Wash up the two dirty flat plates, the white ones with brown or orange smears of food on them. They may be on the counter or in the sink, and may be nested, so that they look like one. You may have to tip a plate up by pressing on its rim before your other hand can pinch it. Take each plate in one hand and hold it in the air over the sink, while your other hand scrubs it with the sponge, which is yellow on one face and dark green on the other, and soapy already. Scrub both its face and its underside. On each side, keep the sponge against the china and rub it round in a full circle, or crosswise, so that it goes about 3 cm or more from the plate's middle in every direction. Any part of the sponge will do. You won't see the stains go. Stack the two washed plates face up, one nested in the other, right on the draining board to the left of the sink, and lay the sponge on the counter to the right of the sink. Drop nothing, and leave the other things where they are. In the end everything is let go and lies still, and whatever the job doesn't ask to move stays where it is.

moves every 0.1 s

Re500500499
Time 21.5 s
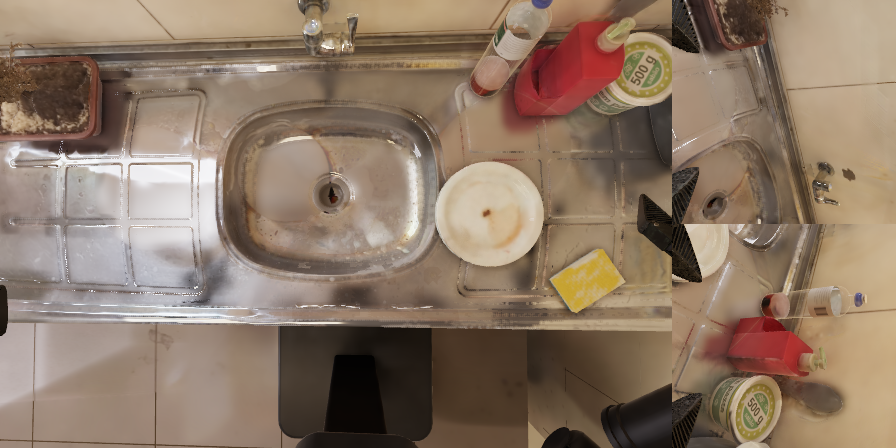C586 R609631275467558575592500540095e580624169 L391601246532558575593497463095e405612150

R500502500500500499500e500499496
R501504501501501498500e501499492
R500505501501501496500e501498487
R500507500501501495500e502497483
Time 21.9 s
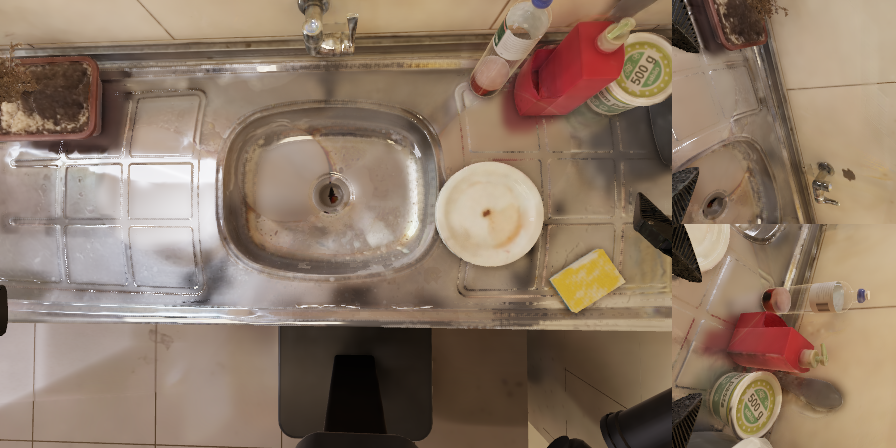C586 R610632275471557577592496538095e580623165 L391601246532558575593497463095e405612150

R499507500502501495500e502495480
R498509500502501496500e503494476
R497509499503502496500e503492474
R496509498503503495500e502491471
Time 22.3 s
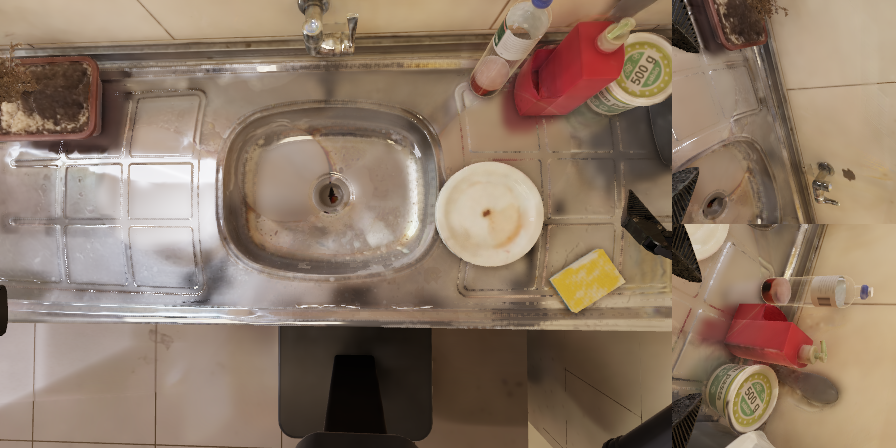C586 R609634277477555581593488534095e581621156 L391601246532558575593497463095e405612150

R494509497503503496500e503489470
R492508496503504498500e504487470
R493508494503505499500e503485469
R492508492503505499500e503483468
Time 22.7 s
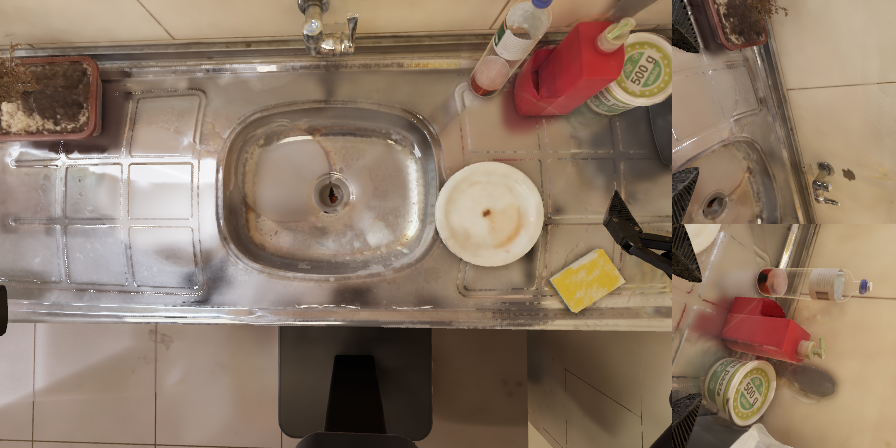C586 R607636276486549586595483525095e582614143 L391601246532558575593497463095e405612150

R492508490503507500500e503481468
R492508488502508502500e503479469
R494509485501509503500e504478471
R496509483501510503500e504476472
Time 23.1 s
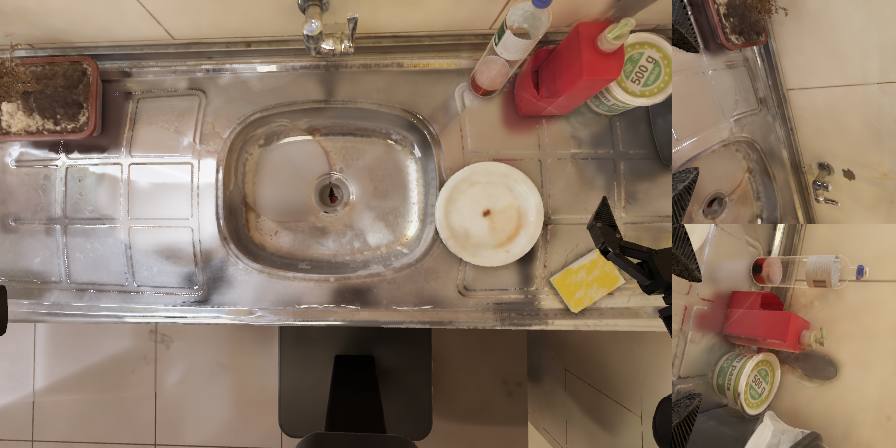C586 R606638272496544590598485511095e583607133 L391601246532558575593497463095e405612150

R497510480500510504500e503476473
R498511478498511505500e503476476
R500512477497512505500e503476479
R501512476497512504500e503476481
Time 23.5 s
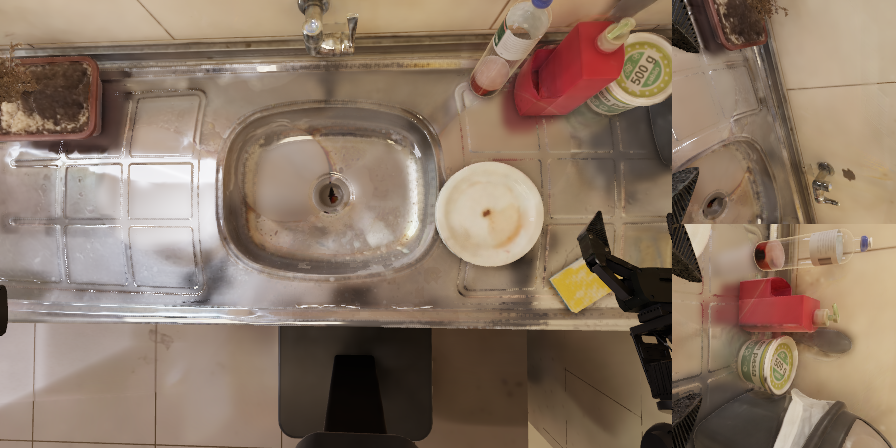C586 R607641264510545589599492493095e584598124 L391601246532558575593497463095e405612150

R502513475496511504500e503477482
R502513475496510505500e502479485
R503511477496510504500e502481487
R502511478496509503500e502483490
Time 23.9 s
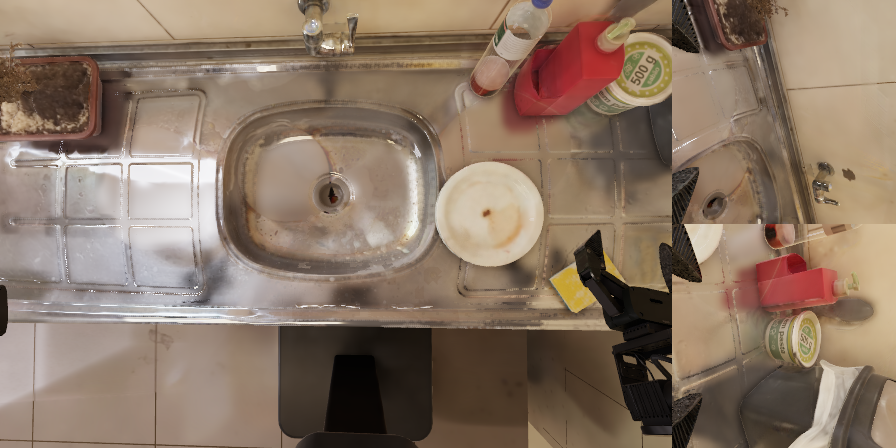C586 R609645255521550584597497477095e585591118 L391601246532558575593497463095e405612150

R500508482496507502500e502486492
R500507486497505502500e501490495
R499504493e501494497
R500503497e501497499
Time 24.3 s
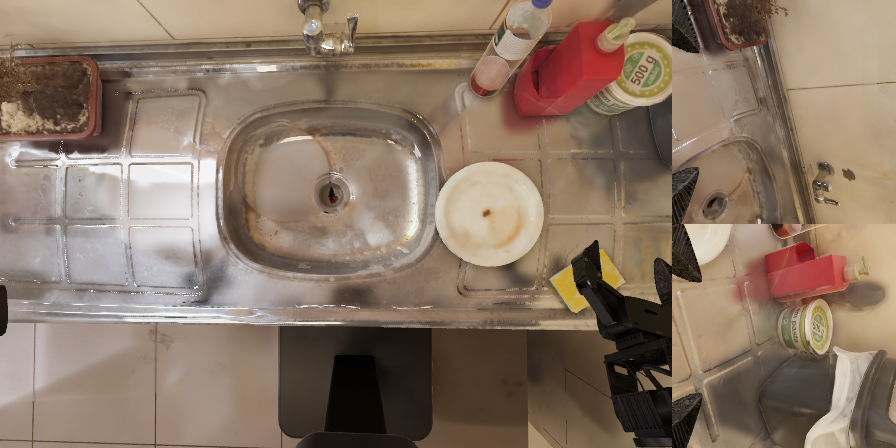C586 R609647250525553581596499471095e585587116 L391601246532558575593497463095e405612150

R500502498
hold
hold
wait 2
R501501500500501500500e501501501
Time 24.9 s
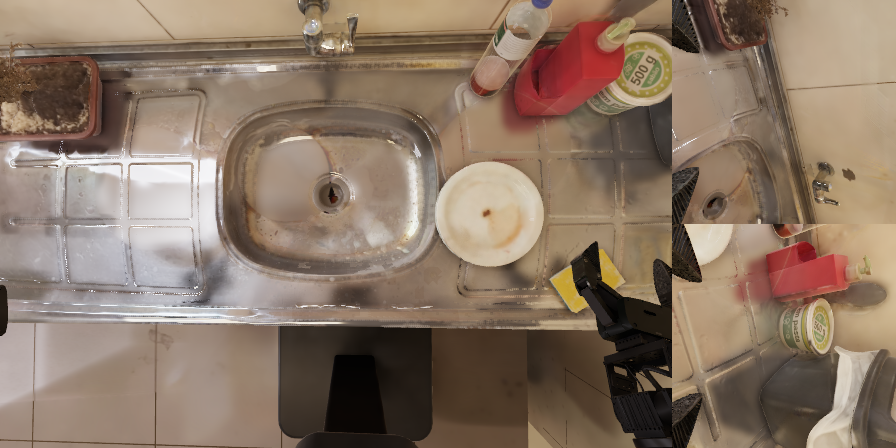C586 R609648250525553581596499471094e585587116 L391601246532558575593497463095e405612150

R504503500501505499500e500503502
R508507498502510499500e498506503
R508512495503514499500e496508503
R507516490503518499500e495509504
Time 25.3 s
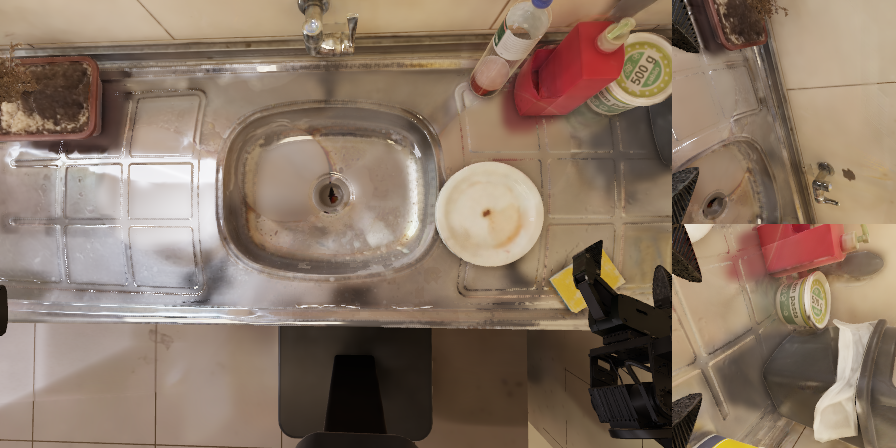C586 R613650248540549577589497455094e584589117 L391601246532558575593497463095e405612150

R503520483503520500500e494510504
R499521477502520501500e494510504
R494523471501521502500e493509503
R489521468500520502500e493509504
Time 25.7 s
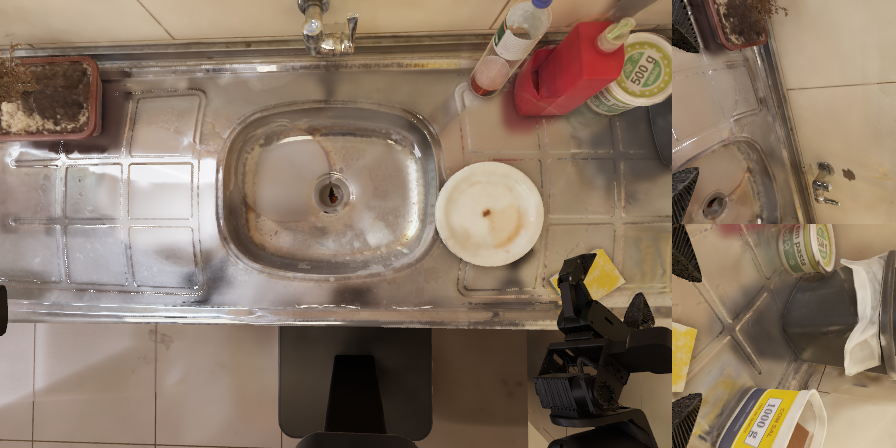C586 R614658237563547562571499429094e582592118 L391601246532558575593497463095e405612150

R485521467499518503500e494508503
R485517469499515503500e495506502
R486513476499511502500e496505502
R490508485500506501500e497503501
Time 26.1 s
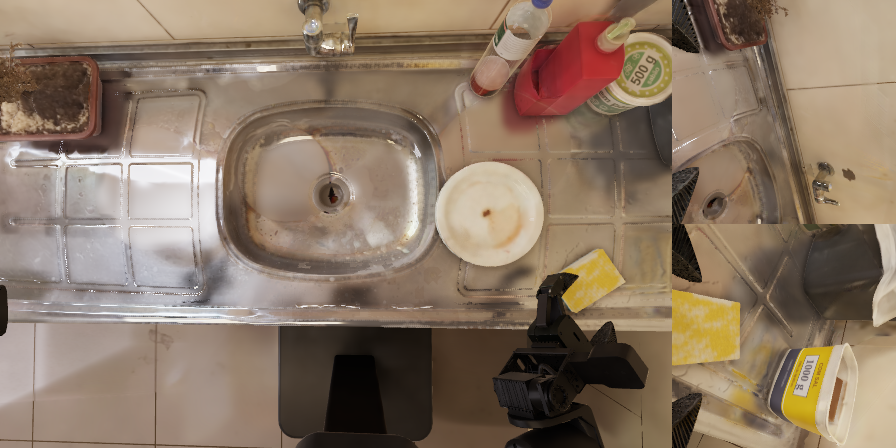C586 R609663226572550548555500417094e580594119 L391601246532558575593497463095e405612150

R495504495e499502501
R499502498
hold
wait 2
R501510504e498507505
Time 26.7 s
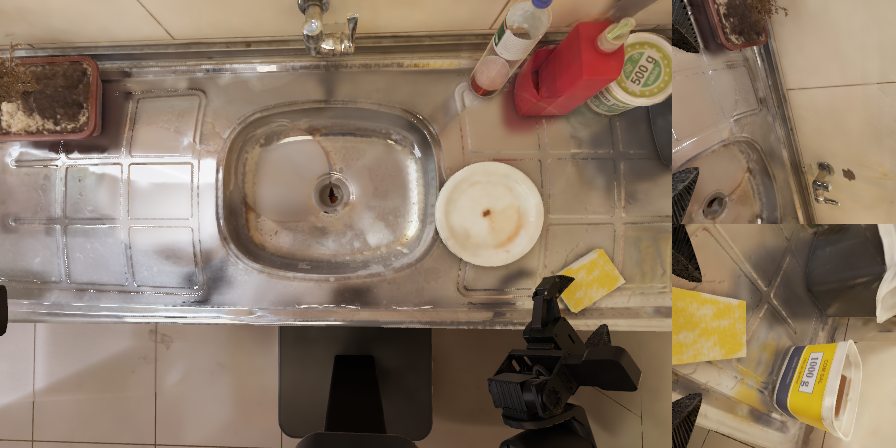C586 R609666225573550547555500416094e580596120 L391601246532558575593497463095e405612150

R503528511e495520514
R503533513e493522516
R501518508e495513510
R500504504
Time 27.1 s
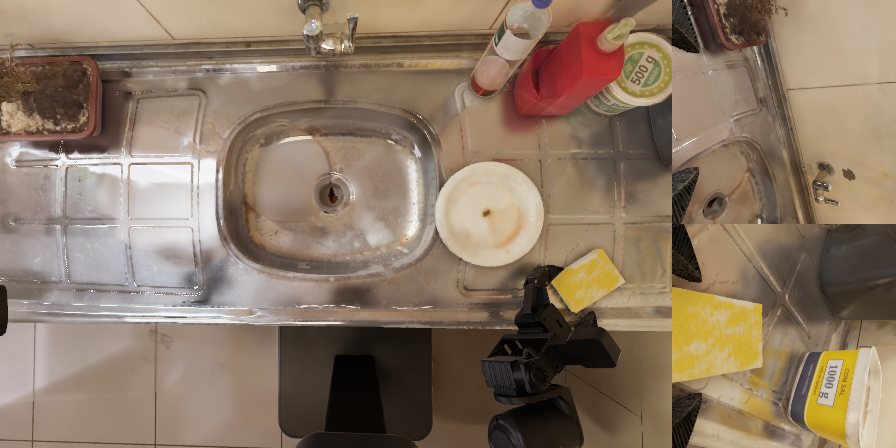C586 R610674228573550548555500416094e578601124 L391601246532558575593497463095e405612150

hold
hold
hold
hold
R500500499499500500460
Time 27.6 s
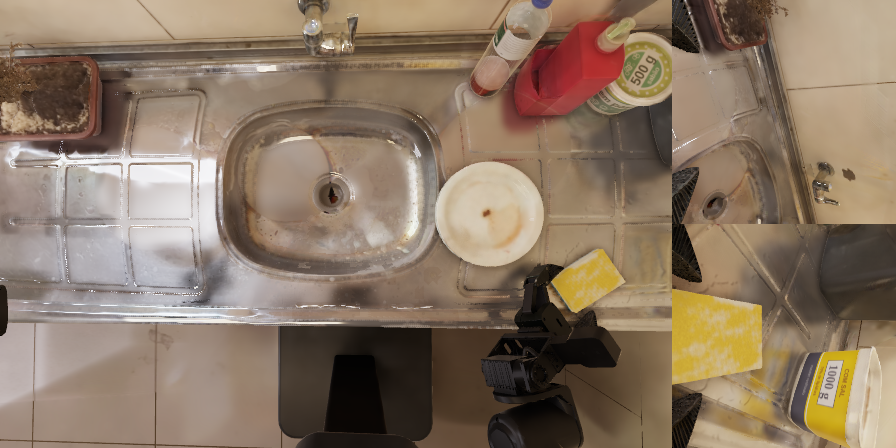C586 R610674228573550547555500416092e578601124 L391601246532558575593497463095e405612150

R500500500499500500460
R500499500500500500460
R500500500500500500460
R500500500500500500460
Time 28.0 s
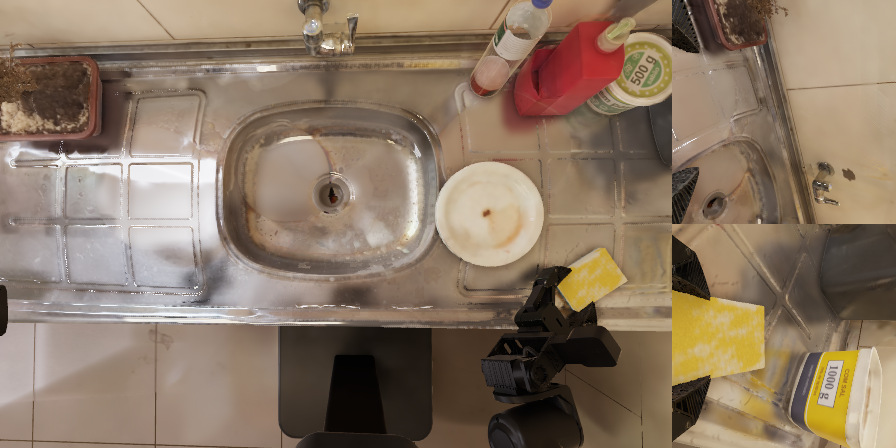C586 R609674229573550547555500416065e578601124 L391601246532558575593497463095e405612150

R500500500500500500460
R500501500500500500460
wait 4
R501499500501500501490e501499500
R504495502502503503490e503499500
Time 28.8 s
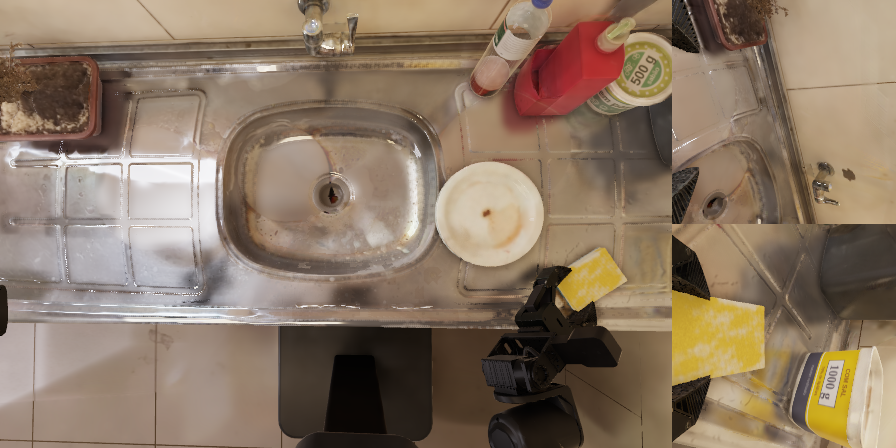C586 R610674229572551547554501416065e579601124 L391601246532558575593497463095e405612150

R509491505503506506490e506499502
R511485510505508509490e509500503
R511480513507509512490e511499504
R508476517508509514490e513499505
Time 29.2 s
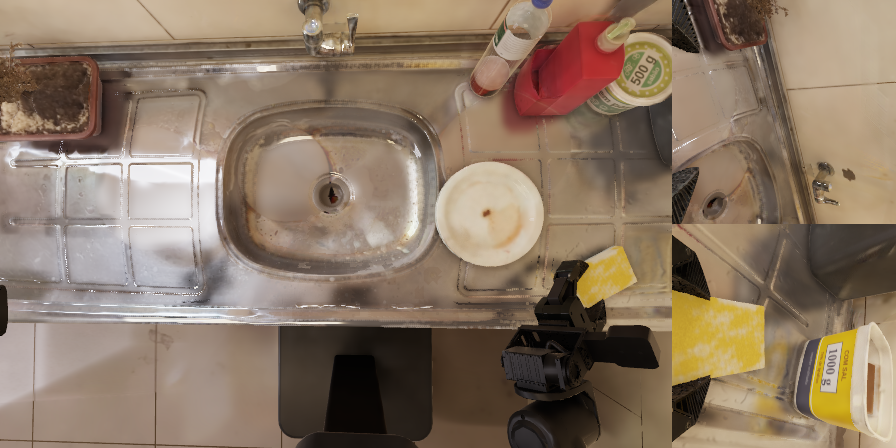C586 R613669231569559541541515410065e582601125 L391601246532558575593497463095e405612150

R503472519509508516490e514499506
R497469522509507517490e514499506
R491468522508505518490e514499507
R485466524508503518490e515499507
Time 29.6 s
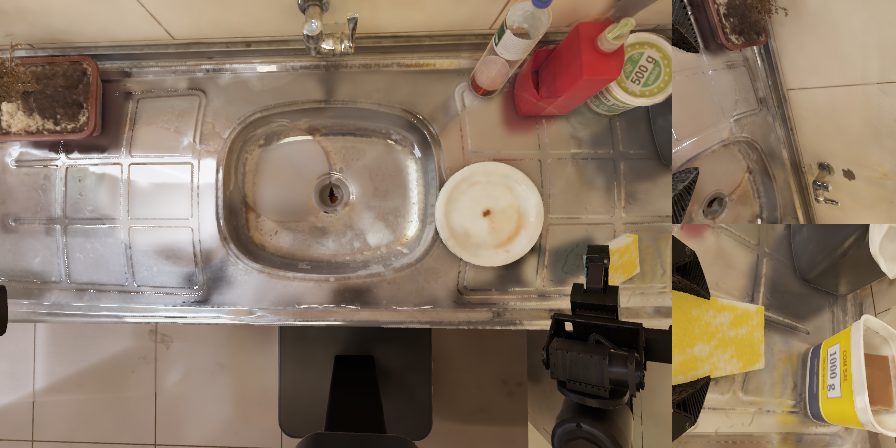C586 R610659239555572542525533409065e587601127 L391601246532558575593497463095e405612150

R480465522508501517490e514498507
R476466520507499515490e513498506
R475469516505497513490e511498505
R477473513504496511490e509498505
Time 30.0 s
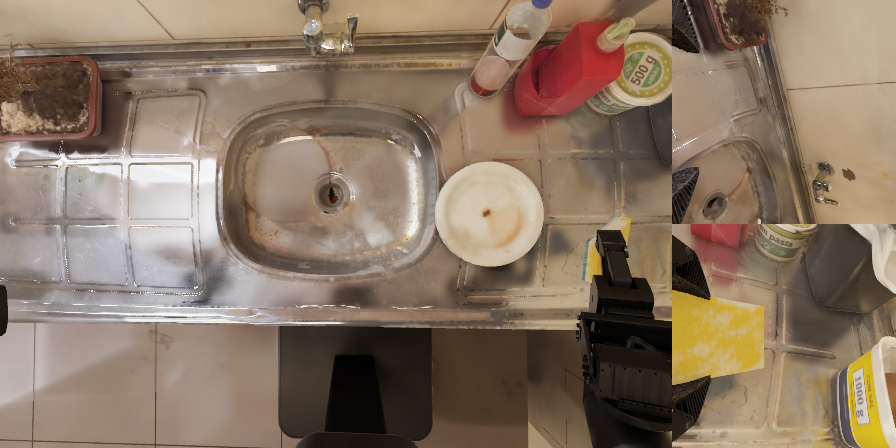C586 R600648245537580548517545412065e591600130 L391601246532558575593497463095e405612150

R483478509503497508490e507498503
R490486505502498504490e505499502
R496493503e502499501
R499497501
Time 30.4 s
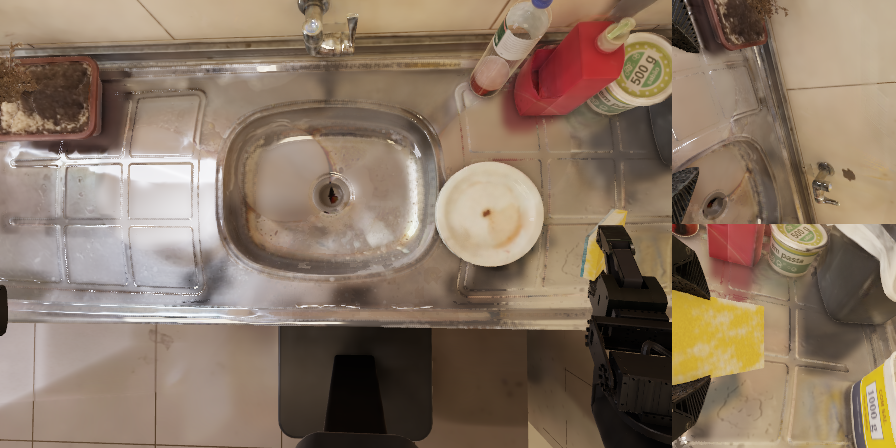C586 R596643247531581550517548414066e593600131 L391601246532558575593497463095e405612150

hold
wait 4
R498500501501500501490e499501500
R495502505502501506490e499502502
R491504510503502511490e500504504
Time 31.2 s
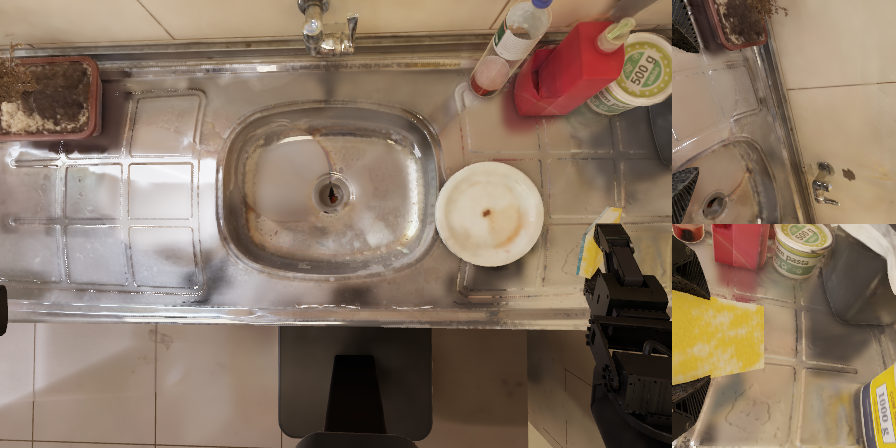C586 R594643248526581552513550414066e593600131 L391601246532558575593497463095e405612150

R490503515505503515490e500506506
R488502518506504519490e500507507
R489500520506506521490e499508508
R489498522507507522490e500508509
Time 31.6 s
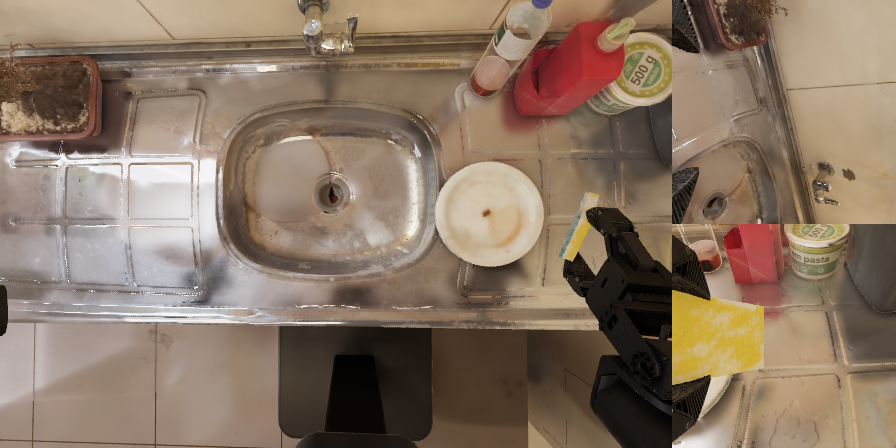C586 R588644256505582557492558419066e593603134 L391601246532558575593497463095e405612150

R490495522507508522490e500508509
R493494520506508521490e499507508
R495492519506507519490e499507508
R497493516504506516490e499506507
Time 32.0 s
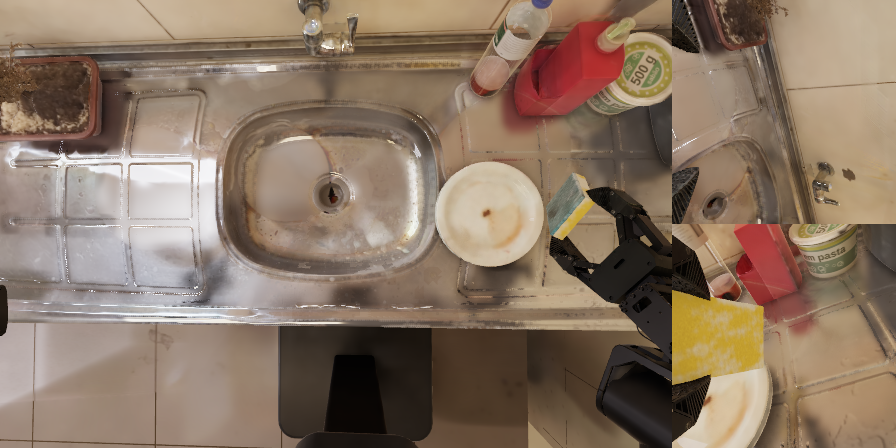C586 R583642263487576564467557425066e593605137 L391601246532558575593497463095e405612150

R499494512503505512490e499505506
R500496508502504507490e499503503
R501499503501502502490e499501501
hold
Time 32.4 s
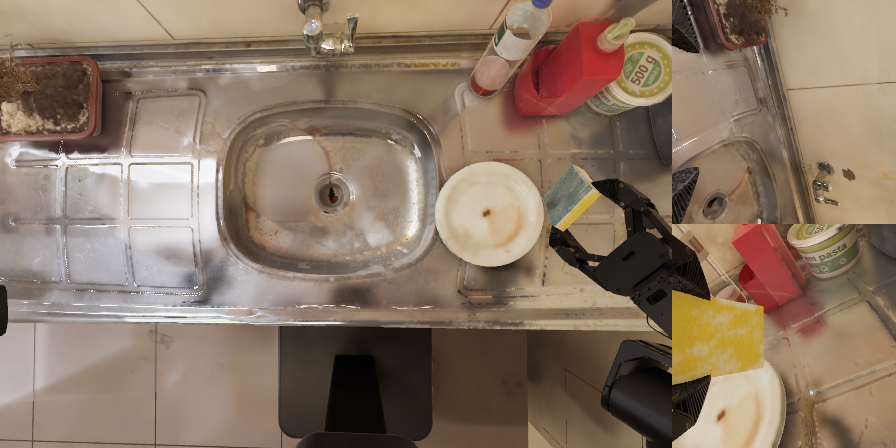C586 R583640266483573566459556428066e593606138 L391601246532558575593497463095e405612150

hold
hold
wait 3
L500498500500500500460
L500495500500500500460
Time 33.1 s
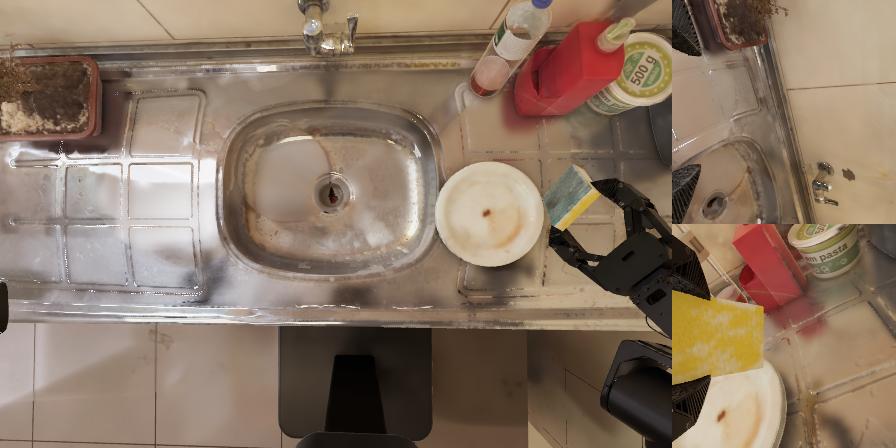C586 R583640266483573567459556428066e593606138 L391600246532558575593497463084e405611150

L500496500500500500460
L500498500500500500460e497496496
L500499500500500500470e498497496
L498499499500500501480
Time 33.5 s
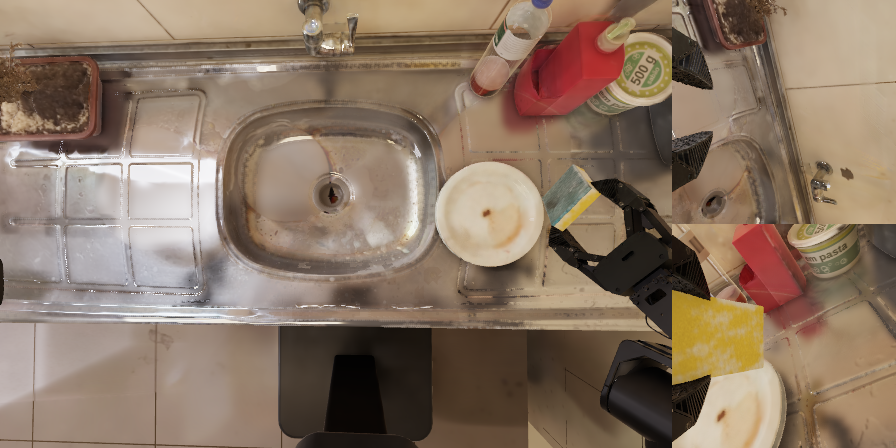C586 R583640266483573567459556428066e593606138 L391600246532558575593497463037e403610149

L500499500500500500490
L500500500
hold
hold
L500501501500500501500e501501500
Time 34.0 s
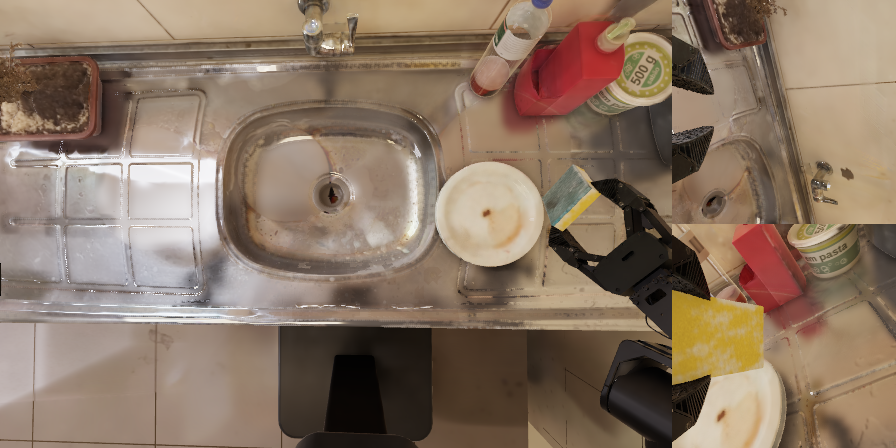C586 R583640266483573567459556428066e593606138 L391600246532558575593497463031e403610150

L499504505500501503500e501502501
L498510511500502505500e502503504
L498515517500503506500e503505506
L500520522500504508500e503506508
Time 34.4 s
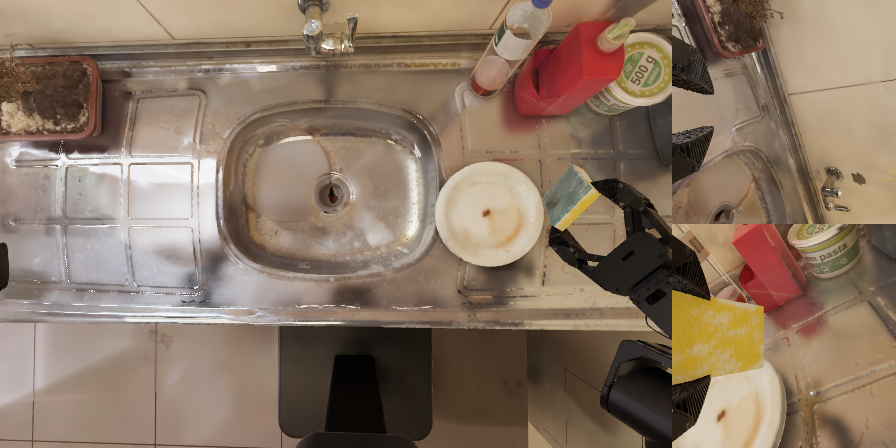C586 R583640266483573567459556428066e593606138 L390604251528560575592506460031e404612151

L502524527500506511500e504507509
L506527532500508512500e504507511
L512530537500509514500e505508513
L519532540501511515500e507509514
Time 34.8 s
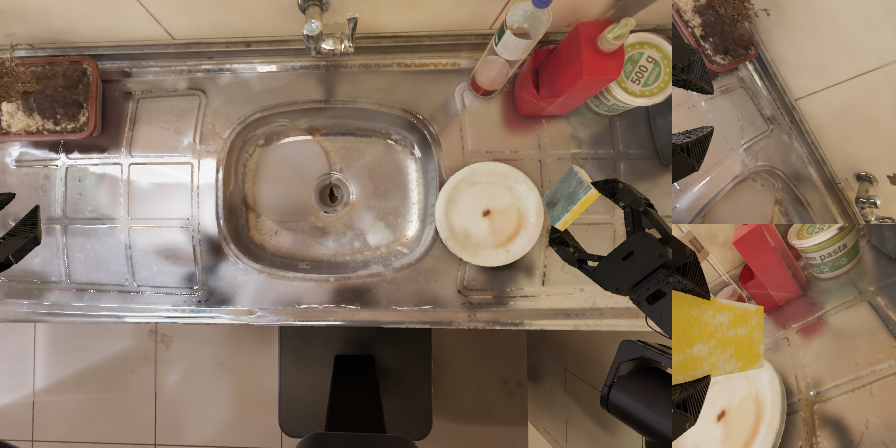C586 R583640266483573567459556428066e593606138 L391614265523565573584525451031e406615156

L530532543503515516500e508510514
L539533544504517517500e509510514
L552533543504519518500e510510515
L565533541506521518500e511510515
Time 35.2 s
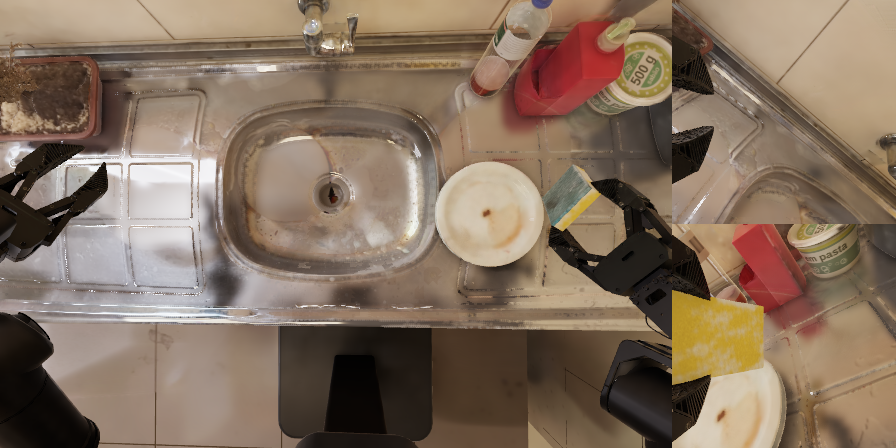C586 R583640266483573567459556428066e593606138 L407626283521566572559550437031e410618161

L579531537508525517500e512509514
L592530529508527516500e512509513
L603528520510529515500e512508513
L613526508511531513500e512507512
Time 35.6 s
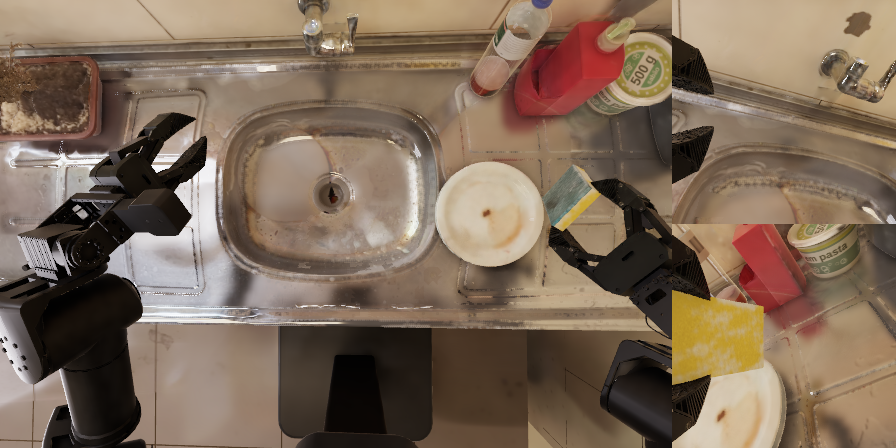C586 R583640266483573567459556428066e593606138 L444637295533562571518570431031e414622166

L617526493510533512500e512507511
L620524479511534510500e512506511
L617522466511533508500e511505509
L611522453510533507500e510505508
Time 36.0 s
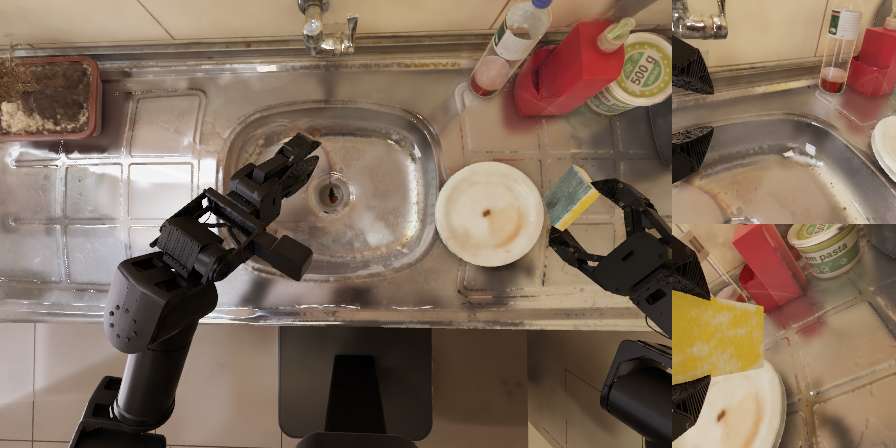C586 R583640266483573567459556428066e593606138 L491646286556557560476581446031e418624170

L601520444509532505500e509504507
L588519439507530504500e508503506
L574517438506527503500e508503505
L559514442506523502500e506502504
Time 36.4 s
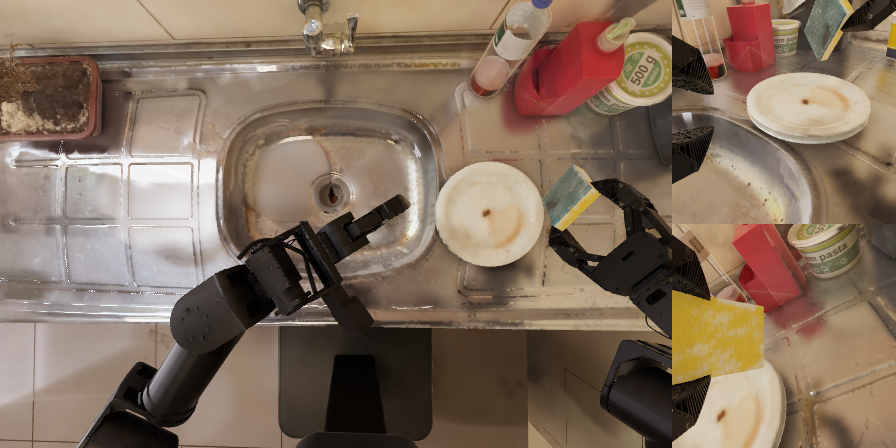C586 R583640266483573567459556428065e593606138 L525653262574555540454584470031e422625172

L544512450504518501500e504502502
L531509461502514501500e503501502
L517506477501508501500e502501502
L507502492501503500500e501500501
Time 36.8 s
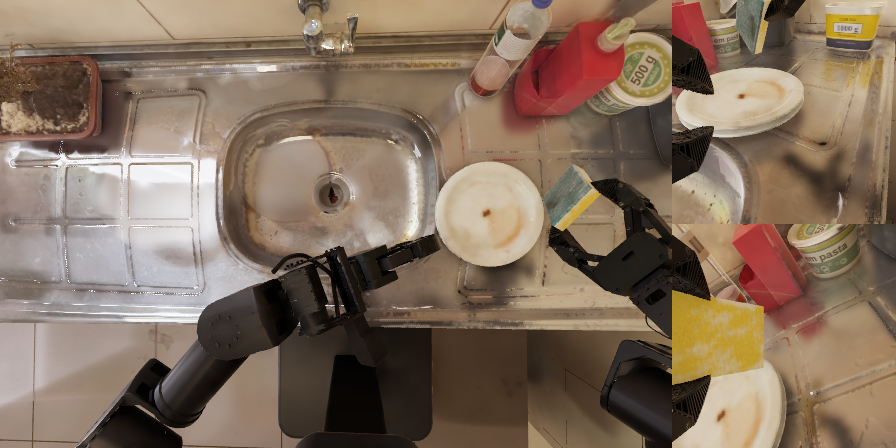C586 R583640266483573567459556428065e593606138 L536656249579554529449584481031e423626173

L502501498
hold
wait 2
R501511503e499501501
R501531507e498504504
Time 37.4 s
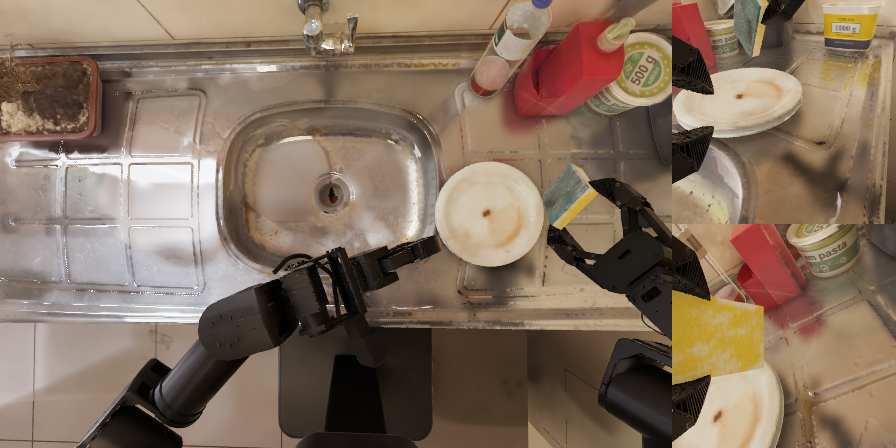C586 R583644267484572567459557429065e593606138 L536656249579554529449584481031e423626173

R500537507e498505505
R499521503e499503504
R499506500
R499503499
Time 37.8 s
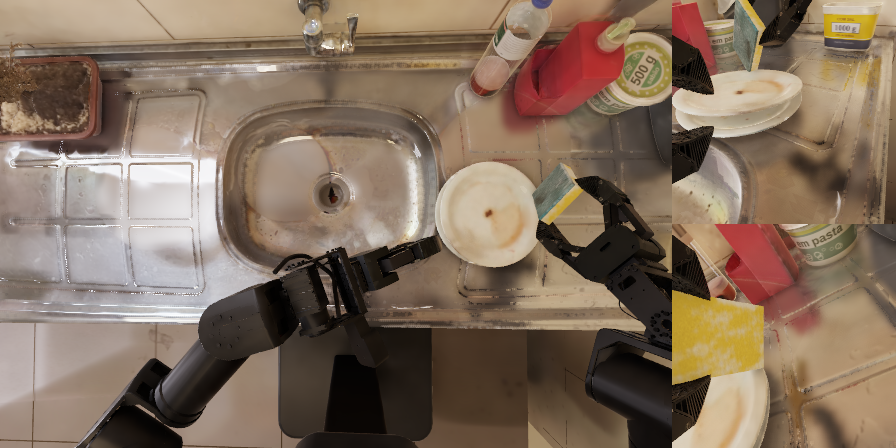C586 R584650269484572567459557429066e593607139 L536656249579554529449584481031e423626173

R499503499
R499503499
R499503499
R499502499
R499502499
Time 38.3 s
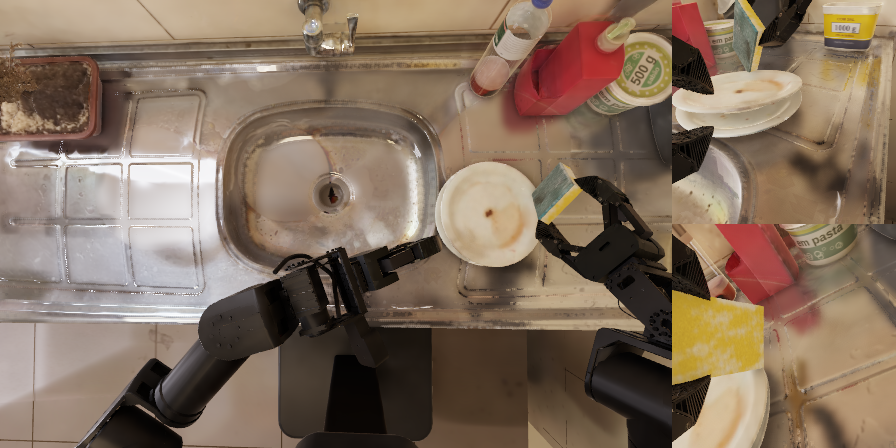C586 R583650269484572567459557429066e593607139 L536656249579554529449584481031e423626173

hold
hold
hold
hold
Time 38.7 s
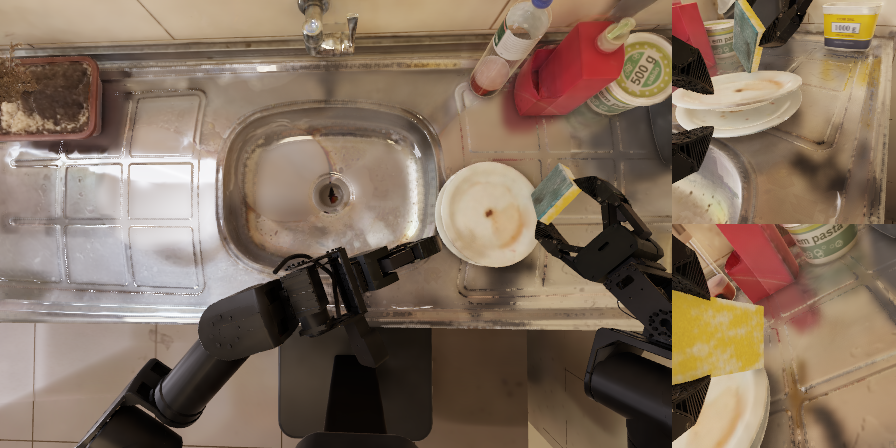C586 R583651269483573567459557428066e593607139 L536656249579554529449584481031e424626174

hold
L511506508e511503507
L533515520e531508521
L540515522e536508525
L524506511e520503515
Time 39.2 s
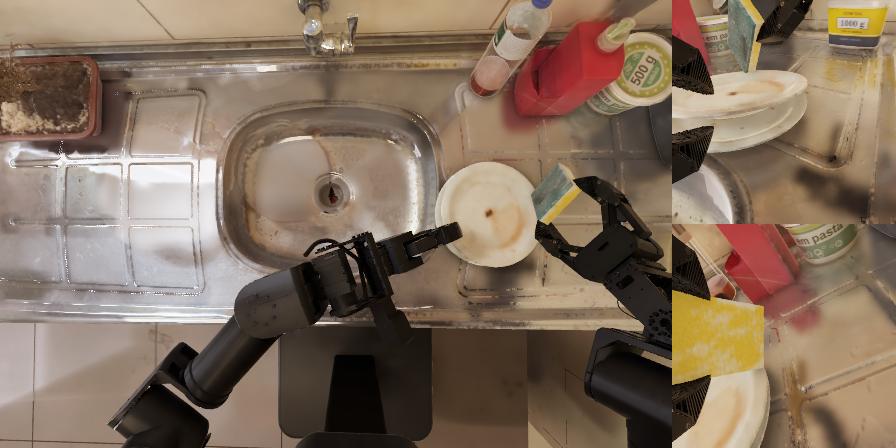C586 R583651269483573567459557428066e593607139 L547661255579554528449584481031e432628179

L506501504
hold
hold
hold
hold
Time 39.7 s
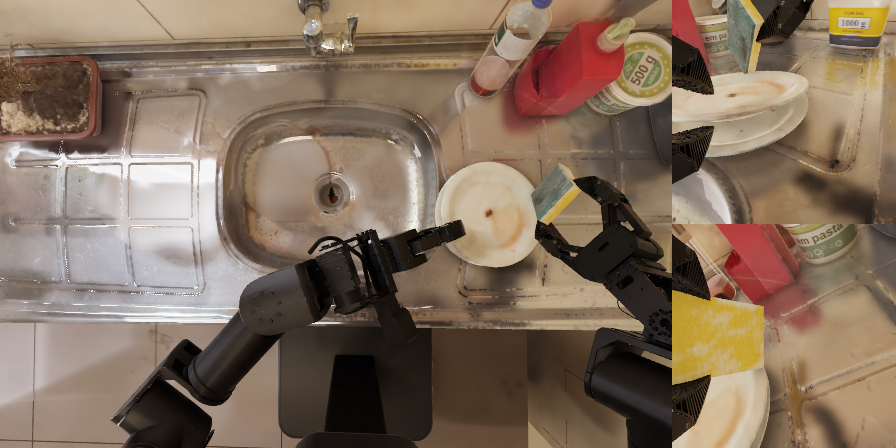C586 R583651269483573567459556428066e593607139 L548661255579554528449584482031e433628181

L500500500500500500469
L500500500500500500469
L500500500500500500478
L500500500500500500493
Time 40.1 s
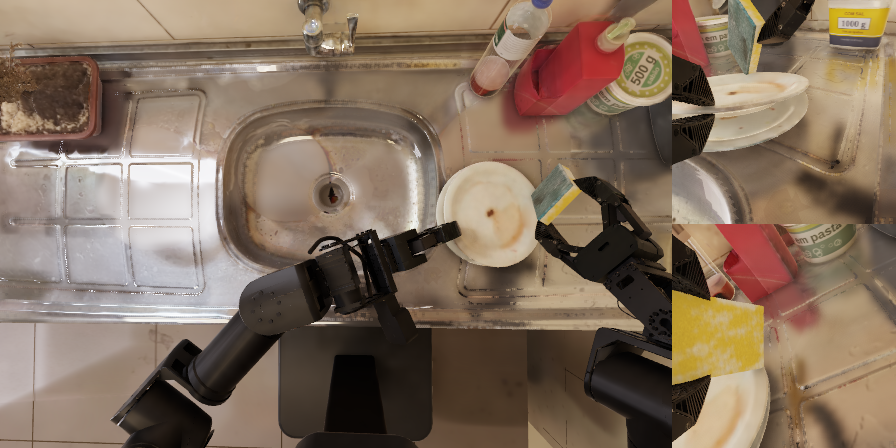C586 R583651269484573567459556428066e593607140 L548661255579554528449584482008e433628181

L500500500500500500493
L500500500500500500493
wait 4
R506481499500501500490e502499501
R516442495e508497503
R519411490e513495504
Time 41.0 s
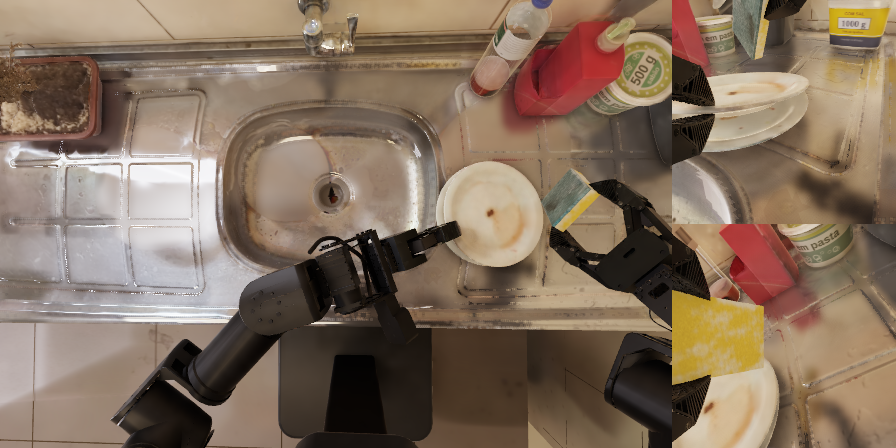C586 R586639265482575564457552426066e594607140 L548661255579554529449584482008e433628181

R514420491504500497490e511495504
R507459497504500497490e505498502
R505486502503501498490
R503495502
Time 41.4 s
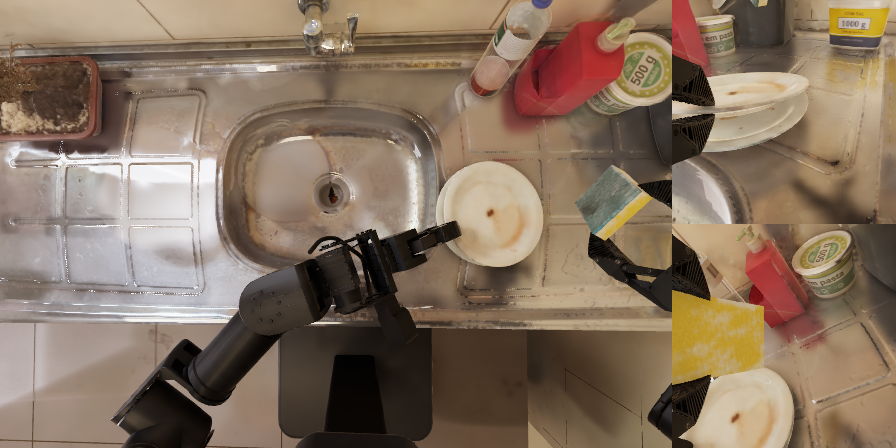C586 R588625263483574565459555427066e596606141 L548661255579554529449584482008e433628181

R503495503
R503496502
R503496502
R502497502
R501498501
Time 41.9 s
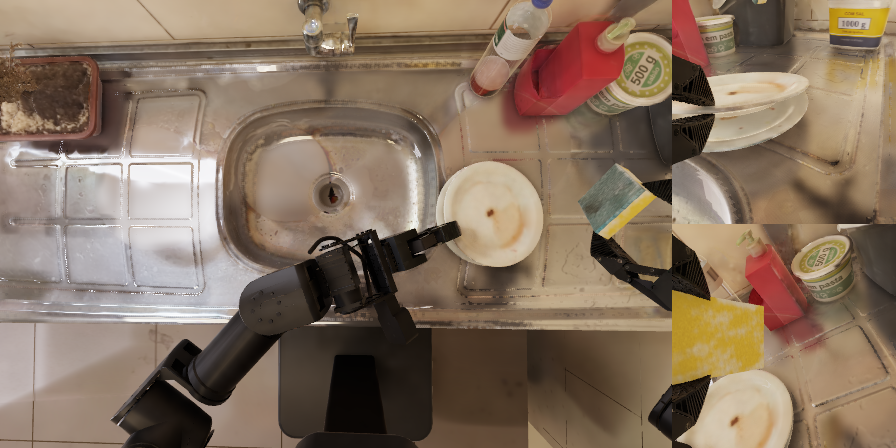C586 R588624263484573566459556428066e596606141 L548661255579554529449584482008e433628181

hold
hold
hold
L500490501e501500500
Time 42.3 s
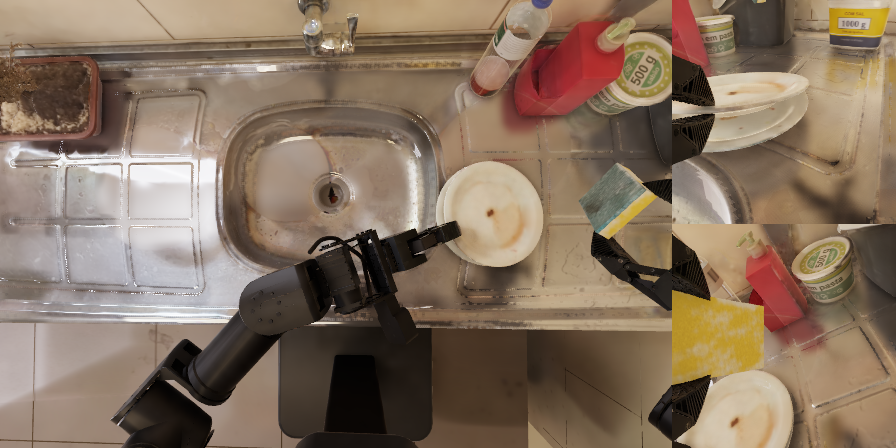C586 R588624263484573566459556428066e596606141 L548660255579555528449584481008e433628181

L501467501e504501502
L501449501e506501503
L501451503e506501503
L501472503e503500502
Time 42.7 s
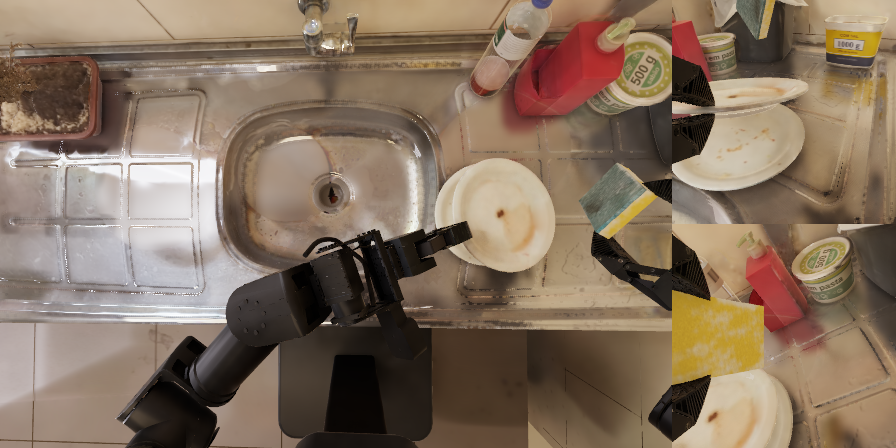C586 R588624263484573566459556428066e596606141 L548646254579555528448583481007e435628181

L500490503
L500496502
L500496502
L500496502
L500496502
L500497501
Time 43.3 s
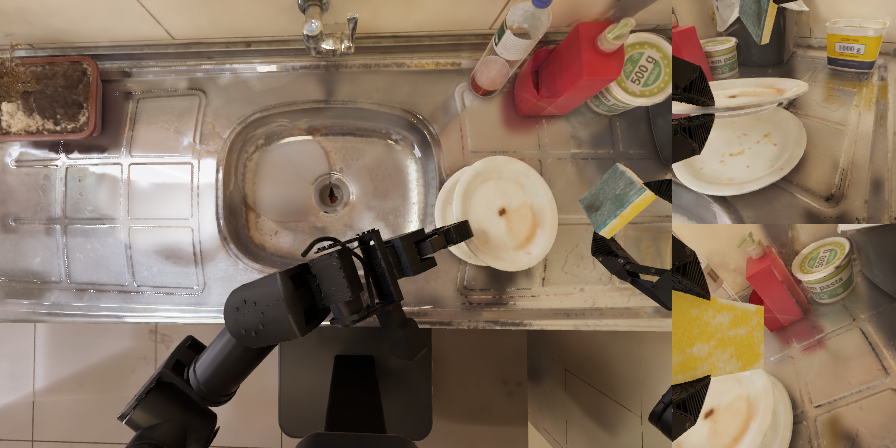C586 R588624263484573566459556428066e596606141 L547645255579555528448584481007e435628181

L501498501
hold
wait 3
L494498505499497501494e499500499
L477493519497491502494e494499498
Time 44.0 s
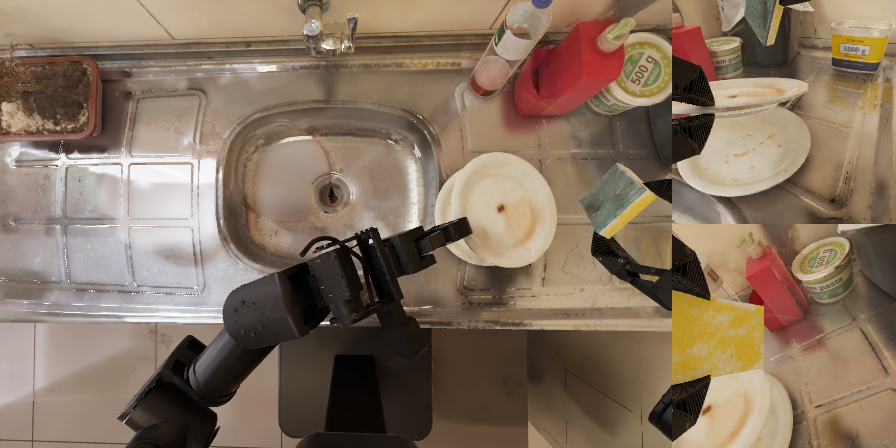C586 R588624263484573566459556428066e596606141 L545644257577556530449583478007e434628181

L454484531495483502494e487498496
L434479538492477503494e481497493
L424475531489476502494e479496493
L422472520488476501494e478495492
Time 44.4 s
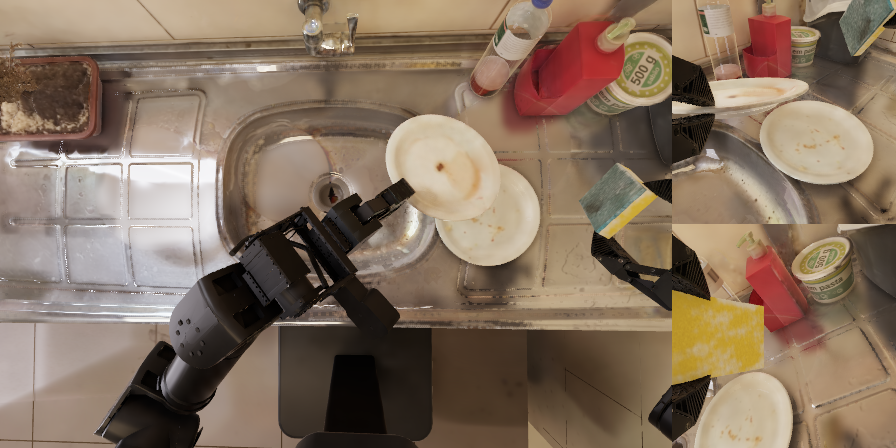C586 R588624263484573566459556428066e596606141 L518636270563564544457576451007e428627179

L427473507487479500494e478494492
L440475496488483499494e480494493
L455481491491488499494e484495494
L475488491494494499494e490497496
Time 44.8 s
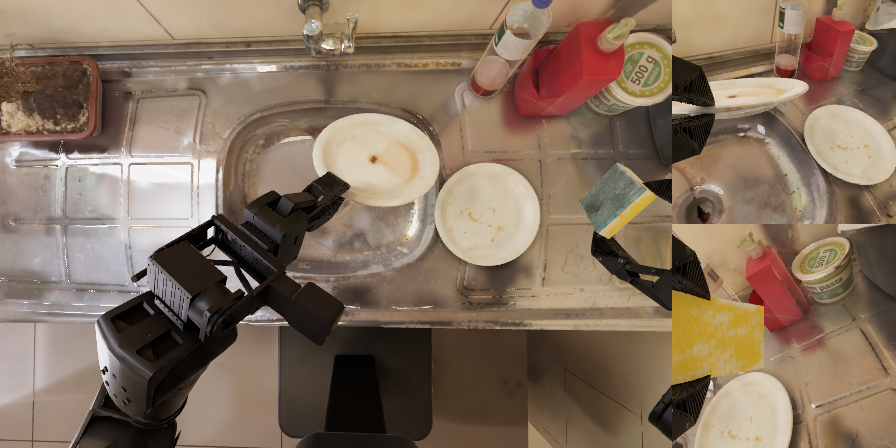C586 R588624263484573566459556428066e596606141 L497627269554570546471567432007e421625177

L490496496498498500494e496499499
L497499499
hold
hold
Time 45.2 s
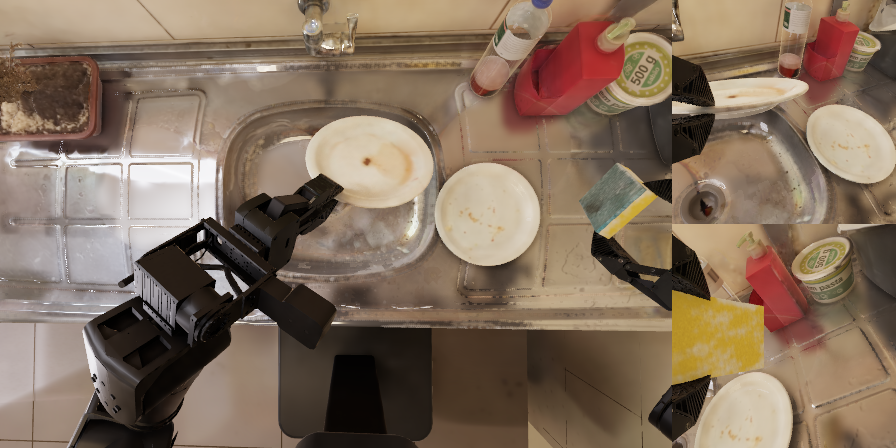C586 R588624263484573566459556428066e596606141 L495626268554571546472567431007e422625176

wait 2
L500501500489486491494
L500500500479472482494
L506499497476469478494e550510498
L507498497476469478494e545506507
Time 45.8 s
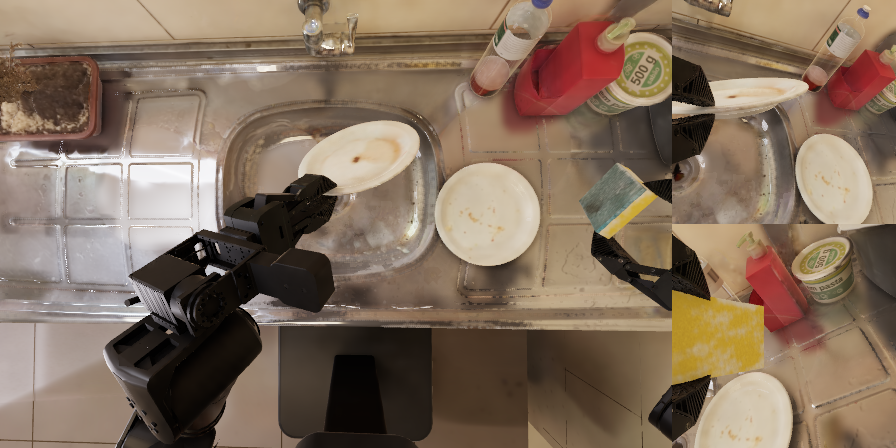C586 R588624263484573566459556428066e596606141 L493627269552572547518545412007e437628175

L507497498477470478494
L509497498477470477494
L507499499486483486494e514499517
L507497501497498497494
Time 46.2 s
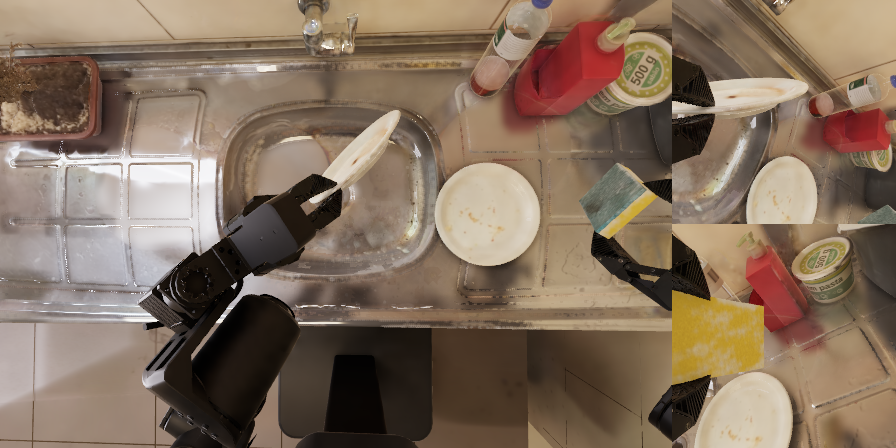C586 R588624263484573566459556428066e596606141 L494626268553570547554515417007e450629179

L503499499
L502500499
hold
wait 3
R499501501e501501501
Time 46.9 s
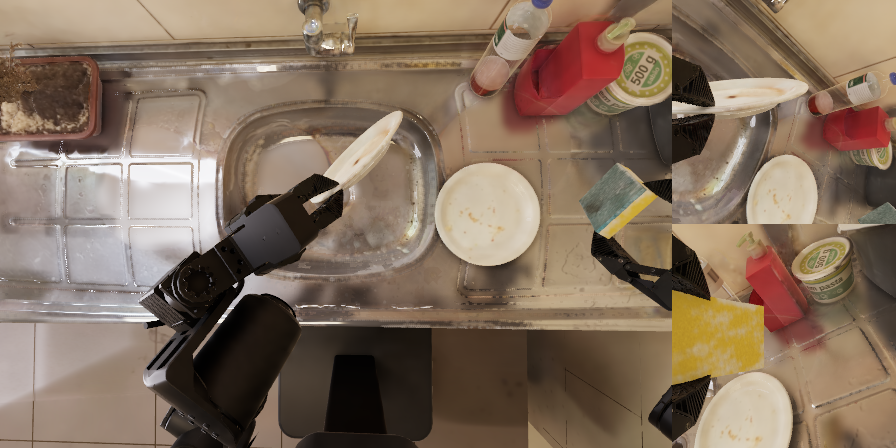C586 R588624263484573566459556428066e596606141 L495627268554570547553515417007e450629180

R497503505500497500490e501501503
R492505509501494499490e503502506
R489508513502492499490e504502507
R484511515503489499490e505502509
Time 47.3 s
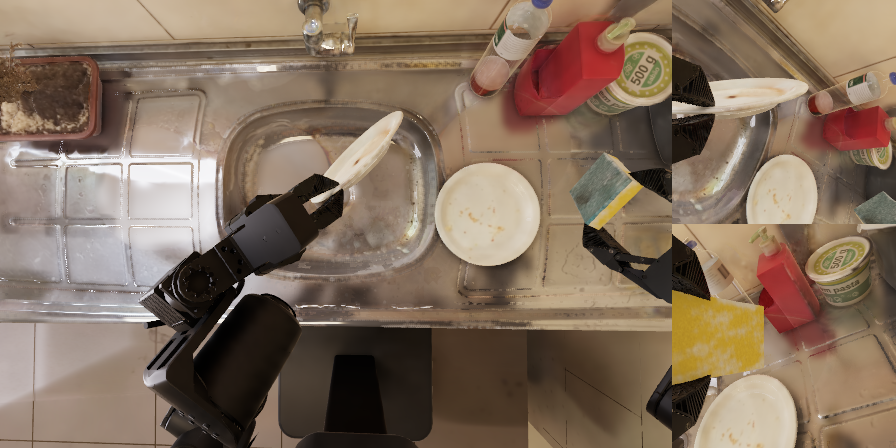C586 R584625268479571567466559427066e597607143 L495627268554570547553515417007e450629180

R480513517503487499490e506502511
R476514518503485499490e508503514
R472514518505483499490e508503516
R468515517506482500490e508502516
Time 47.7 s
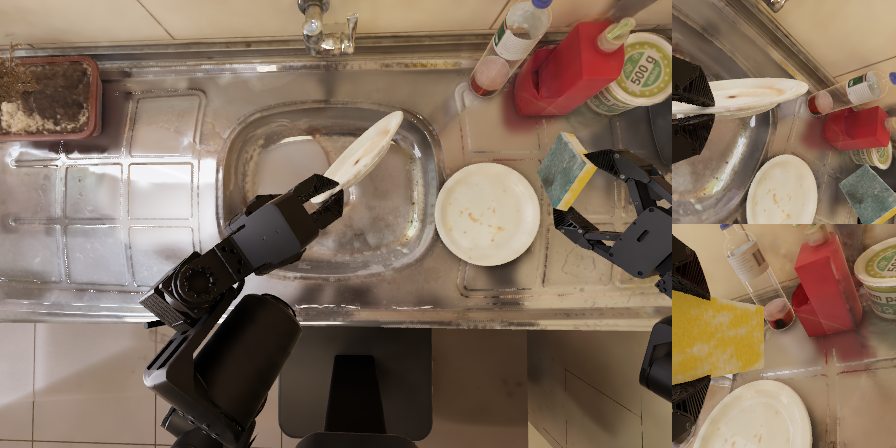C586 R573630275464567565484565425066e600608148 L495626268554570547553515417007e450629180

R465516513505481501490e509502518
R463515510506481501490e509501519
R463513506507481502490e509501519
R462513500506480504490e509500519
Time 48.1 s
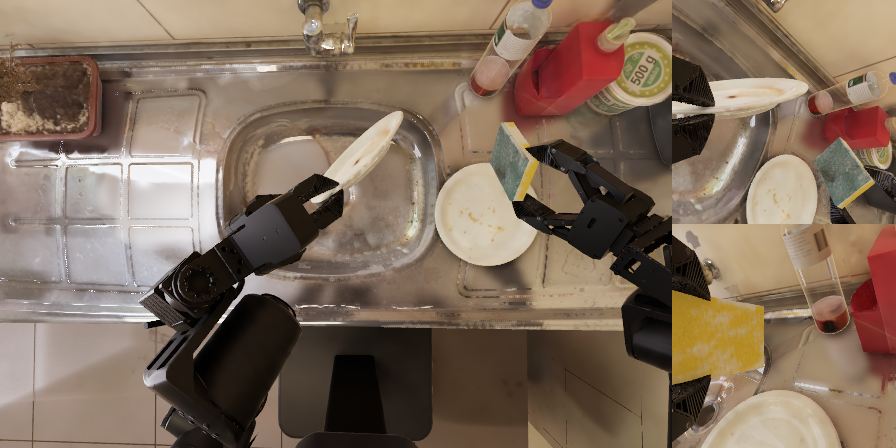C586 R557635278445559559503572431065e603608155 L495626268554570547553515417007e450629180

R464512496506480505490e509500520
R467510491506481505490e509499519
R471507487505482506490e509498518
R475505484505483506490e509497518
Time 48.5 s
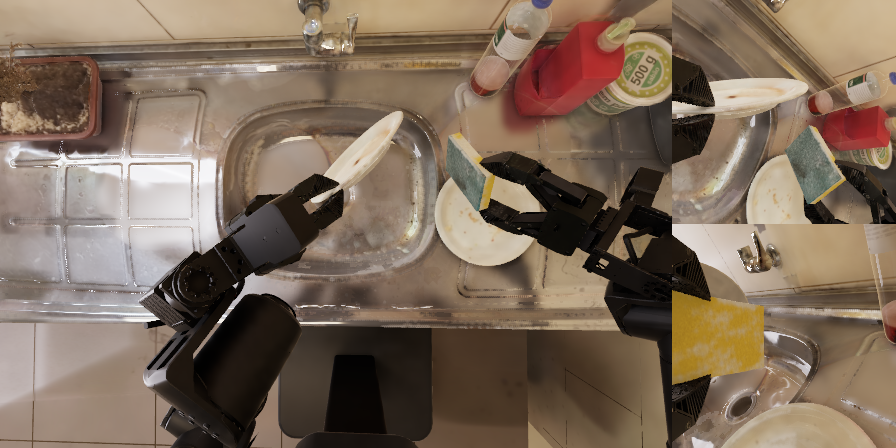C586 R543638273425548546514579440065e606608162 L495626268554570547553515417007e450629180

R479504483505484506490e508497517
R483502480504485506490e507497515
R488501481503488506490e506497513
R492500482503490506490e506497511
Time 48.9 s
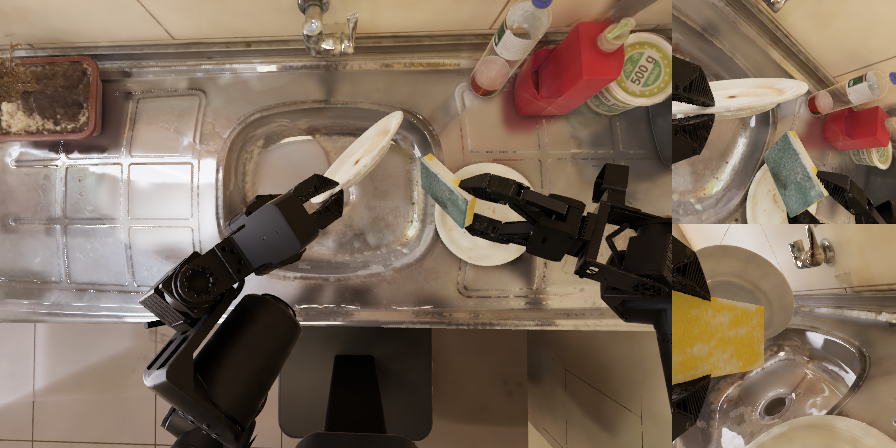C586 R536638265413537533517584449065e609607168 L495626268554570547553515417007e450629180

R494499483502491505490e505497510
R497499486501492504490e504497509
R499499490501495503490e503498507
R500500495500497501490e502498503
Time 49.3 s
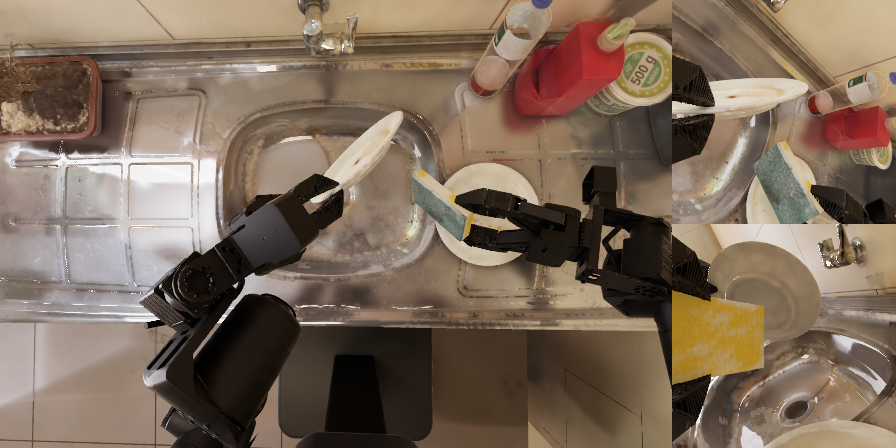C586 R534637260408532525517586453065e610606171 L495626268554570547553515417007e450629180

R500501497e502499502
hold
hold
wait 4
R497503501501500501490e493506501
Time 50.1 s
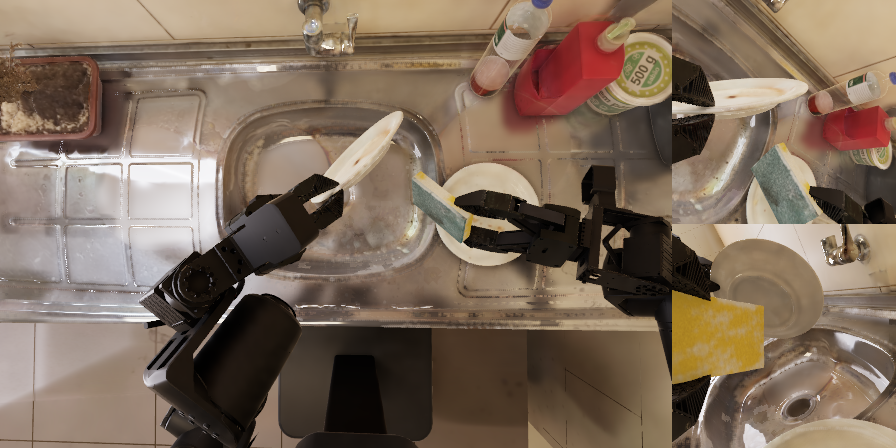C586 R534638259408532524518586453065e608607172 L495626268554570547553515417007e450629180

R487512505502499501490e478520506
R470520510502498501490e458534515
R451519514503495503490e442540524
R437512514503493504490e435536531
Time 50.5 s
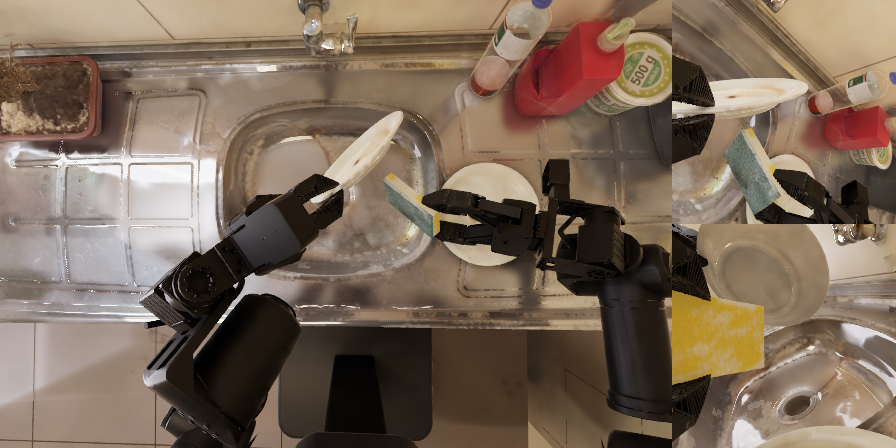C586 R521647261407532519521587456065e594618177 L495626268554570547553515417007e450629180

R437504514503493505490e440526531
R454497510503495504490e458514522
R479496506502498502490e481505510
R493496503
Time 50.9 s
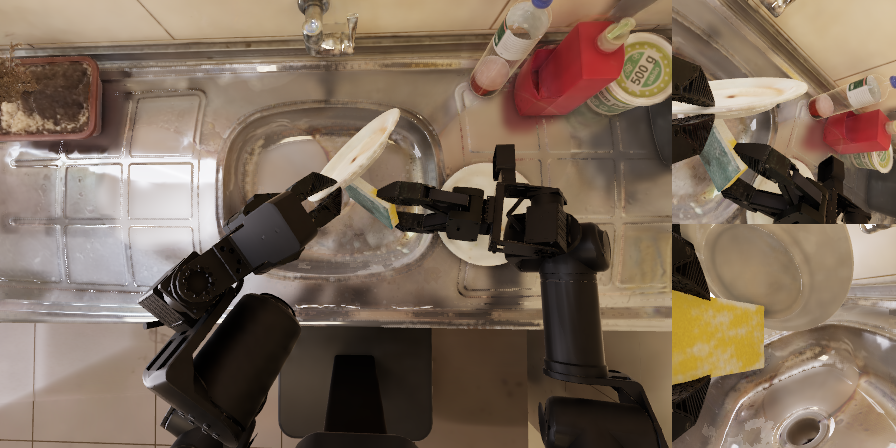C586 R507648264405529514522589460066e579624185 L494626269553570548554516417007e450629180

R497496502 L503501498
R497496502 L502501498
R498496502 L502501498
R498496502 L502500498
R498496502 L502501498
R498496501 L502501498
R498496501 L502500498
R498496502 L502500498
R498496501 L502500498
R498496501 L502501498
R498496501 L502501498
R498496501 L501500498
R501499506 L501500498
R504501511 L502501498
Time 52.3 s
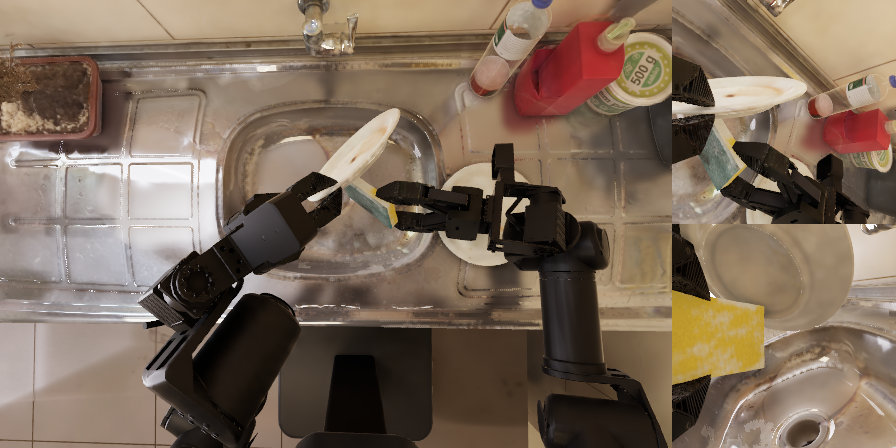C586 R507649264405528513521589460065e580624186 L494626269553570548553516417007e450629180

R507503515 L502501498
R508502514e516492514 L501501498
R509500514e520491513 L501501498
R513499513
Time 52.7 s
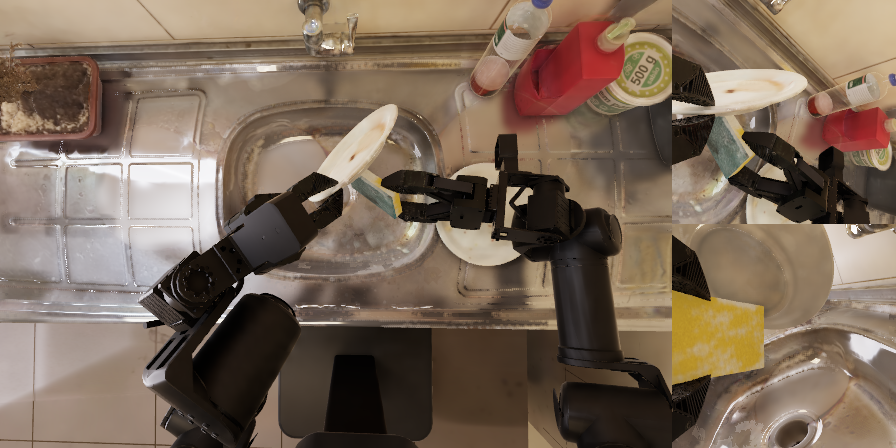C586 R510650269405528513521589460065e584621191 L495626269553570547553516417008e450629180

R513498514
R511497512
R510494511
R511491510e516491507
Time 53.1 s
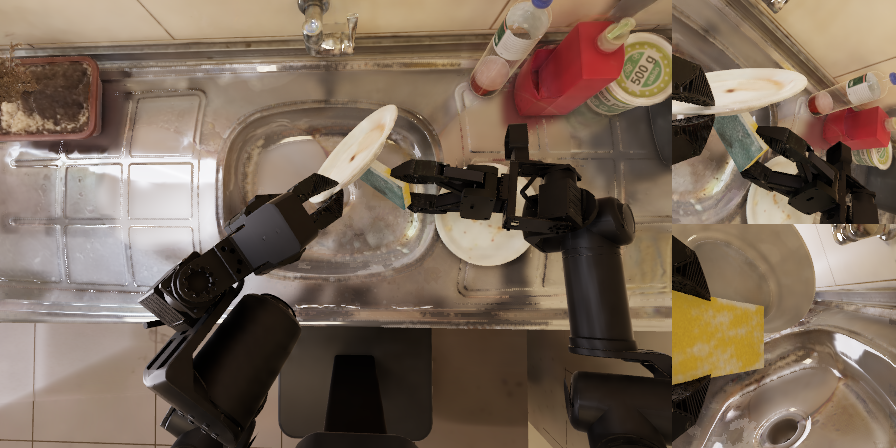C586 R513649273405528513521589460065e587619195 L495626268554570547553515417008e450629180

R512490510e518490507
R512491509
R510490506
R510487504
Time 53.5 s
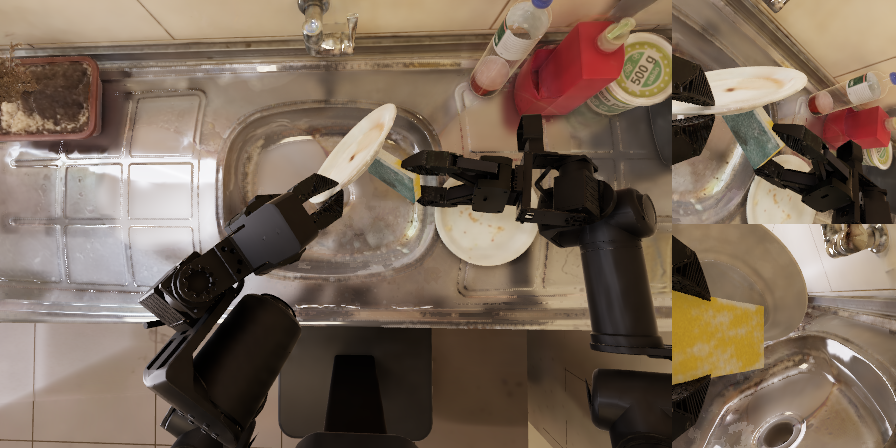C586 R517645275405528513521589460065e591616197 L495627268554570547553515417008e450629179

R510486503
R508488502
R506487499
R505485497e516492494
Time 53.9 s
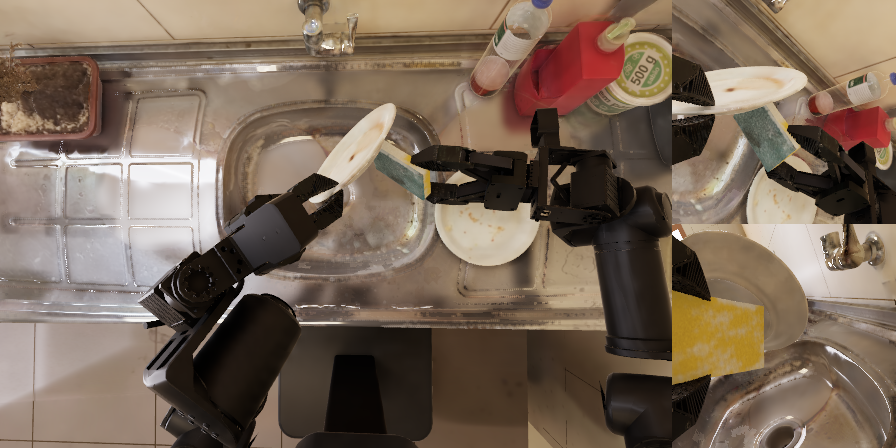C586 R520640275405528514521589460065e596614196 L495626268553570547553515417008e450629179

R504485495e517491493
R504486495
R501487493
R499487491
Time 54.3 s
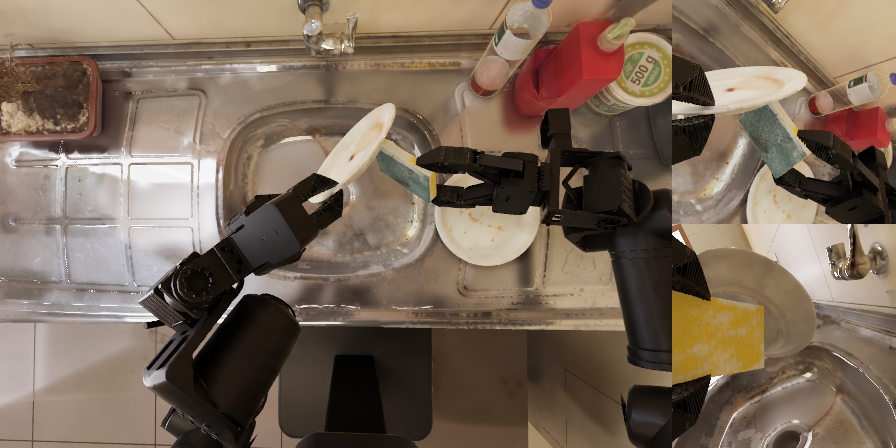C586 R521636274405529514521589460065e600612193 L495626268553570547553515417008e450629179

R498487490
R498488491
R496490489
R494491488
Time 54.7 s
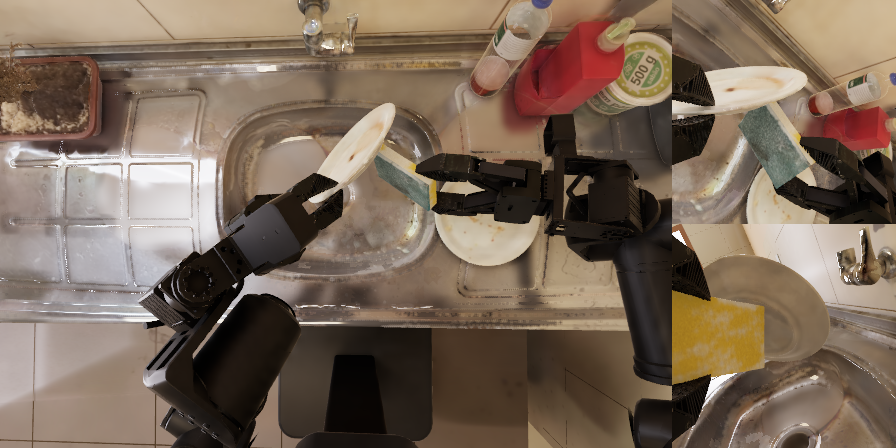C586 R520632270405529514521589460065e602612189 L495626268553570547553516417008e450629179

R492491486e509496488
R493492488e509495490
R491495487
R489498487
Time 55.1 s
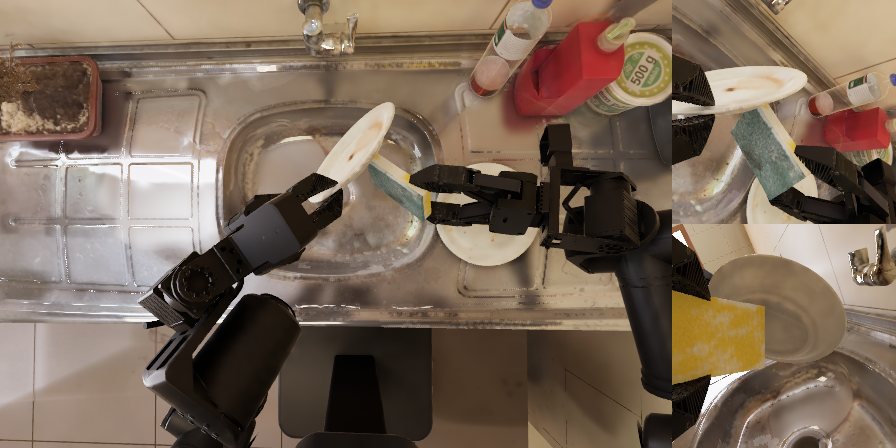C586 R517631266405529514521589460065e604611185 L495626269553570547553516417008e450629179

R488499487
R489499488
R488502489
R488504490
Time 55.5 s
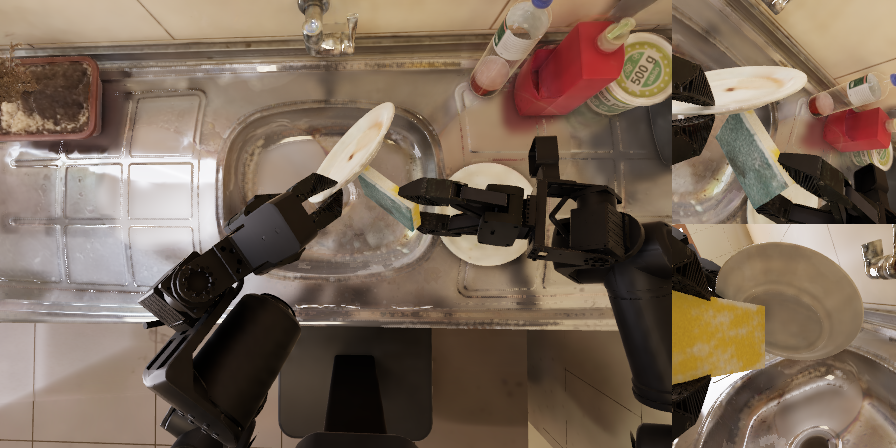C586 R513632262405529514521589460065e603613182 L495627269553570547553516417008e450629179

R487506491
R487506492
R488508493e496503497
R489509495e495503499 L502499500
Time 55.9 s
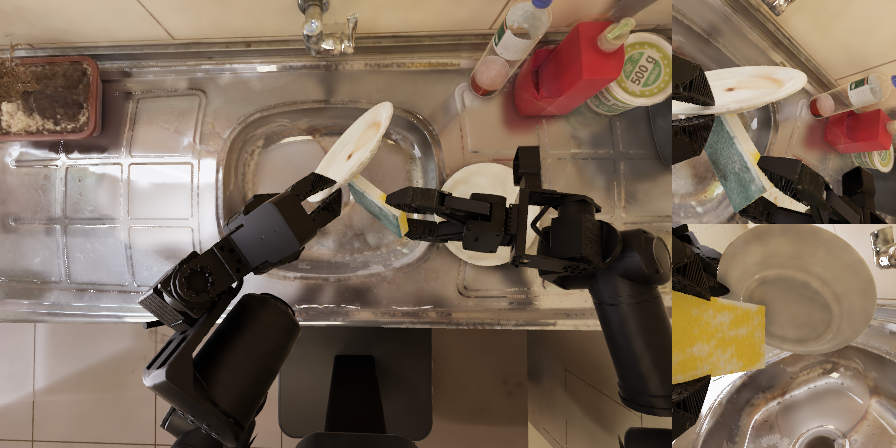C586 R509635260405529514521589461065e600614180 L494627269553571547554516417008e450629180

R490511496 L503499499
R491512497 L503498499
R492512500 L503498499
R494513502 L502498499
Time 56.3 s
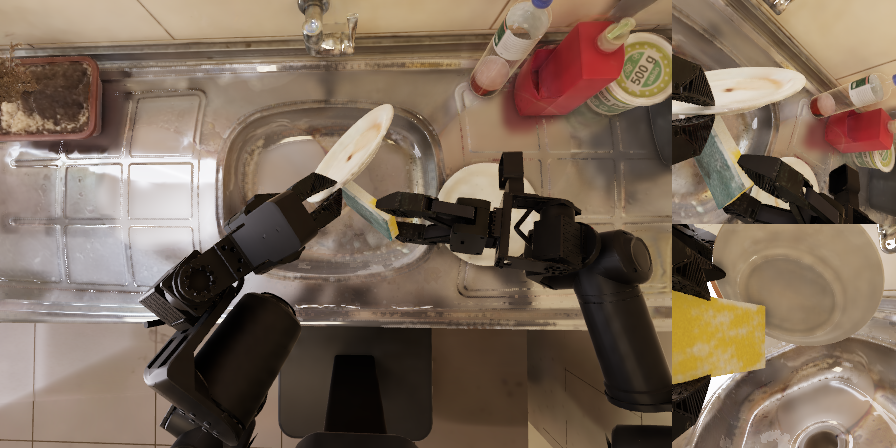C586 R506640259405528514521589461065e597616180 L494627269553571547553516417008e450629180

R495513504 L502498499
R496512505 L502498499
R498511507 L501498499
R500511509
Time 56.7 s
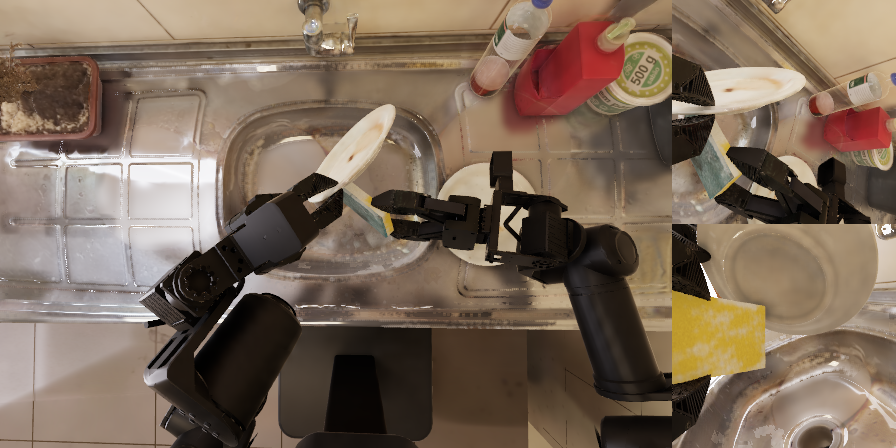C586 R505646261405528513521589461065e595617183 L495627269553570547553516417008e450629180

R501512511
R502510510
R503507511
R505506511
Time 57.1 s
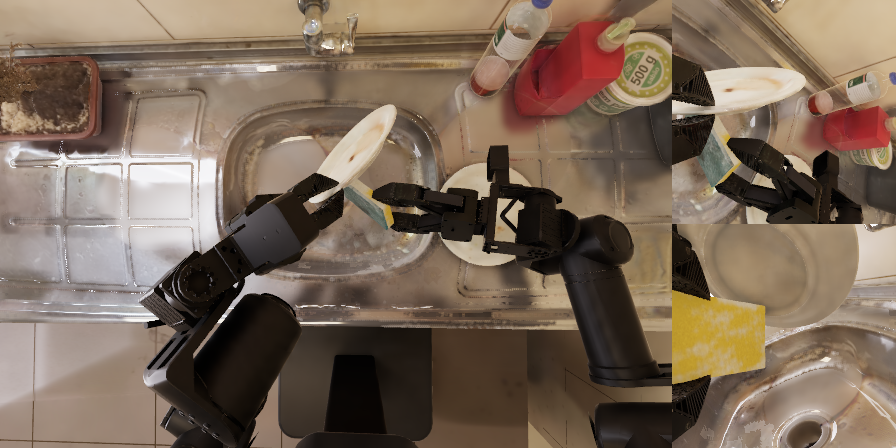C586 R506649264405528513521589460065e593618187 L495626268554570547553515417008e450629180

R505505511
R505504510
R504503509
R503502507
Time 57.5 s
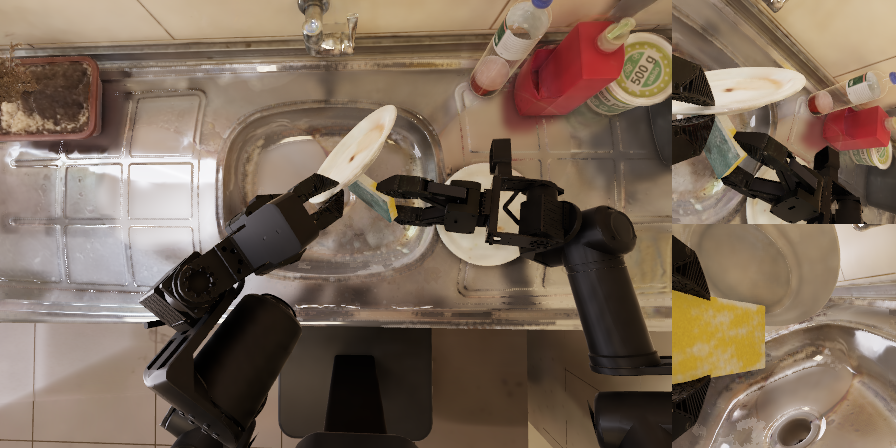C586 R507651267405528513521589460065e593617190 L495626268554570547553515416008e450629180

R503500502
R504499499
R506498497
R506498496
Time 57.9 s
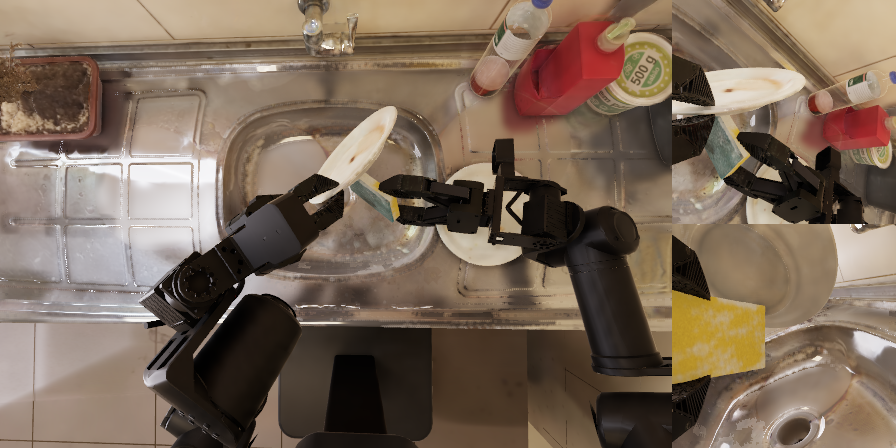C586 R508650267405528514520590460065e593617190 L495627268554570547553515416008e450629179

R506499496
R505500496
R505500496
R506500496
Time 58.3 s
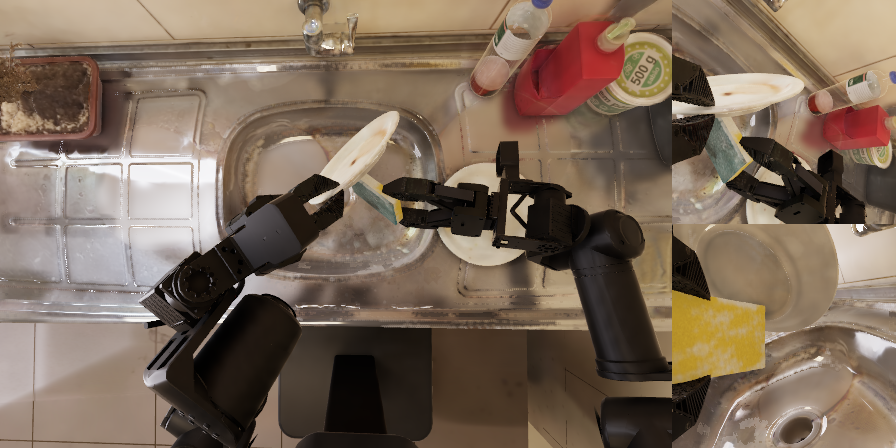C586 R510650266405527514520590461065e595617189 L495627268554570547553515416008e450629179

R506501496
R506501496
R505500496
R505501495
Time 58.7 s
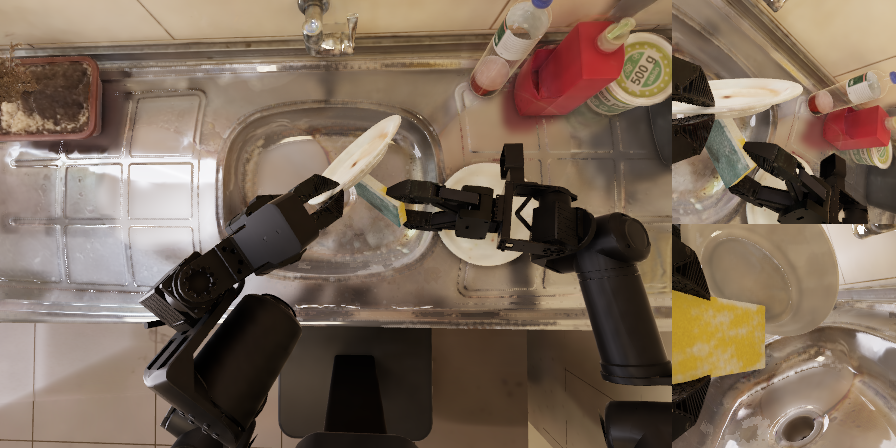C586 R511649265405527514520590461065e596616187 L495627268554570547553515416007e450629179

R505502495
R506502495
R504502496
R503502498
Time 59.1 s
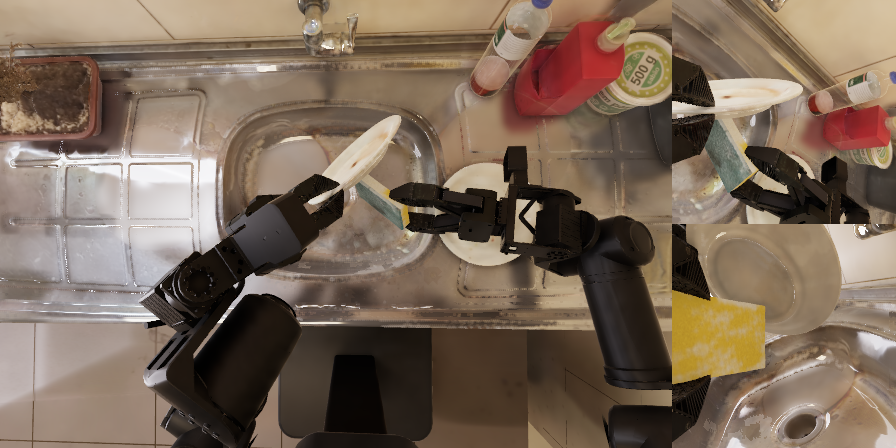C586 R512649264405527514520590461065e597616186 L495627268554570547553515416007e450629179

R502502498
R502503498
R502503499
R502503499
R502503499
R501502499
hold
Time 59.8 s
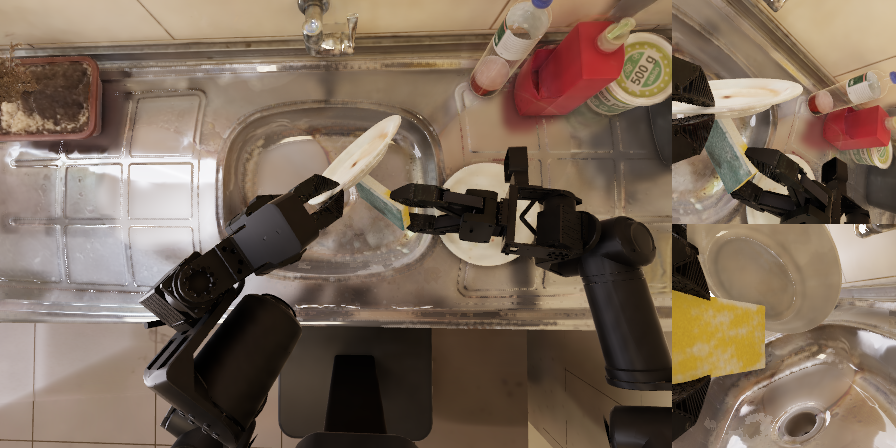C586 R513649263405528514520590460065e597616186 L495627268554570547553515416007e450629179

hold
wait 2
R504499495e502500494
R514495481499501501490e506498479
R525489463e512494460
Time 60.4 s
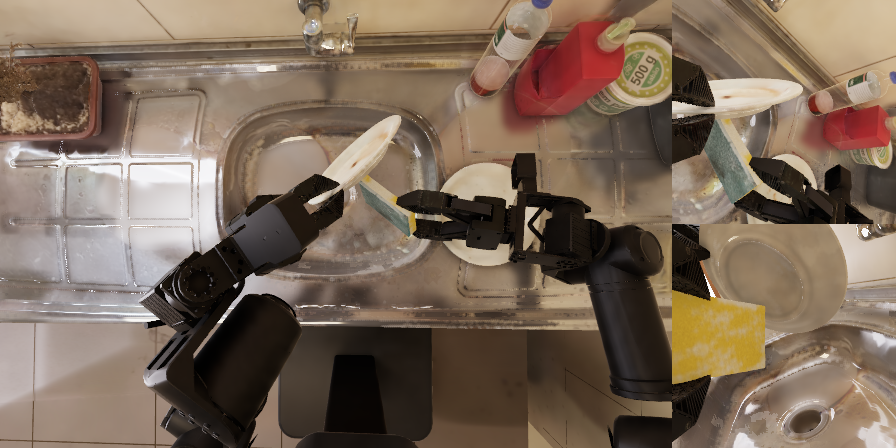C586 R516647259405527515519590460065e599615180 L495627268554570547553515416007e450629179

R533487449e515489448
R533486445e516484447
R527487451499500499490e513482454
R517492466e509486470
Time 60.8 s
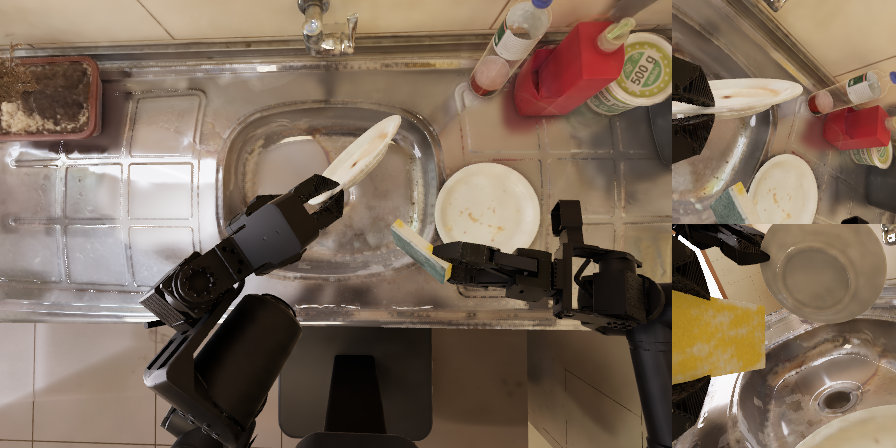C586 R528641240405528514520589460065e604610163 L495627268554570547553515416007e450629179

R507497484e504494488
R501499495
hold
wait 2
L500499500512516510494
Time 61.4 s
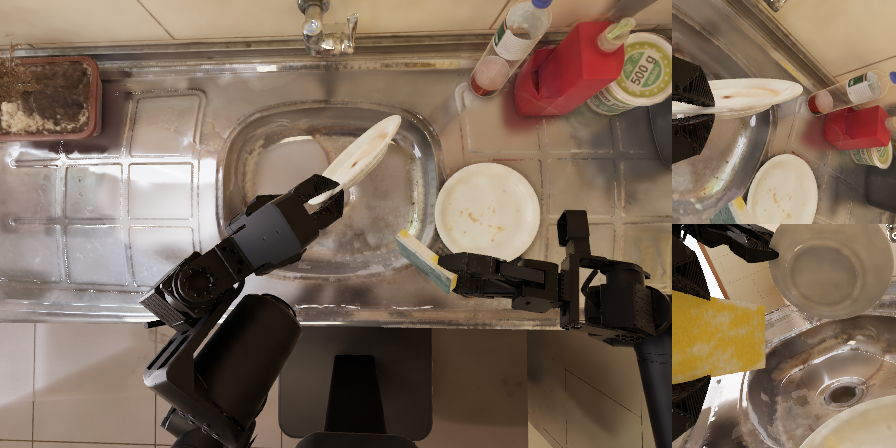C586 R529641237405528514520589459065e605608160 L496626269554570547548519415007e446628180

L500499500524532521494
L497500498528536525494e408485505
L496501499528536525494e413476508
L495501500529537526494
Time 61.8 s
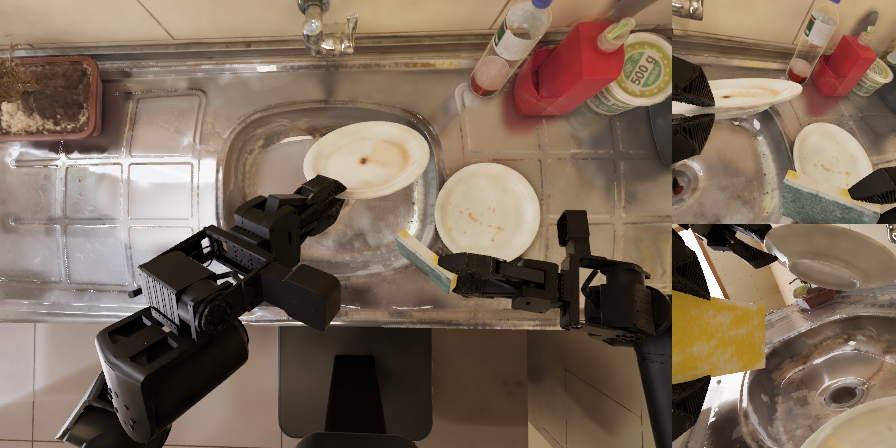C586 R529641237405528514520589460065e605608160 L497627268555570545488560421007e415622182

L495500501529536525494
L493501503529536525494
L494500504529536525494
L494500505529536525494
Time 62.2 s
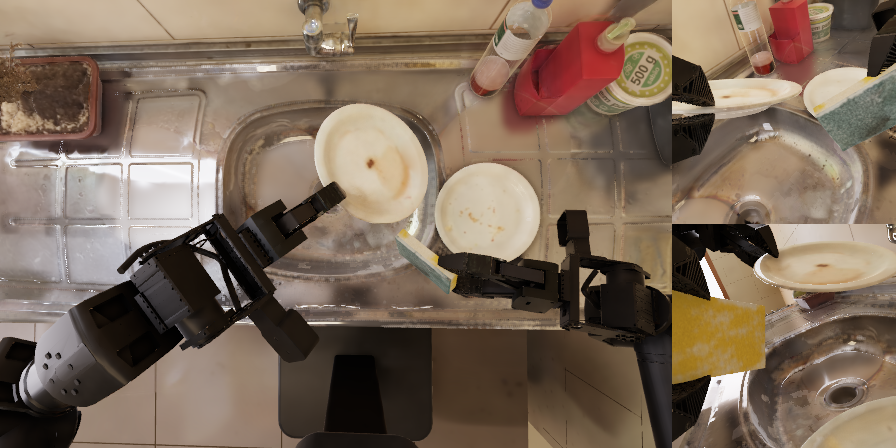C586 R529641237405528514520589460065e605608160 L496627267555570545433570473007e393607191

L496499504528536525494
L496499504528536525494
L498497505529536524494
L498497505529536524494
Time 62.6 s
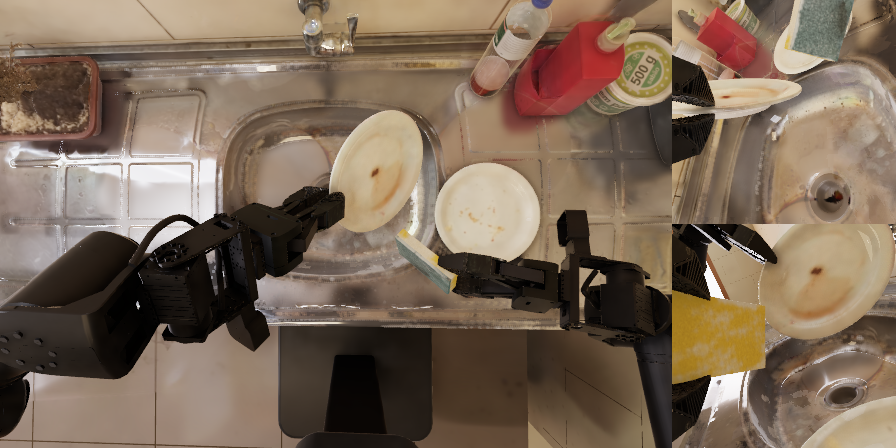C586 R529641237405528514520589460065e605609160 L495627267554571545417538540007e387595204

L499497505529536524494
L500496504529536524494
L501495503528537523494
L502495501516522513494
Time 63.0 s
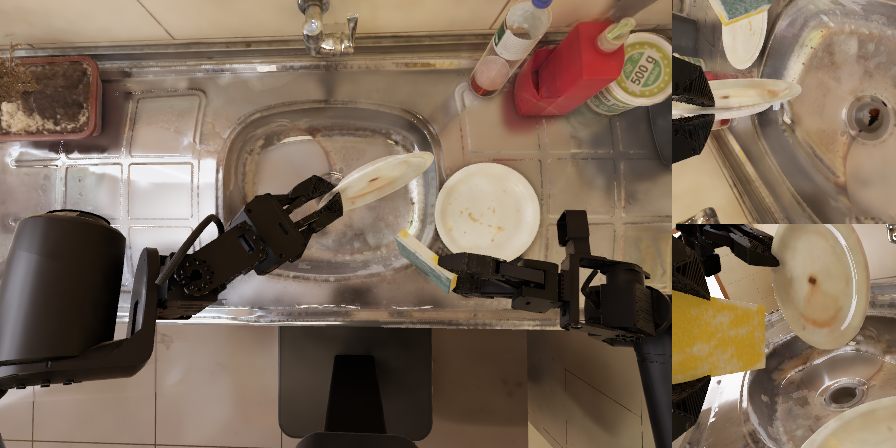C586 R529641237405528514520589460065e605609160 L494627268553572545447487584007e389589214

L502495501505505503494
L502498500
hold
hold
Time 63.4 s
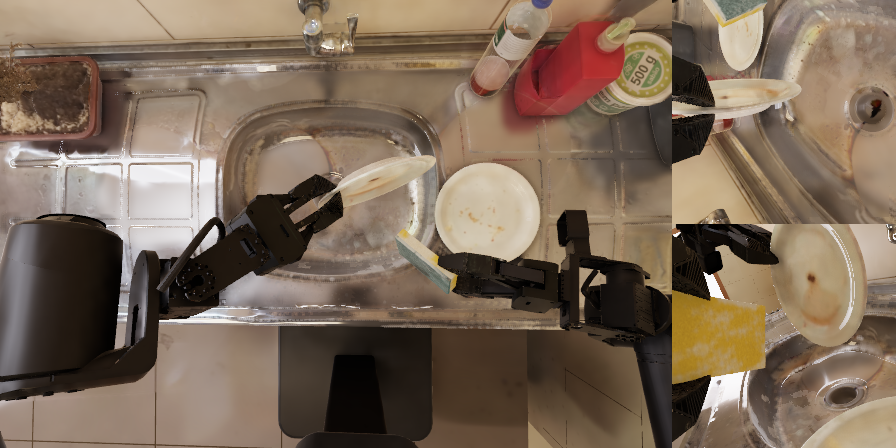C586 R529641237405528514520589460065e605609160 L495627268553571546447486584007e390589215

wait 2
R498502501e499501501
R493505504499501498490e497503500
R486509509497503496490e493505497
R479511512496505495490e489507495
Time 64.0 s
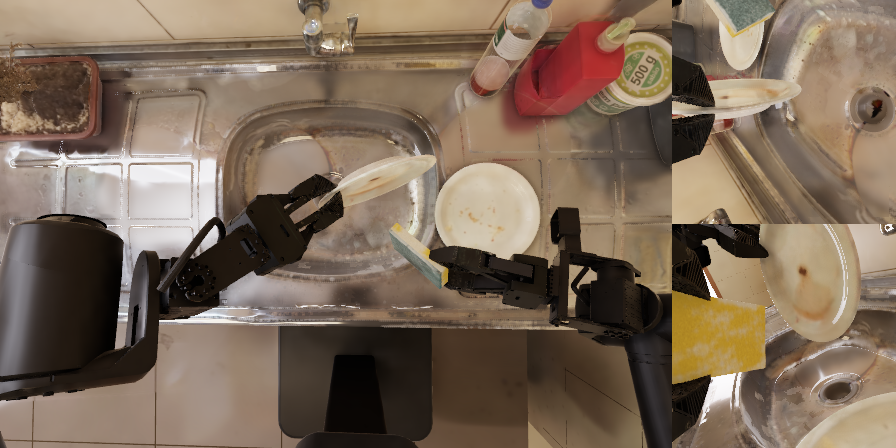C586 R526643240407532517522587456065e603610159 L495627268553571546447486583007e390589215

R474512513495507495490e485509492
R472510513494508495490e483509491
R472506514493509495490e481510490
R473502515494510495490e479510491
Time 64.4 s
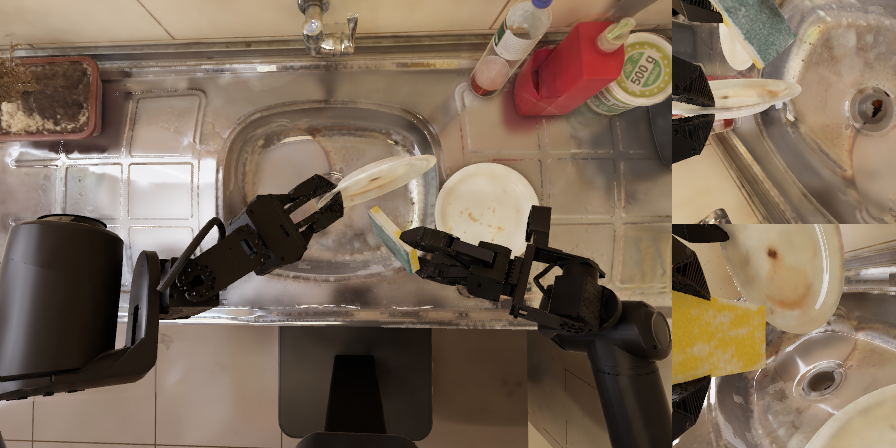C586 R515648247413542525523581445065e596613156 L495627268553571546447486583007e390589215

R475497515494510496490e479509491
R478493514493510497490e479508491
R482490513494511498490e480507491
R486488510495510499490e482505491
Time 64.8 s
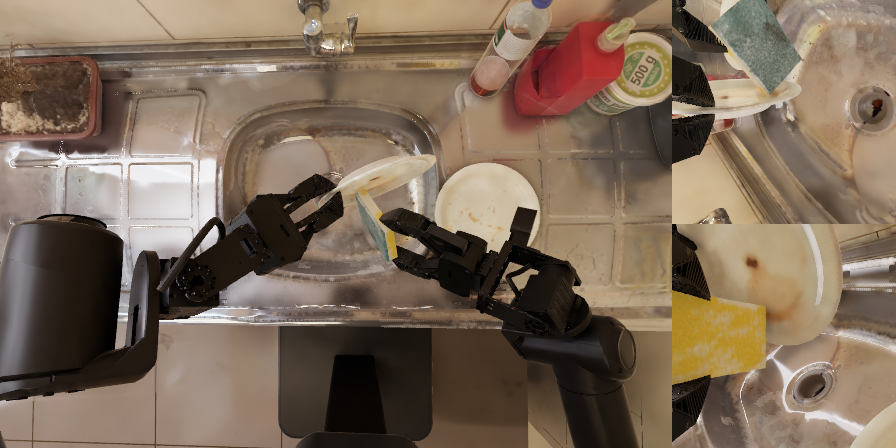C586 R508646253420549534517574435065e588616152 L495627268553571546446486583007e390589215

R490489507495508500490e485504493
R494490506497507500490e489503495
R496493504498504501490e493501496
R498495501e497501499 L501501497
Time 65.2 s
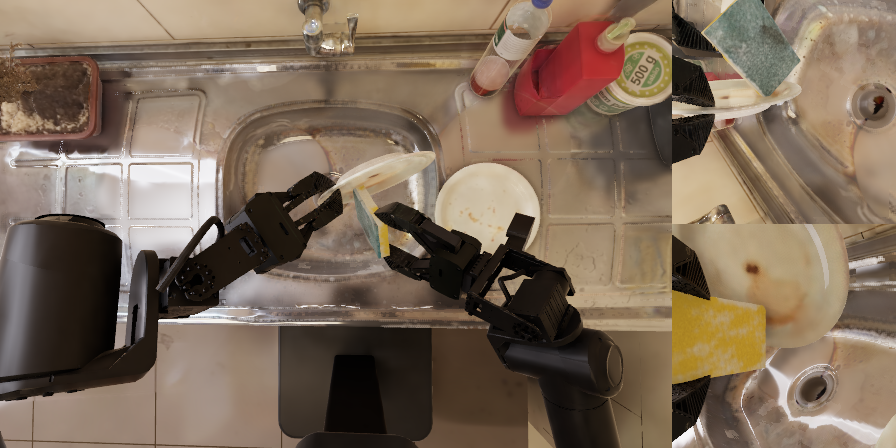C586 R506643255423551538512570430065e584617150 L495626269553571547446486583007e390589215

R499497501 L501501497
R499498502 L501501498
R500498502 L501501498
R500498502 L501501498
R500498502 L501501498
L501501498
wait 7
R505502503
R510505505
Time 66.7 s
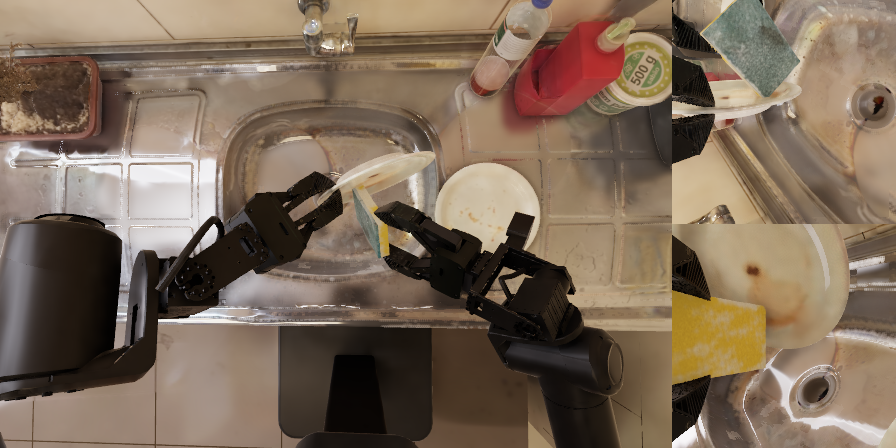C586 R506643255422550538512570430065e584618151 L495626269553571547446486583007e390589215

R514507506
R515508507
R516507507
R517504507e513496504
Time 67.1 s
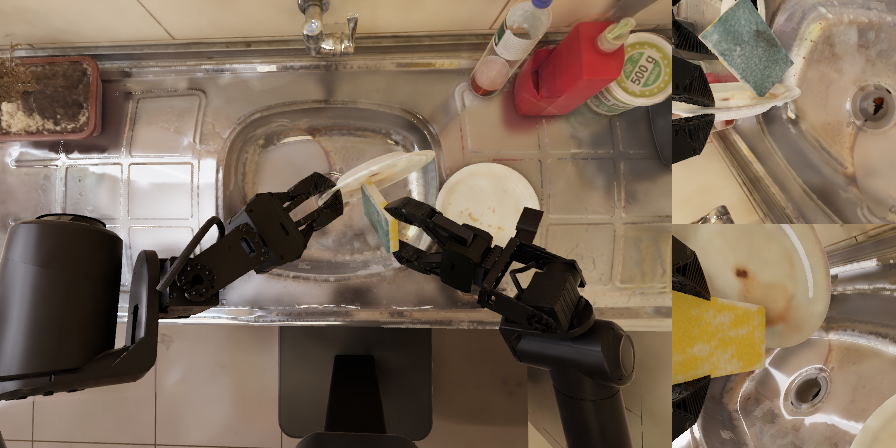C586 R511644257422549538511571430065e587617153 L495626269553571546446486583007e390589215

R518503507e514495505
R517503507
R516500507
R515497506
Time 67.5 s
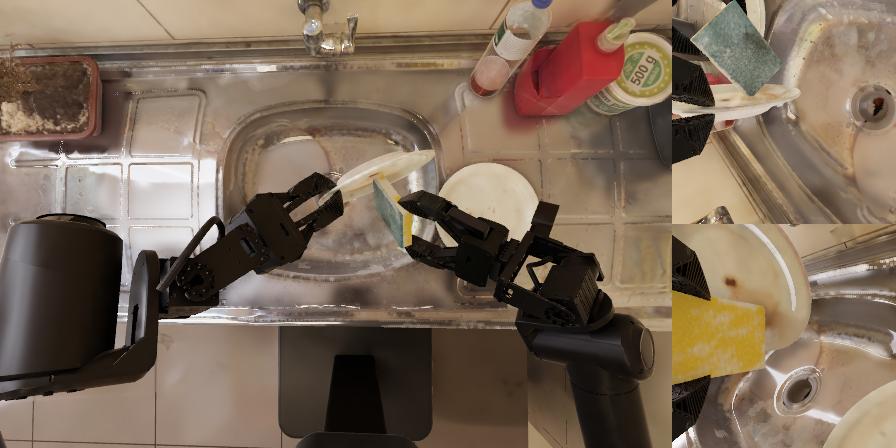C586 R516643259422550538511571430065e591616154 L495626269553571546446486583008e390589215

R515495506
R513495506
R511493505
R510490505
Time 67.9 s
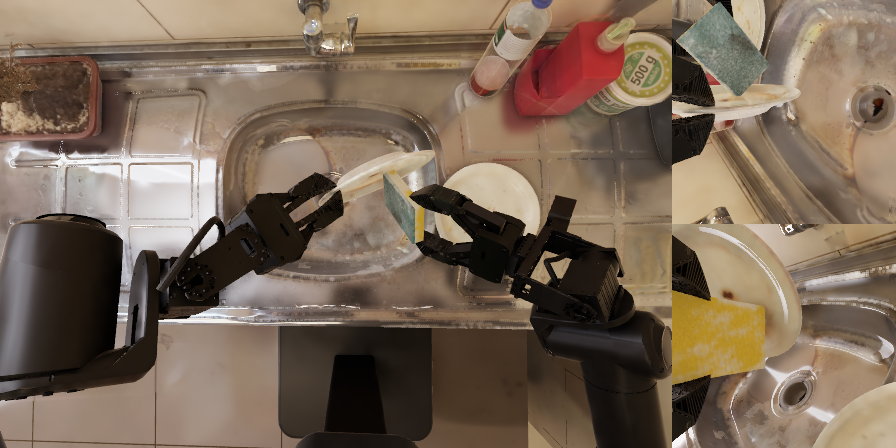C586 R520640261422550538511570430065e593615156 L495626269553571546446486583008e390589215

R509488505
R507489504
R504488503
R502486501
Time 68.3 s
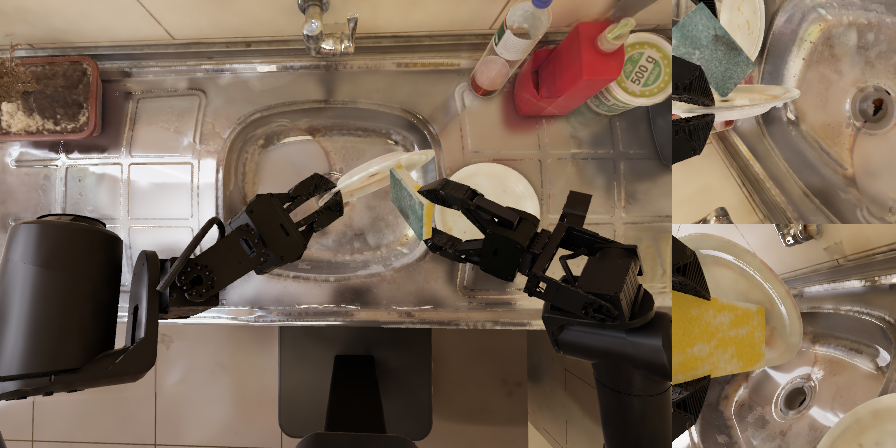C586 R521635262423551538511570430065e594615157 L495626269553571546446486583008e390589215

R500485501
R500487501
R497488499
R494487498
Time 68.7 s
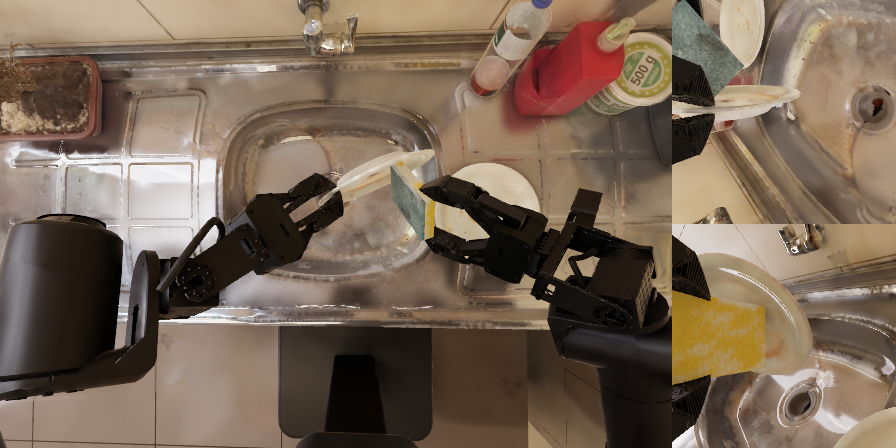C586 R521630262423551538511570430065e594615157 L495626269553571546446486583008e390589215

R492487498
R492489498
R490491496
R487492495
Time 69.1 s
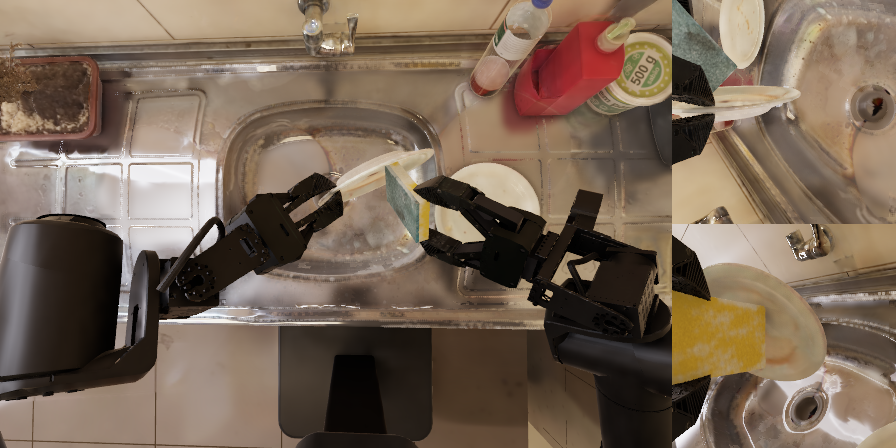C586 R518626261423551538511570430065e593616158 L495626269553571546446486583008e390589215

R485492494
R487493495
R487497494
R486500494
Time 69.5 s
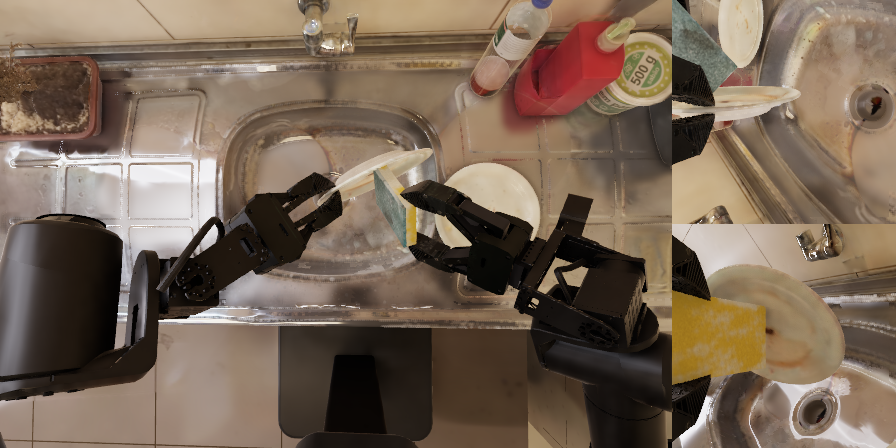C586 R513624260423551539512570430065e591617158 L494627269553571546446486583008e390589215

R484501492
R485502493 L502499500
R486505493 L502499500
R488508493 L502499499
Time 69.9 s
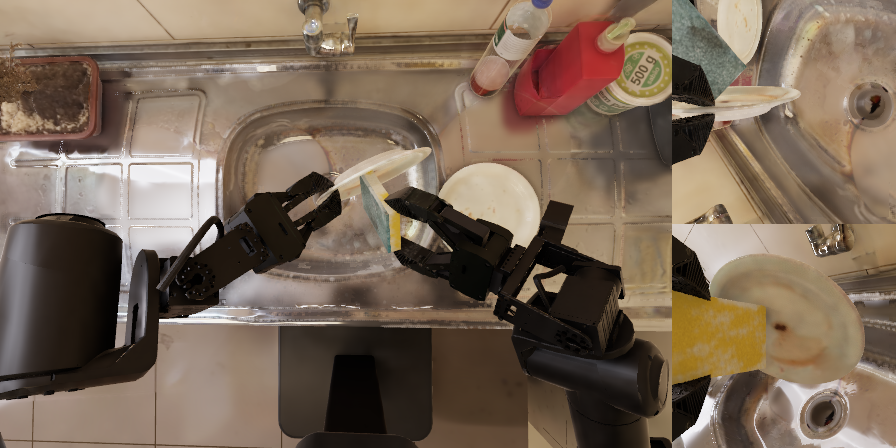C586 R508625258423551539511571430065e588618156 L494627269552571547446485583008e390589215

R488510492 L502498499
R488511492 L503498499
R490513493 L503497499
R492516494 L503497499
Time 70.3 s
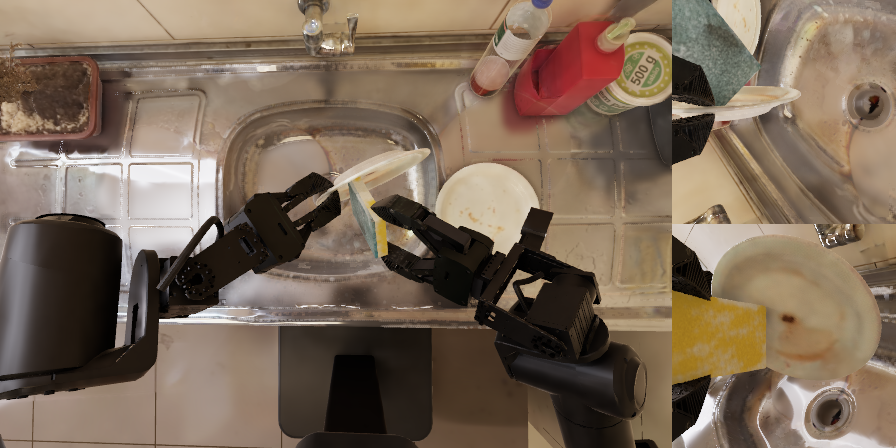C586 R504628256423550539511571431065e587618154 L494627269552572546446485583008e389589215

R493518494 L503497499
R494519494 L504497499
R498520496 L504497499
R501521497 L503497499
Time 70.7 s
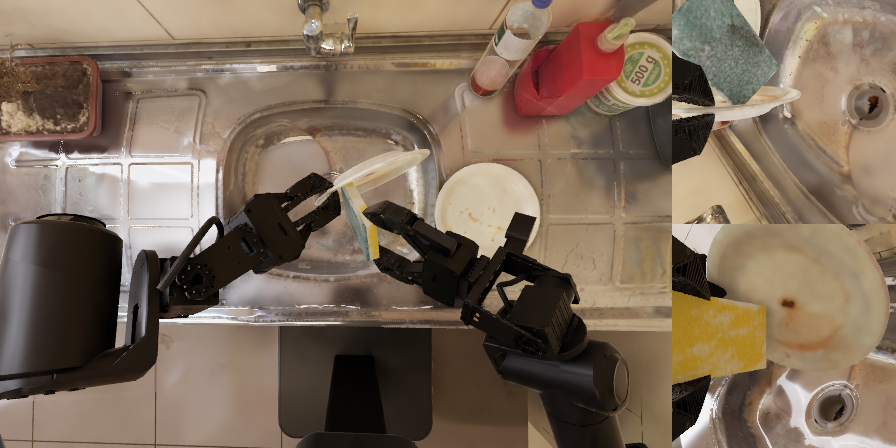C586 R501633255422549539511572431065e586617152 L494627269552572546446485583008e389589215

R502522497 L503497500
R503522498 L504497500
R506521499 L503496500
R509520500 L503496500
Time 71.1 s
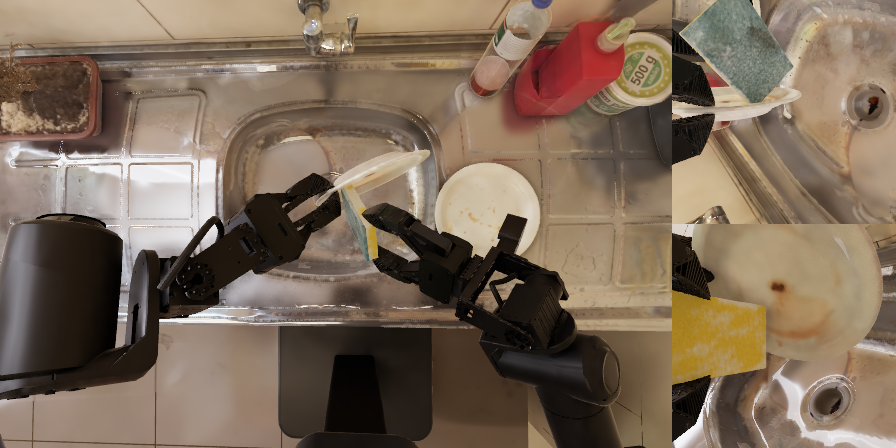C586 R501639254422549538511572431066e587617152 L494627269552572546446486583008e389589215

R511521501 L503496500
R511519501 L503497500
R513516502 L503497501
R513513503 L502497501
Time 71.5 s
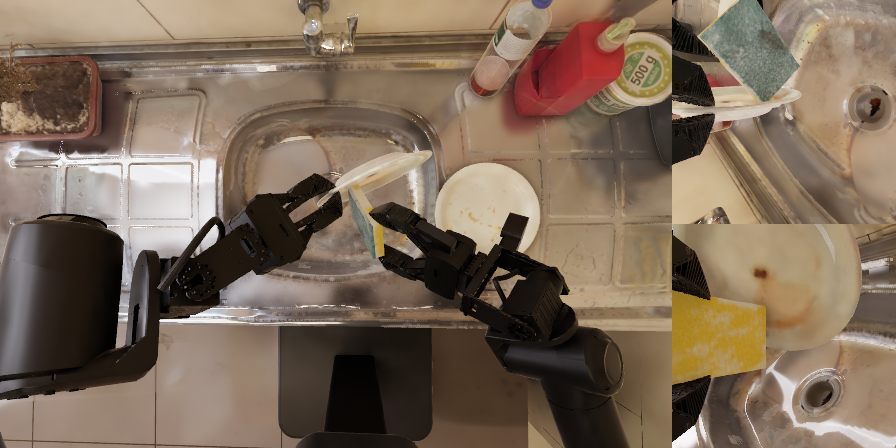C586 R504643255422549538511571431066e589616152 L495627268553571546446486583008e390589215

R513513503 L501498501
R512511503
R512510503
R509508502
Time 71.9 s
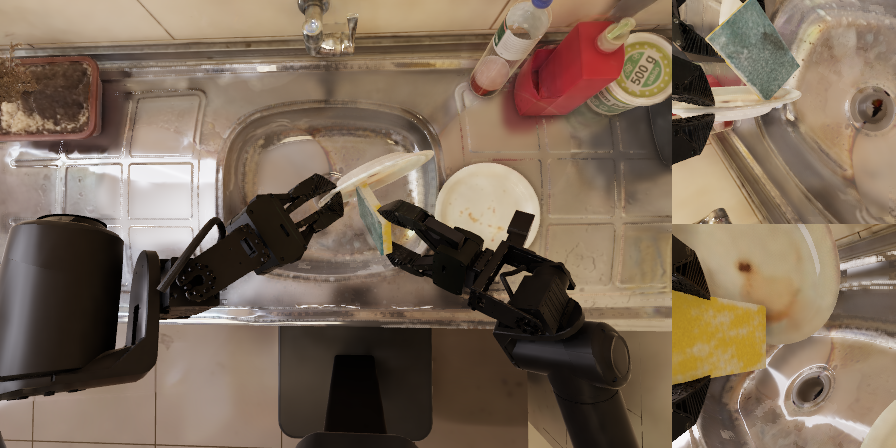C586 R508646256422550538511571430066e590615152 L495627268553571546446486583008e390589215

R507505499
R505503496
R505503493
R504502493 L499500502
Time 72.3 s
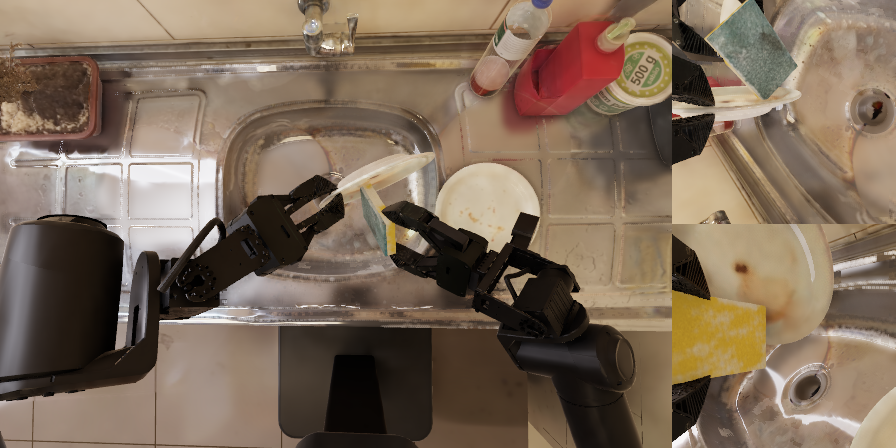C586 R509645256422550539511571430066e591615151 L495627268554571545447487584008e390589215

R504502492 L498500502
R503503492 L498500503
R503503492 L498500503
R503503492 L498500502
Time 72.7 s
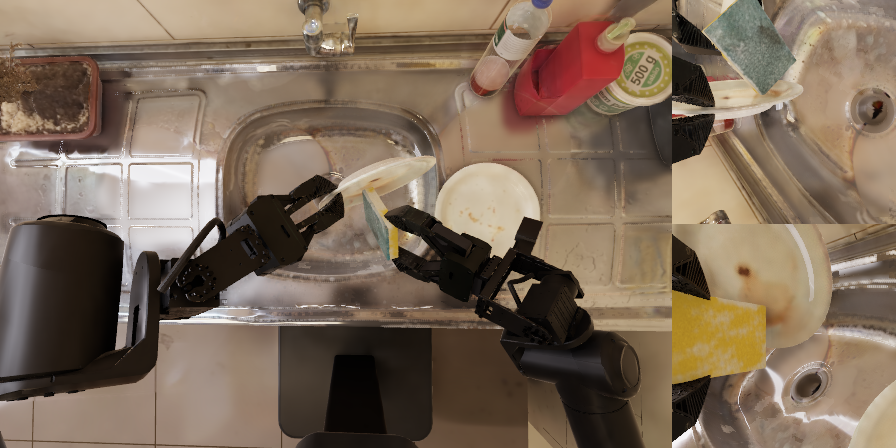C586 R510645254423550539511571431066e592613149 L495627268554571545447487584007e390589215

R503503492 L499500502
R502503492
R502503492
R502503491
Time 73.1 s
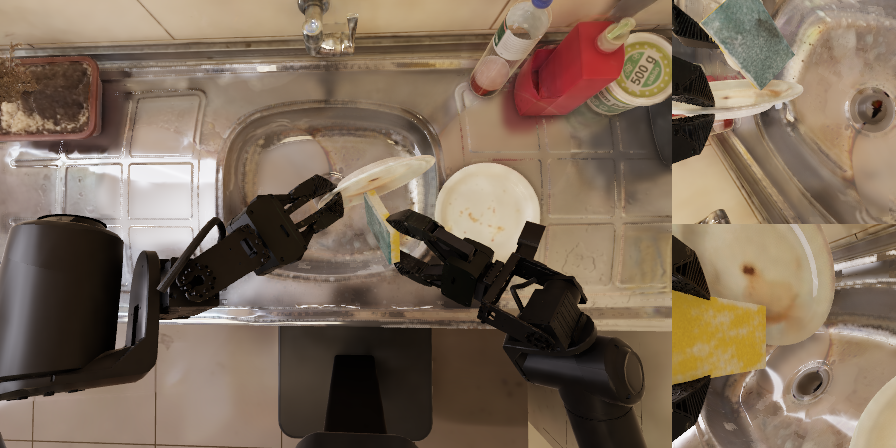C586 R511644252423550539511571431066e592612148 L495627268553571546447487584007e390589215

R503503491
R503503492
R502503494
R501504495
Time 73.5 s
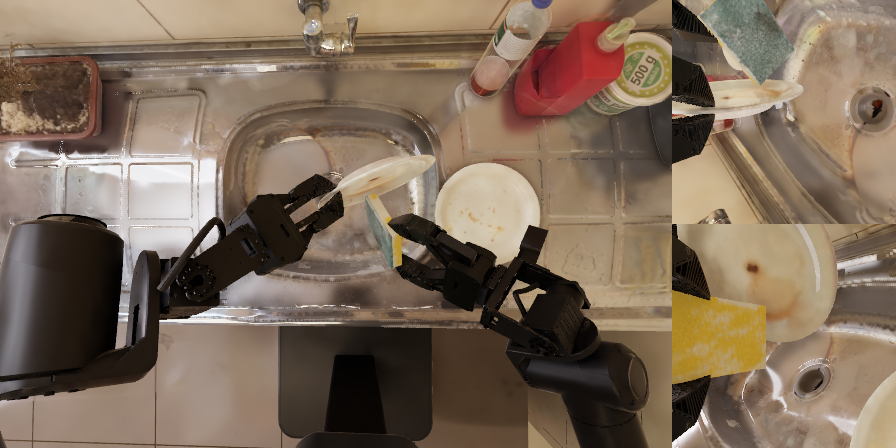C586 R511644251423550539511571431065e592612146 L495627268553571546447487583007e390589215

R501504496
R501504496
R501504496
R501503497
R500502498
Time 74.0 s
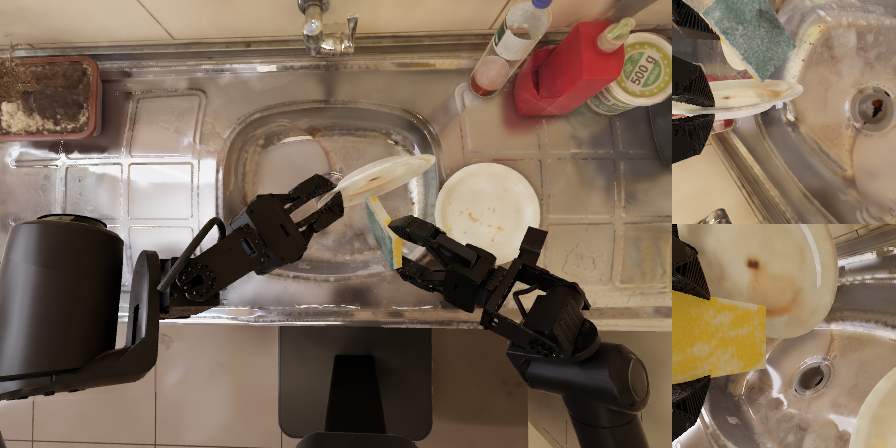C586 R511645250423550538511571430065e593611146 L495627268553571546447486583007e390589215

hold
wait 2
L499501500499500500494e500501500
L498504500495498498494e500504497
L497509500491496495494e500508492
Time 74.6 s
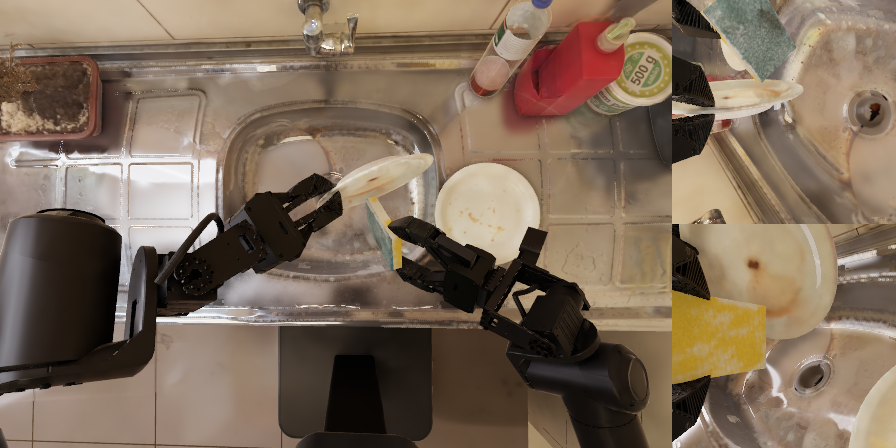C586 R511645250423551538511571430065e593611146 L495628268554572544445491583007e390590214

L495514501487494493494e499512486
L491519502483492490494e499515482
L488521502480490488494e499517476
L482524502478488486494e498518472
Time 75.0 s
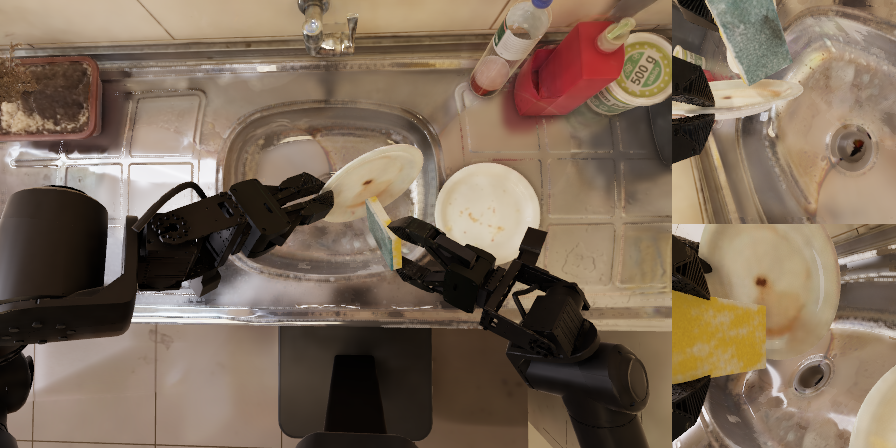C586 R511645250423551538512571430065e593611146 L491635269561573532437520575007e389595206

L477526501476486484494e498518466
L469529500475483482494e497517462
L463529499475481480494e497515457
L453530498475479480494e497511455
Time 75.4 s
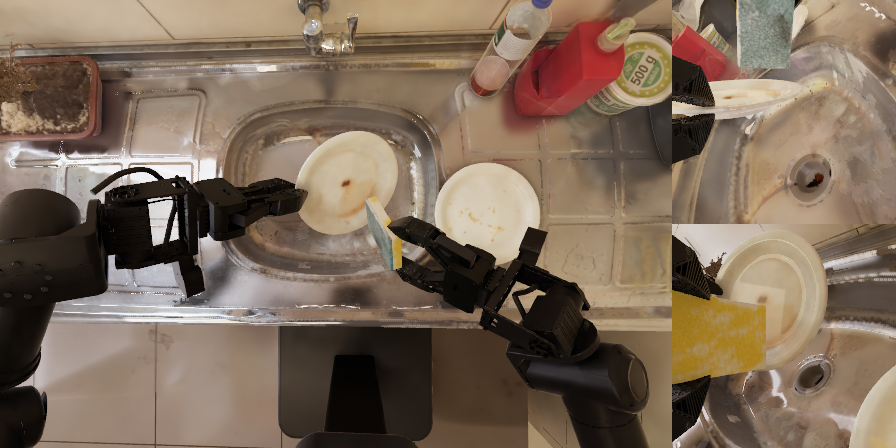C586 R511645250423551538512571430065e593611146 L478645270573564525433559546007e388601191

L444530496477477479494e497507453
L434530494479475480494e496502451
L424530489481474481494e496497451
L416527485484472483494e497493452
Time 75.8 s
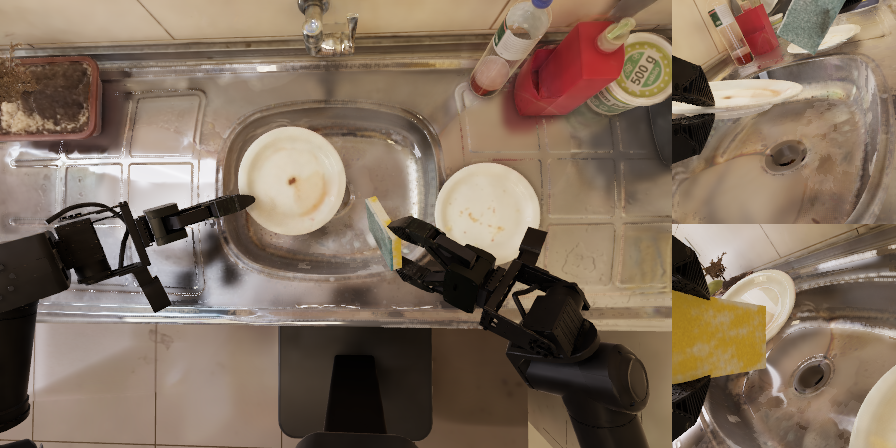C586 R511645250423551538512571430065e593611146 L451655268579550536445584505007e387602173

L410523480486471485494e497489453
L408519474489472487494e497485457
L407514471492474491494e497482461
L411508467494476493494e497480465
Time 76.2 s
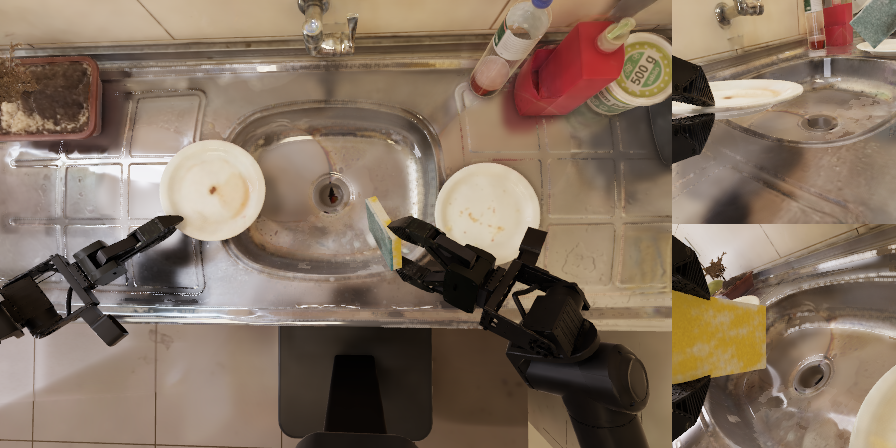C586 R511645250423551538512571430065e593611146 L414662258568543559464590476007e386596156

L417501467496478495494e497480470
L427498468498481497494e498481475
L441495473499485498494e499483480
L458494479499489499494e499487486
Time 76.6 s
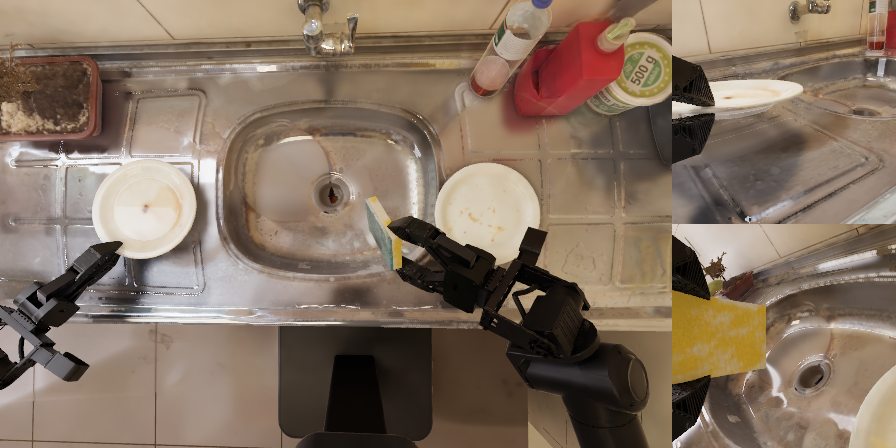C586 R511645250423551538512571430065e593611146 L387661247554543573475590465007e386590147

L475494487500494500494e500492491
L491496495e500496496
L499497499
L501497501
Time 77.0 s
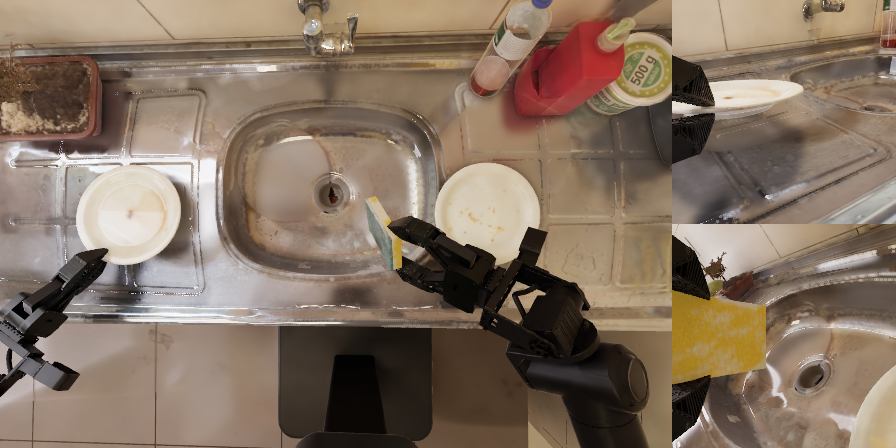C586 R511645250423551538512571430065e593611146 L383661245550543575475590464007e386588146

L501497501
L502497501
L502497501
L501498500
hold
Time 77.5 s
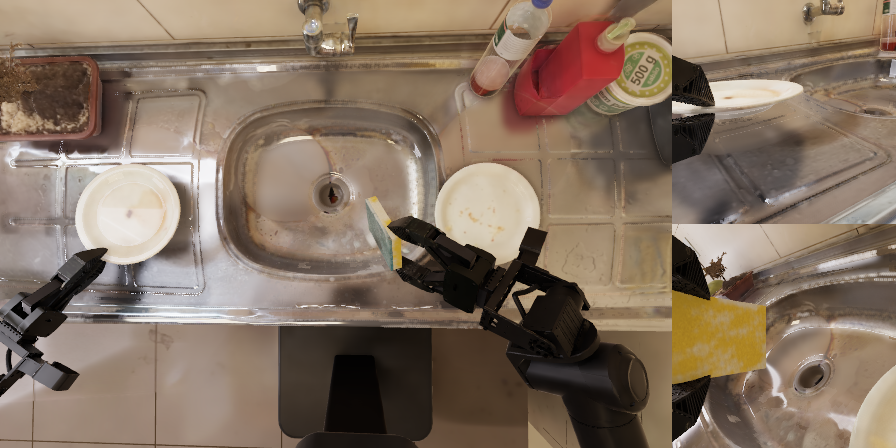C586 R511645250423551538512571430065e593611146 L383660245551543575476590465007e386588146

hold
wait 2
L500509500e501504503
L499526500500499500494e502510508
L500530500e503512509
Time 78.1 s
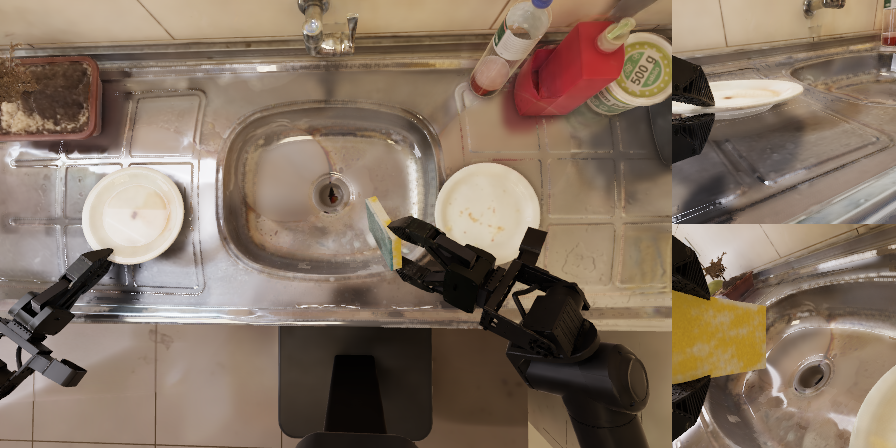C586 R511645250423551538512571430065e593611146 L383666245550542575476591465007e386590147

L501517500e502507505
L501508499
L500506497
L500506497
L500506497
L500506497
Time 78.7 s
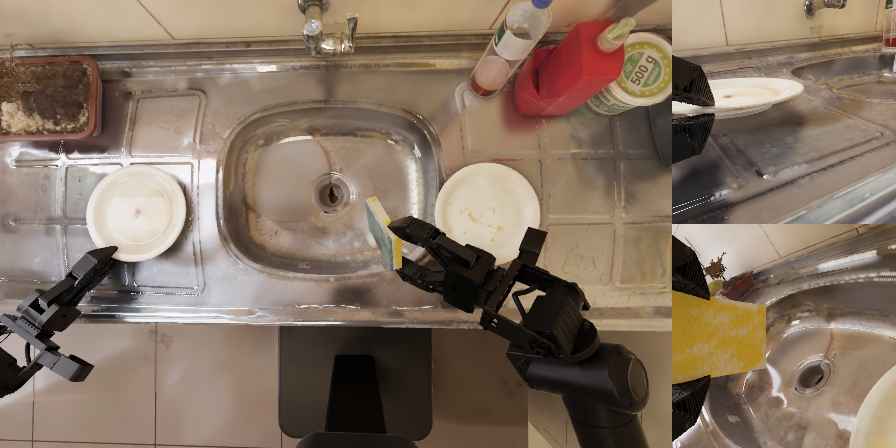C586 R511645250423551538512571430065e593611146 L383667245550541576477591466007e386591149

L500505497
L500504498
L500503498
L500502499
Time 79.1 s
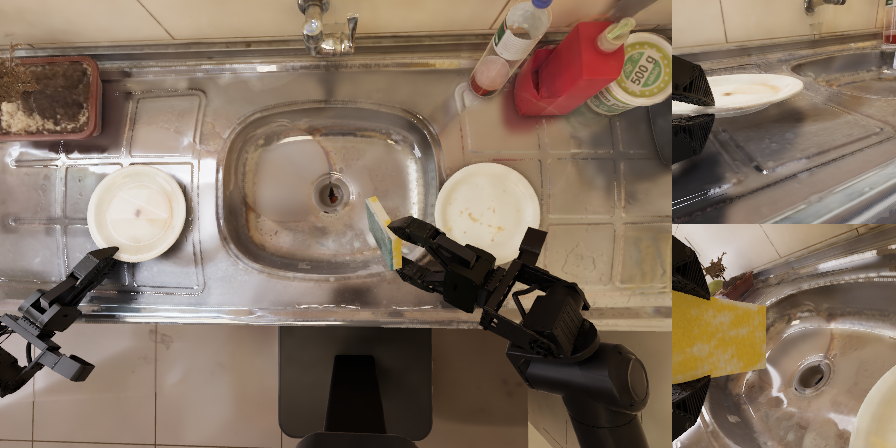C586 R511645250423551538512571430065e593611146 L383668245550542576476591465008e386592149

hold
hold
hold
L500500499500500501514
L500500499500500501511
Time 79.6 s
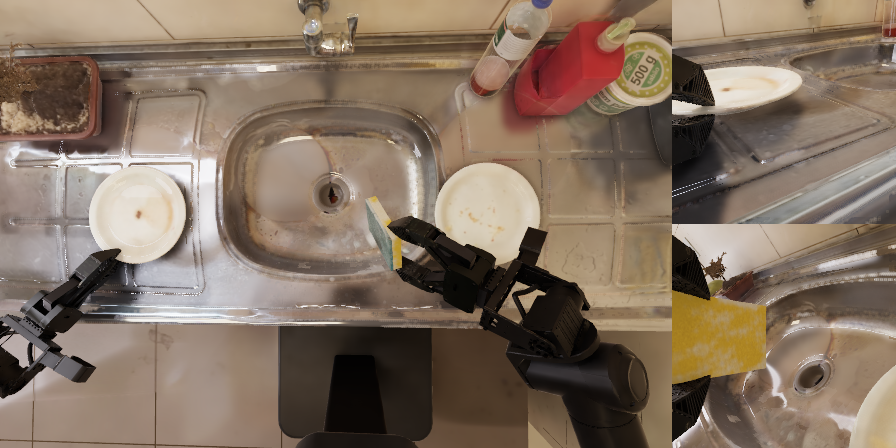C586 R511645250423551538512571430065e593611146 L383670244550544575475590464012e386592149

L500495502502500499509
L499496503
L500497503
L500498502
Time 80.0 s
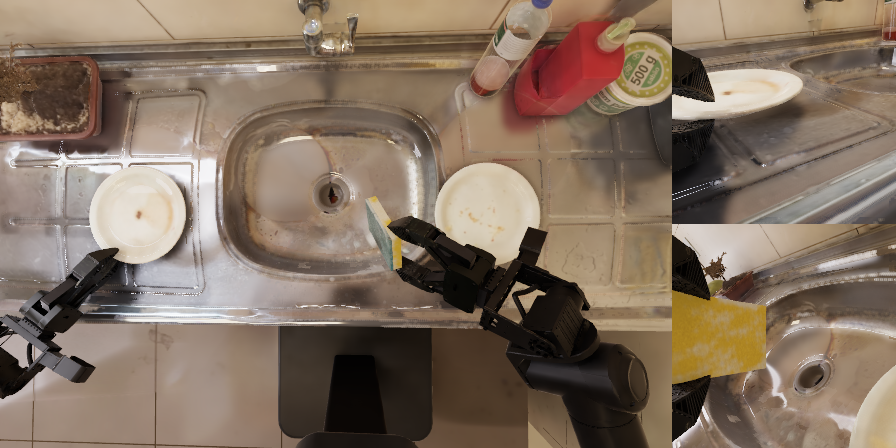C586 R511645250423551538512571430065e593611146 L383669244550543575476590465018e386591148

L500498501
L500498501
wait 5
L494499490498499502500e500495494
L483497472494499504500e497484486
L480498466492500504500e496481486
L488500479494501503500e497489493
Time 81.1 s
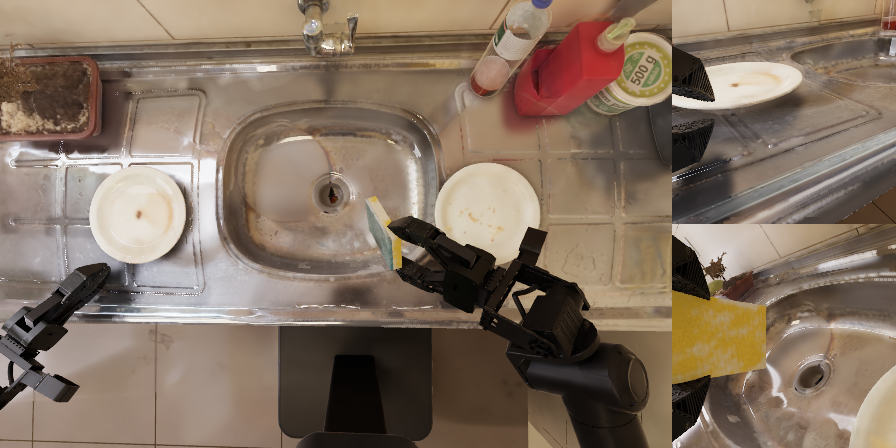C586 R511645250423551538512571430065e593611146 L378667236548549573473587459018e385587145

L496501493
L500501498
L500502498
L500502498
L500502498
L500502499
hold
R511498505499504499490e499498495
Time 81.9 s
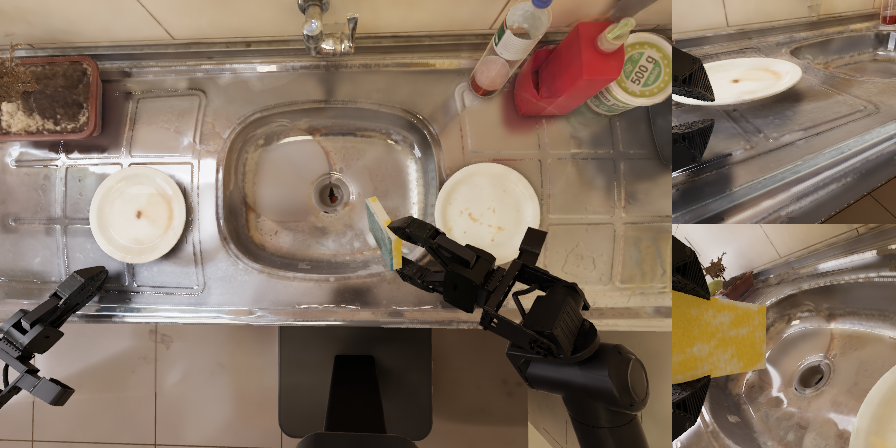C586 R512645250423551539511570430065e593611145 L377667235548550572472586458018e385586144

R539494514497515496490e498491483
R570489518494525494490e497482469
R587486510492529493490e496476463
R583486500492527493490e496475465
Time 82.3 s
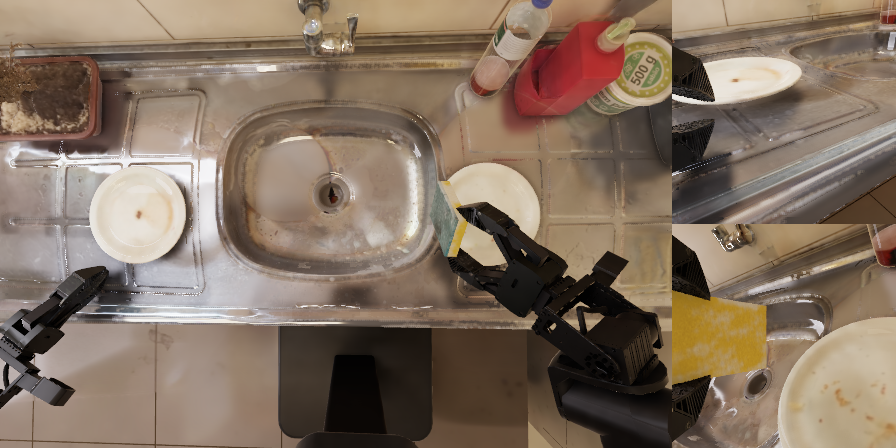C586 R540640256445561557491564423065e592605136 L377668235548551572472586458018e385586144

R556490494494518494490e497481476
R523495495498507497490e499491489
R504498499
hold
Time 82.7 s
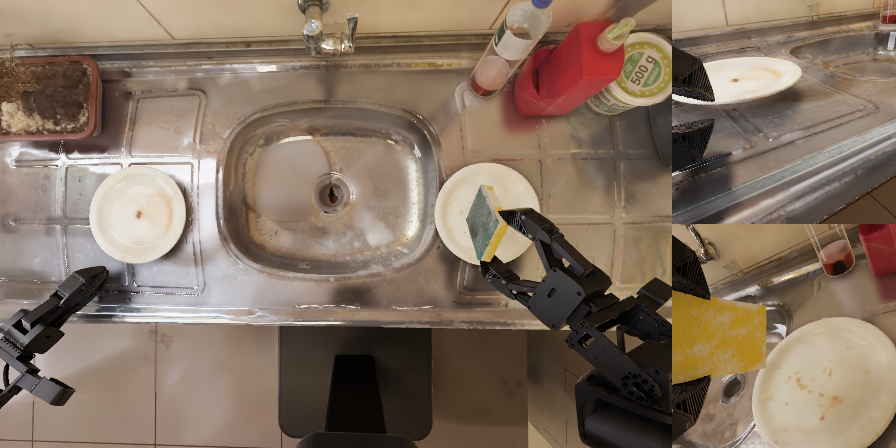C586 R550639255454565560485561422065e591601131 L377668235548551572472586458018e385586144

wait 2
R510502505499503500490e501502503
R534507518497511498490e503507510
R562511529495520496490e506513519
R574507533495524496490e508514524
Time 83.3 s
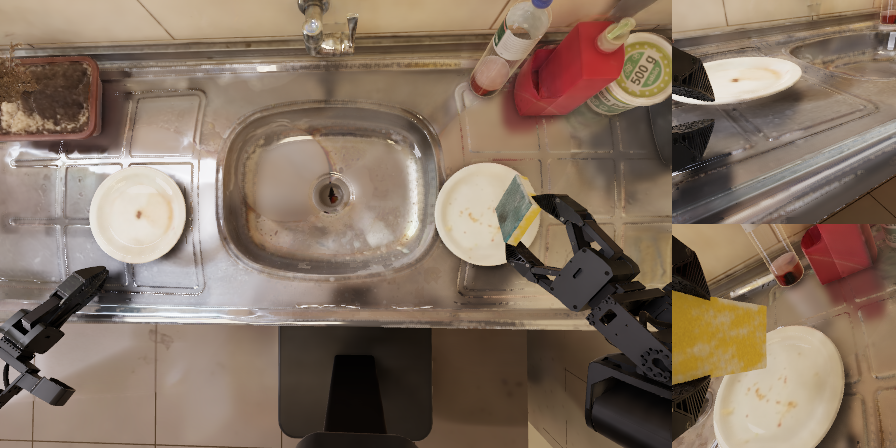C586 R567642262469570564471557423065e592604134 L377668235548551572472586458018e385586144

R569502528496522498490e507513523
R546498519499515499490e505509517
R520498509500506499490e503503507
R504499503
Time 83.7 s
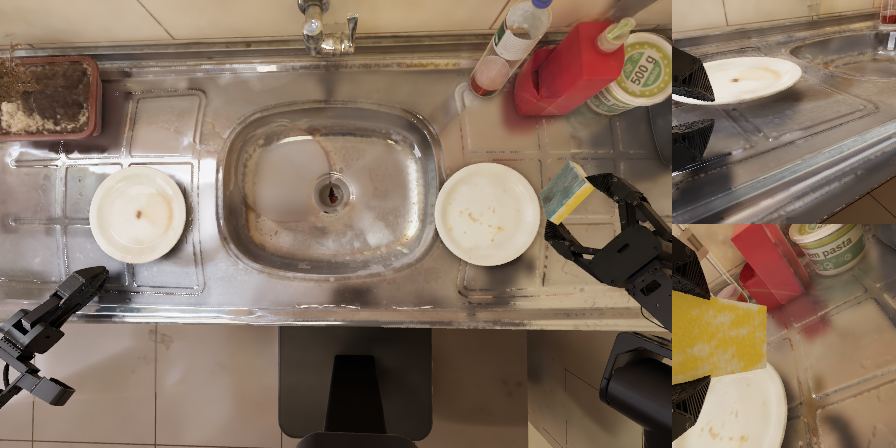C586 R583642269481572567458556428065e594607140 L377668235548551572472586458018e385586144

hold
hold
hold
hold
L500497500500500500512
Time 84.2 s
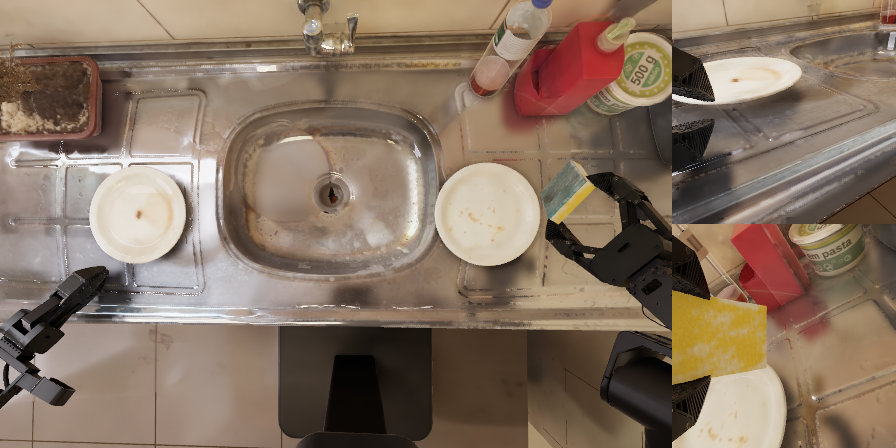C586 R583642269481572567459556428065e594607140 L377668235548551571472586458019e385586144

L500495500501500500512
L500495500501499500509
L500497500
hold
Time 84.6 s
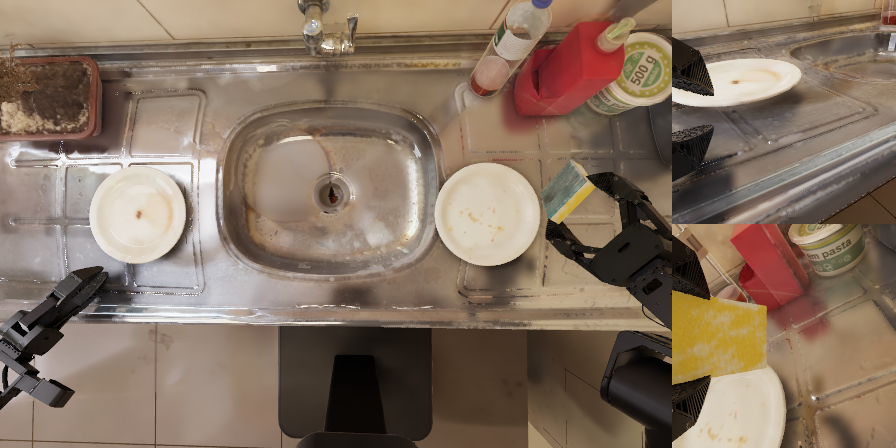C586 R583642269481572567459556428065e594607140 L377667235548551572472586458029e386586143

hold
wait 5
L502495501e500497498
L509483502501501500500e500490490
L519468503501502501500e502481482
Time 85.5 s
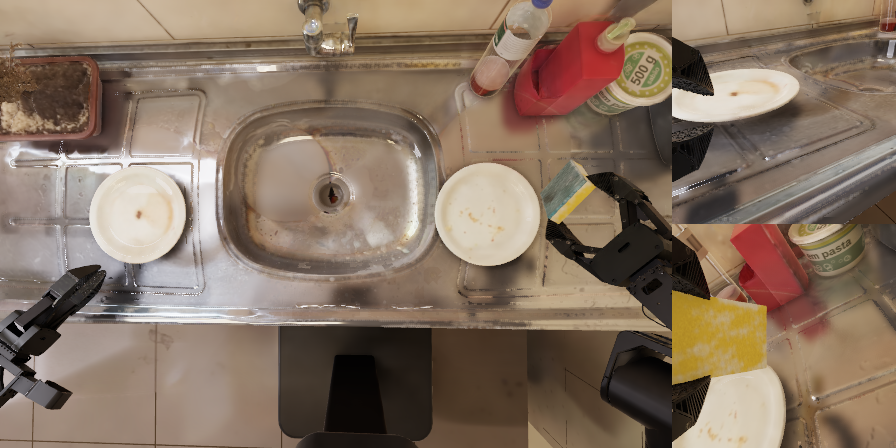C586 R583642269481572567459556428065e594607141 L380661236548549572472587459029e386583141

L527458502500503501500e503473476
L532455498499504500500e503470477
L531462495498504500500e503472481
L522476495498503500500e502480488
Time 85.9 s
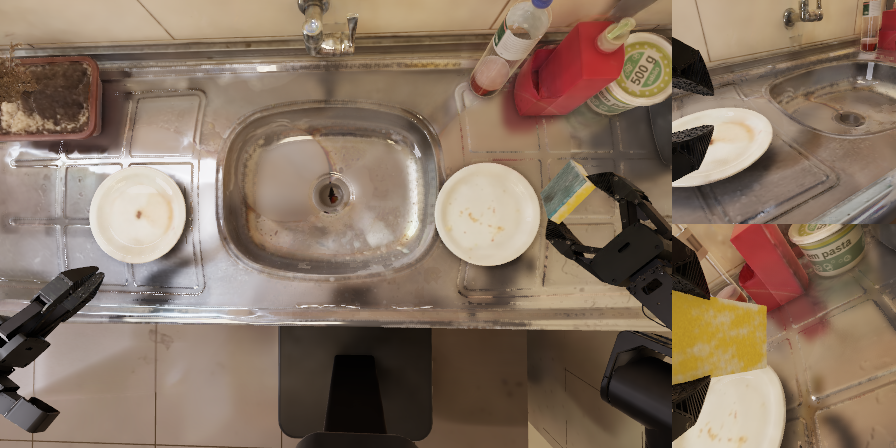C586 R583642269481572567459556428065e594607141 L392645237551550570471587460029e387573133

L510491497e501491495
L502499499
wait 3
L500501501e500501500
L504504503e501504501
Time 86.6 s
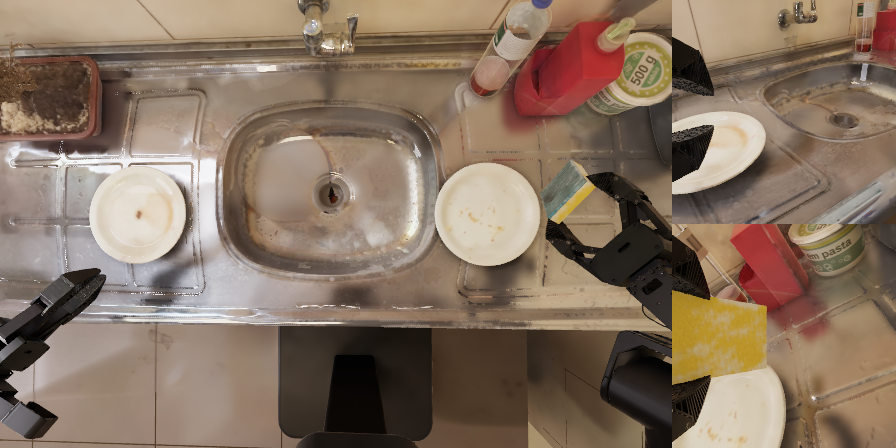C586 R583642269481572567459556428065e594607141 L393644236552551569470586459029e387572132

L509508506501500499500e501508502
L516511510501500497500e501512504
L521514513501500497500e502516505
L527516517501501496500e502519507
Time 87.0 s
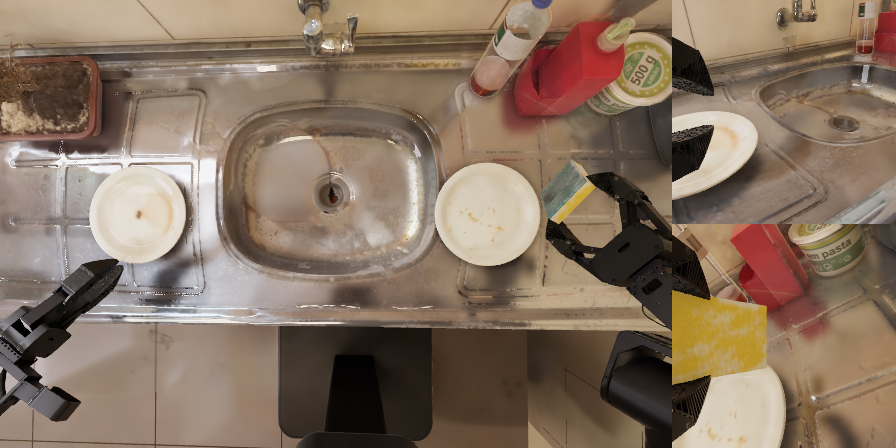C586 R583642269481572567459556428065e594607141 L400648241553549570473587460029e388577133

L533517520501501495500e503522509
L538517524502501495500e503524511
L545516527502502495500e504526513
L551516528501502495500e505528516
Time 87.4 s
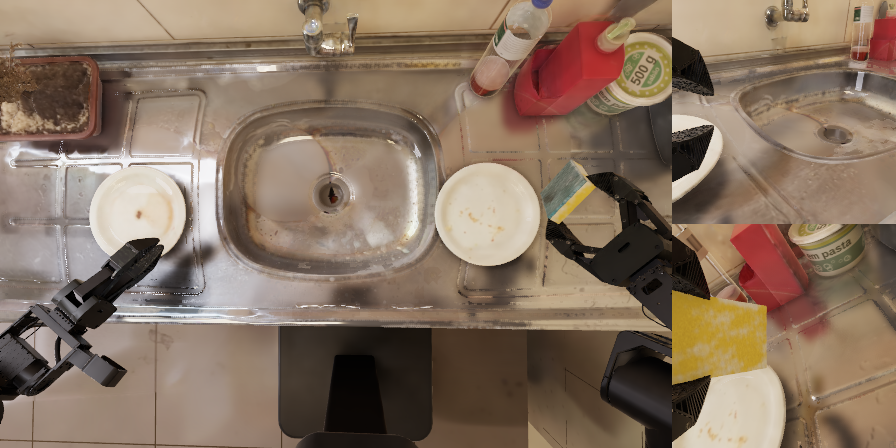C586 R583642269481572567459556428065e594607141 L414656250556544570477589461029e389586138

L557513530502503494500e506529518
L563510530502504493500e506529521
L567507531502504494500e506529524
L572502531502505494500e507528527
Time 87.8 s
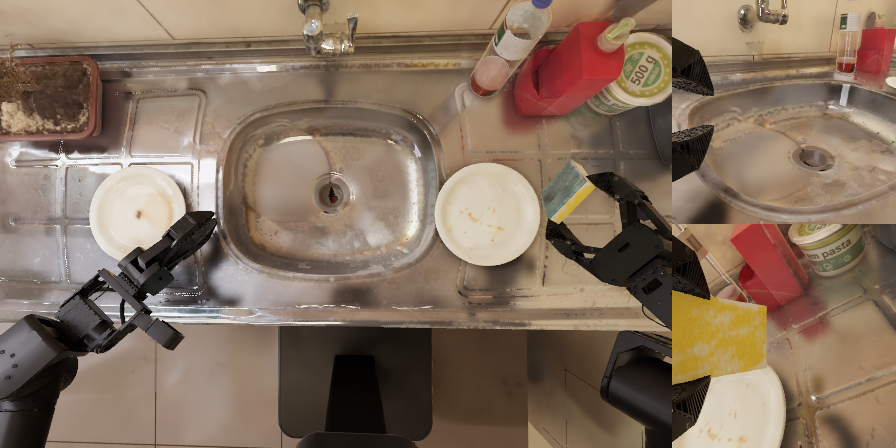C586 R583642269481572567459556428065e594607141 L439661263562539568483592464029e392597146

L576498528502507495500e507527530
L578494525502508495500e508525532
L580491522502508496500e508523534
L580488517502508497500e508520535
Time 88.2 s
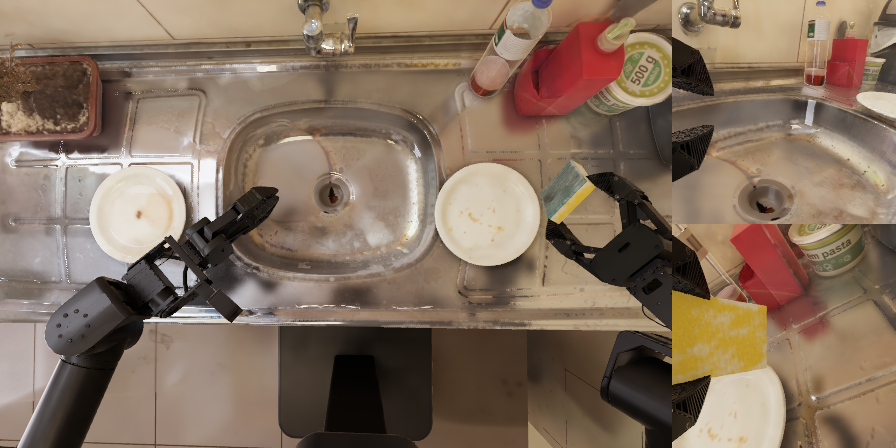C586 R583642269481572567459556428065e594607141 L469659272570534563485593467029e395607159

L580485511501509498500e508517536
L578484505501510499500e508515538
L575483500502511499500e508512539
L570485494502511500500e508509538
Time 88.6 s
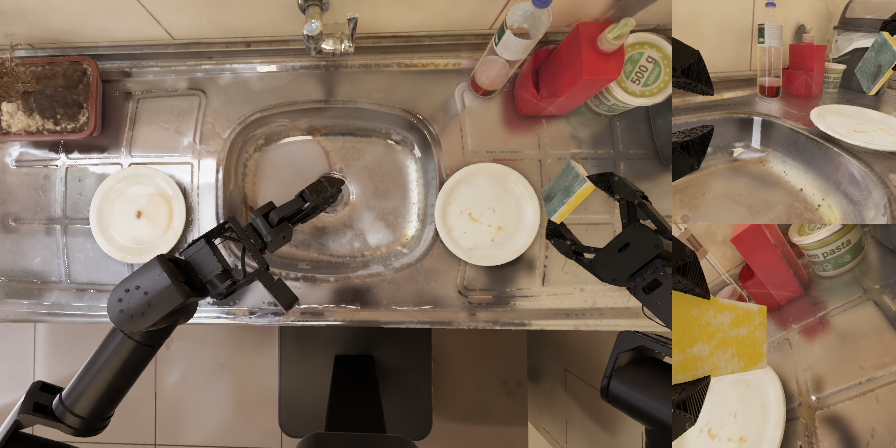C586 R583642269481572567459556428065e594607141 L499654274578533554482593469029e398612173

L564486490501510502500e507506538
L559488486501510503500e506503537
L553490482501510504500e506500536
L545494479501510505500e505498534
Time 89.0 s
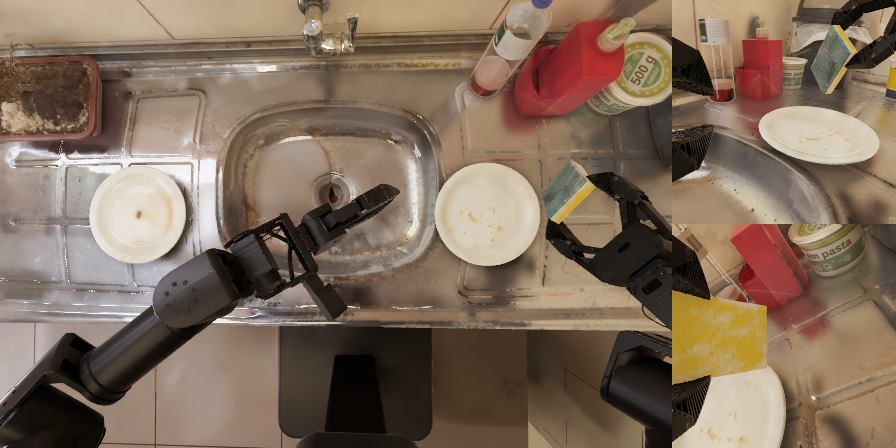C586 R583642269481572567459556428065e594607141 L521651269582537543473592472029e400613188

L539496477501509506500e505496532
L531500477501508507500e504495530
L526502477501508506500e503494528
L519505479501507506500e503493525
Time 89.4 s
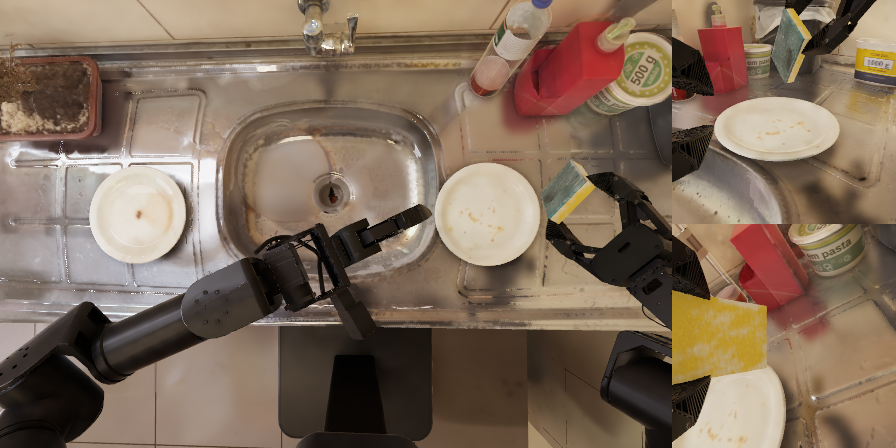C586 R583642269481572567459556428065e594607141 L532652260582544535462589476029e402612199

L514507481501506507500e502492523
L510507482501506507500e502492520
L507506485501505506500e501493517
L504506488501504505500e501493514
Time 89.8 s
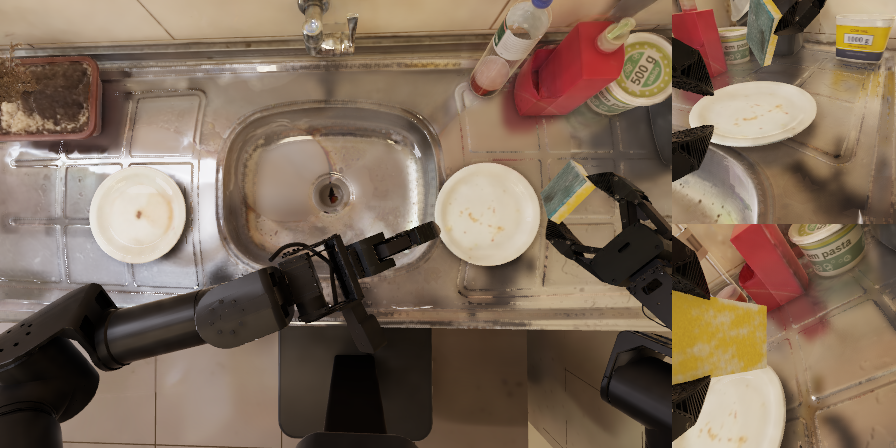C586 R583642269481572567459556428065e594607141 L536655254580552530453586479029e402609206

L502506490501503504500e500494511
L500505493501502503500e500496508
L500503496e500497505
L500502498e500499502
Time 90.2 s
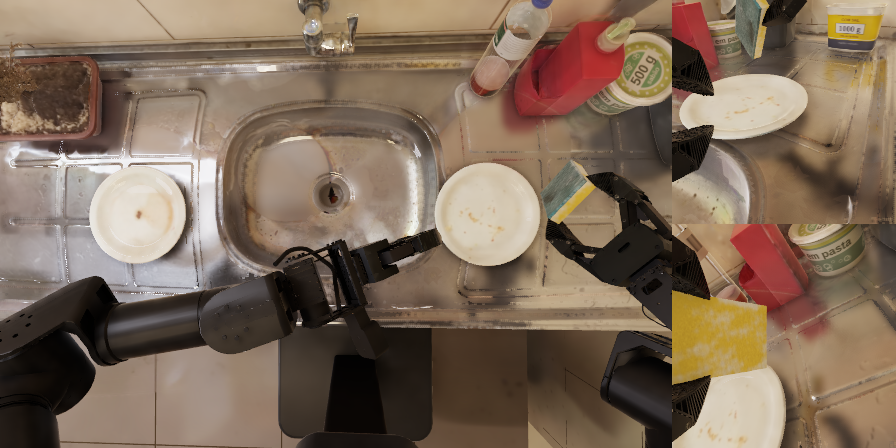C586 R583642269481572567459556428065e594607141 L536656251579554529449584481029e403607209

hold
hold
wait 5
R500511500e497500497
R499532500501499501490e494500494
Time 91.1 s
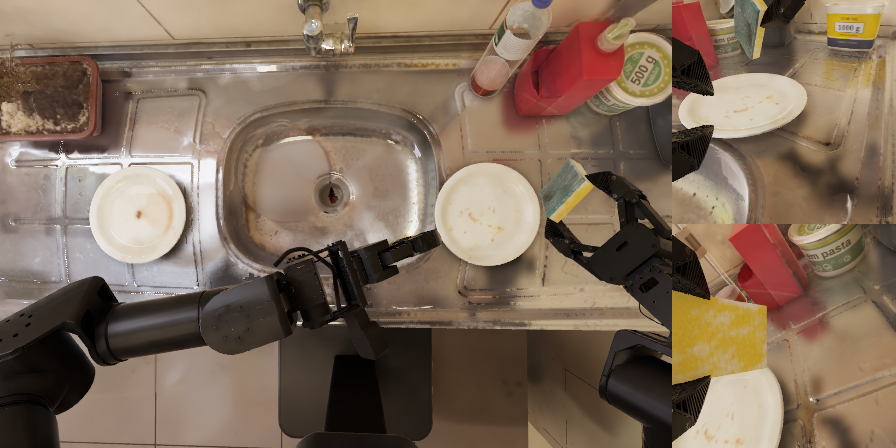C586 R583645270481571568459557429065e594607140 L536657251579554528449584481029e403607209

R498539498e493500493
R499525495e496500496
R499507497
R498504497
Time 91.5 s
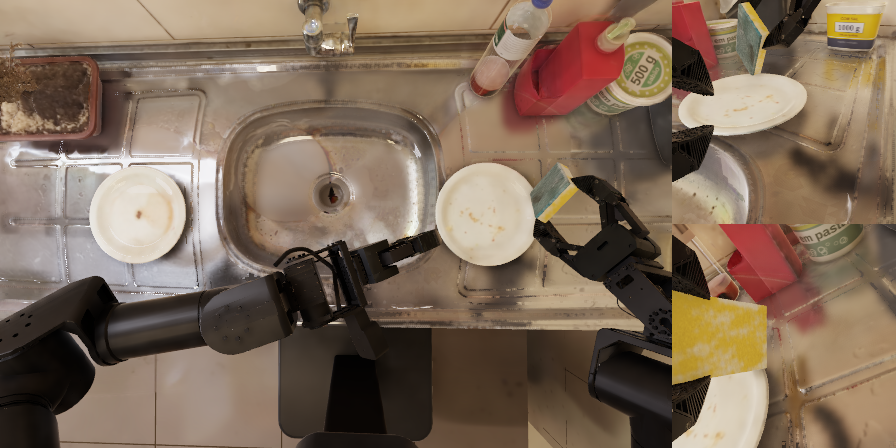C586 R583652270480571568459557429066e593607139 L536657251579554528449584481029e403607209

R499504497
R499504497
R499504497
R499503498
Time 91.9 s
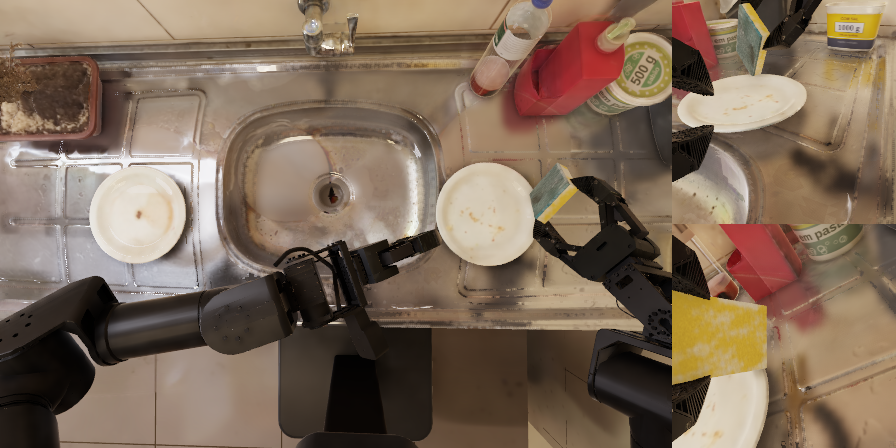C586 R583652269480571568459557429066e593607139 L536657251579554529449584481029e403607209

R499503498
R499502498
R499502499
hold
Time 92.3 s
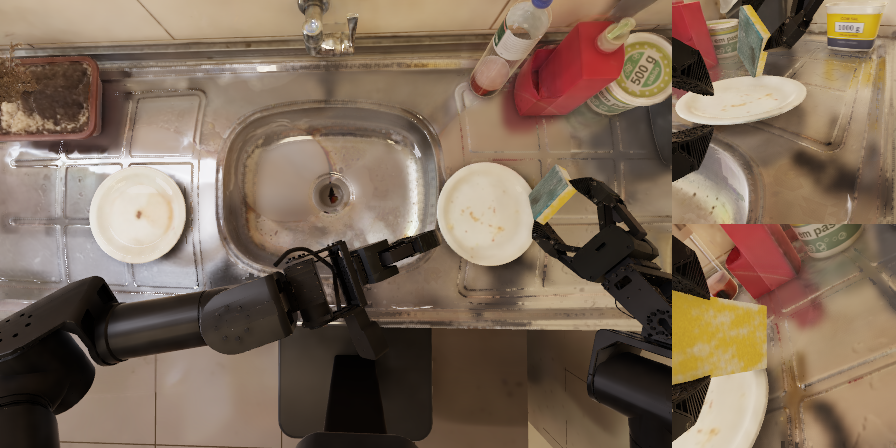C586 R583653269480571567459556428066e593607139 L536657251579554529449584481029e403607209

hold
hold
hold
L506505504e507503503
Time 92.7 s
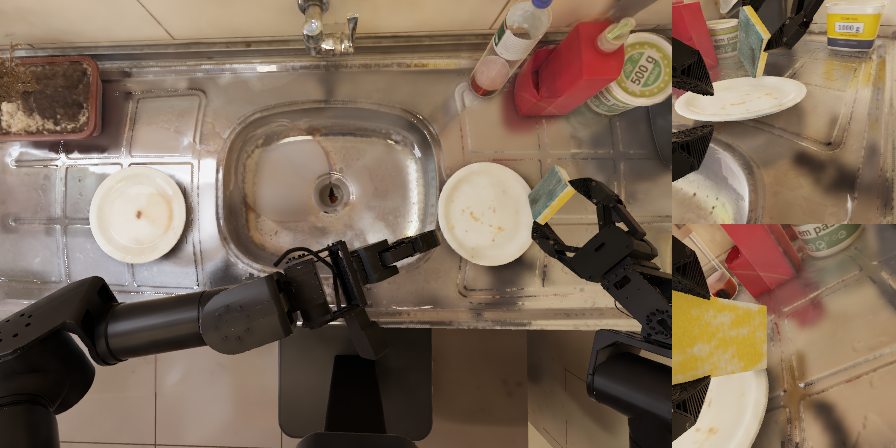C586 R583653269480571567459556428066e593607139 L537657251579554529449584481029e404608209

L520517510e522511508
L532524513e535516512
L529521509e531513510
L514510504e515506505
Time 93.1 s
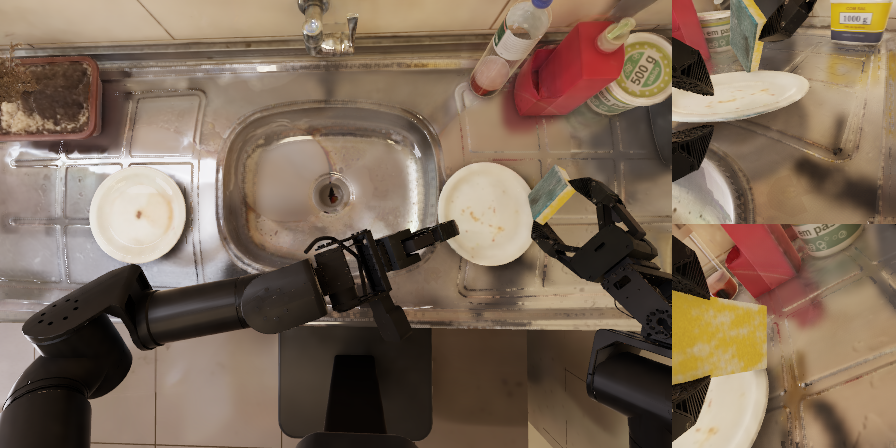C586 R583653269480571567459556428066e593607139 L546664255579554529449584481029e413612213

L503503501
hold
hold
hold
L501500500500500500471
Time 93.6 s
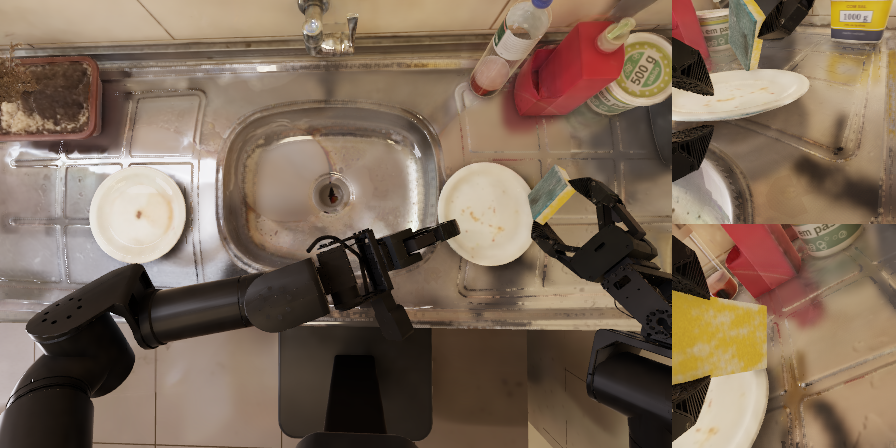C586 R583653269480571567459556428066e593607139 L547665256579554529449584481025e414612213

L501500500500500500471
L500500500500500500480
L500500499500500501493
L500500499500500501493
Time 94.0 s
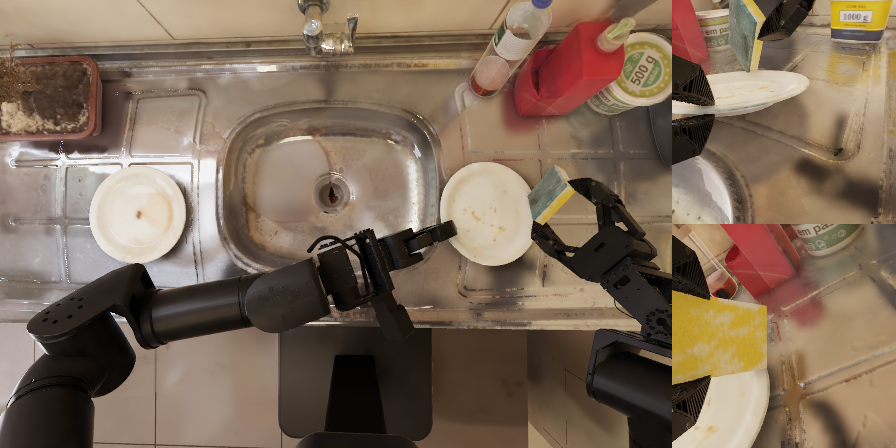C586 R583653269480571567459556428066e593607139 L547664256579554529449584482008e414612213

L500500500500500500493
hold
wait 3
R507481499501501501490e502498499
R516442495e507494499
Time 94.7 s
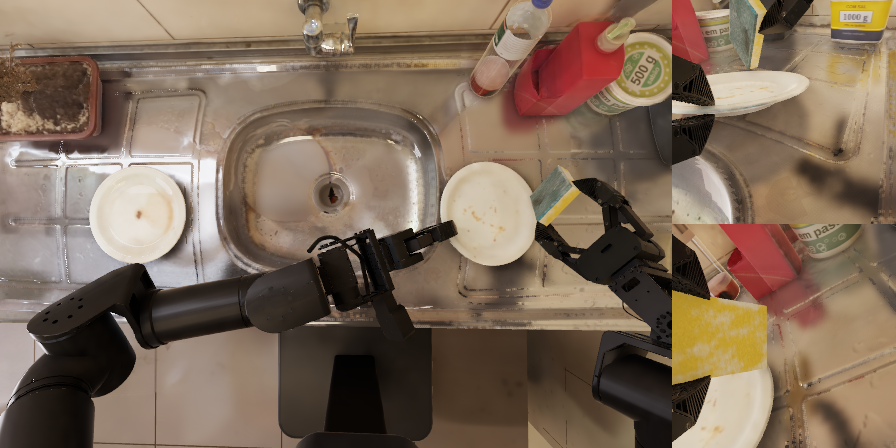C586 R584648268479572566457554428066e593606139 L547664256579554529449584482008e414612213

R518414487e511492499
R511425487502499498490e510492499
R505464494e506496500
R503491500
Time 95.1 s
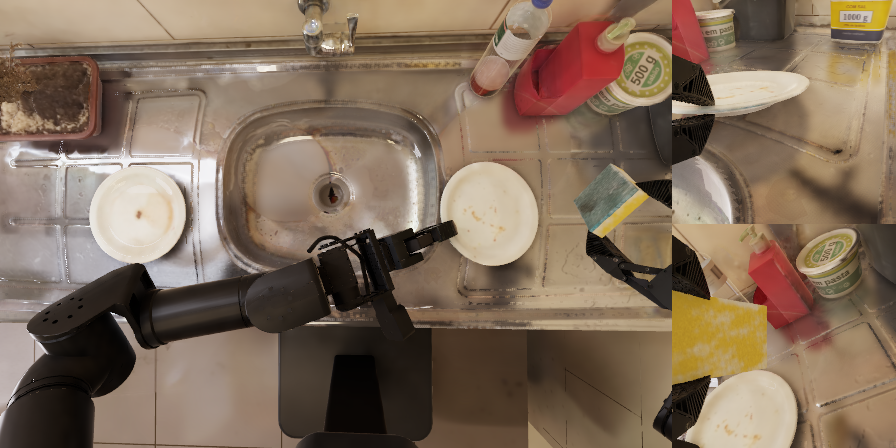C586 R588626264479571567458556428065e596604138 L547664256579554529449584482008e414612213

hold
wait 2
L497497504499498500493e498500499
L488486514497493500493e494500495
L474472528496486500493e487499489
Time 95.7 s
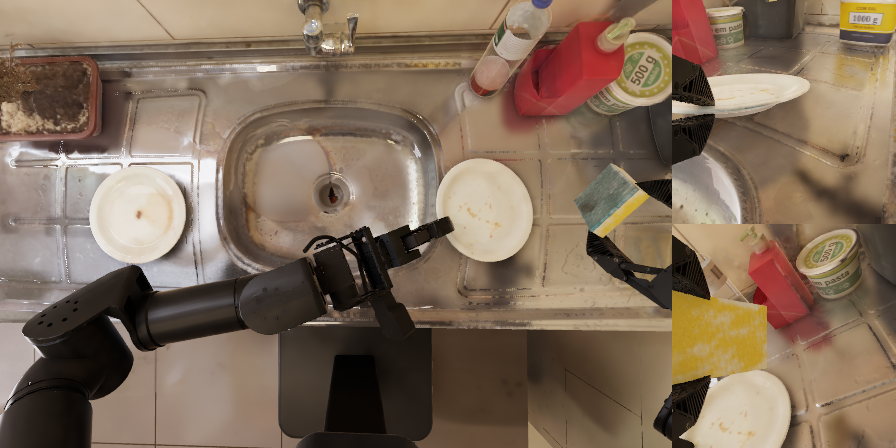C586 R588626264479571567458556428065e596604138 L543662259576556532449583475008e412612211

L461460538494481500493e482498485
L450451537492479499494e478497482
L442444531491479498494e476494480
L436445521490479499494e475492479
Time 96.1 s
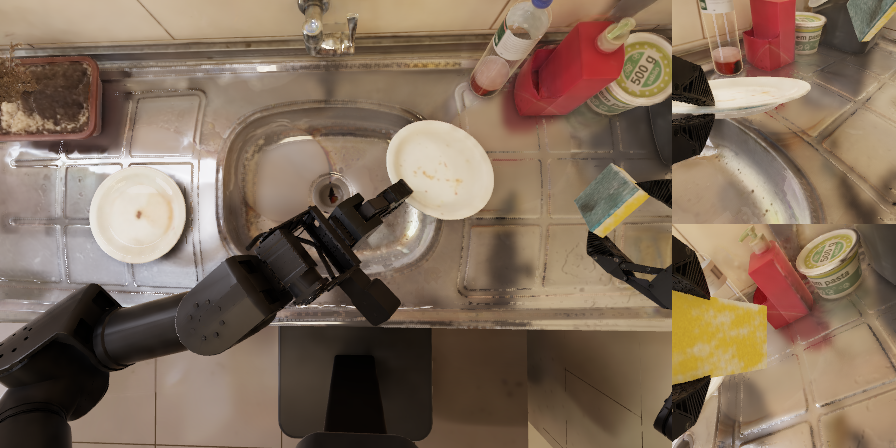C586 R588626264479571567458556428065e596604138 L520646271563564544459576449008e403610204

L437447509490482499494e476491479
L444452498491486498494e477490480
L453460492493489499494e480490483
L465469489495492500494e486491488
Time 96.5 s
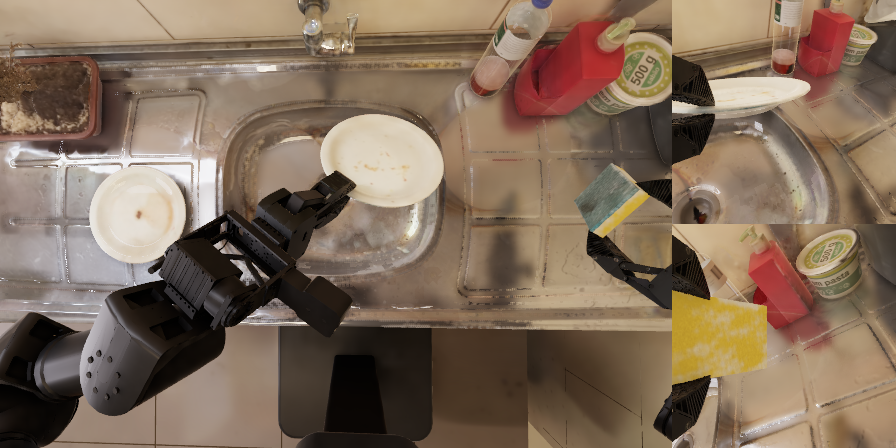C586 R588626264479571567458556428065e596604138 L498630269554571545470567432008e395606197

L481479492497496499494e492495493
L494488498e497498497
L498494502
L500496502
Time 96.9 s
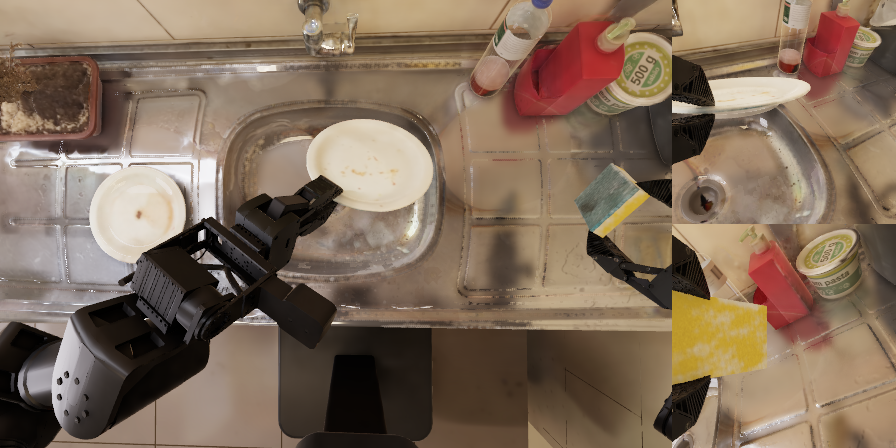C586 R588626264479571567458556428065e596604138 L495627268553572545471565430008e393605196

L500495502
L501495502
L501495502
L500497502
L500497502
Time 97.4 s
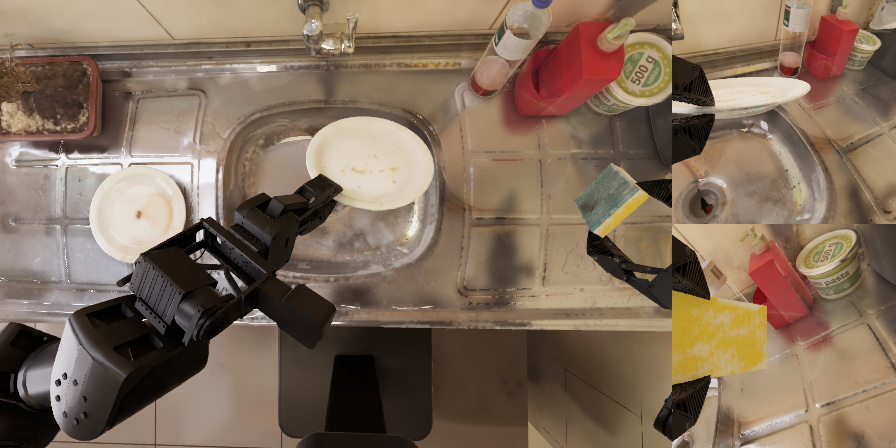C586 R588626264479571567458556428066e596604138 L495626268554571546472566430008e394606196

hold
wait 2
L500500500490486491494
L500500500480472482494
L505500496476469478494
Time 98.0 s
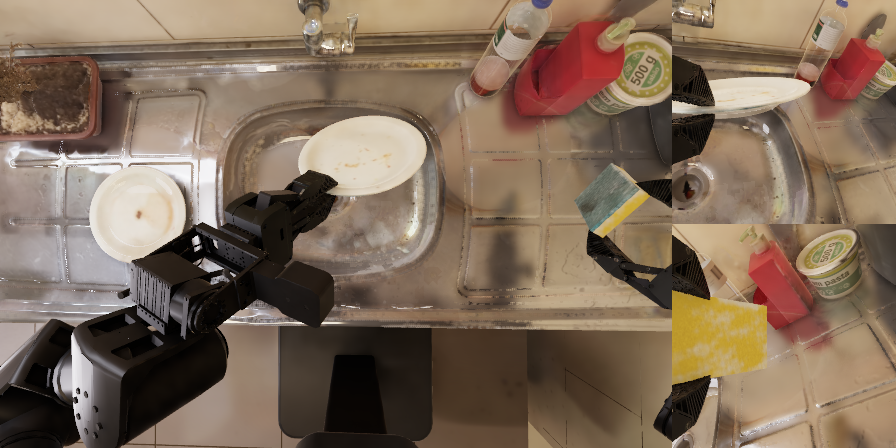C586 R588626264479571567458556428066e596604138 L493626269552571547503554416008e403613196

L507501495475470478494
L506499497476470478494
L506499499476470479494e576531494
L507501498486483488494e554522486
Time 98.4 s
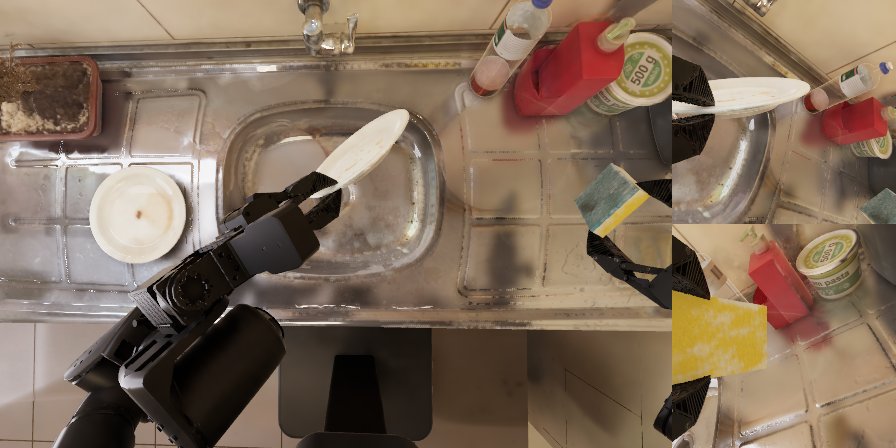C586 R588626264479571567458556428066e596604138 L495625269554569548551518416008e424623199

L503506497491492495494e527511488
L501505498496498499494
hold
hold
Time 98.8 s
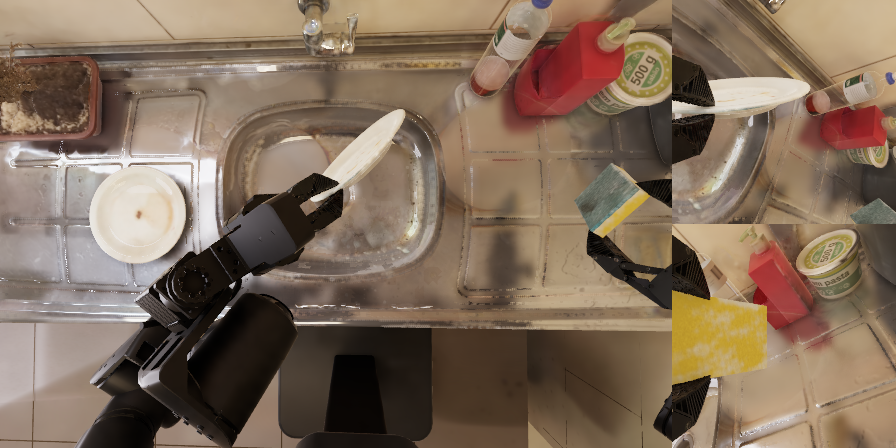C586 R588626264479571567458556428066e596604138 L495625268554570547553515416008e428625197

hold
hold
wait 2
R498500501e500500500 L500500500500500500494
R495502505501497499490e502501503
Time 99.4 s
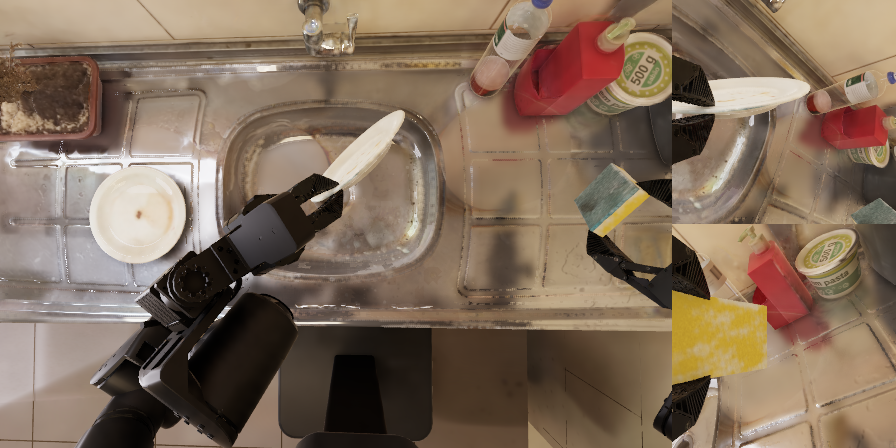C586 R587626264479571567459556428065e597604139 L495626268554570546553515416008e428625196

R489503510503494499490e503502506
R485506515503491499490e505503509
R480508518504488499490e507503513
R475508521506486499490e508503515
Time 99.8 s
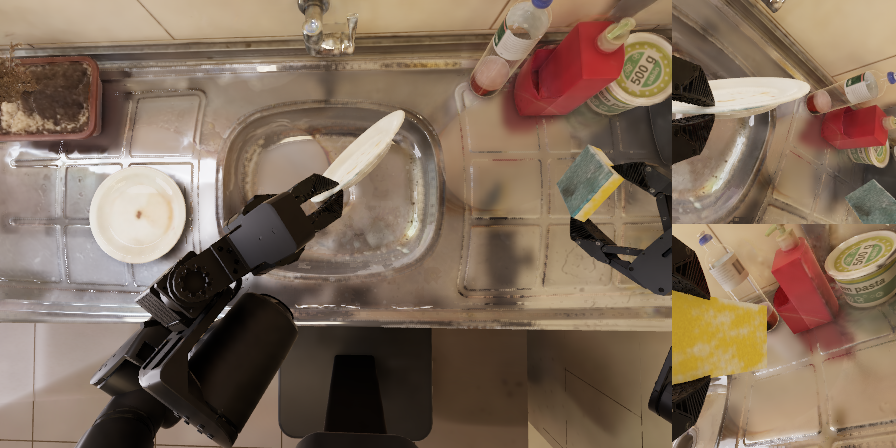C586 R580628271470567568471561427065e599605143 L495626268554570546553515416008e428625196

R470510520506484500490e509503517
R465511519507483500490e510503519
R462511517508482501490e511502521
R459511513507480502490e512502523
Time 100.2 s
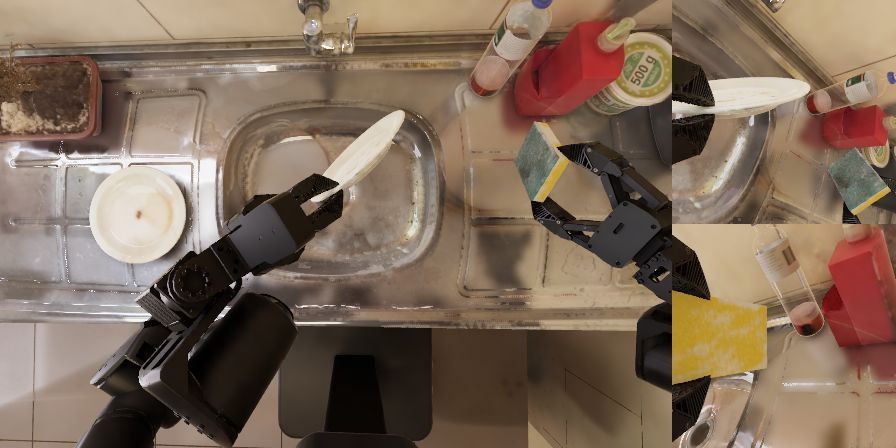C586 R565632278452559565489570429065e603606150 L495626268554570546553515416008e428625196

R459511508507480502490e512501525
R459509503508480502490e512500524
R460509497508479503490e512498524
R464509492507480504490e512497524
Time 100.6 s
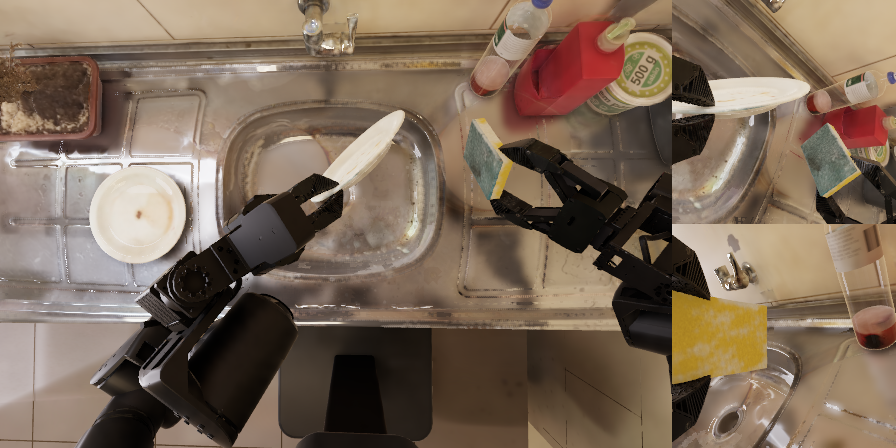C586 R548635278432549554506578437065e607606160 L495626268554570546553515416008e428625196

R470508487506481505490e511496523
R474506482505482505490e510495522
R480506481504483505490e510495520
R484504479504484505490e509494519
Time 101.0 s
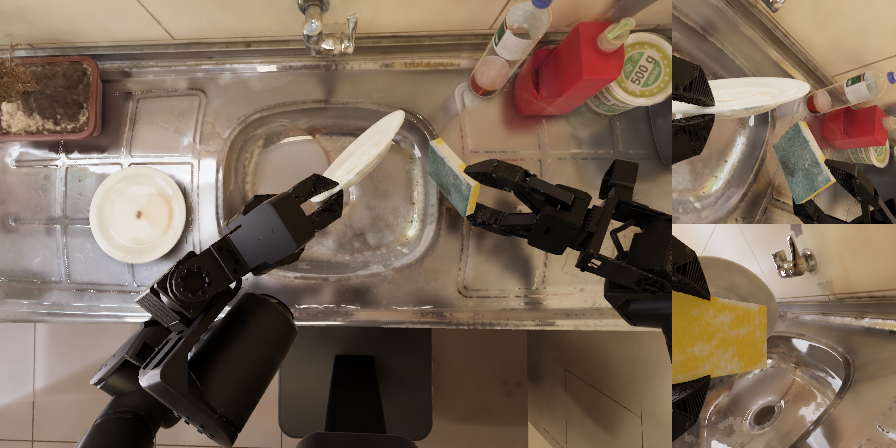C586 R537636270416539538514583447066e611604168 L495626268554570546553515416008e428625196

R490503479503487505490e508494516
R494502479502489505490e507494513
R497501481501490504490e506494512
R499501485500492503490e505495510
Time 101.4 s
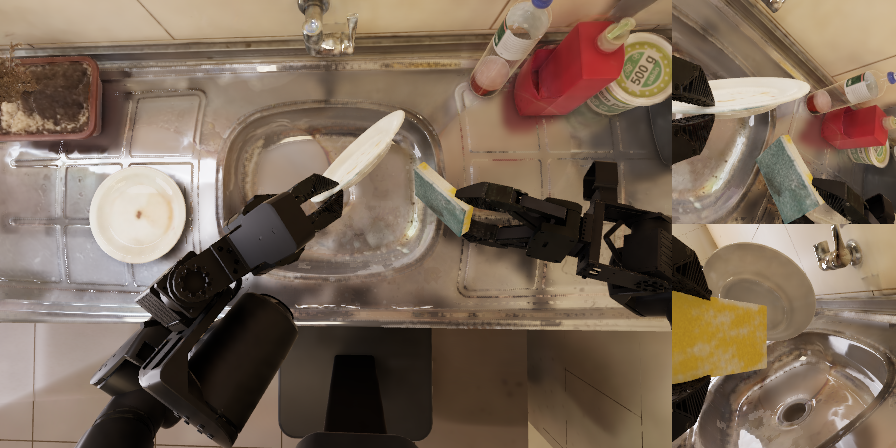C586 R534636261408531524517586452066e614602173 L495626268554570546553515416008e428625196

R500500490501495502490e503497507
R500500493500497501490e502498503
R500501497e501499502
hold
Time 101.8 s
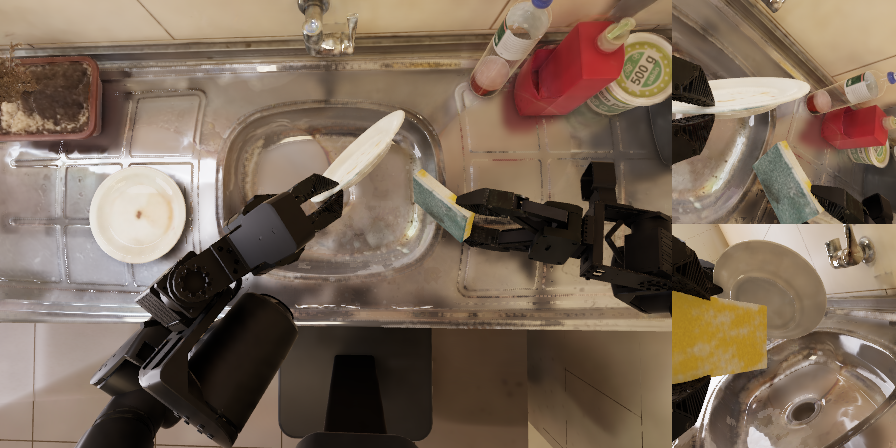C586 R535636259407530522517586453066e615602175 L495626268554570546553515416008e428625196

hold
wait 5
R495504501501500501490e493508502
R479514506502498501490e477524509
R456522512503496502490e458539520
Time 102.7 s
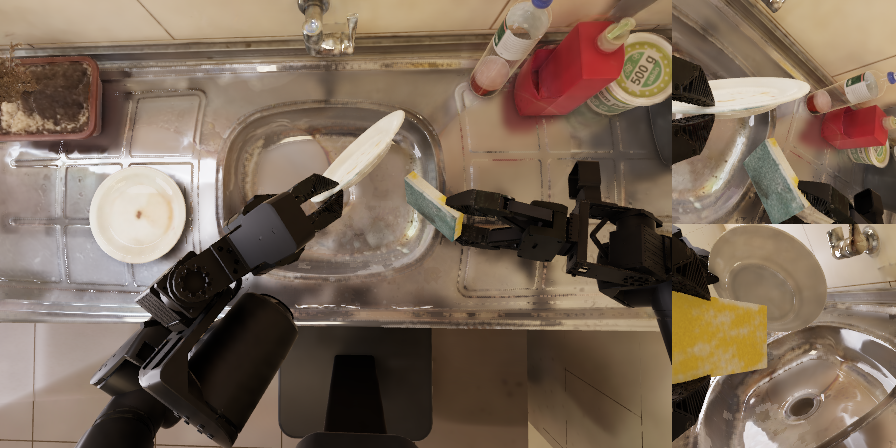C586 R530642260407531519519587454065e609607177 L495626268554570546553515416008e428625196

R435518515504493504490e444543530
R429509514504491504490e443536534
R445499511503493504490e458522527
R474495507502497503490e481509513
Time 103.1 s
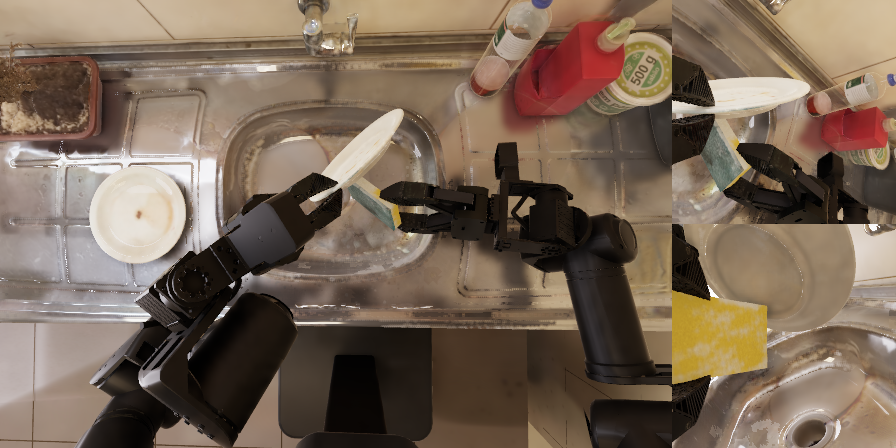C586 R508647263404527511521589459066e592619187 L494626269554570547553515417008e428625196

R493496504 L501501499
R498496502 L503501497
R498496502 L502501497
R498496502 L502501498
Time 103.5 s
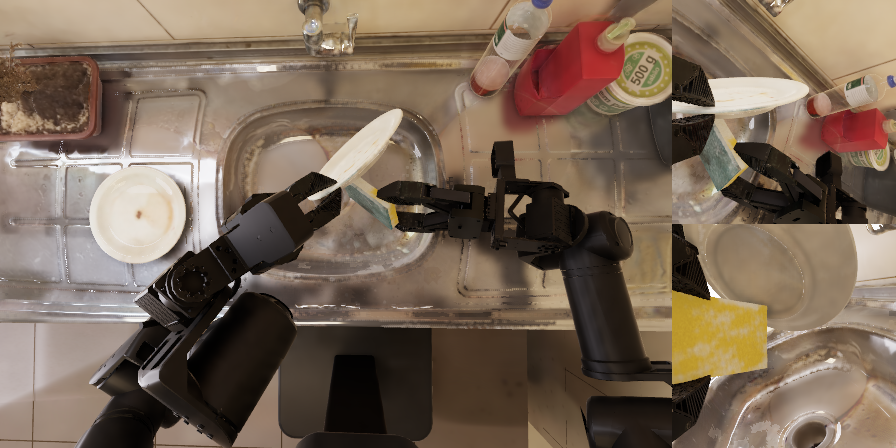C586 R507647263404527510521589460066e591619188 L494625269554570547553515417008e428625196

R498496502 L502501498
R498496502 L502501498
R498496502 L502501498
R498497502 L501501498
R499497502 L501501498
R499497502 L501501498
R499497502 L501501499
R499497501 L501501499
R499497501 L501501498
R500497501 L501501498
R500497501 L501501499
R500498501 L501502499
R500498501 L501502499
R500498501 L501501499
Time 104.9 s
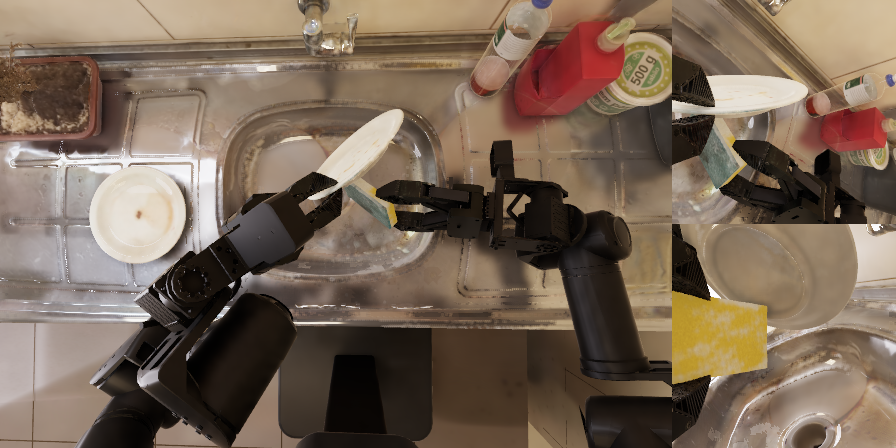C586 R507647264404527510521589460065e591619188 L494625269554570547553516417008e428625196

R500498501
R500498501 L501501499
L501502499
L501502499
L501502499
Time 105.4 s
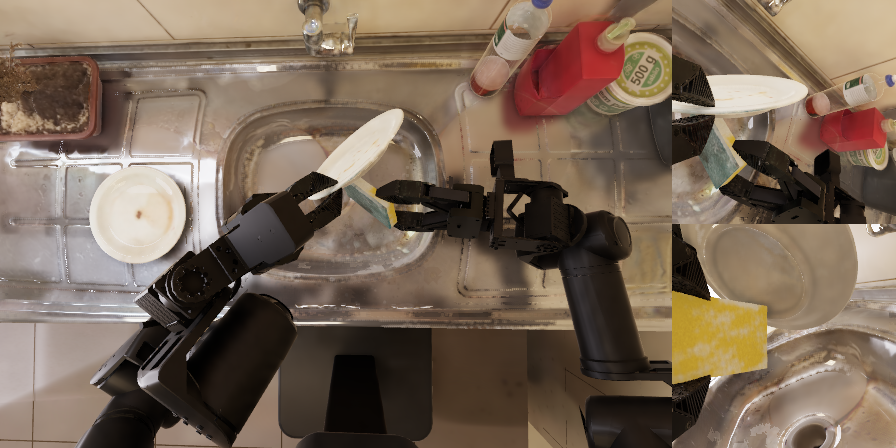C586 R507647264404527510521589460065e591619188 L494625269554569547553516417008e428625196

R503501505 L500502498
R506503510 L500502498
R508505513 L500502499
R507506512 L501501499
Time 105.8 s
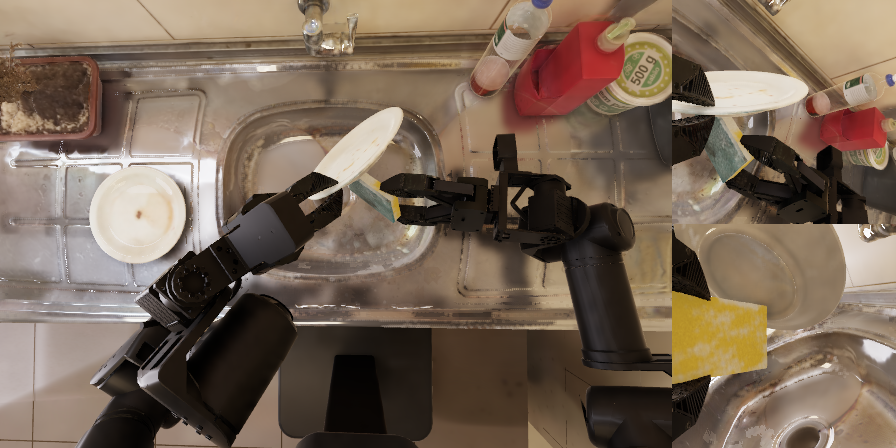C586 R509647267404525510519590460065e591618193 L495625269554570547553515417009e429625196

R508505511
R510504511
R512502512
R512502511e511491511
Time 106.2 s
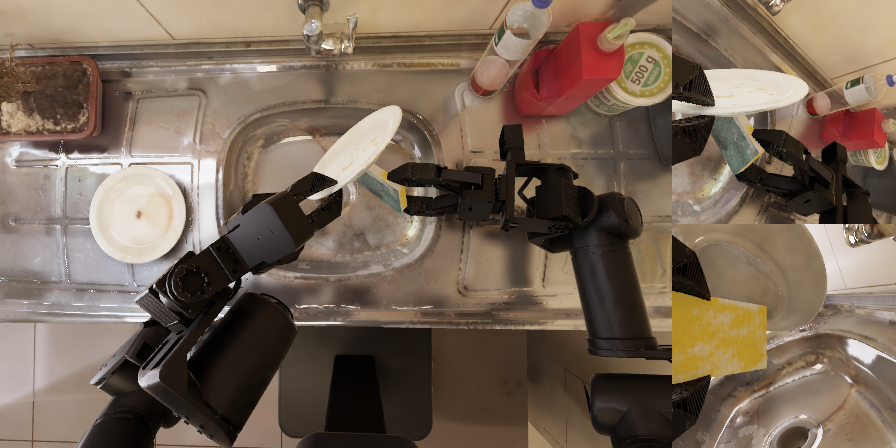C586 R511647271404525510519590460065e591617197 L495625269554570547553515417009e429625196

R512499509e513490508
R514498508
R514497508
R512498506
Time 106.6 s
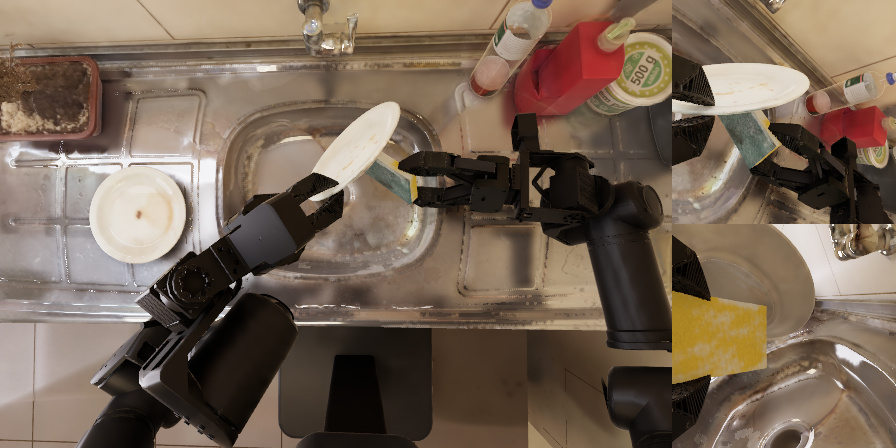C586 R516644274404525511519590460065e595613200 L495626268554570547553515416010e429625196

R511496503
R510493500
R510492499
R509494498
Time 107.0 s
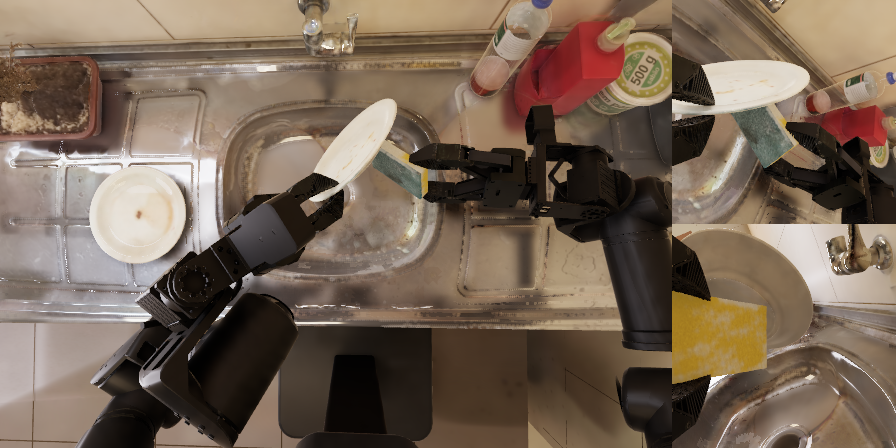C586 R519639276404525511518590460065e599611200 L495626268554570547553515416010e429625196

R507495496e516490495
R505494494e517490493
R506492492
R504493492
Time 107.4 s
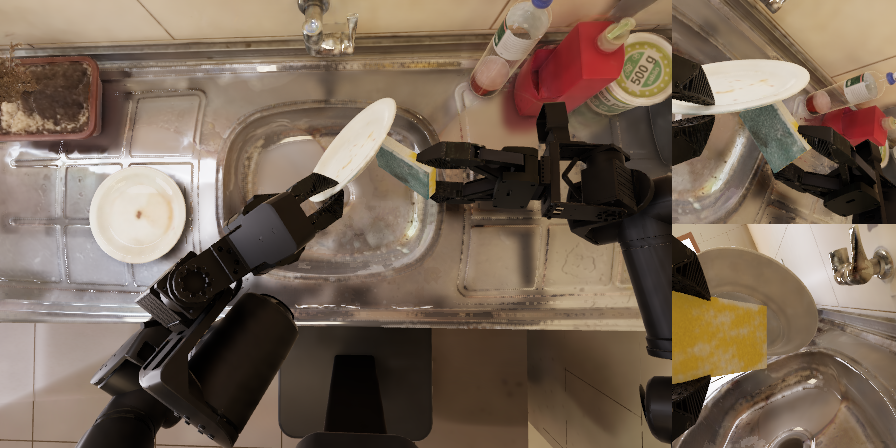C586 R521634275404525511519590460065e604608198 L495626268554570547553515416010e429625196

R502494489
R500494488
R499493486
R499494487
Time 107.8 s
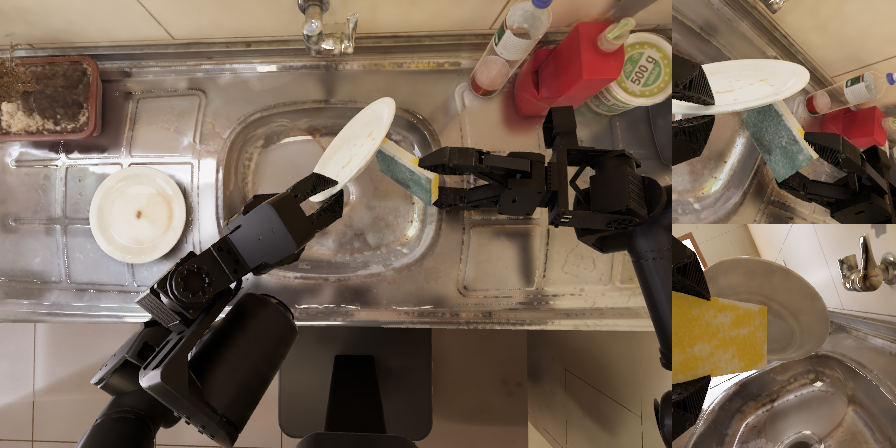C586 R520630272404526512519590460065e607607194 L495626268554570547553515416010e429625196

R496497486
R494498485e511493489
R493498483e511492488
R494500484
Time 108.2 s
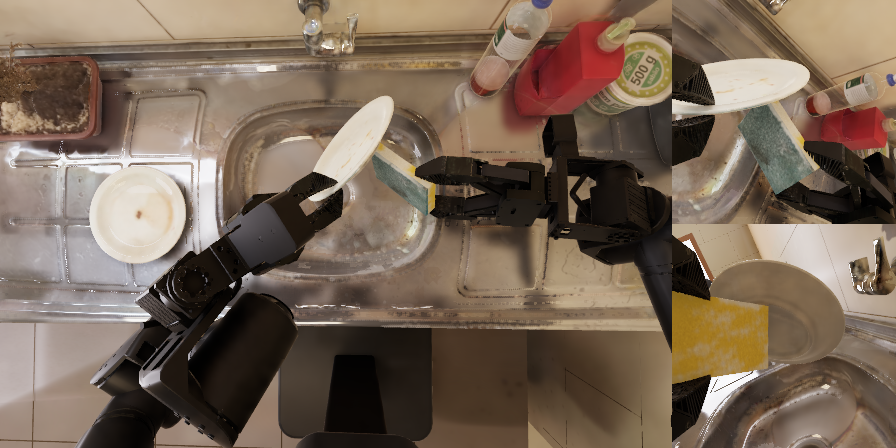C586 R518628268404526512519590460065e610605191 L495626269554570547553515417010e429625196

R491503484
R490505485
R489506483
R489507485
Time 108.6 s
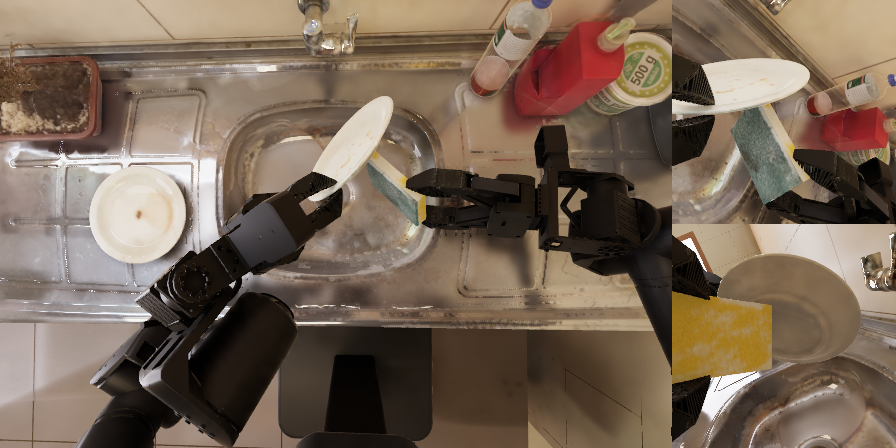C586 R515628264404526512519590460065e610605187 L494626269554570547553515417010e428625196

R488509486
R488511487
R488513488
R488513488 L501499499
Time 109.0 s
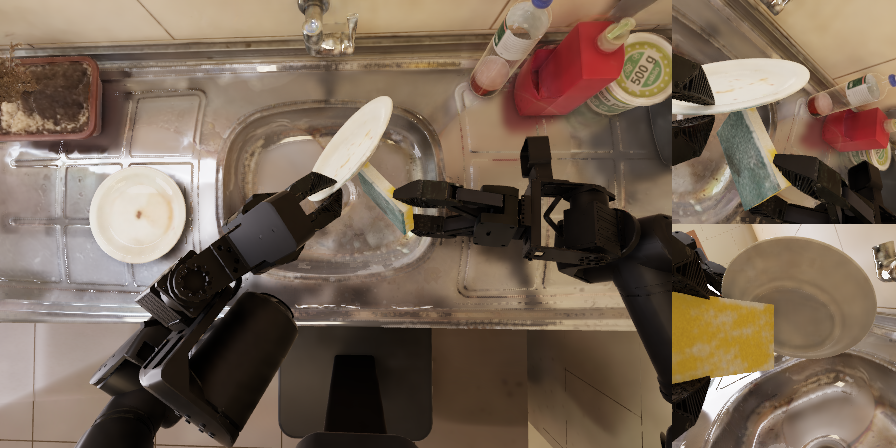C586 R511630261404526512519590460065e608607185 L494626269554570547553515417010e428625196

R489515490e497503496 L501499499
R490517492e496504498 L502499498
R491519493 L503498498
R491519495 L502498498
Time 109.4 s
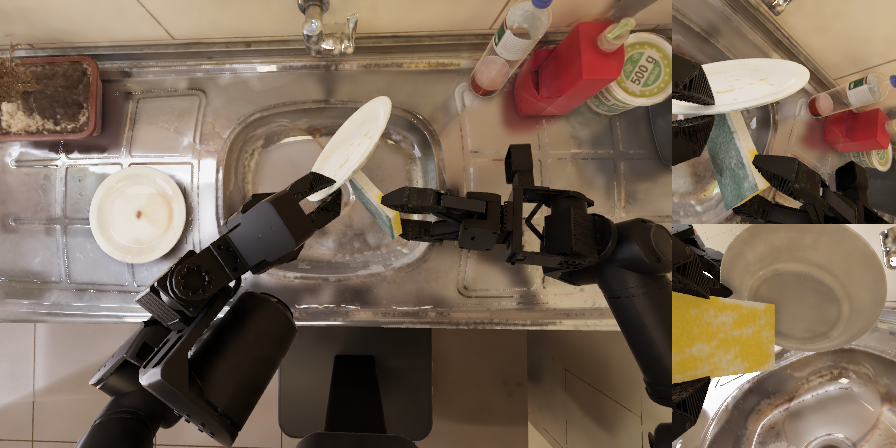C586 R507635260404525511519590460066e606609185 L494626269553570547553515417010e428625196

R493520497 L502498498
R495520499 L503498498
R496521501 L502498498
R497521501 L502498499
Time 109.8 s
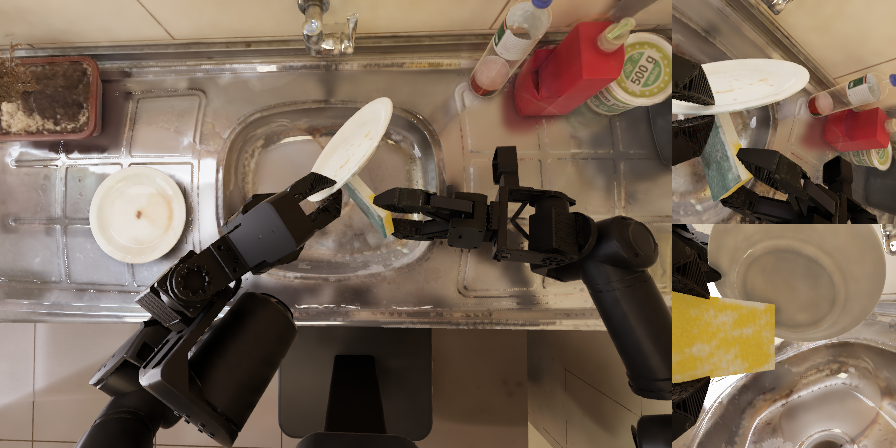C586 R505640260404525511518590461066e603612187 L494626269554570547553515417010e428625196

R499520503 L502498499
R501519506
R503519507
R503517506
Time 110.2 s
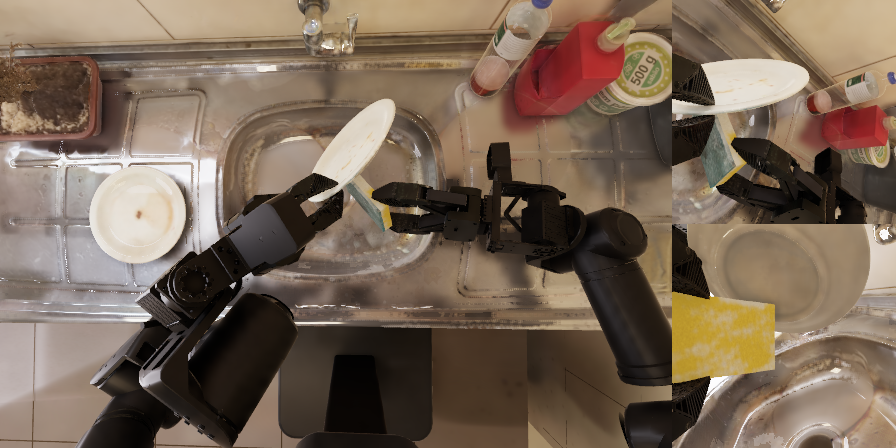C586 R505644263404524511518590461065e600613190 L495626268554570546553515416010e428625196

R504515506
R506514507
R507513507
R506513506
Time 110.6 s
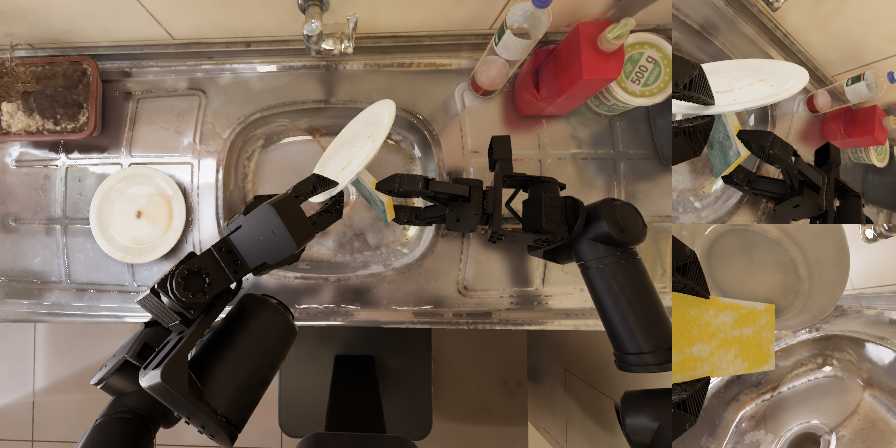C586 R506647267404524511518590461065e599613193 L495626268555570546553515416010e429625196

R505512504
R504511502
R505509497
R506508493
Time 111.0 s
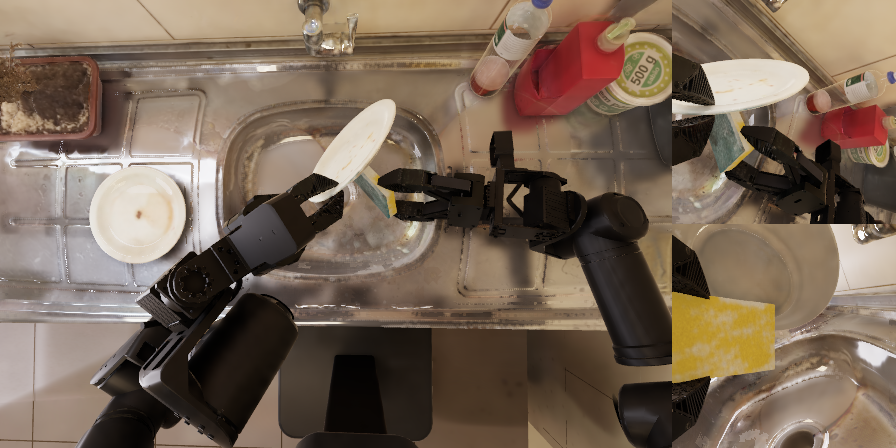C586 R507647268404524511518590461065e598613195 L495626268555570546553515416010e429625196

R507508491
R507508491
R507508492
R507507492
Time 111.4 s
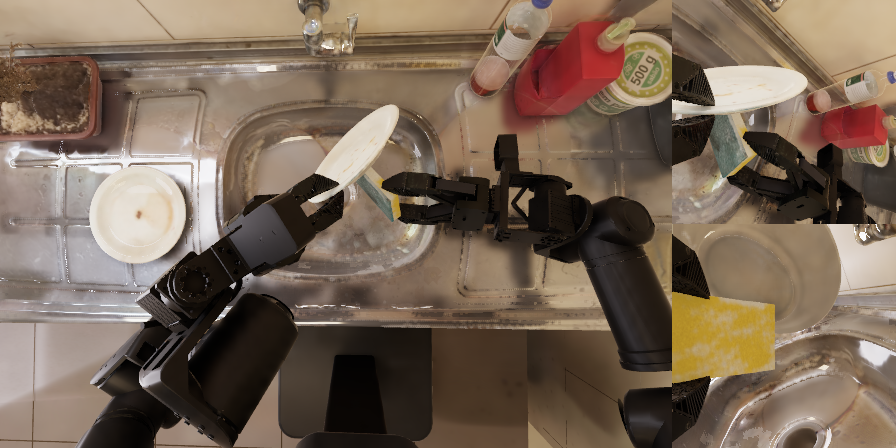C586 R509647267404524511518590461065e600612194 L495626268555570546552515416009e429625196

R506508492
R506508492
R506508492
R507508492
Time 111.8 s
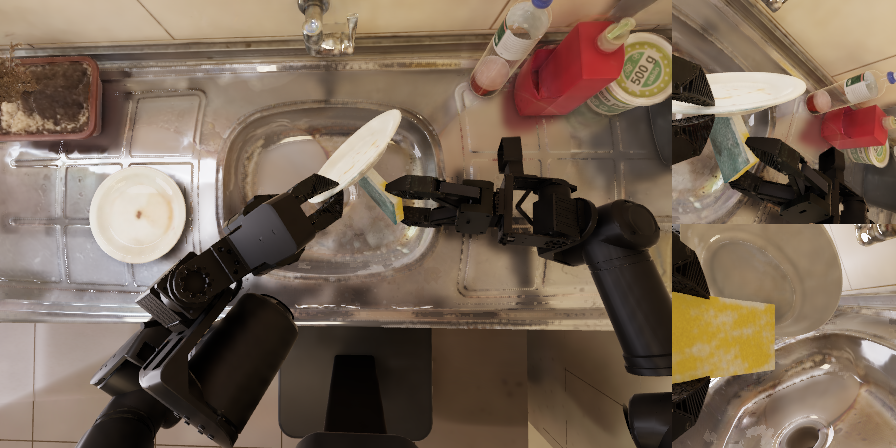C586 R510646266404524511518590461065e601612192 L495626268554570546553515416008e429625196

R507508492
R506507492
R506507492
R506508492
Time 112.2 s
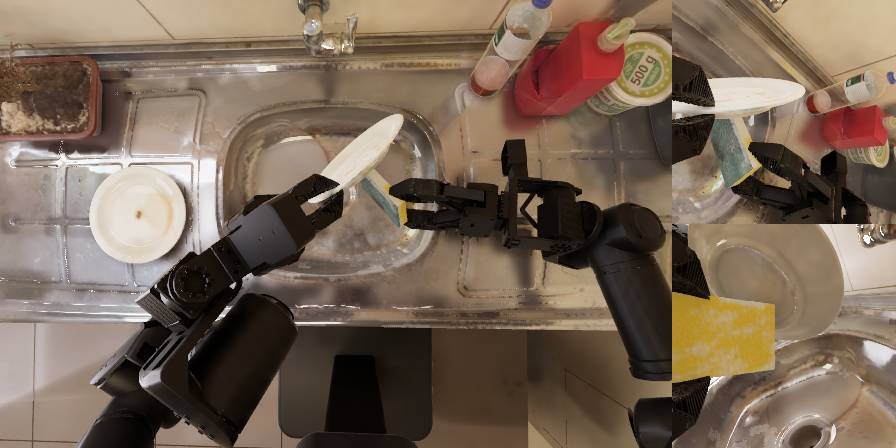C586 R512646264404524511518590461065e602611191 L495626268554570546553515416008e429625196

R505509493
R504510494499500497490
R503510494499500497490
R503511494499499497490
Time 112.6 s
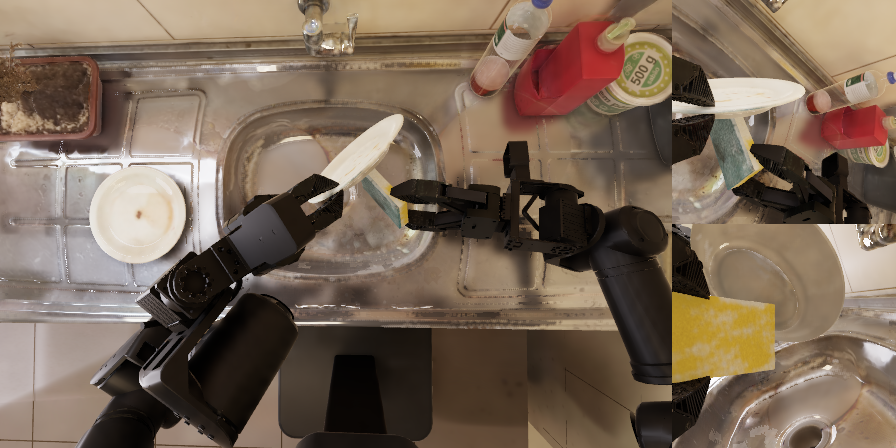C586 R512645264404523512517590461065e603611190 L495626268554570546553515416008e429625196

R503511495499499497490
R503511495499499497490
R503508496
R502506497
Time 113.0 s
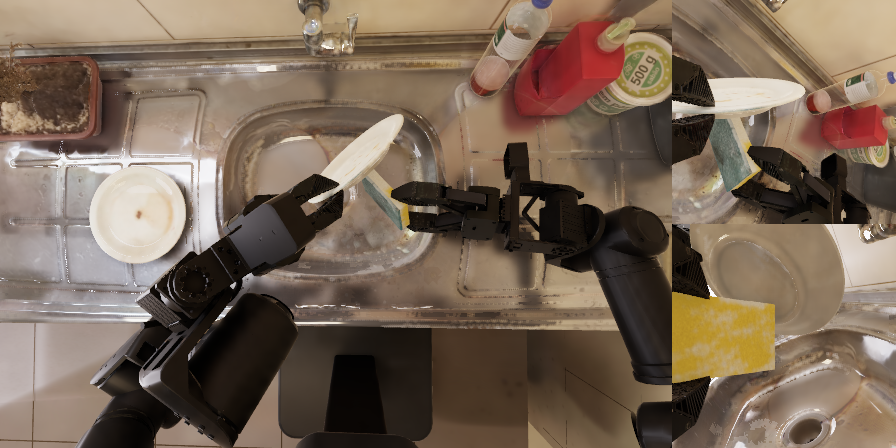C586 R513647263404525511519590461065e603611190 L495626268554570546553515416008e429625196

R501504498
R500502499
hold
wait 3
R501498496e500501496
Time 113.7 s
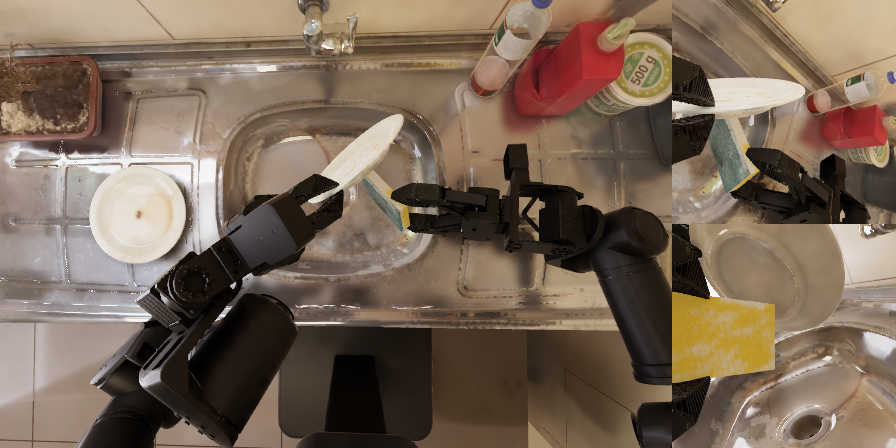C586 R513648263404526511520590460065e603611189 L495626268554570546553515416008e429625196

R504494486499500502490e501502485
R509489473499500503490e501503471
R515488462499500503490e501503459
R520486456e501500451
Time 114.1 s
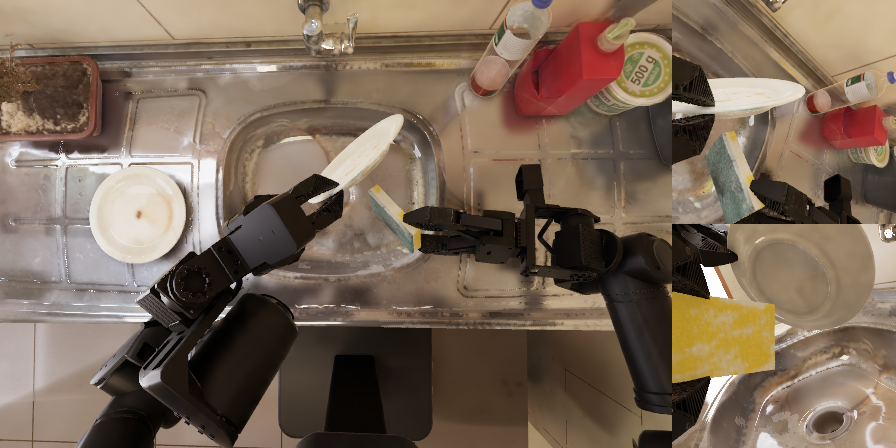C586 R518643251403524510518590460065e604612178 L495626268554570546553515416008e429625196

R523488454499501500490e501496449
R523490457500501498490e501493452
R519493464e501491461
R512496477500501499490e501493475
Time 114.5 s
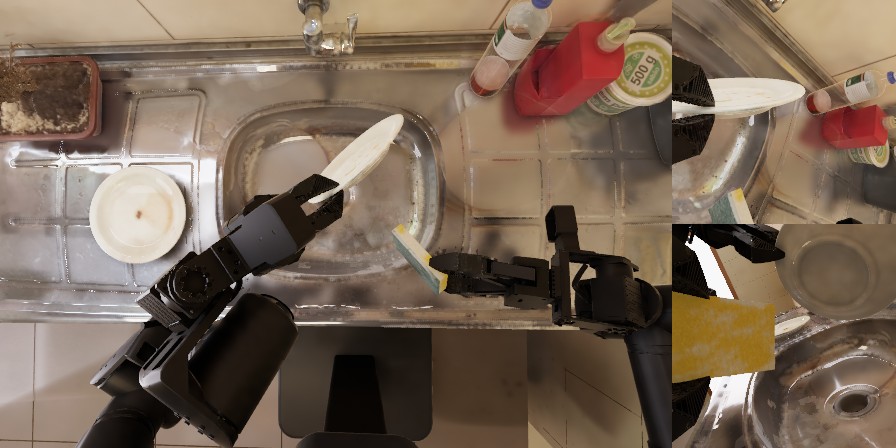C586 R526640236404526511520590460065e604610162 L495626268554570546553515416008e429625196

R505498490e500497488
R501498498
hold
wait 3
L500500500512516510494
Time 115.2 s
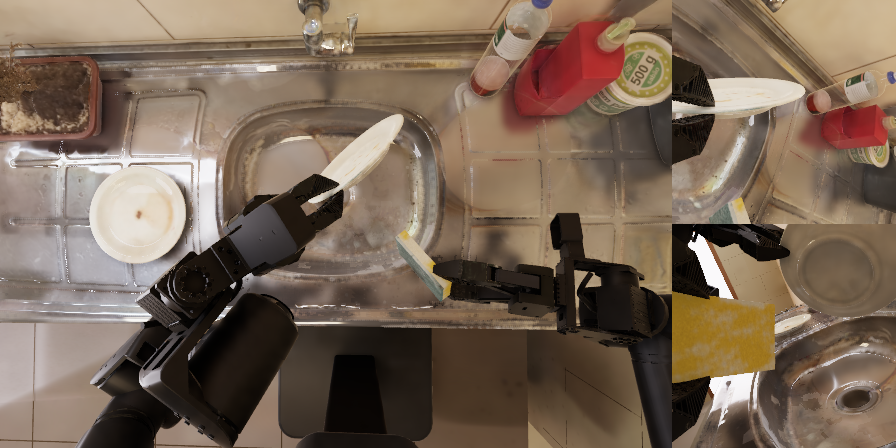C586 R527639235404526511520589460065e604609160 L495626268554570546549518415008e426624195

L500500500524532521494
L498497498530539525494e442484474
L497499498530538524494
L494501500528536524494
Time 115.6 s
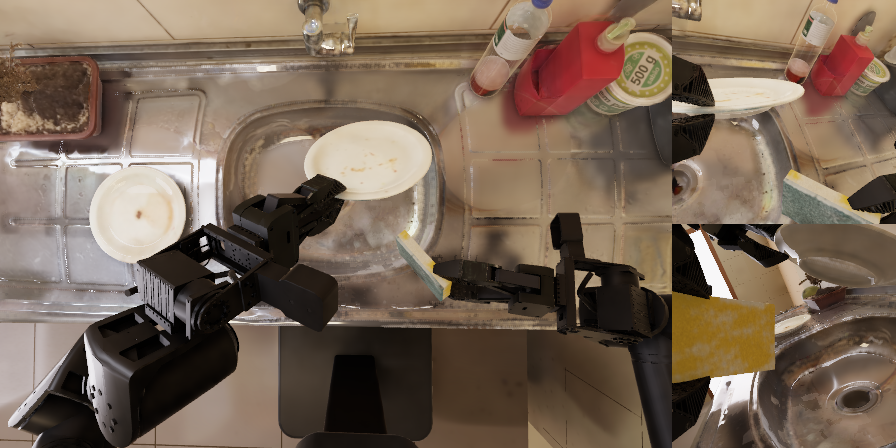C586 R527639235404526511520590460065e604609160 L496626267556570544488560421008e405616189

L494500501528536525494
L494499504529536525494
L495499505529536524494
L496500504529536524494
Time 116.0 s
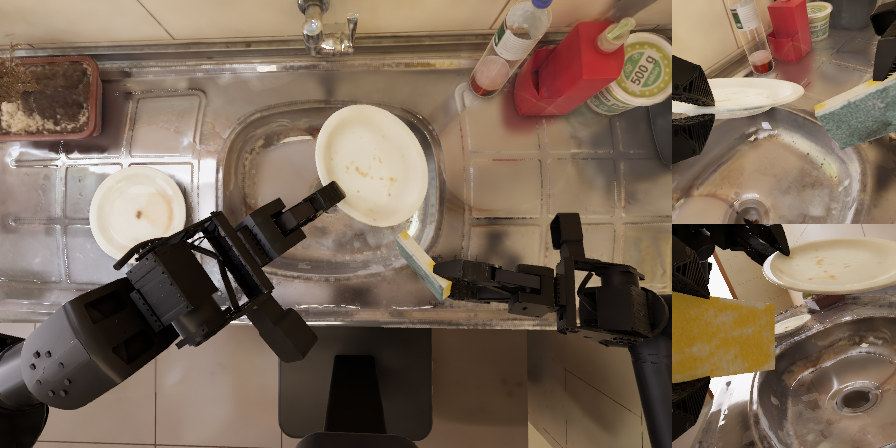C586 R527639235404526511520590460065e604609160 L496626267555571544433569472007e388600196

L496500504529536525494
L497498504529536525494
L499497504529536524494
L499496504528536523494
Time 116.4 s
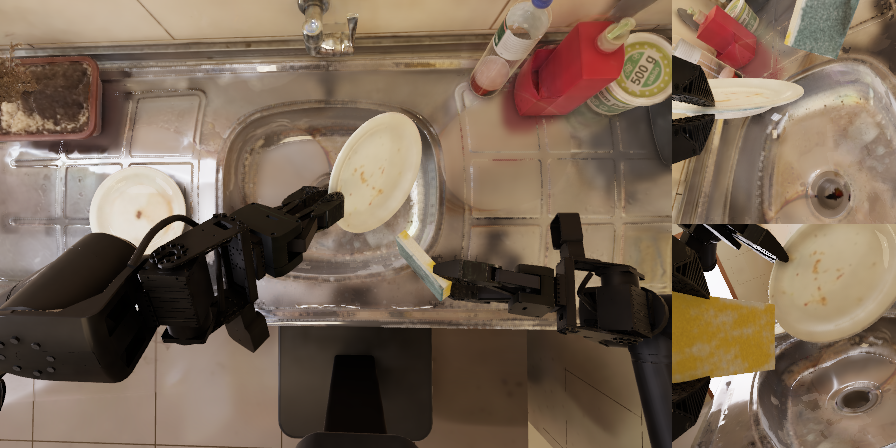C586 R527639235404526511520590460065e604609160 L495627267553572545416537540007e385590206

L499496504528536523494
L501495504529537523494
L502496502528537524494
L503495501516521513494
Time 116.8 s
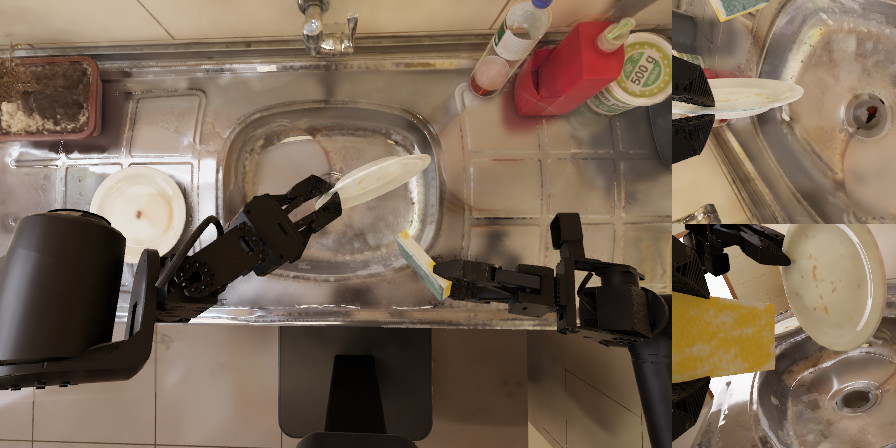C586 R527639235404526511520590460065e604609160 L494627268552572546444489582007e388585215

L503494500505505503494
L501498500
hold
L502499499
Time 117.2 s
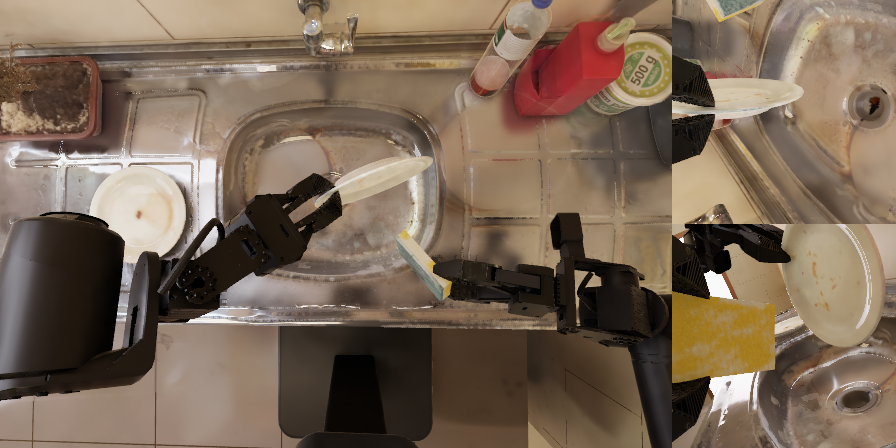C586 R527639235404526511520590460065e604609160 L494626268552572547446486583007e388584217

L502499499
hold
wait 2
R498501502499501500490e499500499
R493503507498502499490e497502499
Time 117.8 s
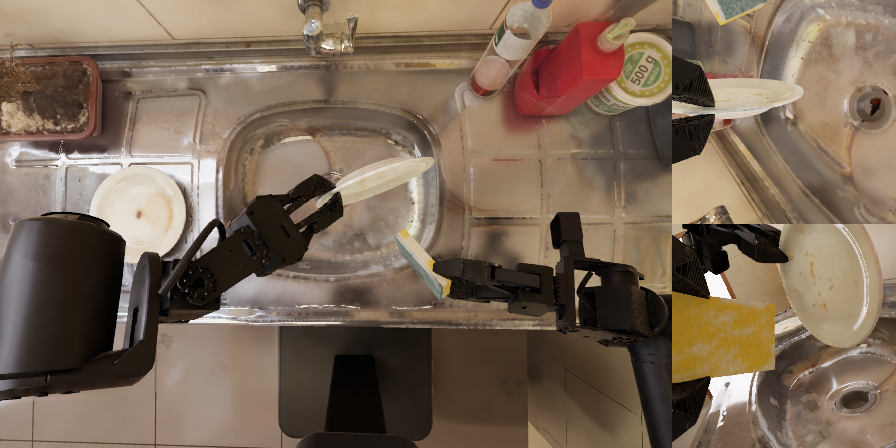C586 R527640236404527512520589459065e604609160 L495626268552572547446486583007e388584217

R486505512496504498490e494504498
R479506517495506498490e491506498
R475506519493507497490e489508497
R473505520492508497490e487509497
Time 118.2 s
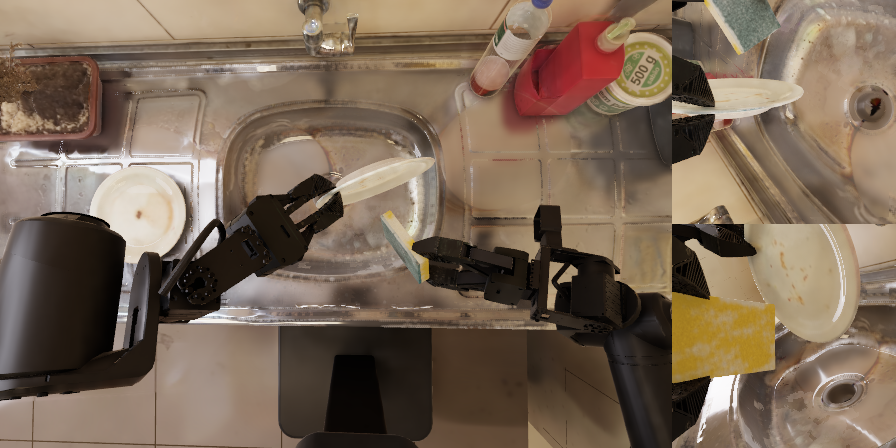C586 R519643243407532519519584449065e600612159 L495626268552572547446486583007e388584217

R472501521493509498490e486509497
R473500519492509498490e486509498
R475498517492508499490e486508499
R478496514493507500490e487508499
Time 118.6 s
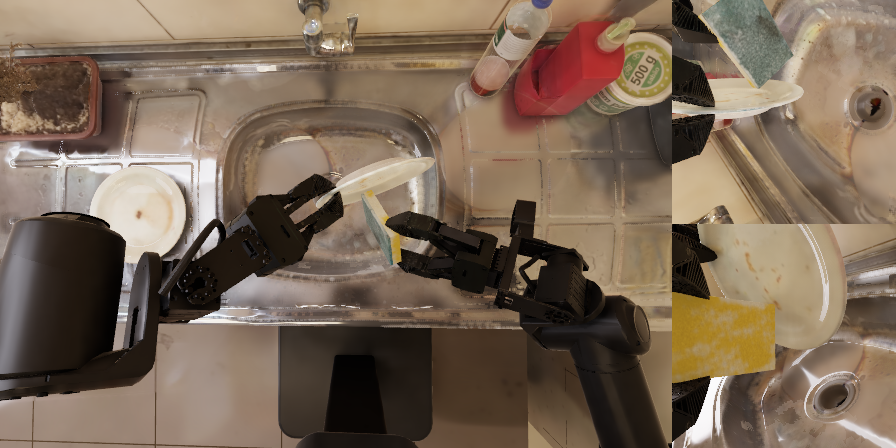C586 R509643252411538527514577437065e595615158 L495626268552572547446486583007e388584217

R482495511494506500490e488506499
R486496507495505500490e491504499
R491497504497503500490e495503499
R496498501e498501500 L501501498
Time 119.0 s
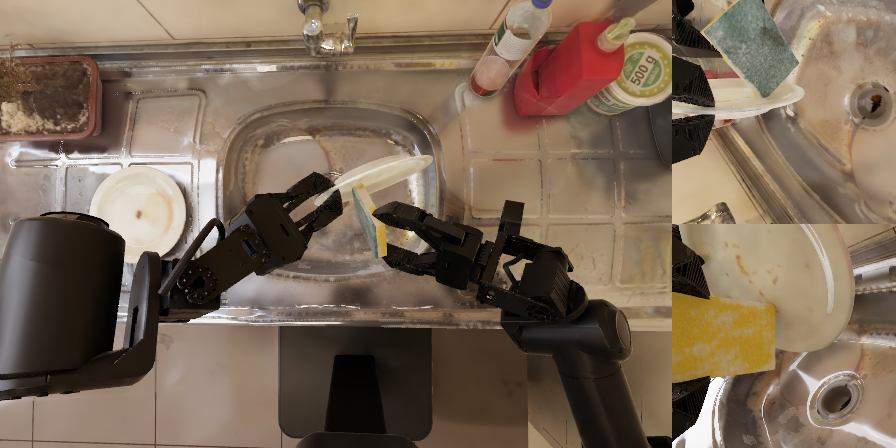C586 R505642254413540529510572432065e592616158 L494626269551571547445485582007e388584217

L501501497
L501501498
L501501498
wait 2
R497494500
R494489499
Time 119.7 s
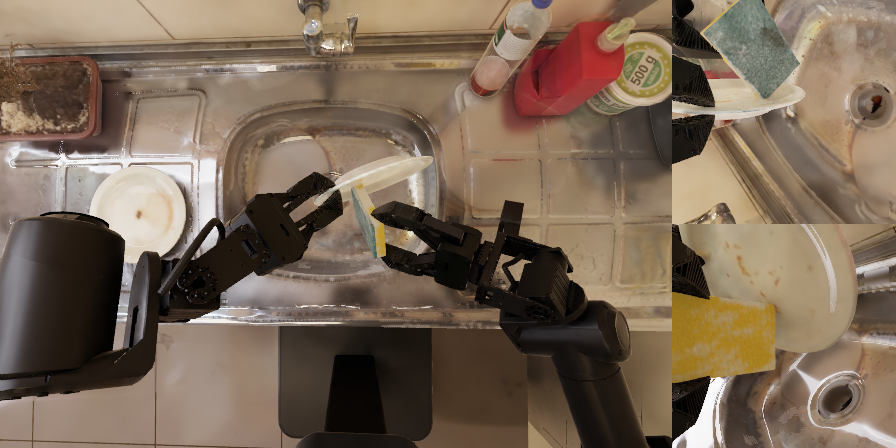C586 R503640254413540529511572432065e591617157 L495626269552571547445485582007e388584217

R491486498
R492488499
R496486500
R498484501
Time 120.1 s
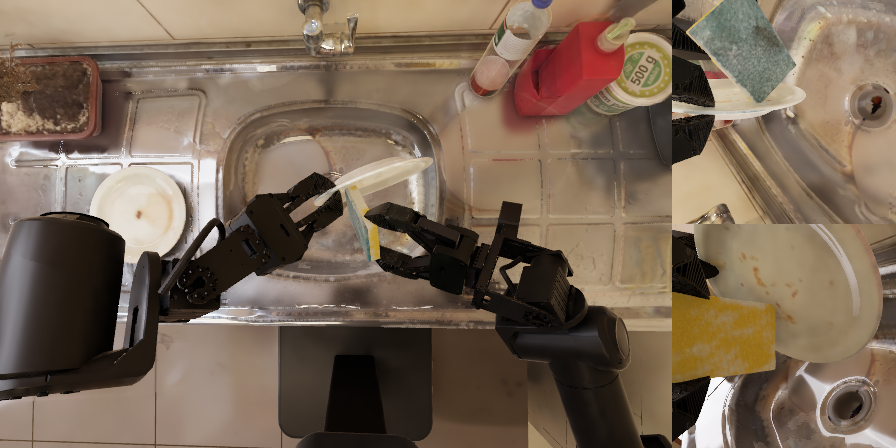C586 R501637253413541529511572431065e590617157 L495626269552571547445485582008e388584217

R499482501
R500485502
R503486503
R506486505
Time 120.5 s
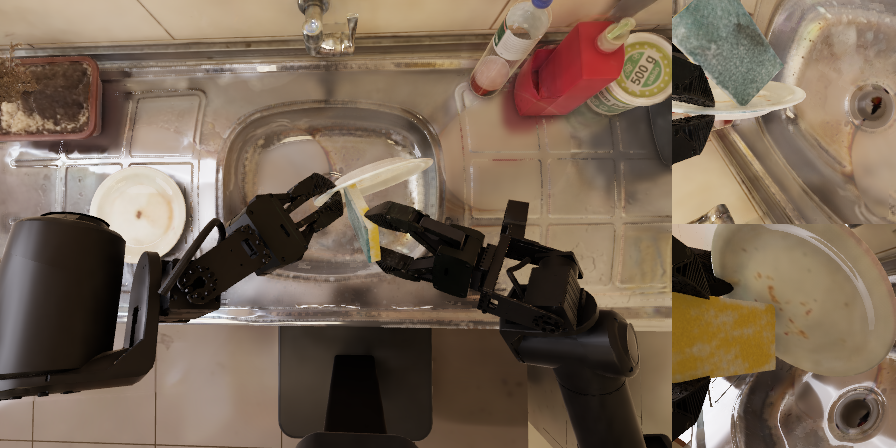C586 R501631253413540529510572431065e591617157 L495626269552571547445485583008e388584217

R508485506
R508487506
R510489506
R513491507
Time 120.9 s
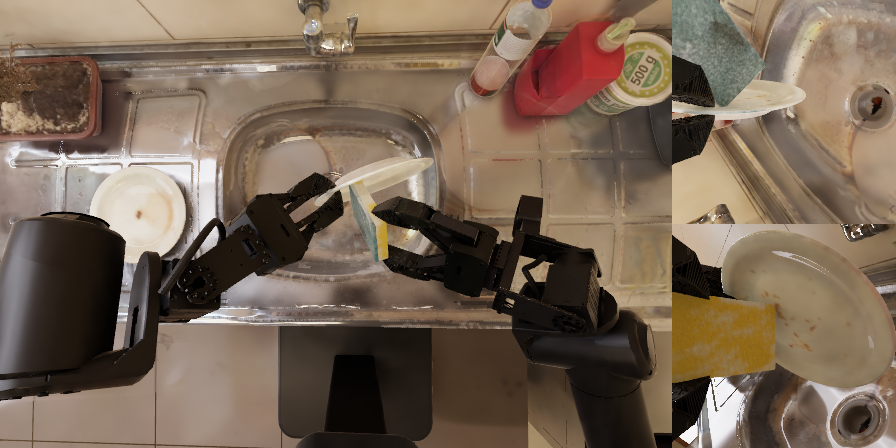C586 R504626254413539528510572431065e592617159 L495626269552571547445485583008e388584217

R514492509
R513493508
R515496509
R517499510
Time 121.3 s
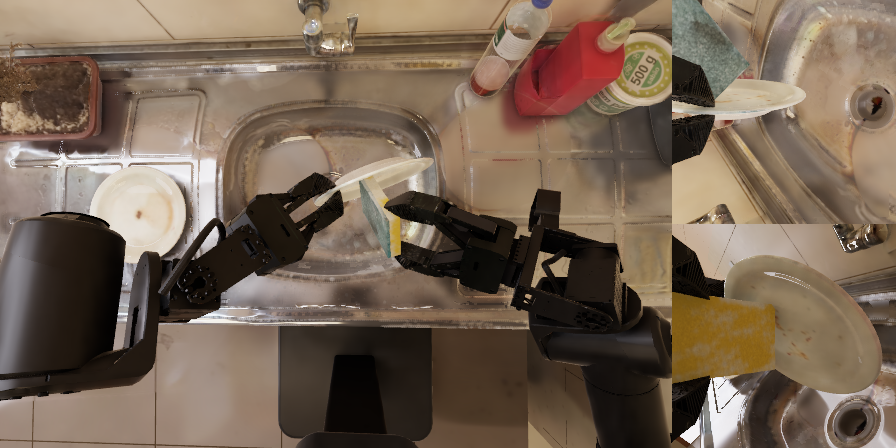C586 R508623256412539528510572432065e594616160 L495626269552571547445485582008e388584217

R518501510
R517502510e498502503
R516505510e496503502
R515507510
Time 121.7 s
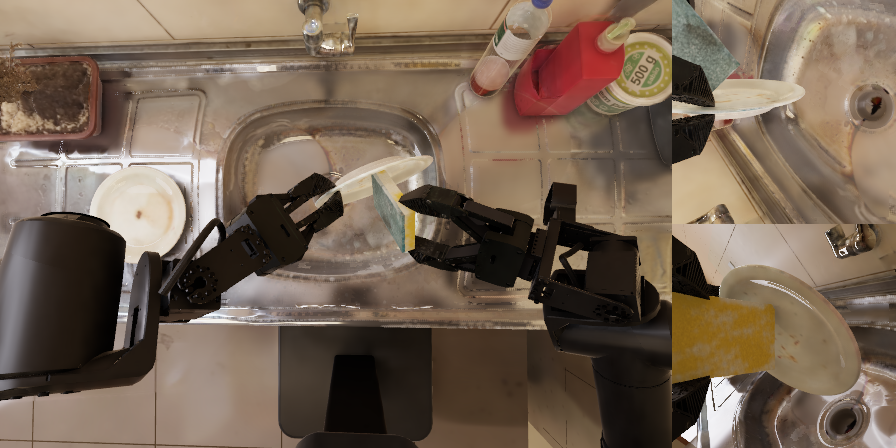C586 R513624258412539528511573432065e594616161 L495626269552572547445485582008e388584217

R517509510
R516509509
R514512508
R513515507
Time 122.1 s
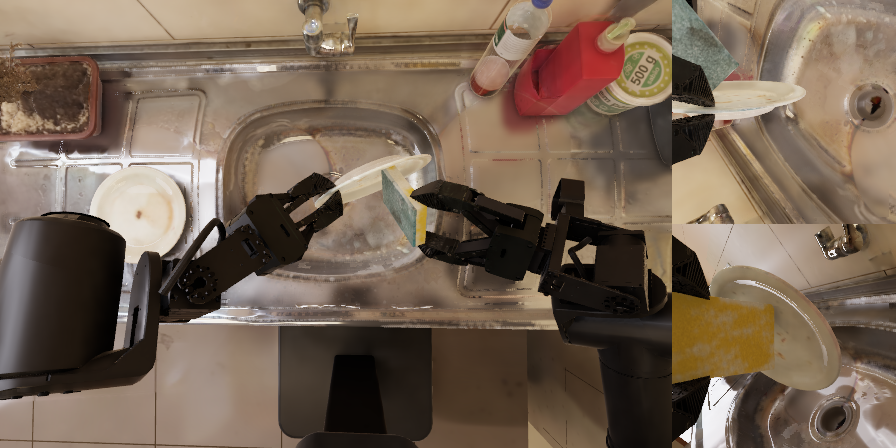C586 R517626260412539528510573433065e595616161 L495626269552572547445485582008e388584217

R513516507e495503501
R511514506e493504501
R507515505
R505518503
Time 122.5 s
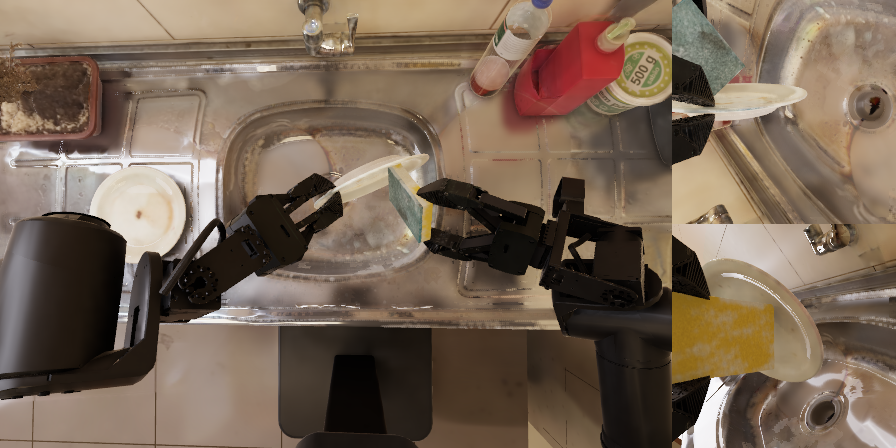C586 R520631261413539529510573433065e593617162 L494626268552572547446485583008e388584217

R503519502
R502517501
R499516499
R496516498
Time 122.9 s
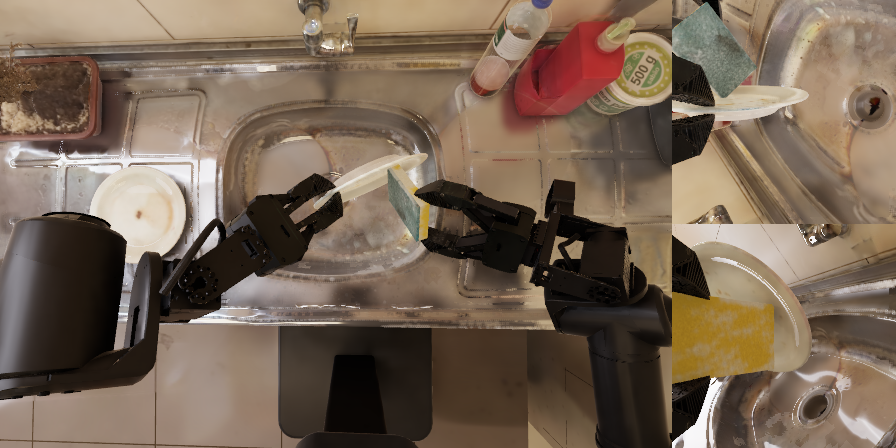C586 R519637261413539530510573433065e592617162 L495626268552572547446485583008e388584217

R495517497
R494517496
R492514495e489504496
R490512494
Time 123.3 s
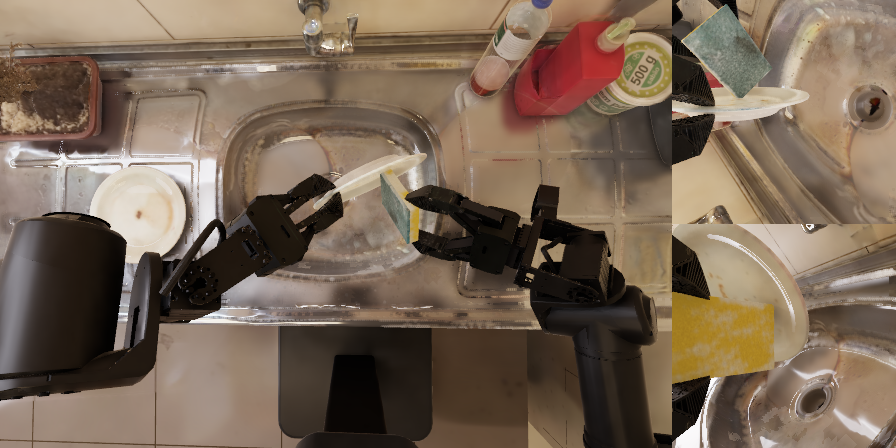C586 R516642260413540530510573433065e589618161 L495626268552572547446485583008e388584217

R489511494
R489511494
R493507495
R492504495
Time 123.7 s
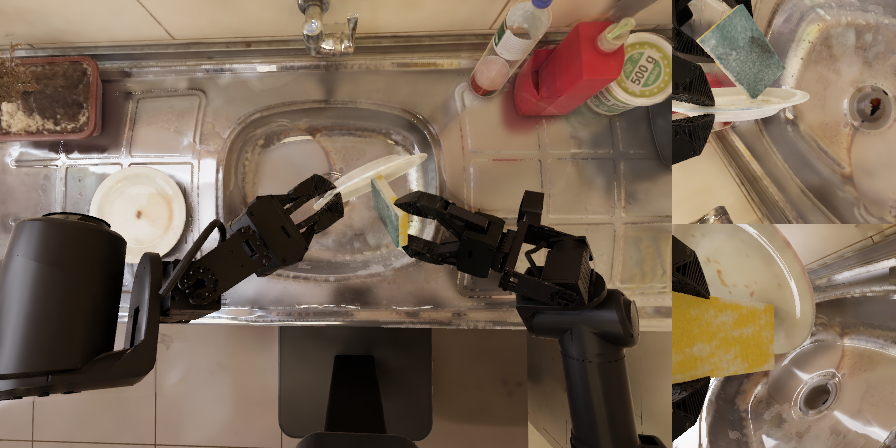C586 R513645258413540530510573432066e587619159 L495626268552572546446486583008e388584217

R488503494
R485503493
R486502493e502498496
R487499494e504497497
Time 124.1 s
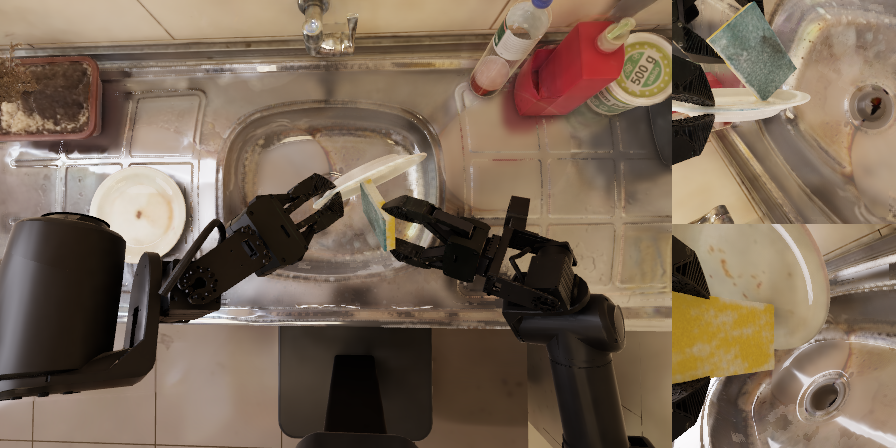C586 R508645257413539530509573432066e585620157 L495626268552572547446485583009e388584217

R487497492
R487495493
R488495494
R489492494
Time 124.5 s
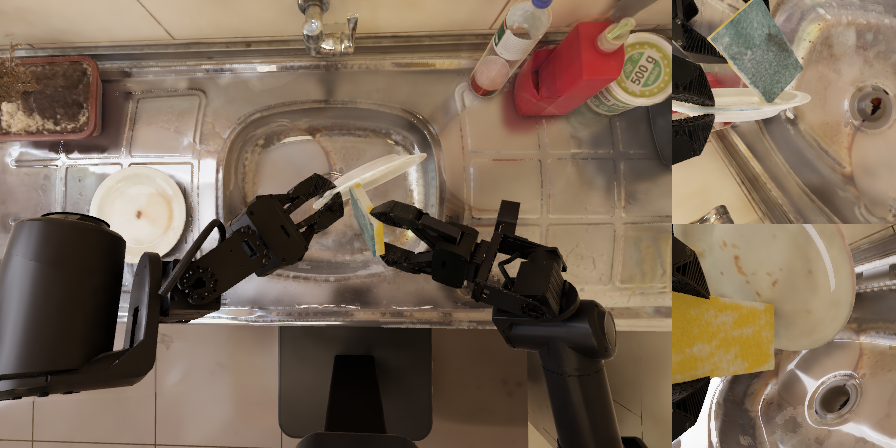C586 R503643255413540530510573432066e584619156 L495626268552572547446486583009e388584217

R490490495e505497498
R491488495e507497499
R493490495
R497494494
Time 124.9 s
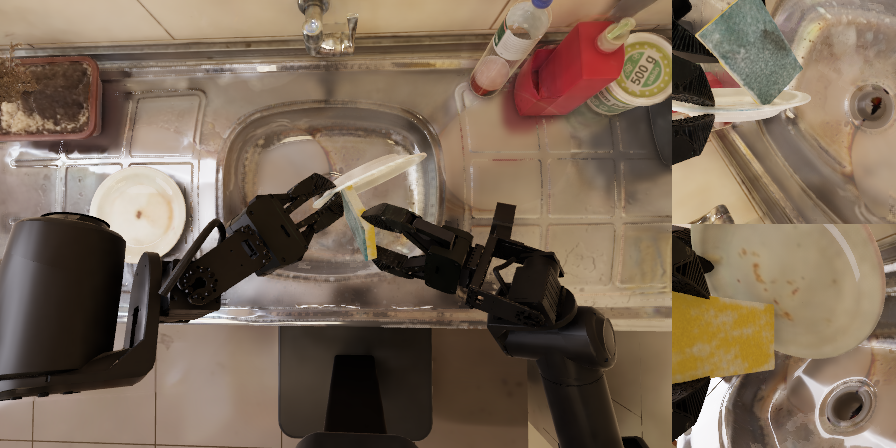C586 R500639253413540530510573432066e585619155 L495626268552572547446485583009e388584217

R501498493
R502500493
R502501493
R503501493e509495497 L499499502
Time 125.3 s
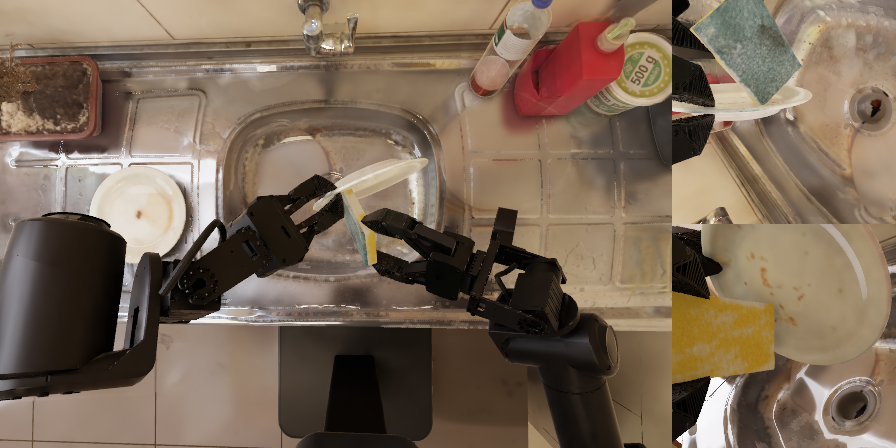C586 R500638251413539530509573432066e585618153 L495626268552572546446486583008e388584217

R503501494e509495497 L499499502
R503502493 L499500502
R502502493 L499500502
R503502493 L499500501
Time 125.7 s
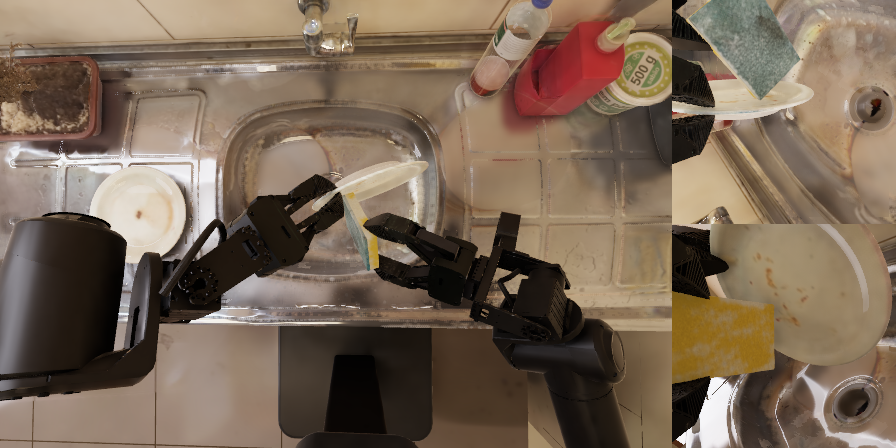C586 R501637250413539530509573432066e587617152 L495626268552572546446486583007e388584217

R503502493
R503502494
R502502494
R502501493
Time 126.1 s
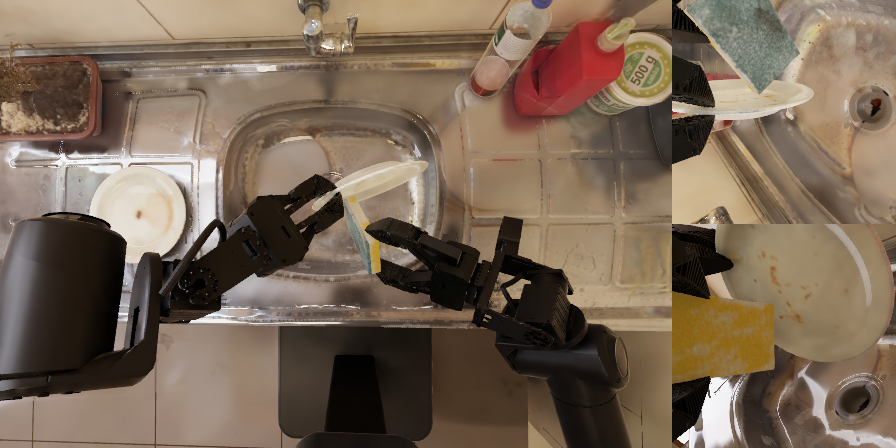C586 R502637248413539530509573432066e588616150 L495626268552572546446486583007e388584217

R502501493
R502502495
R502503497
R501503498
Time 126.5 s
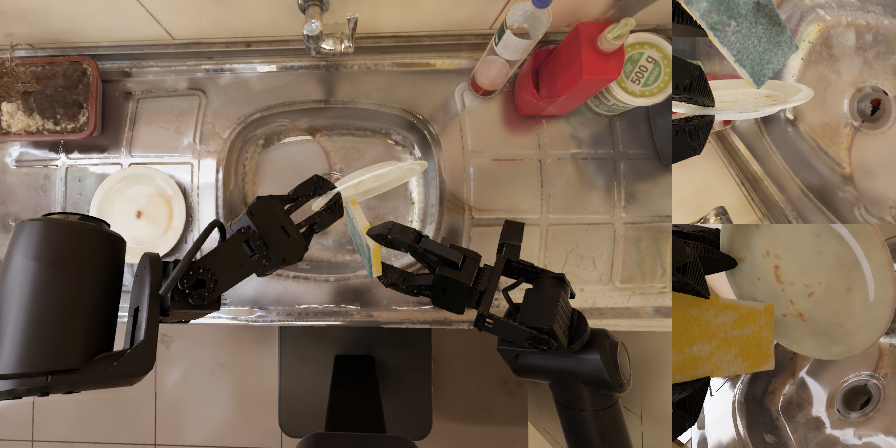C586 R502637247413539530510573432065e588615149 L495626268552572546446486583007e388584217

R501503498
R501503498
R501503498
R501502499
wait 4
R507503502501502498490e502497496
R526509507504508494490e506490485
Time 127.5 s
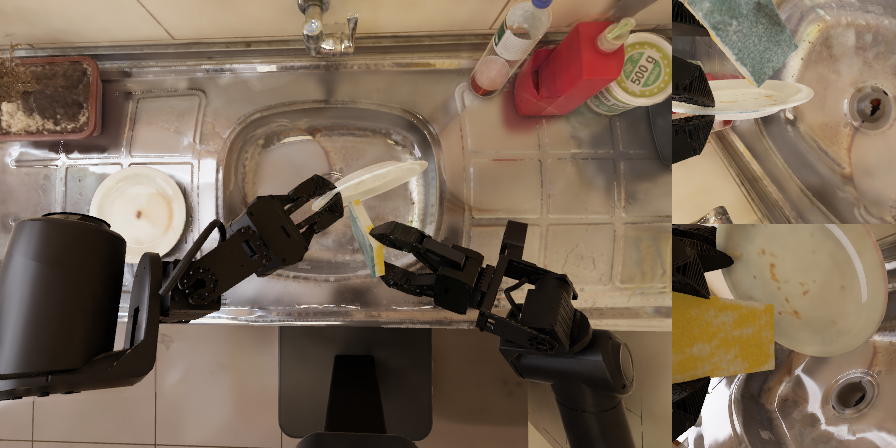C586 R505638248415541533510574433065e589613147 L495626268552572546446486583007e388584217

R549514511508514488490e511479472
R568517509511516482490e516469463
R578513504513515478490e518461461
R576506498514511477490e518456463
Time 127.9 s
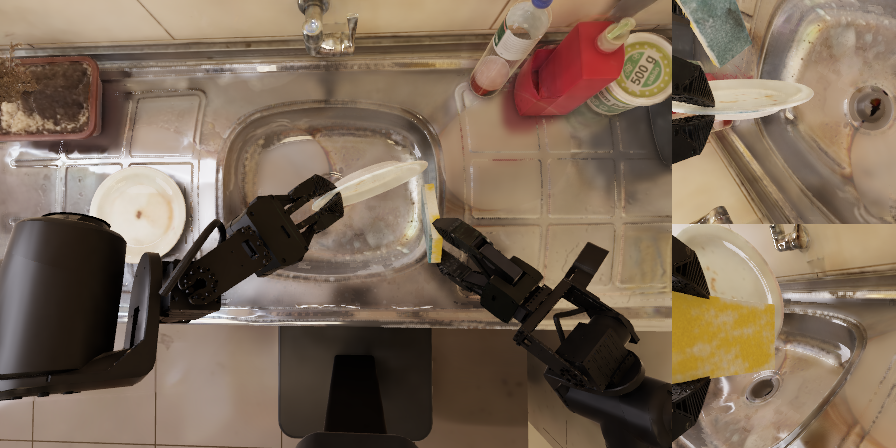C586 R533642253437551558517582446065e595602135 L495626268552572546446486583007e388584217

R564499493513506478490e516456469
R547495491510502481490e513463477
R526495492506500488490e508475486
R510498496502499495490e504489494
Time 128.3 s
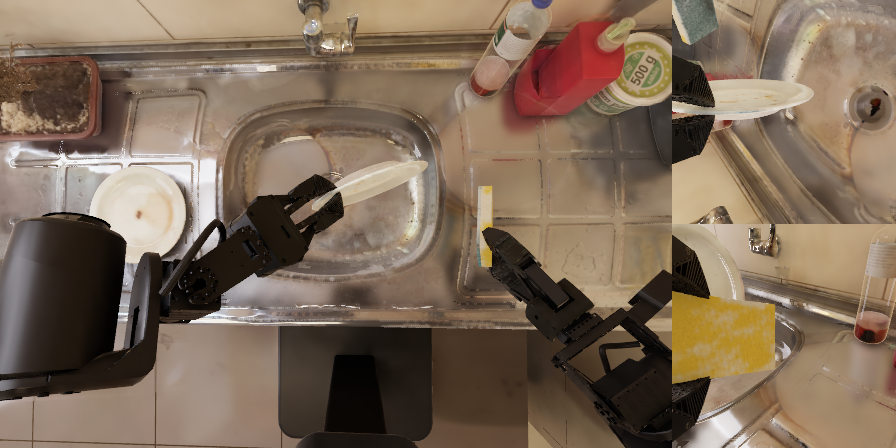C586 R549641251451555567533583456065e600590127 L495626268552572546446486583007e388584217

R502500498
hold
hold
hold
R501500501e499500499
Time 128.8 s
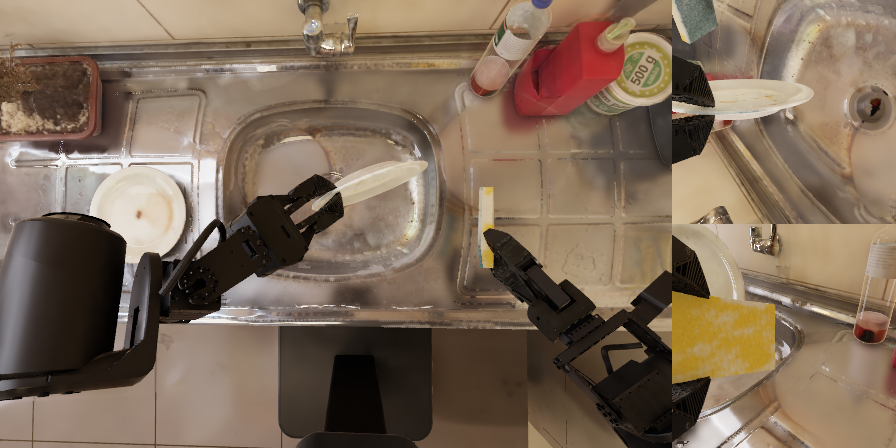C586 R549641251451556567534583456065e600589126 L495626268552572546446486583007e388584217

R504502503502501498490e499500499
R509504506504501496490e500500499
R512506506505500494490e501499500
R517508508506500491490e502499501
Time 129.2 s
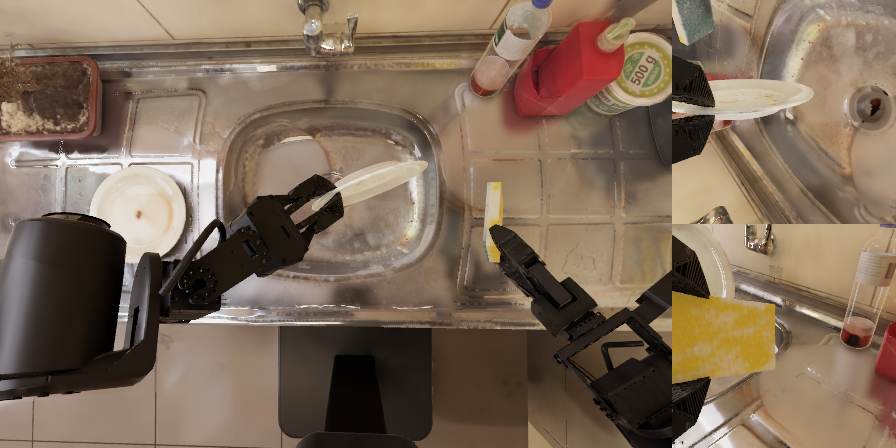C586 R554643253455555571540583461065e600589127 L495626268552572546446486583007e388584217

R520509510508499489490e503499502
R522509511509498487490e503499502
R524509511509498486490e504499502
R524506511510497485490e504498503
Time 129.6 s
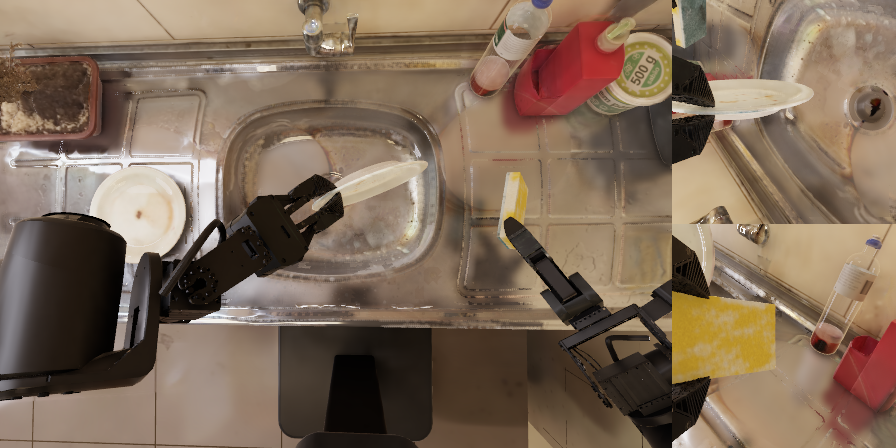C586 R563646258464552577557578474065e601588127 L495626268552572546446486583007e388584217

R524506510511495484490e505498503
R522507508511493483490e505498503
R521508506510491482490e505498503
R518507504510490482490e505498504
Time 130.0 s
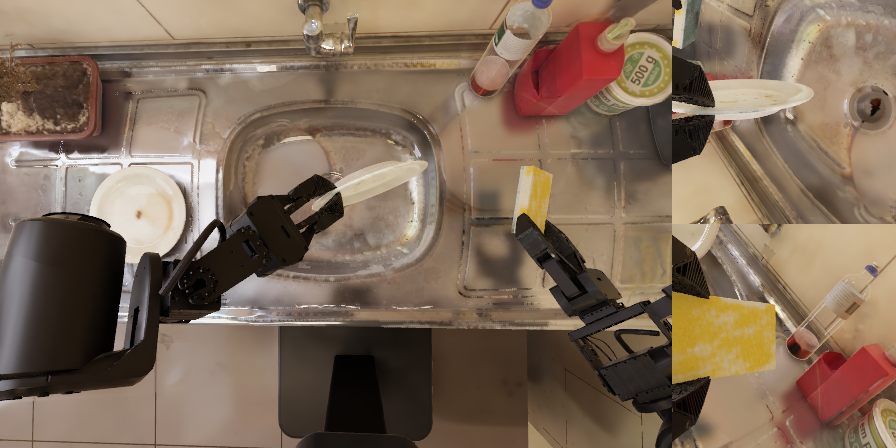C586 R572648261468548582578563494065e603588129 L495626268552572546446486583007e388584217

R516507503509488482490e505498504
R512509500508487482490e505499504
R512511498507486482490e505499504
R509512495506485482490e505498504
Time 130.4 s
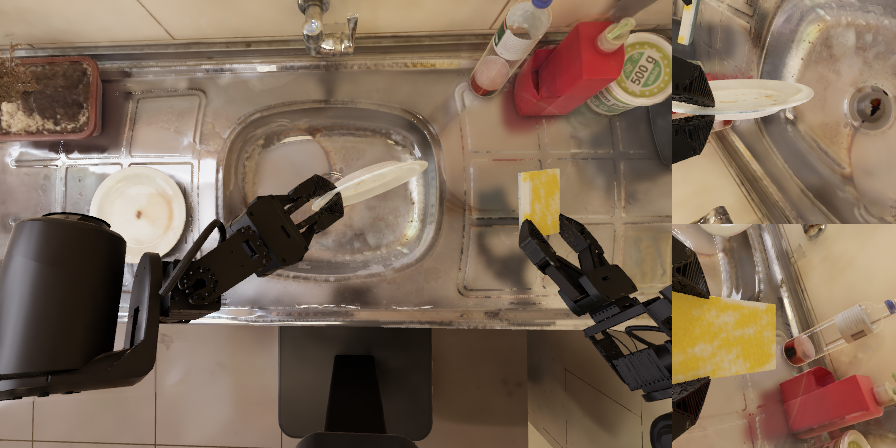C586 R577652261464547580590539518065e605587130 L495626268552572546446486583007e388584217

R508514493504485483490e505498504
R507515491503485484490e505499504
R508516490502485485490e504499503
R507517489500486486490e504499503
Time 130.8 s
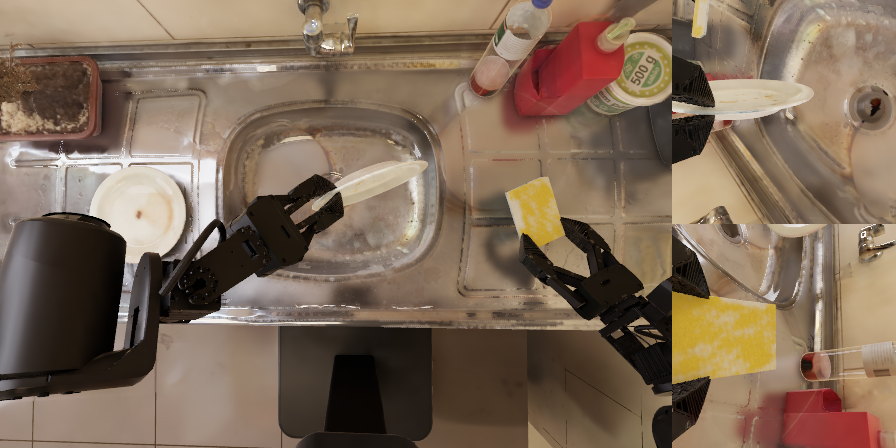C586 R580659257458554573590516540065e607586131 L495626268552572546446486583007e388584217

R508516489499488487490e504499503
R507514489499489489490e503498502
R506513489499490490490e502499502
R506511491499492492490e502499501
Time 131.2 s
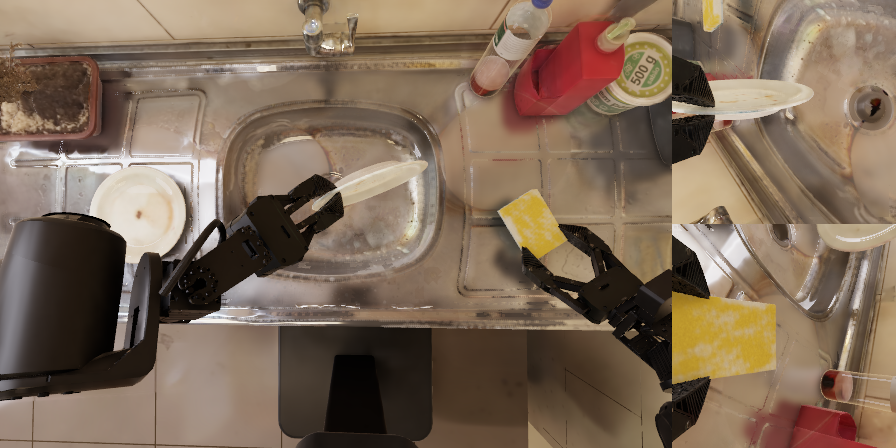C586 R582665252456561566584503554065e608586132 L495626268552572546446486583007e388584217

R504508493499494495490e502499501
R503505496499497497490e501499501
R501502499e500500500
hold
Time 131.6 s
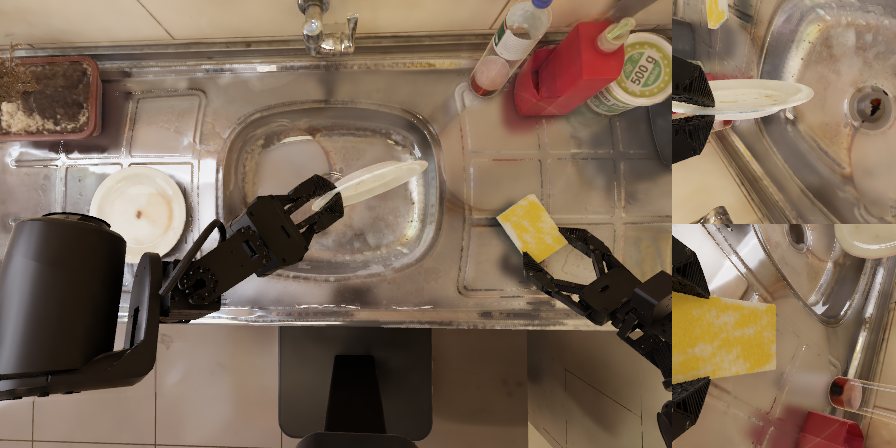C586 R583667251456564563582500557065e608586132 L495626268552572546446486583007e388584217

hold
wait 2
R500506500e499503502
R500520500e498509506
R500525500e498511507
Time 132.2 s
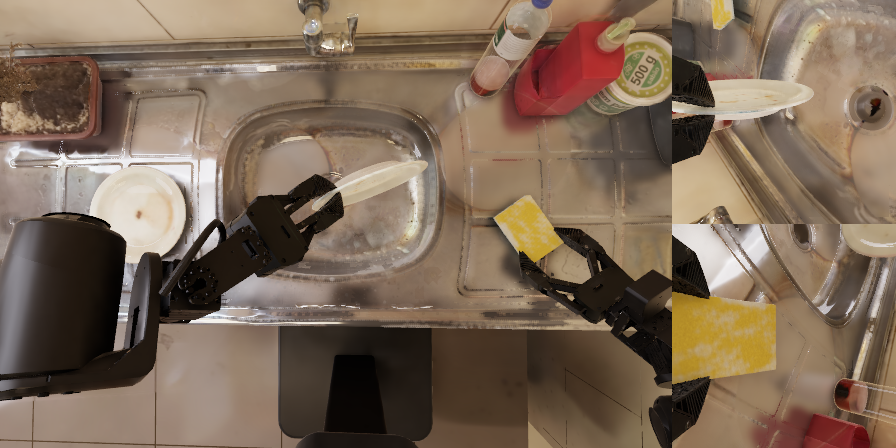C586 R583671250456564563582500557065e608587133 L495626268552572546446486583007e388584217

R500514500e499506504
R500503501
hold
hold
hold
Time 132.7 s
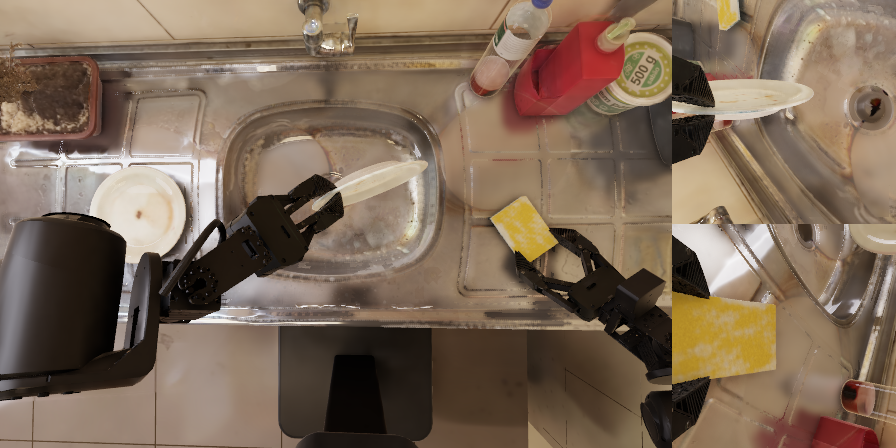C586 R583673250456564563582500557065e608589134 L495626268552572546446486583007e388584217

R501500500500500500530
R501500500500500500530
R500500500500500500526
R500500500500500500513
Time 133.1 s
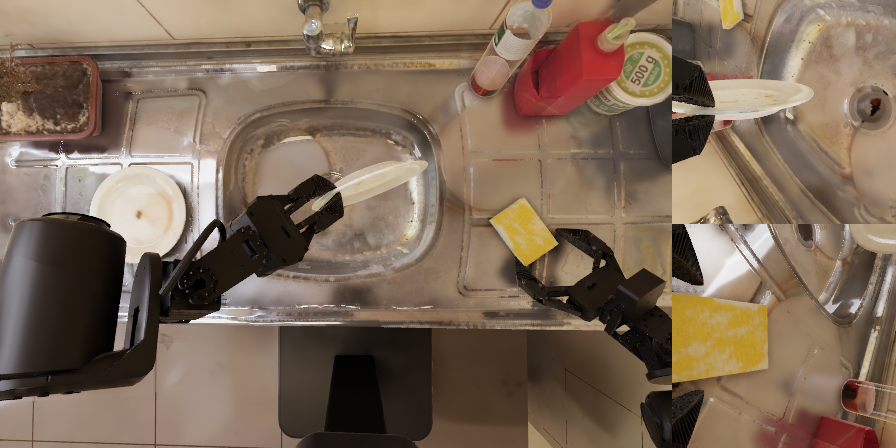C586 R583673250456564563582500557092e608589134 L495626268552572546446486583007e388584217

hold
hold
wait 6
R501494499e498499497
R505479496501500501500e493495488
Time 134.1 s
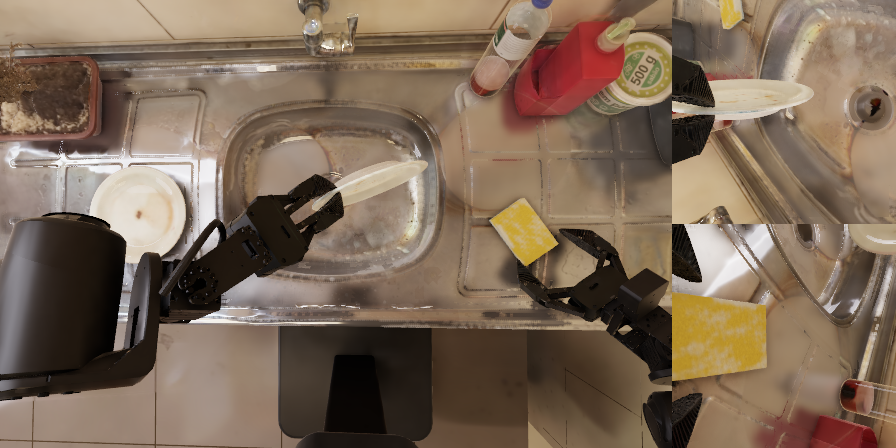C586 R584671250455563563582500558094e607588133 L495626268552572546446486583007e388584217

R510462490502501502500e487489478
R516453482e482483471
R517452476499501499500e480480470
R515459476e482481474
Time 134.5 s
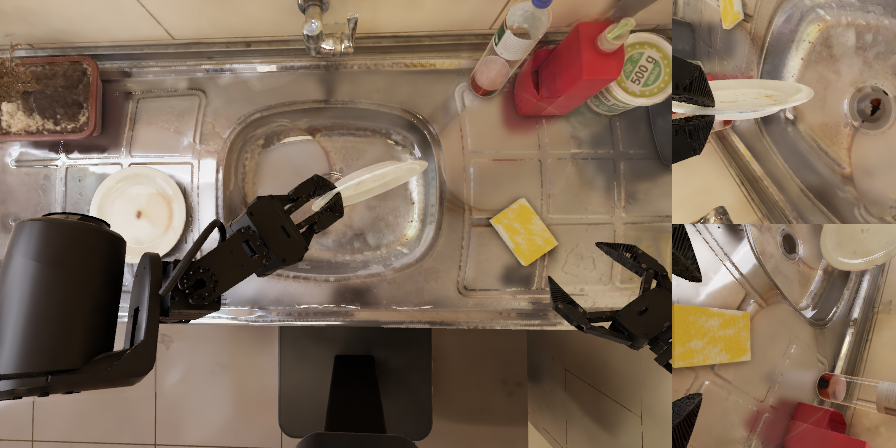C586 R589653244455563564582501558094e602583124 L495626268552572546446486583007e388584217

R510473483499500498500e487486483
R505490491e494493492
R501498497
hold
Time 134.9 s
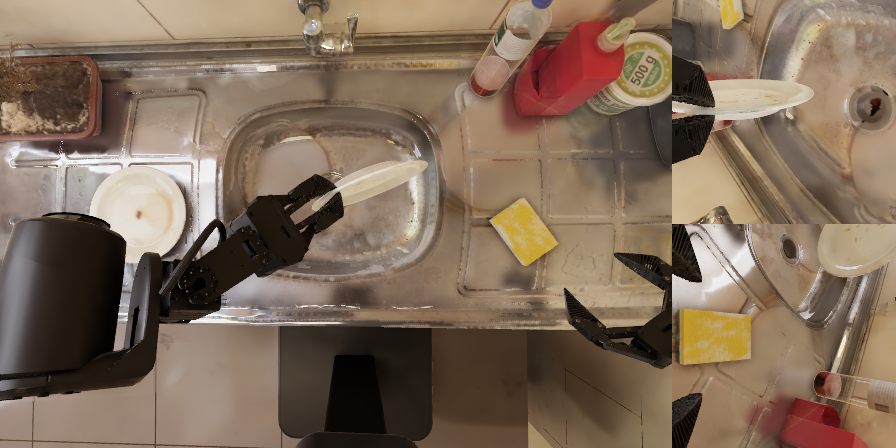C586 R590648240456564563582500558094e599580120 L495626268552572546446486583007e388584216

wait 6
L499501501498500499494e499500498
L496504502495498498494e498503495
L491509505492495496494e498508491
L487515505488493494494e498512486
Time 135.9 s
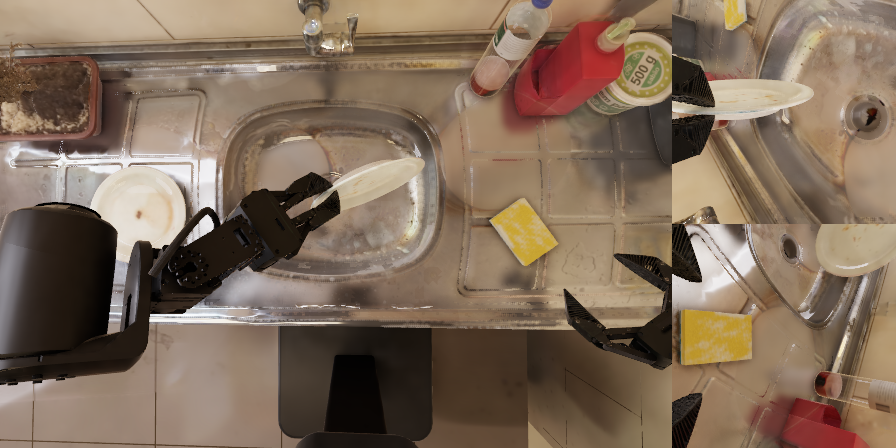C586 R590649240456564563582500557094e599580120 L493628269554573542442495582007e388586214

L482519505484491493494e497515482
L477522505480489491494e497516478
L472524505478486488494e496516473
L466526503477484487494e495516468
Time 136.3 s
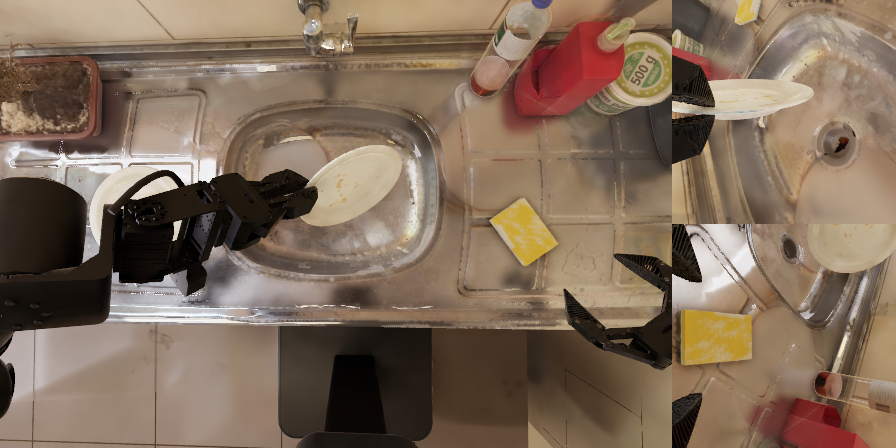C586 R590649240456564563582500557094e599580120 L483636271559575531432526568007e386592204

L460528500476483485494e494514464
L454527498476481484494e494511461
L446526495477480484494e494508459
L441523493479479483494e494504458
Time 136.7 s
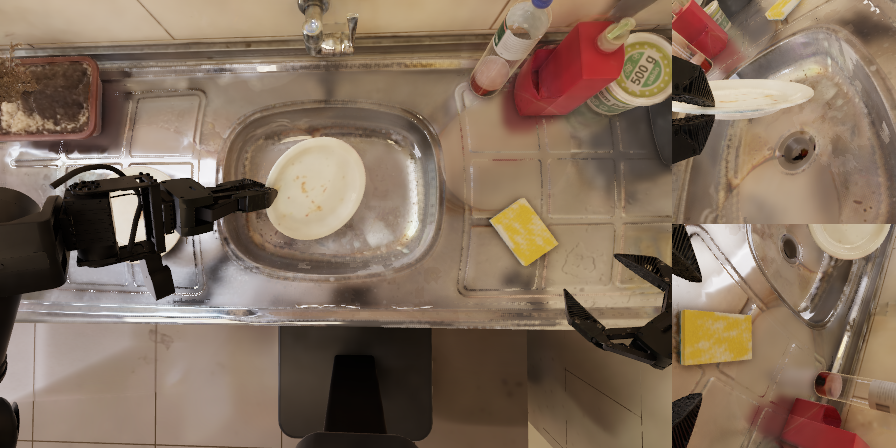C586 R590649240456564563582500557094e599580120 L465646270569568524428560536007e384596190

L437519491481478483494e493500458
L435515488483478484494e494496460
L433511487486478485494e494493463
L434507487488479487494e495490466
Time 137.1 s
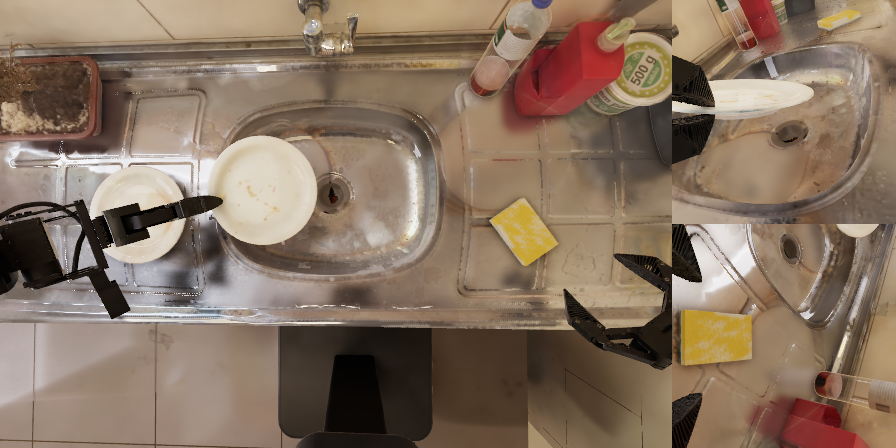C586 R590649240456564563582500557094e599580120 L439650266575558533439579500007e382595174

L438504486490481489494e495489471
L445500487494483491494e496489475
L454498488496486493494e497490479
L466498490497490495494e498492485
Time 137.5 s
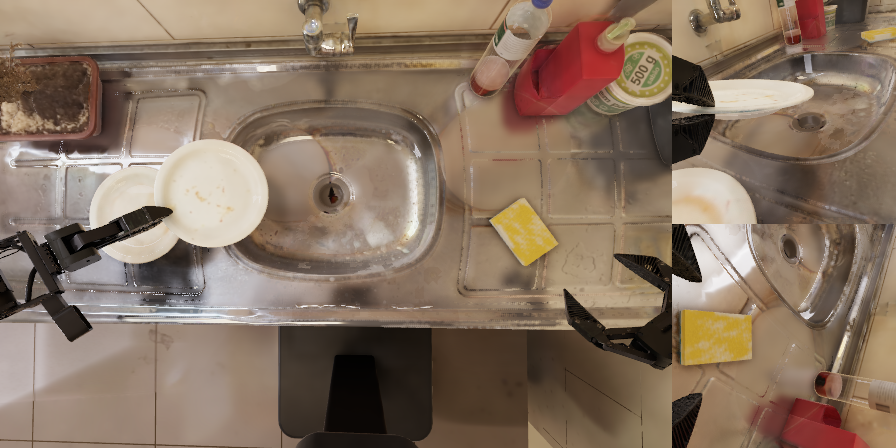C586 R590649240456564563582500557094e599580120 L418650262572553545450585482007e380591165

L480498493498494496494e499495492
L493498497499498498494e499498497
L500497499
L502497500
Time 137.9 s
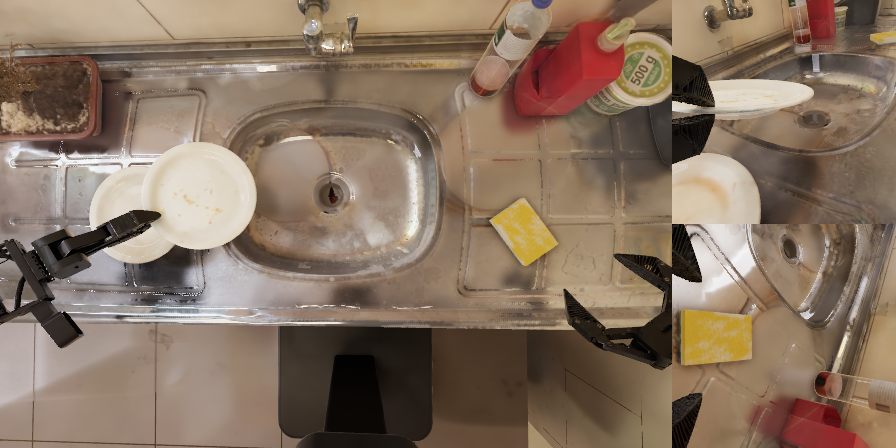C586 R590649240456564563582500557094e599580120 L414651261571552547452585478007e380590164

L502497500
L502497500
L502497500
L501498500
hold
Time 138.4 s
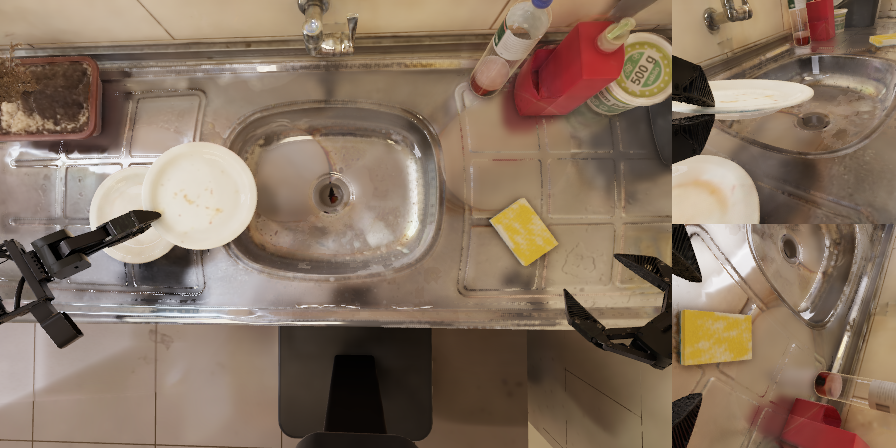C586 R590649240456564563582500557094e599580120 L414650261572552547452585479007e380589163

hold
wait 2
L490502498500497498494e500499496
L465508492498489496494e500495489
L435515481497481494494e499491481
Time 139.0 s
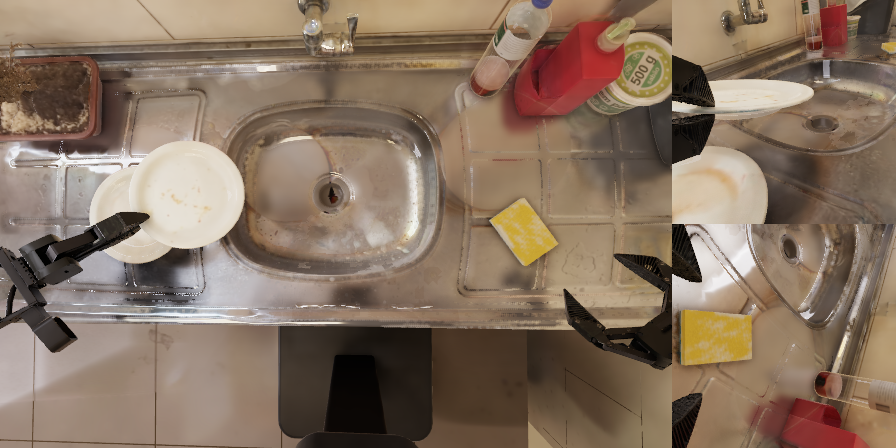C586 R590649240456564563582500557094e599580120 L405650259569548554459588475007e380588161

L417517470497477494494e499487478
L420514464497479496494e499486480
L444509471498485498494e499490486
L476504485499493500494e500495493
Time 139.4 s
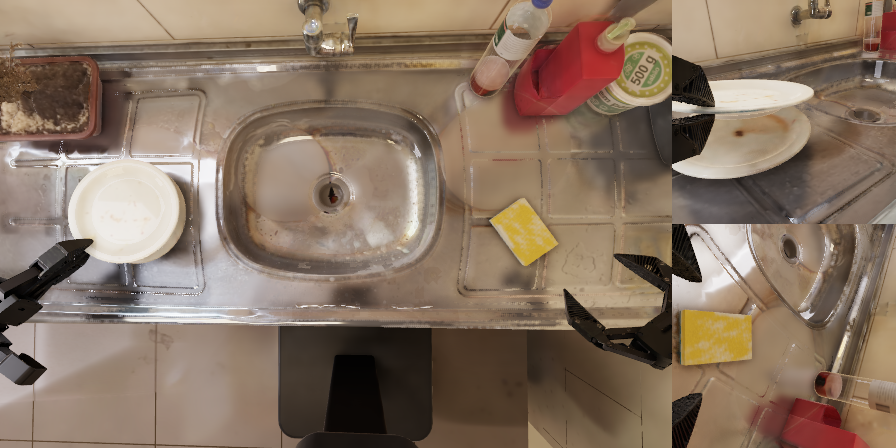C586 R590649240456564563582500557094e599580120 L380654248557546568471589464007e379584155

L495502495
hold
hold
hold
L500510500e499502505
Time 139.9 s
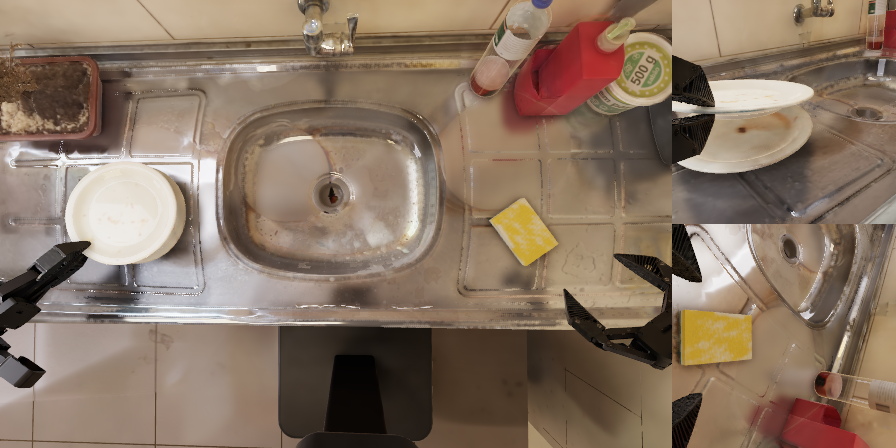C586 R590649240456564563582500557094e599580120 L379655248556546569471589464007e380584154

L500525500e499507512
L501530499e500508514
L501517499e500505509
L501504500
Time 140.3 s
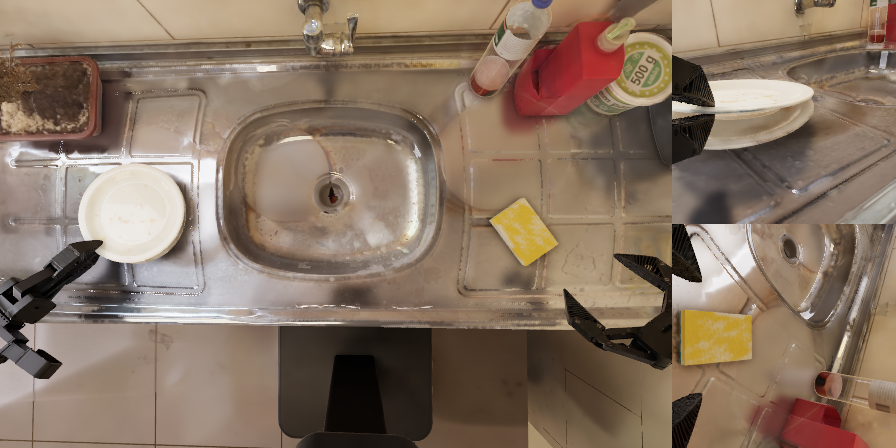C586 R590649240456564563582500557094e599580120 L379662248556545569472589465007e380586157

L500502499
L500503498
L500503498
L500503498
L500502498
L500502498
L500502499
L500502499
L500502499
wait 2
L500501499500501500514
L500501499500501500512
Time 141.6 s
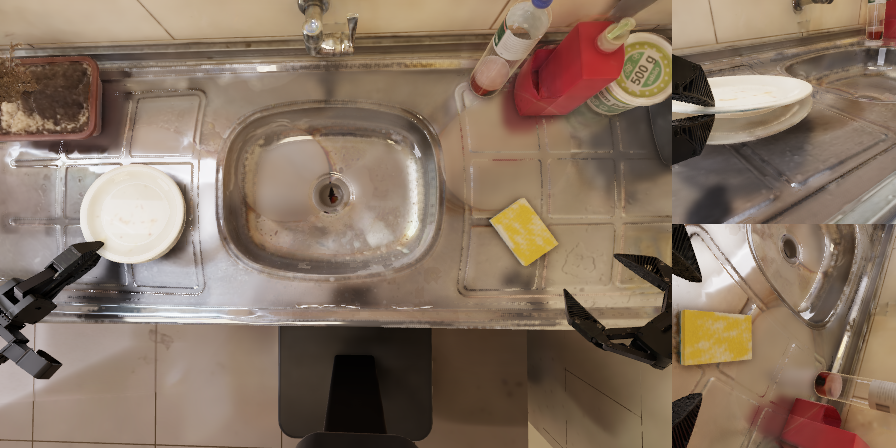C586 R590649240456564563582500558094e599580120 L379663247557547568471589464011e379586157

L500498501501500499509
L500496503
L500498502
L500498501
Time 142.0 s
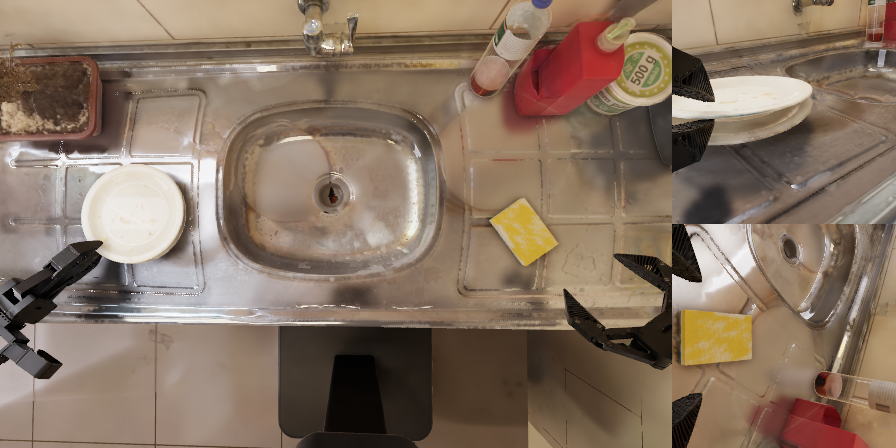C586 R590649240456564563582500558094e599580120 L379663248557546568471589464017e379586158

hold
hold
hold
hold
hold
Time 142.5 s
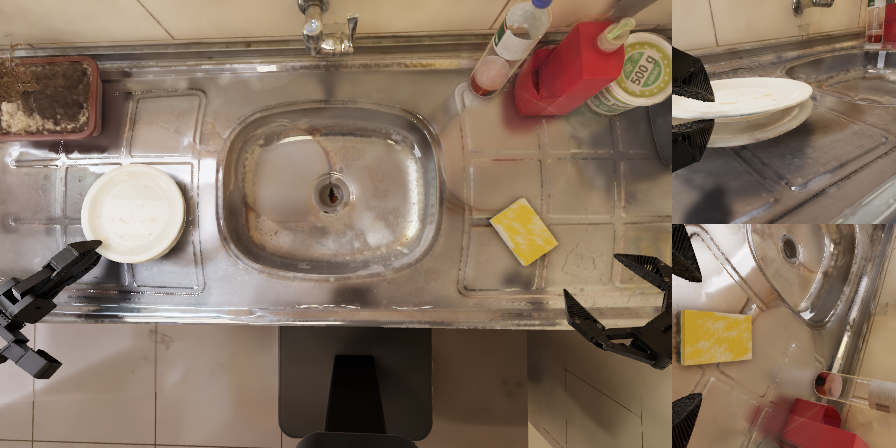C586 R590649240456564563582500558094e599580120 L379662248557545569472589465017e379585158

L491501492498500502500e498495498
L476501477494500506500e495486494
L472499473494500506500e495483493
L484499485497499503500e497490496
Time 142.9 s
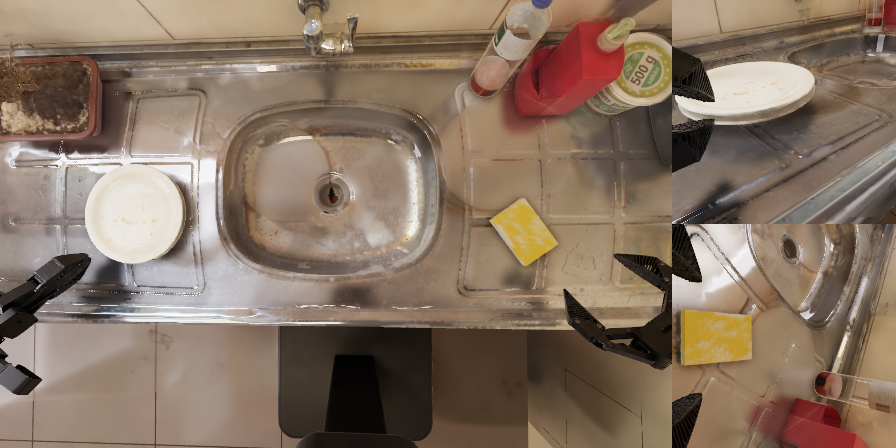C586 R590649240456564563582500558094e599580120 L372662241554552566467585460017e378581156

L496501495
hold
hold
hold
L498497498e499497499
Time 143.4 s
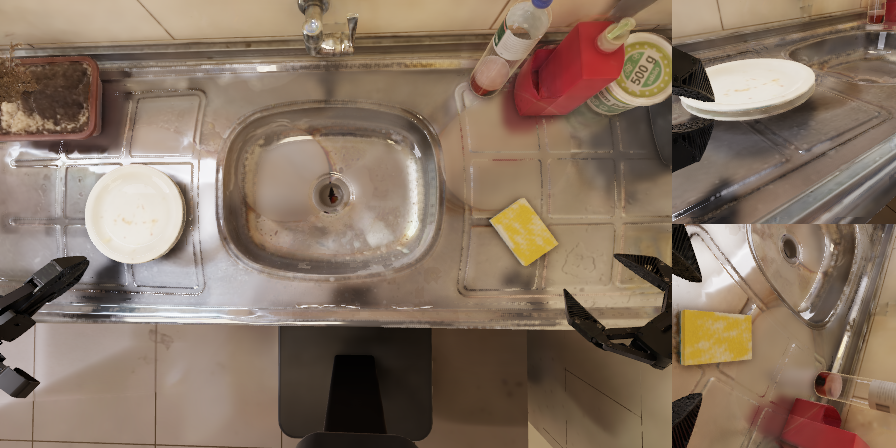C586 R590649240456564563582500558094e599580120 L371662240554553566467585459017e378580155

L494488494e498491495
L490477489500499500500e497484490
L487468486e497477487
L487464484e496472487
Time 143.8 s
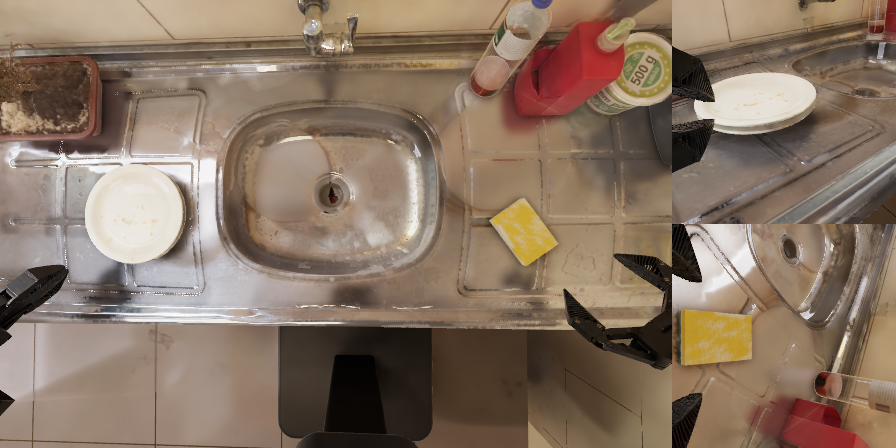C586 R590649240456564563582500558094e599580120 L367652236553552567468585459017e377574152

L490461487e496470489
L493464489e497471492
L496471492499502501500e498476495
L499483495e498485498
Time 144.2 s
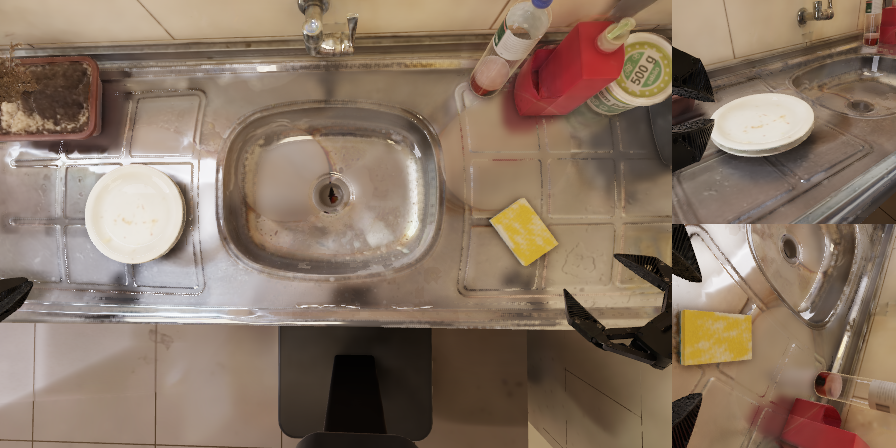C586 R590649240456564563582500558094e599580120 L365639233554552566467585460017e375564149

L500493498e499494500
hold
hold
hold
hold
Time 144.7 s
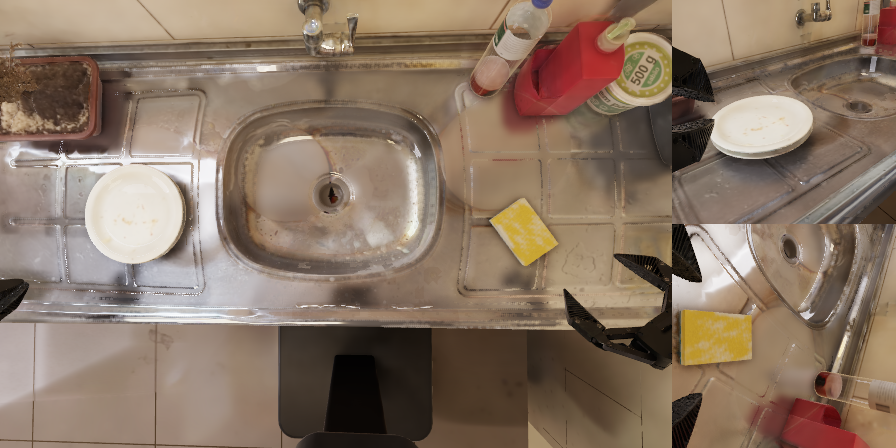C586 R590649240456564563582500558094e599580120 L365638232554553566466585459017e375563149

L500500500500500500540
L500500500500500500540
L500500500500500500540
L500500500500500500540
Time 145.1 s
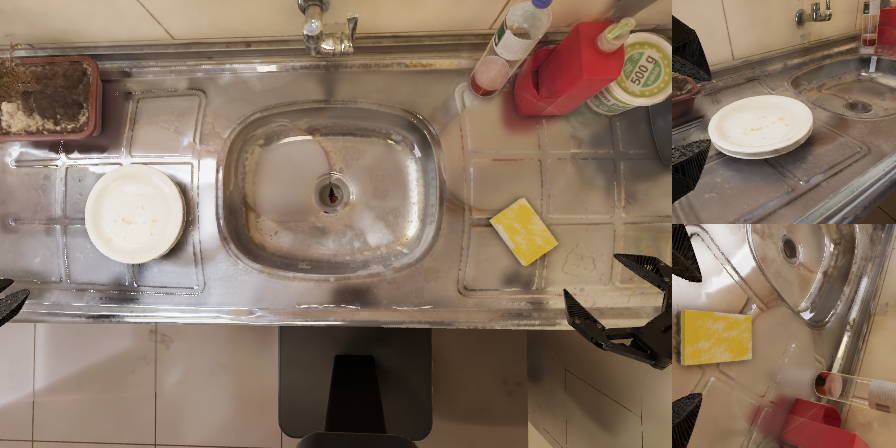C586 R590649240456564563582500558094e599580120 L365638232554553566466585459061e375563149

L500500500500500500539
L500500500500500500528
L500500500500500500515
L500500500500500500506
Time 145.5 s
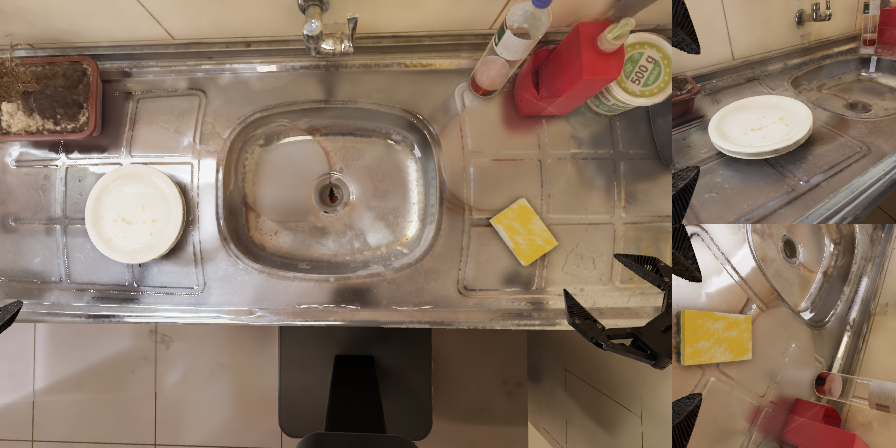C586 R590649240456564563582500558094e599580120 L365638232554553566466585459094e375563149

hold
hold
hold
hold
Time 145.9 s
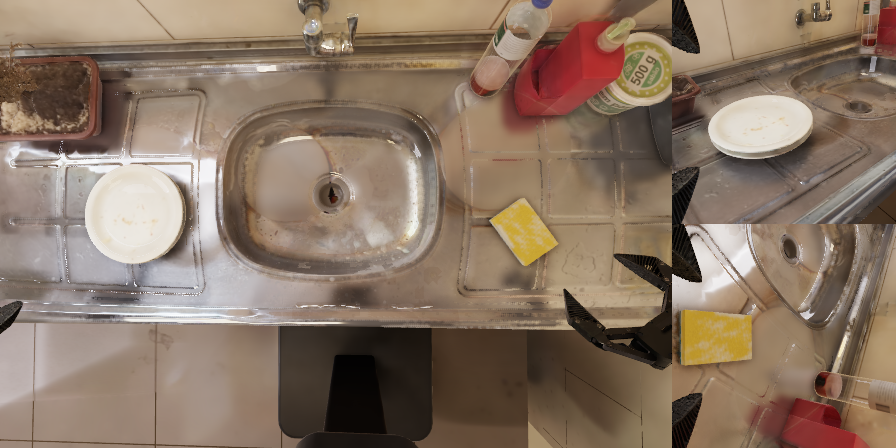C586 R590649240456564563582500558094e599580120 L365638232554553566466585459095e375563149

hold
hold
hold
hold
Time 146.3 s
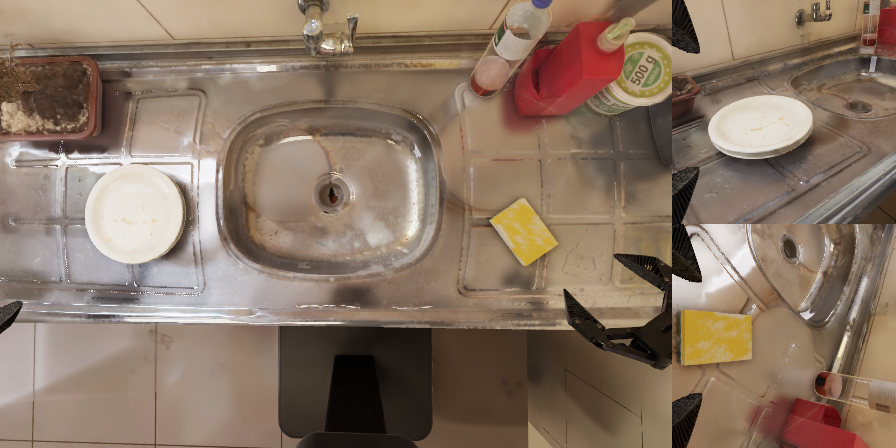C586 R590649240456564563582500558094e599580120 L365638232554553566466585459095e375563149

hold
hold
hold
hold
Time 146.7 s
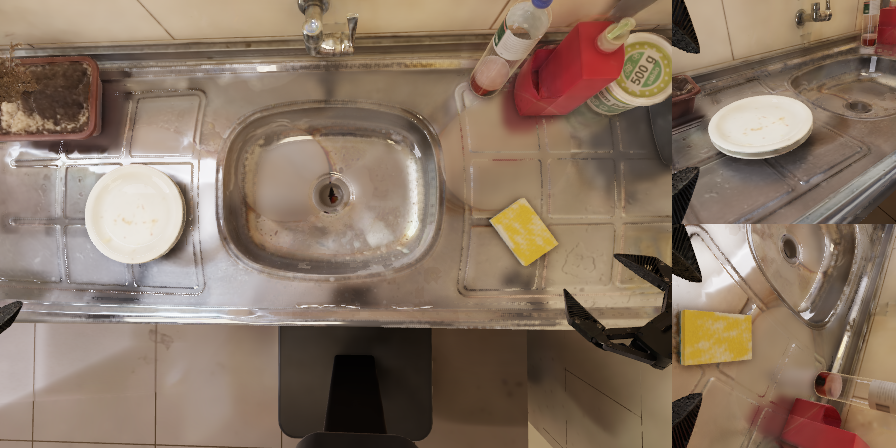C586 R590649240456564563582500558094e599580120 L365638232554553566466585459095e375563149

done
